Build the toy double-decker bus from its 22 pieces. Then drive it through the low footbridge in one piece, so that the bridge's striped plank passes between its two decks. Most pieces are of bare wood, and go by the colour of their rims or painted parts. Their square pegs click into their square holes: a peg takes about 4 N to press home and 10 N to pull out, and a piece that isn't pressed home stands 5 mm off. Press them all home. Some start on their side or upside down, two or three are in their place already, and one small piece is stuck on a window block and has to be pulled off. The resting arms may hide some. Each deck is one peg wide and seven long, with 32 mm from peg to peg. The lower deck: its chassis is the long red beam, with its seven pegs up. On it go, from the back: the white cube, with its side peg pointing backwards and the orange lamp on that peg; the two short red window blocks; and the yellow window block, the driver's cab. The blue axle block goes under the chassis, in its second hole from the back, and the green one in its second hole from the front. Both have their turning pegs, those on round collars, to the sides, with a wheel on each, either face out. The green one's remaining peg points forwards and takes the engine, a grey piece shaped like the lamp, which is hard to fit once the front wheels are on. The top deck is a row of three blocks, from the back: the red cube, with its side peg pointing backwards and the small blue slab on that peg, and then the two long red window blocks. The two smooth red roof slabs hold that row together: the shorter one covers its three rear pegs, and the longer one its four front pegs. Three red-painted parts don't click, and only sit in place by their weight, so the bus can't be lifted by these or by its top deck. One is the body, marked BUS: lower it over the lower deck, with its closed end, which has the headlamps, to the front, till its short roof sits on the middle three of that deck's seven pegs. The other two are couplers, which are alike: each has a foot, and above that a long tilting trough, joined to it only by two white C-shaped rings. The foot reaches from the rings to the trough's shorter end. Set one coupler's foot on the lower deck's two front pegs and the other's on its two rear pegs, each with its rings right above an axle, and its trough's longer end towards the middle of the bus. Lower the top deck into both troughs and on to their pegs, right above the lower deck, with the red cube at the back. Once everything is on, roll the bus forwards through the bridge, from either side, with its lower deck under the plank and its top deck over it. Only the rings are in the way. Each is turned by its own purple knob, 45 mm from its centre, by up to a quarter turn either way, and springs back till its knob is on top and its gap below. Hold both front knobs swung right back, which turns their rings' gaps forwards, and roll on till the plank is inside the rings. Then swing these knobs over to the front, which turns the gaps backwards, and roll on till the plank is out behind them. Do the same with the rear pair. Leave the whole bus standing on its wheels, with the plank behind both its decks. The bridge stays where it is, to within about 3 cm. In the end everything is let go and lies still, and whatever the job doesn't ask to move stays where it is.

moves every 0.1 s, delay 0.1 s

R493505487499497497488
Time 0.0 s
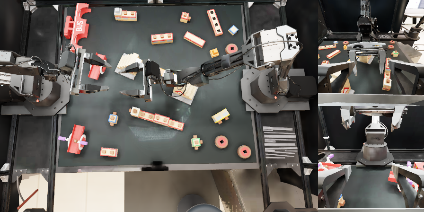C578 R467701314400504494505497400067 L463686313596526494505504600067

R486509473497494493488
R480509463497491492493
R483503466498492495500
R484503465499492495500
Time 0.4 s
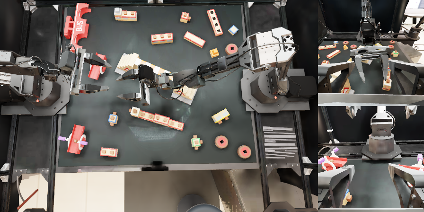C578 R463706306402514488511493401056 L463686313596526494505504600067

R483504463498493493500
R482508458498492491500
R486502465499493494500
R487503465500494494500
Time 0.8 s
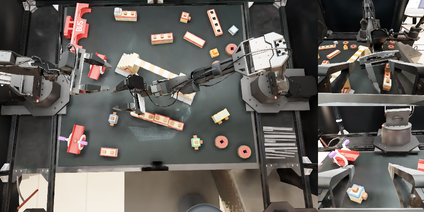C578 R459711296405524480517488402056 L463686313596527494505504600067

R486503462500494493500
R485507456500494491500
R489500465500495495500
R490500465501496494500
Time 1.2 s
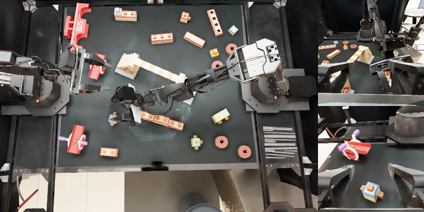C578 R456716285410535476521486403056 L463686313596527494506504600067

R489502463502497492500
R487505457503497490500
R491501462502497494500
R492500461503500493500
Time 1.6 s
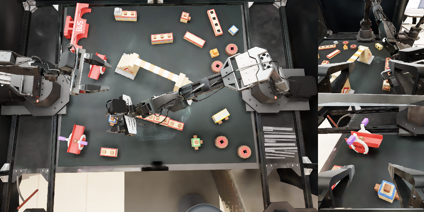C578 R453721275415547475520485403056 L463686313596527494506504600067

R491499461505502492500
R491500458506503491500
R494496453508507492500
R496492456508511493500
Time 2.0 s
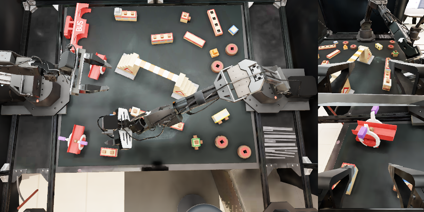C578 R451725264421559484512489401056 L463686313596527494506504600067

R497488468507509497500
R500483473507510500500
R500479479506513502500
R500477482505512503500
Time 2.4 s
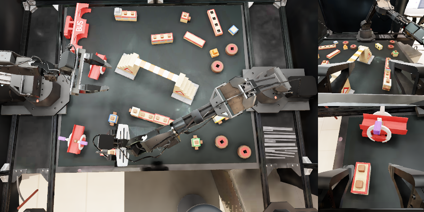C578 R451725256424565502495497400056 L463686313596527494506504600067

R501485483503506503500
R500490489501502503500
R498493494
R497493496500499503500
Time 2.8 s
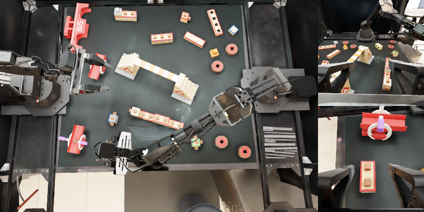C578 R452726253424564508489500401056 L463686313596527494506504600067

R497493495500499503500
R497494495500499503500
R498496496
R498495497
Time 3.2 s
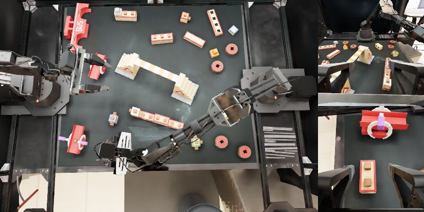C578 R452728253423564508489500401056 L463686313596527494506504600067

R499491496
R500492497
R499491496
R499490496
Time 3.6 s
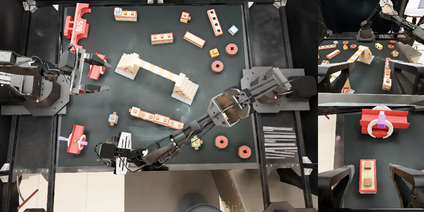C578 R452729253423564508490500401056 L463686313596527494506504600067

R499490496
R499489496
R499490496
R499490497
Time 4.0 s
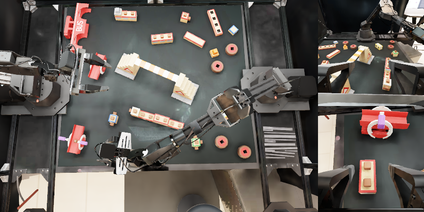C578 R451729253423563508490501401056 L463686313596527494506504600067

R500492497
R499491496
R499492496
R499492498
R499494501
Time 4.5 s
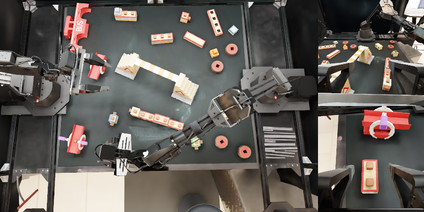C578 R452728252423563508490500400056 L463686313596527494506504600067

R499495501
R500497500
hold
hold
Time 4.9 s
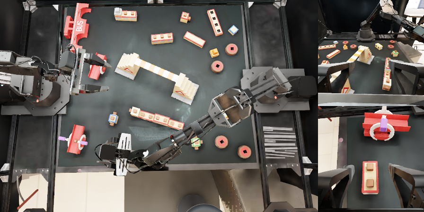C578 R451727252422562507490500400056 L463686313596527494506504600067

hold
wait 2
R499510501
R500520501
R500523502
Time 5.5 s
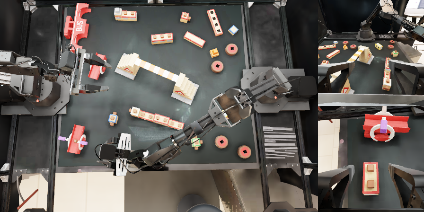C578 R451726252421561507490498401056 L463686313596527494506504600067

R502529502
R503534504502500497500
R504537505502500496500
R504536505502500496500
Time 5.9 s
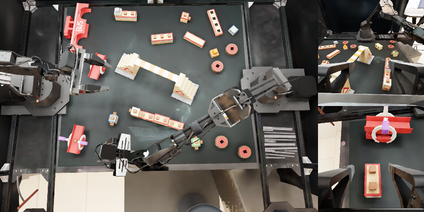C578 R450728251420560506490497401056 L463686313596527494506504600067

R504535506503500496500
R503533506503501496500
R504533505503501496500
R504533505502500496500
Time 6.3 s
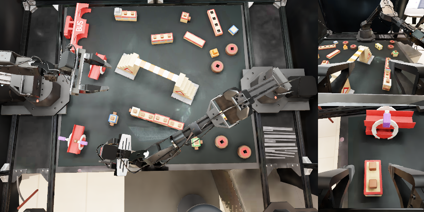C578 R451732251420560506490497401056 L463686313596527494506504600067

R503527504502500497500
R503524505502500497500
R504525507503501496500
R504525507503501496500
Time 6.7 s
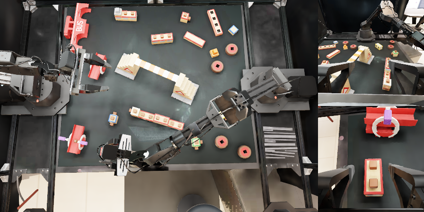C578 R450733251420560506491497401056 L463686313596527494506504600067

R504524505502500496500
R504523505502500496500
R503519505502500497500
R502513505
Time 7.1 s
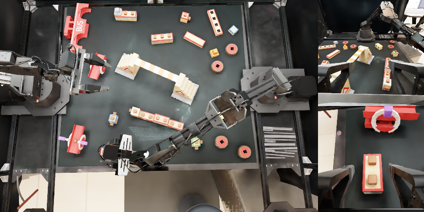C578 R451737251421562506490498400056 L463686313596527494506504600067

R501506503501500499460
R500502503501500499460
R500502501500500499460
R500501502500501500469
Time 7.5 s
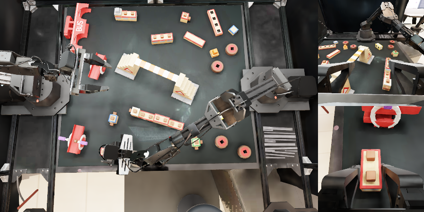C578 R452739252422562507491499400031 L463686313596527494506504600067

R499501501500501500469
R499499501500501500469
hold
hold
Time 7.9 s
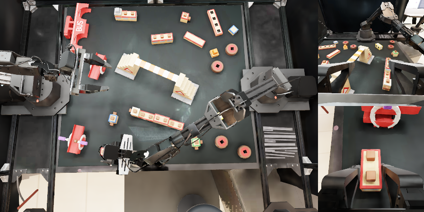C578 R452739252422562507490499400031 L463686313596527494506504600067

hold
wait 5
R509483509500501501490
R518467518500503501490
R525463526500504502490
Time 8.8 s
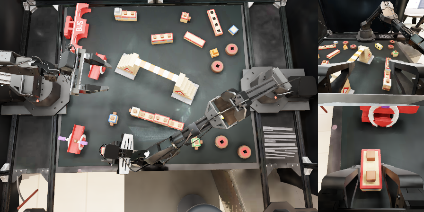C578 R455738254423563509489500401031 L463686313596527494506504600067

R527463528500504504490
R528468528500504504490
R520474520500502504490
R521477519500502503490
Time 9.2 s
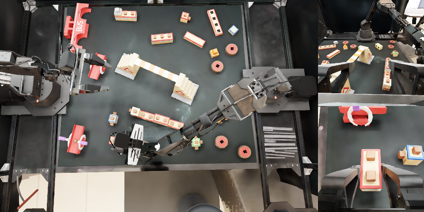C578 R463731264422562514483500402031 L463686313596527494506504600067

R525478523500502503490
R529476527500503504490
R521479521500502504490
R522481522501503503490
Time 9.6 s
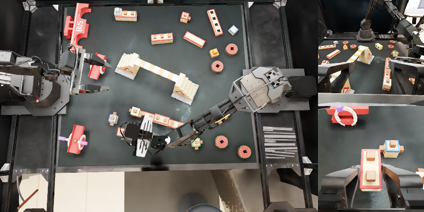C578 R471727272422560517479500402031 L463686313596527494506504600067

R525482524501503503490
R530480527501503503490
R522483521501503503490
R521486521501503503490
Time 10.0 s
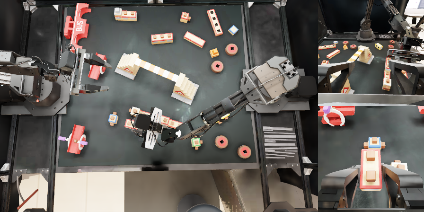C578 R479723280421558520475500403031 L463686313596527494506504600067

R521490520501503502490
R522491520501502502490
R519490518500502502490
R514492514
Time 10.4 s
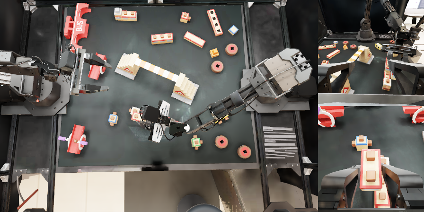C578 R485721286421557523472499404031 L463686313596527494506504600067

R510498509501501501490
R507503507
R506506505
R505505504
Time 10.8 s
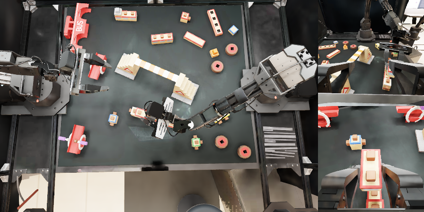C578 R487721288420556524471499404031 L463686313596527494506504600067

R505507505500501501490
R505509504
R505510505
R505510504
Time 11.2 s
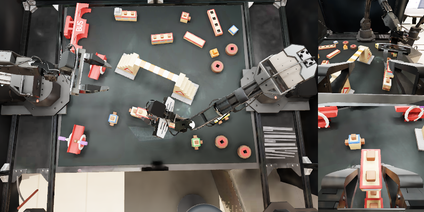C578 R488723289420555524470497405031 L463686313596527494506504600067

R504508503
R504507503
R504506503
R504505502
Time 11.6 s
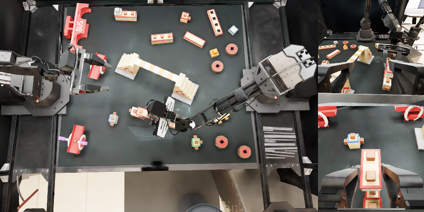C578 R488723289420554524470498404031 L463686313596527494506504600067

R504506503
R503504502
R502503501
hold
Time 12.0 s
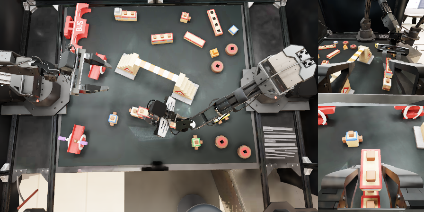C578 R489724290420555524470499405031 L463686313596527494506504600067

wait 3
R500502499
R500504498501500500490
R499505498
R499505498
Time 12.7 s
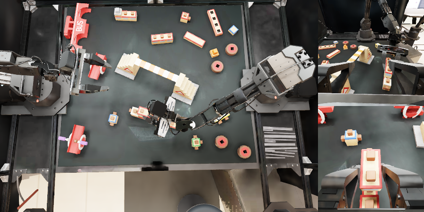C578 R489726290420555525470500405031 L463686313596527494506504600067

R499503497
R499501497
R500500497
R502499496
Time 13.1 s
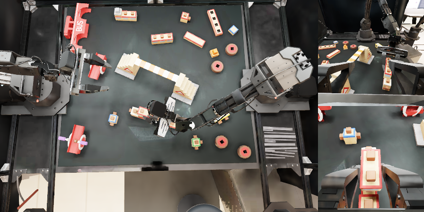C578 R489727291420555525470500405031 L463686313596527494506504600067

R503499496
R504500495
R503499494
R503498494
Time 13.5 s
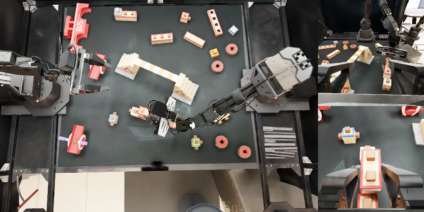C578 R490727291421555526469500405031 L463686313596527494506504600067

R503499494
R502499494499499499490
R502501494499499498490
R502501494498499497490
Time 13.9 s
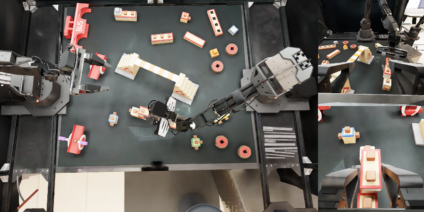C578 R490727291421555526469501405031 L463686313596527494506504600067

R501503495497499495490
R500500500500500500490
R500500500500500500490
hold
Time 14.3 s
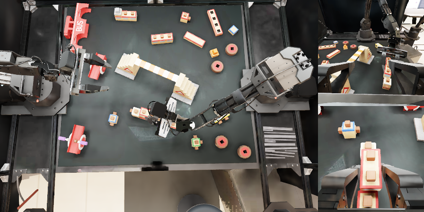C578 R491729290422558526469501405031 L463686313596527494506504600067

R501502498
hold
hold
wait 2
R500500498499500500490
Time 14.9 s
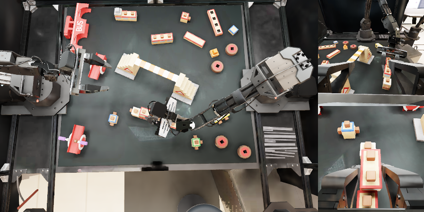C578 R491729290423558525470501405031 L463686313596527494506504600067

R499499498498501500490
R499500498
R497498497498500499490
R497499497
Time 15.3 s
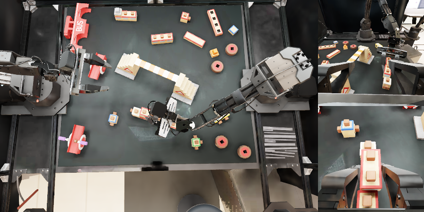C578 R491730290424560525469501405031 L463686313596527494506504600067

R497499497498501499490
R497498497
R497499498499501499490
R497499498
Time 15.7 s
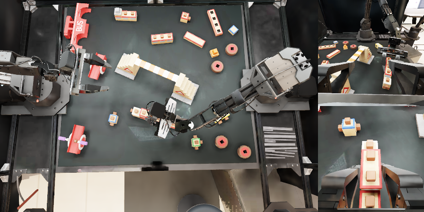C578 R491730289425561525469500405031 L463686313596527494506504600067

R497499499499500499490
R497499500
R497499499498500499490
R497499500
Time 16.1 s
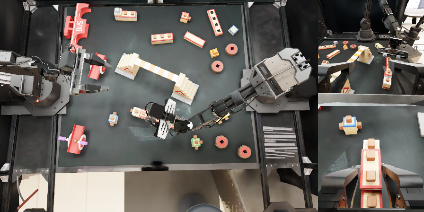C578 R491731289426563524470500405031 L463686313596527494506504600067

R497500500
R497499500
R498498500
R497497500
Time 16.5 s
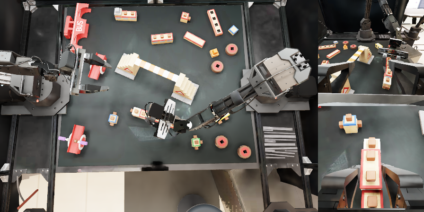C578 R491731288426563523470500405031 L463686313596527494506504600067

R498497499
R498498501
R498498501
R499498501
R499500501
hold
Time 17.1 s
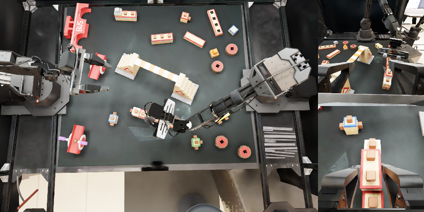C578 R490731288426563523469500405031 L463686313596527494506504600067

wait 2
R500501501
R501503501
R502506500501500499490
R503508502
R503509500
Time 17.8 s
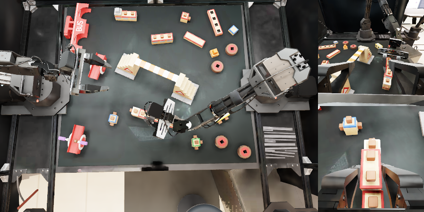C578 R490732289426563524469499405031 L463686313596527494506504600067

R503508501501500498490
R503509501501500497490
R504511501502500497490
R504511500501500497490
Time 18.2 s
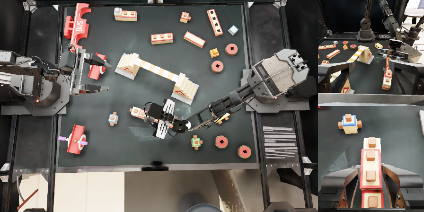C578 R490732289426563524469500405031 L463686313596527494506504600067

R505513501501500497490
R507516501500501496490
R508518502500501496490
R510522501499502495490
R511524502499502495490
R513525502498503494490
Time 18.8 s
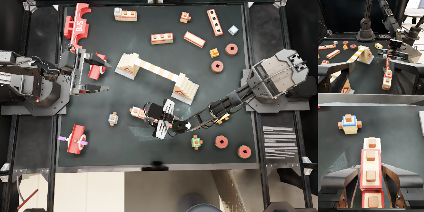C578 R490732289426563524469500405031 L463686313596527494506504600067

R514528502498503494490
R500500500500500500490
R500500500
R502504500
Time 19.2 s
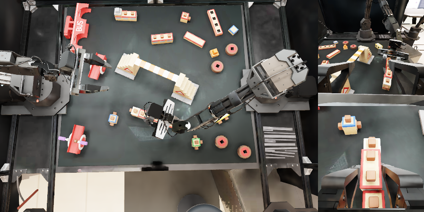C578 R490732289426563524468499405031 L463686313596527494506504600067

R502504500
R502504501
R502504502
R502504502
R503504503
R503504503
R504505503
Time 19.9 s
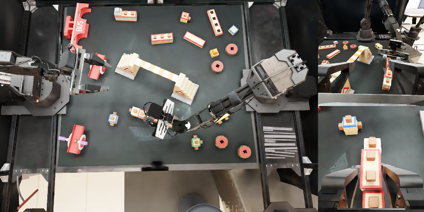C578 R489732289426563524469499405031 L463686313596527494506504600067

R505506503
R505506504
R505508504
R505508502
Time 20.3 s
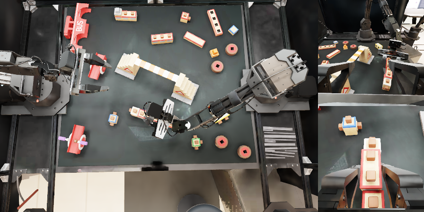C578 R489732289426562524469499405031 L463686313596527494506504600067

R505508503
R505508503
R505508503
R506508503
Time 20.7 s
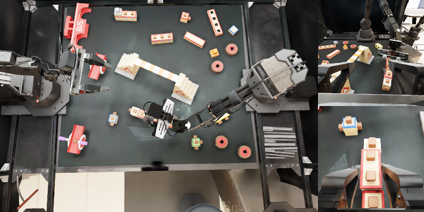C578 R489732289425562524469499405031 L463686313596527494506504600067

R506508503
R505507503
R505507503
R505507502
R504507502
R505507503
R504505503
R503503503500500499490
R504502504
R503500504
R503500505
R504501505
R504501504
R503500504
R503500504
R503500503
R502500501
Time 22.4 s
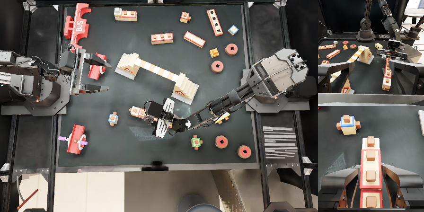C578 R490733290427563524468499405031 L463686313596527494506504600067

R499497498
R499496497
R499497498
R499497498
R499497499
R499497499
R499497499
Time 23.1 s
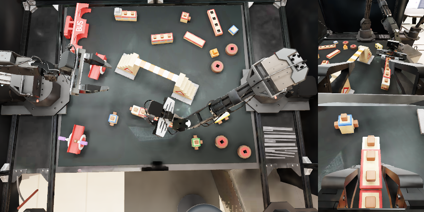C578 R490733291426563524468499405031 L463686313596527494506504600067

R499498499
hold
R499499498
R499499499
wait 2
R500501499
R500503500
R501505500501500499490
R502506500
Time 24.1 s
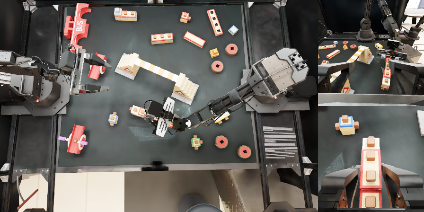C578 R490732290426563524468499405031 L463686313596527494506504600067

R502508500
R502509499501500498490
R503512500501500497490
R503513500501500497490
R503515499500500497490
R505516500500501497490
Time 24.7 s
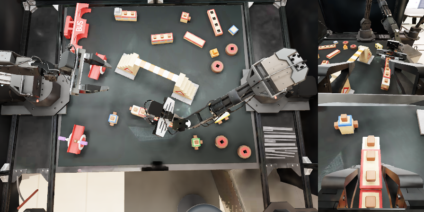C578 R490733291427563524468500405031 L463686313596527494506504600067

R506517500499501496490
R507518500499502496490
R509521501499502495490
R510523501498502495490
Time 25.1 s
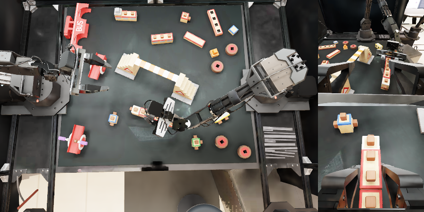C578 R490734291427564525467499405031 L463686313596527494506504600067

R511525500497502495490
R513528500498502494490
R513529500498502494490
R514531502498503493490
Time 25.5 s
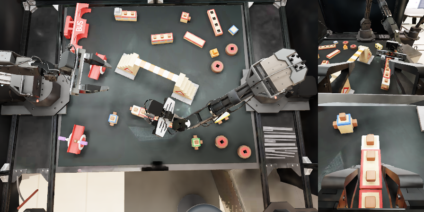C578 R490734290427564524466497406031 L463686313596527494506504600067

R515531501498502493490
R516532501498502492490
R517535501497503492490
R517534502498503492490
R518537502497503491490
R519539502497504491490
R520539501497504491490
R500500500500500500490
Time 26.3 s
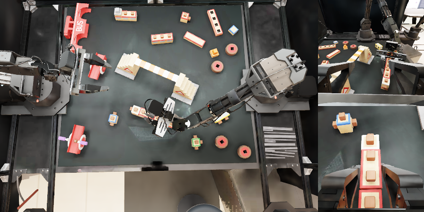C578 R490734290427564524465495406031 L463686313596527494506504600067

R500500500
R502505500
R503506500
R503507500
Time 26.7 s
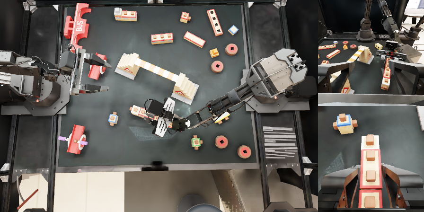C578 R490734290427563524465495406031 L463686313596527494506504600067

R504508501
R504509501
R504508500501501498490
R503508500503501498490
R503507498505500498490
R503508497506500498490
R503509499503501498490
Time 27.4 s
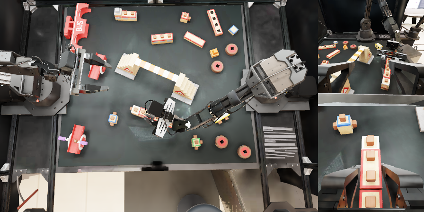C578 R490734290427562527465499406031 L463686313596527494506504600067

R505512500502501497490
R506514500500501497490
R506515500500501496490
R507517500500502496490
R509519501500502495490
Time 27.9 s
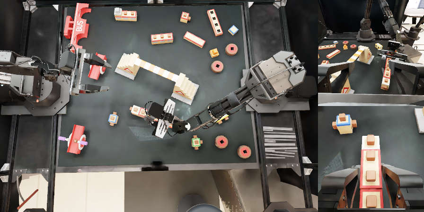C578 R490734290427562528465501406031 L463686313596527494506504600067

R510521500499502495490
R510523500499502495490
R511524500499503495490
R512525501499503494490
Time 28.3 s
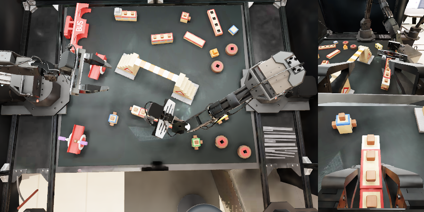C578 R490735290428563528464500407031 L463686313596527494506504600067

R512525500499502494490
R513526500499502494490
R513527501499502494490
R513526501499502494490
R513526500499502494490
R513526500499502494490
R513526501499502494490
R513526501499502494490
R513526501499502494490
R513526500499502494490
R508516501499501496490
R503507500500500498490
R504507500500500498521
R504509501500500498521
R504509501500500498518
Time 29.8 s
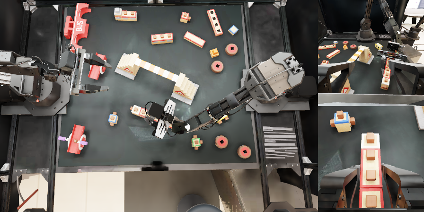C578 R491736290428564528463500407048 L463686313596527494506504600067

R502505501
R501504501
R501503501
R501503501
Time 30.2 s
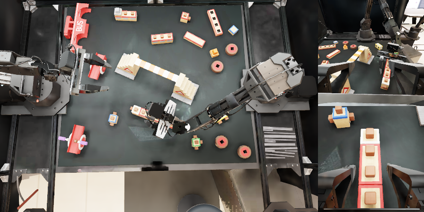C578 R492737290429564528463500407051 L463686313596527494506504600067

hold
hold
hold
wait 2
R500475500 L507486507503498497485
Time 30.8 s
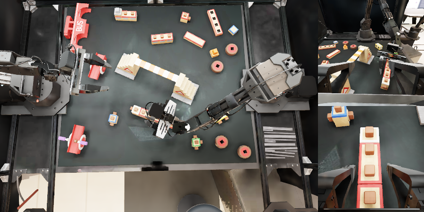C578 R492738290429564528463501407051 L463686313596527494506504600067

R501451500 L514472514505495495485
R510443498498497499500 L516468521506492496490
R518448496497494498500 L513472524506491497500
R527461495497492496500 L511478525506491499500
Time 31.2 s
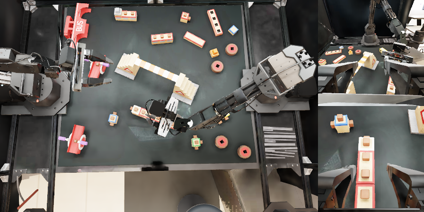C578 R496725292431567527467504406051 L467678318597523502499498600052

R534477494498489494516 L508482526506491501500
R539488494498488493516 L506487527506490502500
R526494495498492495509 L503491519502494504500
R527496494498492495500 L502490519501494504500
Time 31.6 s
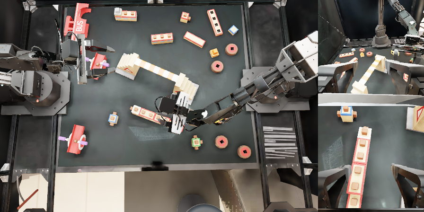C578 R507720291435573519478506403066 L469674326596525513489488599052

R532499495499490494500 L501493520499494506500
R539500494499487493500 L500495522498494508500
R541502494498487492500 L499497522497494509500
R542503494498487492500 L499498517496495509500
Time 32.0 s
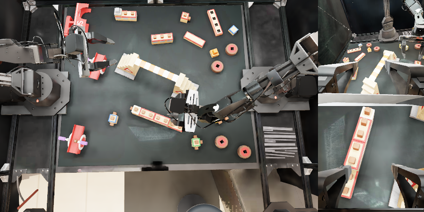C578 R520721291440579511493509401066 L469674333592535519486483598052

R541503494498487492500 L498499512497497509500
R541503493498487491500 L497500510498499510500
R542504494498488491500 L497499506498502510500
R542505494498488491500 L497499502496505510500
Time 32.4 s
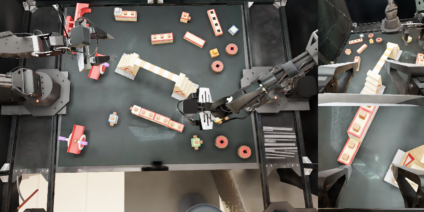C578 R535723291449586503510509401066 L468676336586548519488483598052

R543506494498488491500 L497498498495507509500
R543506495499488491500 L498494493495509507500
R542506495499488491500 L498491489494511505500
R542507495499487490500 L499490487494512503500
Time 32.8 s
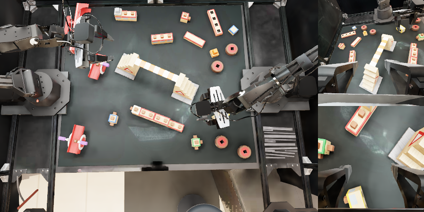C578 R550725290458591496526507404066 L466677333581558506502487599052

R541507495498488490500 L500485487494512501500
R537507496498490491500 L501484487495512499500
R531507496499492493500 L501484488496510498500
R525506496499493494500 L501486490496508498500
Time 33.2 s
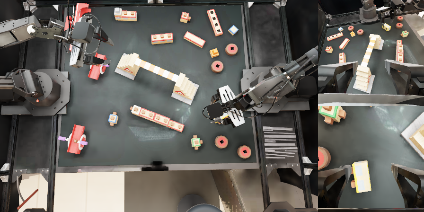C578 R563727290469595490539503408066 L466674329579560491517492598052

R516504496499495496500 L501488493497505498500
R513506497500496497500 L501493497499503498500
R510507497500497498500 L501497500
R509508496499496498500 L501498501
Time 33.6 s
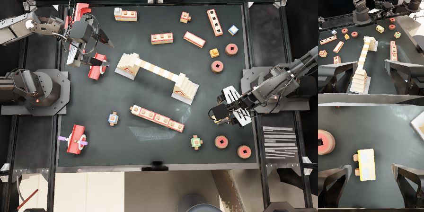C578 R568729290473596489544502410066 L466672327579559486522494597052

R507507497499497498500 L501500501
R506507497499498498500 L501501500
R506507497499498498500 L500502501
R506507497499497498500 L500503501
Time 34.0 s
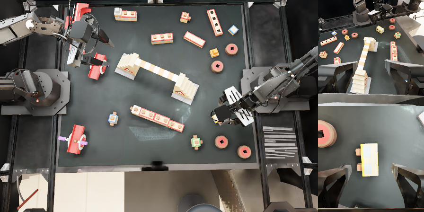C578 R571731290476596488546501411066 L466672327579559486523494597052

R505505496 L500503501
R502503496
R501502497
R500502497
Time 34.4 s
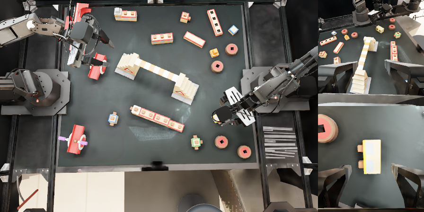C578 R572732290477597488548500412066 L467673327579559485523494597052

R499501497
R500502497
R500502498
R500501498
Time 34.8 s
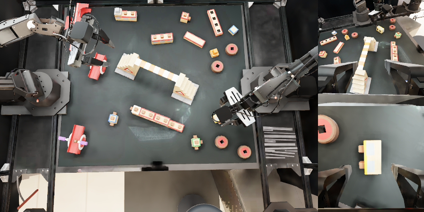C578 R572732290477596487548500412066 L467673327580559486522494597052

hold
hold
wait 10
R500508501
R499514501
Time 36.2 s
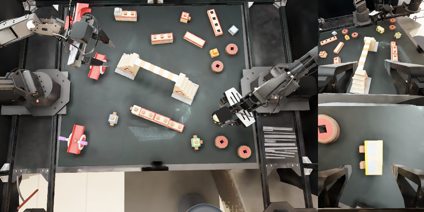C578 R572733289477596487548499412066 L466673327580558486522494597052

R500516502
R500514502
R500512502501500500500
R500511503
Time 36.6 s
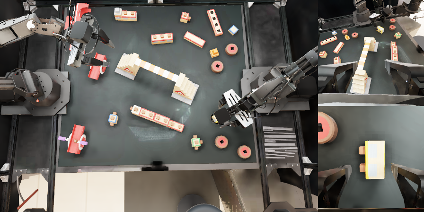C578 R572737289477596487549500413066 L466673327580558486522494597052

R500511503
R500510503
R500509503
R500508503
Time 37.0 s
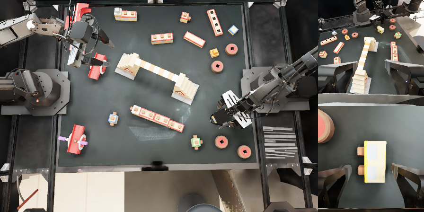C578 R572741289477597487550500413066 L466673327580558486522494597052

R500505503
R500503503
R501502503
R500501503
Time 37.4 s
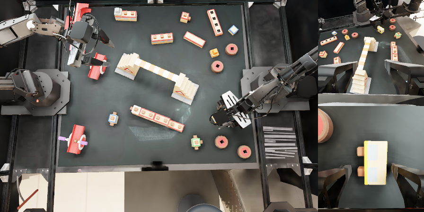C578 R572742289477597487550500413066 L466673327580558486522494597052

R501502504
R500501503
R500501503
hold
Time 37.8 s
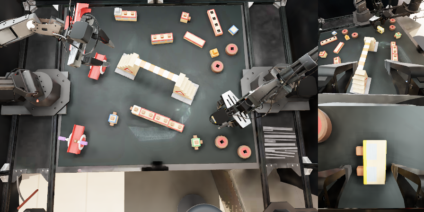C578 R572742289477597487549500413066 L466673327580558486522494597052

R501500501500500500460
R500499500500500500460
R500499500500500500460
R500499500500500500460
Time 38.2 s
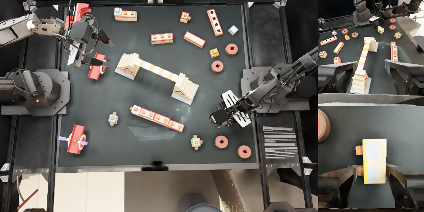C578 R572742290478597488549500413043 L466673327580558486522494597052

R500499500500500500460
R499500500500500500460
R500500499
R499500500
R499500500
R499499499
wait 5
R495486501498504500490 L510506498
R489472504496507499490 L519512497500499499500
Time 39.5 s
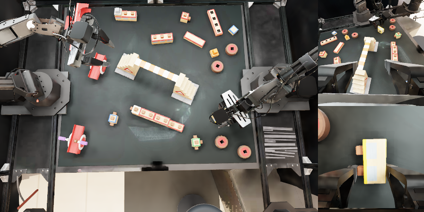C578 R572741290478597488548500412043 L467673328580558486521494598052

R487469504495508500490 L520516494
R480472506492512500490 L511511495
R476475507489514499490 L504506498
R469475511487518498490 L501504498
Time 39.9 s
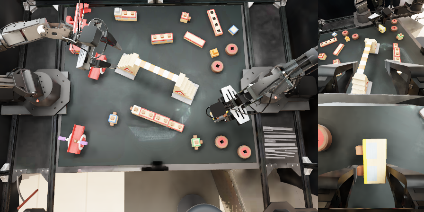C578 R567732292478596483537492407043 L472676327581557487521493598052

R468475511486519498490 L501502498
R467475511485518499490 L500502499
R466476510484517499490 L500503498
R465476511483516498490 L500502498
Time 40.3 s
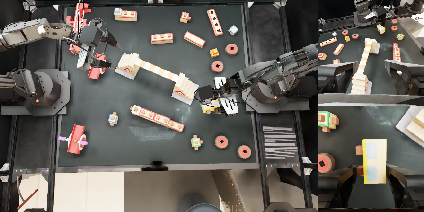C578 R556724296476593472516475404043 L472677327581558487521493598052

R464476511482515499490
R464476511481514499490
R463475511481513499490
R475482507487508500490
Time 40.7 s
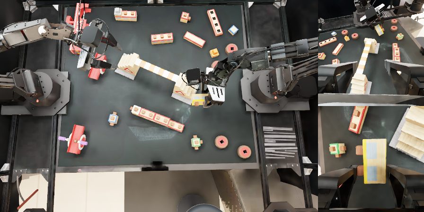C578 R544716300473586457498455411043 L472677326580558487521494598052

R475482508487508500490
R472479507484508500490
R477482507488506500490
R475481509487507501490
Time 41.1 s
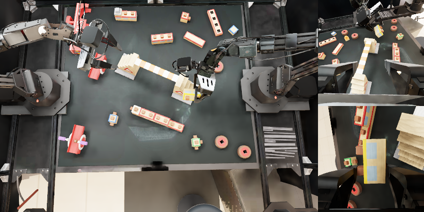C578 R536711303470579447488442419043 L472677326580558487521494598052

R471477508484506501490
R475481507487505501490
R474480510486506501490
R470476509484506501490
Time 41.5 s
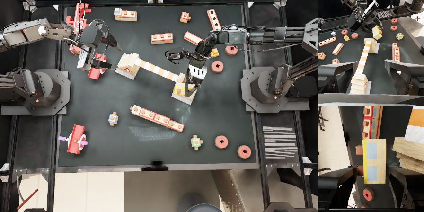C578 R528706306467571438482430430043 L472677326580558487521494598052

R476479508487504502490
R474478509486504501490
R470475509484505501490
R475478507486504501490
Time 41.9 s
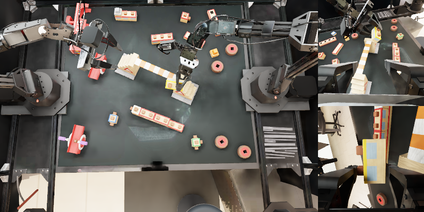C578 R518700309464560428477420445043 L472677326580558487521494598052

R474476510486504501490
R470473511484504501490
R473475509486504501490
R472474510486504501490
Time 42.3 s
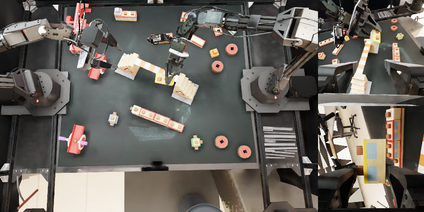C578 R509695313461548421472412461043 L472677326580558487521494598052

R470471510485503501490
R472473510486503501490
R472472511486503501490
R472471510486502501490
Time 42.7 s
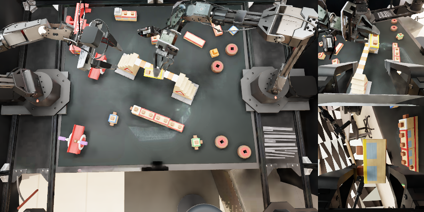C578 R500689316459536416468408477043 L472677326580558487521494598052

R473472510487502501490
R480477507491501502490
R484479506493501502490
R486481504493501502490
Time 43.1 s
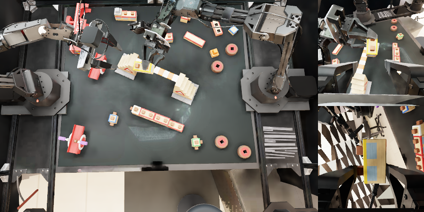C578 R492684319458526413465407489043 L472677326580558487521494598052

R487481504494501502490
R489483504495501502490
R491484504496501503490
R492485502496500503490
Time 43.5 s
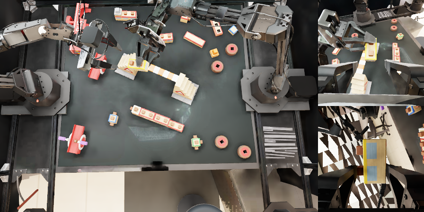C578 R487683321457522412463407495043 L472677326580558487521494598052

R492484503496500503490
R493484502496500502490
R494484502497501503490
R497485501498501503490
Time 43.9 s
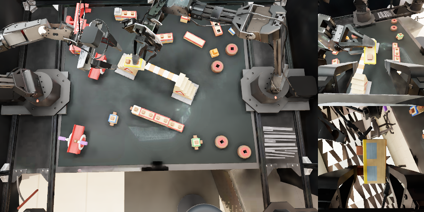C578 R485682322457518411462408499043 L472677326580558487521494598052

R498486500499500504490
R499486499499500504490
R500486499499500503490
R501486499500500503490
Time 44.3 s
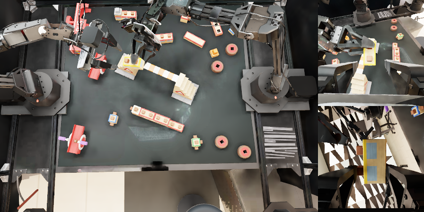C578 R484682322457518411461408500043 L472677326580558486521494598052

R501486500500500504490
R501487498500500504490
R501489499
R501490499
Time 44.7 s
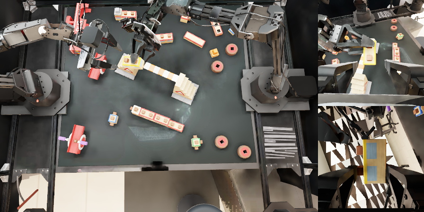C578 R484680322457516411463407501043 L472677326580558486521494598052

R501493500
R500495498
hold
hold
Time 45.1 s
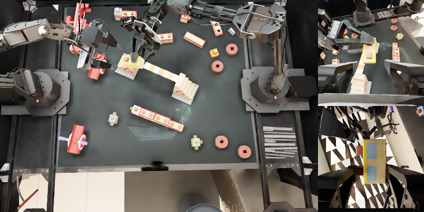C578 R484679322456516411465407501043 L472677326580558486521494598052

hold
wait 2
L507505499
L512509499
L514511498
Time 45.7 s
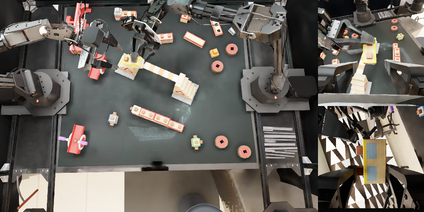C578 R484679322456516411465406501043 L474678326581558487520494598052

L512509498500500501500
L509510498
L509507498
L508505498
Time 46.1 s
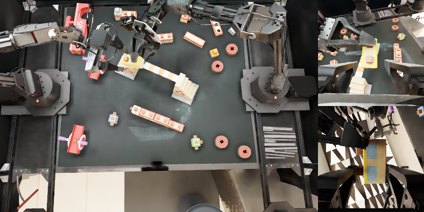C578 R484678322456516412465406501043 L478681326580559487521494598052

L508504499
L505502500
L505502499
L506502499
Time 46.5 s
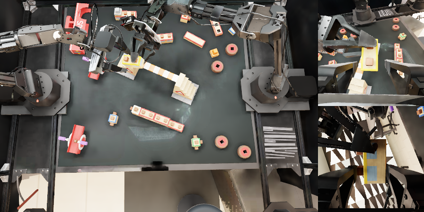C578 R484678322456516412465406501043 L479683326580559487520495598052

L505501499
L503499499
L502498500
hold
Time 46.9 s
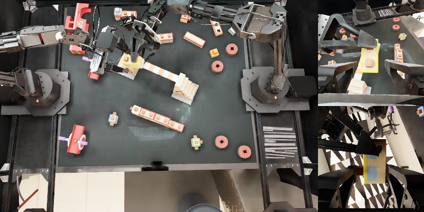C578 R484678322456516412465406501043 L480684325580559487520495598052

L501498500
L501497500
L501498500
L501498500
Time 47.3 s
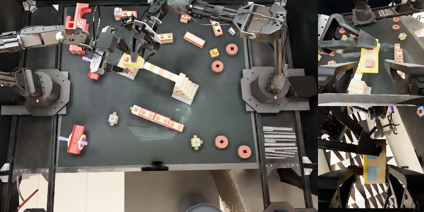C578 R484678322456516412465406501043 L480684325580559487520494598052

L501498500500500500460
L500500500500500501460
L500500500500500500461
L499501499499500501470
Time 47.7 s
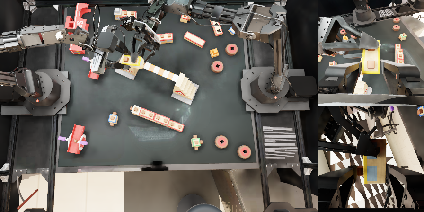C578 R484678322456516411465406501043 L481683326580559487520494598031

L500500499499500500470
L500500499499500500470
hold
hold
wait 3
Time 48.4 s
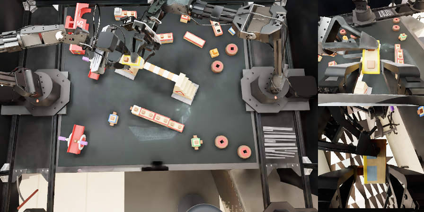C578 R484678322456516411465406501043 L481683326580559487520494598031

hold
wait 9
R501501501500500499521
R500501501500500499521
R500501500500500499518
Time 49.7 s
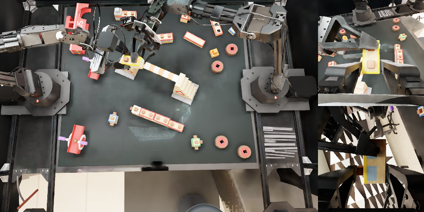C578 R484679322457517411464407500060 L481683325580559486521495598031

hold
L499501502
L499501502
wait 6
R504499514502500501500
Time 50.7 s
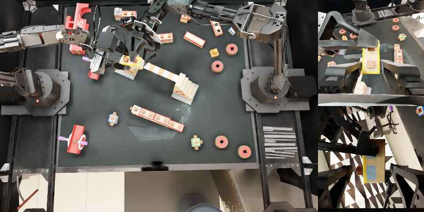C578 R484679322457516411464407500062 L481683325580559486521495598031

R508496529504500502500
R510496541505501502500
R500502543512503504493
R488510538517504505493
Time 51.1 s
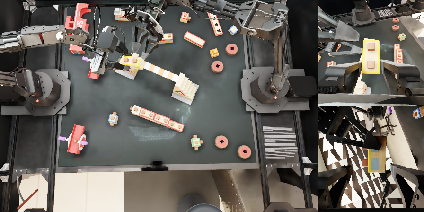C578 R487676333455521413467406495060 L481683325580559486521495598031

R480515532521504506500
R477517530522504507500
R479516528520503506500 L509507490500501502490
R482515525516502505500 L518513481501502504490
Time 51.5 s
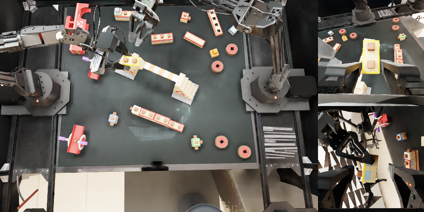C578 R481679342449536422474407473056 L481684325580559487520495598031

R484514523515502504500 L525518471501503505490
R488512519511502503500 L522512477501503503490
R489513519511502503500 L522511478501502503490
R488513521513502504500 L525514477500501504490
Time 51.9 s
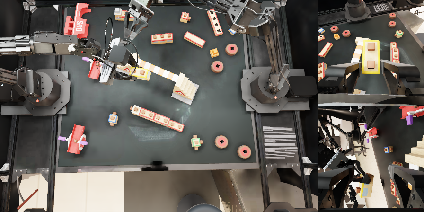C578 R477682348446545428478411461056 L487690317575564485523496597031

R487515524514502504500 L528516472501503504490
R489512519511502503500 L523511477502503502490
R490512520511502503500 L522512478501502503490
R489515522513501503500 L525512477501502503490
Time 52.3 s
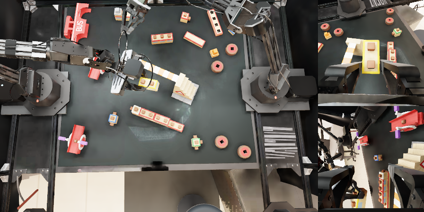C578 R473685354443551436481416449056 L495696309571568484525497597031

R488516525514501504500 L528515471501503504490
R490514520511501503500 L523510476501503502490
R490514521511501503500 L523511477501502502490
R489515523513501503500 L525512475501502503490
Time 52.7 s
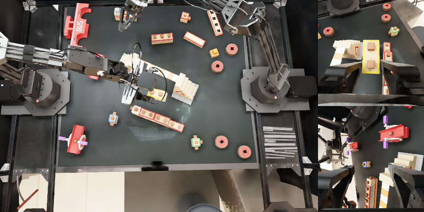C578 R470689360441557443485423439056 L502702301567572483527498596031

R489517526515501503500 L528514470501503504490
R491514520511501503500 L522510476501503503490
R491514522512501503500 L521510476500503502490
R490516524513501503500 L524512475500502503490
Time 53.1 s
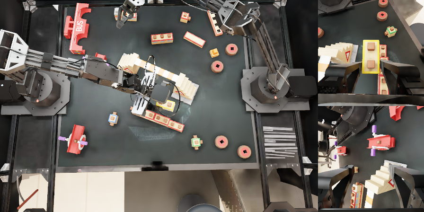C578 R467693367438562451487431428056 L509708293562576481530499595031

R490517527515501503500 L527515470500502504490
R493514521511501503500 L520509476501502502490
R492516523512501503500 L519510476501503502490
R491519528515501503500 L522514477501502502490
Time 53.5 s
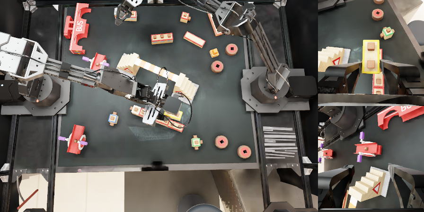C578 R465697373436566460490442419056 L516715285558579480532500595031

R491520528515501503500 L521515476500502502490
R491521532518501503500 L516518480500502501490
R490523537520501504500 L512522483500502501490
R491519529515501503500 L508516489
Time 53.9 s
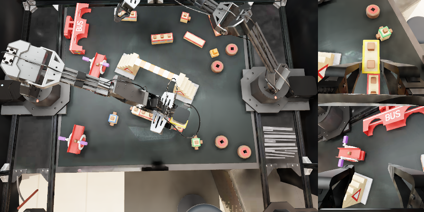C578 R462704383433569473493458409056 L521724280554582480534501594031

R492519530516501503500 L503516493
R491521533519500503500 L499518497
R493518527515500502500 L497515498
R494518527514501502500 L497508499
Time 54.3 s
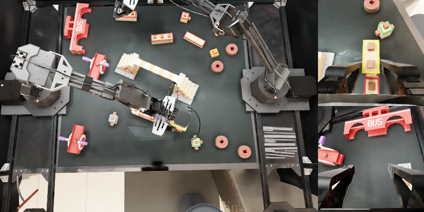C578 R459710391431571486495475403056 L521731279554582480534501594031

R495516526514501502500
R495517526514501502500 L500497498
R496516519511500501500 L500497498
R498518514507501500500 L500497498
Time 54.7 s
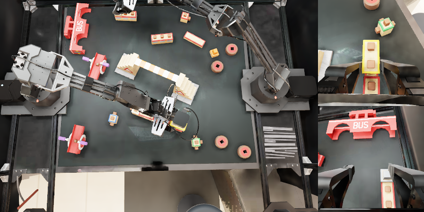C578 R457713399428570496496490401056 L521732279554582479534501594031

R499517511505501500500 L500498498
R500518510505501499500 L500497498
R500517509504501499500 L500496499
R500516509504501499500 L500498499
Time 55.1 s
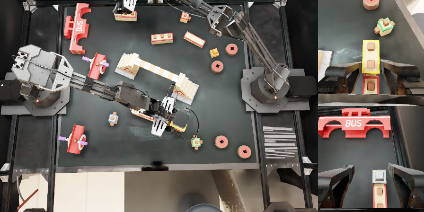C578 R457716401428569500496495400056 L521732278554582479534501594031

R500516508503501499500 L501497500
R500515508503501500500 L501497499
R500513507 L501497499
R501512505 L501498500
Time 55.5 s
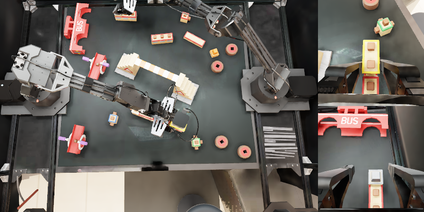C578 R456719403427569502496499400056 L521732278554582479534501594031

R501509505 L501498500
R500508502 L501497500
R500506502 L501498500
R500505502 L501497501
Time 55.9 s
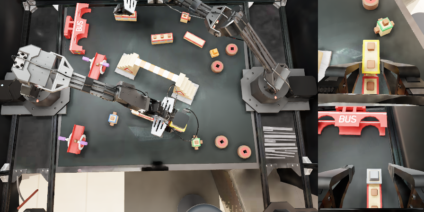C578 R456720403427569502496499400056 L521732278554582479534501594031

R500505502 L501497500
R500504502
R500503502 L501498500
hold
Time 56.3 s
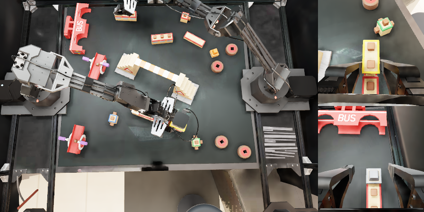C578 R456722403428569502496499400056 L521732278554582479534501594031

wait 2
R500498501
R500498501 L499501502
L497502503
L497502503
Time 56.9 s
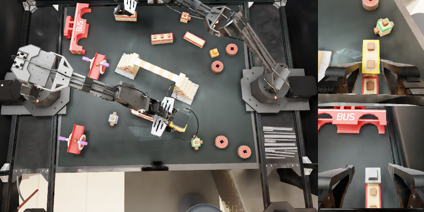C578 R456722404428569503495499400056 L521731278554581479534501594031

L497503503
L497504502
L498503502
L497504502
L498503502
L499502502
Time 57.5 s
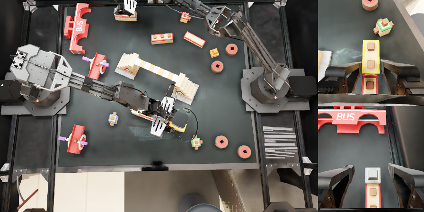C578 R456722404428569503495499400056 L520732278554581479535501594031

R500498500 L499502502
L499503501
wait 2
R500498500 L500502502
L500502503
L500502502
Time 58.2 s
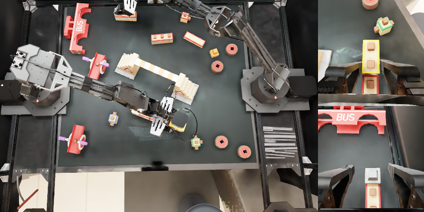C578 R456722404428569503495499400056 L520732279554581479535501594031

hold
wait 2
L499503499
L498505499500500501490
L499506498
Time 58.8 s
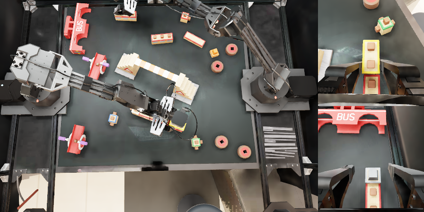C578 R456722404428569503495499400056 L520732279554581479534501594031

L498507498500500502490
L498508498
L498510498
L497512499501500503490
L497514499501500503490
L496514498501500503490
L496515498500500504490
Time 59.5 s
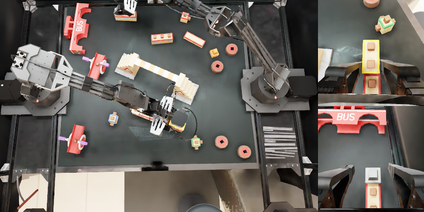C578 R456722404428569503495499400056 L520733279554582480534501594031

L497514498500500503490
L497516499501500503490
L494518498501501504490
L492521500502501505490
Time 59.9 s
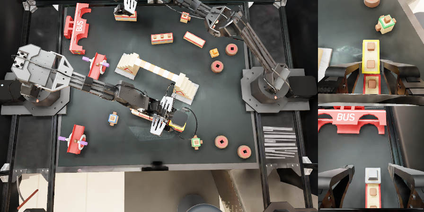C578 R456722404428569503495499400056 L520733279554582480534501594031

L491523500502501505490
L490526501502501506490
L489528501502501507490
L488530501502501507490
L486532501502501507490
L484534502503501508490
L483536503503501509490
L481538503503501510490
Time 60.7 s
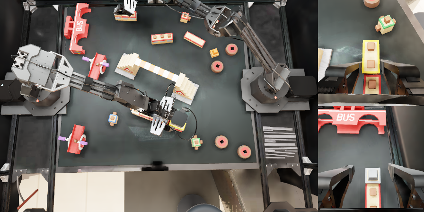C578 R456722404428569503495499400056 L520733279555581480534501594031

L480541504503501510490
L479543504503502511490
L500500500500500500490
hold
L498504501
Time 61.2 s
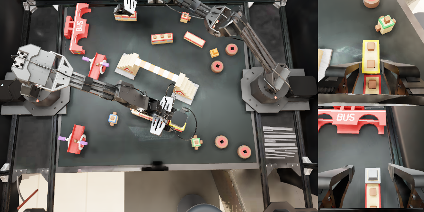C578 R456722404428569503495499400056 L520733279555581479535500594031

L497506500
L497502500
L498498500
L497497500
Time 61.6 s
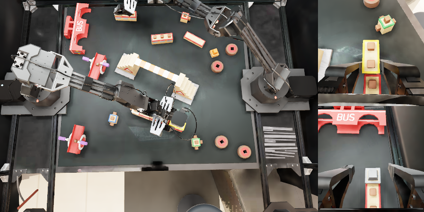C578 R456722404428569503495499400056 L520733279554581480535500594031

L498495500
L499497498
L500500497
L501499498
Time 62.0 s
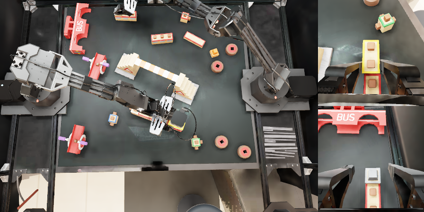C578 R456722404428569503495499400056 L519733280554582480535500594031

L501499498
L500500497
L501499498
L500499497
L500499497
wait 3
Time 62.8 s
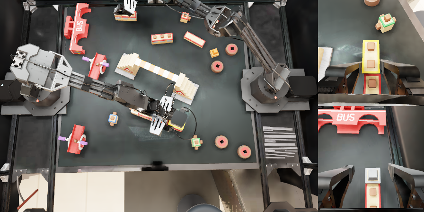C578 R456722404428569503495499400056 L520733279554582480534500594031

hold
hold
hold
hold
L501499498
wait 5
L499503500
L499504499
L499506499500500501490
L498508499
L497509500501500502490
L497512500
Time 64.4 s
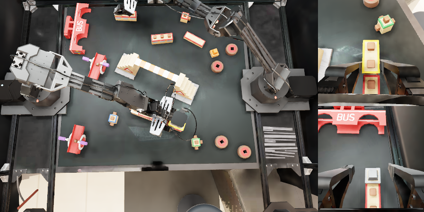C578 R456722404428569503495499400056 L520733279554582480534500594031

L497512500501500503490
L497514500501500503490
L497513501500500503490
L496516501501500503490
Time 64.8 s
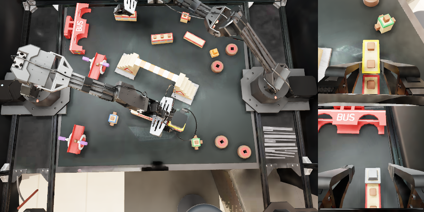C578 R456722404428569503495499400056 L520733279554582480534500594031

L494518502501500504490
L492521503501500505490
L490522503501500505490
L489526505502500506490
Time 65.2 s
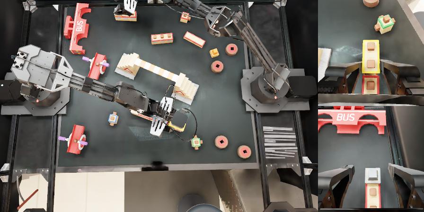C578 R456722404428569503495499400056 L520733279554582480534501594031

L487527504502501506490
L486529506503501507490
L484532506503501508490
L483534506503501509490
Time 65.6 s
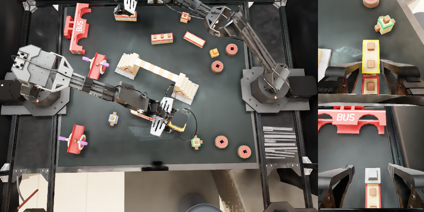C578 R456722404428569503495499400056 L520733279555581480534500594031

L482536507503500509490
L480537507503501509490
L481537508503501509490
L479539508503500510490
L478542508503500511490
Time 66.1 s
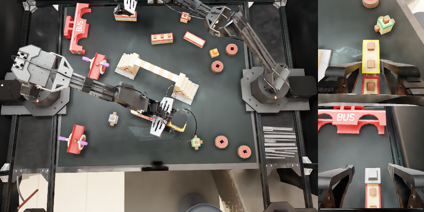C578 R456722404428569503495499400056 L520733279555581480535500594031

L500500500500500500490
L500500500
L497505501
L497506501
L498502501
L498501501
L497500500
L495500500
L495500501500501502490
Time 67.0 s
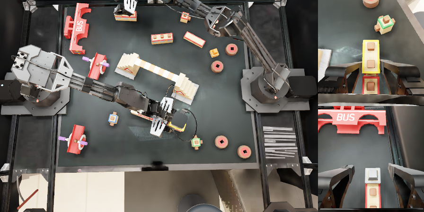C578 R456722404428569503495499400056 L520733279555581480534500594031

L494502501
L495501502
L497501502
L497501502
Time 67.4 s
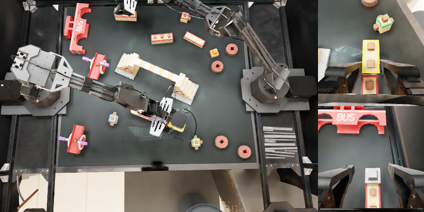C578 R456722404428569503495499400056 L519733278554582480535501594031

L497502503
L497502502
L497501502
L498500502
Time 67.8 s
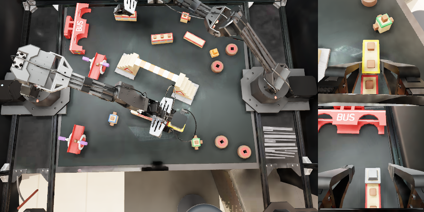C578 R456722404428569503495499400056 L519733278553582479535500594031

L498502502
hold
hold
hold
hold
hold
hold
R499499499
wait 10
L501496500500499499490
L504490499
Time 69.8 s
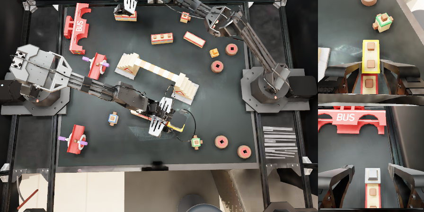C578 R456722404428569503495499400056 L519733278553582480535500594031

L505486498499498497490
L507482496499499496490
L508485495499499496490
L508488494499500496490
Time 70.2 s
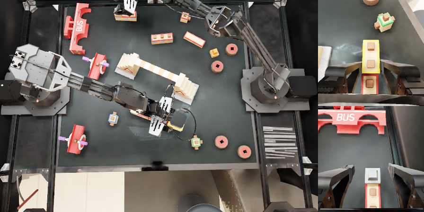C578 R456722404428569503495499400056 L519733279553582481534500594031

L507491495499500496490
L507491494499500496490
L506492494499501497490
L505494495
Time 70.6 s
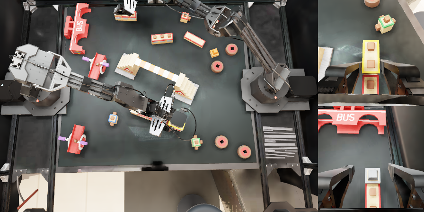C578 R456722404428569503495499400056 L519732279554582481533500594031

L505491495499500497490
L504493495
L505492495500500497490
L503494496
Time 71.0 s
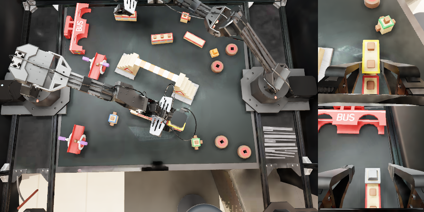C578 R456722404428569503495499400056 L520732279555581481533500594031

L503494496
L503494495
L503494496
L502497499
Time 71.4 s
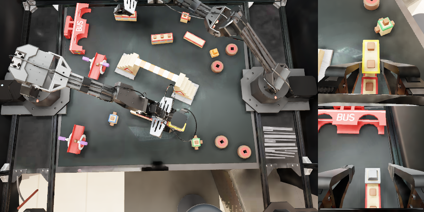C578 R456722404428569503495499400056 L520731278556581481533499594031

L501497500
hold
L500498500
hold
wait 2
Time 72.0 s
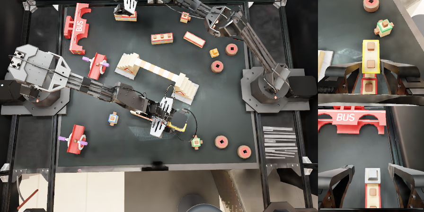C578 R456722404428569503495499400056 L520731278556580481533499594031

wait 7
R499499499
L498503501
L497505502500501501490
L495507504
L495508506
L496507505
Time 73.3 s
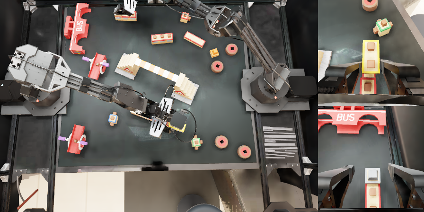C578 R456722404428569503495499400056 L519732278556580480534500594031

L498503506
L499502505
L500502506
L499502505
L499503506
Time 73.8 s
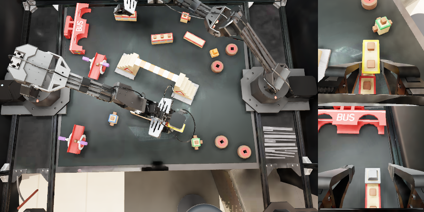C578 R456722404428569503495499400056 L519732278556580480534500594031

L500502504
L500501503
hold
hold
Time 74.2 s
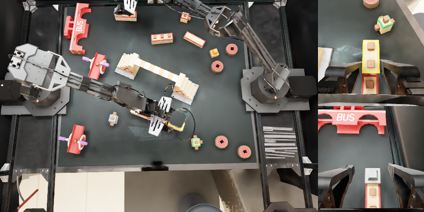C578 R456722404428569503495499400056 L519733279556581480534500594031

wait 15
L499502500
L500504501500500501490
L500504500
L499507500
L499508500500500502490
L498510502
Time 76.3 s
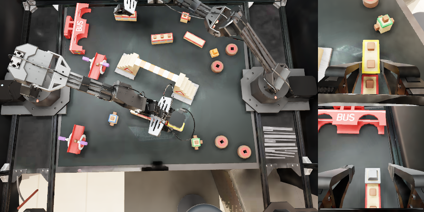C578 R456722404428569503495499400056 L519733279555581480534500594031

L498512501
L499513501500499503490
L499512501
L499512501
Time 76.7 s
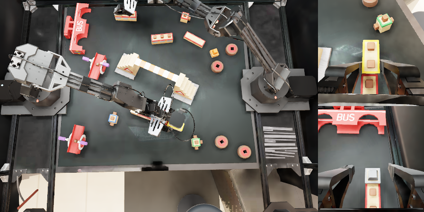C578 R456722404428569503495499400056 L518733279555581480535500594031

L500510501
L500510501
L499510501
L499510501
L499511502
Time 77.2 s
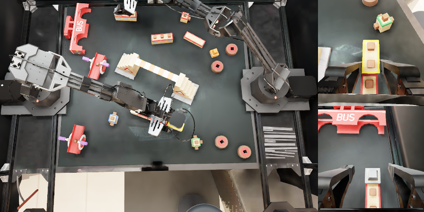C578 R456722404428569503495499400056 L519733279555581480535500594031

L498510502
L498510501
L497510502
L498509502
L497510502
L497509502
L497509502
L497510502
L497510501
L497510502
L497509501
L497510502
L498509503
L497510502
L497510501
L498509502
L497510502
L497510503
L496510504
L496510506
L495510507501499502490
L494511508502499503490
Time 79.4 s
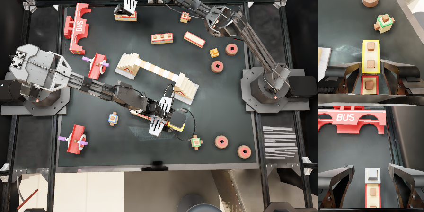C578 R456722404428569503495499400056 L519733279555581480534500594031

L494510508502500503490
L494510509501500503490
L494510508
L496509509
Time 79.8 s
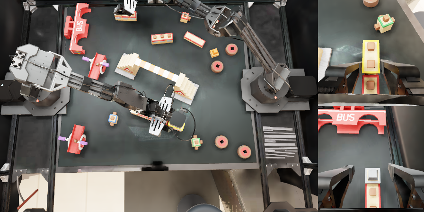C578 R456722404428569503495499400056 L519733279555581480535500594031

L495510509501499503490
L495510510502499503490
L496509511502498502490
L496510511501498502490
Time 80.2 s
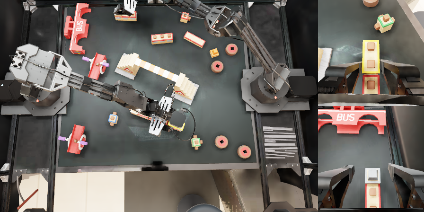C578 R456722404428569503495499400056 L519733279555581480535499594031

L496510511501499503490
L496510511501499503490
L496510511501499503490
L496510512501499503490
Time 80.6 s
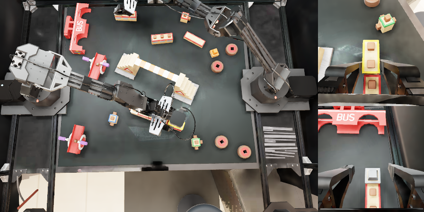C578 R456722404428569503495499400056 L519733280555581480534500594031

L497509513501499502490
L496510512502499502490
L497509510
L495510508501499503490
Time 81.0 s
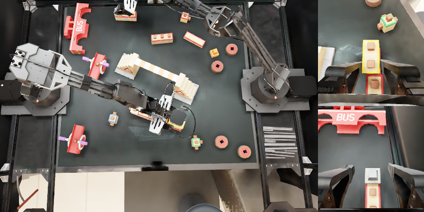C578 R456722404428569503495499400056 L520733281556581481534499594031

L496508507
L495511508501499503490
L496509508
L496509508
L495509507
L495510508501499503490
L496509508
L495510507501500503490
L495510508501499503490
L495510506
L494510504
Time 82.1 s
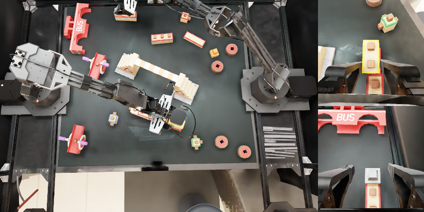C578 R456722404428569503495499400056 L519733281555581481534499594031

L493510502
L493509500501501503490
L493508499
L493509500
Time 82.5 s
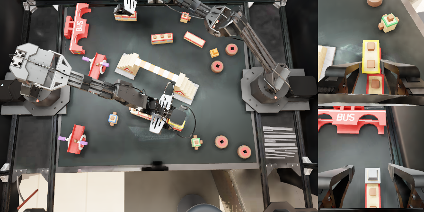C578 R456722404428569503495499400056 L519733281555581481533499594031

L492509499
L493510498
L493509498
L492509497
L492509497
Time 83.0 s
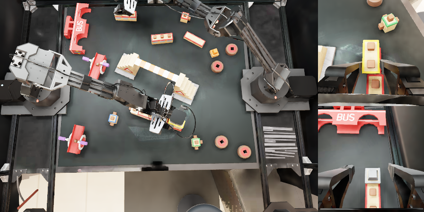C578 R456722404428569503495499400056 L519733281556581481533499594031

L492509497
L492509496500501503490
L491509495500501503490
L492508494
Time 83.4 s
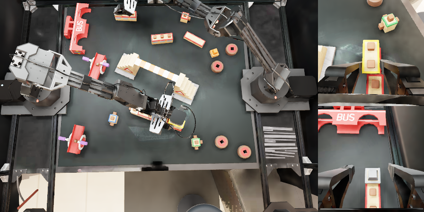C578 R456722404428569503495499400056 L519733281555581481533500595031

L492508494
L492508493
L492508493
L491508492500502503490
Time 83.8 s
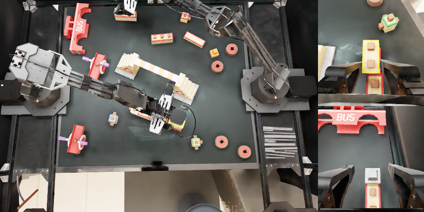C578 R456722404428569503495499400056 L519733281555581481532500595031

L490509491500502503490
L491509491500502503490
L490509491501502503490
L490509491501502503490
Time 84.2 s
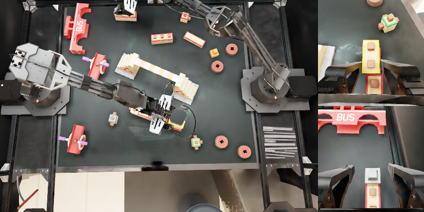C578 R456722404428569503495499400056 L519733281555581481532500595031

L491509491501502502490
L491508491501503502490
L491508491500503502490
L491509492500502503490
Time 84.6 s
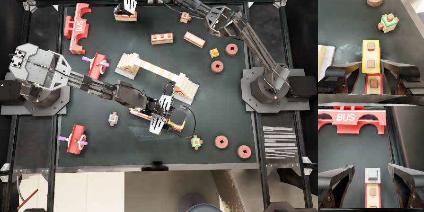C578 R456722404428569503495499400056 L519733281556581481533500595031

L491509493501502503490
L491507493501502503490
L491509492501502503490
L491509493500501503490
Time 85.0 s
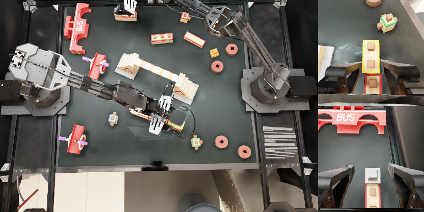C578 R456722404428569503495499400055 L519733280555581481533500594031

L491509494
L491509493501502503490
L492508493
L491509493500502503490
L492508494
L492509493
L492509494501501502490
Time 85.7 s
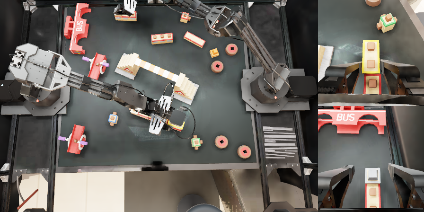C578 R456722404428569503495499400055 L519733280555581481533500594031

L492509494
L491510494501502503490
L492509494501502503490
L492509494500502503490
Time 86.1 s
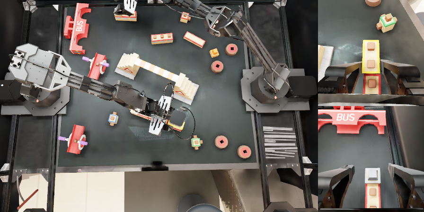C578 R456722404428569503495499400056 L519733280555581481533500595031

L491510495500501503490
L491509495501501503490
L490509494501501503490
L490509494501502502490
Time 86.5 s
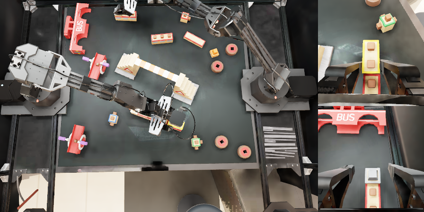C578 R456722404428569503495499400056 L519733280555581481532500595031

L490509494500502502490
L489509494500502503490
L489509493501502503490
L491509494501501503490
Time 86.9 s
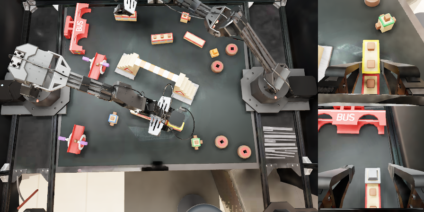C578 R456722404428569503495499400056 L518734279555581481533500594031

L492508494
L494505495
L494506495
L495506495
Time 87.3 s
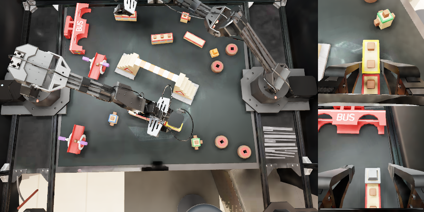C578 R456722404428569503495499400056 L517735279554582481534499594031

L494506495
L495505494
L496504494
L495504494
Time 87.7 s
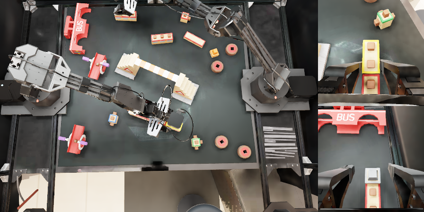C578 R456722404428569503495499400055 L517735279554582481533500594031

L495504494
L496505495
L496504496
L496504496
L496504496
L496505495
L496504495
L496504496
L496503495
L496504495
L496504496
L496504496
L496504495
L496504495
L496505495
L496503496
L496504495
L496504495
L496503495
L496504495
L496504496
L496504495
L495505495
L496504497
L497504500
L498504501
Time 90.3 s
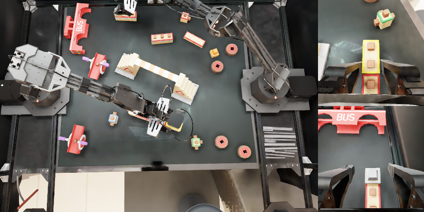C578 R456722404428569503495499400055 L517735279554582481533500594031

L498504503
L497506503501500502490
L496508504
L495510505
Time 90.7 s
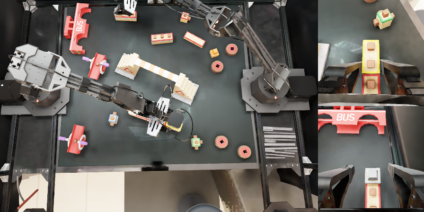C578 R456722404428569503495499400055 L517735279554582481534500594031

L494512504501500503490
L494514505502500504490
L493515505502500504490
L491517506502500505490
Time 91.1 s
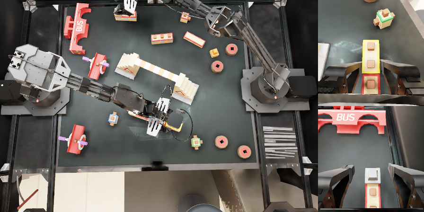C578 R456722404428569503495499400055 L517736279555582481534499594031

L490518506502500505490
L490519506502500505490
L489520507502500506490
L490519506501500506490
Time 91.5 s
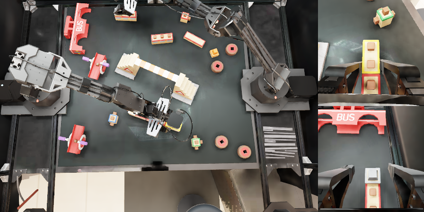C578 R456722404428569503495499400055 L517736279554582481534499594031

L490518506501500505490
L490518506502500505490
L490518506502500505490
L491518507502500505490
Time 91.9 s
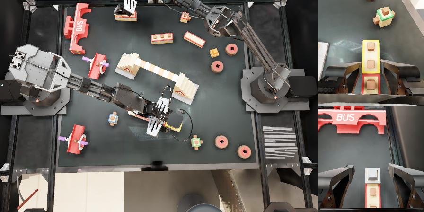C578 R456722404428569503495499400055 L517736279554582481534500594031

L490519507502500505490
L490517506502500505490
L490518506502500505490
L495509503501500503490
L499501500500501501490
L499502500500501501521
L499502501500501501521
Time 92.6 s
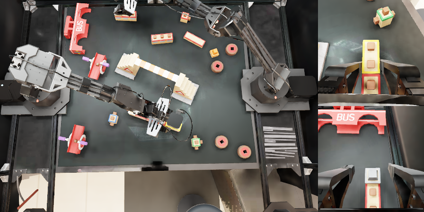C578 R456722404428569503495499400055 L516736279554582481534500594032

L498504501500500501519
L502498502
L503498504
L504497504
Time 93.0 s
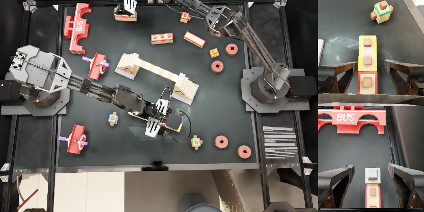C578 R456722404428569503495499400055 L515738278552583480535500594051

L504497504
L504497504
L503497502
L503497502
L502498502
L502498501
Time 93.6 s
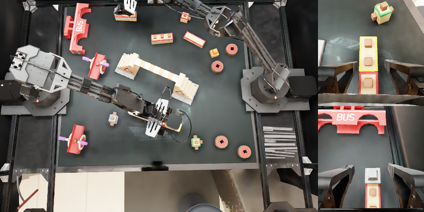C578 R456722404428569503495499400055 L515738278553583481534500594051

L502498500
hold
L501498500
hold
hold
L501498500
L501498500
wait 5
R500508500501499500500
R501515501
R501519500
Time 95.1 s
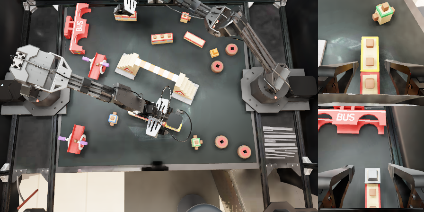C578 R456723404427569503496500400055 L515738279553583481534500594051

R501518500
R501518500
R501517500
R502516500
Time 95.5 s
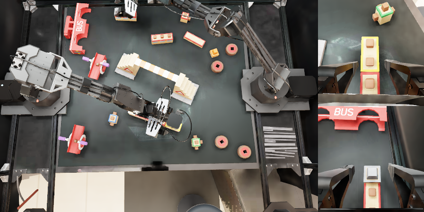C578 R456727404427568503496500400055 L515738279553583481534500594051

R501515500
R502514500
R501512499
R501513499
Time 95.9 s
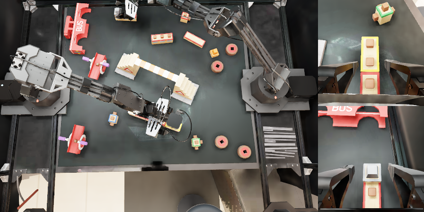C578 R456730404427568503496500400055 L515738279553583481534500594051

R501512499
R501510499
R501507499
R501506499
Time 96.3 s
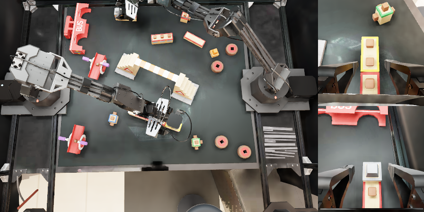C578 R456731404427568503496500400055 L515738279553583481534500594051

R501506499
R501506500
R501503500
hold
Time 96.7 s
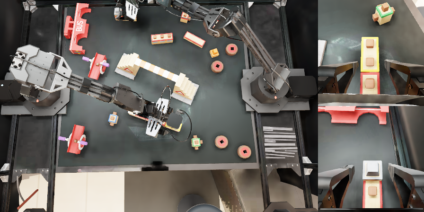C578 R457733404428569503496500400055 L516738279553583481534500594051

R500500501500500499460
R500500500500500499460
R499498500501500500460
R499496501501500501469
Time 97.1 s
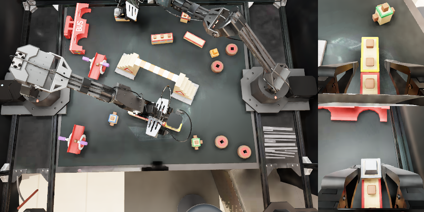C578 R457733404428570503496500400031 L516738279553583481534500594051

R500497502500501500469
R500497500500500500469
R499498499
R499496500
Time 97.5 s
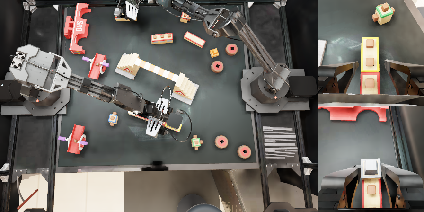C578 R457734404428570503496500400031 L516738279553583481534500594051

R499496500
R500498501
R500497501
R499498500
R499497499
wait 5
R500498501
R500497501
R499498500
R499498500
hold
hold
hold
hold
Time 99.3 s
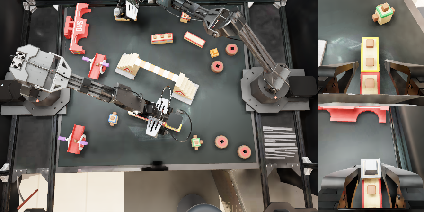C578 R457733404428569503496500400031 L516738279553583481534500594051

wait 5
R504482490499498499490 L499476501500499499500
R508465481497495497490 L499453502500498499500
R516454466495490496490 L497445506498492494500
R520459454494487494490 L496449510496487489500
R520470450493486494490 L494464511496487488500
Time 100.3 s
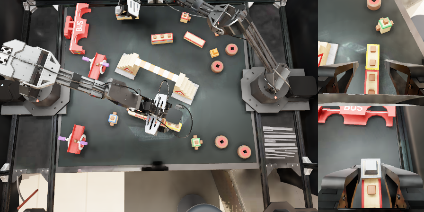C578 R462721397432573494504496400031 L515721282559579484524502597051

R517478451493487494490 L492478509498489489500
R515481453493488495490 L492484507498490490500
R515482455494488495490 L492488506499491491500
R515481454494488495490 L493488507500492491500
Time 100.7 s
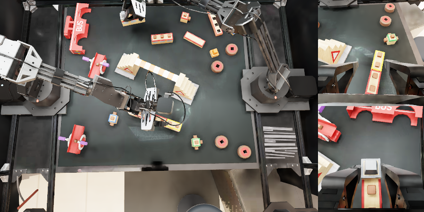C578 R469713384438576480517489402031 L513713286571570492506505600051

R516482455494488495490 L492490507500492491500
R515483454493488495490 L492490507500492491500
R516483455493488494490 L492491507501492491500
R516483456493488494490 L493491507502492492500
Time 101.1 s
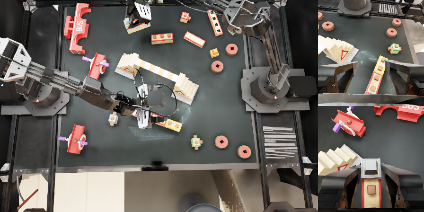C578 R474706372446577468529481406031 L510708289579561500492510599051

R517483456494488494490 L493491509502491492500
R517484455494488495490 L493492509501491492500
R517483455493488495490 L493492510501490492500
R517484455493488494490 L493491510501490492500
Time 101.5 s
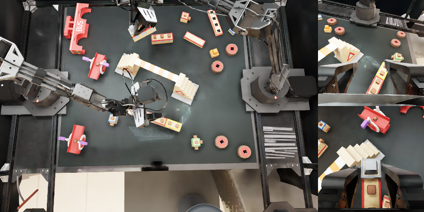C578 R480698360455578457539474412031 L508703292585552510480514597051

R518485456493488494490 L492492510500490492500
R518485455493488494490 L492491510500489492500
R518483456493488494490 L493492510500489492500
R518485456493488493490 L493492509500489492500
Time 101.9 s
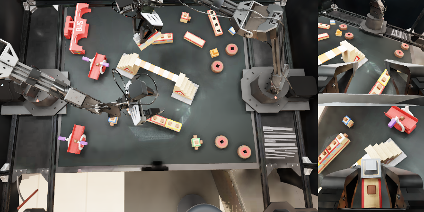C578 R487692348465578447548467419031 L506698296588543521468521593051

R518484456493488493490 L493492510500489492500
R517483457493488494490 L493492511500488492500
R516480457493488495490 L493492509500488492500
R517481458493488495490 L493492510500488492500
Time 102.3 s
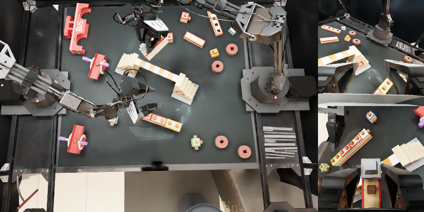C578 R493686335478576438555457428031 L503694300588535532457528586051

R517480458493488495490 L492493509500489492500
R517480458493488495490 L493492510499488492500
R517481458494488495490 L493492510500489493500
R511487471496492497490 L496496506501493496500
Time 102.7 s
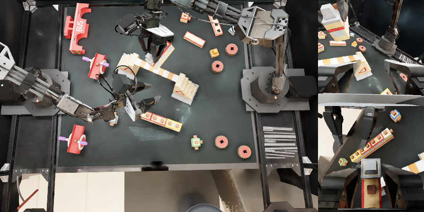C578 R499679323491572432561450438031 L501690304586527544448536578051

R506494482497495498490 L495493508500490493500
R502499491498498499490 L494488510498486490500
R500501495 L493486513498484489500
R500502495 L495489510499486491500
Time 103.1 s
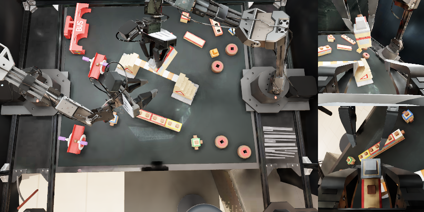C578 R500677320494572431562448441031 L498685308581520556442546567051

R500501494 L497493509500488492500
R501502496 L501498507501492495500
R500503497 L504501506502494497500
R500502497 L506503505502496499500
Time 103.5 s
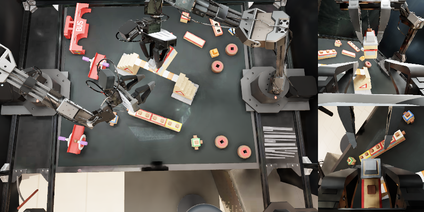C578 R500677319494571430562448442031 L496681311575515564439553559051

R500503498 L507503506502496499500
R500503499 L507503508502496499500
R500503500 L507503508502496499500
R500502500 L506504506502497500500
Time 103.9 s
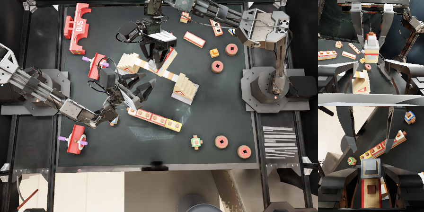C578 R500677319494571430563448442031 L497680313573514567438555556051

R500502500 L505505503503498500500
R500502500 L504506502503499501500
L504506501503500501500
R500502500 L503506500503500501500
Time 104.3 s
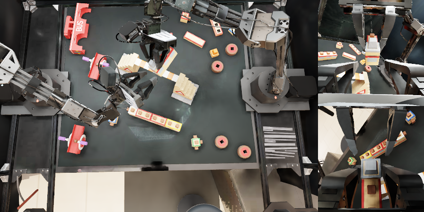C578 R500677319494571430563448442031 L498680314573514567438556555051

R500502500 L503505500503500501500
L503504500
L502503500
hold
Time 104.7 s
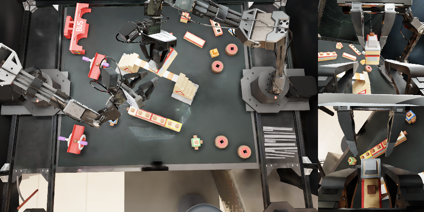C578 R500677319494571430562447442031 L499682314573513568438554557051

hold
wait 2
L505499504500499501500
L508500508
L509502510
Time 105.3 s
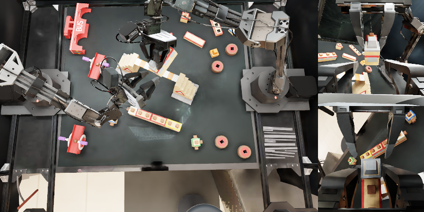C578 R501677319495571430562447442031 L500681315572513568437554556051

L508503508
L507501505501499501500
L506501504
L506500504
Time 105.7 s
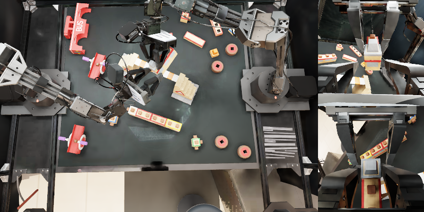C578 R500677319495571430562447442031 L503682318571513569436553555051

L507501504
L506502504
L503500502
hold
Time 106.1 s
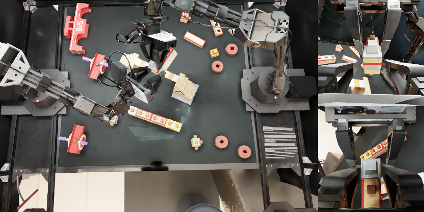C578 R500677319495571430562447442031 L504682320571513570436553555051

hold
hold
hold
hold
hold
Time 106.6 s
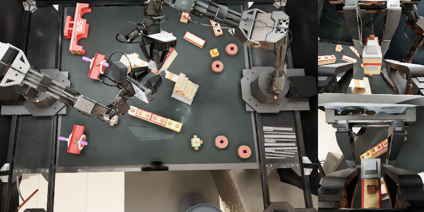C578 R500677319495571430562447442031 L504682320571513569436552556051

hold
L500500500499500501460
L500500500499500501460
L500499500499500500461
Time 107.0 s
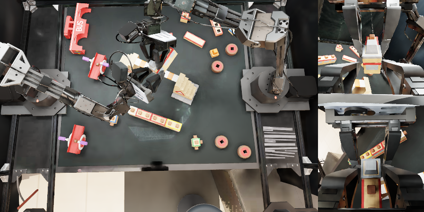C578 R500677319494571430562447442031 L505682319571514569435552556031

L499500501500500500470
L499499501500500500470
L499499500500500500470
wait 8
R499496500 L499502500
R498493500499500501490 L499505499499500501490
R496491499498500502490 L499507498498500501490
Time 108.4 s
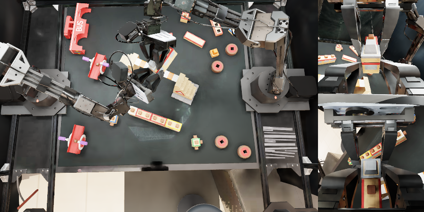C578 R500677319495571430562447442031 L505682319571514569436552556031

R495490499498500503490 L500510497497500502490
R494487499497500504490 L499514497497500503490
R494486499497501504490 L500516496497500503490
R493483499497501505490 L500519495497501504490
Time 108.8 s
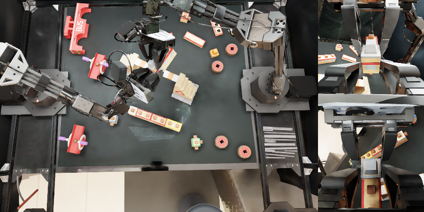C578 R500676319495570428562446443031 L504681319571515569436554555031

R493481499497501505490 L501522494497501504490
R492479499497501506490 L501524493497501505490
R492477498496501507490 L501528493497501506490
R492478499496502508490 L501527493497501506490
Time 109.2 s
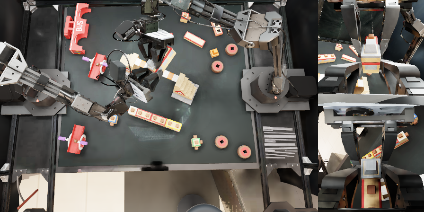C578 R498673318494568426562445444031 L504683318571517568435554554031

R495482499498501506490 L501521495498501504490
R496487502499501504490 L502515496498501503490
R496489503500501504490 L502513495
R495491503500502503490 L502514495
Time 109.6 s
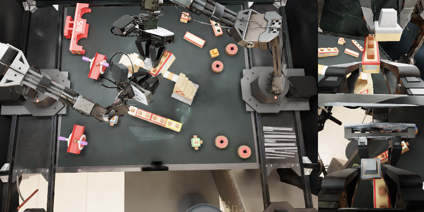C578 R497669317492565425565446446031 L503687318570522568434554552031

R494493504499502502490 L502514495499501502490
R495494504 L502513495
R496498504 L501511495
R497499504 L502509496
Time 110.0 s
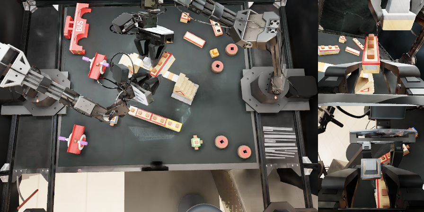C578 R497667317491564424565446447031 L503688317570523568433554551031

R497499505 L502509495
R497499504 L502509496
R497500505 L502509496
R498501505 L501506496
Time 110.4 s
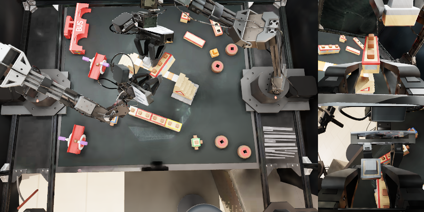C578 R496667317491564424566446447031 L504690317570524568433553551031

R498500503 L501503498
R499500503 L501502498
hold
hold
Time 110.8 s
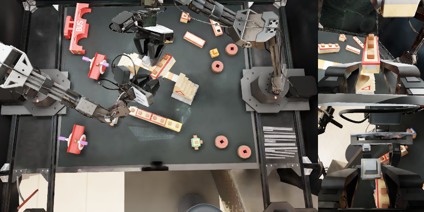C578 R496667318490564424565447446031 L504691317570524567433553552031

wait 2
R510506500504506502490
R520512501508513503490
R530511500511517505490
R534511500511517506490
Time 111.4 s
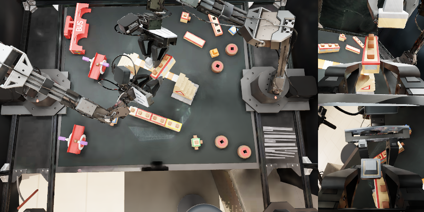C578 R500671318479569431559452435031 L504691316570524567433553552031

R534515500511517505490 L495496506501506506490
R533516500511517505490 L491493513502511512490
R534518499512517504490 L487487520502514515490
R533518497511517504490 L485486525502514515490
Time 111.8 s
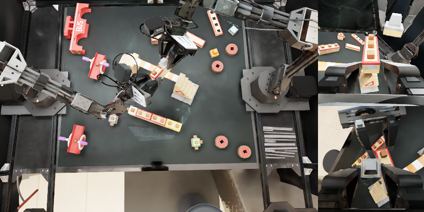C578 R511675320460575447545466417031 L502690318575531559434542562031

R533519495511517504490 L485487524501514514490
R533520496511516504490 L486487521501514514490
R533521496511516503490 L486487521500514515490
R532522497511516503490 L486487521500515515490
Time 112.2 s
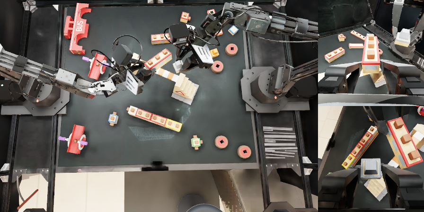C578 R522680320446578468526479406031 L497687325576545546440525576031

R532523498512516503490 L486488522499514514490
R531523498512515503490 L487486521498514512490
R531523499512515503490 L487486522498514511490
R531523500513515503490 L488485525498514510490
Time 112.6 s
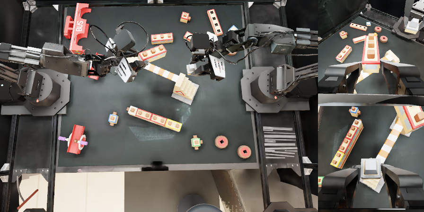C578 R533686320437577491504491400031 L490687333572561532454508588031

R520518500510509501490 L487490529498514507490
R509513499507501500490 L487494532498513505490
R502510502504499498490 L490495527498509502490
R501509501 L492501527497506498490
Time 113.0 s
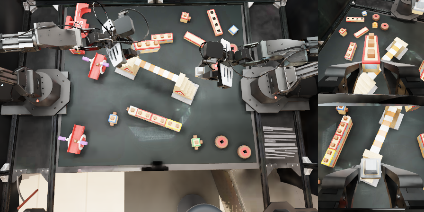C578 R538688319435576501497499400031 L484688343568571520471500596031

R501509502 L493506527498506495490
R501509501 L491512532499505494490
R500509500 L493508526498501494490
R500506500 L495512525497499492490
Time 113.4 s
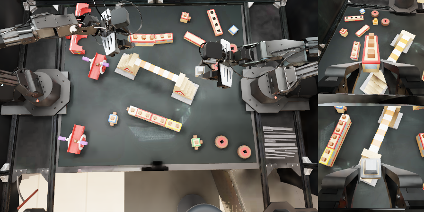C578 R538690320436577502497500400031 L480693352571569514481499598031

R500503499 L495517525498500491490
L493523532498499490490
L495517527496497492490
L495516527495496491490
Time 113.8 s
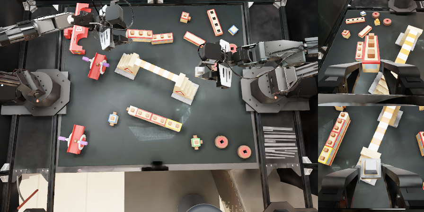C578 R538691320436577502497500400031 L478700360577563512487498599031

L494521528496498490490
L492525532497498489490
L493518527496496491490
L495517526496497491490
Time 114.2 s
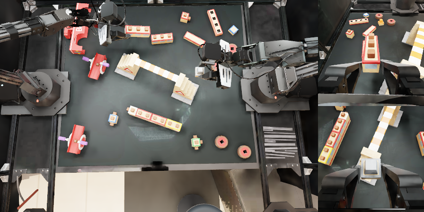C578 R538691320436577502497500400031 L475708369583555510489498599031

L495520527497499491490
L491524533497499490490
L492517528497497491490
L493517527497498491490
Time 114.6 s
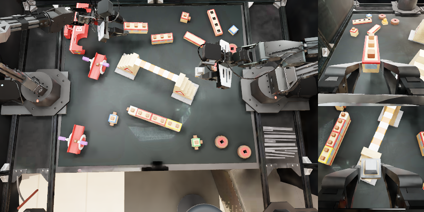C578 R538691320436577502497500400031 L472716377587548508492499600031

L493520528498499491490
L492522533499500490490
L492521535500498490490
L494518530500498491490
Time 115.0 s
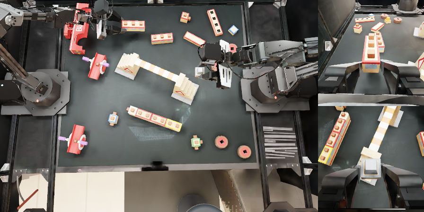C578 R538691320436577502497500400031 L469726384591541504495500600031

L496514525500499492490
L497510521500498493490
L498508517501498495490
L499507514501497496490
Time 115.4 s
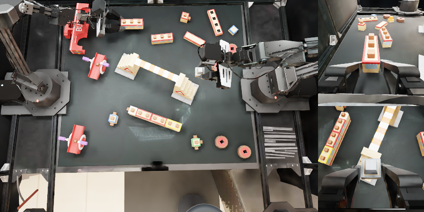C578 R538691320436577502497500400031 L468732389593536503497501600031

L500505512501497497490
L500503512500497497490
L500502511500497497490
L499502511501497497490
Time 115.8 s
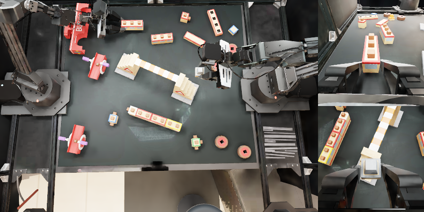C578 R538691320436577502497500400031 L468736389593535502497501600031

L499502511501497498490
L499501511501497498490
L500498510501497498490
L499495511501496497490
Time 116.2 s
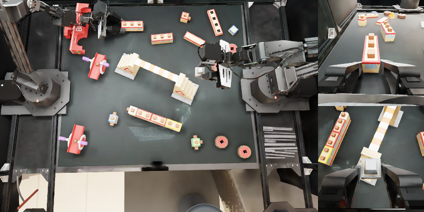C578 R538691320436577502497500400031 L467738390593536502497501600031

L500494510501497497490
L500495509500497498490
L500494510501497498490
L500495508501497498490
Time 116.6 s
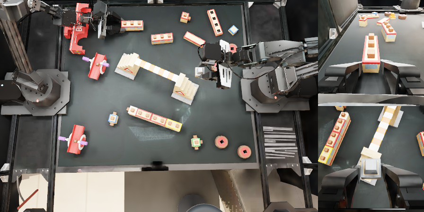C578 R538691320436577502497500400031 L467738391594534504496500600031

L499497505
L500497502
hold
hold
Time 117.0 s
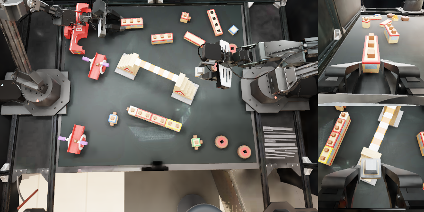C578 R538691320436577502497500400031 L467737392594533505494500600031

hold
L500503500
L499506500
L499508500
L499508500
L499507500
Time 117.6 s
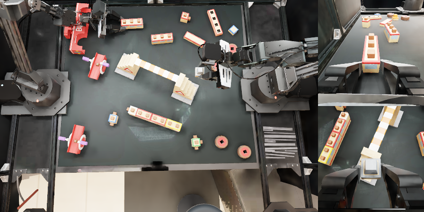C578 R538691320436577502497500400031 L467738392594533506494499600031

L500506500
L500506500
L500506501
L500506500
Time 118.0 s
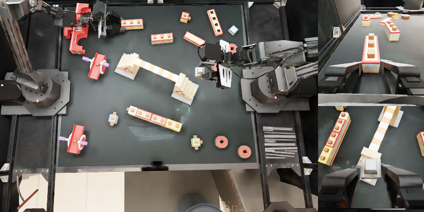C578 R538691320436577502497500400031 L467740392594533506494499600031

L500504501
L500503500
L499504499
L499504499
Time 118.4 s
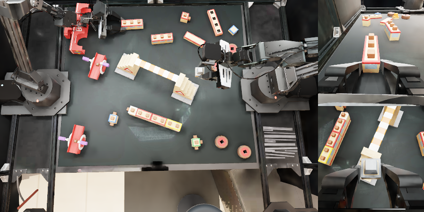C578 R538691320436577502497500400031 L467740393594532506494499600031

L499504500
L499504499
L499504499
L499504499
L499504499499500501521
L499504499499500501521
L499503500499500501519
L499502500
L499503499
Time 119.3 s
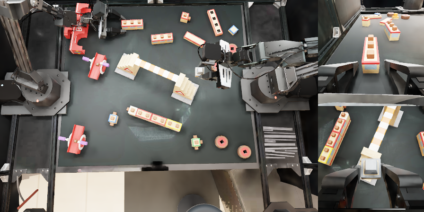C578 R538691320436577502497500400031 L467740392594533505495499600051

L499502500
hold
hold
hold
hold
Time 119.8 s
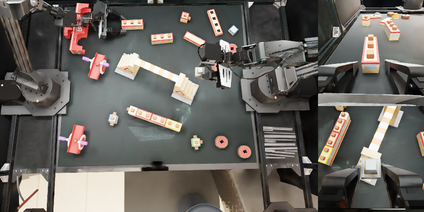C578 R538691320436577502497500400031 L467740392594533505495499600051

hold
L499479494500500502500
L498457488500501503500
L498445469501505506500
L500443453502508508500
L502456446502509509500
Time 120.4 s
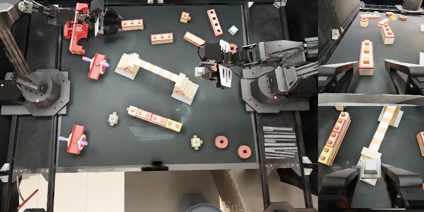C578 R538691320436577502497500400031 L465730385591542502495505600051

L502466448503509508500
L500472454503508508500
L501477467503506505500
L501478467502507505500
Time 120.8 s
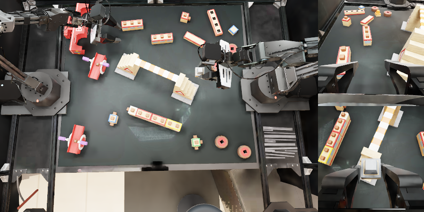C578 R538691320436577502497500400031 L465722370585552495503505600051

L500477462501507505500
L500475456502508506500
L501480465502507504500
L501481465502507505500
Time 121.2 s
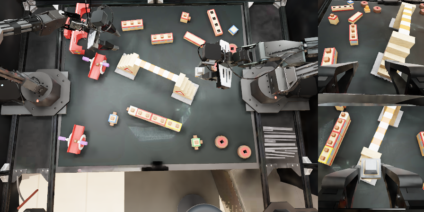C578 R538691320436577502497500400031 L464717358580559489509508599051

L500480462501506506500
L500477456502508507500
L500481465502507504500
L503484466503507504500
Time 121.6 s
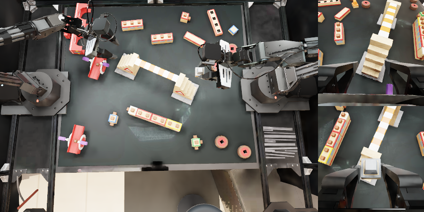C578 R538691320436577502497500400031 L464713346573567483513511599051

L505485464503506506500
L508483456503508507500
L509483467504507503500
L513486470505506502500
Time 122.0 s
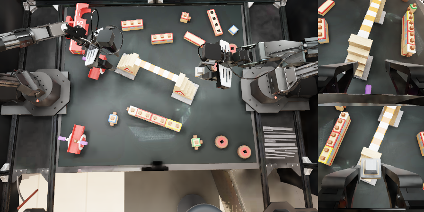C578 R538691320436577502497500400031 L464711334564574479518513598051

L517490469505505504500
L522489462505506505500
L518491470504506503500
L521494473505506502500
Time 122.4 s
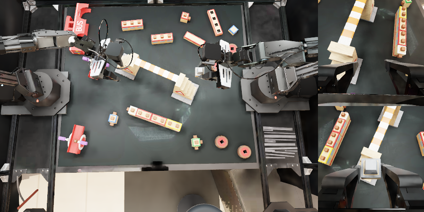C578 R538691320436577502497500400031 L469711323556580478521512597051

L524498473506504503500
L529499466506505503500
L523496472505506501500
L523496473505505501500
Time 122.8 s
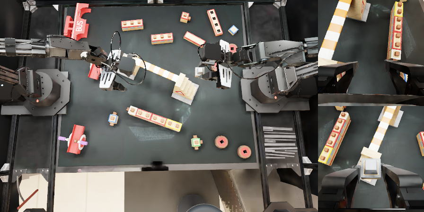C578 R538691320436577502497500400031 L476714314549585481523509597051

L527496473505504502500
L529499465505506503500
L522496471504506501500
L522496472504505502500
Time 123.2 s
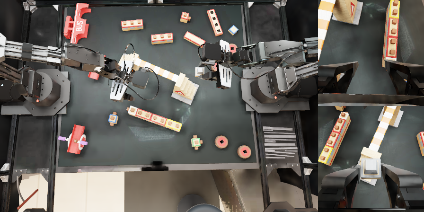C578 R538691320436577502497500400031 L483717305542589484526506596051

L525496470504504503500
L529497464505505503500
L522494470504505501500
L521493472503504501500
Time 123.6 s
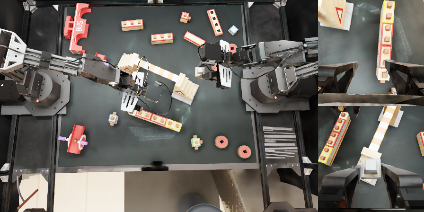C578 R538691320436577502497500400031 L490720297534593487528503596051

L521493474503504501500
L521494475502504501500
L518492474502504500500
L513490481501503498500
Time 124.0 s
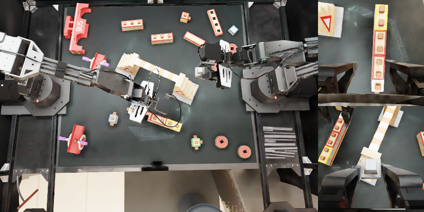C578 R538691320436577502497500400031 L496723291528595490530502595051

L511490484501502497500
L510492486500502497500
L510492487500502498500
L509491487500503497500
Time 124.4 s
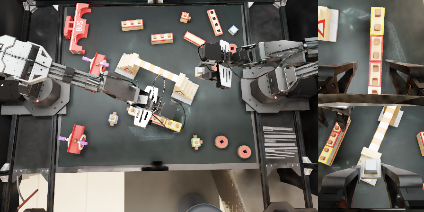C578 R538691320436577502497500400031 L498726288526596491531501595051

L508490488500503497500
L508490486500502497500
L509489488500502497500
L507488488500502496500
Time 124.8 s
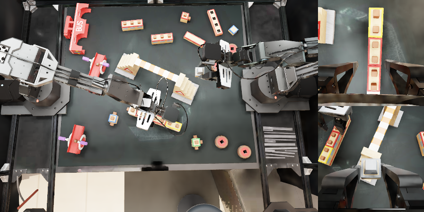C578 R538691320436577502497500400031 L500728287525597492531500595051

L506486490499502496500
L505485491499502496500
L506484491499502496500
L505483492499502496500
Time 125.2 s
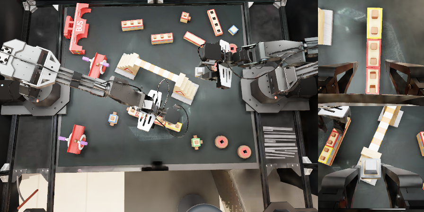C578 R538691320436577502497500400031 L500728286524597492531500595051

L504484492499502496500
L505483492499502495500
L504485494499501496500
L503486495499501496500
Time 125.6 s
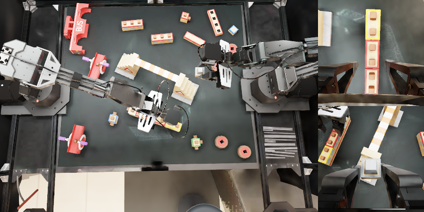C578 R538691320436577502497500400031 L501727285525596491532500595051

L503488497499501497500
L502494499
L501498500
hold
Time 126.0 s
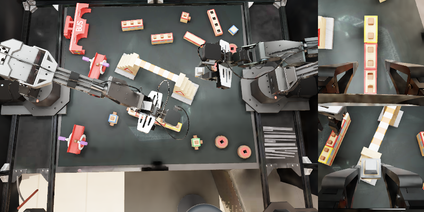C578 R538691320436577502497500400031 L501725284528596490533500594051

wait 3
L500511501
L500518502
L498522502
L495526501
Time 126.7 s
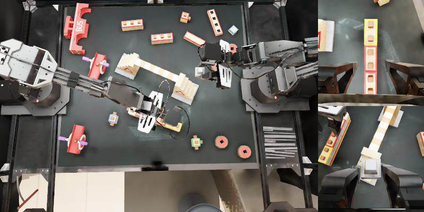C578 R538691320436577502497500400031 L503725284531595489533500594051

L495528502501499503500
L494528502501499504500
L494525503501499504500
L494523502501500504500
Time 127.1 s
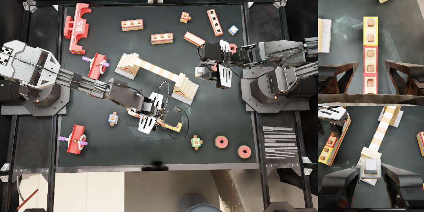C578 R538691320436577502497500400031 L503730283531595490533500594051

L494522503501500503500
L494522503501499503500
L494522503501499504500
L493520503501500504500
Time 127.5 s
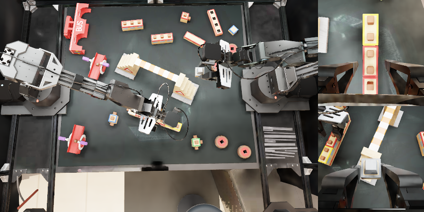C578 R538691320436577502497500400031 L503733283531594490533500594051

L493517503501500504500
L493516503501499504500
L493514503501499504500
L494514503501499503500
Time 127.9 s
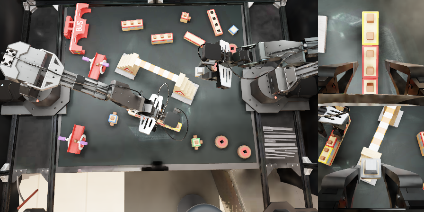C578 R538691320436577502497500400031 L503734283531595490533500594051

L494513503501500503500
L495511502
L498506502
L498503501
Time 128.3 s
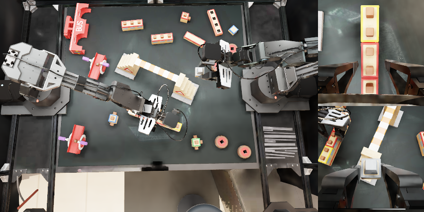C578 R538691320436577502497500400031 L502737284528595490533500594051

L498502502501500501460
L500500502501499500460
L500500500500499500461
L500500499500500500470
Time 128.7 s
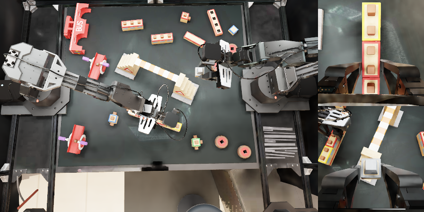C578 R538691320436577502497500400031 L501737284528596491533499594031

L500500499500500500470
L500500500500500500470
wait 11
L506480494500497500490
L512461488500494500490
L527452475500490498490
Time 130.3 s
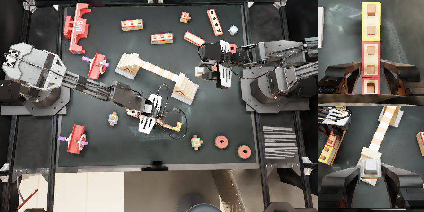C578 R538691320436577502497500400031 L502734284526596492528500596031

L537451463499487497490
L538463460499487497490
L535472462500488497490
L534477467500488497490
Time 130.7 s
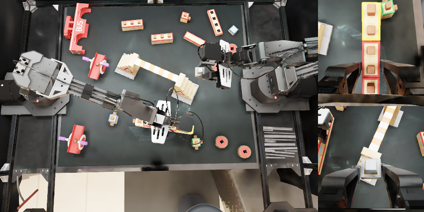C578 R538691320436577502497500400031 L513723273527596497511500599031

L532483469500489497490
L528488472500491497490
L524489475500492497490
L520489479500494497490
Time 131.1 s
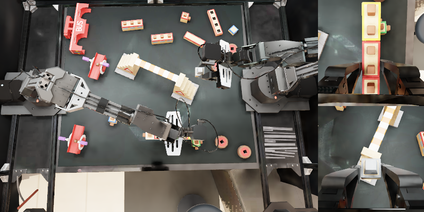C578 R538691320436577502497500400031 L523723265527596501497500600031

L514488483500496497490
L509492488499498497490
L507493491499499496490
L506494493499499496490
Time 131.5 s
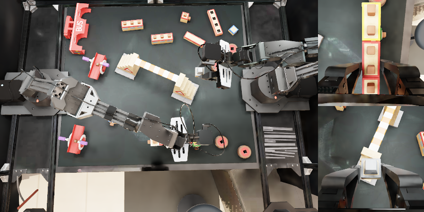C578 R538691320436577502497500400031 L525724262526597503492499600031

L507494492499500496490
L506495492500500496490
L506494491500500496490
L506495491499500496490
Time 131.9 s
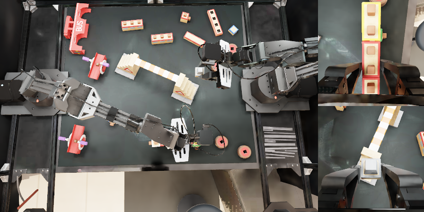C578 R538691320436577502497500400031 L527726262527596504491499600031

L504494491499501497490
L503493493
L502493493
L502491494
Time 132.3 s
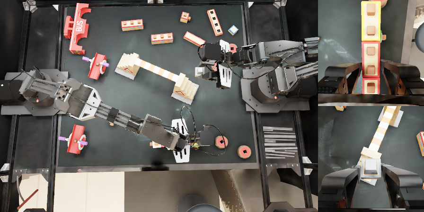C578 R538691320436577502497500400031 L527727262528596503490499600031

L502492493
L501492493
L501492495
L501493496
L502493498
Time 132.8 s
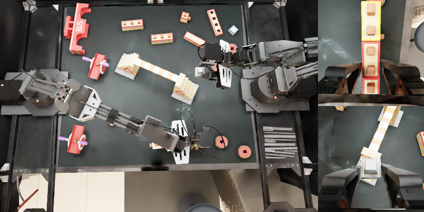C578 R538691320436577502497500400031 L527727260528596503491500600031

L503493501
L502494500
L501496501
L501496502
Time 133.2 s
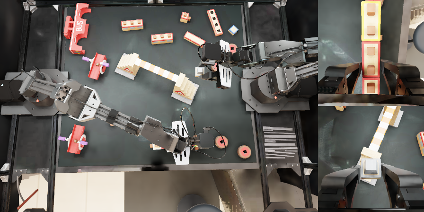C578 R538691320436577502497500400031 L528726260529596503491500600031

L500497501
L500497501
L500497501
L500497501
L500498501
L500498501
L500496501
L500498500
L500500500
hold
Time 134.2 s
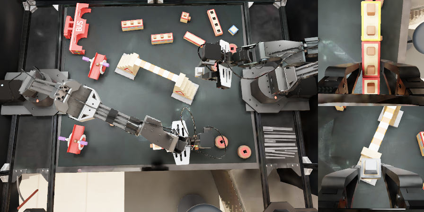C578 R538691320436577502497500400031 L528725260530595503491500600031

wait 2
L499502499500500501490
L500501499500500502490
L501501499
L501505499
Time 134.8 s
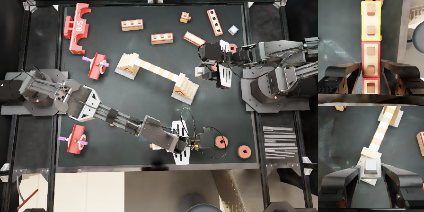C578 R538691320436577502497500400031 L528723260529596502492500600031

L500509500
L500509500
L500506500
L500503499
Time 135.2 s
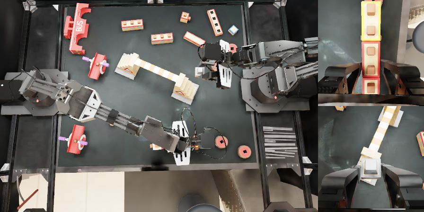C578 R538691320436577502497500400031 L528725259528596502492500600031

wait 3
L500502501
L500503500
L500504500500500501490
L499506500
L498507501
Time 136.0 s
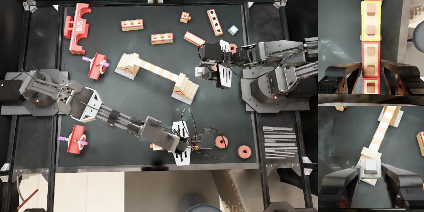C578 R538691320436577502497500400031 L527726259527596502492500600031

L499506501501500501490
L499506501
L498507502
L499505501500500501490
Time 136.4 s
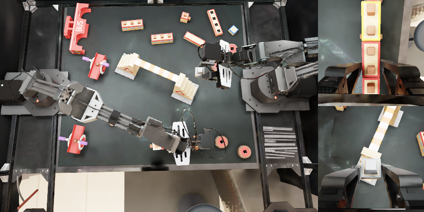C578 R538691320436577502497500400031 L527727259527596503492499600031

L499505501
L499505501
L499505502
L498504501
L499504502
L498504501
L498504501
L498504501
L498503501
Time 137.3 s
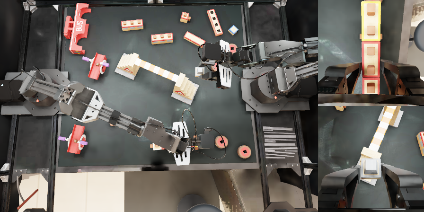C578 R538691320436577502497500400031 L528728259527596502492500600031

L499502501
L499501502
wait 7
L500500499
L498502498500500501490
L499503496
L498504495499501502490
L498504495
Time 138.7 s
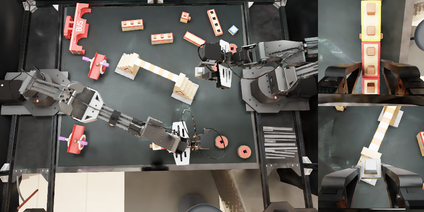C578 R538691320436577502497500400031 L527729259526597503492499600031

L499503496
L500504496
L500505496
L500504496
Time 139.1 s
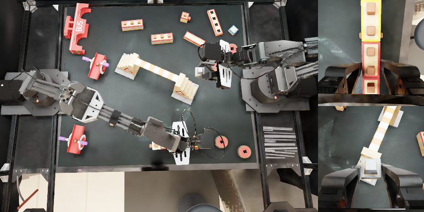C578 R538691320436577502497500400031 L527729259525597502492500600031

L500503496
L500502498
L500502498
L500501497
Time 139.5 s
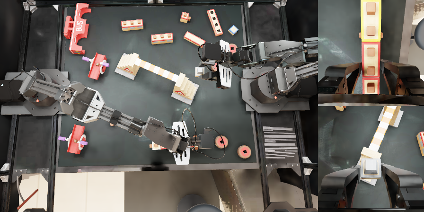C578 R538691320436577502497500400031 L527729259524597502492500600031

L500502497
L500502498
L500502498
L490488503500502500490
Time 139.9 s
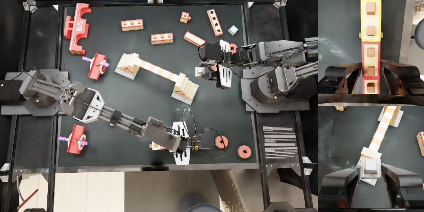C578 R538691320436577502497500400031 L527729259524597502492500600031

L480473507500503500490
L468471511500505500490
L465473516500505499490
L466476515499506497490
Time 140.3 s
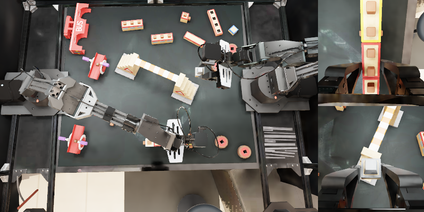C578 R538691320436577502497500400031 L517727263520598502497498600031

L466478515499506496490
L464481516499506497490
L465483516499506497490
L465483515499506497490
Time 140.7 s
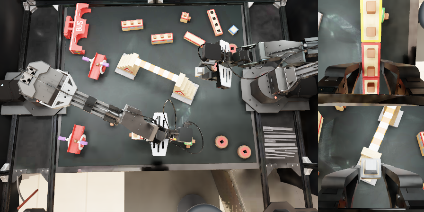C578 R538691320436577502497500400031 L504724268520598500505499600031

L464485516499506498490
L465486516499505498490
L465487516498505498490
L465488518499506498490
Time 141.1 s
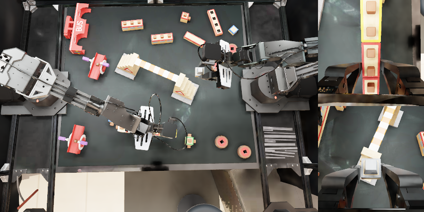C578 R538691320436577502497500400031 L491722273520598498512499599031

L469490517499505498490
L472493515499504498490
L476495513499503499490
L479497511
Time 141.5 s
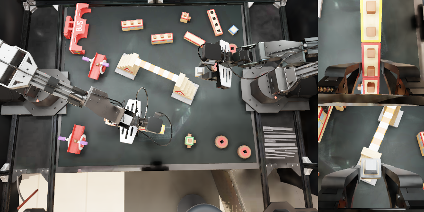C578 R538691320436577502497500400031 L480721278519598497519499598031

L483498510499502499490
L490496507
L494500505
L496504504
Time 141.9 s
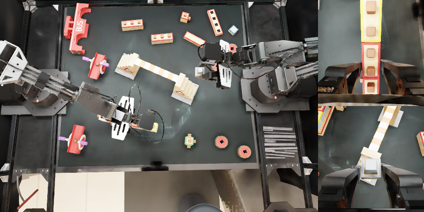C578 R538691320436577502497500400031 L476721280519598496521500598031

L497506504
L498505503
L498505504
L498504503
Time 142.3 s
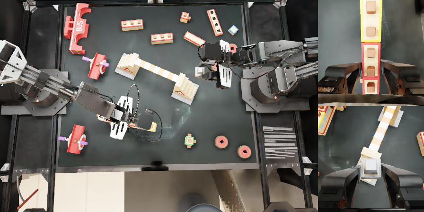C578 R538691320436577502497500400031 L474724280519598496521500598031

L498503503500501499490
L499502503
hold
hold
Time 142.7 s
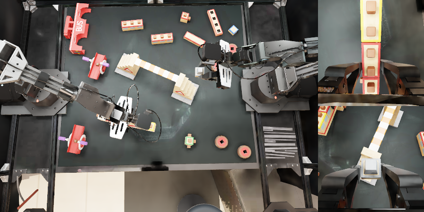C578 R538691320436577502497500400031 L474725280519598496522500598031

L501499502
L500500503
hold
hold
hold
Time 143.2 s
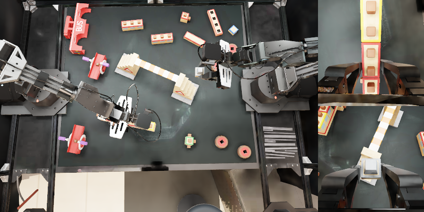C578 R538691320436577502497500400031 L474725281519598495522500598031

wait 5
L499499500
L496498501
L497498501
L499498501
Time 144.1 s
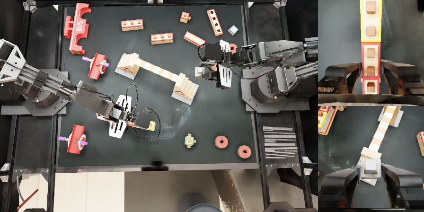C578 R538691320436577502497500400031 L473725281520598496522500598031

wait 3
L500502500
L499505500501499501490
L499506500501499502490
L498508500
L498510499501500503490
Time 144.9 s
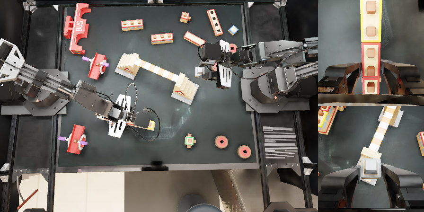C578 R538691320436577502497500400031 L473725282520598496522499598031

L497512499501500504490
L498511499501500503490
L499508500
L499506499
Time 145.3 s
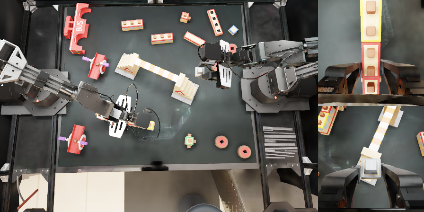C578 R538691320436577502497500400031 L473726282518598497522499598031

L499506499
L499506499
L499506499
L499505499
L499503499
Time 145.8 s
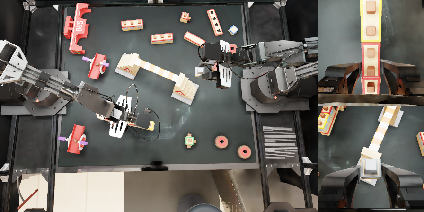C578 R538691320436577502497500400031 L473727282518598497522499598031

L499502500
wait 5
L501501500
L502501500500499499490
L502503500500500498490
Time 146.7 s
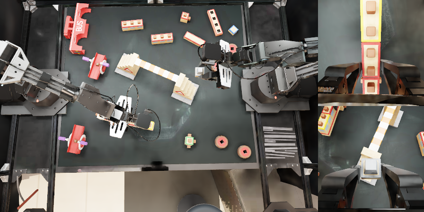C578 R538691320436577502497500400031 L473729282517599497521499598031

L502501499
L502502499499500497490
L503502499499500497490
L502501499
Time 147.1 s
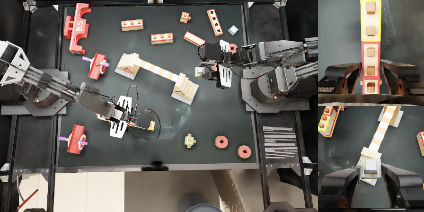C578 R538691320436577502497500400031 L473729282519598497521499598031

hold
hold
hold
hold
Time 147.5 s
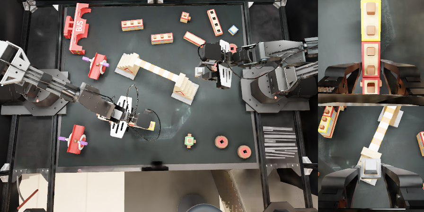C578 R538691320436577502497500400031 L474730282520598497521499598031

hold
hold
hold
hold
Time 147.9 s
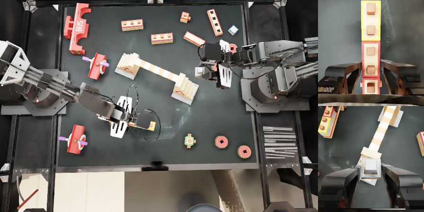C578 R538691320436577502497500400031 L474730282520598497521499598031

L507479497
L515459494500499500490
L530460487499498497490
L540470483498497496490
L544483481499497496490
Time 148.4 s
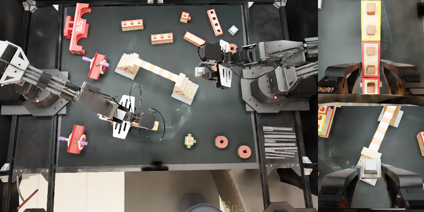C578 R538691320436577502497500400031 L480720280520598497519499598031

L532491487
L533492486499499498490
L538494484499498498490
L544494483499497497490
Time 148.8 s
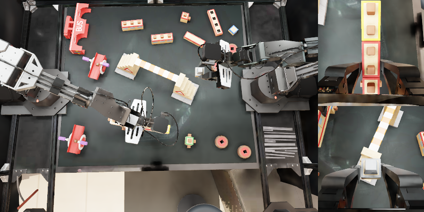C578 R538691320436577502497500400031 L491719275520598498517499599031

L534494487499498497490
L534493487499498497490
L537494485499498497490
L543493482499497497490
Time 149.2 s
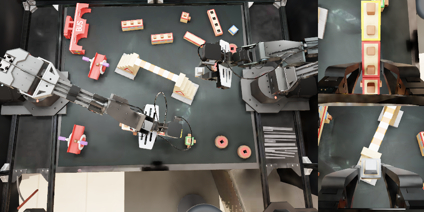C578 R538691320436577502497500400031 L502719271521598498514499599031

L531492487499498497490
L529494489499498497490
L529494489499499497490
L529494488499499497490
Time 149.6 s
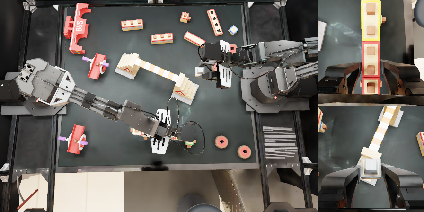C578 R538691320436577502497500400031 L511720267522598499511499599031

L526492490499499496490
L519492494499499496490
L514495494499499497490
L512498495499499497490
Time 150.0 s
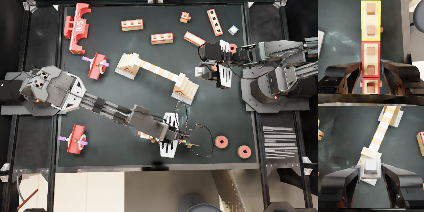C578 R538691320436577502497500400031 L517721265522597499510499599031

L511499497499499497490
L511498498499500497490
L511496496499500497490
L511497497499500497490
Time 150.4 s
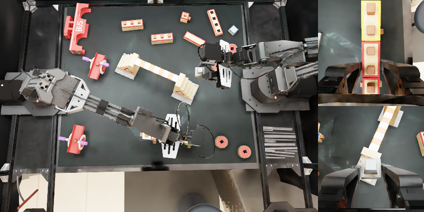C578 R538691320436577502497500400031 L518724265522598499510499600031

L510497496499500497490
L509494497499500496490
L507492497499500496490
L507490498499500497490
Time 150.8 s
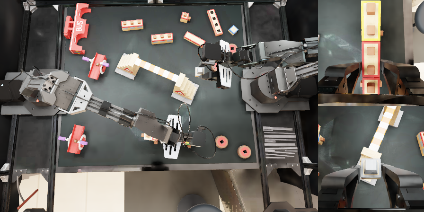C578 R538691320436577502497500400031 L519726264523597499509499600031

L506491498
L505490498499500497490
L505490499499500497490
L505491499499500497490
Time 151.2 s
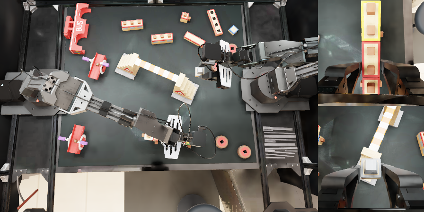C578 R538691320436577502497500400031 L520726264523597499509499600031

L504491498
L503493499
L501495499
L501494500
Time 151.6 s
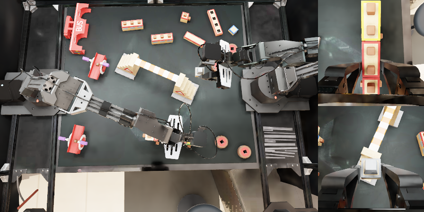C578 R538691320436577502497500400031 L521725264524597499509499600031

L501495500
L501495500
L500495499
L501495500
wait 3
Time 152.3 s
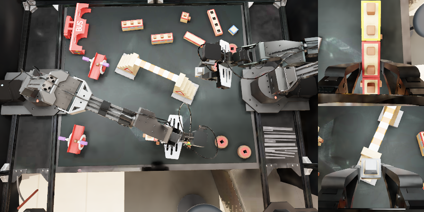C578 R538691320436577502497500400031 L521724264525597499509499600031

hold
L500503499
L500506498
L500505498
L499506498
L498506499
L498506498
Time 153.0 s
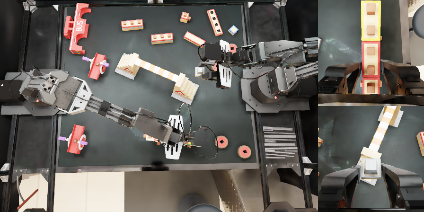C578 R538691320436577502497500400031 L521724263526597498509499600031

L498505499
L497506500
L498506501
L499505502
L499504500
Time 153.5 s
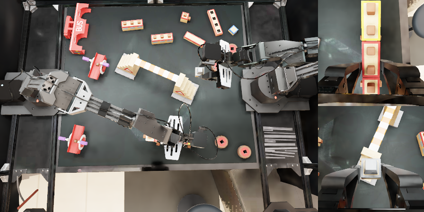C578 R538691320436577502497500400031 L521725263525597498509499600031

L499504501
L499504501
L500502501
L500502501
L500502501
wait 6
L500500501500498500490
L500501501499496500490
L501500501499497500490
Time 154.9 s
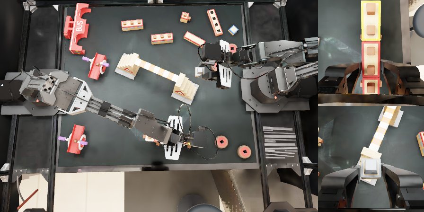C578 R538691320436577502497500400031 L521725263525597499507500600031

hold
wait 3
L500500499
L500501498
L500503499
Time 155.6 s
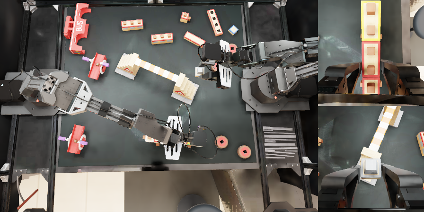C578 R538691320436577502497500400031 L521725263525597498506500600031

L499505500
L499505501501500501490
L499506501
L498507500
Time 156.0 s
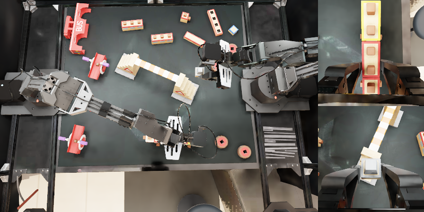C578 R538691320436577502497500400031 L521727263525597499506500600031

L499505501501500501490
L499505501
L499503500
hold
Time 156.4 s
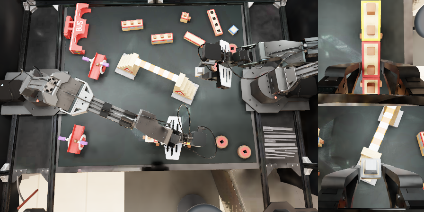C578 R538691320436577502497500400031 L520728263524597499506499600031

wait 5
L499503500500500501490
L498506500500500502490
L496508499500500503490
L496509500500500504490
L494512501500500504490
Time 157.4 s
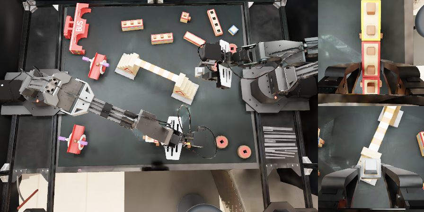C578 R538691320436577502497500400031 L520729263523597500506499600031

L493513500500500504490
L494511500500500504490
L492513500500500504490
L491517501500500505490
L490517500500500505490
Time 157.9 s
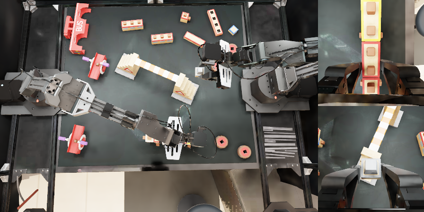C578 R538691320436577502497500400031 L520729263522598499506499600031

L488519500500500506490
L487521500500500507490
L486523501500500507490
L487521500500500507490
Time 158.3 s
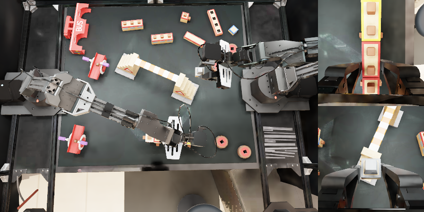C578 R538691320436577502497500400031 L520729263522598499506500600031

L487522501501500507490
L487521500501500507490
L487521500501500506490
L487522500501500507490
L487521500501500507490
L486522499501500507490
L487522500501500506490
R490485508501495506490 L489497505501500502490
R479469517502491512490 L491472510502499498490
R472457525502491516490 L485456524504497491490
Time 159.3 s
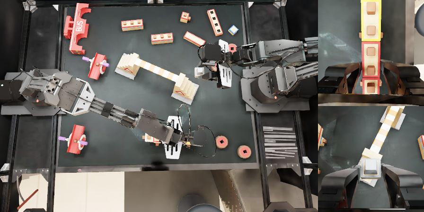C578 R535687321433574498505503400031 L518729265520598500505499600031

R469454526502491517490 L482441536505496483490
R469453523501490518490 L478437544506496478490
R469452523501490518490 L474443550507496477490
R473459520499492515490 L476456546506497480490
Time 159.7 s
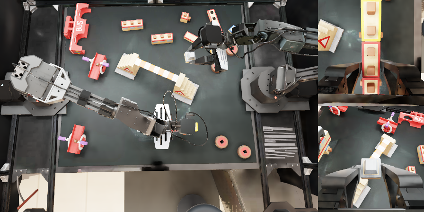C578 R525672329420559491519510402031 L511712278539592509498491600031

R478464516499493512490 L479466540506498483490
R480468513499493511490 L481472536505498485490
R485475509499495509490 L485478528504498488490
R486476510499495509490 L485478528504498488490
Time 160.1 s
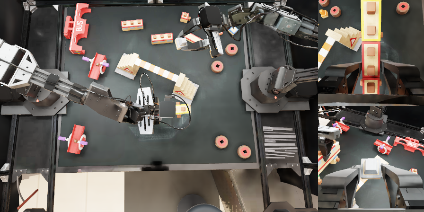C578 R518663335414549484526513404031 L504702290554583516492485599031

R484473510500493509490 L484477530505498488490
R483469513500493510490 L482476534506498487490
R487475511499495508490 L486480528505498489490
R486478509499495508490 L485482529505498489490
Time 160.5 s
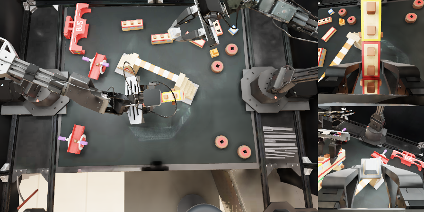C578 R513655338411541478532517407031 L499695300564574523487481597031

R483478509500494509490 L484481530505498488490
R481476509501493510490 L482478534505498487490
R485480508500495508490 L486482528505498490490
R489487504499497506490 L485483528505498490490
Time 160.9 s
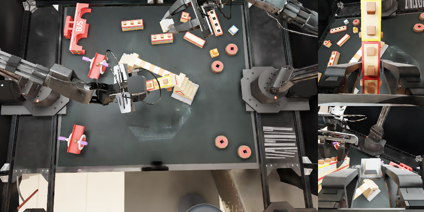C578 R506650342410533472537522410031 L493688309572563529480479596031

R491492501499498504490 L483483529506498489490
R491495499499498503490 L481481534506497488490
R494495499499499503490 L486486527505498491490
R494494500499499503490 L486487527505498491490
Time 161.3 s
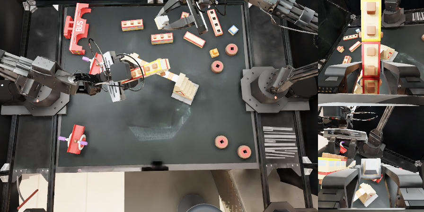C578 R503650343410531470537523410031 L488681319579551534474477594031

R492495499500499503490 L484487529506498491490
R490495499500498503490 L481482533507497489490
R493494497499498503490 L486489526506497492490
R494495495499499503490 L488491523505498493490
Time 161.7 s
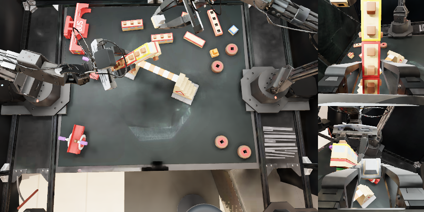C578 R501651344409530470537523410031 L482674328584538540467476592031

R495496494 L489492520505499494490
R496497494 L488492521505499494490
R496498493 L490495519504498495490
R497498493 L492498515504498496490
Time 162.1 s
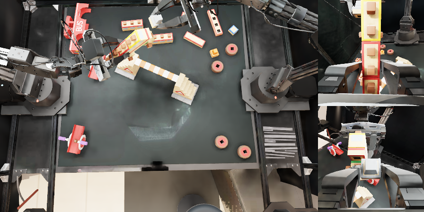C578 R499651344409529471537524410031 L478670335586528542464476590031

R498498493 L494499512503499498490
R498497492 L495501509503500499490
R499497493 L497503507
R497499493 L499505505
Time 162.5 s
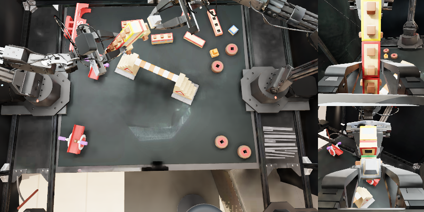C578 R499652344409529471536524410031 L476667338587524544462476589031

R495501492 L500506502
R494503492 L500507502
R495502493 L500508502
R497500493 L500508502
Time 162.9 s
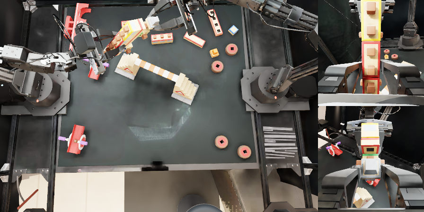C578 R497653344409529471536524410031 L476667338587524544462476589031

R499499492 L501506501
R500499493 L501505501
R500498492 L501504501
R501498494 L500503500
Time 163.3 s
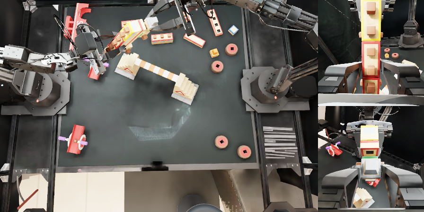C578 R496653344409529471536524410031 L476668338586524544462475589031

R500498493 L501501499
R501498494
R501499496
R501498498
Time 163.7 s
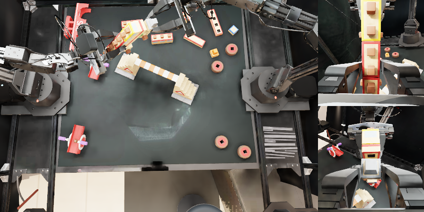C578 R496653343409528470537524410031 L476669338586525544462474589031

R501498498
R501498499
R501497499
R501498500
R501498500
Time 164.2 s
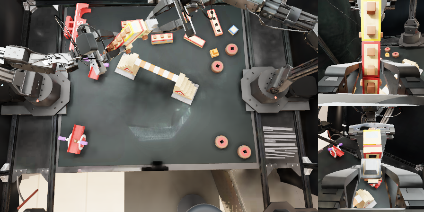C578 R496653342409528469537523410031 L476669338586525544462474589031

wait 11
R497500501
R495499501500499500490
R493498501
R491498501499498500490
R493499501
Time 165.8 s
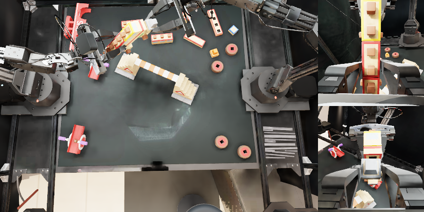C578 R495652342409528468539524411031 L476669338586525544462474589031

R495499501
R496500501
R497500501
R497500502
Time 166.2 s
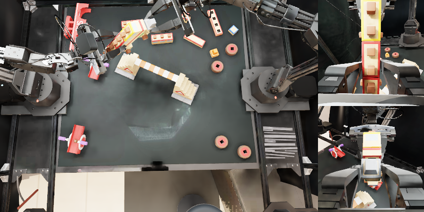C578 R495652342410528467539524411031 L476669338586525544462474589031

R497500501
R498500501
R499499501
hold
hold
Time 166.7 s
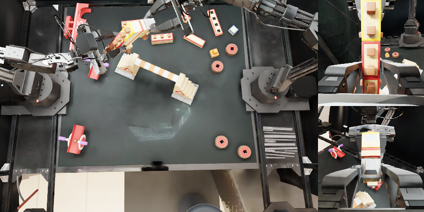C578 R494652342410528467539523411031 L476669338586525544462474589031

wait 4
R498501500499500501490
R497500500498500501490
R498501500
R499501500
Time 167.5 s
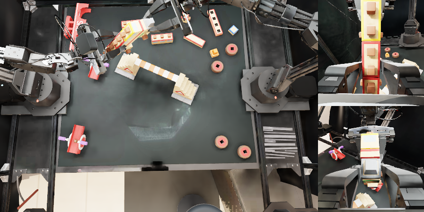C578 R494652342409527467539521411031 L476669338586525544462474589031

R499504501499500499490
R498505500
R498506501
R498507501
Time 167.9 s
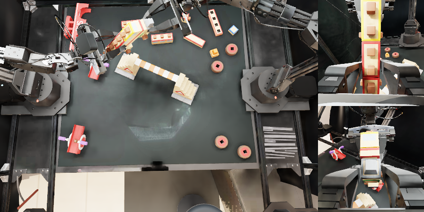C578 R493653342410527466539520410031 L476669338586525544462474589031

R498505500
R499504500
R499504500
R500504501
R499504500
R499504500
R500504501
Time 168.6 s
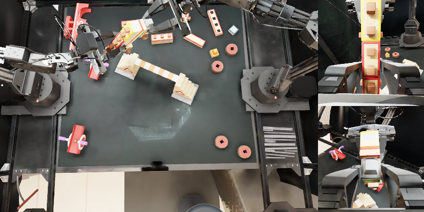C578 R493654342410527466539521410031 L476669339586525545461474589031

R500503500
R500503500
R500506499500500498490 L500498500501500499490
R499509499501500497490 L500497500
R499512499503500496490 L500495500502500499490
R499514497503499496490 L501494500503501499490
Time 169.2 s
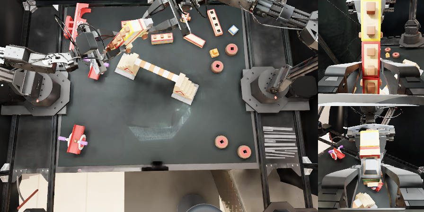C578 R493654343410528467539522410031 L476669339586525545461475589031

R499516497503499496490 L501491501503500498490
R498517496503499495490 L501490501504501498490
R498519495503499495490 L501489501504501498490
R498521495503499494490 L502487500504501497490
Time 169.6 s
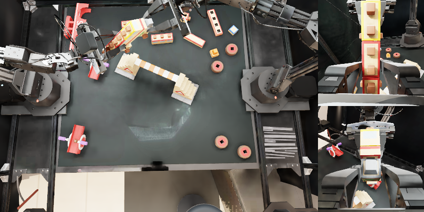C578 R493655343410529469539524411031 L476668339586524545461474588031

R497521494502498494490 L501488501504501498490
R497519494501498495490 L501488500503501498490
R497519493500498495490 L502488499503501498490
R497520493500498495490 L502488499502501497490
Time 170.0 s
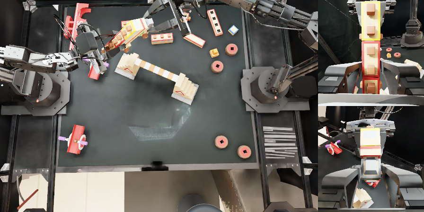C578 R493655344410530470538526411031 L476668339586524545461472588031

R497519493500498495490 L502488499502501497490
R497519493500498495490 L502488499503501497490
R497519493500498495490 L502488499503501497490
R497519493500498495490 L502488499503501497490
R497519493500498495490 L501489499502501498490
R497519493500498495490 L501489499502501498490
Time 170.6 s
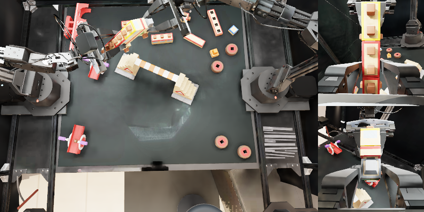C578 R493655344410531470538526411031 L476668339586524546461472588031

R497518492499498496490 L501490499502501498490
R496516491498497497490 L501491499501500498490
R495516490498497498490 L501492499
R495514489498497499490 L501493499500500498490
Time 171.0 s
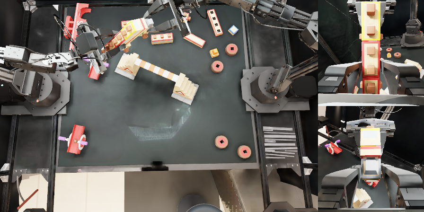C578 R493655343410530469539526412031 L476668339586524546461472588031

R495512488497497499490 L501494500
R496510487497496499490 L501496500499500499490
R496510488497496499490 L501495500
R497510488498497498490 L501495500
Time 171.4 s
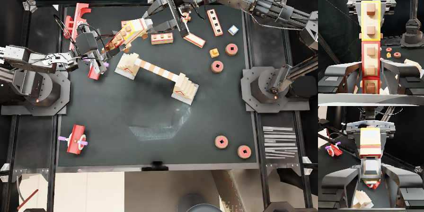C578 R492656343410528468539525412031 L476669339586524545461473588031

R497509488499497498490 L501494501
R498508489499497498490 L501493501
R498509488499497498490 L501494501
R498508488499497498490 L501493501
R498508488499497498490 L501494501
R498508488499497498490 L501494501
R498509488499497498490 L501493500
R498509487499497498490 L501494501
R498507490 L501495500
R499505493499498499490 L501496501
R499504495 L500496501
R499504497500499499490 L500499501501500500490
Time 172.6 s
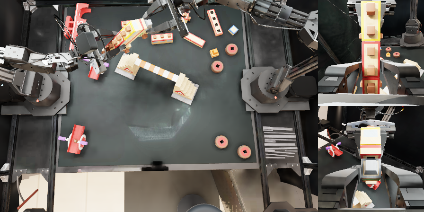C578 R492656343409528468539525411031 L476669339586525545461474588031

R500502500 L500500500
R500501500500500500521
R500502499500500499521
R500501499500500500518
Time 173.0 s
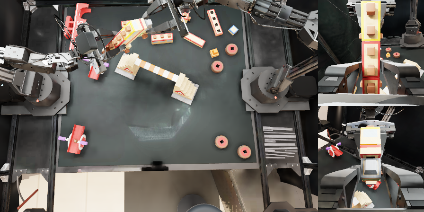C578 R492656344409528468539525411048 L476668339586524545461474588031

R501501498
R501501497
R501502498
R501501497
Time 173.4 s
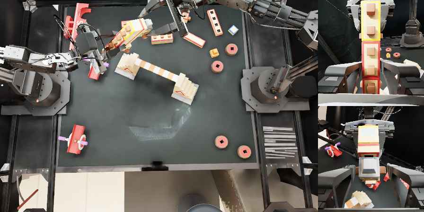C578 R492656344409528468538524411050 L476668339586524545461473588031

R501501497
R501500497
hold
R500499498
hold
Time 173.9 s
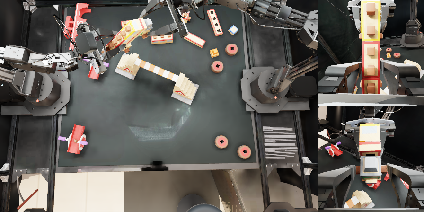C578 R492657343410528468539524411050 L476668339586524546461473588031

R501498499
hold
hold
R501497499
R500498499
R500498501
hold
R500498500
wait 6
R515499505500501498500
R529498509499503496500
R536499514498505495500
R535511517494510491500 L500502498505503505490
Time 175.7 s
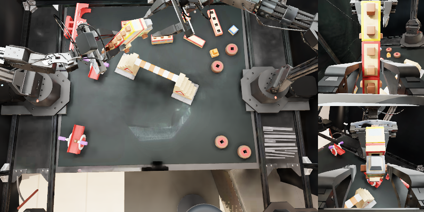C578 R499655344410530469538523411050 L476668339586524546461473588031

R533523515492513487500 L499505496510506511490
R530530512491515485500 L499507494512508514490
R528532512491516484500 L499505495512507513490
R526532513491516484505 L500502495512508512490
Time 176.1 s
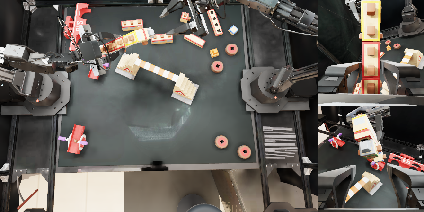C578 R509661347411541479526508404050 L475672338585532542475454585031

R525533511491516483505 L500502494512508513490
R524534511492516483500 L501502493512509512490
R524535511492516483500 L501503493511510512490
R523535509492515484500 L501504493511510513490
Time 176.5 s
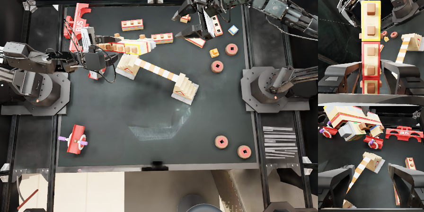C578 R518671350418556491507493400055 L474675336583540539495436577031

R522534507492514484500 L501503493510510513490
R522534507492514483500 L502504494510510512490
R523533507492514483500 L502505494510510512490
R524534506492514483500 L502505494510511512490
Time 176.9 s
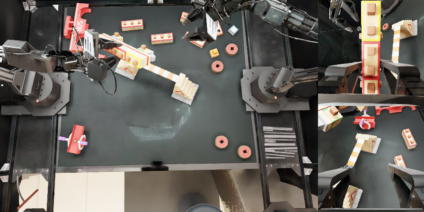C578 R525680352428570498486482403055 L473678333580549534519425564031

R524534506492514483500 L501505495509511513490
R524534506492514483500 L502504494509511512490
R524534506492514483500 L502506495509511512490
R524535506491514483500 L502506495509512512490
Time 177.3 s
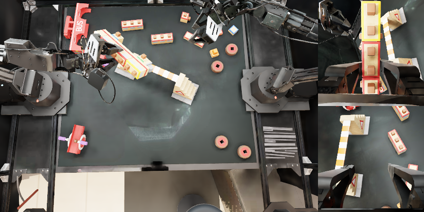C578 R534689353442581502465477409055 L473680331576558529541422547031

R524536506491514483500 L502505495508512512490
R524536507491514482500 L502504495507513511490
R526537508491515482500 L502504495507513511490
R526537509490515482500 L502505494507513511490
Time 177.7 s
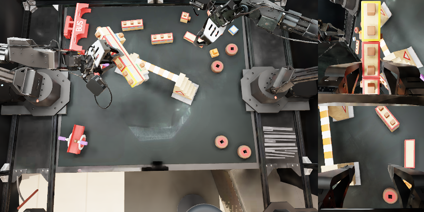C578 R541698354458591501446475419055 L472683329571566524561425527031

R527536510490515482500 L502504494508513511490
R528536510490516482500 L502505494507514511490
R528535508491515482500 L502505494507515511490
R528535508490515482500 L502505495506515510490
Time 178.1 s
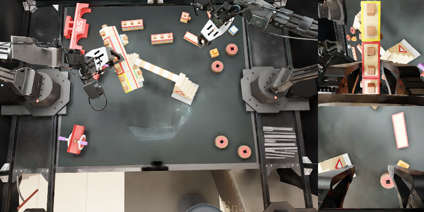C578 R549707356475597496428479434055 L472686327564574520575434503031

R528534508490515482500 L502504495505514510490
R529535507490516482500 L502505494505515510490
R529534507491516483500 L502505494506515510490
R529535506490516483500 L502504494505516509490
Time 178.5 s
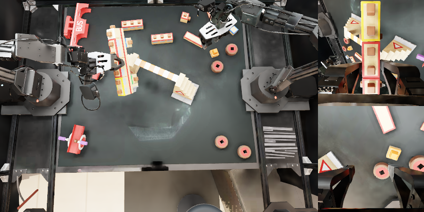C578 R556716357492599488414487450055 L471689325557581515582446480031

R530536506490515482500 L502504493505516509490
R527537506491513484500 L502505494504516509490
R524538505492511487500 L502505494504516509490
R517528503495507491500 L502502496502510505490
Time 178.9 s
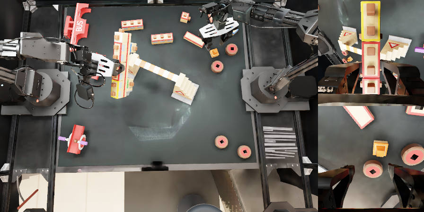C578 R563727359505597478406497465055 L470691323549587510581459457031

R512517501497504494500 L502503496502510505490
R508510501499502496500 L502504495503514507490
R508508501499501497500 L502505495504517508490
R507507501499500497500 L502505494503518508490
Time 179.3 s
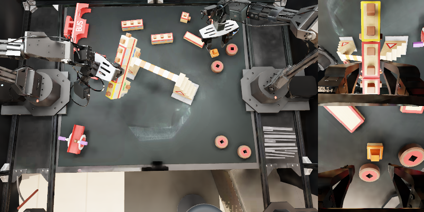C578 R564729360507597477405499468055 L470693322543590507574470440031

R507507500499500497500 L502505493503518507490
R507507500499500497500 L501506494503518507490
R506505500 L501506494502518507490
R504503501 L501506494502518508490
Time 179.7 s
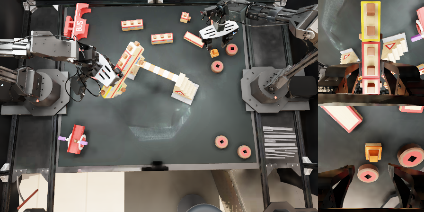C578 R565731359509597476405501468055 L469696320535593503559481422031

R502501501 L501506494502518507490
L501506494502519507490
L501506493501519506490
L501505494501518506490
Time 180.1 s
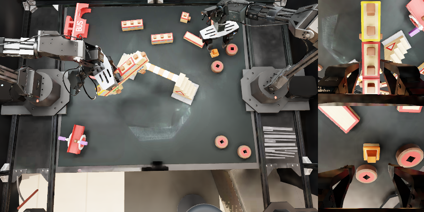C578 R566731360509597476405501468055 L469698318527596500538489408031

L501503496500512504490
L501504496500512504490
L502504494500515504490
L501503495500512503490
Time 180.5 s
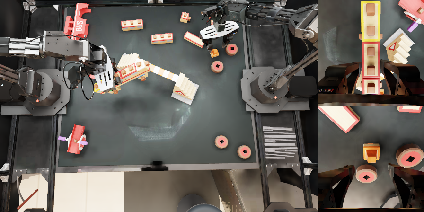C578 R566731360509597476405501468055 L468700316521598498520494402031

L502500497499505502490
L502499498
L502499498
L502499498
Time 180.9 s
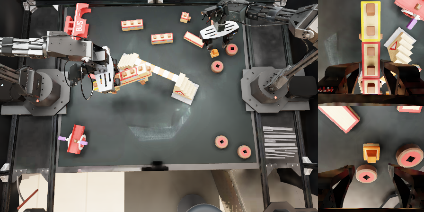C578 R566731360509597476405501468055 L468701316519598498515495401031

L502499499
L502499499
hold
hold
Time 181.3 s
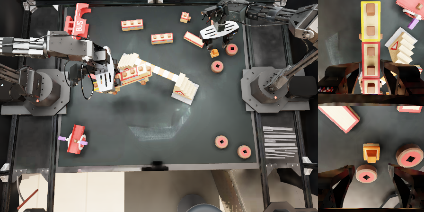C578 R566731360509597476405501468055 L469700316520598496516493401031

hold
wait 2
R500509500
R500515499
R501517499
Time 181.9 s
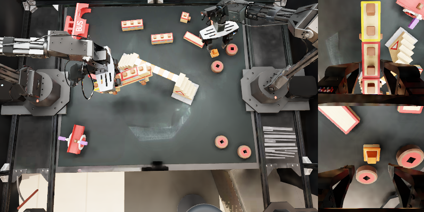C578 R565733360509597476405501468055 L469700316519598496516493401031

R501515498
R501514498
R502512498
R501510499
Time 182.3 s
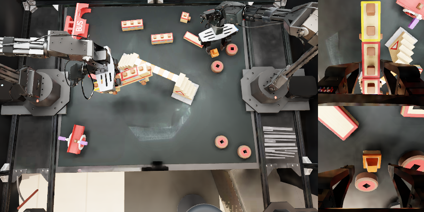C578 R566738360509597477405502468055 L469700316520598496516493401031

R501510498
R501510498
R501509498
R501506498
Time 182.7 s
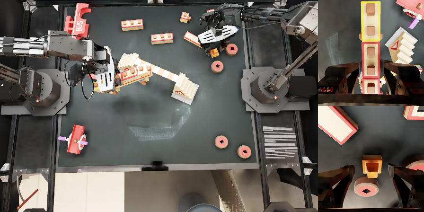C578 R566741360510597477405502468055 L469700316520598496516493401031

R501503498
R501502498
R501501498
R501501498
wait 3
R501501499500501500460
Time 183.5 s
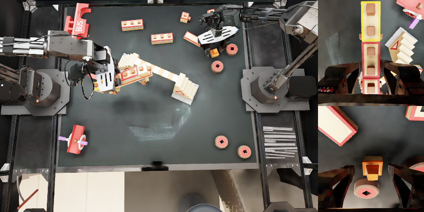C578 R566741359510597476405501468055 L469700316520598496516493401031

R501500500500501501460
R501499501500501500460
R500500501500501500470
R500499500500500500470
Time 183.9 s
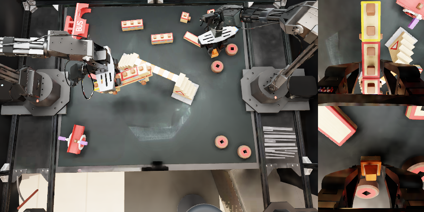C578 R566742359509597476405501469031 L469700316520598496516493401031

R500499500500500500470
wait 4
R492480496499501504490
R484460492498501508490
R470451486497502515490
R460452481496502520490
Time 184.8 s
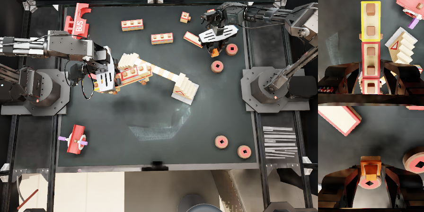C578 R563732356502596472404494472031 L469700316520598496516493401031

R453456477495502522490
R451457475495502523490
R451458475495503523490
R451458475495502523490
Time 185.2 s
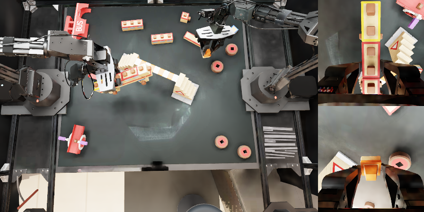C578 R549719348477591466408469478031 L469700316520598496516493401031

R451458475495502524490
R451457475495502524490
R451456475495503524490
R451456474495503524490
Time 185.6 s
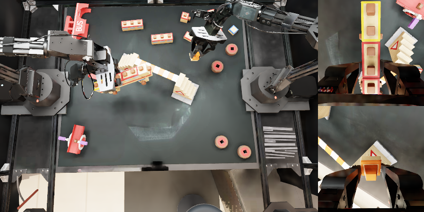C578 R534707340454580461418445485031 L469700316520598496516493401031

R451456474495503524490
R452456473495502523490
R453457473494502523490
R453456474495503523490
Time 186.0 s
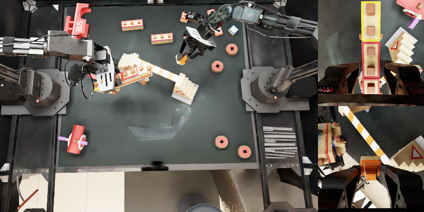C578 R519694331434562458434425493031 L469700316520598496516493401031

R454459475495503522490
R455462477495503520490
R465476483497501514490
R475489489498500507490
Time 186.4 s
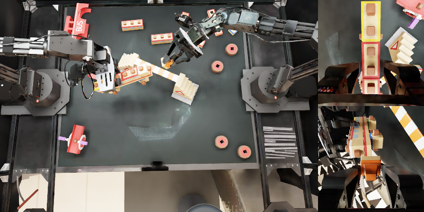C578 R506684324421544458452413500031 L469700316520598496516493401031

R483494494499500504490
R486496494500500503490
R486496494500499503490
R486497493500499503490
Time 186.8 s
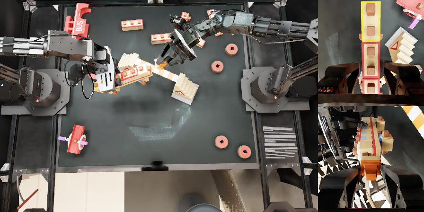C578 R503684323419542458453412502031 L469700316520598496516493401031

R487497494500499503490
R489496494501498503490
R492494495501498502490
R494494496
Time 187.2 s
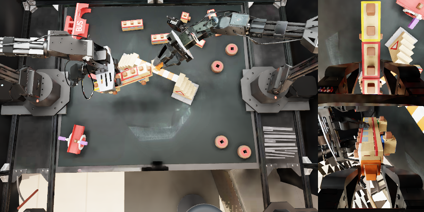C578 R500684323419541458454411502031 L469700316520598496516493401031

R495495495
R495496495
R495495495
R496497496
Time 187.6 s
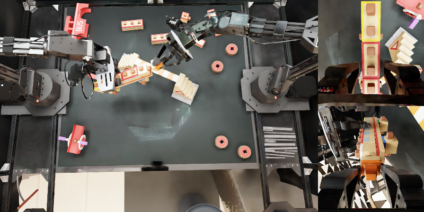C578 R500683322419540458455411502031 L469700316520598496516493401031

R498497497
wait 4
R499501499
R497501498500499500490
R497500499
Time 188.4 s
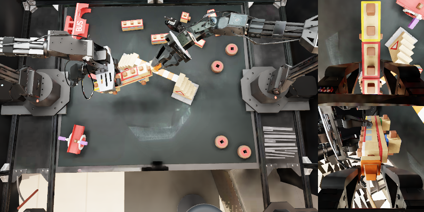C578 R499683321419540457455411501031 L469700316520598496516493401031

hold
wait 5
L501499500500499499490
L503498499500499498490
L505498500500499497490
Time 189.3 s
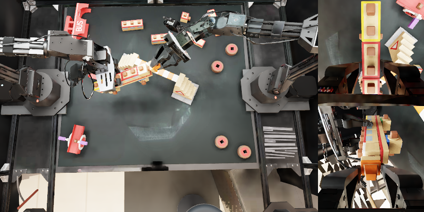C578 R498683321419540457455411501031 L469700316520598496516493402031

L505499500500499497490
L504499500
L502499500
hold
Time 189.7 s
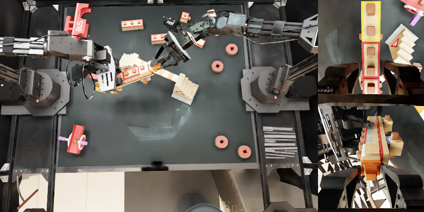C578 R498682321419540457456410501031 L471700316522597497516493402031

hold
R500502499 L502498501
R499503498500499499490 L503497501500499498490
R498503497 L504496502
R497504496499499497490 L505495502500500497490
R496505497499499497490 L507494503501499496490
R496506495500498497490 L508494504501499496490
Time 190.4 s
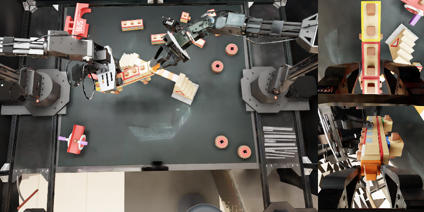C578 R498683321420541456454411501031 L471700316523597497516493402031

R497505495 L507494504501499496490
R498504496 L507494503500499496490
R498504496 L506494503500499497490
R498504496 L506494503500499497490
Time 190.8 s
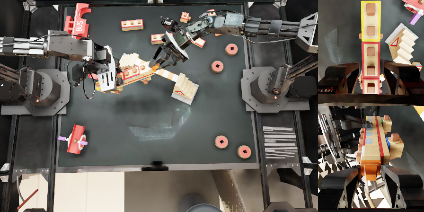C578 R497683321421542456454411499031 L471700316523597497516493402031

R499503496 L507494504501499497490
R499504496 L507494504501499496490
R499504496 L506494503500499497490
R499504496 L507494503500500497490
R499502497 L505496502
R500501499500500500490 L502498502500499499490
R500500500 L500499500
hold
R500500501500501500521
R500500500500500500521
R500500501500501500518
R500500500
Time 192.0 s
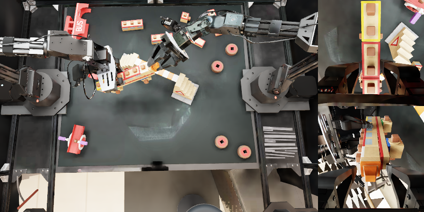C578 R497683321421542456454411499050 L472699316524597497517493402031

L498501500
hold
hold
hold
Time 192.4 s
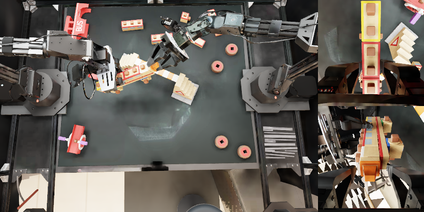C578 R497683321420542456454411499050 L471700316524597497517493402031

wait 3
R515498502501498499500
R530494504503497498500
R537492507504497498500
R536501500508495497500
R534511489510492495500
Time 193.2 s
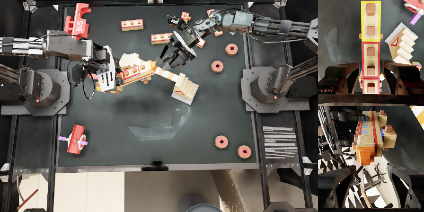C578 R507682321424546455452413493050 L471700316524597497517493402031

R528514483510491494500
R526517478510490493516 L504498495498495500490
R525520475512489493516 L508496489495489499490
R523519477511490494509 L511495487495488498490
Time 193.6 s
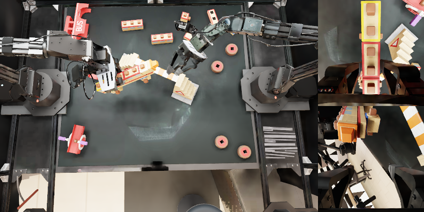C578 R516688314433557453447418476065 L471699315524597497524491403031

R523519477511490494500 L514494485494488497490
R524521477511490493500 L516494484494487497490
R521519479510491494500 L514495486494488498490
R522520477511490494500 L514494485494489498490
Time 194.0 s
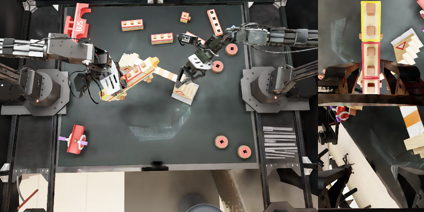C578 R524694306443567453446426460065 L475698311527596494540483410031

R523522477512490493500 L515493484494487497490
R521519479511491494500 L515495486494488497490
R522519479511491494500 L516494484494488497490
R523522479512490494500 L516494484494486497490
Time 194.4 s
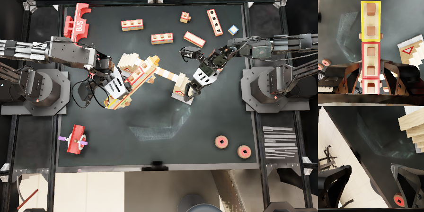C578 R532700298454577456446436445065 L478696307530595492554476419031

R521519481511490495500 L515493485494488497490
R521519479511490494500 L515493484494488496490
R523522479512490493500 L516492484494487496490
R520520480511491494500 L515493485495488497490
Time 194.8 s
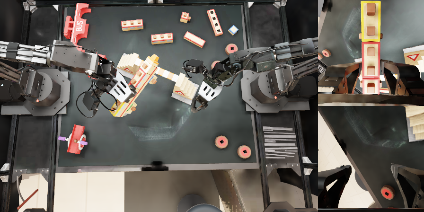C578 R540706290464585461449448432065 L482695302535593491566469432031

R521522480512490494500 L515493485494488497490
R523524479513490493500 L516493484494487496490
R521523481512490493500 L515493486494488496490
R522523480512489493500 L515492484494488496490
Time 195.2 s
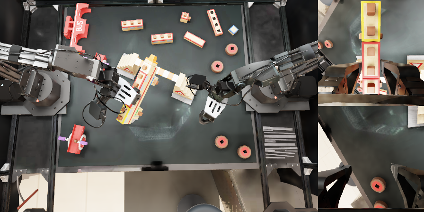C578 R548712282474592469455460420065 L485694298538592491576463446031

R522525481512490492500 L516493484494487496490
R520522482511491493500 L516492485495488496490
R520521480512490494500 L512494490497494497490
R520521479513490494500 L508496494
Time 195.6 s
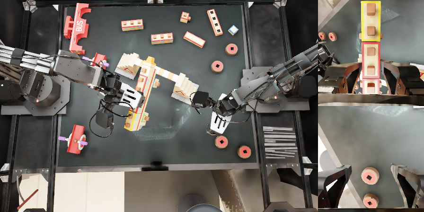C578 R556720275485597479462475411065 L488692294542590492582459459031

R518519479511490494500 L507496497
R516517480510491495500 L506496497
R513516482510492496500 L506496498
R511515483509493496500 L504496498
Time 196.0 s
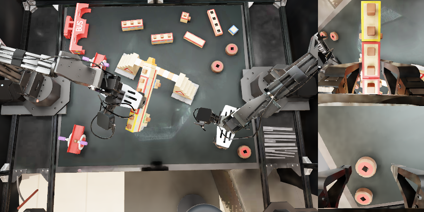C578 R563726268494599490471489405065 L489692294543590491581458460031

R509513487508493497500 L502498499
R506512491506496498500 L501498499
R503510494504497499500
R501509495503498499500
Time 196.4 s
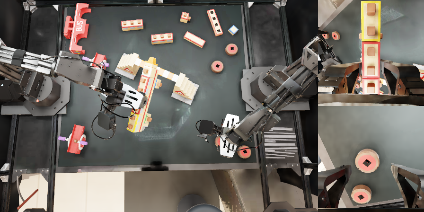C578 R567730264498600497478497403065 L490691294543590491581457460031

R499508496
R499507495502499500500
R500507495
R500507496502499500500
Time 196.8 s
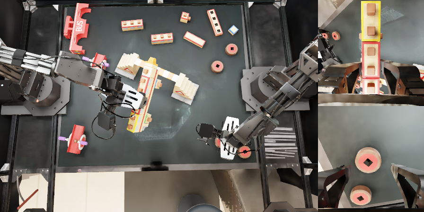C578 R569733263500600499479499402065 L490691293543590491581457460031

R499506496
R497504498
R497502499
R496500499
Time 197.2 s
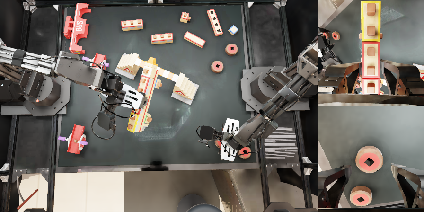C578 R569734262501600500480500402065 L490691293543590491581457460031

R496500499
R496501500
R496500500
R498500500
hold
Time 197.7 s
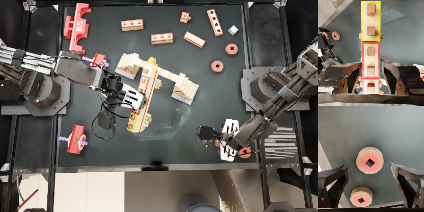C578 R569734262500600500480500402065 L490691293543590491581457460031

hold
hold
R499506500501499500500
R500511500
R500511500
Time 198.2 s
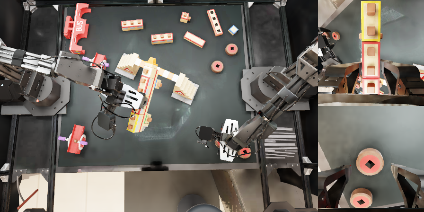C578 R568736262500600501480501402065 L490691293543590491581457460031

R502511501
R502511501
R504511503
R505511504
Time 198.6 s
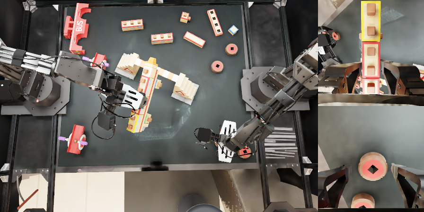C578 R567739261499600500480500402065 L490691293543590491581457460031

R505511504
R505511504
R505508504
R505506504
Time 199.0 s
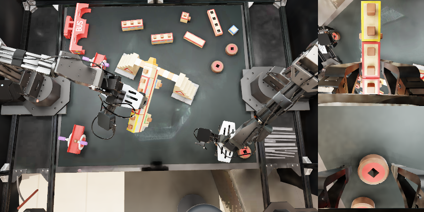C578 R567741261499600500480500402065 L490691293543590491581457460031

R505504504
R506503505
R505503505
R505503504
R503502503
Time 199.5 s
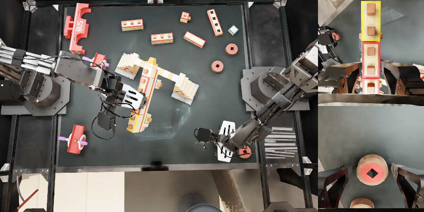C578 R568742262499600501481501402065 L490691293543590491581457460031

R502501502
R501500501501500499460
R501500500500500499460
R500500500500500500460
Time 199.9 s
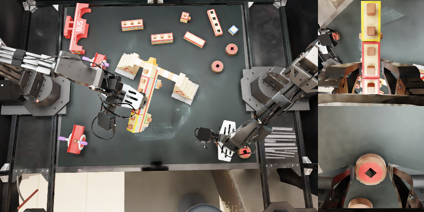C578 R568742262500600501481501402051 L490691293543590491581457460031

R500500499500499500460
R499500500500500500460
R500500500500500500460
hold
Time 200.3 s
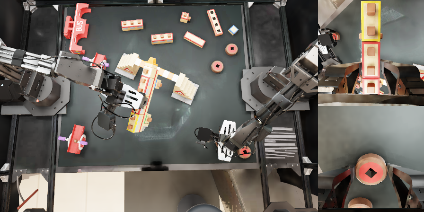C578 R568742262500600501480501402051 L490691293543590491581457460031

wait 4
R493481505500502504490
R486462510501504508490
R475453516501507514490
R466456521500510518490
R462461524500511521490
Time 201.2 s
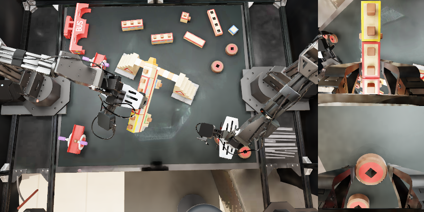C578 R563731267488599504475501403051 L490691293543590491581457460031

R461464526501512521490
R462467529502512521490
R463469530502511520490
R463469531502511520490
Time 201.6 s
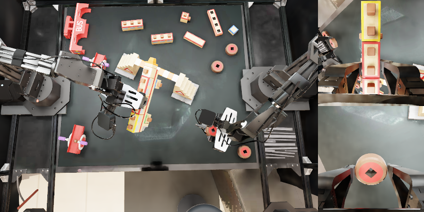C578 R551720274465593508462494408051 L490691293543590491581457460031

R464469531502511521490
R464469531502512521490
R464468531502511521490
R465469532503511520490
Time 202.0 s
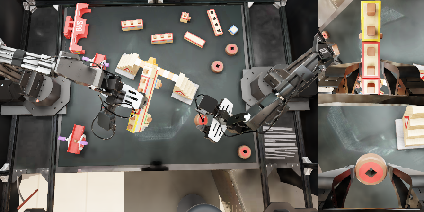C578 R539710283446583515452485413051 L490691293543590491581457460031

R464467532503511520490
R464467531503511520490
R464466531503512521490
R462463530502512522490
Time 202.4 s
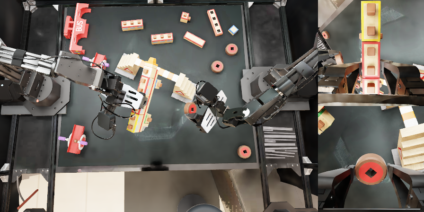C578 R528701292431568525445475420051 L490691293543590491581457460031

R462463530502511522490
R465469528503510518490
R471476524503508514490
R476481520503506511490
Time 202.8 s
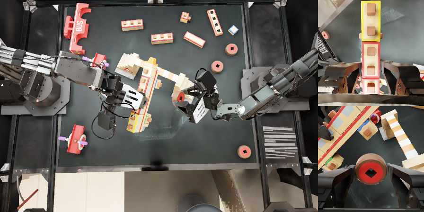C578 R517692300422552535443464426051 L490691293543590491581457460031

R480483517502505509490
R482488514502504507490
R485493512501503505490
R486495510501502504490
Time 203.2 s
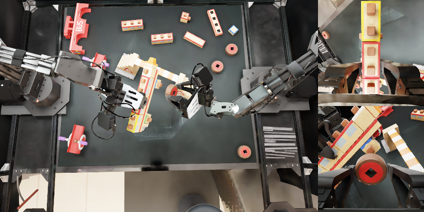C578 R512690303420546538443461428051 L490691293543590491581457460031

R488496510501502503490
R488495510501502503490
R489495510501502503490
R488494509500502503490
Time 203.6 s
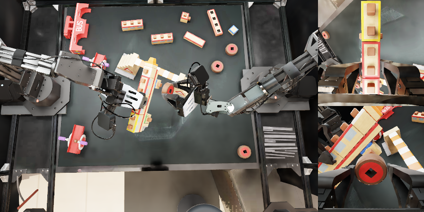C578 R509690305419544539443460428051 L490691293543590491581457460031

R491495508
R493493507
R495494506
R496493505
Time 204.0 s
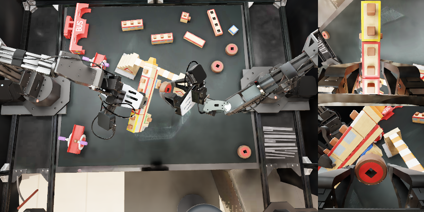C578 R508691306419544539443459429051 L490691293543590491581457460031

R496493505
R496494505
R497495504
R499497503
R499498502
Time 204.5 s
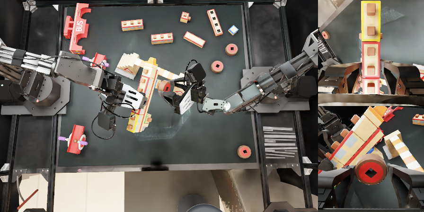C578 R507689307419543540443459429051 L490691293543590491581457460031

hold
hold
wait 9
R500501503500499499490
R500504504499499498490
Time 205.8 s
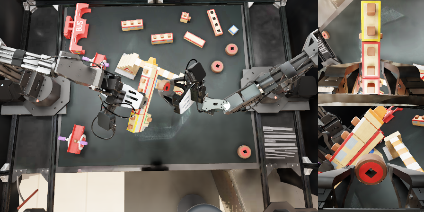C578 R507689307419543540443459429051 L490691293543590491581457460031

R500503504
R501501502
hold
hold
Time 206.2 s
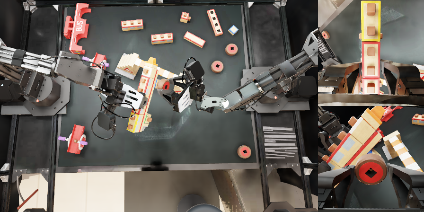C578 R506690308420544540443459429051 L490691293543590491581457460031

hold
hold
hold
hold
hold
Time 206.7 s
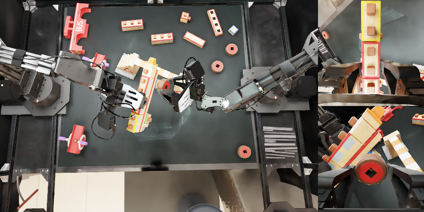C578 R506689308419544539443458429051 L490691293543590491581457460031

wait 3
R501502501
R501502501
R501502501
hold
hold
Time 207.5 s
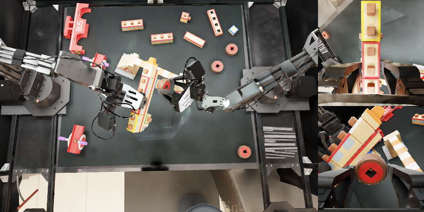C578 R507690308419544539443459429051 L490691293543590491581457460031

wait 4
L502499499
L503499498499500499490
L505497499499500498490
L506499498499500498490
L505499499
L504499499
L504499499
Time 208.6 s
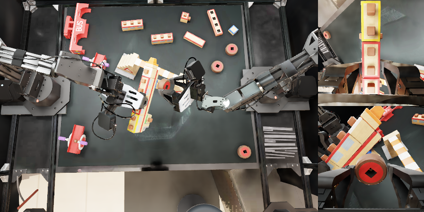C578 R507690308419544539443459429051 L490691293544589491581456460031

L503499499
L504499499
L504499500
L503499500
L502498499
L501498500
hold
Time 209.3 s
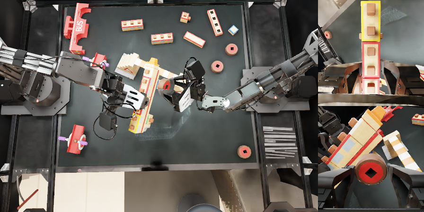C578 R507690308419544539443459429051 L491691293545589490580455460031

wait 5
R498500502 L501498499500501499490
R496500504 L502496496500502498490
R495501507 L504495494500503497490
R495501509500502499490 L505494493501503496490
R494500511 L506492491501504495490
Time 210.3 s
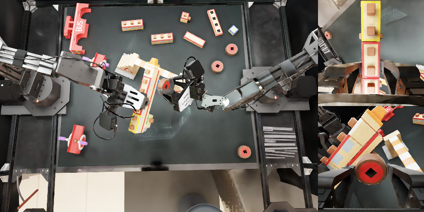C578 R506690308419545538443458429051 L491691293545589490580455460031

R493501512 L507490489501505495490
R494501509 L505492489500504496490
R494500509 L504493489500504496490
R495500509 L505492489500504496490
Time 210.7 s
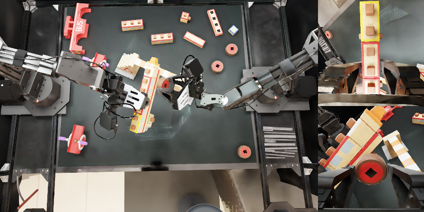C578 R506690309419545538443458429051 L492691293546588491579455459031

R495499509 L505492490500504496490
R495500509 L505492489500504496490
R495500510 L505492489500504496490
R495500510 L505492490500504496490
R495500509 L505492490500504496490
R496500507 L503494492500503497490
R497500505501501500490 L503496495500502498490
R498500502 L502498497500501499490
R498499501501500500490 L501499499
R499500499 L501499500500500500490
R499500500500500500516 L501500500
R498499499500500500516
R498499499501500500514
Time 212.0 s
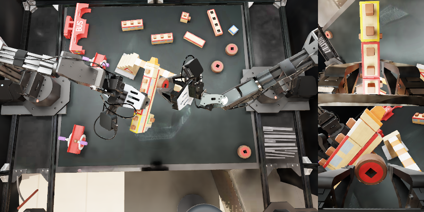C578 R506690309420545538443458430064 L492690293546588490579455459031

hold
R498499499
R498499498
R498499499
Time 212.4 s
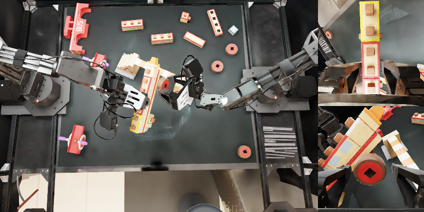C578 R506690309420545539442458430066 L492690293546588490579455459031

hold
hold
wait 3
R514495495502498498500
R528491492504497495500
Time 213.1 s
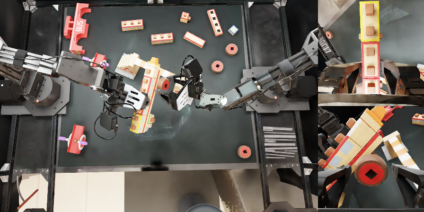C578 R506690309420545539442460429066 L492690293546588490579454459031

R532490490503497495500
R528498494505496493500 L500497514499494499490
R524507501507495490500 L501494529498489498490
R521510506508495488500 L501491539498486498490
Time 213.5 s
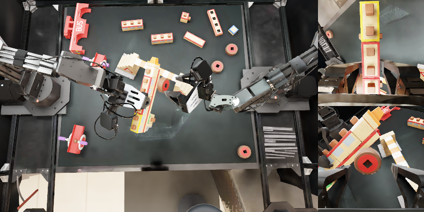C578 R514687308422549539443471423066 L493690295546588491580454463031

R519511506507494488500 L501488545498484497490
R518512507507494488500 L500486545497484497490
R517511507507494489500 L499487542497485497490
R517513509507495488500 L499486543497484497490
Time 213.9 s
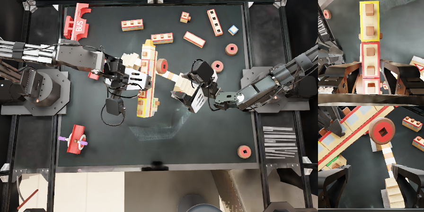C578 R520690309426555538448488416066 L494687310549587498585451479031

R517514511507495488500 L499485543497484496490
R516514511507495488500 L500485541497485496490
R516513511506495488500 L501482542498484495490
R516514511506494487500 L502481543497484495490
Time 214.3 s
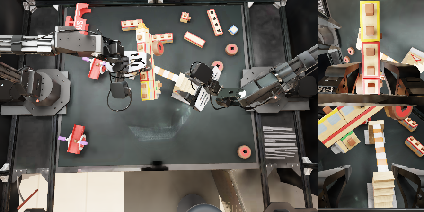C578 R524693312431561538454504411066 L494685324551586504586449496031

R515514511505495488500 L501481541498485496490
R515514511505495488500 L501481542498485496490
R516514511505494488500 L501483542497484496490
R515514510504493488500 L502485542497484496490
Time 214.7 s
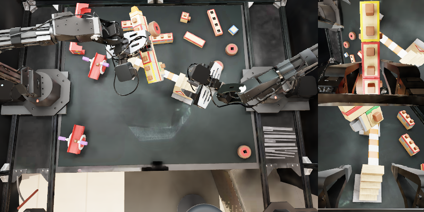C578 R528697315437567538464518408066 L494680338553584511583446512031

R518516511505492486500 L501491527498490498490
R519518512505490483500 L501495513499495499490
R521519513505489482500 L501498502
R521519514504489482500 L501498499
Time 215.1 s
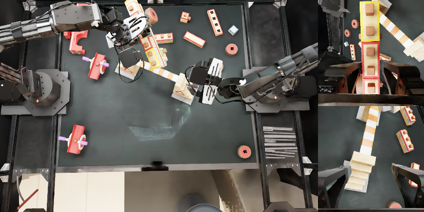C578 R533701320445575537482532407066 L494679345553583514581445520031

R522519514503489482500 L501496499
R523519514502489483500 L501498499
R522520513501488483500 L500498499
R523520512501487483500
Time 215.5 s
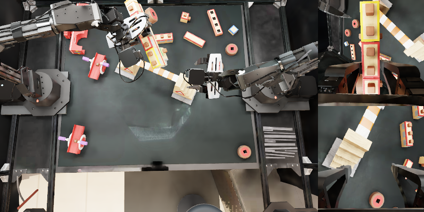C578 R540706325456584533507540409066 L494678345553583514581445521031

R523520512500487483500 L501498499
R523521512499487483500
R523521513498487484500
R523521513497486484500
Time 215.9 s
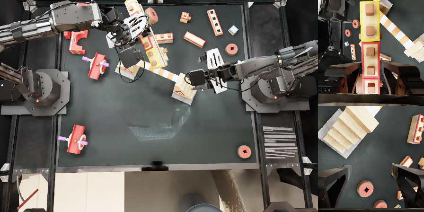C578 R546712330469591528534538414066 L495678345554583514580444521031

R524521511496486485500
R525521512496486485500
R525521511495486486500
R525522511493485486500
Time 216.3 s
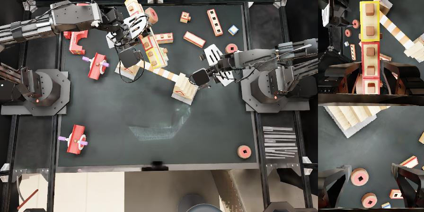C578 R553717335480596521558529424066 L495678345554583514580444521031

R526524512492485487500
R527525512491485488500
R526525510491486489500
R523523508492489490500
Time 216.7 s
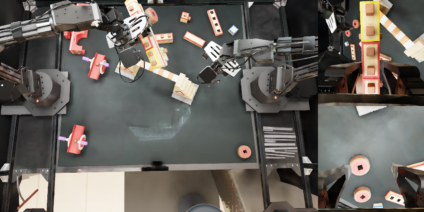C578 R561723340491599511578514439066 L495678345554583514580444521031

R519520506492491492500
R513515501494496495500
R511514499495498497500
R510515497496498497500
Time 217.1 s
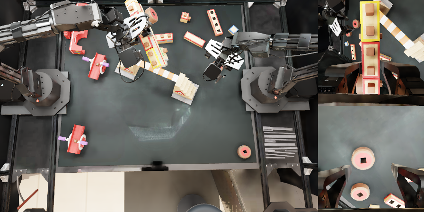C578 R564727343496600506584507447066 L495678345554583514580444521031

R509515498496499497500
R509514498496499498500
R508513498496499498500
R508513498496500498500
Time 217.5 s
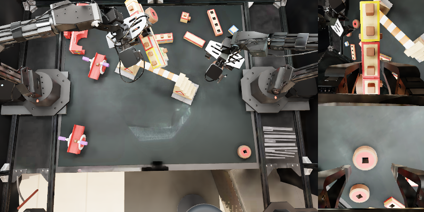C578 R566730344498600504587504451066 L495678345554583514580444521031

R508513497496500498500
R508511496496500498500
R507509496497501498500
R506507495497502498500
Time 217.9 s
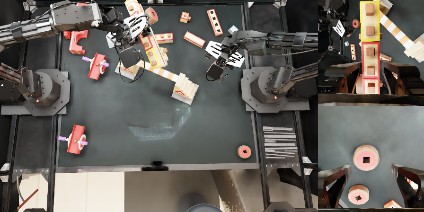C578 R567732345499600503588502453066 L495678345554583514580444521031

R505506495497502499500
R504505495498502499500
R504506495498502499500
R503505495
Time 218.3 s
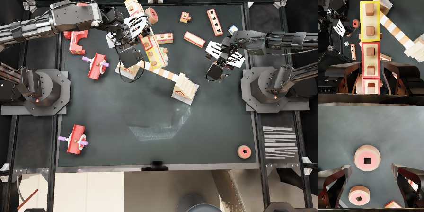C578 R567733345499600502588501453066 L495678345554583514580444521031

R502502497
R502502498
hold
hold
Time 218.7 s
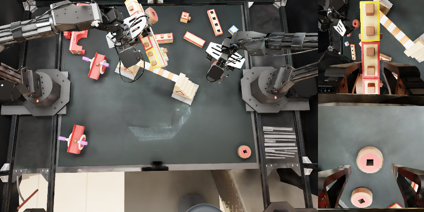C578 R568734344500600501587500451066 L495678345554583514580444521031

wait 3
R501507500
R501512500
R501512500499501500500
R501511500
R501509500
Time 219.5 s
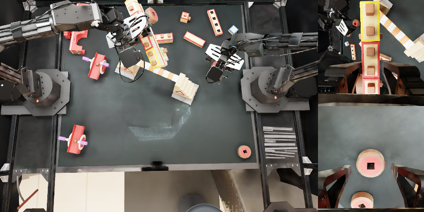C578 R568738344500600500587500451066 L495678345554583514580444521031

R501509500
R501509501
R501507501
R501507500
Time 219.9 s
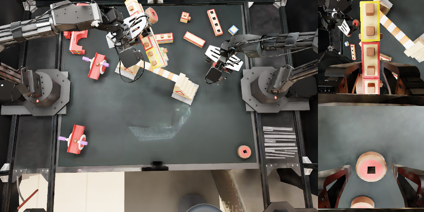C578 R568741344500600500587500450066 L495678345554583514580444521031

R501507501
R501505500
R501502501
hold
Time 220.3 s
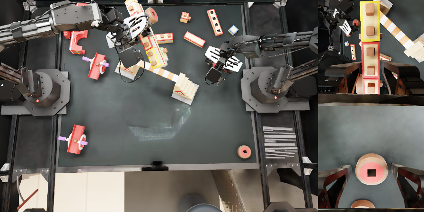C578 R569742343500600500587500451066 L495678345554583514580444521031

hold
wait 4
R500500500500500500460
R500500500500500500460
R500501500500500499460
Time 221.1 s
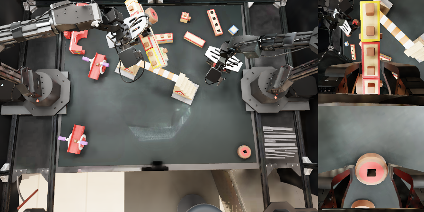C578 R569742344500600500587500450051 L495678345554583514580444521031

R500500500500500500460
R500500500500500500460
R499500500500500500460
hold
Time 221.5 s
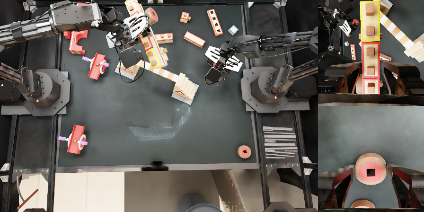C578 R569742344500600500587500450051 L495678345554583514580444521031

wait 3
R493479500498502503490
R485457499496504507490
R471446500493508513490
R462446500491510518490
R458451500490511520490
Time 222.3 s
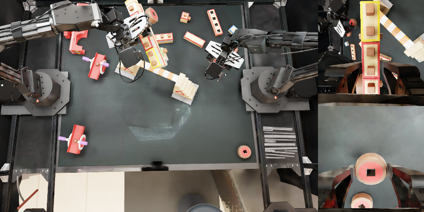C578 R563729342489599492583504444051 L495678345554583514580444521031

R456452500490512521490
R456452499490512521490
R456451500490511521490
R456450500490511521490
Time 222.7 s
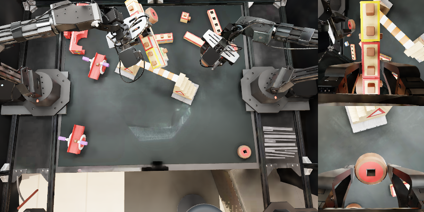C578 R549715341467593482572513432051 L495678345554583514580444521031

R456450500490511521490
R457449500490511521490
R457449501490512521490
R457448500489512521490
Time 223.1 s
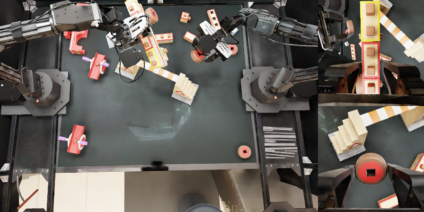C578 R536702340446581476560518422051 L495678345554583514580444521031

R457448500489512521490
R456449499489512521490
R455452499490512520490
R463466496493507515490
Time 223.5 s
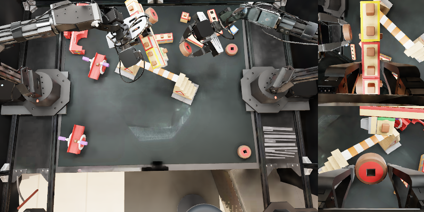C578 R523688341426564477544518412051 L495678345554583514580444521031

R473478494496504510490
R481486495498502506490
R484489496499501505490
R486490496499500504490
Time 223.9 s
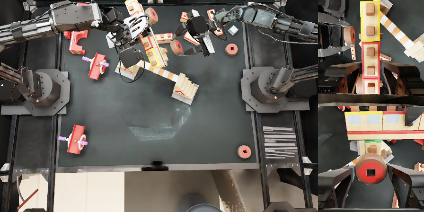C578 R517686340422558478539517409051 L495678345554583514580444521031

R486489495499500504490
R486488495499500504490
R488488495499500504490
R491488497500500504490
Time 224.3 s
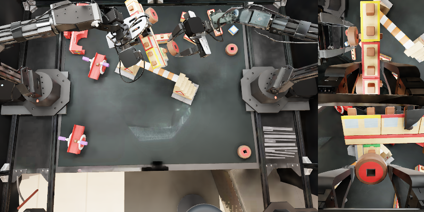C578 R514686339421557477538517409051 L495678345554583514580444521031

R493488497500499504490
R494489496500499503490
R495489497
R495489497
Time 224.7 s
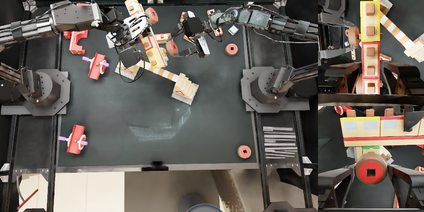C578 R513685339420556478538517409051 L495678345554583514580444521031

R496491497
R497494497
R498496499
R500497500
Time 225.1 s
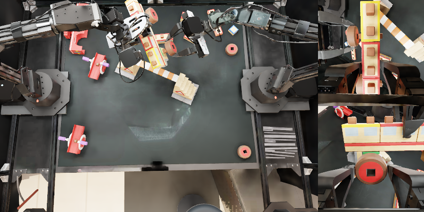C578 R512684338420555477538518409051 L495678345554583514580444521031

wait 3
L500501500
L502499501501500499490
L503499501501500498490
L504499501
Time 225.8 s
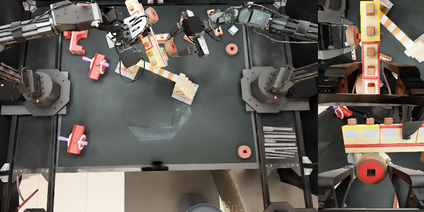C578 R512683338419554477538518409051 L495678345555582515580443521031

L504498500500500498490
L503499500
L503500500
L502500500
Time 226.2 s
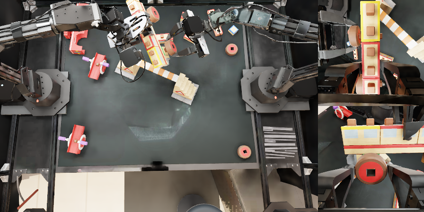C578 R512683338419554477538518409051 L496677345556582515579442520031

hold
L502499500
L502499500
hold
hold
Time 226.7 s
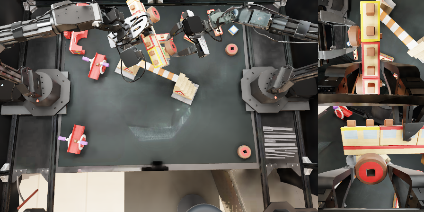C578 R512683338419554477538518409051 L496677345556582515579442521031

hold
hold
L501499501501500498490
L502498501
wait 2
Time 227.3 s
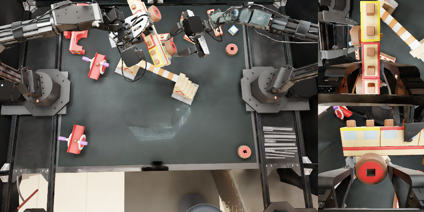C578 R512683338419554477538518409051 L497677346557581515578441520031

hold
R499502501
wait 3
R499502500501500496490 L500499500
R499502500502501494490
R499502498502500494490 L501497500499500498490
R498503498502499496490 L502495499
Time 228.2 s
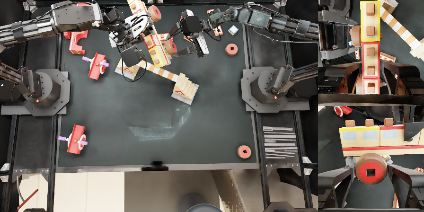C578 R512683339422559479538517409051 L497677346557580516578441520031

R497504497502498497490 L503494499499499497490
R497505496 L504491499499499496490
R497506495 L506488499499499495490
R496507494 L507488499499499495490
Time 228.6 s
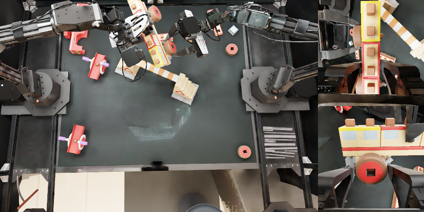C578 R512684339423560479539518409051 L497677346558580516577440521031

R497507494 L506488499499499496490
R498505495 L505489499499500496490
R498505494 L506490499499500496490
R499506495 L506489498499500496490
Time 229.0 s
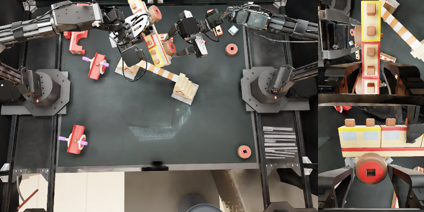C578 R511684339423560480538518409051 L497677346558580516577440521031

R499505495 L506488499500500496490
R499505495 L506489498499500496490
R498506494 L506489499500500496490
R498505495 L506489499500500496490
R499505495 L506489498499500496490
R499505495 L506489499499500496490
R499505495 L506489498499500496490
R499505495 L506488498500500496490
R499505495 L506488498500500495490
R499505495 L506489498499500496490
R499505494 L506488499500500495490
R498506493 L507487499500499495490
R498505492 L507486500500499495490
R498505492499498499490 L508486499500500494490
R497506490499497499490 L508485499499500494490
R498505490499497499490 L508485499500500494490
R498505491 L507487499500500495490
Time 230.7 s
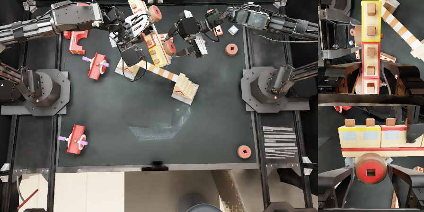C578 R511684339423560479538518409051 L497677346558580516577440521031

R498505491 L507485500500500494490
R498505492 L508485500500500494490
R498505492 L507485500500500494490
R498505493 L507486500500499494490
R498505492 L507485500500499494490
R498504492 L507485501500499494490
R498505492 L507487500500500495490
R498505492 L507485500500500494490
R498504494 L506489500500500496490
R499504495499499499490 L504491500500500497490
R499501497 L503493500
R499502498500500500490 L501496501500500499490
R500501500 L500499500
R500500500 L499500501
R500500499500500500517
R499500500500500500517
R499499500500500500514 L500498499
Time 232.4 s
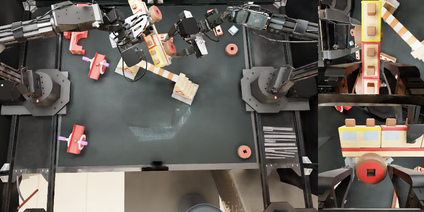C578 R512684338423561479539518410064 L497677346558580516577440521031

hold
L499497500
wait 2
L499498500
hold
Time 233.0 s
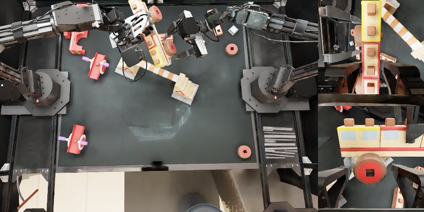C578 R511684338423561479539518409066 L497677346559579516577439521031

hold
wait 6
R514495504500501499500
R528491507500502497500
R539487513500504496500
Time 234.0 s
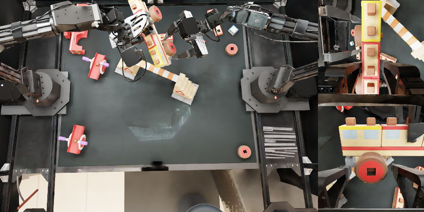C578 R514682338424561478540517410066 L497677346559579516577439521031

R542501517500506492500 L500501501497495501490
R541515516499508489500 L500500502495491500490
R541525514499508487500 L501499502493488499490
R529519510499506491500 L503498501495492499490
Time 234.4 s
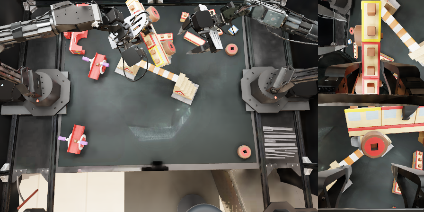C578 R527684343430569484534513407066 L496677346557580516574441531031

R529521511500507490500 L504498502495492499490
R531526511499508488500 L504500502494490499490
R536530513499509486500 L505501502493488499490
R527522510499506491500 L506502501495492499490
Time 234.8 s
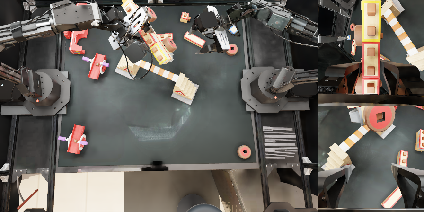C578 R536691346438577489528509405066 L496677347556581517569442544031

R527522510500506490500 L505502502495492499490
R530525510499508489500 L505502502494490499490
R536530512499509486500 L506501502493487499490
R527522509499506491500 L506501501495492500490
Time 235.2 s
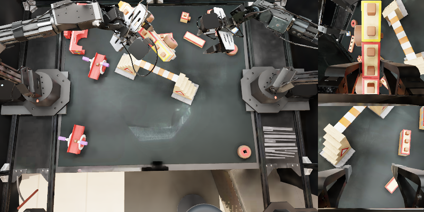C578 R545698349447584493522505403066 L496677348556581518562445557031

R527522509499506490500 L505501502496492499490
R531525510499508488500 L505501501495490499490
R536529512499509486500 L505501502493488498490
R526522508499506491500 L505501501495492499490
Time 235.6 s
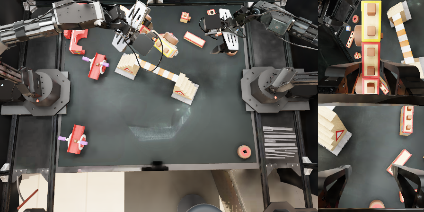C578 R553704353457590496515503401066 L496677348554582519553449567031

R527523508499507490500 L506501501496492499490
R532526509499508488500 L505501501494490499490
R537531510499509486500 L505501502493488499490
R528524508498506490500 L505500501496492499490
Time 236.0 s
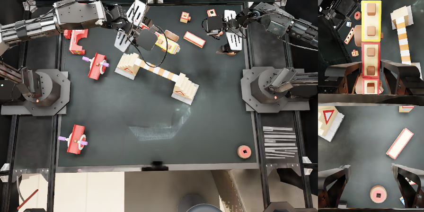C578 R562711356468595500507502400066 L496677349553582519544454577031

R528524507498506489500 L505501501496492499490
R532527508498507487500 L505502502495490499490
R537531509498509486500 L506501502494488498490
R528523507498506490500 L505501502496492499490
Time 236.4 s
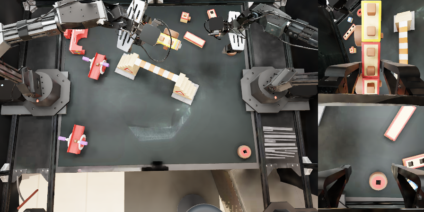C578 R570718359480598501500501400066 L496678349552583520533458585031

R529523506498506490500 L505500502496491499490
R532527507499507488500 L505501503494488499490
R533528507499508487500 L505501502494488498490
R529530506498507489500 L505502503494487498490
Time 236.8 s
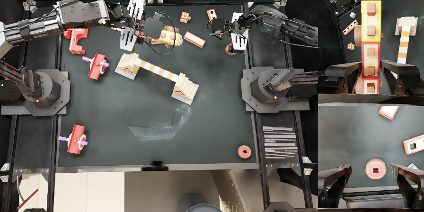C578 R579725362491600502492501400066 L496678349551583521521465591031

R524529504498505492500 L505501502494487498490
R520527503499504493500 L505500503494488498490
R514518500499502495500 L505500503493486498490
R510510498499501497500 L505501503492483497490
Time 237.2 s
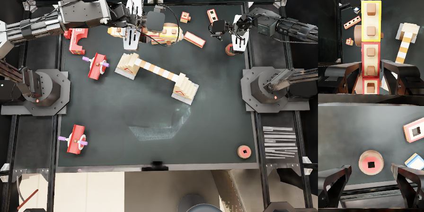C578 R583732364499600502488501401066 L497678350550584522504473596031

R509506497 L505501504492481497490
R508505497 L505500505492481497490
R508505497 L506501505491481497490
R507505497 L505501504491481497490
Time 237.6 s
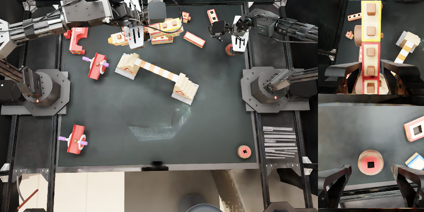C578 R584733364499600501488501401066 L497678350547585523479485597031

R506504497 L505501505492480497490
R504503498 L504501506492480497490
R502501500 L504501507493480496490
L504501506493481496490
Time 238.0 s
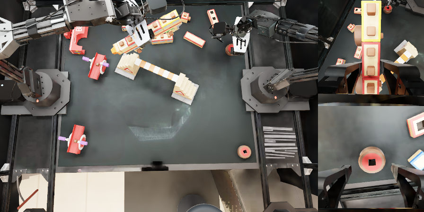C578 R585734364500600501487501401066 L497679351545586524455499589031

L504500507493480496490
L504501506492480497490
L504500506493481496490
L503501507493481497490
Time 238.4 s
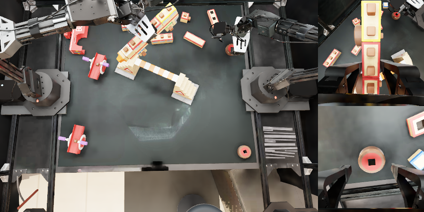C578 R585734364500600501487501401066 L497679352543586526434511574031

L504500507493480496490
L504501508494480496490
L504501507494480496490
L503501507494480497490
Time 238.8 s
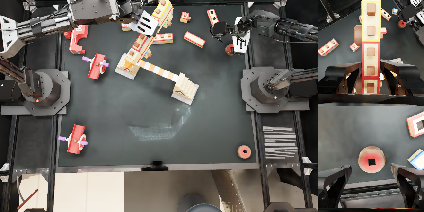C578 R586734364500600500487501401066 L498679353541587527418522553031

L503501506494480496490
L503501507494480496490
L503501507494481496490
L502501507494481497490
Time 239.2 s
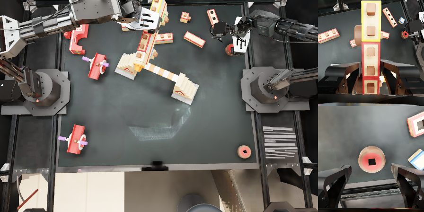C578 R586734364500600500487500401066 L498680354539588528409531528031

L503501507495480496490
L503502507495480496490
L503502507495480496490
L503501506495480496490
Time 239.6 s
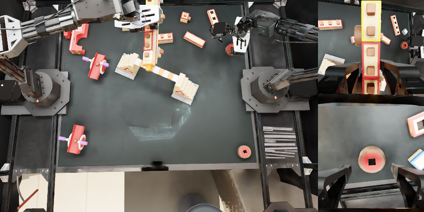C578 R586734364500600500487500401066 L498680355537588530408538500031

L503501507495480496490
L503502508495480496490
L502502506498488498490
L502501505501495500490
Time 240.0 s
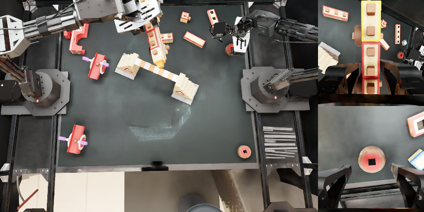C578 R586734364500600500487500401066 L498680356535589531413542476031

L502500504
L502501503
L502500504
L502501504
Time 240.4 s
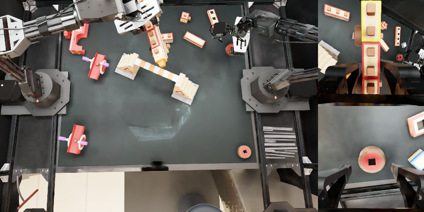C578 R586734364500600500487500401066 L498680357534589532413542475031

L502500502
hold
hold
hold
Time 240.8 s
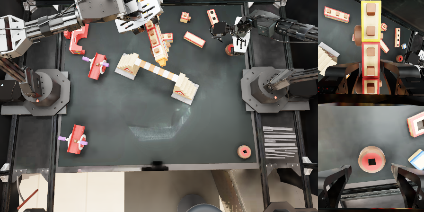C578 R586734364500600500487500401066 L498680358533588533413542476031

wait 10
R499506501
R500512500
R500513499
R501512498
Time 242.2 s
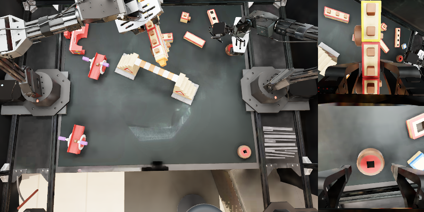C578 R585736364500600501488501401066 L498680357533588533413542476031

R501511498
R501512497
R502512497
R502508497
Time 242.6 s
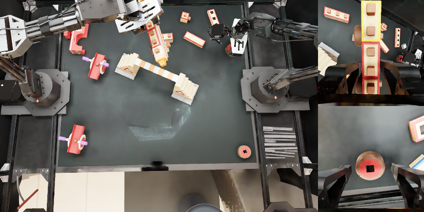C578 R585739365500600501488501401066 L498680357533588533413542476031

R502507497
R502509497
R502507498
R503505497
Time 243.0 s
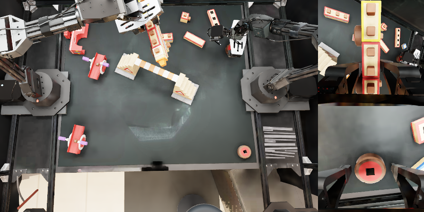C578 R585741365500600501488501401066 L498680357533588533413542476031

R502503497
R502503497
R502503496
R501502498
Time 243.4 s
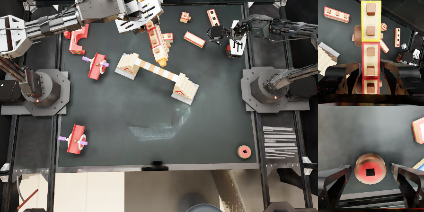C578 R585741364500600501488501401066 L498680357533588533413542476031

hold
hold
R500500499500500500460
R500500499500500501460
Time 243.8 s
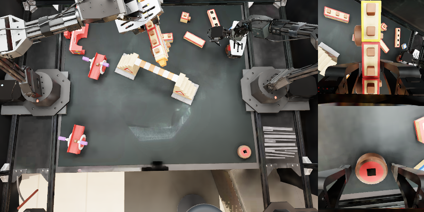C578 R585742364500600500487500401053 L498680357533588533413542476031

R500500500500500501460
R500499500500500501460
R500499500500500500460
R500499500500500500460
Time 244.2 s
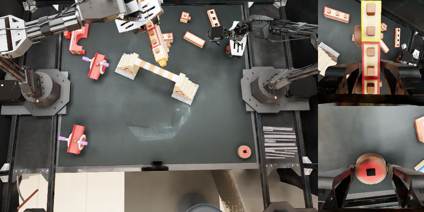C578 R585742364500600500487500401051 L498680357533588533413542476031

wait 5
R491480498500498504490
R482459497500497509490
R468452495500495515490
R458454494500494520490
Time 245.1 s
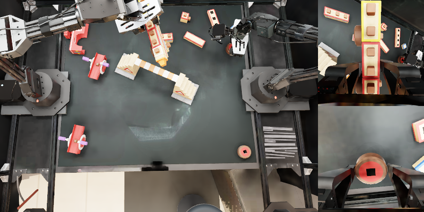C578 R582733362492600499490498401051 L498680357533588533413542476031

R452458492500493522490
R451460491500493523490
R450460491500493523490
R450461490499493523490
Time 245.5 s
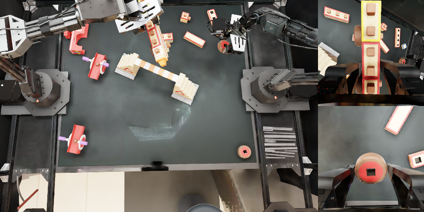C578 R567720358467594496499495400051 L498680357533588533413542476031

R451460491499493523490
R451460490499493523490
R451459490499493523490
R451459490499493523490
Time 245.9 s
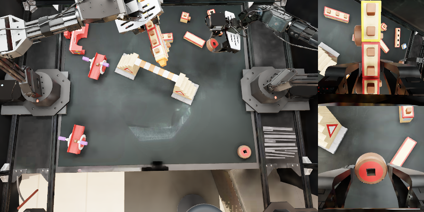C578 R552709354445583490510494401051 L498680357533588533413542476031

R451458490499494524490
R451458490499494524490
R451459489498494523490
R450460489498493523490
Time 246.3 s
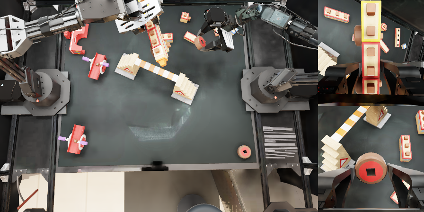C578 R537696350426565484519497402051 L498680357533588533413542476031

R451462489498494522490
R451465489498494521490
R461476491498496514490
R473487494498498508490
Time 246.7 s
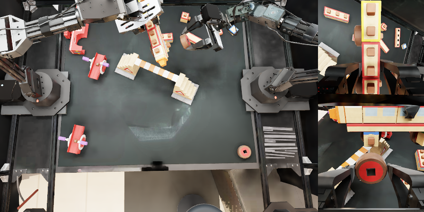C578 R523686346415547477526501404051 L498680357533588533413542476031

R482492497499499504490
R485494498499500503490
R485495498499500503490
R486495497500499503490
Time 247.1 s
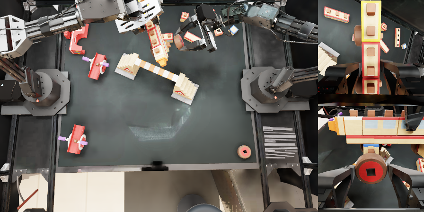C578 R519686345413544477526501403051 L499680357533588533413542476031

R486494497500499503490
R488494498
R491494498
R493494499
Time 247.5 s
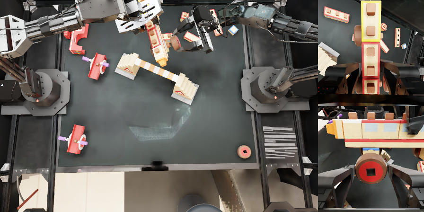C578 R517686345413543477526501404051 L499680357533588533413542476031

R494494499
R494493499
R494493499
R496496498
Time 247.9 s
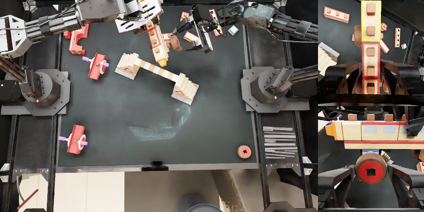C578 R516685345413543477527502404051 L499680357533588533413542476031

R497497499
R498498499
hold
hold
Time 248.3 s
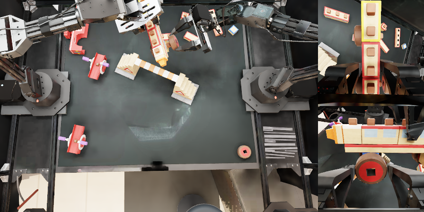C578 R515685344412542476527502404051 L499680357534588533413542476031

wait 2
L501500501
L503499500500501499490
L504499501
L504499501500501498490
L504500501
L505500501501501498490
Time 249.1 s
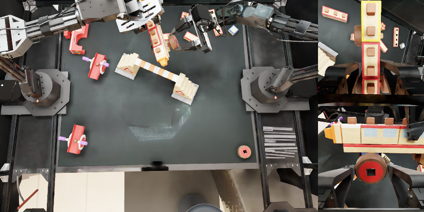C578 R515685344412542476527502404051 L499680357535588533413543476031

L505500501
L504501501
L503501501
L503501501
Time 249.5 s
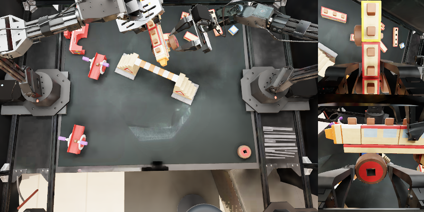C578 R515685344412542476527502404051 L500679358535588533413544477031

L503500501
L503501501
L503501501
L503501501
L503500501
L504501501
L503501501
L503501500
R501500499 L503501501
R501500499499499500490 L503501501
L503501500
R501500499 L503501500
L502501500
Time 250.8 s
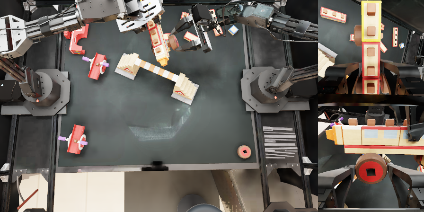C578 R515684344413542476528501404051 L500679358536587533413544477031

L502500500
L503500501
L503500500
L502501500
R500501498 L502501500
L502500500
L502501500
L502501501
R500501498 L502500502
R501501498 L501500503
R501502498 L501500504
R501501497500499500490 L501500504
R501503498 L500501505501499500490
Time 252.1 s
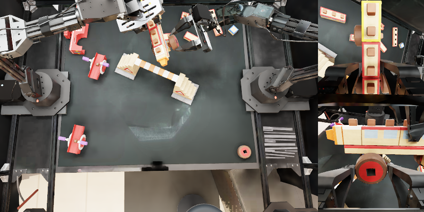C578 R515684344413542475528501404051 L500679358536587533413544478031

R501503497 L499501506
R501503496 L498501507
R502503496500499499490 L498501508
R502503496 L498501507
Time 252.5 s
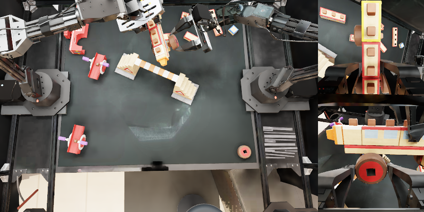C578 R515685344412542476528502404051 L500679358536587533413544478031

R501504496 L498500507
R501503496 L498501507
R501502496 L498501508
R501502496 L498500507
R501502496 L498500508
R500502496 L498501505
R500500497
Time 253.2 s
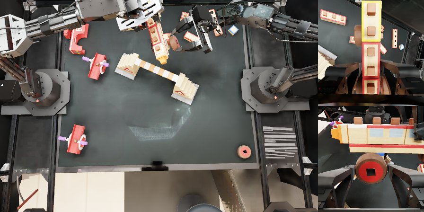C578 R516685344413543476528502404051 L499680360535587535413544477031

R499499498 L501500497
L501500497
R499499498 L501500497
L501500497
R500500498 L501500498
L501499498
L501499498
R504497501 L500501499
R508495502 L500501500
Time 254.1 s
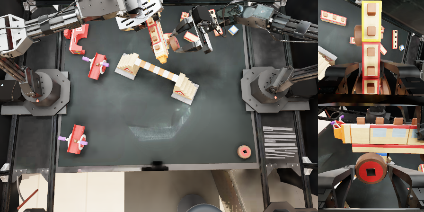C578 R516685343413543475529502404051 L499680360535587534413544478031

R507495503
R505498507507499502490 L498501502
R503498511513497504490 L497501502
R502497513518495505490 L497501501
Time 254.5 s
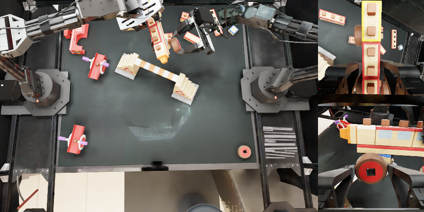C578 R517685342414543473534509406051 L500680360536587534414545477031

R502497514518495505490 L497501500
R502497515519495506490 L497501499
R501496516519495506490 L498501499
R502497516518495505490 L498500498
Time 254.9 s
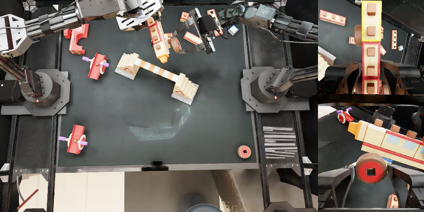C578 R517685342414543473543533416051 L500680361536587535414545477031

R502497517518496505490 L499499499
R501496518517496505490
R500496518517496505490
R498497517510500504490 L500499498
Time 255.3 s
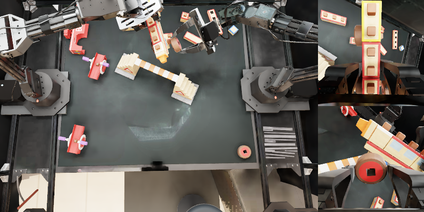C578 R517684342414543472549553430051 L499680361535587534413544477031

R496498516505502502490
R496498515501504501490
R498497514500504501490
R499496514500504501490
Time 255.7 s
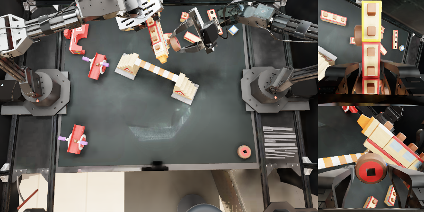C578 R516685343414544473549555433051 L499680361535587534413544477031

R499495513501504502490
R499495513501504502490
R499496512500503501490
R500497511
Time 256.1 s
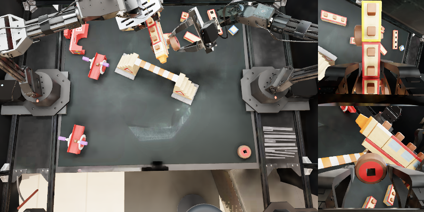C578 R516684344413543474548556432051 L499680361535587534413544477031

R501498509
R501500505
R500500502
hold
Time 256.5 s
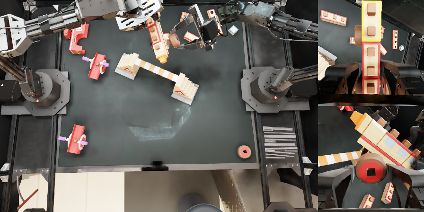C578 R516684346413543476546556432051 L499680361536587534413544477031

hold
hold
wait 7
R499501501501501499490
R497503503503503498490
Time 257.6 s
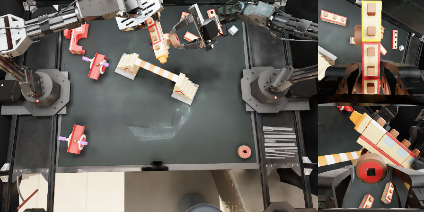C578 R516684347413543476547556431051 L499680361536587534413544477031

R497502501503502499490
R498500499
R499499496
R499500495
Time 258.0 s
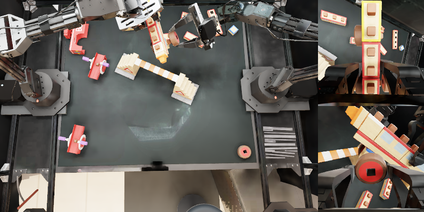C578 R516685348413544480545557431051 L499680361536587534413544477031

R499499495
R499498495
R499499496
R500500497
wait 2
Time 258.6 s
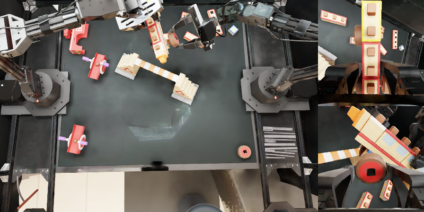C578 R515685347413544479546557432051 L499680361536587534413544477031

hold
L500499501
L501499502
L501498501
hold
L502499501
L502499501
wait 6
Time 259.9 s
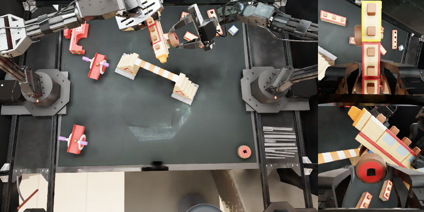C578 R515685347413544479545558432051 L499680361536587534413545477031

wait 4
L500502501
L500503501
hold
hold
hold
L501500499501500500490
L502500499
L503499499501501499490
L504498500
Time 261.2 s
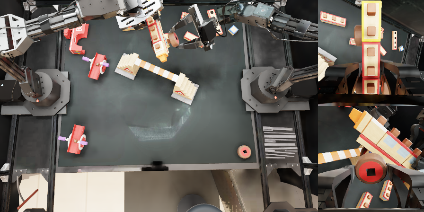C578 R515685347413544479545557432051 L500680361536587535413545478031

L503498499
L502499499
L502498499
L501499499
L501499499
L501497499
L502498499
L502499499
L501499499
L501499500
L501498499
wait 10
L498501499500499501490
L496502498499499502490
L496502499
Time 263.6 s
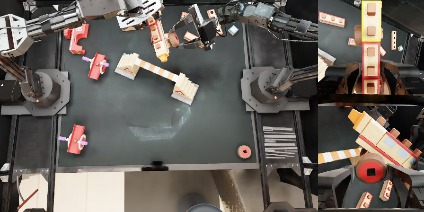C578 R515684347413544479545558432051 L500680361536586535413545478031

L495502500
L495503501
L495503502
L495503502
L495504501
L496503502
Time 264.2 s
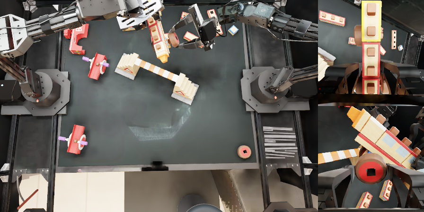C578 R515684347413544479545558432051 L500680361536587535413545478031

L496503502
L496502502
L497502502
L497501502
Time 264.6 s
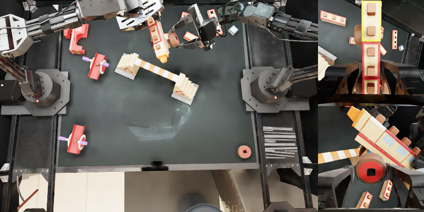C578 R515685347413544479545558432051 L499680361535587535413544477031

L498502501
L499500502
L499500502
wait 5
R500500500499500501490
R500502501499499502490
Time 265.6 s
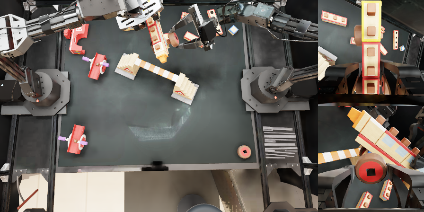C578 R515684347413544479545558432051 L499680361535587535413544477031

R500502501
R501503502
R501502502
R501502502
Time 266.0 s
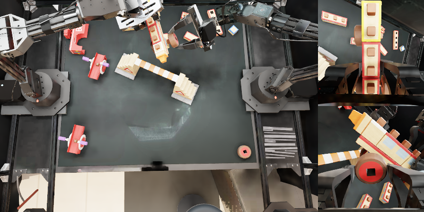C578 R515685347412542477545558432051 L499680361534587535413544477031

R501503502
R501502502
R501501502
hold
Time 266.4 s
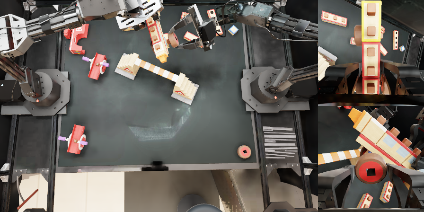C578 R515685347412543478545558432051 L499680361535587535413544477031

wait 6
L502499500501500499490
L504498500501501498490
L505498500
L503498499
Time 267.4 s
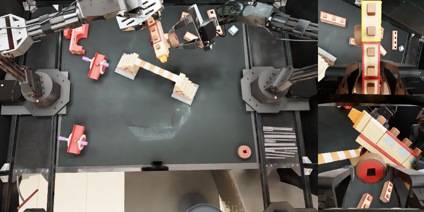C578 R515685348412543478545558432051 L500680361536587535413545478031

L502499499
hold
L501499499
hold
L501498499
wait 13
R498501498501501500490 L502498500500500498490
R496501497501501499490 L504497499500499497490
R494502494 L505496498499499496490
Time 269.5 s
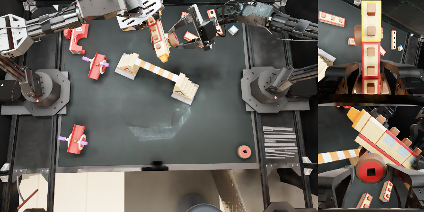C578 R515685348412543479544558431051 L500680362537586535414546478031

R494502492501500498490 L506496497499499496490
R492501490 L507495497499498496490
R492502489500498500490 L509493497499498495490
R494501492 L508494497499499496490
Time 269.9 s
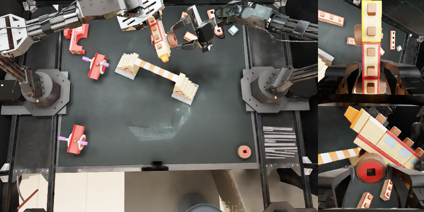C578 R514686347412544481544557431051 L501679361537586535414546477031

R494501491500497500490 L508494497499499496490
R494501491500497500490 L508495497499499496490
R494502491 L508495497499499496490
R495501491500497500490 L507496497499499496490
R495500492 L507496497499499496490
R495501491 L508496497499499496490
R495502492 L508497497499499496490
R495501491 L508496497499499496490
R495501492 L508496496499499496490
R494501490500497500490 L508496497499499496490
R496501493 L506497498499499497490
R497500497500499500490 L503498499500499498490
R499500499 L501499499500500499490
R500500501500500500490 L500499501500500500490
R500500501500500500516
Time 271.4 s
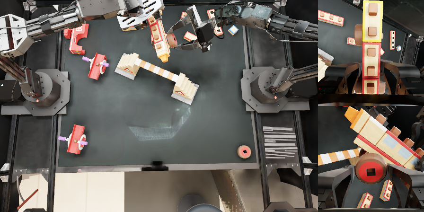C578 R514686347412544480544557431051 L501679361537586535415547477031

R500500501500501500516
R500501501500500500514
hold
L499502500
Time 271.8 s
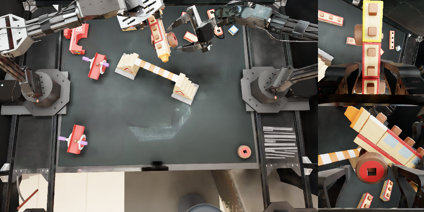C578 R514686347412544480544557430066 L501678361538586535415547477031

hold
L500502500
L499502500
hold
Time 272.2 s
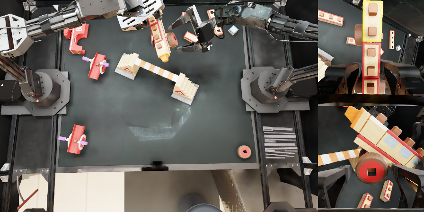C578 R514685347412543480544557431066 L501678361538586535415547477031

hold
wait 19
R514496498501499499500
R528493495502498498500
R539490494503498497500
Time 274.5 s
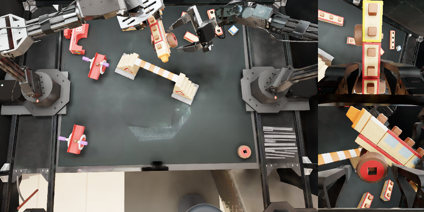C578 R517685347413544480545557432066 L501679361537586535415547477031

R537499484505495495500 L498501486500504500490
R532508475506493493500 L497501474500508500490
R528514468507492492500 L496501463500511499490
R521513473505493493500 L499500467500509499490
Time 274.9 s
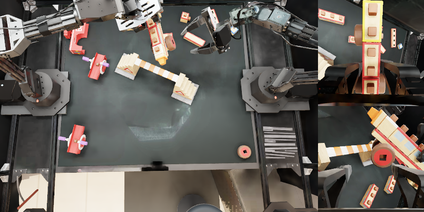C578 R529685341417551478552558438066 L499680356539586533413546482031

R518513471505493493500 L498501467500509499490
R520517469505492492500 L497502466499510500490
R522519464507490491500 L496502462499512500490
R517515472506492493500 L497501469499510500490
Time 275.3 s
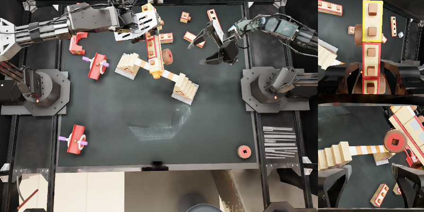C578 R536690332424560475562558447066 L498680345543586528412547492031

R517516472505493493500 L497502468500510499490
R519518470506493492500 L497504466499510500490
R522520466507491491500 L497503462499511499490
R517515473506492493500 L498503468499509500490
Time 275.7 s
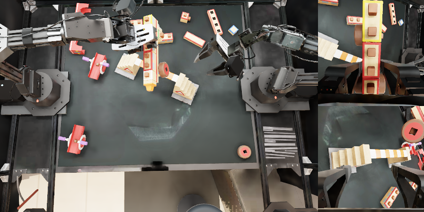C578 R543694322431568473571555457066 L497681334546586522412547501031

R517516474506492493500 L497503469500509500490
R519518472507492492500 L497503466500510500490
R522520467508491492500 L496504461499512500490
R517516474506492494500 L497503469499510500490
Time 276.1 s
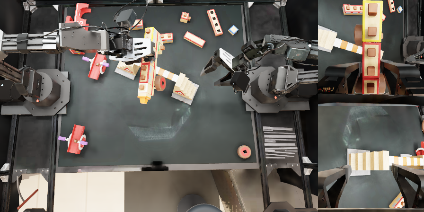C578 R549699312440575472579551467066 L496682324548586517413547511031

R517516475507492494500 L497503468499510500490
R519519474507493492500 L496504467499510500490
R521519467508490492500 L495505462499511500490
R516516475507491494500 L497504468500509500490
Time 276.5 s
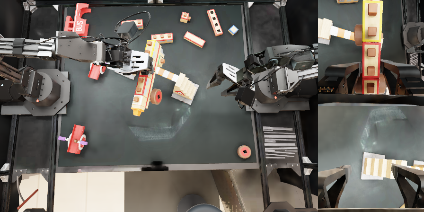C578 R556704303449582473586546477066 L494682313550586511414548520031

R517516476507492493500 L497505467500510500490
R518518475508492492500 L496504467500510500490
R522521468509489491500 L495505462499511500490
R517517475508491494500 L496504468499509500490
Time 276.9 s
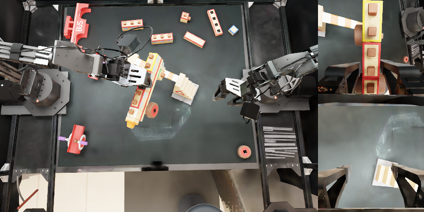C578 R562709294458587475591540487066 L493683302552586505417548530031

R517516476508492494500 L499502482499505500490
R518517474508492493500 L500502493
R521518468508489492500 L501502498
R514512475506491495500 L501502498
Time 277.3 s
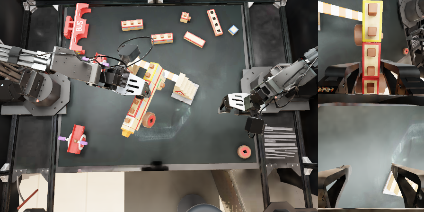C578 R570715285469593480595531499066 L492683298552585502419548533031

R513511474506492495500 L501502498
R515512471506492495500 L501502498
R519514465507490494500 L501502499
R514510472506491496500 L501502499
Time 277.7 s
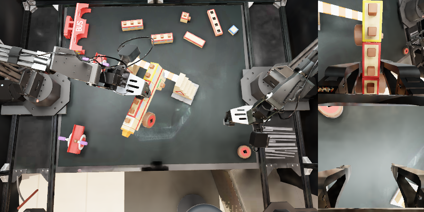C578 R576720276478596484597523509066 L492683298552585502419548533031

R514510473506492495500 L501502499
R515511470506492495500
R520514465506490493500
R515510473504492495500 L500502500
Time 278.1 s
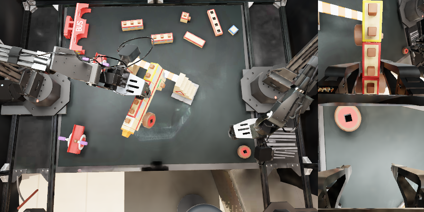C578 R582724267487599491597514519066 L493683298552585502419549533031

R514510474504493495500 L501502500
R513510475504493496500
R514510475504492496500
R513509477503493496500
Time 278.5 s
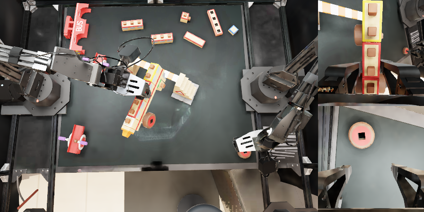C578 R587728260494600496596507527066 L493684298552586502419548533031

R507505484502495498500
R505506488501496499500
R504506490501496499500
R504506490501496500500
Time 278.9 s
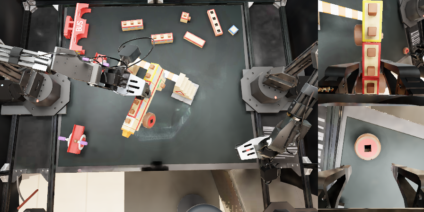C578 R589731256498600499596502529066 L493684298551586502419548533031

R504506490500496500500
R503505490500496500500
R503504490499497500500
R503505492500497500500
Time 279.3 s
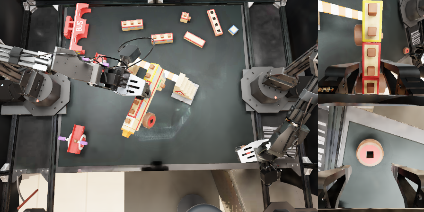C578 R591733255500600500595500531066 L493684298551586502419548533031

R503504492499497500500
R501502493499497501500
R500499494499497501500
R500498495499497501500
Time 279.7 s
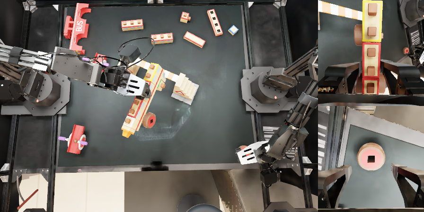C578 R591735254501600501595499531066 L493684298551586502419548533031

R500498496499497501500
R500498496
R499498496499498502500
R500499497
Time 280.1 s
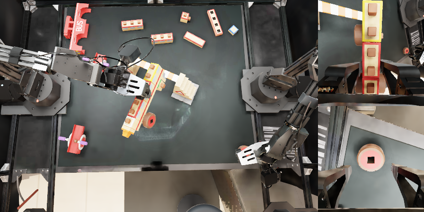C578 R591734253500600500595499533066 L493684298551586502419548533031

R500499498
hold
hold
hold
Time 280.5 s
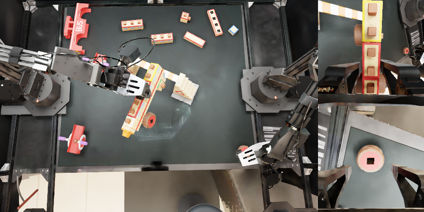C578 R591734253499600500594500534066 L493684298552586502419548533031

R499505499
R501511500
R501512501
R502513504
R502513505
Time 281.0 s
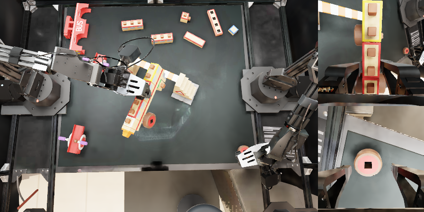C578 R591736251499600498594502534066 L493684298552586502419548533031

R502514505502500499500
R503513506
R503513506
R503512506
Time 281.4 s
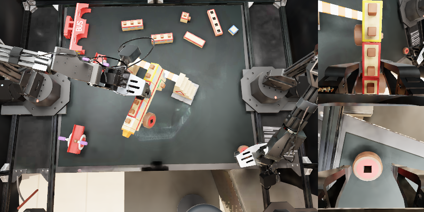C578 R591740251499600498594502534066 L493684298552586502419548533031

R503509506
R503506506
R503505506
R503505507
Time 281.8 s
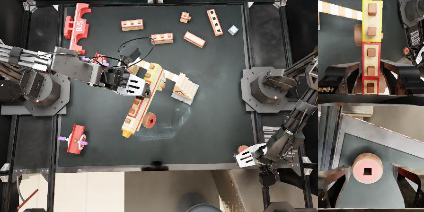C578 R591741251499600498594502534066 L493684298552586502419548533031

R503504506
R503504506
R502503505
R502503504
R501501501500500499460
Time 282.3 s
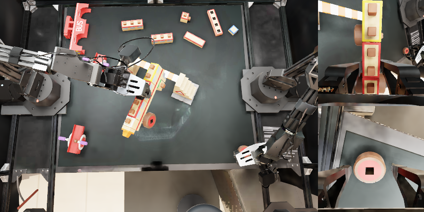C578 R591742252499600500594501534066 L493684298552586502419548533031

R500501501500500499460
R499500500500500500460
R498500500500500500460
R499500500500500500460
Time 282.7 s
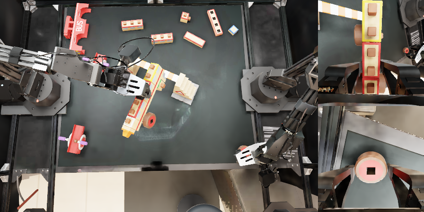C578 R592742252500600500594500534051 L493684298552586502419548533031

R499500500500500500460
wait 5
R491480506498498503490
R481460513497496506490
R465452523495493512490
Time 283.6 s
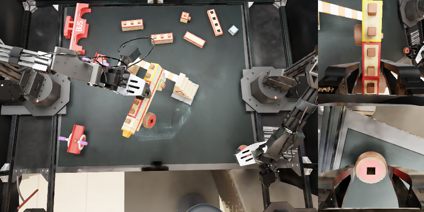C578 R590737254498600499593503537051 L493684298552586502419548533031

R455455530494491516490
R456465530496492517490
R463473527499494516490
R468477524500494515490
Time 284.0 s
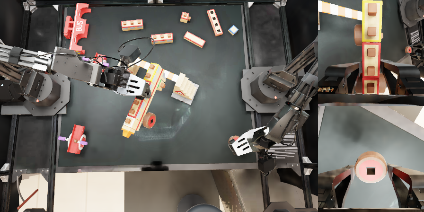C578 R575724263480598493587521545051 L493684298552586502419548533031

R479485516500496510490
R476484517501497511490
R473482519503496513490
R470480521504496514490
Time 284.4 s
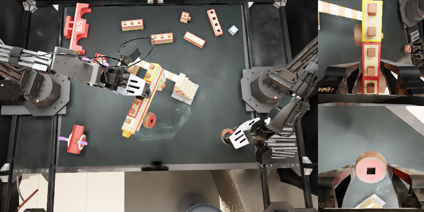C578 R567719269467594493580531551051 L493684298552586502419548533031

R469479521506495514490
R469479522507495515490
R472480520507495514490
R471480520508495514490
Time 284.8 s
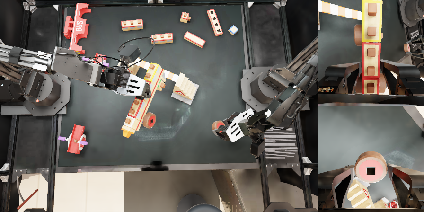C578 R556712276453588497571540559051 L493684298552586502419548533031

R470479522510495514490
R474482519510496512490
R473480518510496512490
R470478519512496513490
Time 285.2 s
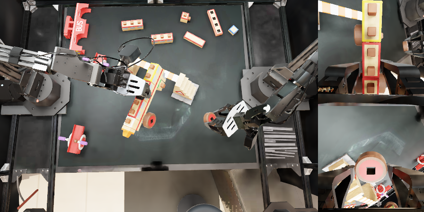C578 R548707283441581504561541568051 L493684298552586502419548533031

R474480516510497511490
R472478517512496510490
R469476517514496510490
R474480515512497509490
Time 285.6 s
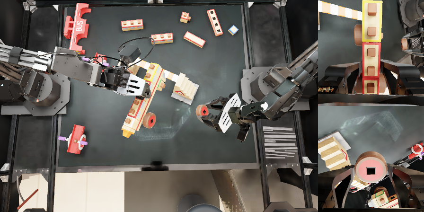C578 R539701289432572512553537577051 L493684298552586502419548533031

R473479516513497509490
R470476517516496509490
R475480514513497507490
R474479515514497506490
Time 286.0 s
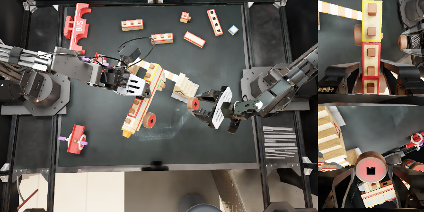C578 R531696295426564521547527584051 L493684298552586502419548533031

R470477517517496506490
R475481514513498505490
R475482514513498505490
R476482512512497505490
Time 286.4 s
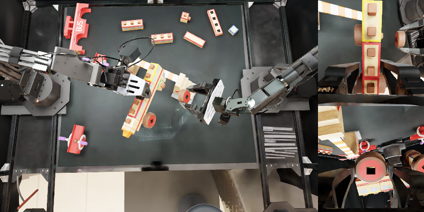C578 R523691300422556528542515589051 L493684298552586502419548533031

R476483513512497505490
R480484511510498504490
R483490508507499503490
R484492505504499503490
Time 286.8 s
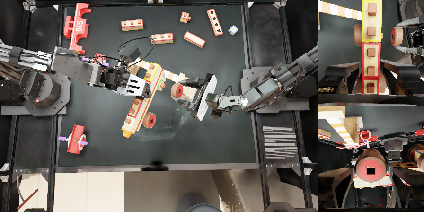C578 R517688304420551533540505591051 L493684298552586502419548533031

R486494505503499502490
R488494505502500502490
R488494503502499502490
R488495503502499502490
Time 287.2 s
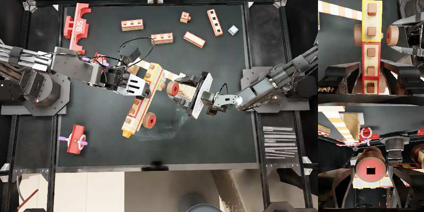C578 R514689306420550533540503592051 L493684298552586502419548533031

R488494503503499503490
R490493503502500503490
R493493501
R494492500
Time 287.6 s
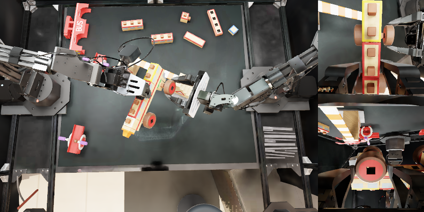C578 R512689307420549534539500592051 L493684298552586502419548533031

R496492499
R496492499
R496493500
R497494500
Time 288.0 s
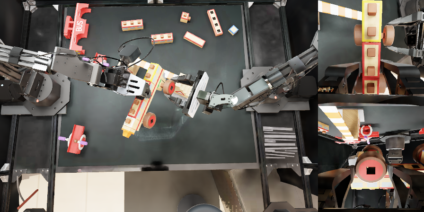C578 R511688306419548534539501592051 L493684298552586502419548533031

R498496499
R499498499
hold
hold
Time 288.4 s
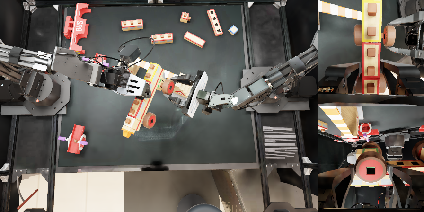C578 R510687306419547534539502592051 L493684298552586502419548533031

hold
R498499502
R496499503
R497500503
R498500502
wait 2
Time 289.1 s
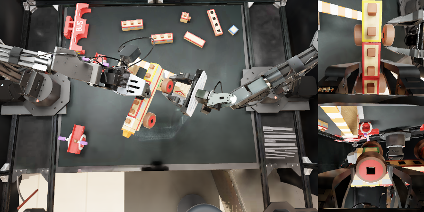C578 R509687307419547534540502592051 L493684298552586502419548533031

hold
L501499499500501499490
L504499499500501498490
L503499500
L502498499
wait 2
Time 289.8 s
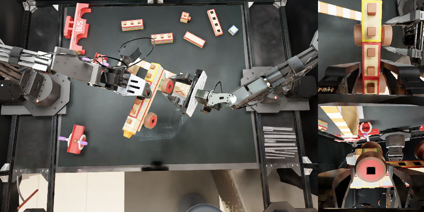C578 R509687307419547534539502592051 L493683297553585502420549533031

hold
R499501502 L502498498
R498502505500501499490 L503497496500501498490
R497503507 L504495495500502497490
R497503507500502499490 L505494493500502497490
R496505509 L506491491500503496490
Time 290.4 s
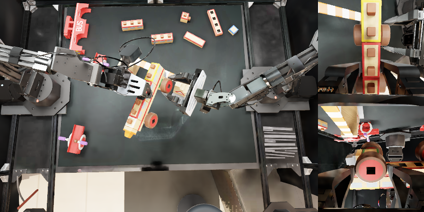C578 R509687308419547534539501592051 L494683297554584502420550533031

R496506511500503499490 L507490489499504496490
R497505510 L507491489499504496490
R499505509 L506491489499503496490
R499503509 L507490491500503496490
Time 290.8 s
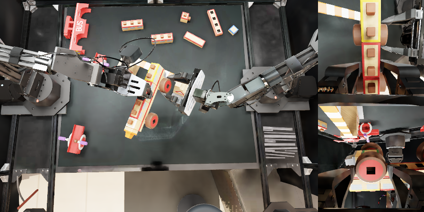C578 R508688308419548534539501592051 L494683297553585501420550534031

R499503509 L507490491500503496490
R499503509 L506491491500503496490
R499504509 L506491490500503496490
R499503509 L506491491500503496490
R499504510 L506490491500503496490
R499503509 L507490491500503496490
R499503509 L507491491500503496490
R499502507 L505493493500502497490
R499502506500502500490 L503494494500502497490
R500502503 L503497497500501498490
R500501502500500500490 L501497498500501499490
R500500500 L500500500500500500490
R500501501500500500516
R500501501500500500516
R500501501500500500514
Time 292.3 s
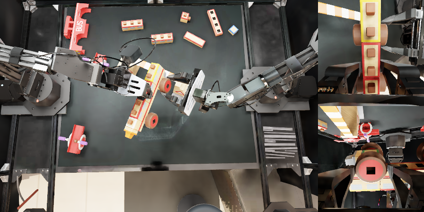C578 R508688308419547534539501592064 L494683297553585501420550534031

hold
hold
hold
R501501501
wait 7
R515495498497502500500
R529490495494505500500
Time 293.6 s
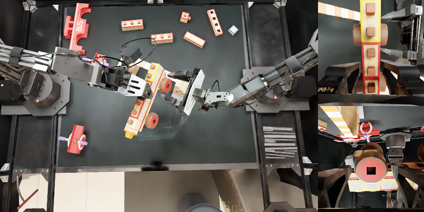C578 R509688309419548534540502591066 L494683297553584501420550534031

R527488493495504501500
R521497498492505501500 L496514498502501506490
R515504506489508501500 L492530497504501511490
R511505508489508501500 L492535497505501513490
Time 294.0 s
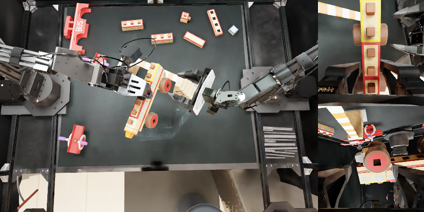C578 R517686309421551535547512588066 L493686297550587502418546535031

R509507510489509501500 L490539497506502514490
R509508513487511501500 L489543498506502516490
R508508512489510501500 L489541499506502515490
R507508512488510502500 L488542498506502516490
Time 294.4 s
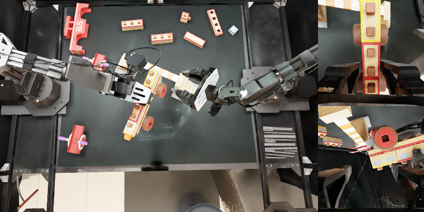C578 R519688312425555537556524579066 L491698296536593506413531538031

R507510513488510502500 L487544499507502516490
R507509512489509501500 L488539499506502514490
R507510513488511501489 L489539499506501514490
R507511514485513502489 L488542500506501515490
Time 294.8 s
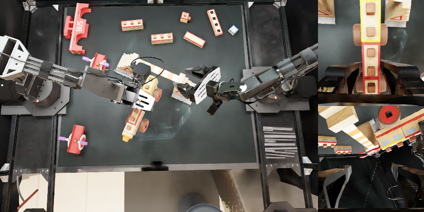C578 R522691317428559538565536567062 L488711295521597511410515541031

R506510510489509501493 L490532500504501511490
R506510512489510501500 L494528500503501507490
R507511513486512502500 L496529500502501504490
R508513518484516502500 L495525501502501504490
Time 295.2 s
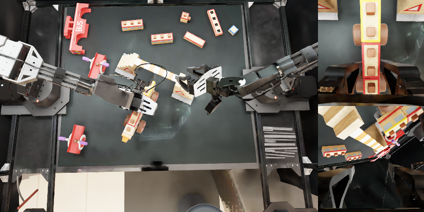C578 R524694321433563538572546552056 L487721295513598514409506542031

R508514519483517502500 L494515501502500503490
R508514517484517502500 L493507501502500503490
R508514517484517502500 L494506501
R508513516484517503500 L494506501
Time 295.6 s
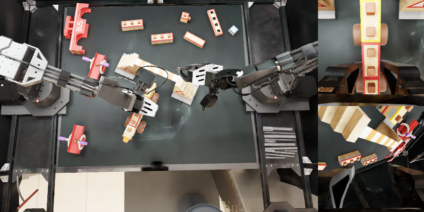C578 R527698328439569539579555526056 L487723295512598515410504543031

R508514517484517503500 L494506502
R508514517484517503500 L495504502
R508513517484518502500 L497502501
R508513516485518502500 L498501500
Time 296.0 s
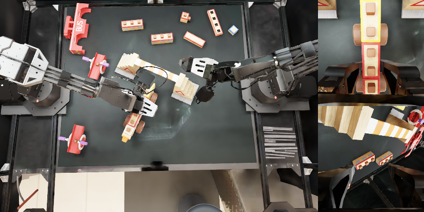C578 R529703335445574538580560499056 L486725295510598516410502543031

R508514515485519503500
R507514515485519503500
R506515516485519502500
R507517516486519502500
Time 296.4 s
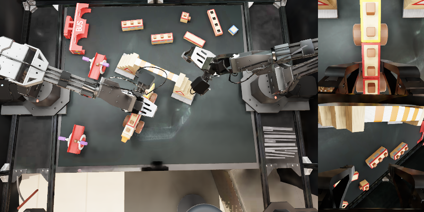C578 R532706340451579537575560471056 L485725295509598516410502543031

R506514515486519503500
R506514515486519503500
R507515515486519502500
R506514515486520502500
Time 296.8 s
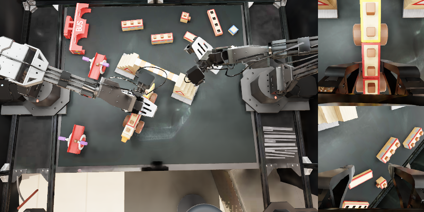C578 R535711346457583535563555446056 L485725295509598516410502543031

R506514515486520503500
R504511515487521504500
R503510515487521504500
R502510516487520504500
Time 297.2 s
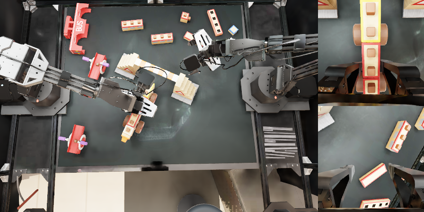C578 R538716352464588531546546424056 L485725295509598516410502543031

R501510517488520504500
R501509517488521504500
R501509515488521504500
R501508516489521504500
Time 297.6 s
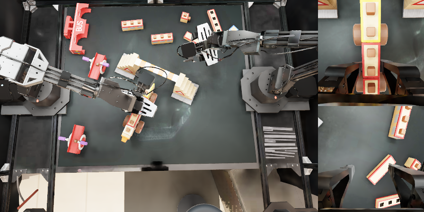C578 R541720357469591527525536410056 L485725295509598516410502543031

R502509517489522504500
R501509516489522504500
R502510517489521504500
R502510518490521503500
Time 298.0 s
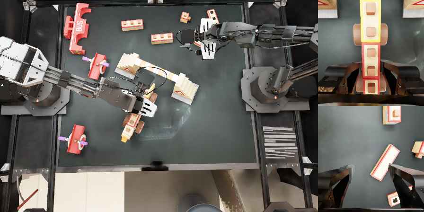C578 R543724363473593523500524403056 L485725295509598516410502543031

R502509518490522504500
R502510517490522503500
R502510517490522503500
R501510517491521503500
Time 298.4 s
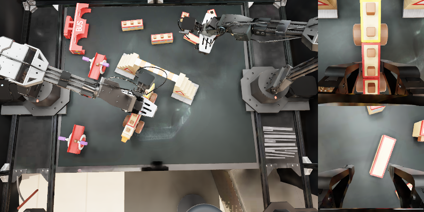C578 R545728369476595519474512404056 L485725295509598516410502543031

R501509516492519503500
R500506513494514503500
R498506509496510503500
R497506507497508502500
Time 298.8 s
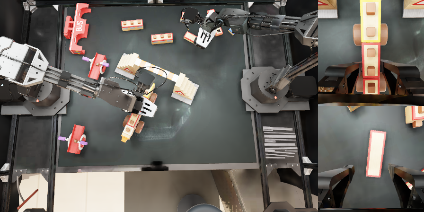C578 R547732373478596515457504410056 L485725295509598516410502543031

R496506506498506502500
R496505506498505502500
R496504506499505502500
R496504506499506502500
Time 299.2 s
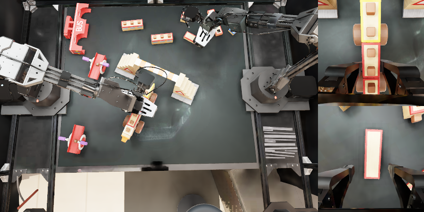C578 R548734374479597513452502413056 L485725295509598516410502543031

R495502505499504502500
R496501504500502502500
R496499503
R495498502
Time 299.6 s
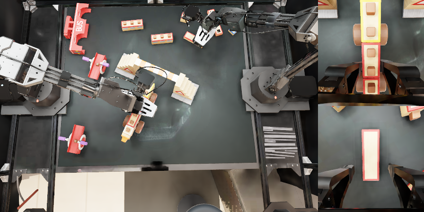C578 R547735375479597513449501414056 L485725295509598516410502543031

R496498502
R496499501
R496499502
R497498501
R498498501
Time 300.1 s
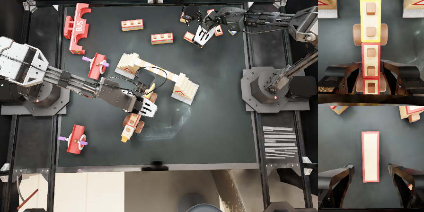C578 R547735375478597514449500414056 L485725295509598516410502543031

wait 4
R500506499 L500501500
R500510500 L500502500499499500490
R500512499499501500500 L500503500
R502513498 L501502500
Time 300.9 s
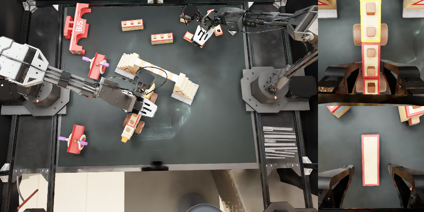C578 R545737376477596514448500414056 L486725295510598515410502543031

R503512497 L499503500
R504511497 L499503500
R505511496 L499505501
R505512496 L498506501499499501490
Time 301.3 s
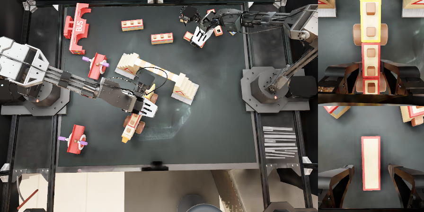C578 R545739376476596514448500415056 L486725295510598515410503542031

R505509497 L498505500
R505506496 L497505501
R505504497 L498504502
R505505496 L498504503
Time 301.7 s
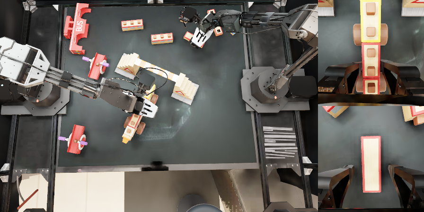C578 R545740376476596514448500415056 L486726294510598514409503542031

R505504497 L497504503
R505504496 L498502502
R504503497 L498501502
R503502498 L498502501
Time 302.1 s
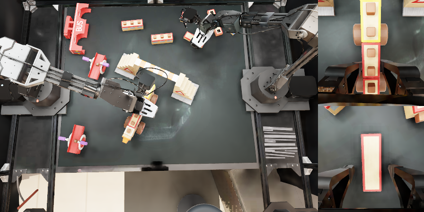C578 R546741375477596513448500415056 L486726294510598514409503542031

R501501500500500500460 L498502501499500500522
R501501500500500500460 L498502502500499500522
R501500500500500500460 L499501501500500500519
R500500500500500500469 L501498500
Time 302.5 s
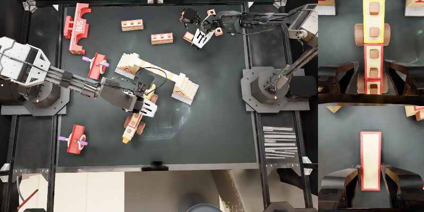C578 R546742375477596513448500415031 L485727295509599514409503541051

R500499500500500500469 L501498499
R500500500500500500469 L501498499
L501498499
L501498500
L501498499
L501498499
L501498499
L501498499
hold
R495483509500498500490 L500476501
R491467517500496500490 L500452501
R482463529501495501490 L491451509499498500500
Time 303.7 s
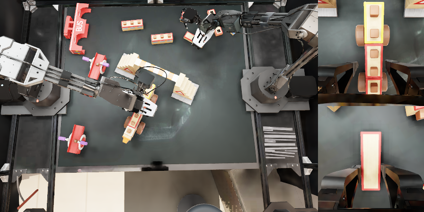C578 R546739376479597511450499414031 L485721295509598515409502542051

R476468535502494502490 L482462516498497500500
R476475535502494502490 L478472521498496501500
R477482534501494501490 L473485527498495502516
R477483534501494501490 L469494529498495502516
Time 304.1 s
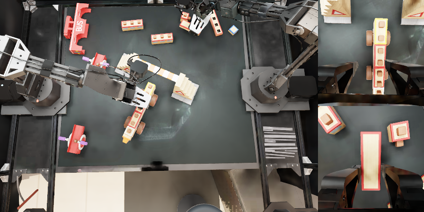C578 R539730387477597511456500410031 L479708301510599513408504539057

R477485534501494502490 L467500530498495502509
R483488525501497502490 L477502521499496502500
R483489522501497502490 L478505520498496502500
R482489523501496501490 L473506523498496503500
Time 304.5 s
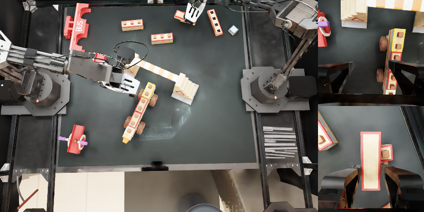C578 R534728396477597509461500408031 L470707309508599511406504535066

R480489527501495501490 L468506529498495503500
R484491521501496502490 L477506521499496503500
R488497515501497502490 L477506520498496502500
R490504511 L473507522498497502500
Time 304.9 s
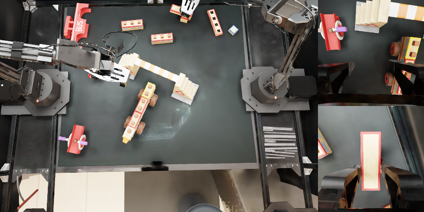C578 R530727402476597508466499406031 L462706317507599510405504531066

R490507510 L468507528498495503500
R491503509 L476507521498496503500
R491497506502499502490 L476506520498496503500
R493494504 L473508522498496503500
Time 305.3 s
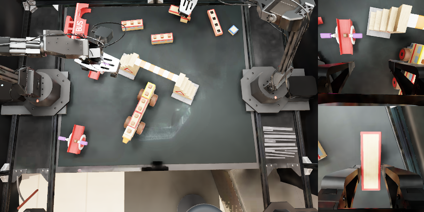C578 R529731404477597507466499406031 L453706325507599508404504528066

R494494504 L468507528497494503500
R493493504 L476507520498495503500
R493494503 L476507520498496504500
R495494502 L474507520497497504500
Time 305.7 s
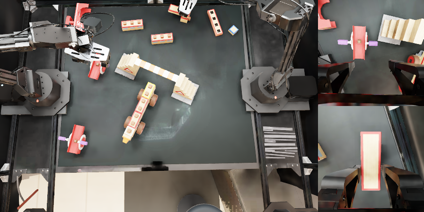C578 R529730405476597508467499406031 L444706333506600507403504524066

R497496501 L469507527497495504500
R498498502 L477507519497495503500
R498498500 L477508519497495503500
L474508521496496503500
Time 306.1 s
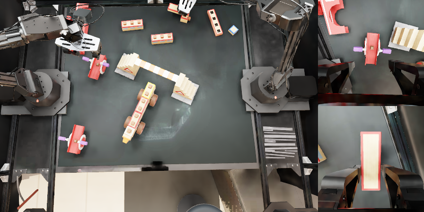C578 R528729405475597509467500406031 L436706341505600506402503520066

L469507527496494503500
L477507519497495503500
L477509517497495503500
L475511520496497503500
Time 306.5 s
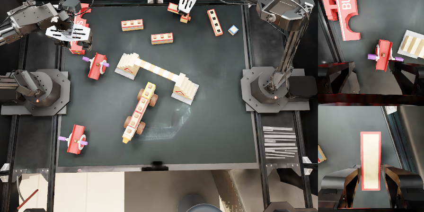C578 R528729405475597509467500406031 L427706350503600505401503516066

L469512526496494503500
L478511518496495502500
L483521514496496502500
L484531514496497502500
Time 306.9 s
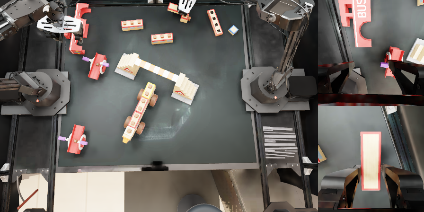C578 R528729405475597509467500406031 L419708357502600504401502511066

L482536515496496502500
L487528510496496502500
L494527502496498501500
L498528499497499501500
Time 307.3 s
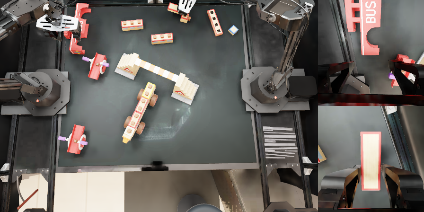C578 R528729405475597509467500406031 L414716362501600503400501508066

L499528498497500501500
L498525498497499501500
L498522497497499502500
L499520497497499502500
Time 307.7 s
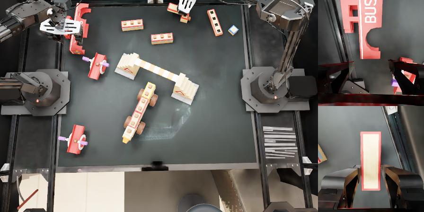C578 R528729405475597509467500406031 L414723362502600503400502508066

L498519496497499502500
L499517496497499501500
L498517496497499501500
L498517496496499501500
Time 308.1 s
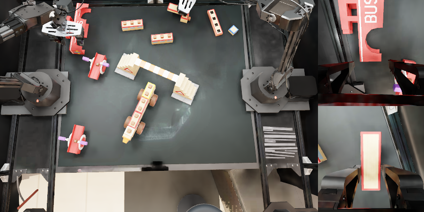C578 R528729405475596509467500406031 L414726362502600503400501509066

L498514496496499501500
L498511496497499502500
L498510496497499502500
L498509496497499501500
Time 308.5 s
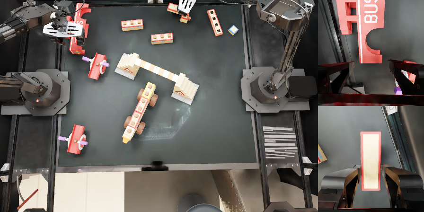C578 R528729405475596509467500406031 L414727363501600503400501509066

L499509495497499501500
L499508495497499501500
L499506497497499501500
L499503498
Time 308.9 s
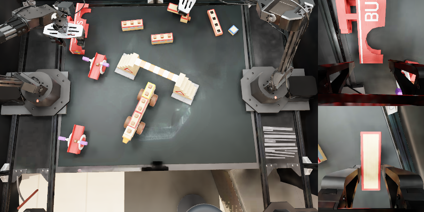C578 R528729405475596509467500406031 L414729362501600501400501509066

L499502498
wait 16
R501503500
R501506500499500499490
R502507499
R501509499
R502512499498500498490
R502513497497500498490
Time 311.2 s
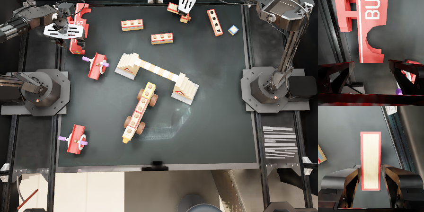C578 R528730405475596509467500406031 L414729361500600500400500508066

R502513497497500498490
R502511499
R501509499
R501509500
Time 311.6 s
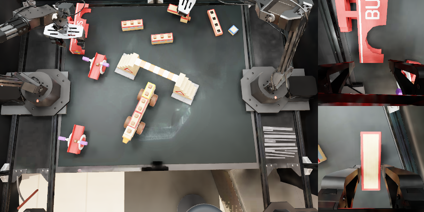C578 R528731405476597507467499406031 L414729361500600500400500508066

R501508500
R501507500
R501504500
hold
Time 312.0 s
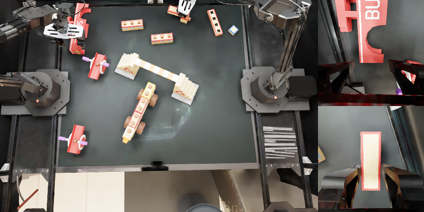C578 R528732404477597506467498406031 L414729361500600500400500508066

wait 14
R499500500502500502490
R500500500503500504490
R501502499503500503490
R502501499
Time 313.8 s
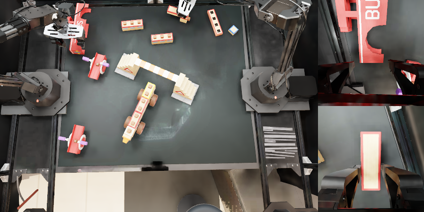C578 R528734405474596508467499406031 L414729361500600500400500508066

R502502498
R504504498
R504504498
R504504498
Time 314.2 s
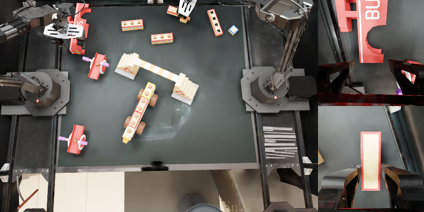C578 R528734405473596510467500406031 L414729361500600500400500508066

R504504498
R504503498
R504504498
R504504498
R504503498
R504503499
R504504498
R503504498
R504504498
R504504498
R500483490500496500490
R496461482500491500490
R493458470500486501490
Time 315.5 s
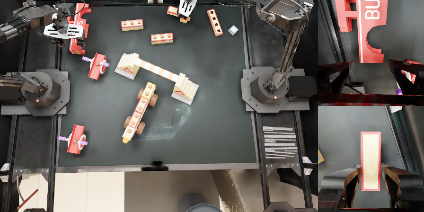C578 R529731403474596507470499405031 L414729361500600500400500508066

R487462463501483502490
R487473464501484502490
R489482461500484501490
R490485458500482501490
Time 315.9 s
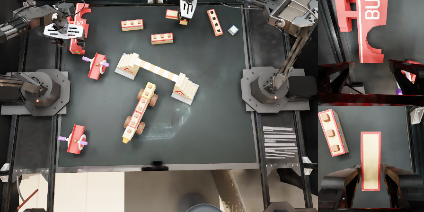C578 R525722392472596503489500401031 L414729361500600500400500508066

R491487463500485501490
R490498469500488500490
R490505474500490500490
R491509478500492501490
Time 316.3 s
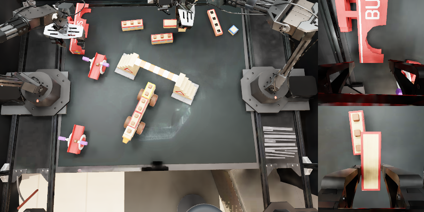C578 R522721382472596498505500400031 L414729361500600500400500508066

R493507484499495501490
R495508490
R497511493
R497513493
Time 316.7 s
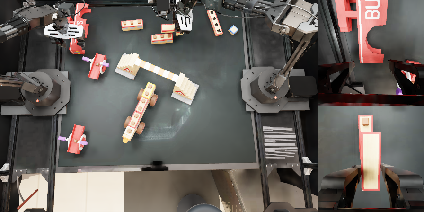C578 R520724380470595498508500400031 L414729361500600500400500508066

R497513492
R497511493
R497512492
R496511493
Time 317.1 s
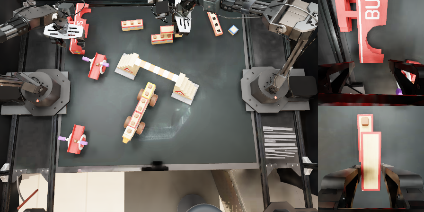C578 R519727380470595498508500400031 L414729361500600500400500508066

R497510493
R498507493
R499504492
R499503492
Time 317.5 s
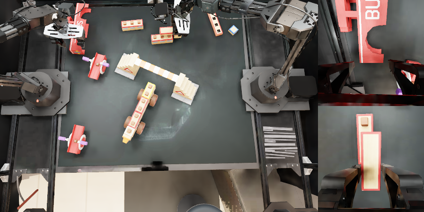C578 R519728380470595498508500400031 L414729361500600500400500508066

R500503493
R499503493
R499503493
R500502495
R500501497
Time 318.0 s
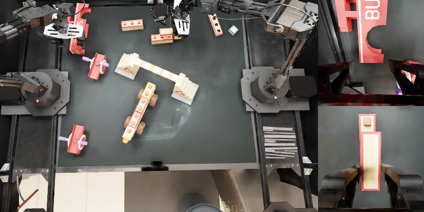C578 R519729379470595497509499400031 L414729361500600500400500508066

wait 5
R499501499
R497502499501499499490
R496503499
R494502499
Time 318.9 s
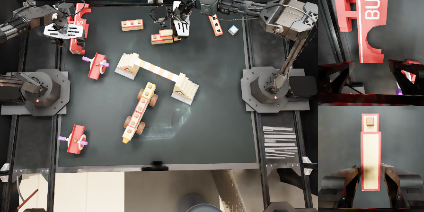C578 R519730377472596496511499401031 L414729361500600500400500508066

R495500501
R495498502
R497498503
R497499503
R497497504
R497499502
R498498503
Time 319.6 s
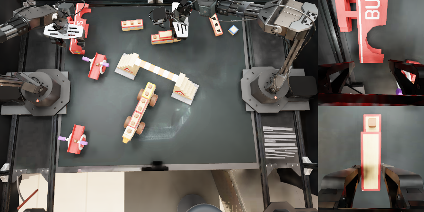C578 R518731377472596496511499401031 L414729361500600500400500508066

R498498502
R498498502
R499498501
hold
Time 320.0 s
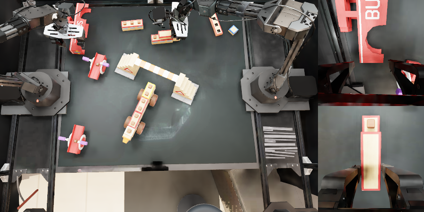C578 R518730378472596497511500401031 L414729361500600500400500508066

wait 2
R501501500
R501503500499499499490
R501506499
R502507499
R501504500
R501503500
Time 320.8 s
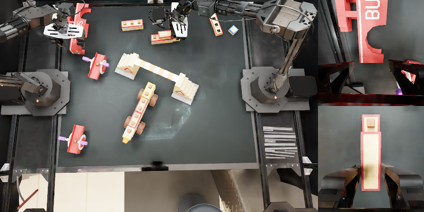C578 R517731378472596497511500401031 L414729361500600500400500508066

R502503500
R502504499
R502503500
R502503499
R502503499
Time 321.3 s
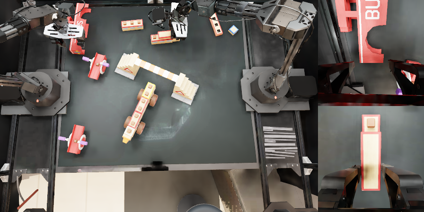C578 R517732377472596496511499401031 L414729361500600500400500508066

R502502499
R502502500
hold
hold
R502502500
R502502500
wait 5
R502502500500500498490
R504504501500500496490
R504505501500500495490
R505507500501499493490
R506509501501499494490
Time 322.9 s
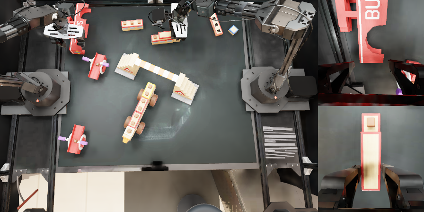C578 R518732377475597496511499401031 L414729361500600500400500508066

R508511502501499494490
R507510500500499496490
R507511500500499496490
R508511501500499495490
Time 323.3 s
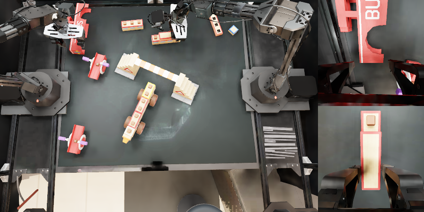C578 R518733377478597497513500401031 L414729361500600500400500508066

R508511501499500495490
R510513501499500495490
R512515501499499495490
R512515501500499495490
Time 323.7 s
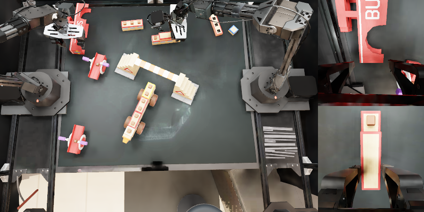C578 R518734377478598498513500401031 L414729361500600500400500508066

R512515501499500495490
R512515501499499494490
R512515501499500495490
R512515502499500495490
R512514502499500495490
R512515502499500495490
R512515502499500495490
R512515501499500495490
R512515501499500495490
R507509501499500497490 L501505501
R503504500500500498490 L500510500
R501500501500500500490 L500512500
R501502500 L500509499
R501502500500500499521 L500508500
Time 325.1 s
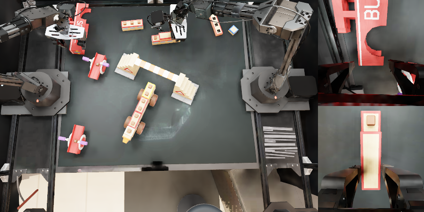C578 R518734377478598498513500401031 L414732362501600500400501508066

R502502501500500499521 L500509498
R501502500500500499518 L500509500
L499509499
R499498502 L499506499
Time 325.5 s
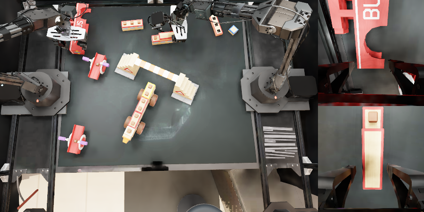C578 R519735377480598497513500401050 L414735362501600500400501508066

R499498501 L499506499
R498498502 L499507499
R499498501 L499506499
L499503500
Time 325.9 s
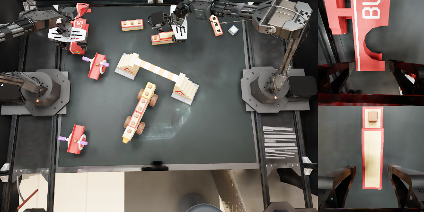C578 R519735377480598497514500401050 L414737362501600500400501508066

R499498501 L499501499
hold
R499498501
R499498501 L499501499
R499498501
hold
L499500500501500500460
L500500500501500500460
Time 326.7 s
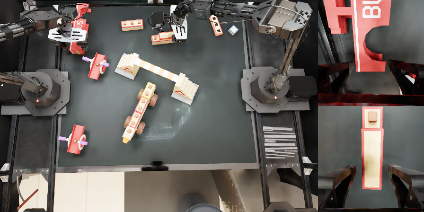C578 R519735377480598497513500401050 L414738362500600500400500508055

L500500500500500500460
L500499500500500500460
L500499500500500500460
L500499500500500500460
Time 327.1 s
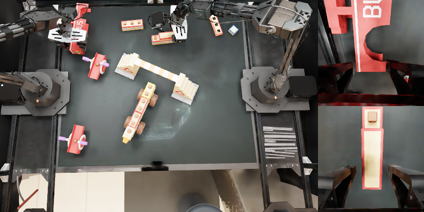C578 R519735377480598497513500401050 L414738362500600500400500507053

hold
R499498501
hold
R499498501
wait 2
R499476500 L500476500
R499453499 L500451501
R501444487504493502500 L506440500503507499490
R502448475507487503500 L511443497505513499490
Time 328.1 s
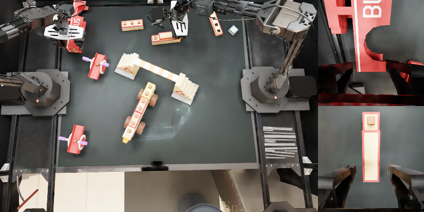C578 R520723377479598498514501401050 L413726361500600499400500508053

R500463461509481503500 L514457493506520499490
R501477455510479501500 L515468491506522499490
R502491467507485500500 L511482495504515499490
R503495469507486500510 L512485496505516499490
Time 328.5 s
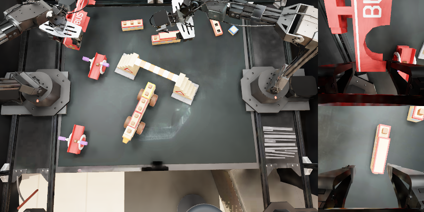C578 R519710366474596505533514407050 L418714357501600505405499530053

R504495466508484501510 L513486496506518499490
R503493458510480502505 L516486492507523500490
R503494455511479502500 L517486491507524499490
R503495456511479501500 L517487491507524499490
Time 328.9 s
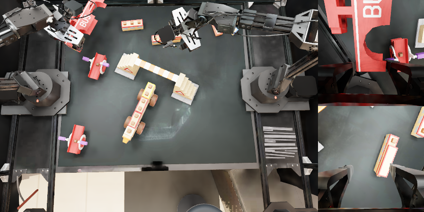C578 R520706355468594511549526417060 L421711353502599510415496552053

R504496457511479501500 L517489492507523499490
R504497459510480501500 L516491492507522500490
R503498465509483501500 L515491493506519499490
R503500471507486500500 L512493495505516499490
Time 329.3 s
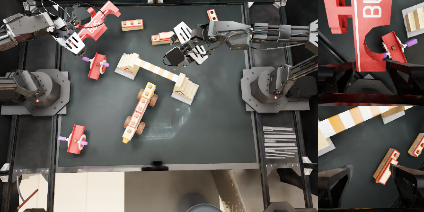C578 R521701343461591515564538434060 L425708350505599516431492572053

R503505481504491498500 L508496498503509499490
R503505484504493498500 L508496498503508499490
R503507485504493498500 L507497498503508500490
R503506484503493498500 L508497498503508500490
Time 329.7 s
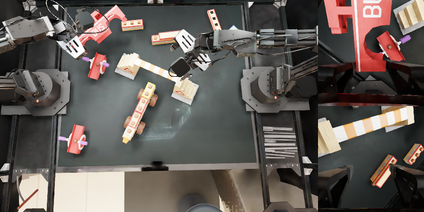C578 R522700338458589516569543442060 L427707348507598519439489578053

R503507486503494498500 L507497498502507500490
R503508487503494498500 L506497499502506499490
R503508487503494498500 L506497499502506499490
R502507487502494498500 L506498498502506499490
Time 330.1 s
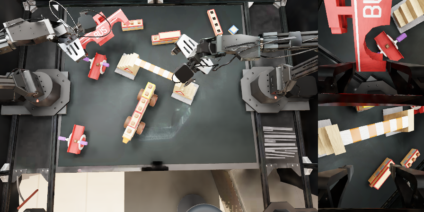C578 R522698335456588517572546448060 L428706347509598520444488582053

R502508488502495498500 L506498498502506500490
R502510491501496497500 L505499499501505500490
R502509493501497497500 L504499500501503500490
R502511495501498497500 L503499501
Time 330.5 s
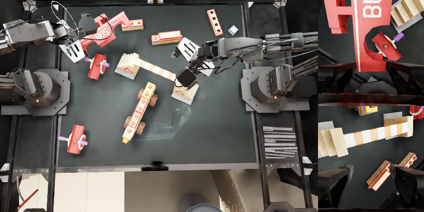C578 R522698333455588516573547451060 L429706347509597521448487584053

R502510496500499497500 L503500501
R502511496500499497500 L503500501
R502511495500499497500 L503500501
R502510496 L502499501
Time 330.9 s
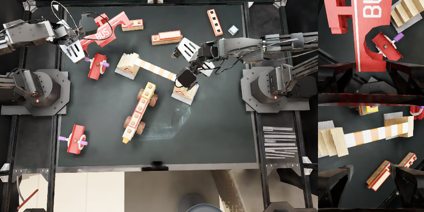C578 R522698332455588517574547452060 L429706347510597521448487584053

R501508497 L502499501
R500504500
R500503500
hold
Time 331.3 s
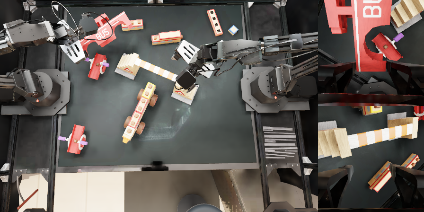C578 R522700332457589516575546452060 L429706347510597521448486584053

hold
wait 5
R501495486504493501500 L508499496502508500490
R502490473508487503500 L516496493505516500490
R503485462510482504500 L522495490506521501490
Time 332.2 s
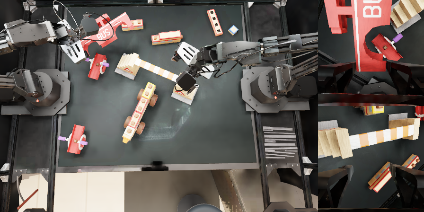C578 R523700328456588517578547459060 L432706346511597523456484588053

R502482460511480505500 L523494490506522501490
R502482463511480505500 L523494491507522501490
R503482464511481505500 L523494490507522500490
R503483464512481505500 L523494490508522500490
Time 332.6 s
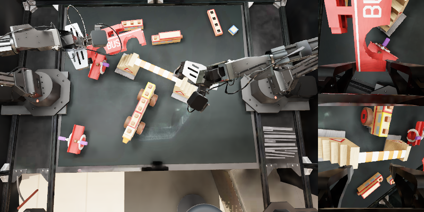C578 R524695314447583516582555485060 L440704343517595527482476595053

R503483463512480505500 L524494489508522500490
R503483462512480505500 L525493490508521500490
R503483464512481505500 L525493490509521500490
R502487475508486504500 L525493489509521500490
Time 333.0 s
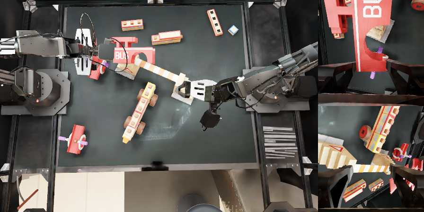C578 R525691300439578514580559512060 L448702339524592531508467594053

R500490486505492503500 L526492489509521500490
R499491494503496502500 L527492489510521500490
R498491494502496502500 L527492489510521499490
R498492494502496502500 L527492488510521499490
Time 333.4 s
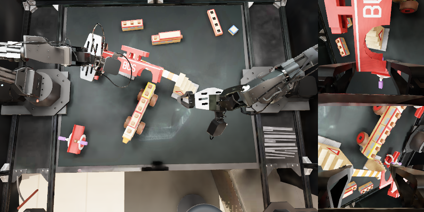C578 R526690296438577513578559522060 L457700335532589534532456584053

R498491493502496503500 L527492488510520499490
R497490492502496503500 L528492487511519500490
R498491492502496502500 L528491487511519500490
R497491493502496502500 L529491487512519499490
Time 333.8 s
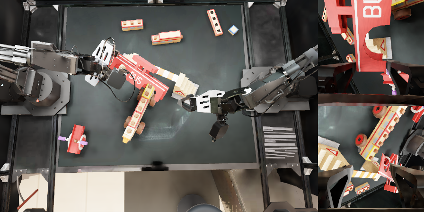C578 R526689294436576512576560526060 L467698331540584537552447566053

R497491493502496502500 L529491488512519499490
R496492493502496502500 L529491487512519499490
R496493493502496502500 L529491487513519499490
R495495495502497502500 L530490486513518499490
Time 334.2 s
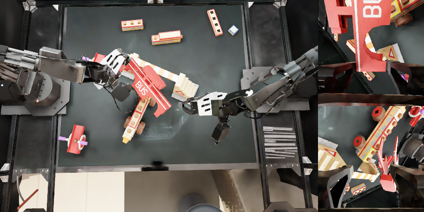C578 R526688292435575511574559531060 L477695327548579539566438543053

R494495495501497502500 L530489486513518499490
R493495495501497502500 L531489486514518499490
R494496495501498502500 L531489486514517499490
R494495495501498502500 L531489486515517499490
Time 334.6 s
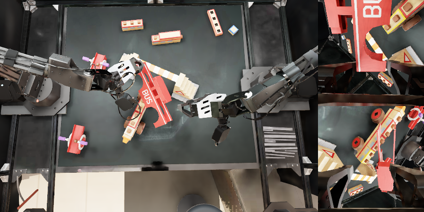C578 R525689291435575510573559534060 L488693323557572540574434515053

R494495495501498502500 L530488486515516499490
R494495495500498502500 L529489486514515499490
R494495496501498502500 L525489487512513499490
R495495496501498502500 L520491490510510499490
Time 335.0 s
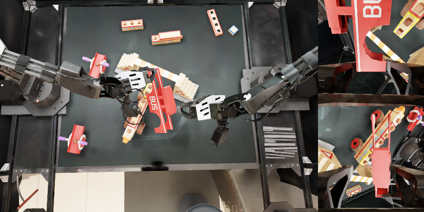C578 R524689290434575510572559536060 L498691319564565541575435488053

R495494497 L512492494506506499490
R495494497 L509493495504505499490
R495495497 L509492495504504498490
R496494497 L509493495504504499490
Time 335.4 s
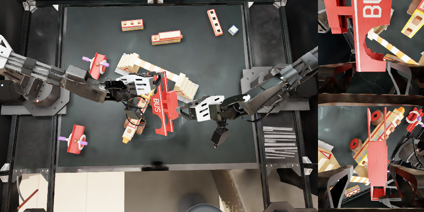C578 R524690289434574510572559537060 L503690317567563541574436477053

R496494497500498502500 L508493495504504499490
R496494498 L507492496503504498490
R496494498 L507493497503504498490
R497495499 L507492496503503499490
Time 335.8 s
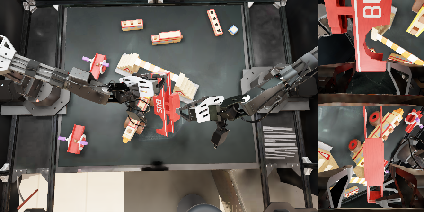C578 R523689288433574509571559538060 L506689316569560540572438470053

R497496499 L505493498503502499490
R498497499 L502495498
R498498499 L500494499
R499499500 L499495500
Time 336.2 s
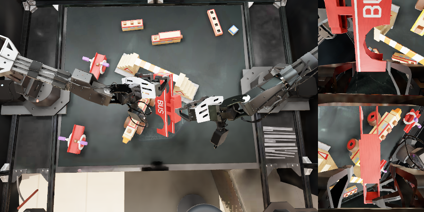C578 R523688288432573509570560538060 L508689315569559541572439466053

L499494499
L499494499
L499494500
L499495500
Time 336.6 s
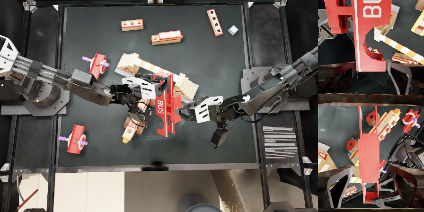C578 R522688288432573509570560538060 L508688315570559541572439466053

L499495501
L499496501
L499496501
hold
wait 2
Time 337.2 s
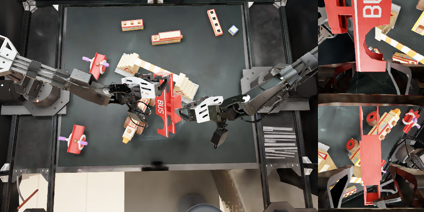C578 R522688288432573509570560538060 L507687315570559541571438467053

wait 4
R496505500
R493508501
R491510502501500499500
R492509503
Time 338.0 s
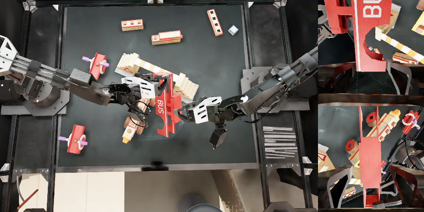C578 R521690288432573508570560539060 L507687315570559540571438467053

R493508503
R494507502501500500500
R494506501
R494506502
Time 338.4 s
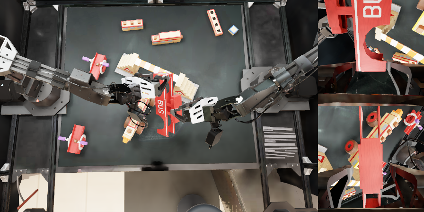C578 R519692288433573509570559540060 L507687315570559540571438467053

R495505502
R497504501
R499503501
hold
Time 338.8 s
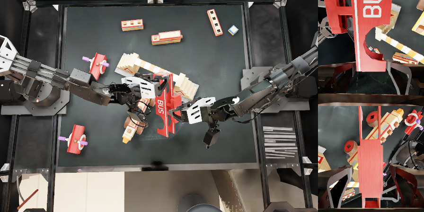C578 R517693288433573509570559540060 L507687315570559540571438467053

hold
hold
hold
hold
hold
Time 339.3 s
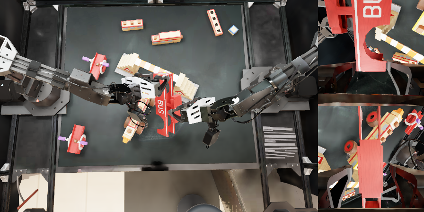C578 R517694288432573509570560539060 L507687315570559540571438467053

R500500500500500500460
R500500501500500500460
R500501501500500500460
R500501500500500500461
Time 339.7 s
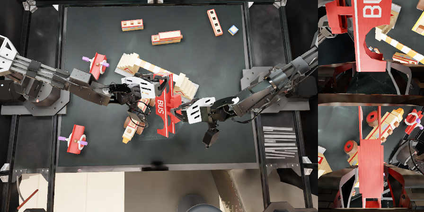C578 R517694288432573509570560539039 L507687315570559540571438467053

R500500501500500500461
R500501500501500500461
hold
hold
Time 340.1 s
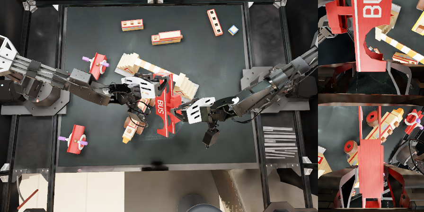C578 R517694288432573510570560539039 L507687315570559540571438467053

hold
hold
hold
hold
L500500500499500500515
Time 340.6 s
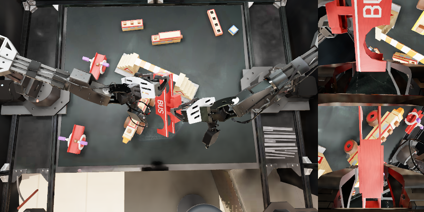C578 R517694288432573510570559540039 L507687315570559541571438467053

L500500499500500500515
L500499499500500500513
hold
R500498499
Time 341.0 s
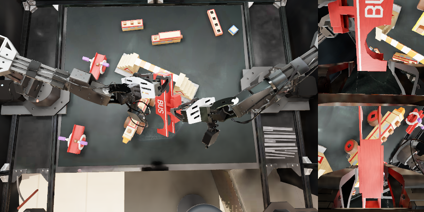C578 R517694289433573510570559540039 L507687315570559540571438467067

hold
hold
hold
hold
hold
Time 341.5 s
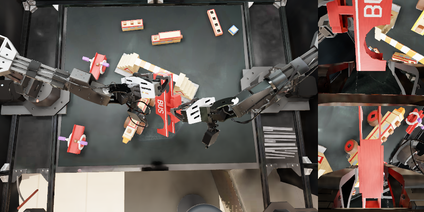C578 R517694289433573510570559540039 L507687315570559541572438467067

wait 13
L488494494498500499500
L476489487496501499500
L467488483494501499500
R493498502495504496490 L463499481489502499500
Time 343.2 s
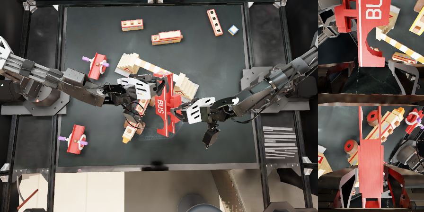C578 R517694289432573510570559540039 L502683311572559538570436468067

R486496503491508492490 L461509482484503498500
R484496504492508493490 L470513488486502499500
R482495504491510491490 L471517487484503500500
R479494502489511490490 L468522486482504500500
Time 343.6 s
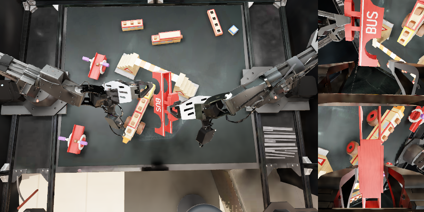C578 R514693290440580509578556528039 L491684305575562525567429477067

R484495501492508492490 L476519489486503500500
R483496504491509492490 L476520489486503501500
R480495502489511490490 L472523487482504503500
R477495502487513488490 L467526486479505504500
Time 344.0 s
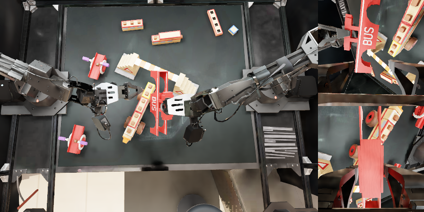C578 R508691290451587505587548512039 L482689300576564508564425487067

R475495505487513488490 L467525486478506505500
R476496504486513488490 L468527487478506506500
R476497503486513488490 L469526487477505507500
R476498502486513488490 L469526487477505509500
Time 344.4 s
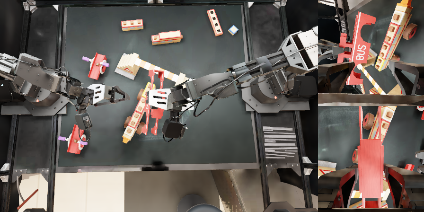C578 R500691292465594499593535491039 L471695294573566484567425497067

R476499502486513488490 L469525487477505511500
R476500502486513488490 L469526486476504513500
R477500502485513488490 L469526486476504514500
R477503502485513488490 L469525485478505515500
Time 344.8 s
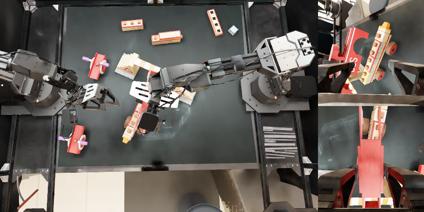C578 R492692293479597488594517471039 L461701289564566461573432505067

R477505502486513489490 L469525485479506516500
R483514501489509492490 L469523484480508516500
R489522500493505496490 L468524485481508517500
R494514498496502499490 L468525485482508519500
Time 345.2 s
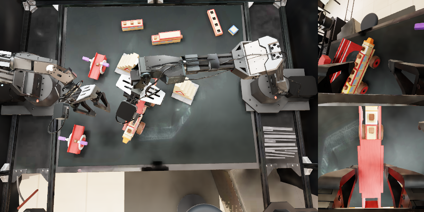C578 R486697295488597479591502458039 L451706284549564441583444508067

R498506496 L468524485483509520500
R500501497 L467523484484510520500
R500499497 L466522484486511520500
R501499497 L467522484488511521500
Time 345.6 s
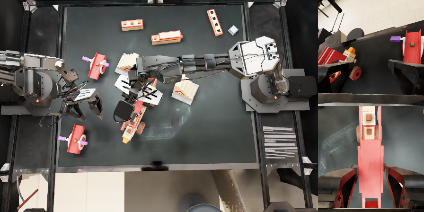C578 R485699294488597478590501457039 L441712279528561426592462504067

R501499497 L466522483489512522500
R501499498 L465523484491512522500
L464523484491513522500
L466523485493512520500
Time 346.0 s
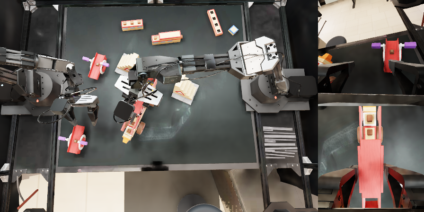C578 R486699294488597477590500457039 L432719274504557418598482493067

L470522487494510517500
L474520489495508515500
R500498500 L480514492496505512500
R500498500 L484513495497503508500
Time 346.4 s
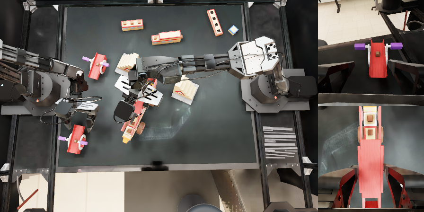C578 R486700294489597477590500457039 L426725271488553416598495483067

R499498499 L488512496498501506500
R499498500 L490512497498500505500
R500498500 L491511497498500505500
L490511496498500505500
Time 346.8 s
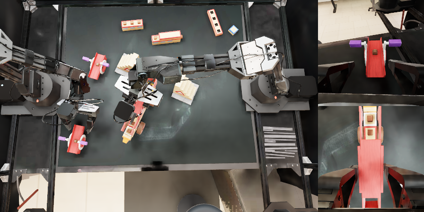C578 R486700294489597477590500457039 L425729271486553416598496481067

L490510496498500505500
L490510497498500505500
R499498500 L490508497498500505500
L490505497498500505500
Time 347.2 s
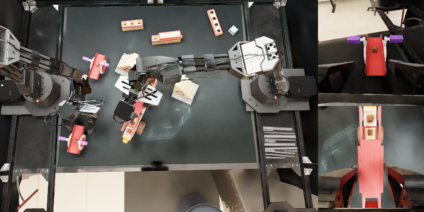C578 R486700294489597477590500457039 L425732271485553416598497480067

L490503497498499505500
L491502497498499504500
L491502497498499504500
L490502497498500504500
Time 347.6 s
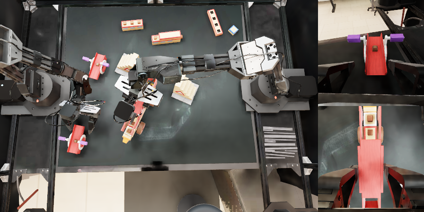C578 R486700294489597477590500457039 L425732271485552416598498481067

L492501498499500503500
L495500499
L497500499
hold
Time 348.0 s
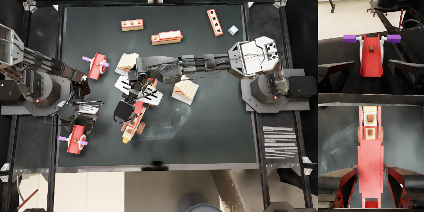C578 R486699294489597477590500457039 L423732270483551416598500481067

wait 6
R500503500
R500506500
R500505500
R501505500
R503505500
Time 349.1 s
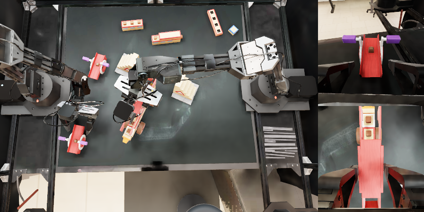C578 R485699294487596476590501457039 L423732270483551416598500481067

R503505500
R503505500
R503504500
R502503500
hold
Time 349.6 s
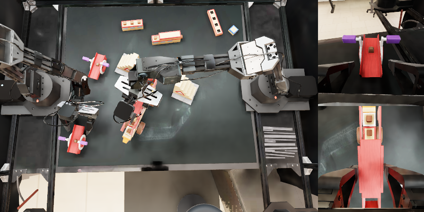C578 R485700294488597477590501457039 L423732270483551416598500481067

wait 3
R500502500
R499503500500500499490
R500506500
R499508500
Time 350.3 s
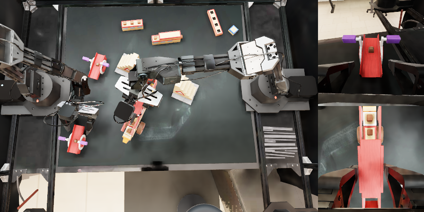C578 R486701294489597477590500457039 L423732270483551416598500481067

R499511500
R499514500
R500513500
R500513500
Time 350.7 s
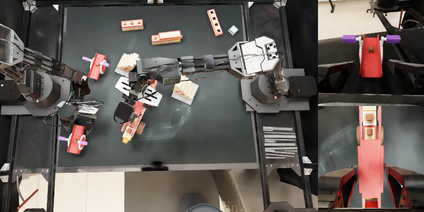C578 R485703293489597477590500457039 L423732270483551416598500481067

R500514500
R499512500
R499512500
R500514500
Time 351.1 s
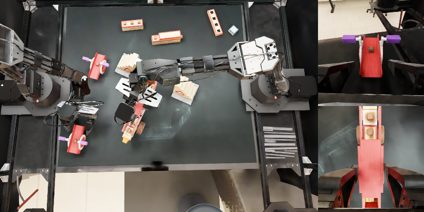C578 R485705293489597476590500457039 L423732270483551416598500481067

R500513500
R500513500
R500514500
R500513499
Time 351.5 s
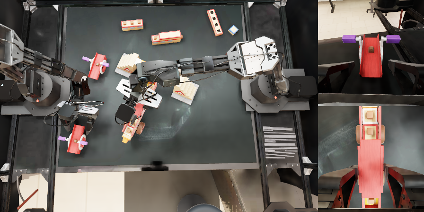C578 R485708293488597477590500457039 L423732270483551416598500481067

R500513499
R500515499
R500515499
R500515499500500499490
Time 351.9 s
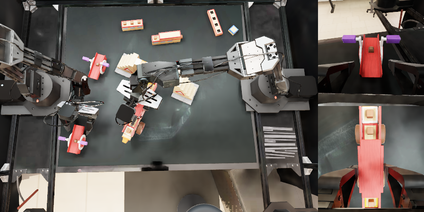C578 R485710293488596477590501457039 L423732270483551416598500481067

R500515499
R500514500
R500514499
R500515499500499499490
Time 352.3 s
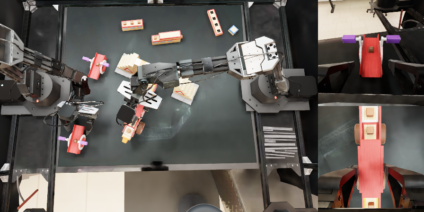C578 R485713293488596476590501457039 L423732270483551416598500481067

R501515498
R501515499
R501515500
R501515500
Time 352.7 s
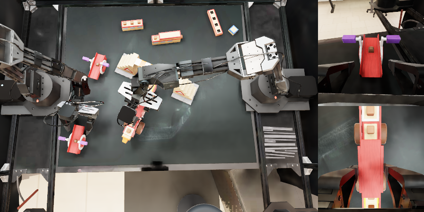C578 R485715293487596476591501457039 L423732270483551416598500481067

R500516500
R500515500
R501516500
R501517500
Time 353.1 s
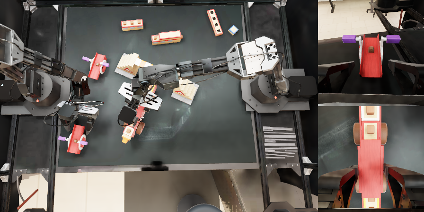C578 R485716293487596476591502458039 L423732270483551416598500481067

R501519501
R501516500
R501514501
R501513501
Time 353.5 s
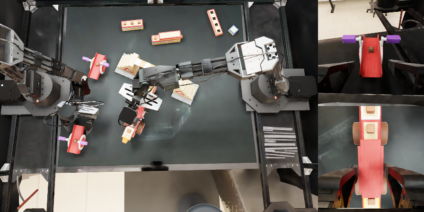C578 R485718293487596476591502458039 L423732270483551416598500481067

R501511500
R501511500
R501510501
R501509500
R501505501
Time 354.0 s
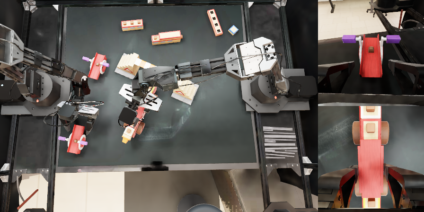C578 R485720293488596476591501458039 L423732270483551416598500481067

R501504500
R501504501
R500500500
R500500500
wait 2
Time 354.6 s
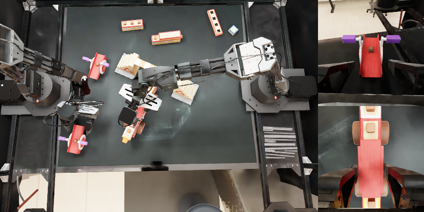C578 R485720293488596476591501458039 L423732270483551416598500481067

hold
R500500499500500501518 L499503496
R499500500500500501518 L498505493
R500499499500500500516 L497508490
L495509489
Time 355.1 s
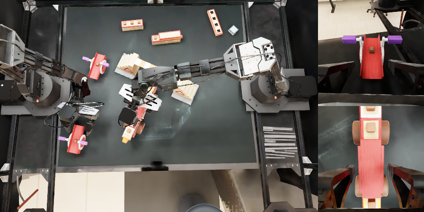C578 R486721293489597476591500458055 L423734268484551416598500481067

R498497500 L495509489
R498496500 L496509489
R498497500 L497509489
R499497499 L496509490
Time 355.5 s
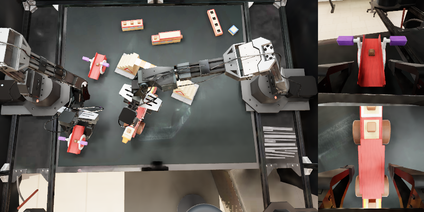C578 R486721293489597476591500458055 L422736264484551416598500481067

R499498501 L496506493
R499497499 L496506494
R499497500 L497506494
R500498499 L496506493
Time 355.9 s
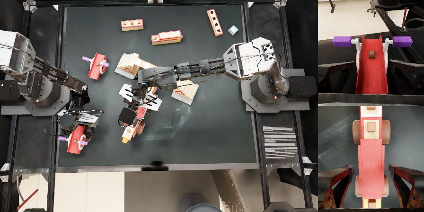C578 R486721293489597476591500458055 L422738262484551415598500481067

R500498500 L496504495
R500497499 L496505496
R500498500 L496505495
R500498500 L496505496
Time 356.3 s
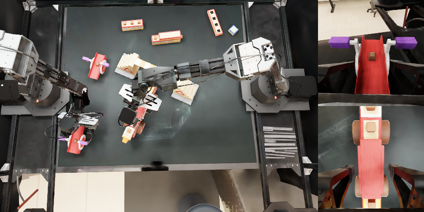C578 R485721293489597476591500458055 L421740260484551415598500481067

R500498499 L497503497
R500498499 L498502499
L497501500
L498501500
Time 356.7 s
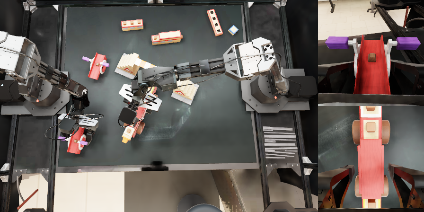C578 R485721293489597476591500458055 L421740259484551415598500481067

L497501500
L498501500
hold
hold
L499500501500500501460
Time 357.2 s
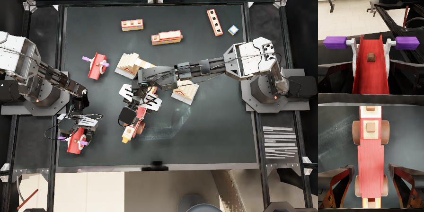C578 R485720293489596476591500458055 L421740259484551416598500481067

L500500500500500500460
L499500500500500501460
L500500500500500501460
L500500500500499501460
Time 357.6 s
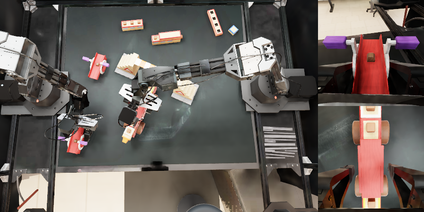C578 R485720293489596476591500458055 L420740259483551416598500481052

L500500500500500500460
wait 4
R500485500
R501471500
R499458500
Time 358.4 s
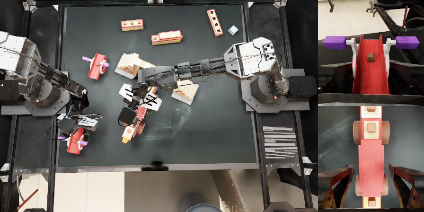C578 R486717293489597476591500458055 L420740259483551416598501481052

R498465500
R500466502500502501500
R502464504500503501500
R503457506500504501500
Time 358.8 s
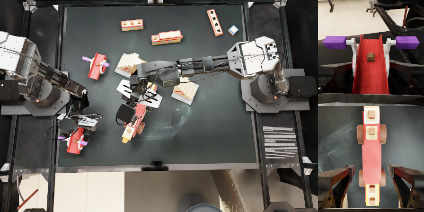C578 R486705293489597476590500457055 L420740259483551416598501481052

R502466505
R509475514500509499500
R516480524500515498500
R516486524500515498500
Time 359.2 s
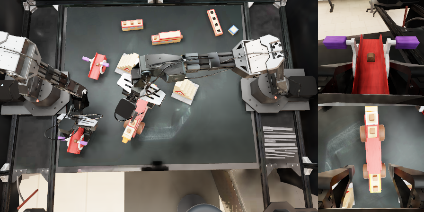C578 R489694295487597477586499450055 L420740259483551416598501481052

R519498531500517498500
R522508534500520497500
R517508528499516498500
R516511528500515497500 L507486502
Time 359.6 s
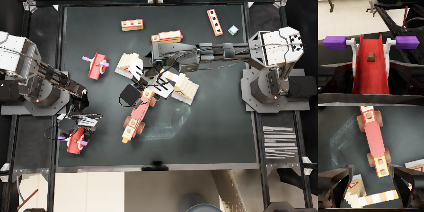C578 R496693304485597480575498434055 L420740259483551416598501481052

R518514527500516497500 L514473504500501500490
R518514527500516497500 L518468504499502498490
R518514528500516497500 L528471506499503497490
R519516529500517496500 L536474508499503497490
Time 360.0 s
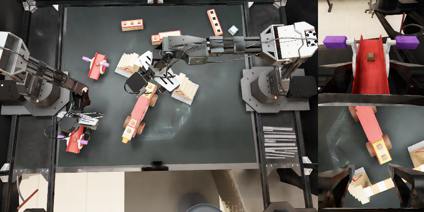C578 R502696311484597482562496422055 L423732261480551416598504478052

R519516529499517497500 L540476509499503497490
R519516529499517497500 L541477510499504497490
R521517530500517496500 L542478510499504497490
R520517529500517496500 L541480510499504497490
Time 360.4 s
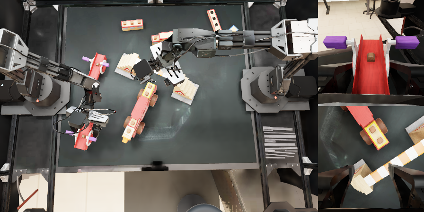C578 R509699319483597484546494411055 L435724264476550417596503473052

R520517528500517496500 L542480510499503498490
R520517529500517496500 L542480511499503498490
R520517529500516496500 L543480511499503498490
R520516529500516497500 L542479510499503498490
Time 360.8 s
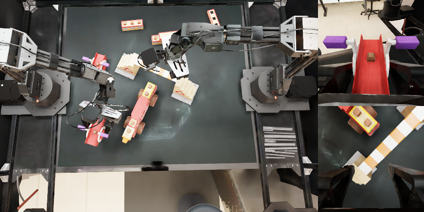C578 R515702327483598487528492404055 L447718268472550418595502469052

R521517529499517497500 L543479510499503498490
R521517528499517496500 L542479510499503497490
R522518529499518496500 L543479511499503497490
R524519530500519495500 L543478511499504498490
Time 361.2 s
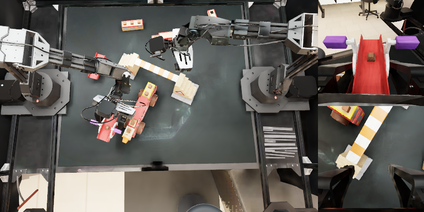C578 R522705335483598490509491401055 L460713271468550420593502464052

R521517528500517496500 L539480510499503498490
R523519530500517496500 L539484510499503497490
R526520533499520495500 L541487510499503497490
R521517527499516496500 L532490508499502497490
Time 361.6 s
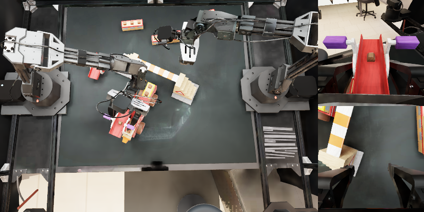C578 R529709344484598493488491401055 L472709274463550421591503459052

R523519527499516496500 L521502505499501497490
R525520528499518495500 L513513503499500496490
R521518525499516496500 L510512501499499496490
R523518527499517495500 L509504501499499496490
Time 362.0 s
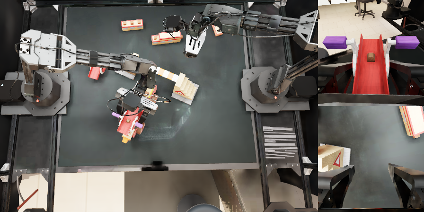C578 R535712352485599495469491405055 L476713276462550422591503458052

R526520529499519495500 L506498500499499497490
R522517524499515496500 L505495500499500497490
R524518527499516496500 L505494500499499497490
R526519529499519495500 L505495500499499497490
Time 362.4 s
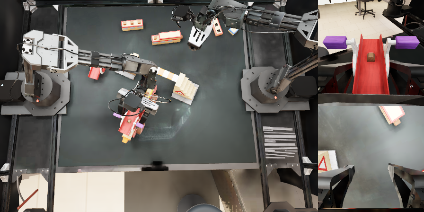C578 R541716360487599497452491413055 L476713276462550422591503458052

R522518523499515495500 L505494500499499497490
R525519526499516495500 L505494500499499497490
R527521528498519495500 L504494499
R524521524498516495500 L504495500
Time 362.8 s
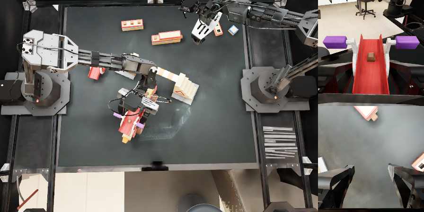C578 R547718368489599500436492424055 L476713276463550422591502459052

R526523525498517495500 L502496500
R528525526497518494500 L501497501
R524523522497515495500 L501498500
R527523524497516494500 L501498500
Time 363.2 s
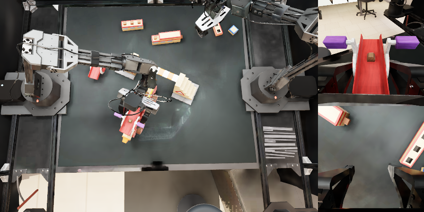C578 R554721377491600501422494438055 L477713276464550421591501459052

R528524526497518494500 L500498499
R524522521497515495500
R524521523498515496500
R522520521498514496500
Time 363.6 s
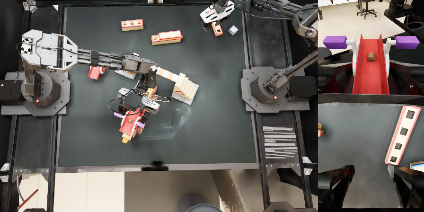C578 R561725383494600501412495453055 L477712276464550421591500459052

R521520521498514496500
R518517519498512496500
R514517515499509497500
R512518512499506497500
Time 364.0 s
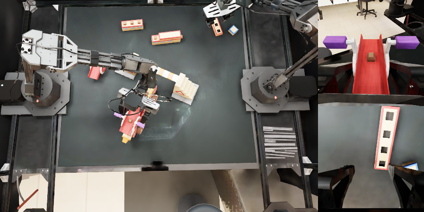C578 R565728389496600502406497465055 L477712276464550421591500459052

R511518510498505497500
R511517509498505497500
R510517508498505497500
R509516508498505498500
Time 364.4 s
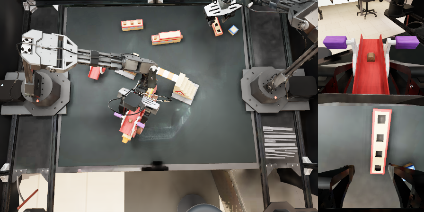C578 R567731391497600501405498469055 L477712276464550421591500459052

R509516508498504498500
R509514507499504498500
R508512505499503498500
R506510504498502498500
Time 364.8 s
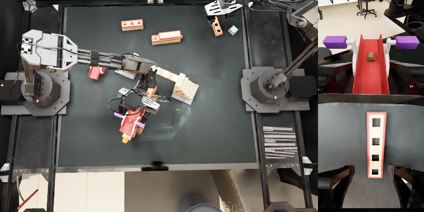C578 R568733392497600502404498472055 L477712276464550421591500459052

R507511503498502498500
R507511503498502498500
R506510503498502498500
R505507502
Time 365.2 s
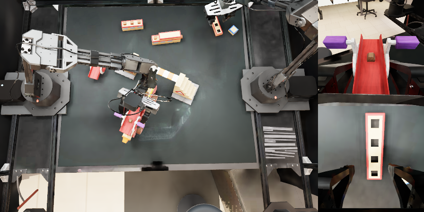C578 R569734393498600501404499473055 L477712276465550421591500459052

R502504501
R501502501
hold
hold
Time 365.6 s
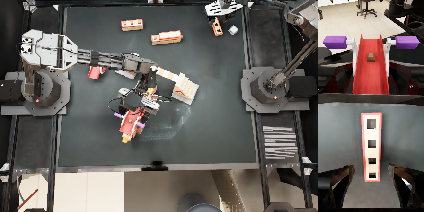C578 R569735393499600500404499474055 L477712276465550421591500459052

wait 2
L500503501
L500506501
L501507501
L501509500501501500490
L500511500
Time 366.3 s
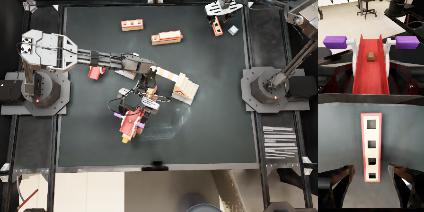C578 R569735393499600500403499474055 L477713276465551421591500459052

L500511500
L500513500
L500515500501501501490
L499514500
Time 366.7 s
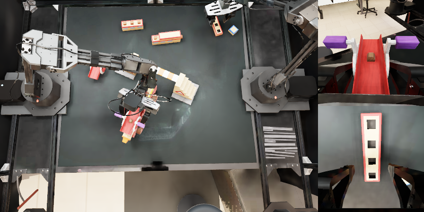C578 R569735393499600500403499474055 L478714276466552422591499459052

L499514500
L499514500
L499514500
L498515500
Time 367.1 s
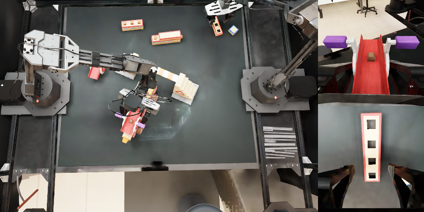C578 R569735393499600500403499474055 L478716276466552422591499459052

L498515500
L498515500
L499515500
L499514500
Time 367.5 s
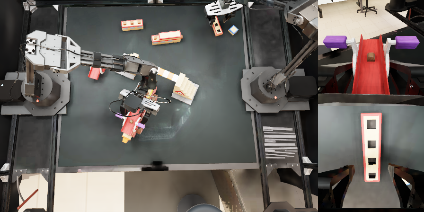C578 R569735393499600500403499474055 L478718276465552422591498459052

L499513500
L498511500
L498509500
L499509500
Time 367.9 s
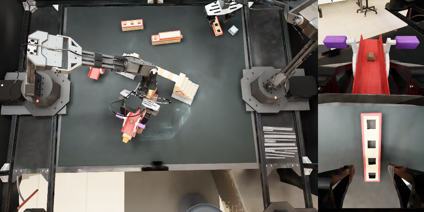C578 R569735393499600500403499474055 L478720276465552422591499459052

L499508500
L499509501
L499506500
L499505500
L500500500500500500490
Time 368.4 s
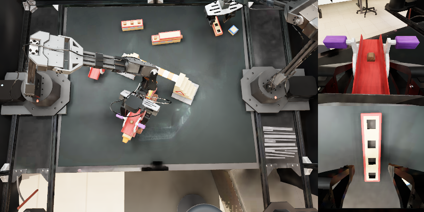C578 R569735393499600500403499474055 L478720276465551422591499459052

hold
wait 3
L500501500500500500515
L500501500500500500515
L500501500500500500513
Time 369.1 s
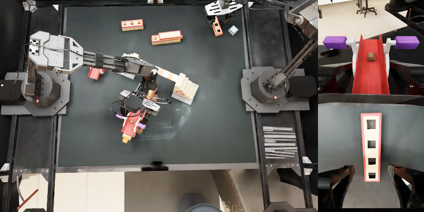C578 R569735393499600500403499474055 L478720276465552422591499459064

hold
hold
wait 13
L508487518
L517474536
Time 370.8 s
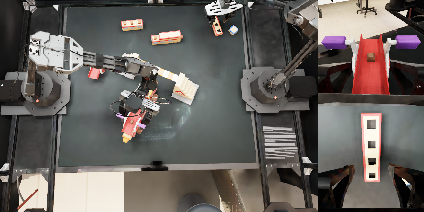C578 R569735393499600500403499474055 L478720276464551422591499458066

L516458542
L510449540502498499500
L496459535504498498500
L487470534504498496500
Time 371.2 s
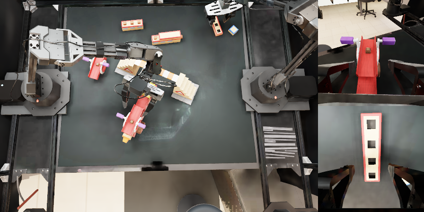C578 R569735393499600500403499474055 L480707290464551422591502459066

L481482536505498496500
L485488528504498497500
L484492528504498497500
L481494530504498497500
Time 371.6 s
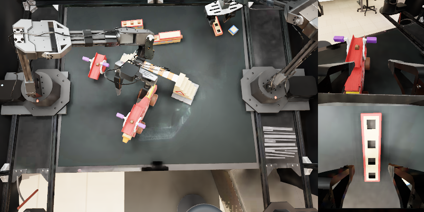C578 R569735393499600500403499474055 L475704300467554423592502461066

L478494536505498496500
L484495529504498497500
L483496528504498497500
L480496530504498498500
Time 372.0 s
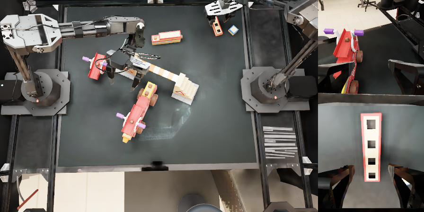C578 R569735393499600500403499474055 L468703310470558424593501463066

L477496536505498498500
L483496529504498498500
L483496528504498498500
L480497530504498498500
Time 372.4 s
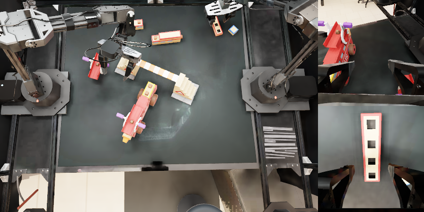C578 R569735393499600500403499474055 L462703320472561426594501466066

L477498536505498498500
L483498529504498498500
L482498528504498498500
L480499530505498498500
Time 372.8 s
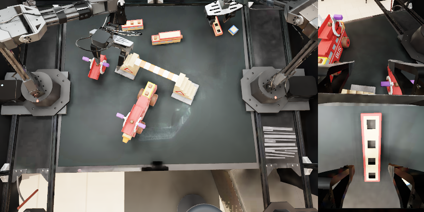C578 R569735393499600500403499474055 L456703330475564427595501467066

L476498537505498498500
L482498529504498499500
L482504527504498499500
L481509528505499498500
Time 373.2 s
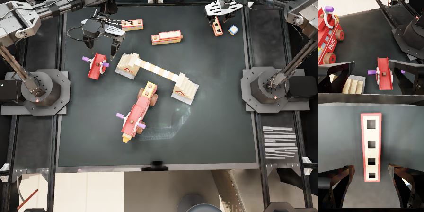C578 R569735393499600500403499474055 L449704340477567429595500470066

L478513533505498499500
L483509526504498499500
L488519517503498500500
L492531512
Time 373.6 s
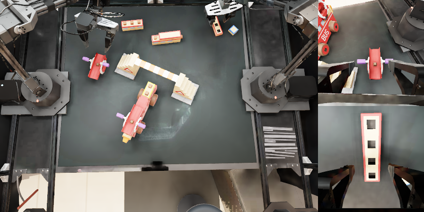C578 R569735393499600500403499474055 L444708348480570432596500472066

L492538511
L493529509
L495525506
L497525503
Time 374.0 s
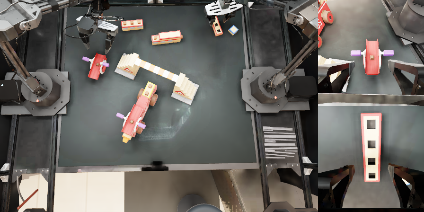C578 R569735393499600500403499474055 L442718350481571432596500473066

L497523502
L497520502
L497516502
L496515502
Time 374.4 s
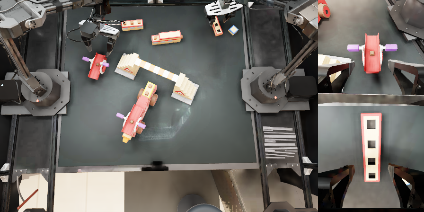C578 R569735393499600500403499474055 L442725350481571432596500473066

L497512502
L497511502
L497511502
L497511501
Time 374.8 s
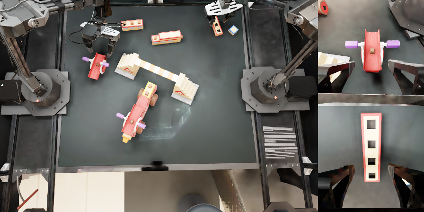C578 R569735393499600500403499474055 L442728350481571432596500473066

L497508502
L496506502
L496504503
L496503502
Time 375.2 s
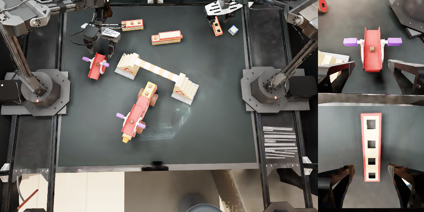C578 R569735393499600500403499474055 L442729351481571432596500473066

L497502502
L497502502
L498502501
hold
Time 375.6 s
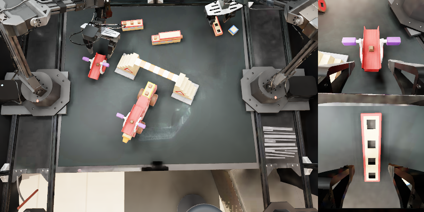C578 R569735393499600500403499474055 L442730351480571432596500472066

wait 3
R501509501 L499503497
R500520501501499499500 L498507494501500500500
R501520500 L498510492
R502516498 L498510491
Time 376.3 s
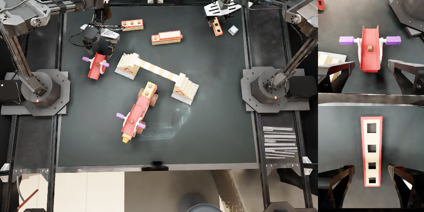C578 R569739395499600502404500473055 L441732350480571433596501473066

R503510496 L498509490
R502506495 L499509489
R502503495 L500509489
R502503495 L500509490
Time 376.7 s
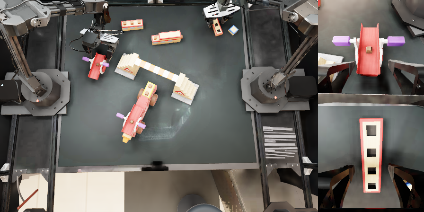C578 R569741395499600502404500473055 L440736347481572433596501474066

R502503496 L500507492
R503503495 L500505492
R502502496 L500506493
R501501498 L500507491
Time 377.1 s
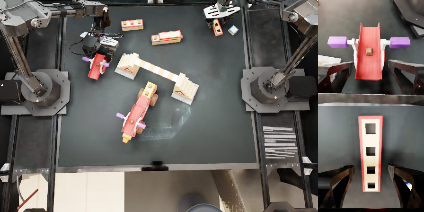C578 R570742394500600501404500473055 L439738345481572433596501474066

L500505493
L500504494
L500505493500501499500
L500505494
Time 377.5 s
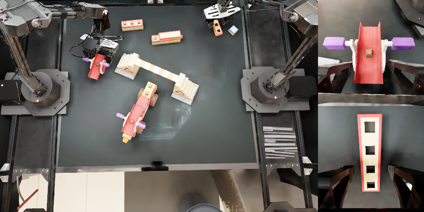C578 R570742394500600501404501473055 L439740344481572433596501474066

L501503495
L501501496
L501500496
L501500496
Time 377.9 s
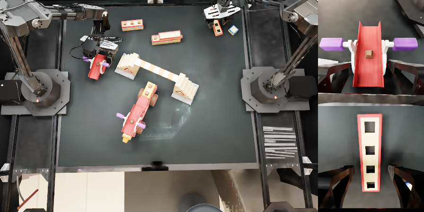C578 R570742394500600501404501473055 L439741343481572433596500473066

L501500498
hold
hold
hold
R500500499500500500460 L501499500500500500460
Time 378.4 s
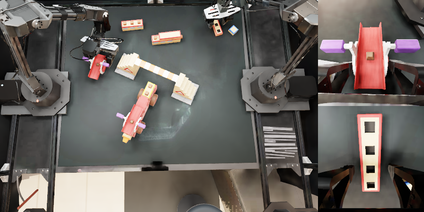C578 R570742394500600501404501473055 L439741343481572433596500473066

R500499501500500500460 L500500500500500500460
R500500499500500500460 L500499499500500500460
R500500500500500500469 L500500500500500500460
R500500500500500500469 L500500500500500500460
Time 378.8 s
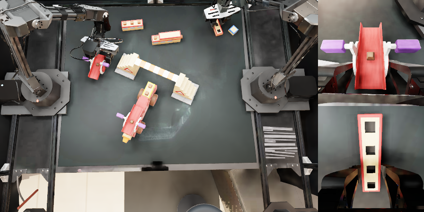C578 R570742394500600501404501473031 L439741343481572433596500473052

R500500500500500500469 L500500500500500500460
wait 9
R498484493497499504490 L503479492500501500490
R497467487495498509490 L506459482500504500490
R496465485495497512490 L510455474501506499490
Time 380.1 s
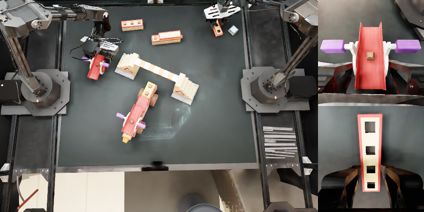C578 R568738391497600497404496471031 L440736340479571433596501471052

R497472485495498513490 L511463470501507498490
R499482483493498512490 L512469469502507498490
R501488487495499509490 L509478479501504498490
R500489487495499509490 L515480480501503498490
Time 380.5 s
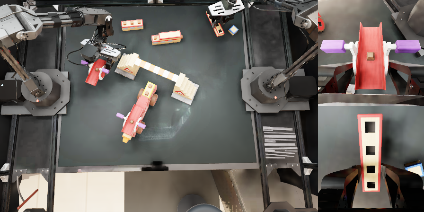C578 R567730386483598490407481468031 L443725329474572435593501463052

R499488485494498511490 L522480481501502499490
R498487482493497512490 L529476477502503498490
R500490487495499509490 L523481483502503497490
R500491487495499509490 L527483487501502497490
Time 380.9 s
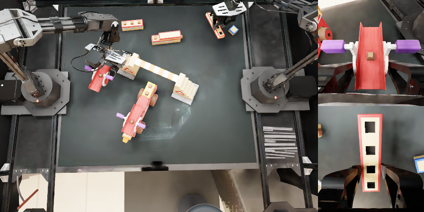C578 R566726381473595483411468467031 L449720321470571436591502459052

R498490485495498511490 L533482489501501497490
R498488483493497512490 L539481486
R499491488495498509490 L530487489
R499491487495498510490 L532488491
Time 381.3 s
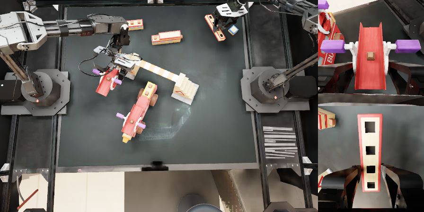C578 R565723376463590476417456466031 L459715317470572437591501458052

R499490484494498511490 L537487491
R498488482493498512490 L542485489
R498491487495499509490 L532488490
R498490486494498510490 L532488491
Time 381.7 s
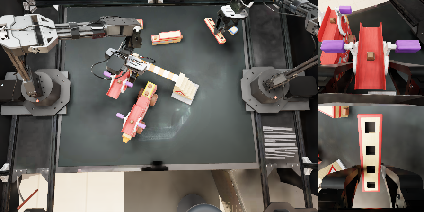C578 R564720371454583469424445466031 L470711314470572437591502458052

R497489483493497512490 L537486491
R497487482492497514490 L542485489
R496484477491497516490 L533487490
R495481474490496519490 L523492493
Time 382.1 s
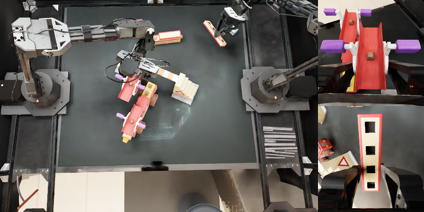C578 R563716365444573460434432468031 L481709310470572437591502458052

R495480473489495520490 L518493496
R494479472488495521490 L516494498
R494479471488495521490 L516494497
R494479472488496521490 L516494496
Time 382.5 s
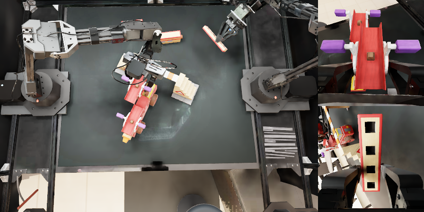C578 R561709356433553448454416473031 L485709309470572437591502458052

R494480472487496521490 L516493496
R494480473487496521490 L516494495
R494480473487495521490 L514495497
R494480472487495521490 L512495497500499497490
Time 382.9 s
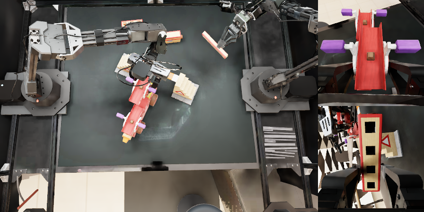C578 R559702346427529438476404482031 L489709308469572437591502458052

R494480472487495521490 L509497498500499497490
R494479471487495521490 L508499499500499497490
R494479470487494521490 L507500499500499497490
R494479471487494521490 L507501499500500497490
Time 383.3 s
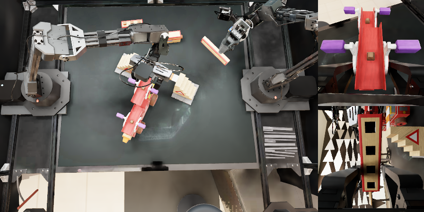C578 R557695337428504431500400494031 L490710308470571437591503459052

R497486480490496514490 L506499499500500497490
R497487483491497513490 L506499499500500497490
R498487484491498513490 L506498498500500496490
R497487482491497513490 L506499499500500496490
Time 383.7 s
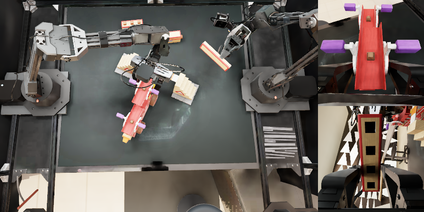C578 R556690330433486427516401504031 L490712308470572437591503459052

R499491488493498509490 L505498499500500497490
R499492491494499507490 L504498500
R499493492494499507490 L504498499
R499493492494499508490 L504498500
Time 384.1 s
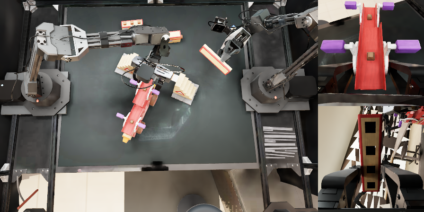C578 R555688327436477426524404510031 L491713308470572437591502459052

R499493491494499507490 L504498499
R500493492495499507490 L504497499500500497490
R500494492494500506490 L504497499
R500494493495500506490 L504498500
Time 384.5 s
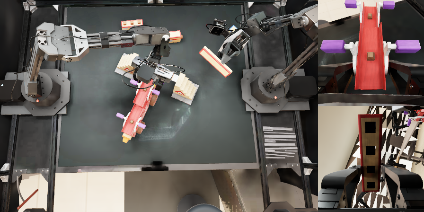C578 R555686324440469426531406514031 L491713308470572437591502459052

R500496495496500504490 L504497500
R501498497497500502490 L503496499
R501499499497501502490 L503496499
R501499499497501502490 L503495500
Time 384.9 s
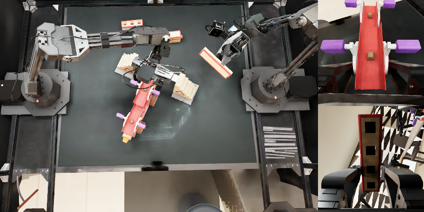C578 R555685323441467426533407515031 L491714308470572437591502459052

L503495499
L502496499
L502496500
L502496500
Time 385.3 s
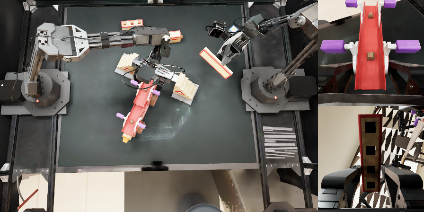C578 R555685323441465427534408517031 L492714307471572437591501459052

L501497500
L501496500
L501497501
L501497501
L500497500
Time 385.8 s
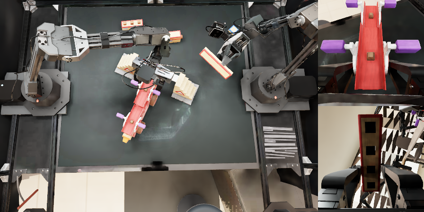C578 R555685323441464428534408517031 L492713307471572437591500459052

hold
hold
hold
hold
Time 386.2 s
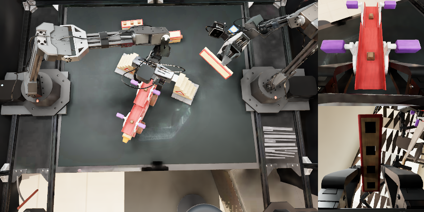C578 R555685323441464428535408517031 L492713307472572437591500459052

L501502501
L501504502
L501507503
L501509503
L501510502
L500512502
L499515502
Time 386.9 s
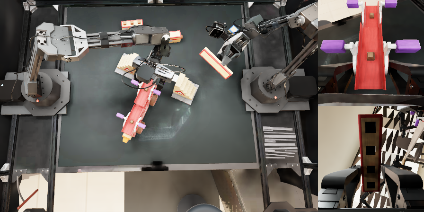C578 R555685323441464428535408517031 L493713308473573437591498459052

L498516502
L498518501
L497520502499499503490
L497520501499500503490
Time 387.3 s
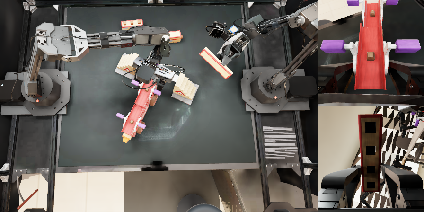C578 R555685323441464428535408517031 L493714307474573437591497459052

L497520502500500503490
L500500500500500500490
L500500500
hold
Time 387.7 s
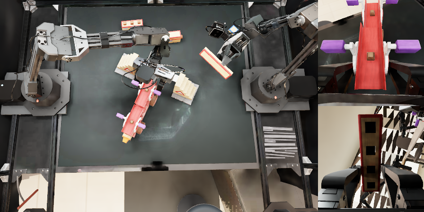C578 R555685323441464428535408517031 L493714307474573436591496459052

L500502500
L498501501500500502490
L496499502500499505490
L497499502500499504490
L499501502
L500503502
L500503502
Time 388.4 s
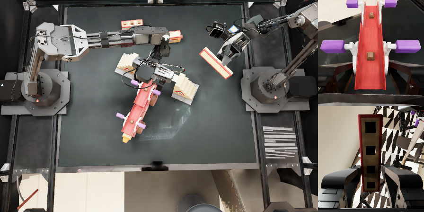C578 R555685323441464428535408517031 L492713307472572436591499459052

L500503502
L500503502
L500503502
L499503501
L500503501
L500502501
L500502501
L500503501
L500502501
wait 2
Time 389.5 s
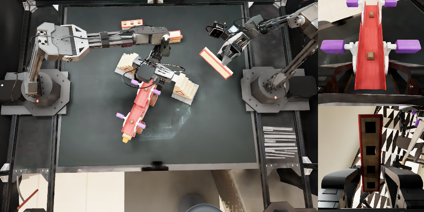C578 R555685323441464428535408517031 L492714308472572436591499459052

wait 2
L500503499500501501490
L500505500
L499508499500500502490
L498508499500500503490
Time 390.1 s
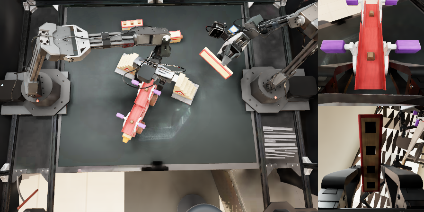C578 R555685323441464428535408517031 L492715308471571436591500459052

L499508499500500501490
L499509500500500498490
L499508500
L498508500
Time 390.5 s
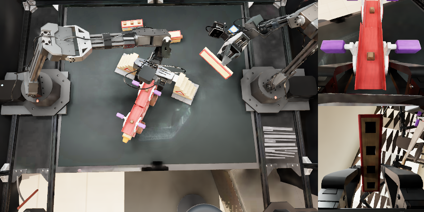C578 R555685323441464428535408517031 L493718308472572436592500460052

L498506499
L498506498
L498508499
L500500500
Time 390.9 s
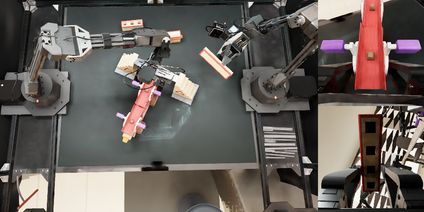C578 R555685323441464428535408517031 L493719308473571435592499460052

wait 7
L499502500
L499503499499501501490
L499505500
L499506499
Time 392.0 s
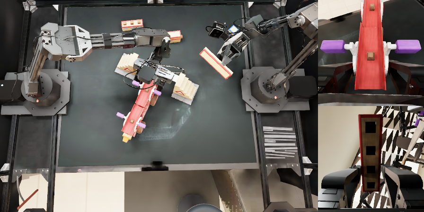C578 R555685323441464428535408517031 L493720308472571436591500459052

L499505500499501501490
L498505500
L498503500
L499503499
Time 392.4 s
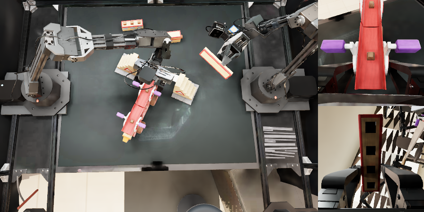C578 R555685323441464428535408517031 L493721308471571435591500459052

L499503500
L499503500
L499503500
L499503500
L499502500
L498503500
L499502500
L499502501
L499503500
L499503499500500501515
L499502500500500501515
L499502500501500501513
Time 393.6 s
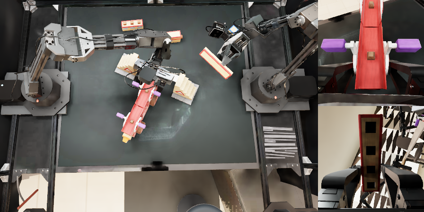C578 R555685323441464428535408517031 L492722308470570435591500459064

L499498499
L499497500
L500497499
L500497500
L499498500
L500498500
L500497500
L500498500
L500498500
hold
hold
L501498499
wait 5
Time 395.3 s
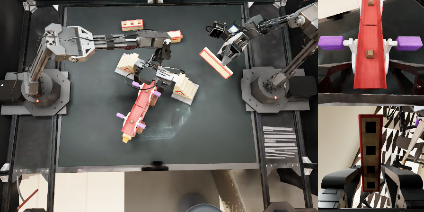C578 R555685323441464428535408517031 L492722308470570436591501459066

L506482514500499499500
L513465528501498499500
L514457530506493494500
L511459527510489490500
L508462516512487487500
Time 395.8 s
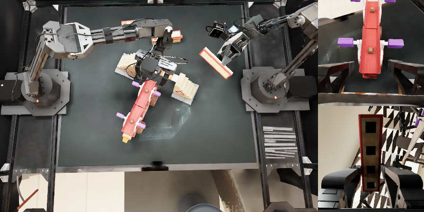C578 R555685323441464428535408517031 L496709316478575438594498465066

L505465509513486487500
L504472505513486487488
L505477503513486487488
L509482501512487487492
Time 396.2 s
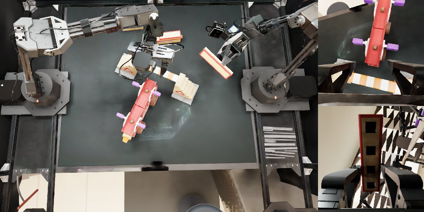C578 R555685323441464428535408517031 L497697319501586448597487481056

L513485500511486487500
L516488501511486487500
L517490502511486486500
L520492502511486486500
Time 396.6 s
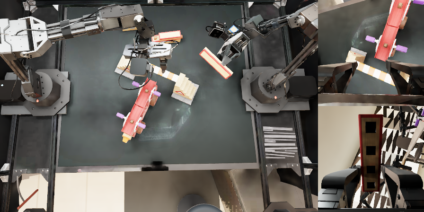C578 R555685323441464428535408517031 L502690319524590462596473495054

L522492502511486485500
L524494502511486485500
L525495502511487485500
L526497502511487485500
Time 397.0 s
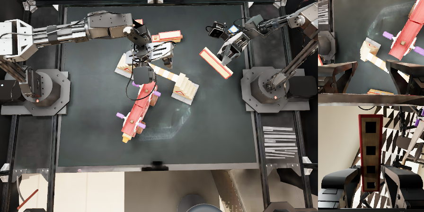C578 R555685323441464428535408517031 L509686320545587480590456508054

L528497502511487485500
L529496503511487484500
L529496503511487484500
L530496502511487484500
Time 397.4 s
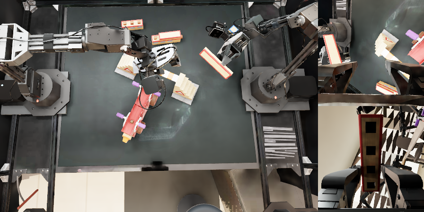C578 R555685323441464428535408517031 L517684321561579499578440517054

L530497502511487484500
L531499501511488484500
L532505501512489486500
L533506502513489486500
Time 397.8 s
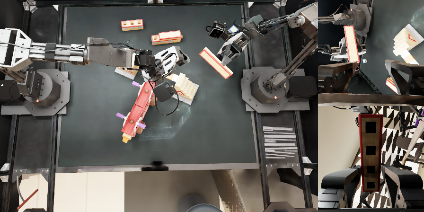C578 R555685323441464428535408517031 L526680322574565520560424524054

L534504501513489486500
L535502501513490486500
L533500500512491487500
L528500500510493490500
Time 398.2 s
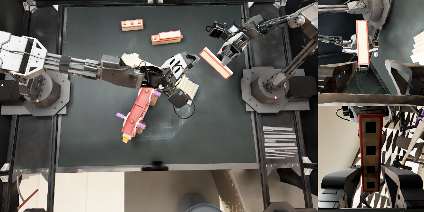C578 R555685323441464428535408517031 L535681324578549539543413523054

L523503501508496494500
L519504502505499496500
L517505502504500498500
L516506502503500498500
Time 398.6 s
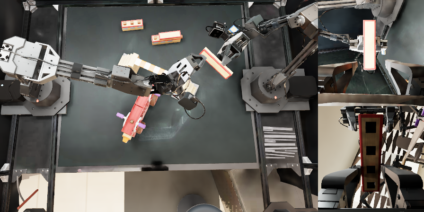C578 R555685323441464428535408517031 L540680324579542545537409519054

L515506503502499498500
L515505503502499498500
L514506504
L512507504
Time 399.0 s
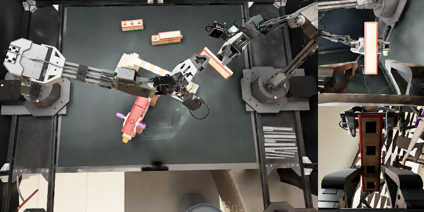C578 R555685323441464428535408517031 L543681324579540547536408519054

L509505504
L507504503
L506503502
L507503501
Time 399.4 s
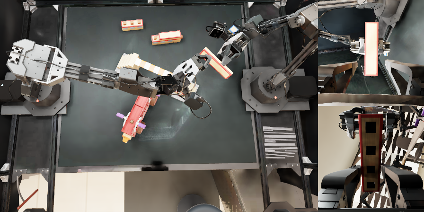C578 R555685323441464428535408517031 L544681325579540547535408518054

L505503501
L503503502
L501502501
hold
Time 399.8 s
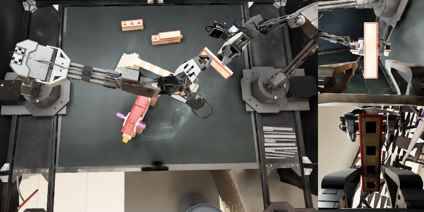C578 R555685323441464428535408517031 L545682326579539547535408517054

hold
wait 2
L504501501500500499500
L508503504
L509503506
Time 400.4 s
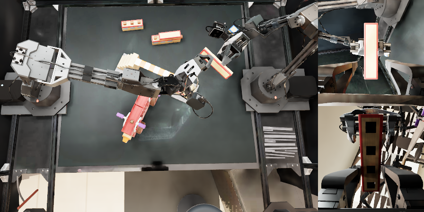C578 R555685323441464428535408517031 L546683325579539547535408517054

L508504507
L507502506
L505503504501499500500
L505502504
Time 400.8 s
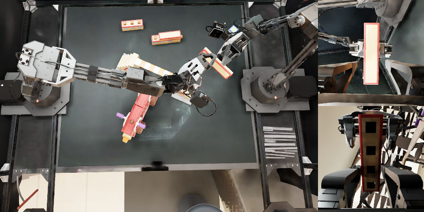C578 R555685323441464428535408517031 L549684327579538547534408518054

L505501505
L504501504
L502500503
L500499502
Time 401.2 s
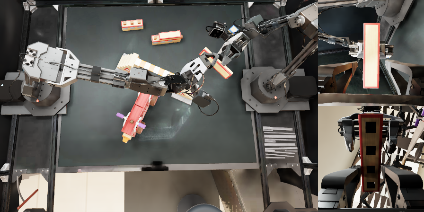C578 R555685323441464428534408517031 L551685328579538548533407518054

L499499501
hold
L499499502
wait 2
L500499501500500500460
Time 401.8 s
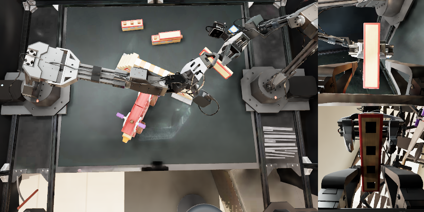C578 R555685323441464428534408517031 L551685328579538548534407517054

L500500500500501500460
L500500501500500500460
L500498500500500500470
L500498500500500500470
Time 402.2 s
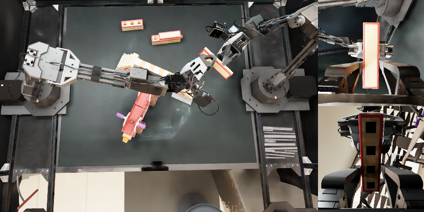C578 R555685323441464428535408517031 L551685328579538548534408517031

L500499500500500500470
hold
hold
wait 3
R500500501500500499521
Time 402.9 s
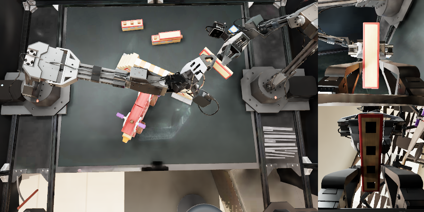C578 R555685323441464428535408517031 L551685328579538548534408517031

R500500500500500499521
R500500500500500500518
hold
hold
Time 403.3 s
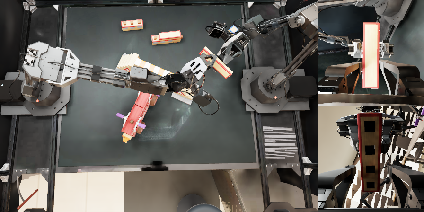C578 R555685323441464428534408518050 L551685329579538548534408517031

hold
hold
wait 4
R508506511500501497500
R517512523500502495500
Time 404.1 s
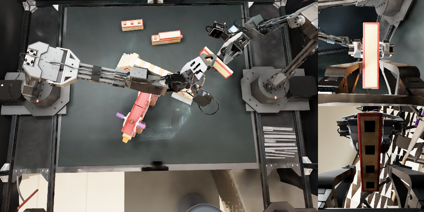C578 R556685323441465427534407518050 L551685329579538548534408517031

R521515531499504494500
R517516530499506490500 L486503506496497501490
R513516525499507486500 L472506512492494502490
R508513519499507487500 L470505512491494502490
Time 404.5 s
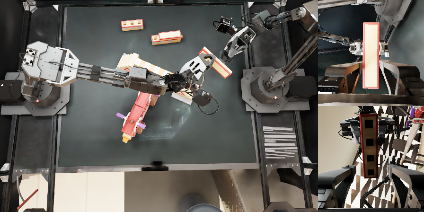C578 R562690332433471432524405517050 L547686329577541548534409522031

R507511518500507487500 L470509519490493502490
R507511517500508486500 L469515524488492503490
R507511516501507486500 L471515526488492504490
R507511516501508486500 L471516527487491504490
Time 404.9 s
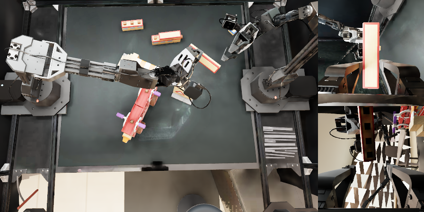C578 R564694338423482438510402516050 L538689336572549549533413537031

R507511515500508485500 L471517526487491504490
R506510515500508487500 L473517524488492503490
R506511515500508486500 L472518525488492504490
R506511516499509485500 L470519525487492504490
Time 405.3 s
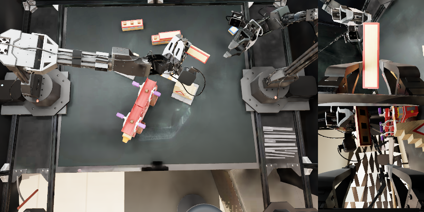C578 R566697342417495445495401516050 L529693344565558548531421553031

R506510515500508486500 L472518523488493504490
R507510516500508486500 L472518525488492503490
R507511516500508486500 L471520525487492504490
R506510516501508487500 L473519522488493504490
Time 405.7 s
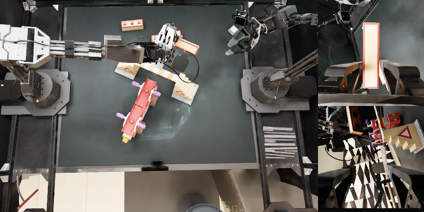C578 R568701346412509453480404519050 L520698353559567545527431567031

R506510518501509486500 L472518524488492504490
R507510519501509485500 L471519523487492504490
R507509519501508486500 L473519521488493503490
R507510519501508486500 L472520523487492503490
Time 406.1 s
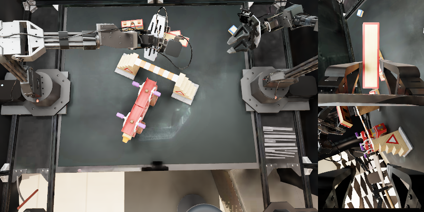C578 R570704350411524461466408522050 L511703361552575540522442579031

R507510520500509485500 L471520523486492503490
R507509519501509487500 L473519521487492503490
R508509520501509486500 L471521522487491504490
R508510521501509485500 L470521522486491504490
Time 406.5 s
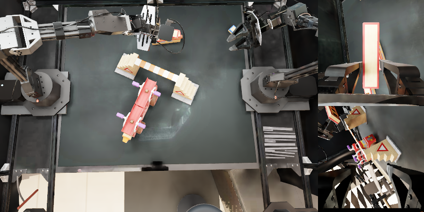C578 R571708354413538469454415526050 L502708369547582534515455588031

R507509519501508486500 L473518520487492503490
R507509520501508486500 L472519521487492503490
R508509521501509485500 L470521522486492504490
R507508519501508487500 L473520520487493504490
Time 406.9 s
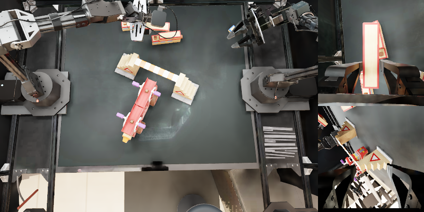C578 R574712359418552477443425533050 L493712377542587525507469595031

R506507519502507487500 L472523521486492504490
R506508519501508485500 L472525521485492504490
R506507519502507486500 L475525520486492504490
R506507520502507485500 L475527521486492504490
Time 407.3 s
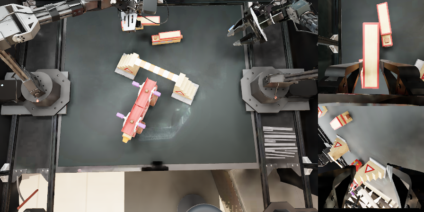C578 R576715363426565484434435539050 L483717385537592516498484599031

R508509522501509484500 L476528521486492503490
R506507520502507487500 L481524516488494503490
R507507521502508485500 L485529512491496502490
R508509523501509482500 L491535506493498502490
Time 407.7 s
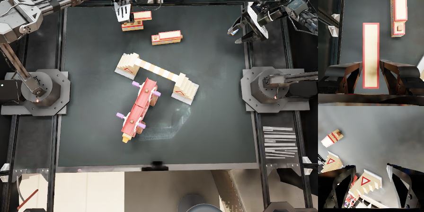C578 R579719368437577489428448546050 L476723393533594508489496599031

R509510527502511480500 L496529501496499501490
R509510527502510480500 L498520498497500501490
R510511528502510480500 L497515496497501501490
R510511528501510479500 L497513496497501502490
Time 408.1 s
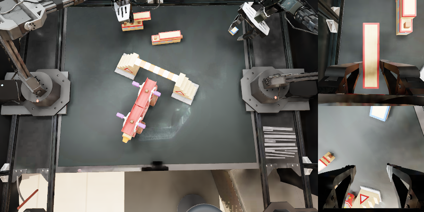C578 R582723374456590495424467556050 L476727394534594506488497599031

R510512528501511479500 L497513496497501502490
R509513528502511479500 L496512497
R508512527502509480500 L497509497
R507510525502508483500 L499505497
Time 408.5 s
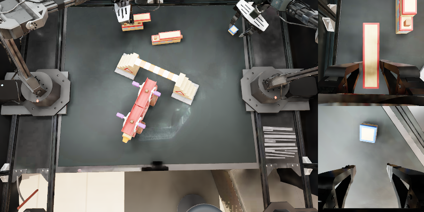C578 R586728380480598497427487567050 L476729393533594505489499599031

R505508522502506486500 L499504498
R503507518502504490500 L499502499
R501506516503503493500
R500506514503502495500
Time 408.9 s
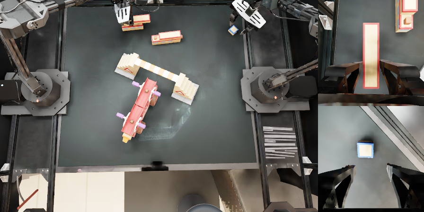C578 R589732384494600498430497572050 L475730393532595504489500599031

R499505514503502496500
R499506513502502496500
R498505513502502496500
R497503512503502497500
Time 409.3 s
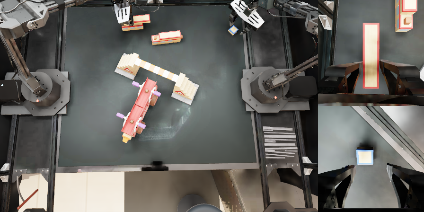C578 R590735385499600497432501574050 L475730393532595504489500599031

R497501511503501498500
R496499510503500499500
R497498509
R496498509503501500500
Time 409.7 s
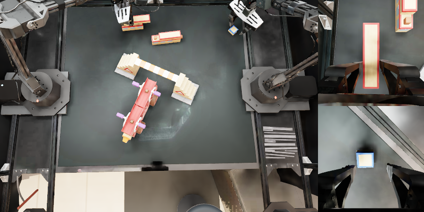C578 R590735386501600498432502574050 L475730393532595504489500599031

R496498509
R497498507
R499499505
hold
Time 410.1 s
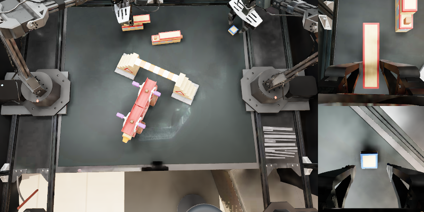C578 R589735388501600500433501574050 L475730393532595504489500599031

hold
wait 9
L500503500
L499506500499499501490
L499506500
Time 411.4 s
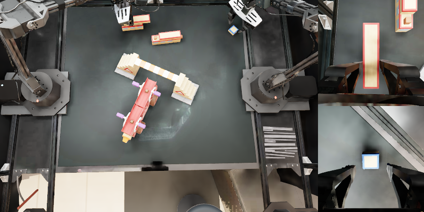C578 R589735388501600500433500574050 L475730392532595504489500599031

L498507500
L498509499
L498508500499500501490
L499505500
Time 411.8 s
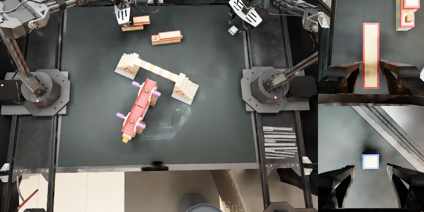C578 R589735388501600500433500574050 L475732392531595503489501599031

L500503500
hold
hold
L500502501
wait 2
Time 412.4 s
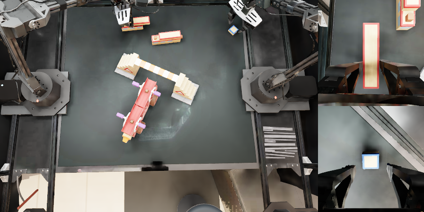C578 R589735388501600500433500574050 L475732392531595502489501599031

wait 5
L500502500
L498504500
L497506500500500501490
L496508499500500502490
L495511499500501503490
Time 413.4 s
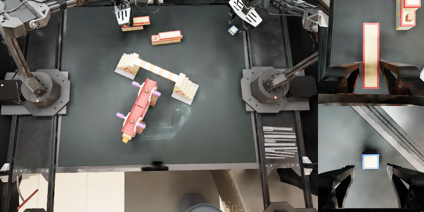C578 R589735388501600500433500574050 L475733392531595502489501599031

L494513498500501503490
L492514498500500503490
L492515498500501504490
L489516498500500504490
L489517498499501505490
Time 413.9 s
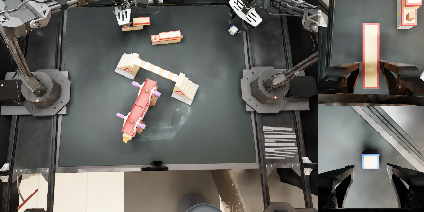C578 R589735388501600500433500574051 L475734392530595503490500599031

L487518497499501505490
L488517497499500505490
L487517497499500505490
L488516498499500505490
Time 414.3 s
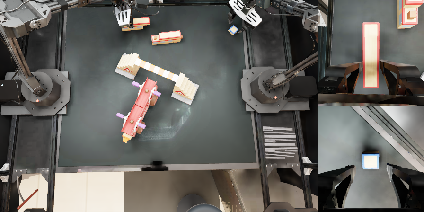C578 R589735388501600500433500574051 L475734392530595504490499599031

L488517498498500505490
L488517497498500504490
L488517497498500504490
L488516498498500504490
L487517497498500505490
L488516497498500505490
L488516498498500505490
L489516497498500504490
L488516497498501505490
L487517497498500505490
L489516498498500504490
L489515497497500503490
L490514498497500503490
L491513498497500502490
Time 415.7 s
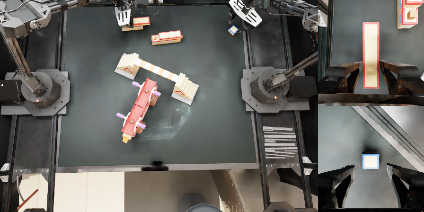C578 R589735388501600500433500574051 L475734392531595504490499600031

L492513498498500502490
L491514498498499503490
L491514498498500503490
L491513498498500503490
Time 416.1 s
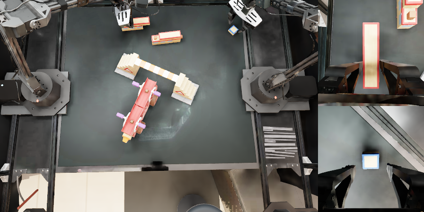C578 R589735388501600500433500574051 L475734392531595503490500600031

L491514498498500503490
L491514498498499503490
L491514498498499503490
L491514498498500503490
L491514498498500503490
L491514498498500503490
L491513498498499503490
L496507499500500501490
L500500499500500500490
L500502499500500500518
L499503498500500500518
L499503499500500500516
L499501499
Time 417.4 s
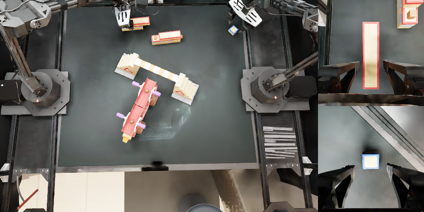C578 R589735388501600500433500574051 L475735392531595503490500600047

L500500499
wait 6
R500511499 L509499502500500506500
R500522499500499501500 L519499502500500512500
R500521498 L518499501500500510500
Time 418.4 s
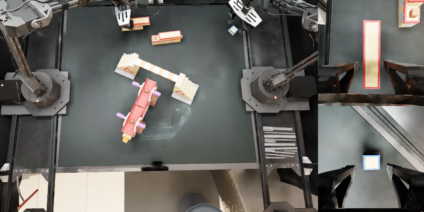C578 R588738389500600501433500574051 L476735393525597502488501599047

R501515496 L521499499500501511500
R502510496 L520499503500500511500
R502508497 L519498504500500510500
R503507496 L519497501500501509500
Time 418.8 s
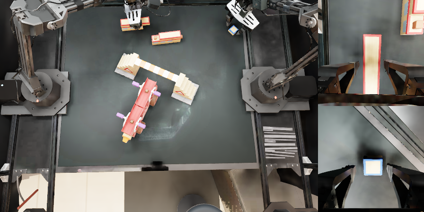C578 R588741389500600501433499574051 L482736393512599501489501599047

R502504496 L517497501500501507500
R502504496 L514497502501500506500
R502503496 L512496502501500505500
R502503497 L512496501501500505500
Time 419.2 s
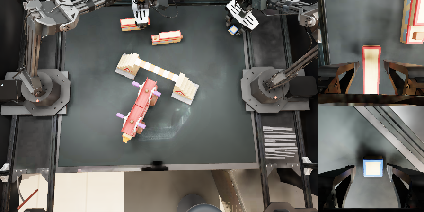C578 R588742389500600501433499574051 L485736394504600500489500599047

R502502497 L510496501501500504500
R501501498 L511497500
R501501498 L512497501
L513497501502504499500
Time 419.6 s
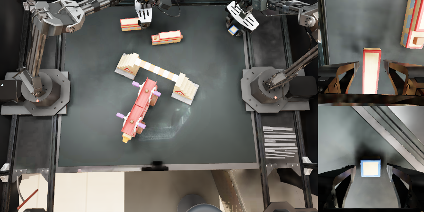C578 R589742388500600500433500574051 L486736393499600498484502599047

L500500500500500500500
L500500500
L503495505
L503495505
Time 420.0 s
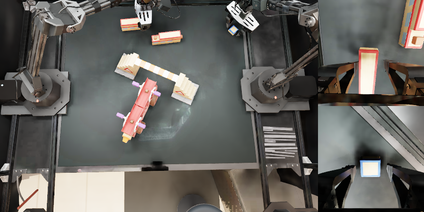C578 R589742388500600500433500574051 L485737392498600496484503599047

L503496504
L503496502
L503496503
L503496503
L502497502
L501499501
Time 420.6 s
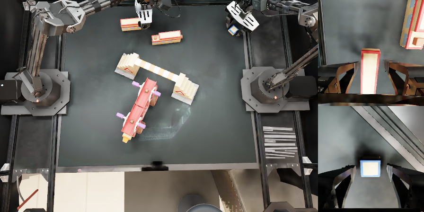C578 R589742388500600500433500574051 L486736393499600498484502599047

hold
hold
R501500500500500500460 L503497502501502496500
R500500500500500500460 L506496502502503492500
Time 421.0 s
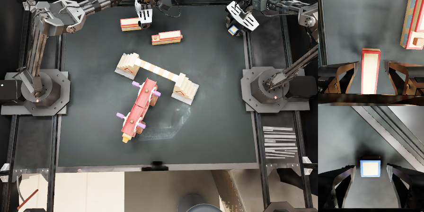C578 R589742388500600500432500574038 L486737393500600498484502599047

R500500500500500500462 L506495501502503492500
R500500500500500500469 L506491501503502491500
R500500500500500500469 L506489500503502489500
R500500500500500500469 L505490500502502491500
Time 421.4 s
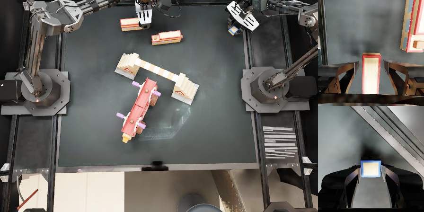C578 R589742388500600500432500574031 L489737394509600500489501599047

L504489502502501490500
L505488502503501489500
L503489501502501492500
L501491500501500495500
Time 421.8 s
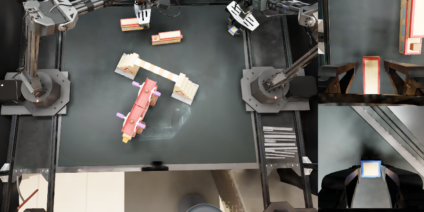C578 R589742388500600500432500574031 L491736394519598503491499600047

L500493499
L499494499
L498493500
L498493500
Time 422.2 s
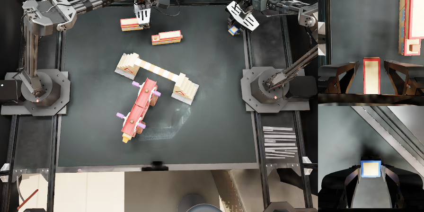C578 R589742388500600500432500574031 L491735394521598503491499600047

L499494501
L499498500500500500460
L500499500500500500460
L500500499500500500465
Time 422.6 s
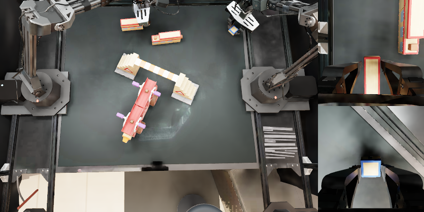C578 R589742388500600500432500574031 L491734394521598503491499600031

L500500499500500500470
L501499499500500500470
L501500500500500500470
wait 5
L503480487
L506463473
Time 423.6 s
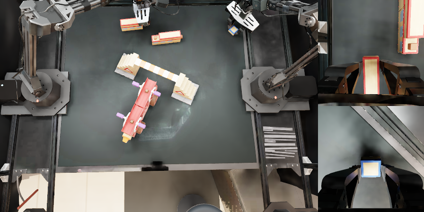C578 R589742388500600500432500574031 L490733394521598503490500600031

L511459463501499500490
L514470458
L512481460499500501490
L506491474
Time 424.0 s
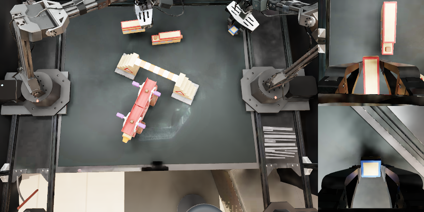C578 R589742388500600500432500574031 L495721382521598503489499599031

L506503481
L507512486500499501490
L509515486
L507515488
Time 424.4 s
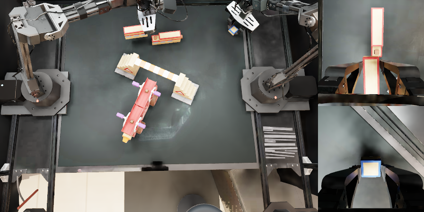C578 R589742388500600500432500574031 L497720377522597504487499599031

L504519492
L502523497
L501524497499499503490
L501522498499499503490
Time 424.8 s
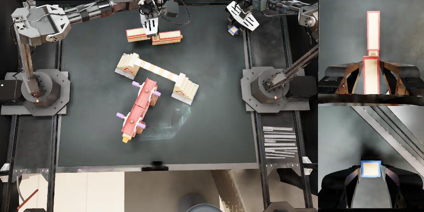C578 R589742388500600500432500574031 L499723376523597504487499599031

L501521497
L501521496
L502521496
L501518497
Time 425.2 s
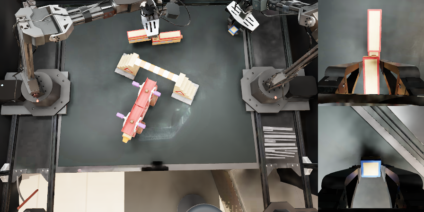C578 R589742388500600500433500574031 L500726376522597504487499599031

L500516496
L499513496
L499513495
L498514495
L499513495
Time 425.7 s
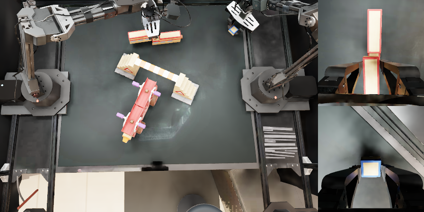C578 R589742388500600500433500574031 L500727376522598504487499599031

L499509497
L499505499
L499503500
hold
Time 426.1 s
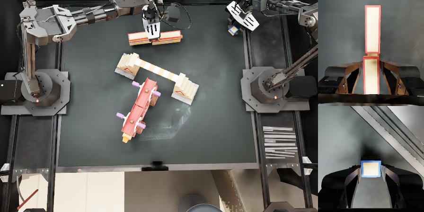C578 R589742388500600500433500574031 L500730375520598503487499599031

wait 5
L501502499
L503503499
L504504498500501500490
L504503499
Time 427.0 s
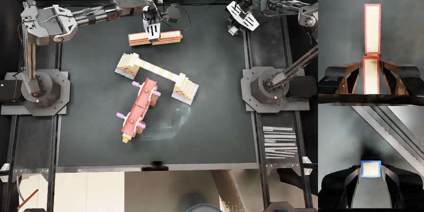C578 R589742388500600500433500574031 L500731375519598503487500599031

L504500501
L503499501
L503498501
L503499500
L504498500
L502499500
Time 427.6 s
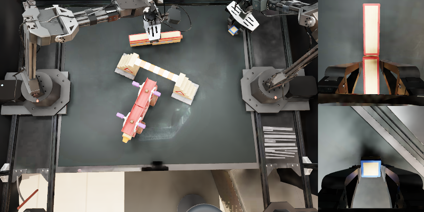C578 R589742388500600500433500574031 L501732375520598503488499599031

L502498500
hold
L500498501
L501497501
L500498501
hold
hold
hold
hold
hold
L500498501
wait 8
L500502500499500500490
L499506500
L498507501
L499506500
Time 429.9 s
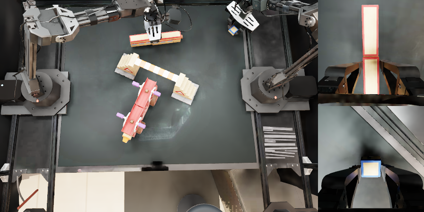C578 R589742388500600500433500574031 L501732374520598503488500599031

L498506501
L498506500
L497506501
L497506501
L497506500
L498505499
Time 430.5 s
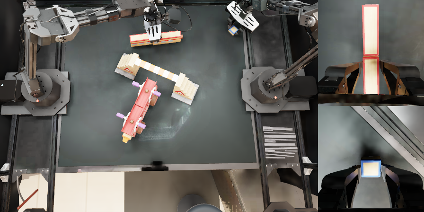C578 R589742388500600500433500574031 L501732375521598503488500599031

L499504499
L499503500
L500502499
L500501499
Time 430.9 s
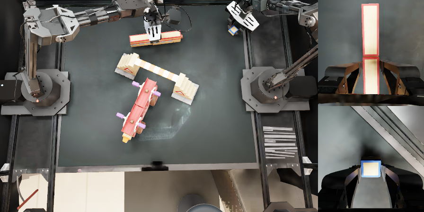C578 R589742388500600500433500574031 L501733374520598502488500599031

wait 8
L499502500500501501490
L498505500
L497507500500500502490
L496507501
L495511500499500503490
L494512499499500503490
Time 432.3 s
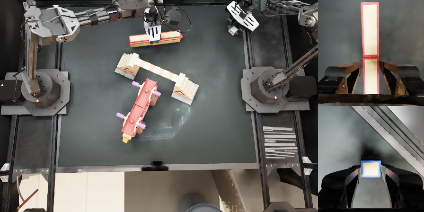C578 R589742388500600500433500574031 L501734374519598502488500599031

L494513500499500503490
L493513501499500503490
L493515500499500504490
L492515501499500504490
L492516501499500504490
L492516500499500504490
L493515500499500504490
L492515500499500504490
L492516500499500504490
L492515500499500504490
L492516500499500504490
L492516501499500504490
R501489500 L496497500500500502490
R500479500 L502477499500500499490
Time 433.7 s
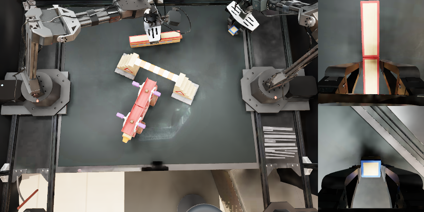C578 R589742387500600499433501574031 L501734374519598502488500599031

R499469502 L502468500
R498465505 L505459501
R498475506 L507463502502500496490
R498485506 L507471502503500495490
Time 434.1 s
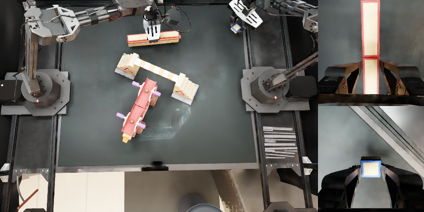C578 R589734386501600498433502574031 L499729374515599500489502599031

R497492506 L506478503503500495490
R498493505 L506481502502500496490
R498494505 L505483502502500496490
R498494505 L505484502502500496490
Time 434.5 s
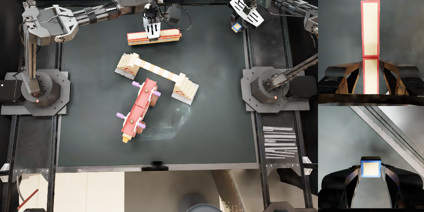C578 R589733387501600498433502574031 L499728374516599500489501599031

R498496504 L506485502502500497490
R499497503 L504491501
R499498502 L502496500
L501498499
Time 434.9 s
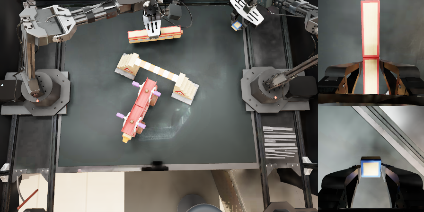C578 R589732388500600500433500574031 L500724375518598502489500599031

L501498499
hold
hold
hold
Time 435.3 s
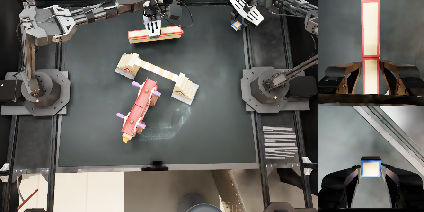C578 R589732388500600500433500574031 L501724374518598502489500599031

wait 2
R485486490503503505490 L495481489499499496490
R468472480506505510490 L489463478499498493490
R456463471507506515490 L486450469499498491490
R454464466505506517490 L485450464498498491490
R456465467502506519490 L484453464498498491490
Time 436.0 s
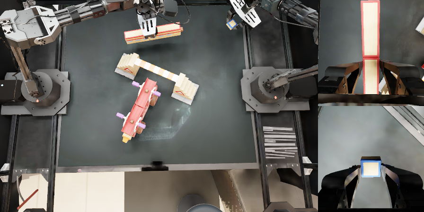C578 R576719381484598510440483578031 L497707366529596503486501599031

R457466468500505521490 L482456464497497491490
R459468470497504521490 L481460462497497491490
R460469471496504521490 L480464459497497490490
R466476474494504518490 L481473461498498490490
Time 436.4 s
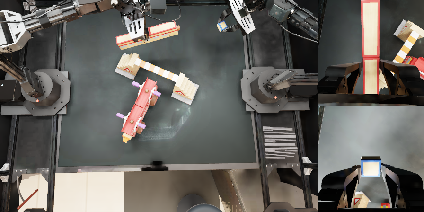C578 R562705372460591511452468582031 L491689353542591503483505598031

R470480477493503516490 L483483463498498491490
R474485480492503514490 L484490465497498492490
R483493486494501508490 L490500478498499496490
R483493487494501508490 L491501478498499496490
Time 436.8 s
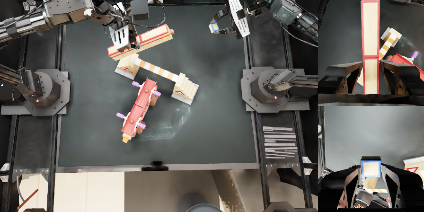C578 R553697366445583508460466585031 L486679341553585502482509598031

R481491485492502509490 L489501474498498495490
R477485483491502511490 L486498467498498493490
R483491488494501508490 L491503476499499496490
R480488487492501509490 L497509490
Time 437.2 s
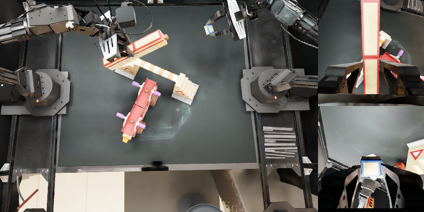C578 R548692361436577503466468588031 L481674331562579502480513597031

R475483485490502511490 L501515500
R476484485490501510490 L502516503500499504490
R474481485489501511490 L503515503500499503490
R472478484488502512490 L503514503500500503490
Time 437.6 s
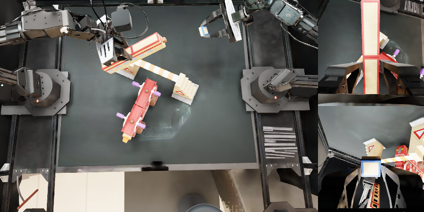C578 R541686356427569497471474592031 L481675330562579502480513597031

R475482487489501510490 L502513503500500503490
R474482486487501510490 L502510501
R472481485485501510490 L501507502
R476485486487501508490 L501503501
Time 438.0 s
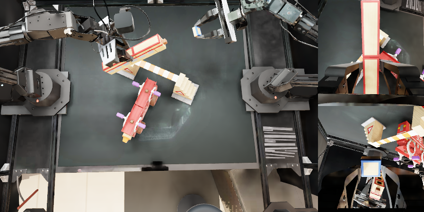C578 R533678351419558490476484596031 L482678330560580502480513597031

R475483485486501508490
R471482484483501508490
R475485487485500506490
R476487487487500505490
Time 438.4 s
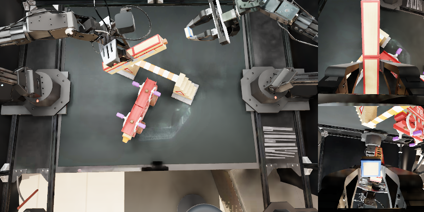C578 R525671346414548482478497597031 L482678331560580502480513597031

R476488488487500504490
R476489488488500504490
R480492490489500503490
R482497493492500502490
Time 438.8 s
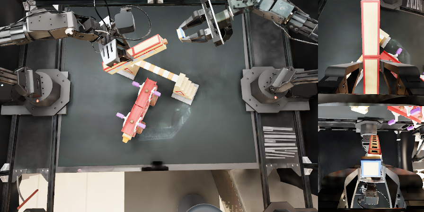C578 R519666342412541477478507597031 L482678331560580502480513597031

R484502495494500501490
R485504496496500500490
R487504496496500500490
R487504496496500500490
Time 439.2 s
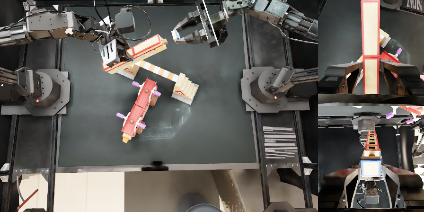C578 R515666340411539476478510597031 L482678331560580502480513597031

R488504496497500500490
R488504496497500500490
R490504497497500500490
R493504498
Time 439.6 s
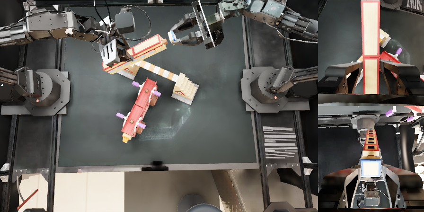C578 R513666339411538475478512597031 L482678331560580502480513597031

R495503499
R496504499
R495504499
R495504499
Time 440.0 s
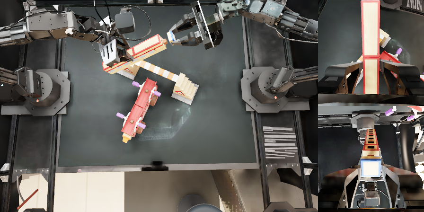C578 R512666339411538475478513597031 L482678331560580502480513597031

R497503499
hold
hold
hold
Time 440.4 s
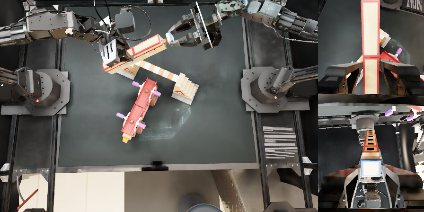C578 R511667339411538474478514597031 L482678331560580502480512597031

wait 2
R498500500500500497490
R496499500500500494490
R497500499501499495490
R499502499
hold
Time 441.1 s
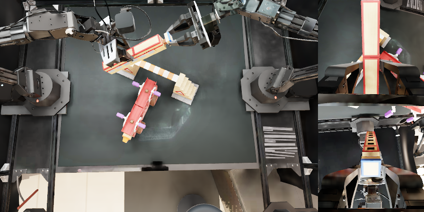C578 R510667339413542475479514597031 L482678331560580502480512597031

hold
hold
L502498501500500499490
L504497501500500497490
L504498502
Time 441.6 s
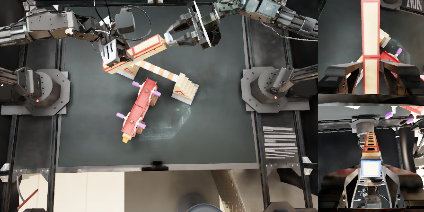C578 R510667339413542475479514597031 L482678331560580502480513597031

L502498502
hold
hold
hold
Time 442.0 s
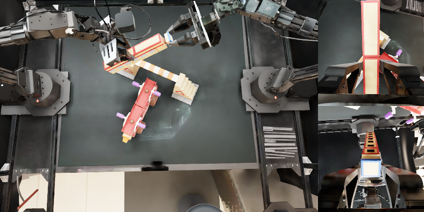C578 R510667339413543475479514597031 L482678331561579502480513597031

hold
R498500499500501499490 L501498501
R497501497499501497490 L502497501
R496501496 L503496501500499499490
R496502495 L503494502
R495502495 L504494502501499498490
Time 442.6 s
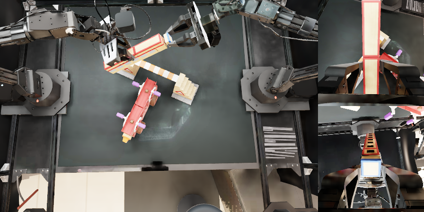C578 R510667339414544475480515597031 L482678331561579502480513597031

R495502494 L505493503501499497490
R494502492500498499490 L506492503500499497490
R494502490 L507490502500499496490
R494503490 L506491502500499496490
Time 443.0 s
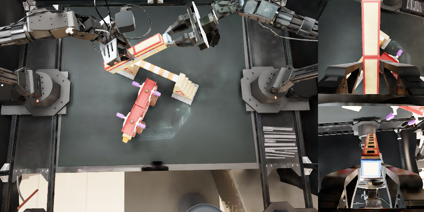C578 R509668339414545476481514597031 L482678331561579502480513597031

R496501491 L506491503501499496490
R496501492 L506491503501499497490
R496501492 L506491503501499497490
R497501493 L506491502501499497490
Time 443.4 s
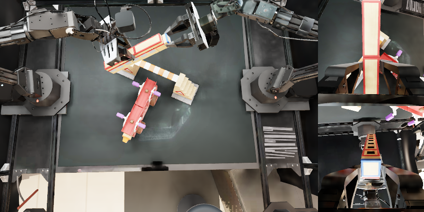C578 R509668338414545476480514597031 L483678331561579502480513597031

R497501493 L506491503501499497490
R497500492 L506491502501499497490
R497500492 L506491503500499497490
R497500492 L506491503501499497490
R497501492 L506491503501499497490
R497502492 L506491502500499497490
R498501494 L504494501
R499501496 L502496502500500498490
R499500499500500500490 L501498501500500499490
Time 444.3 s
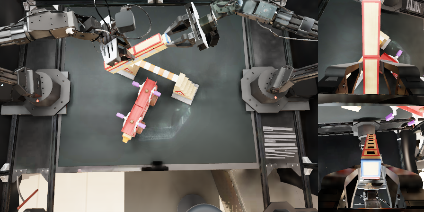C578 R509668338414546476480514597031 L483678331562579502480513597031

R499499500 L500500502
R499500500500500500521 L500500503
R500499499500500500521 L500499502
R499499499500500500518 L500498502
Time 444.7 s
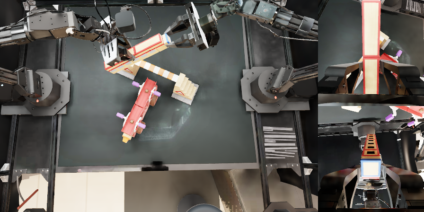C578 R509668338414546476480514597048 L483678332562578502479513597031

hold
L500498500
hold
hold
hold
L500498500
hold
L500498499
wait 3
R514494501503498500500
R528487502507497501500
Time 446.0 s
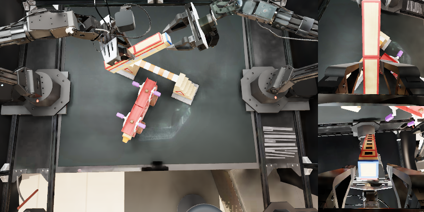C578 R509668338415546475479514597050 L483678332562578503479513597031

R525487503507498501500
R518495501511496500500 L500501496503507503490
R511504496516494499500 L500502490507514505490
R509506491519491499500 L502502486508518506490
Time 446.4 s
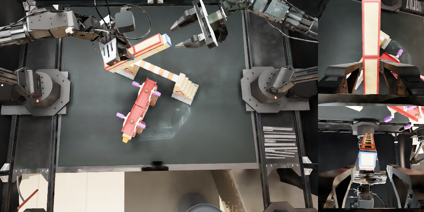C578 R515664338416548477474501597050 L482678331560580502486509599031

R507506487520490499500 L504503484508520507490
R505507487521490499500 L505503484508520507490
R504507487521490499500 L504504484508520507490
R504508487521490499500 L504504484508521506490
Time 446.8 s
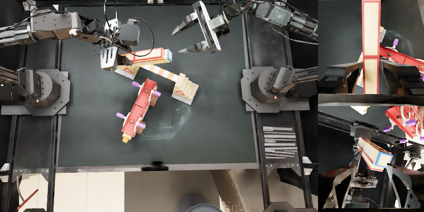C578 R517666334418554479463478590050 L482679326554584497509498600031

R504508488521490499500 L504504485508521506490
R504507488522490499500 L504504485507521506490
R503509488522490498500 L504504484506521506490
R503508489522489499500 L504504484506521506490
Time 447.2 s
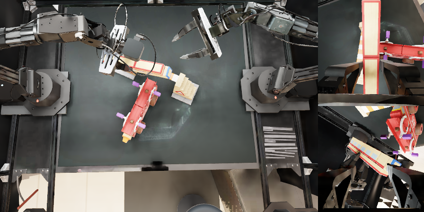C578 R517668329421559484452458577050 L483680322547588492535489593031

R502508489522489499500 L503504484506521506490
R502507489521489499487 L503504483505521506490
R502508489522489498487 L503504483505521506490
R502507489522488498492 L503503483505521506490
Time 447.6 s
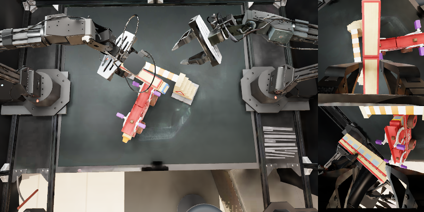C578 R517670325424564488443442558039 L483681317538592489558485580031

R502506490522488498500 L503504483505521505490
R501505490522488498500 L503504483504522505490
R500504490522488498500 L503503483504522505490
R499505491522488497500 L502504484503522505490
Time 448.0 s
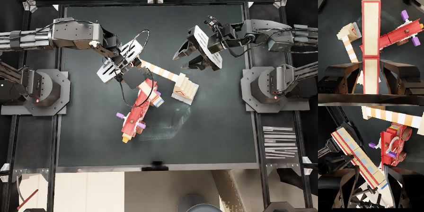C578 R518672320427568494434433534038 L484682312530594486578484561031

R499506491521488497500 L502504483503522505490
R499506491521487496500 L502504483502522505490
R499505490521487496500 L502504482502522505490
R499505490521487496500 L502504482502522505490
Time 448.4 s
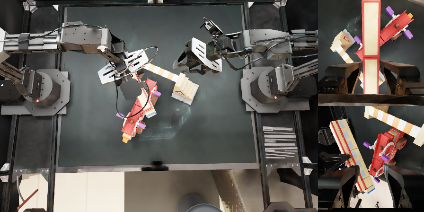C578 R518674316430572499429430508038 L484683308521596484592486537031

R499505490521486496500 L501504482502522505490
R499505491521486496500 L501504482501522505490
R499505491521486496500 L500504482501523505490
R498505491521486496500 L501504482501523505490
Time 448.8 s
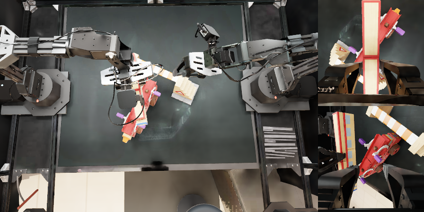C578 R518676312433574505426435481038 L485684303512598482599489510031

R498504491521486495500 L501504482501523505490
R499505491520486495500 L500505482501522505490
R499505491520486495500 L500506482500523505490
R499504491520486495500 L500506482500523505490
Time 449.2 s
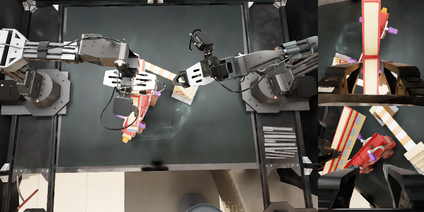C578 R518678307436576511428446456038 L485685298503598483598493483031

R499504491520486495500 L500507483500523505490
R498503490519486495500 L499515485500518504490
R498503492518487495500 L499520488500514504490
R498502496513490496500 L499517492500509503490
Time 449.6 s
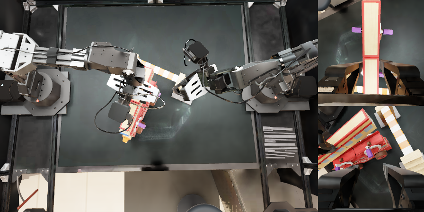C578 R518680303439578517434463434038 L486689294497599483592496461031

R499501495513490496500 L497512495500505503490
R499501494515488496500 L496507497499502503490
R499503491516487495500 L496505497
R499502492515488496500 L496505497499501503490
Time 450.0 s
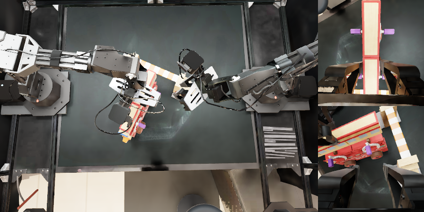C578 R518681300441578520443477421038 L486691294496599484591497458031

R498501494513490496500 L496505497
R498501496512491496500 L496505497
R498500496512491497500 L497504498
R499501496512490497500 L498502498
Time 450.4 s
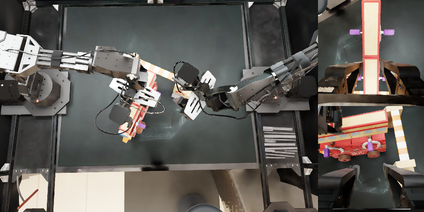C578 R518683297443579524451491413038 L486692293495598483591498458031

R498499497509492498500 L498501498
R498498500505496499500
R498497502
R499497503
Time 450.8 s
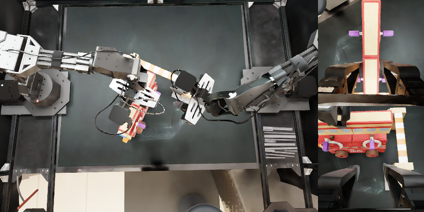C578 R518683296444579525457498410038 L485692293494598483590498457031

R499497503
R499498503
R499498502
R499498502
hold
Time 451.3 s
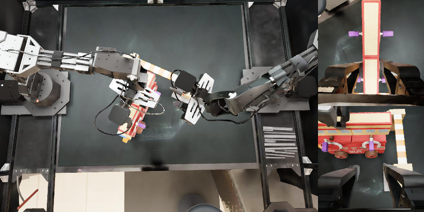C578 R518683296443578526457499410038 L485692293494598483590499457031

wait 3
L501502501
L501505500500500501490
L501507500
L501509500
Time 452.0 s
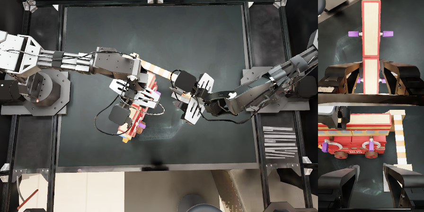C578 R518683296443578526457499410038 L485693293493598483590499457031

L501506501
L500507502
L500507501
L501506501
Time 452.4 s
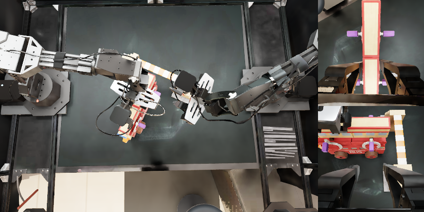C578 R518683296443578526457499410038 L485696293492598483590500457031

L500506501
L500507501
L501507502
L501506502
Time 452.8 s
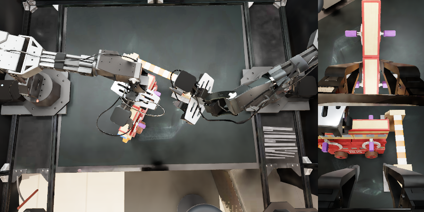C578 R518683296443578526457499410038 L485698293492598483590500457031

L501507502
L500506502
L501503501
L500502501
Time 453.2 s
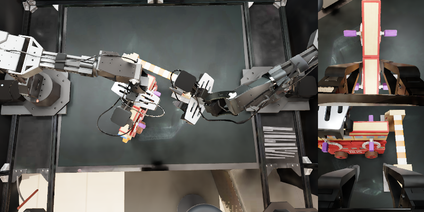C578 R518683296443578526457499410038 L485699293493598483590499457031

L501501502
L501500502
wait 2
L501503500
L501506501500500502490
L501508501
L501507501500499502490
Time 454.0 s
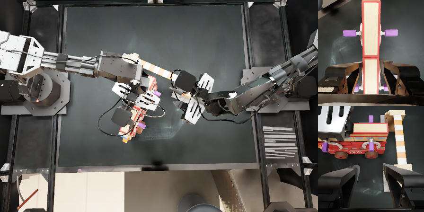C578 R518683296443578526457499410038 L485701292491598483590501457031

L501506501
L500508501499500500490
L499508501
L499508502499500499490
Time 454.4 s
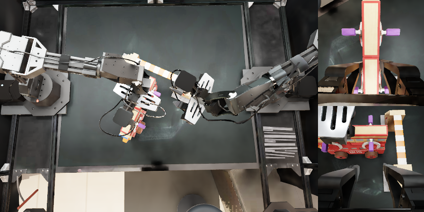C578 R518683296443578526457499410038 L485704293491598483590501457031

L499503501
L500500500
L500500500
L499501500
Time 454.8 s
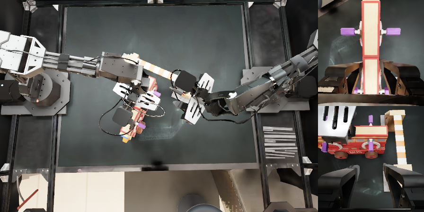C578 R518683296443578526457499410038 L485704293492598482590499457031

L499499500
L499498501
L499498501
L499499501500500501515
L499499501500500500515
L499499501500500500514
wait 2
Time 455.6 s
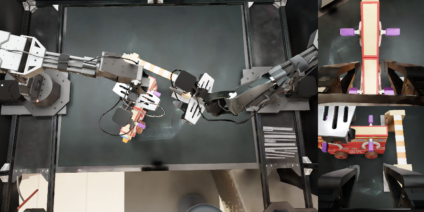C578 R518683296443578526457499410038 L485704293491598482590500457045

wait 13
L500485500500499500500
L500470501500497500500
L501457502500496499500
L502468502500497498500
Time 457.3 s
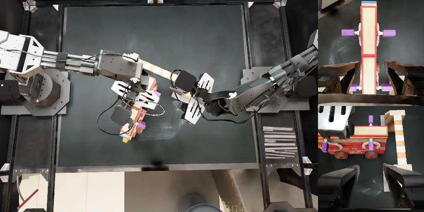C578 R518682296443578526457499410038 L484696293491598482591501458045

L501477505498490497500
L500482508497482496500
L500484512496477495500
L498489511496477495500
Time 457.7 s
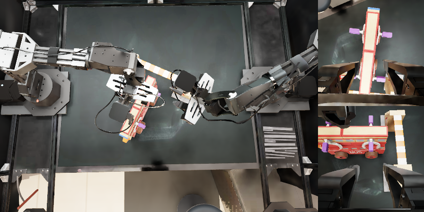C578 R518682296443578526457499410038 L484689295498598479597496474045

L498494511495477495500
L498496511495477495500
L497498510494477496500
L498499510494476496500
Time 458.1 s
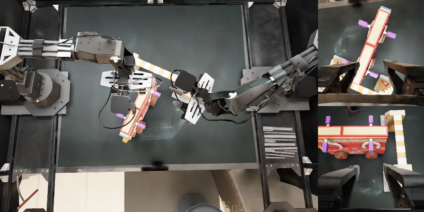C578 R518682296443578526457499410038 L482687299510596475599490502045

L498499510494476496500
L498500510494477496500
L498501510493478496493
L499502511492477496493
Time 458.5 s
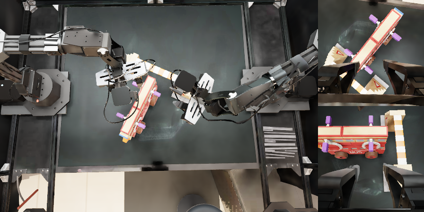C578 R518682296443578526457499410038 L481686303522594473594486530043

L500501511491477496495
L499502511491477496500
L499502511490478496500
L500504511490478497500
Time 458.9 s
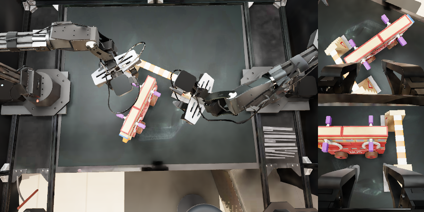C578 R518682296443578526457499410038 L479686307535589471582486555039

L500505511490478497500
L500505511490478497500
R492512503 L500505510489479497500
R483524509 L500506511490480497500
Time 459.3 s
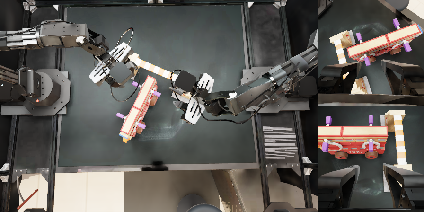C578 R517682296442577525458498409038 L478686311546584471565491576039

R483527510 L501506509492485498500
R483530511501501499500 L501510508492486498500
R485530509 L501515508492485498500
R486530508 L501516509492485498500
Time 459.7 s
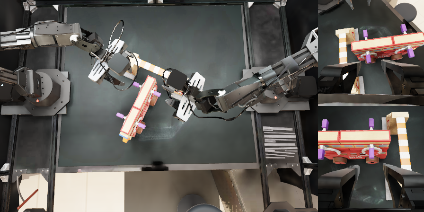C578 R510690299441577525458498410038 L477689313554580472550497587039

R489524508 L504517505495491499500
R493519506 L505517502497495500500
R496515505 L506518499
R497513503 L506518499
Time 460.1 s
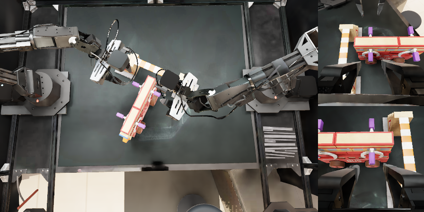C578 R507695301441577526457498410038 L477693315558577473542499591039

R497512502 L506516499
R498512503 L505517499
R498513503 L505516499
R498512503 L505515498
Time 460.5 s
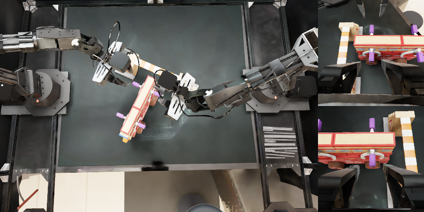C578 R506696301441577526457498410038 L478696315558577474542499591039

R499512503 L504515498
R501510502 L504512498
R502508502 L504509498
R502508501 L504508498
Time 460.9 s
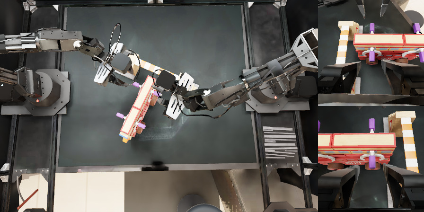C578 R505697302441577526457498410038 L479697315558577474542500591039

R502507501 L503508499
R502507501 L503508498
R501505501 L502505498
R501504501 L502502499
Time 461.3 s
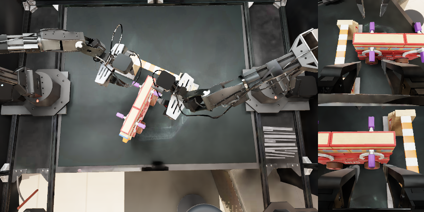C578 R505699302442577526457499410038 L479699314557578473542500591039

R500502500
hold
hold
hold
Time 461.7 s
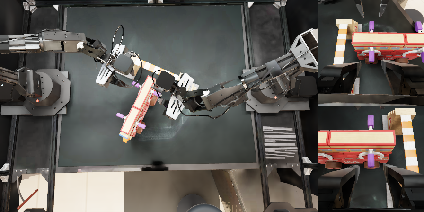C578 R505699302443578526457499410038 L479700314556578473542501591039

hold
R497504501 L504504498
R495507503500501500500 L507507497
R493508504 L508509496501500499500
R494508504 L506508497
R494505503 L505507497
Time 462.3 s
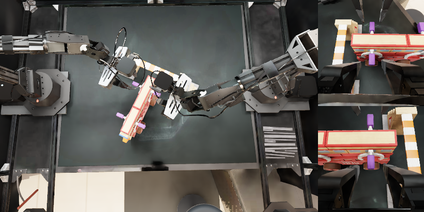C578 R504702303443578527456499410038 L482702313557578474542499591039

R494505502 L503508497
R496503501 L502508497
R496503501 L502507498
R496503502 L501508499
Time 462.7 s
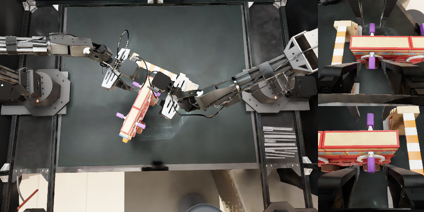C578 R502704303443578527456499410038 L484704313558578474542499591039

R497501501 L500505499
R497499501 L499504499
R498498501500500501461 L499503500500501500462
R499498500500500501461 L498503499500501500462
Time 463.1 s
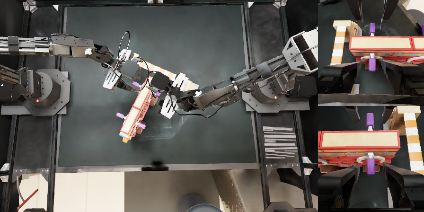C578 R502705304443578527456499410024 L484704312558577474542499591026

R499498500500500501476 L498503500500500501475
R500498501500500500488 L498502501500500501489
R499497500500500501488 L498503500500500501489
R500499500500500500488 L498502500500500501489
L498502500
L498502500
R500498500 L498502500
L498502500
L497503500
R499498500 L498502500
L498501501
L498501501
L498503500
R499498500 L498503500
L498501501
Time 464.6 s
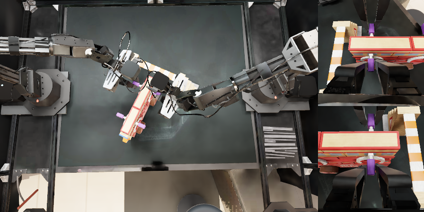C578 R502705304443578527456500410012 L484704312558577474542499591012

L498501501
R496500492 L496502493
R493500487 L493501486
R491504482 L492505482
R490507480 L491508483
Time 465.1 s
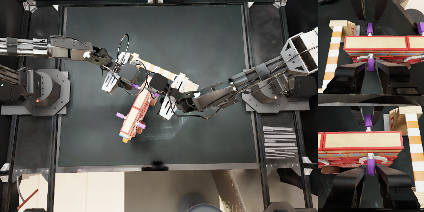C578 R500705301444578527456499410012 L482705308557578473543500590012

R492512484 L495512489
R495516489 L498512495
R498519495 L502513501
R502520501 L504515505
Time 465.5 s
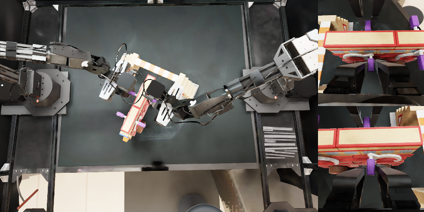C578 R498709298443578527455498411012 L480710304556578473544499590012

R506520507 L507513512
R509519513 L509510517
R509514514 L510505518
R509508514 L509501516
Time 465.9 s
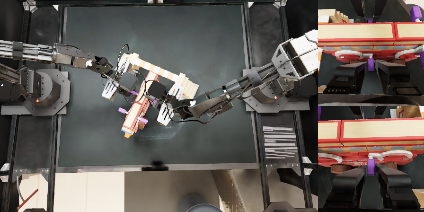C578 R499714300442577527456499410012 L481715308556578473543500590012

R513504518 L511498520
R515503524 L514497525
R516504526 L516496527
R515503523 L515496524
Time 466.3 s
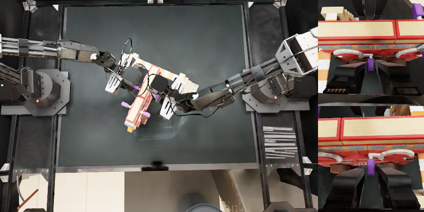C578 R502714306442577527456498410012 L484716314556579473543500590012

R514505519 L513496521
R510505511 L510494514
R509504510 L509494512
R510505509 L508495511
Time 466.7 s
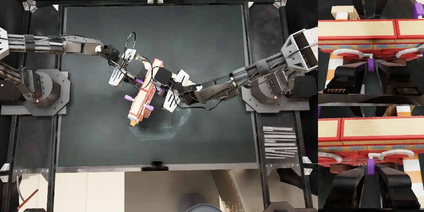C578 R504714311442577527456498410012 L486716318556579473543500590012

R509505510 L509495512
R509505510 L509495512
R510505509 L509494512
R509505510 L509494512
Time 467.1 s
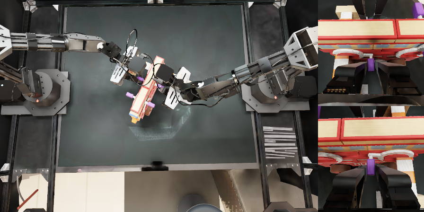C578 R505713314442577527456498410012 L488716321556579473543500590012

R509506508 L508494510
R507505505 L507493507
R506505502 L506494505
R506505502 L506494504
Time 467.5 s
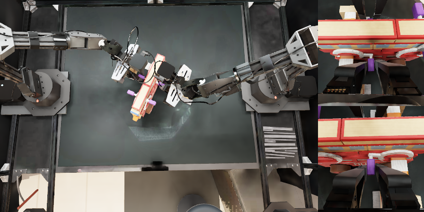C578 R506713315442577527456499410012 L488716323556579473543500590012

R506506502 L506494504
R506506502 L505494504
R504505501 L504495503
R503502499 L502496502
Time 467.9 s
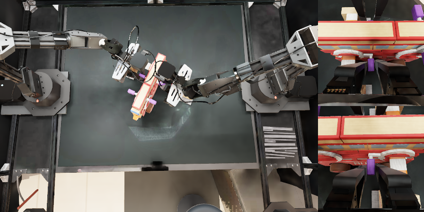C578 R507714316442577527457499410012 L489715323556578474543499590012

R502502500 L502497502
L501498502
hold
hold
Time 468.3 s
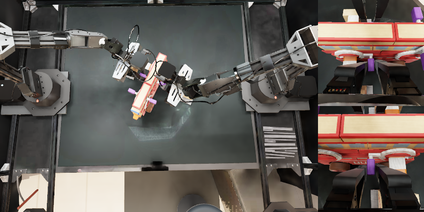C578 R507715316443577527457499410012 L490715324557578474543499590012

hold
R501495500 L501494502
R502489502 L502488502
R503483506 L504482506
R504480509 L504480509
R505480513 L506480513
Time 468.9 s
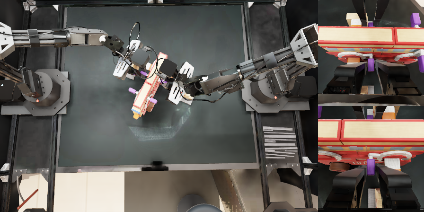C578 R508710318443577527457500410012 L491711326557578473542500591012

R506481516 L507481516
R507485518 L509487519
R509490521 L510492520
R510497521 L511498521
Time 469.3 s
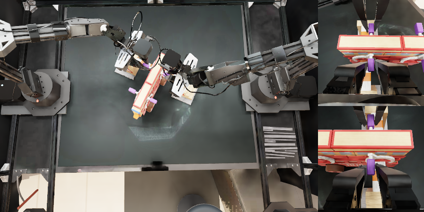C578 R511705324443577527457500410012 L494705332558577474543499590012

R510502521 L510503521
R510508519 L510508520
R509511518 L509512518
R507515515 L507517514
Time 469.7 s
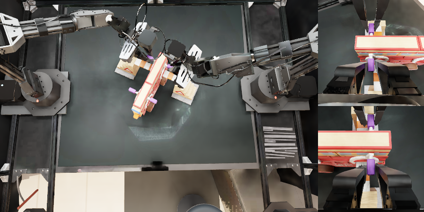C578 R515707331443577527456500410012 L498706339558577474543498590012

R506516512 L506517512
R505516509 L504517510
R504517507 L503516508
R502516505 L502514504
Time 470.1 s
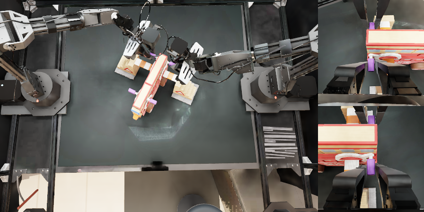C578 R517711335442577527456498410012 L500711343558577474543499590012

R502515504 L501512503
R502512505 L501508505
R503509507 L502505508
R506506514 L505503514
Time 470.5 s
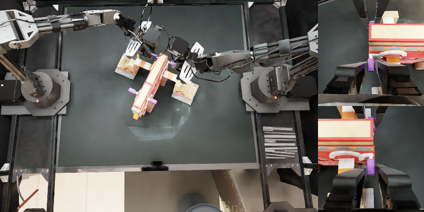C578 R517713336442577527456499410012 L500714344557578473543499590012

R510506519 L509501520
R511503522 L510501522
R510502521 L510501523
R510502521 L510500522
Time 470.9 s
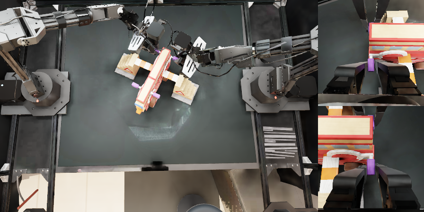C578 R521714343443577527457500410012 L504714351557577473543500590012

R510502521 L510500523
R505495512 L505494514
R500488503 L501486504
R496483494 L496482495
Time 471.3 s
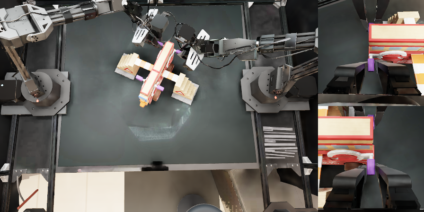C578 R523713348443577527457499410012 L506713356557577473543500590012

R492480489 L492478490
R490482485 L491477484
R489484483 L488479481
R489489485 L489487483
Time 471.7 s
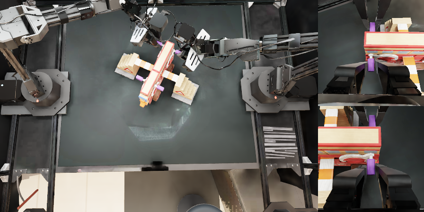C578 R522707344443578527456499410012 L505707353557577473543499590012

R491493487 L490492486
R492496490 L492495489
R492496491 L493497490
R493497494 L494499494
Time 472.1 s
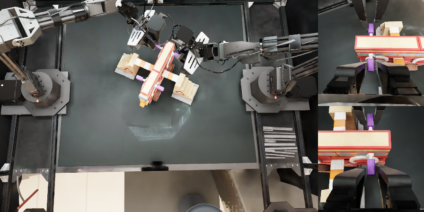C578 R521706341443578527456499410012 L503705349558577473543499590012

R494498496 L494500497
R494499497 L495500498
R493499497 L495500499
R493499497 L495500499
R494499497 L495500499
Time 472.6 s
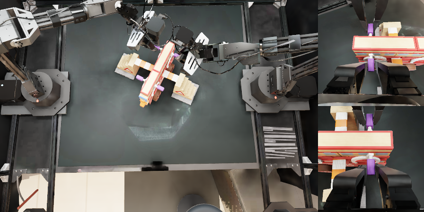C578 R520705340443578527456499410012 L503705348558577473543499590012

R495499498 L497499499
R497499499 L498499499
R498499499
hold
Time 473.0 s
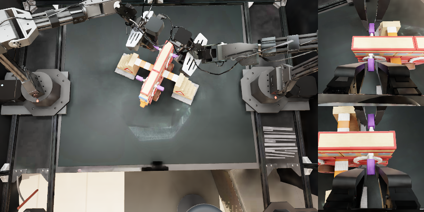C578 R519705340443578527456499410012 L502705348557578474543499590012

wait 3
R500501500500500500526 L500501500500500500527
R500501501500500500526 L500500500500500500527
R500499501500500500520 L500500499500500500521
L502499499500500499505
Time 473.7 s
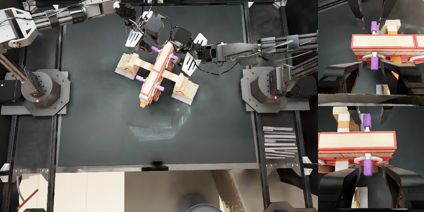C578 R519705340443578527456499410036 L502705348557578474542499591037

L501498499
L502498498
L501499499
hold
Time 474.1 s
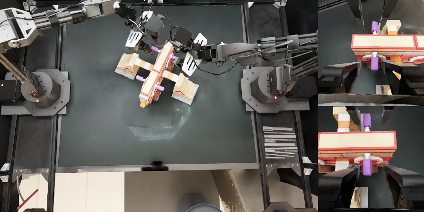C578 R519705340443578527456499410036 L502705348557578474542500591038

L501498499
hold
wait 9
R506491495 L493491501
R512481489 L485482503
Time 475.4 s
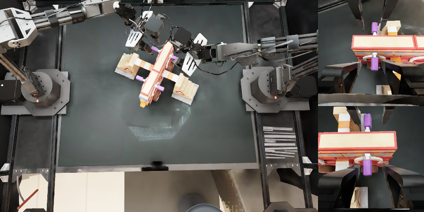C578 R520705340444578527456499410036 L501704348557578474542499591038

R507475477 L477478494
R500476465 L473481485499500499500
R497483469500499500500 L479488484
R491488469500499499500 L482494478
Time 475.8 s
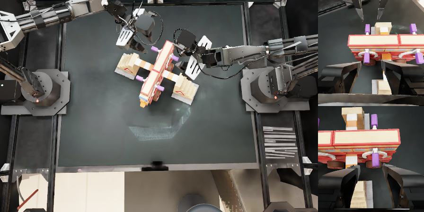C578 R521698331444578527456499410036 L493696345559577474543498590038

R486492468 L482498469498500500500
R483495462499500498500 L482498463
R483498461 L483502463499500499500
R485500466 L484505468
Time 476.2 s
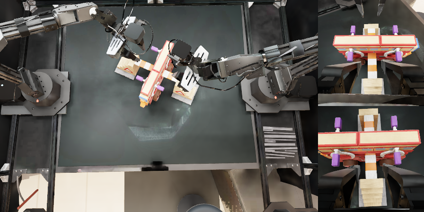C578 R516695320445579526455498411036 L487695334560575473543498590038

R487502471500499499500 L487506474499500500500
R489502477 L489508479
R493501483 L492508486
R493502488501500499500 L496509488
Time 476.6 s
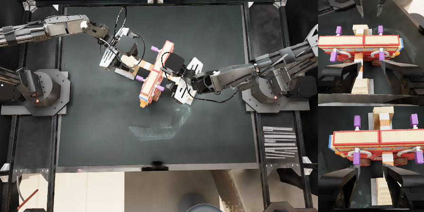C578 R513696313446580526455498411036 L483695326561574472543498590038

R493504490 L499510490
R493506492 L500511490499500501500
R494505491 L500510492
R494504492 L501510492
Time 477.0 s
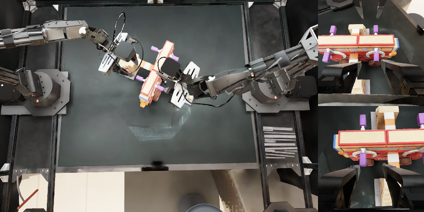C578 R510698311447581527454500411036 L483697323561574472543498590038

R494503491 L501510492
R494503492 L500510491
R495503493 L500508494
R497501494 L500507497
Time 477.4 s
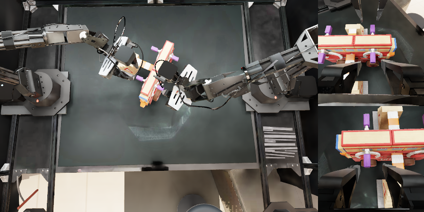C578 R509699309447581527455500411036 L483698320561574472544498590038

R498499496 L501506499
R499498496 L501505499
R499499496 L501505499
R500499497 L500505498
R500499497 L500505500
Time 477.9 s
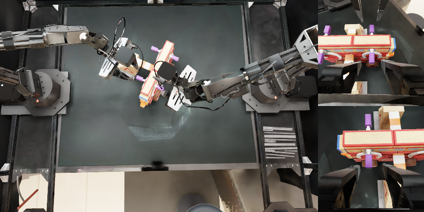C578 R508699309447580527455500411036 L483699320561574472543498590038

L500505499
L501504500
L500503500
hold
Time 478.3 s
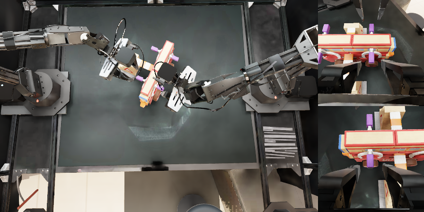C578 R508699308447580527455500411036 L483700320560575472543499590038

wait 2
R497504501499500499500 L504505499
R495509502 L506508497
R494511504 L507509496
R494510505 L506507497
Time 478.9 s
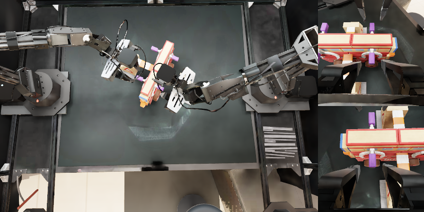C578 R507701307447581525456499410036 L484702319560575472543500590038

R495509507 L506507497
R495508508 L505507497499501499500
R496506507 L503505498
R497507508 L502505498
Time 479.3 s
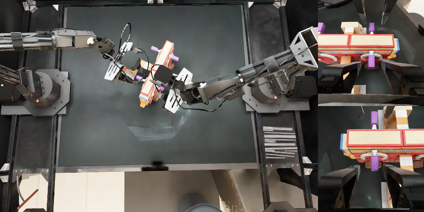C578 R506703307447581525456499410036 L486704318560574471543500590038

R496506507 L503504498
R497506507 L502503499
R499504507 L501501499
R500502506500501499463 L500500500501500500462
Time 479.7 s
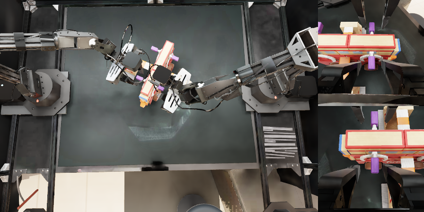C578 R505705308446581525456499410036 L487706318560574471543501590038

R500502505500501499463 L500500500501500500462
R500502506500501499477 L500500500500500500475
R500502506500501499488 L500500500500500500489
R500502506500501500488 L500500500500500500489
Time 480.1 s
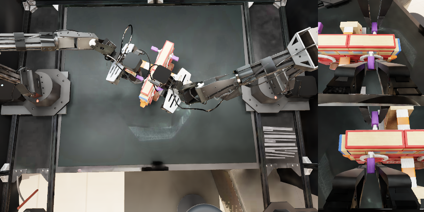C578 R505705308447581525457499410012 L487706318560574471543500590012

R499502506500501500488 L500500500500500500489
R500501506
R500501505
R500501506
R500502506
R500501505
R500501505
R500502506
R500502505
R500501505
R500502506
R500501505
R498502499 L497501494
R495501491 L494502487
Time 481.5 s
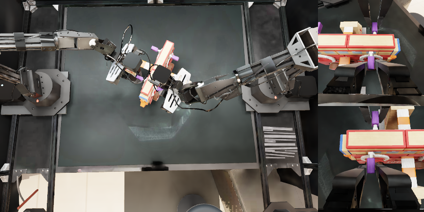C578 R505705307447581524457498410012 L487706318560574471543500590012

R492505485 L491505481
R492508484 L490508480
R493511485 L492513483
R493512486 L494512487
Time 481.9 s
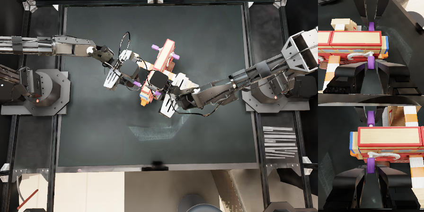C578 R503708303448581525456500410012 L484709312559575471543500590012

R495513488 L496512491
R497514490 L497513493
R498512494 L499512497
R501511497 L501512499
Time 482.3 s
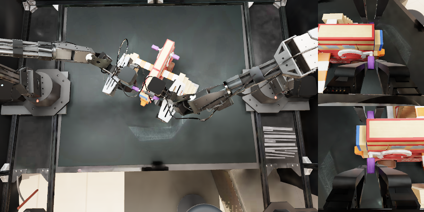C578 R501713301447581525455499411012 L482714309560575471544500590012

R503506501 L503507504
R505502506 L505502508
R508501514 L509500515
R512499520 L512498522
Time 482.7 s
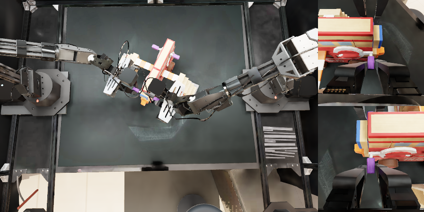C578 R502716302447581525456499410012 L483716311560575471544501590012

R513496523 L513497524
R512496521 L513497522
R511496517 L511496519
R508496510 L508497512
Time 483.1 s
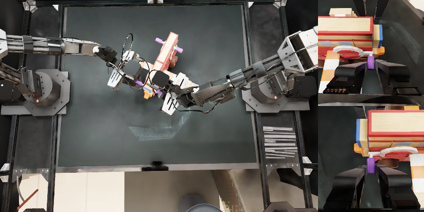C578 R505716309447581525456500410012 L486717318559575471544500590012

R506496509 L507496510
R506495507 L507497509
R507497508 L507496510
R507497508 L507496510
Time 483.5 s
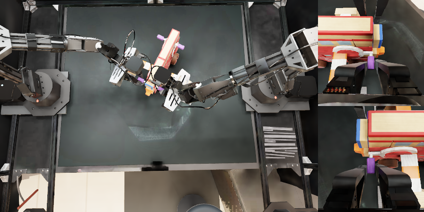C578 R506716312447581525456500410012 L488717320559575471543501590012

R507497508 L507496510
R506496508 L507496510
R505497506 L506496508
R504497503 L505495505
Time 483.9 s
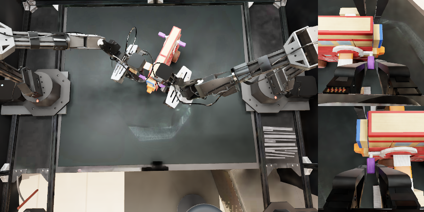C578 R507716314447581525456500410012 L489717323559575471544501590012

R503496501 L504495503
R503497501 L503496503
R502496500 L503496503
R503497500 L503496502
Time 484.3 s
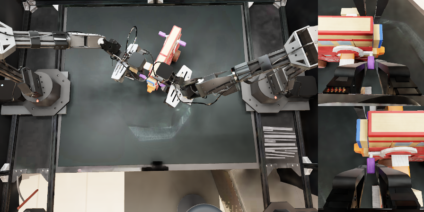C578 R508715315447581525456500410012 L489717323560575471544500590012

R502498499 L502497502
L502498501
hold
hold
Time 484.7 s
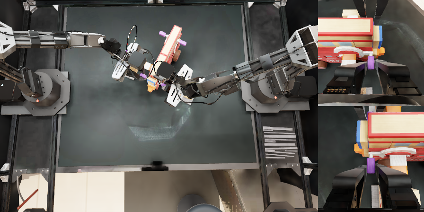C578 R508715315447581526456499410012 L490716324560574471544500590012

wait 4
R499499498
hold
hold
hold
R501494501 L500494501
R501488502 L502489503
R502482506 L503482506
R503480510 L504478510
R504480515 L505478515
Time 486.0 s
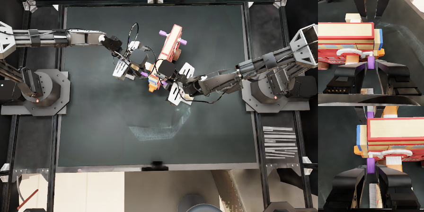C578 R510711317448581526456500410012 L491712325560574470543501590012

R505480517 L507480518
R506485520 L508485520
R508489523 L509491522
R510497525 L509498521
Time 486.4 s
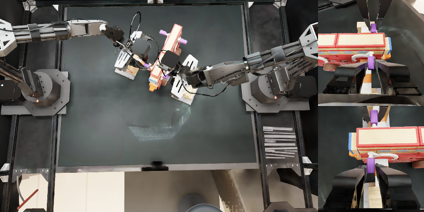C578 R512705322447581525457499410012 L495706332561574471543500590012

R510502527 L508503521
R509509526 L508508519
R509514525 L507512518
R509520521 L505515514
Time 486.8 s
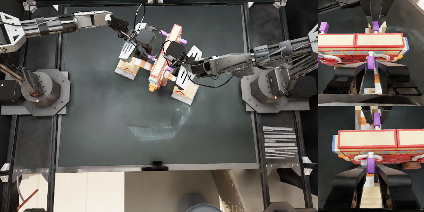C578 R515706329446580525457498410012 L498708340561574472543500590012

R507522517 L504514512
R505520511 L504513509
R504520508 L503514507
R503519506 L501511505
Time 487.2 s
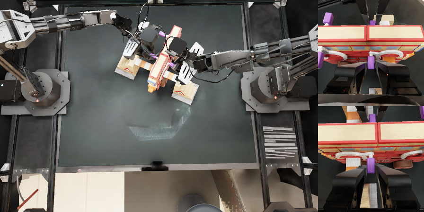C578 R518711334446580525456498410012 L499714343560574471544500590012

R501517503 L500508503
R502512505 L502504505
R503509507 L502503508
R507507515 L507501516
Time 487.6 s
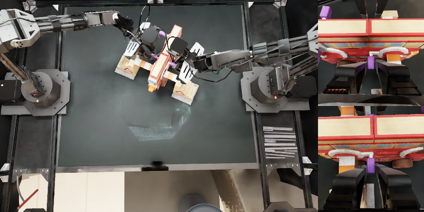C578 R519714336446580526455499410012 L500716344560574471544500590012

R510506522 L510499522
R511503526 L512497528
R512502526 L512498528
R512502525 L512498528
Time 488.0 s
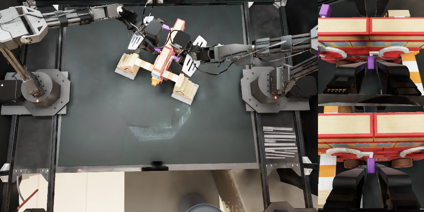C578 R523715344447581526456500410012 L504717353560574471543500590012

R511502525 L512498527
R511502524 L512497527
R511502524 L512497527
R509496521 L510490522
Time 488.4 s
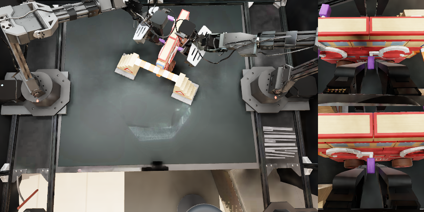C578 R527715354447581526456500410012 L509717363560574471543500590012

R507489517 L509483519
R504484510 L505478512
R501480507 L502476508
R497482501 L499478501
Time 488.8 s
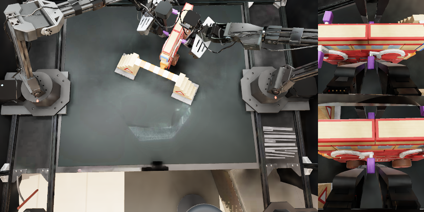C578 R530710358447581525456499410012 L512712367560574471543500590012

R495485497 L497481497
R493490494 L495485494
R493493493 L493485491
R493496493 L492487490
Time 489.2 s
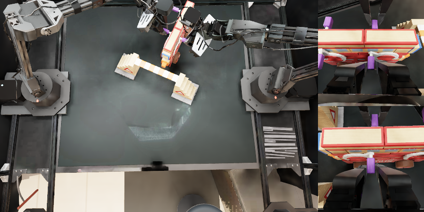C578 R529706357447581525456499410012 L512709367560574471543501590012

R493497494 L492489489
R494497496 L494490493
R495497498 L495490495
R495497499 L495492495
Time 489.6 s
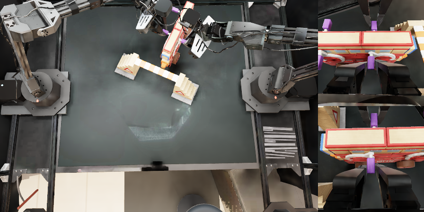C578 R529706356447581525456499410012 L511708366560574471543501590012

R495498499 L495492496
R495498499 L496491496
R496498499 L496493498
R497499499 L497495499
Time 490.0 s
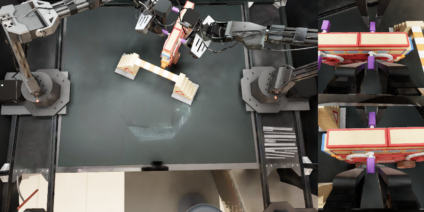C578 R528706356447581525456499410012 L510707365560574471543500590012

R497500499 L498498500
R498501499
R498501499
R498501499
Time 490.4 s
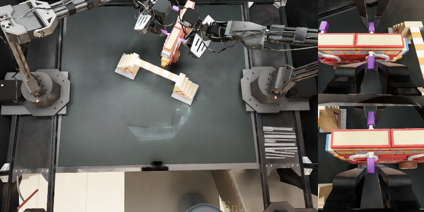C578 R528705356447581525456499410012 L510706365560574471543500590012

hold
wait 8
R500502500500500499526 L501499499500500500527
R500501500500500500526 L501499500500500500527
R500501499500500500520 L501498500500500499521
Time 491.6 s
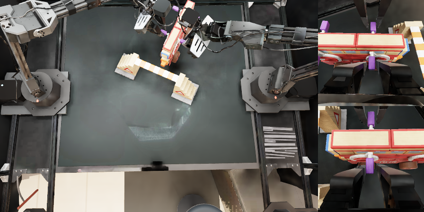C578 R527706356447581525455498410034 L510706365560574471543500590033

L500500500500501500505
hold
hold
hold
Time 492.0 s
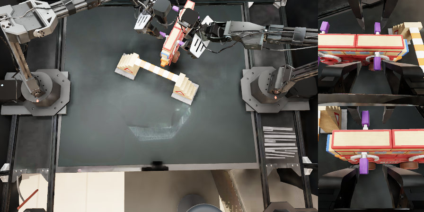C578 R527705355447581525456498410036 L510706364560574471543501590038

hold
hold
hold
hold
L499502500
hold
L500502500
L500502499
hold
hold
L500502500
L499502500
hold
hold
hold
hold
hold
hold
L500502499
L500503500
L500502500
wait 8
R506492497 L493491504
R512482495 L486484507
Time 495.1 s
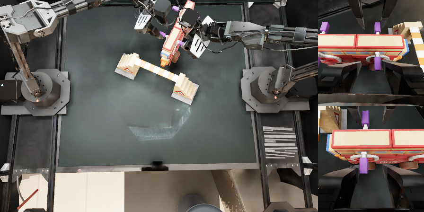C578 R528705355447581525455498411036 L510706364560574470544501590038

R518476493 L480476509
R519474492 L476468510
R526473493 L468466503
R533472495 L462466497
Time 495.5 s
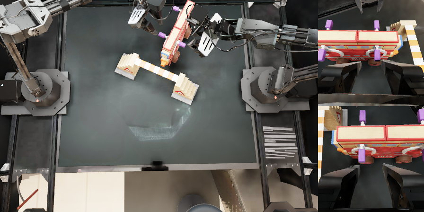C578 R535696353447581525455499410036 L502700367559575470544501590038

R538472497 L459465493
R541475500 L458467492
R542476500 L458469491
R541476499 L458470492
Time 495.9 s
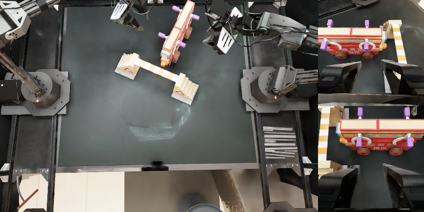C578 R549686352446580525457499410036 L488689364560574470544501590038

R526485500 L472479495
R511493502 L486489497
R501498502 L495496498
R499498503 L498497499
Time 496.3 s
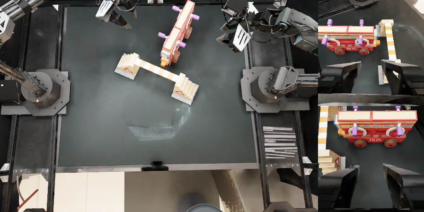C578 R556683351447581525456498410036 L482685363560574470544500590038

R499498503 L498497499
R498499503 L498497499
R498498503 L498498499
R499499502 L499498500
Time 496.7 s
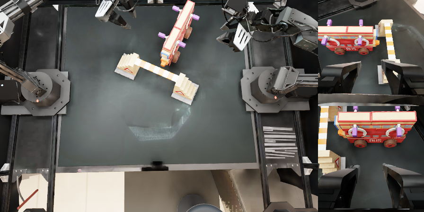C578 R555682351446581525456498410036 L481684362560574470544500590038

hold
hold
hold
hold
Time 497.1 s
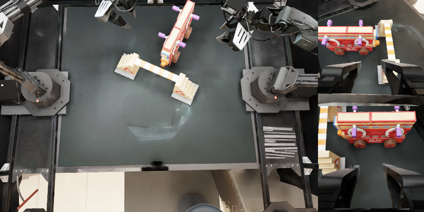C578 R555682352447581525456498410036 L481684363560574470544500590038

hold
hold
hold
hold
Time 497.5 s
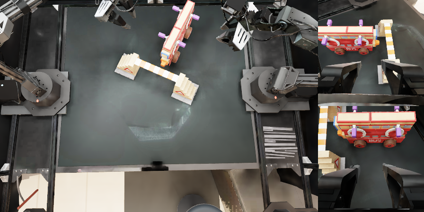C578 R555682352447581525456498410036 L481684363560574470544500590038

hold
hold
hold
hold
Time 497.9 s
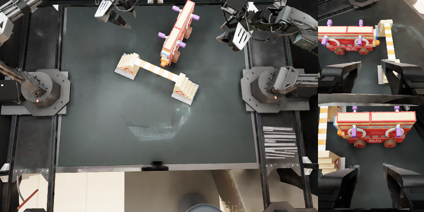C578 R555682352447581525456498410036 L481684363560574470544500590038

hold
hold
hold
hold
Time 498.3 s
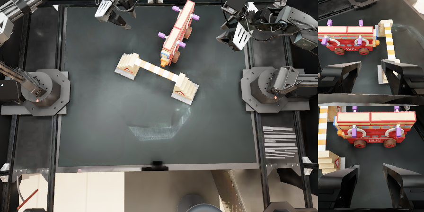C578 R555682352447581525456498410036 L481684363560574470544500590038

done
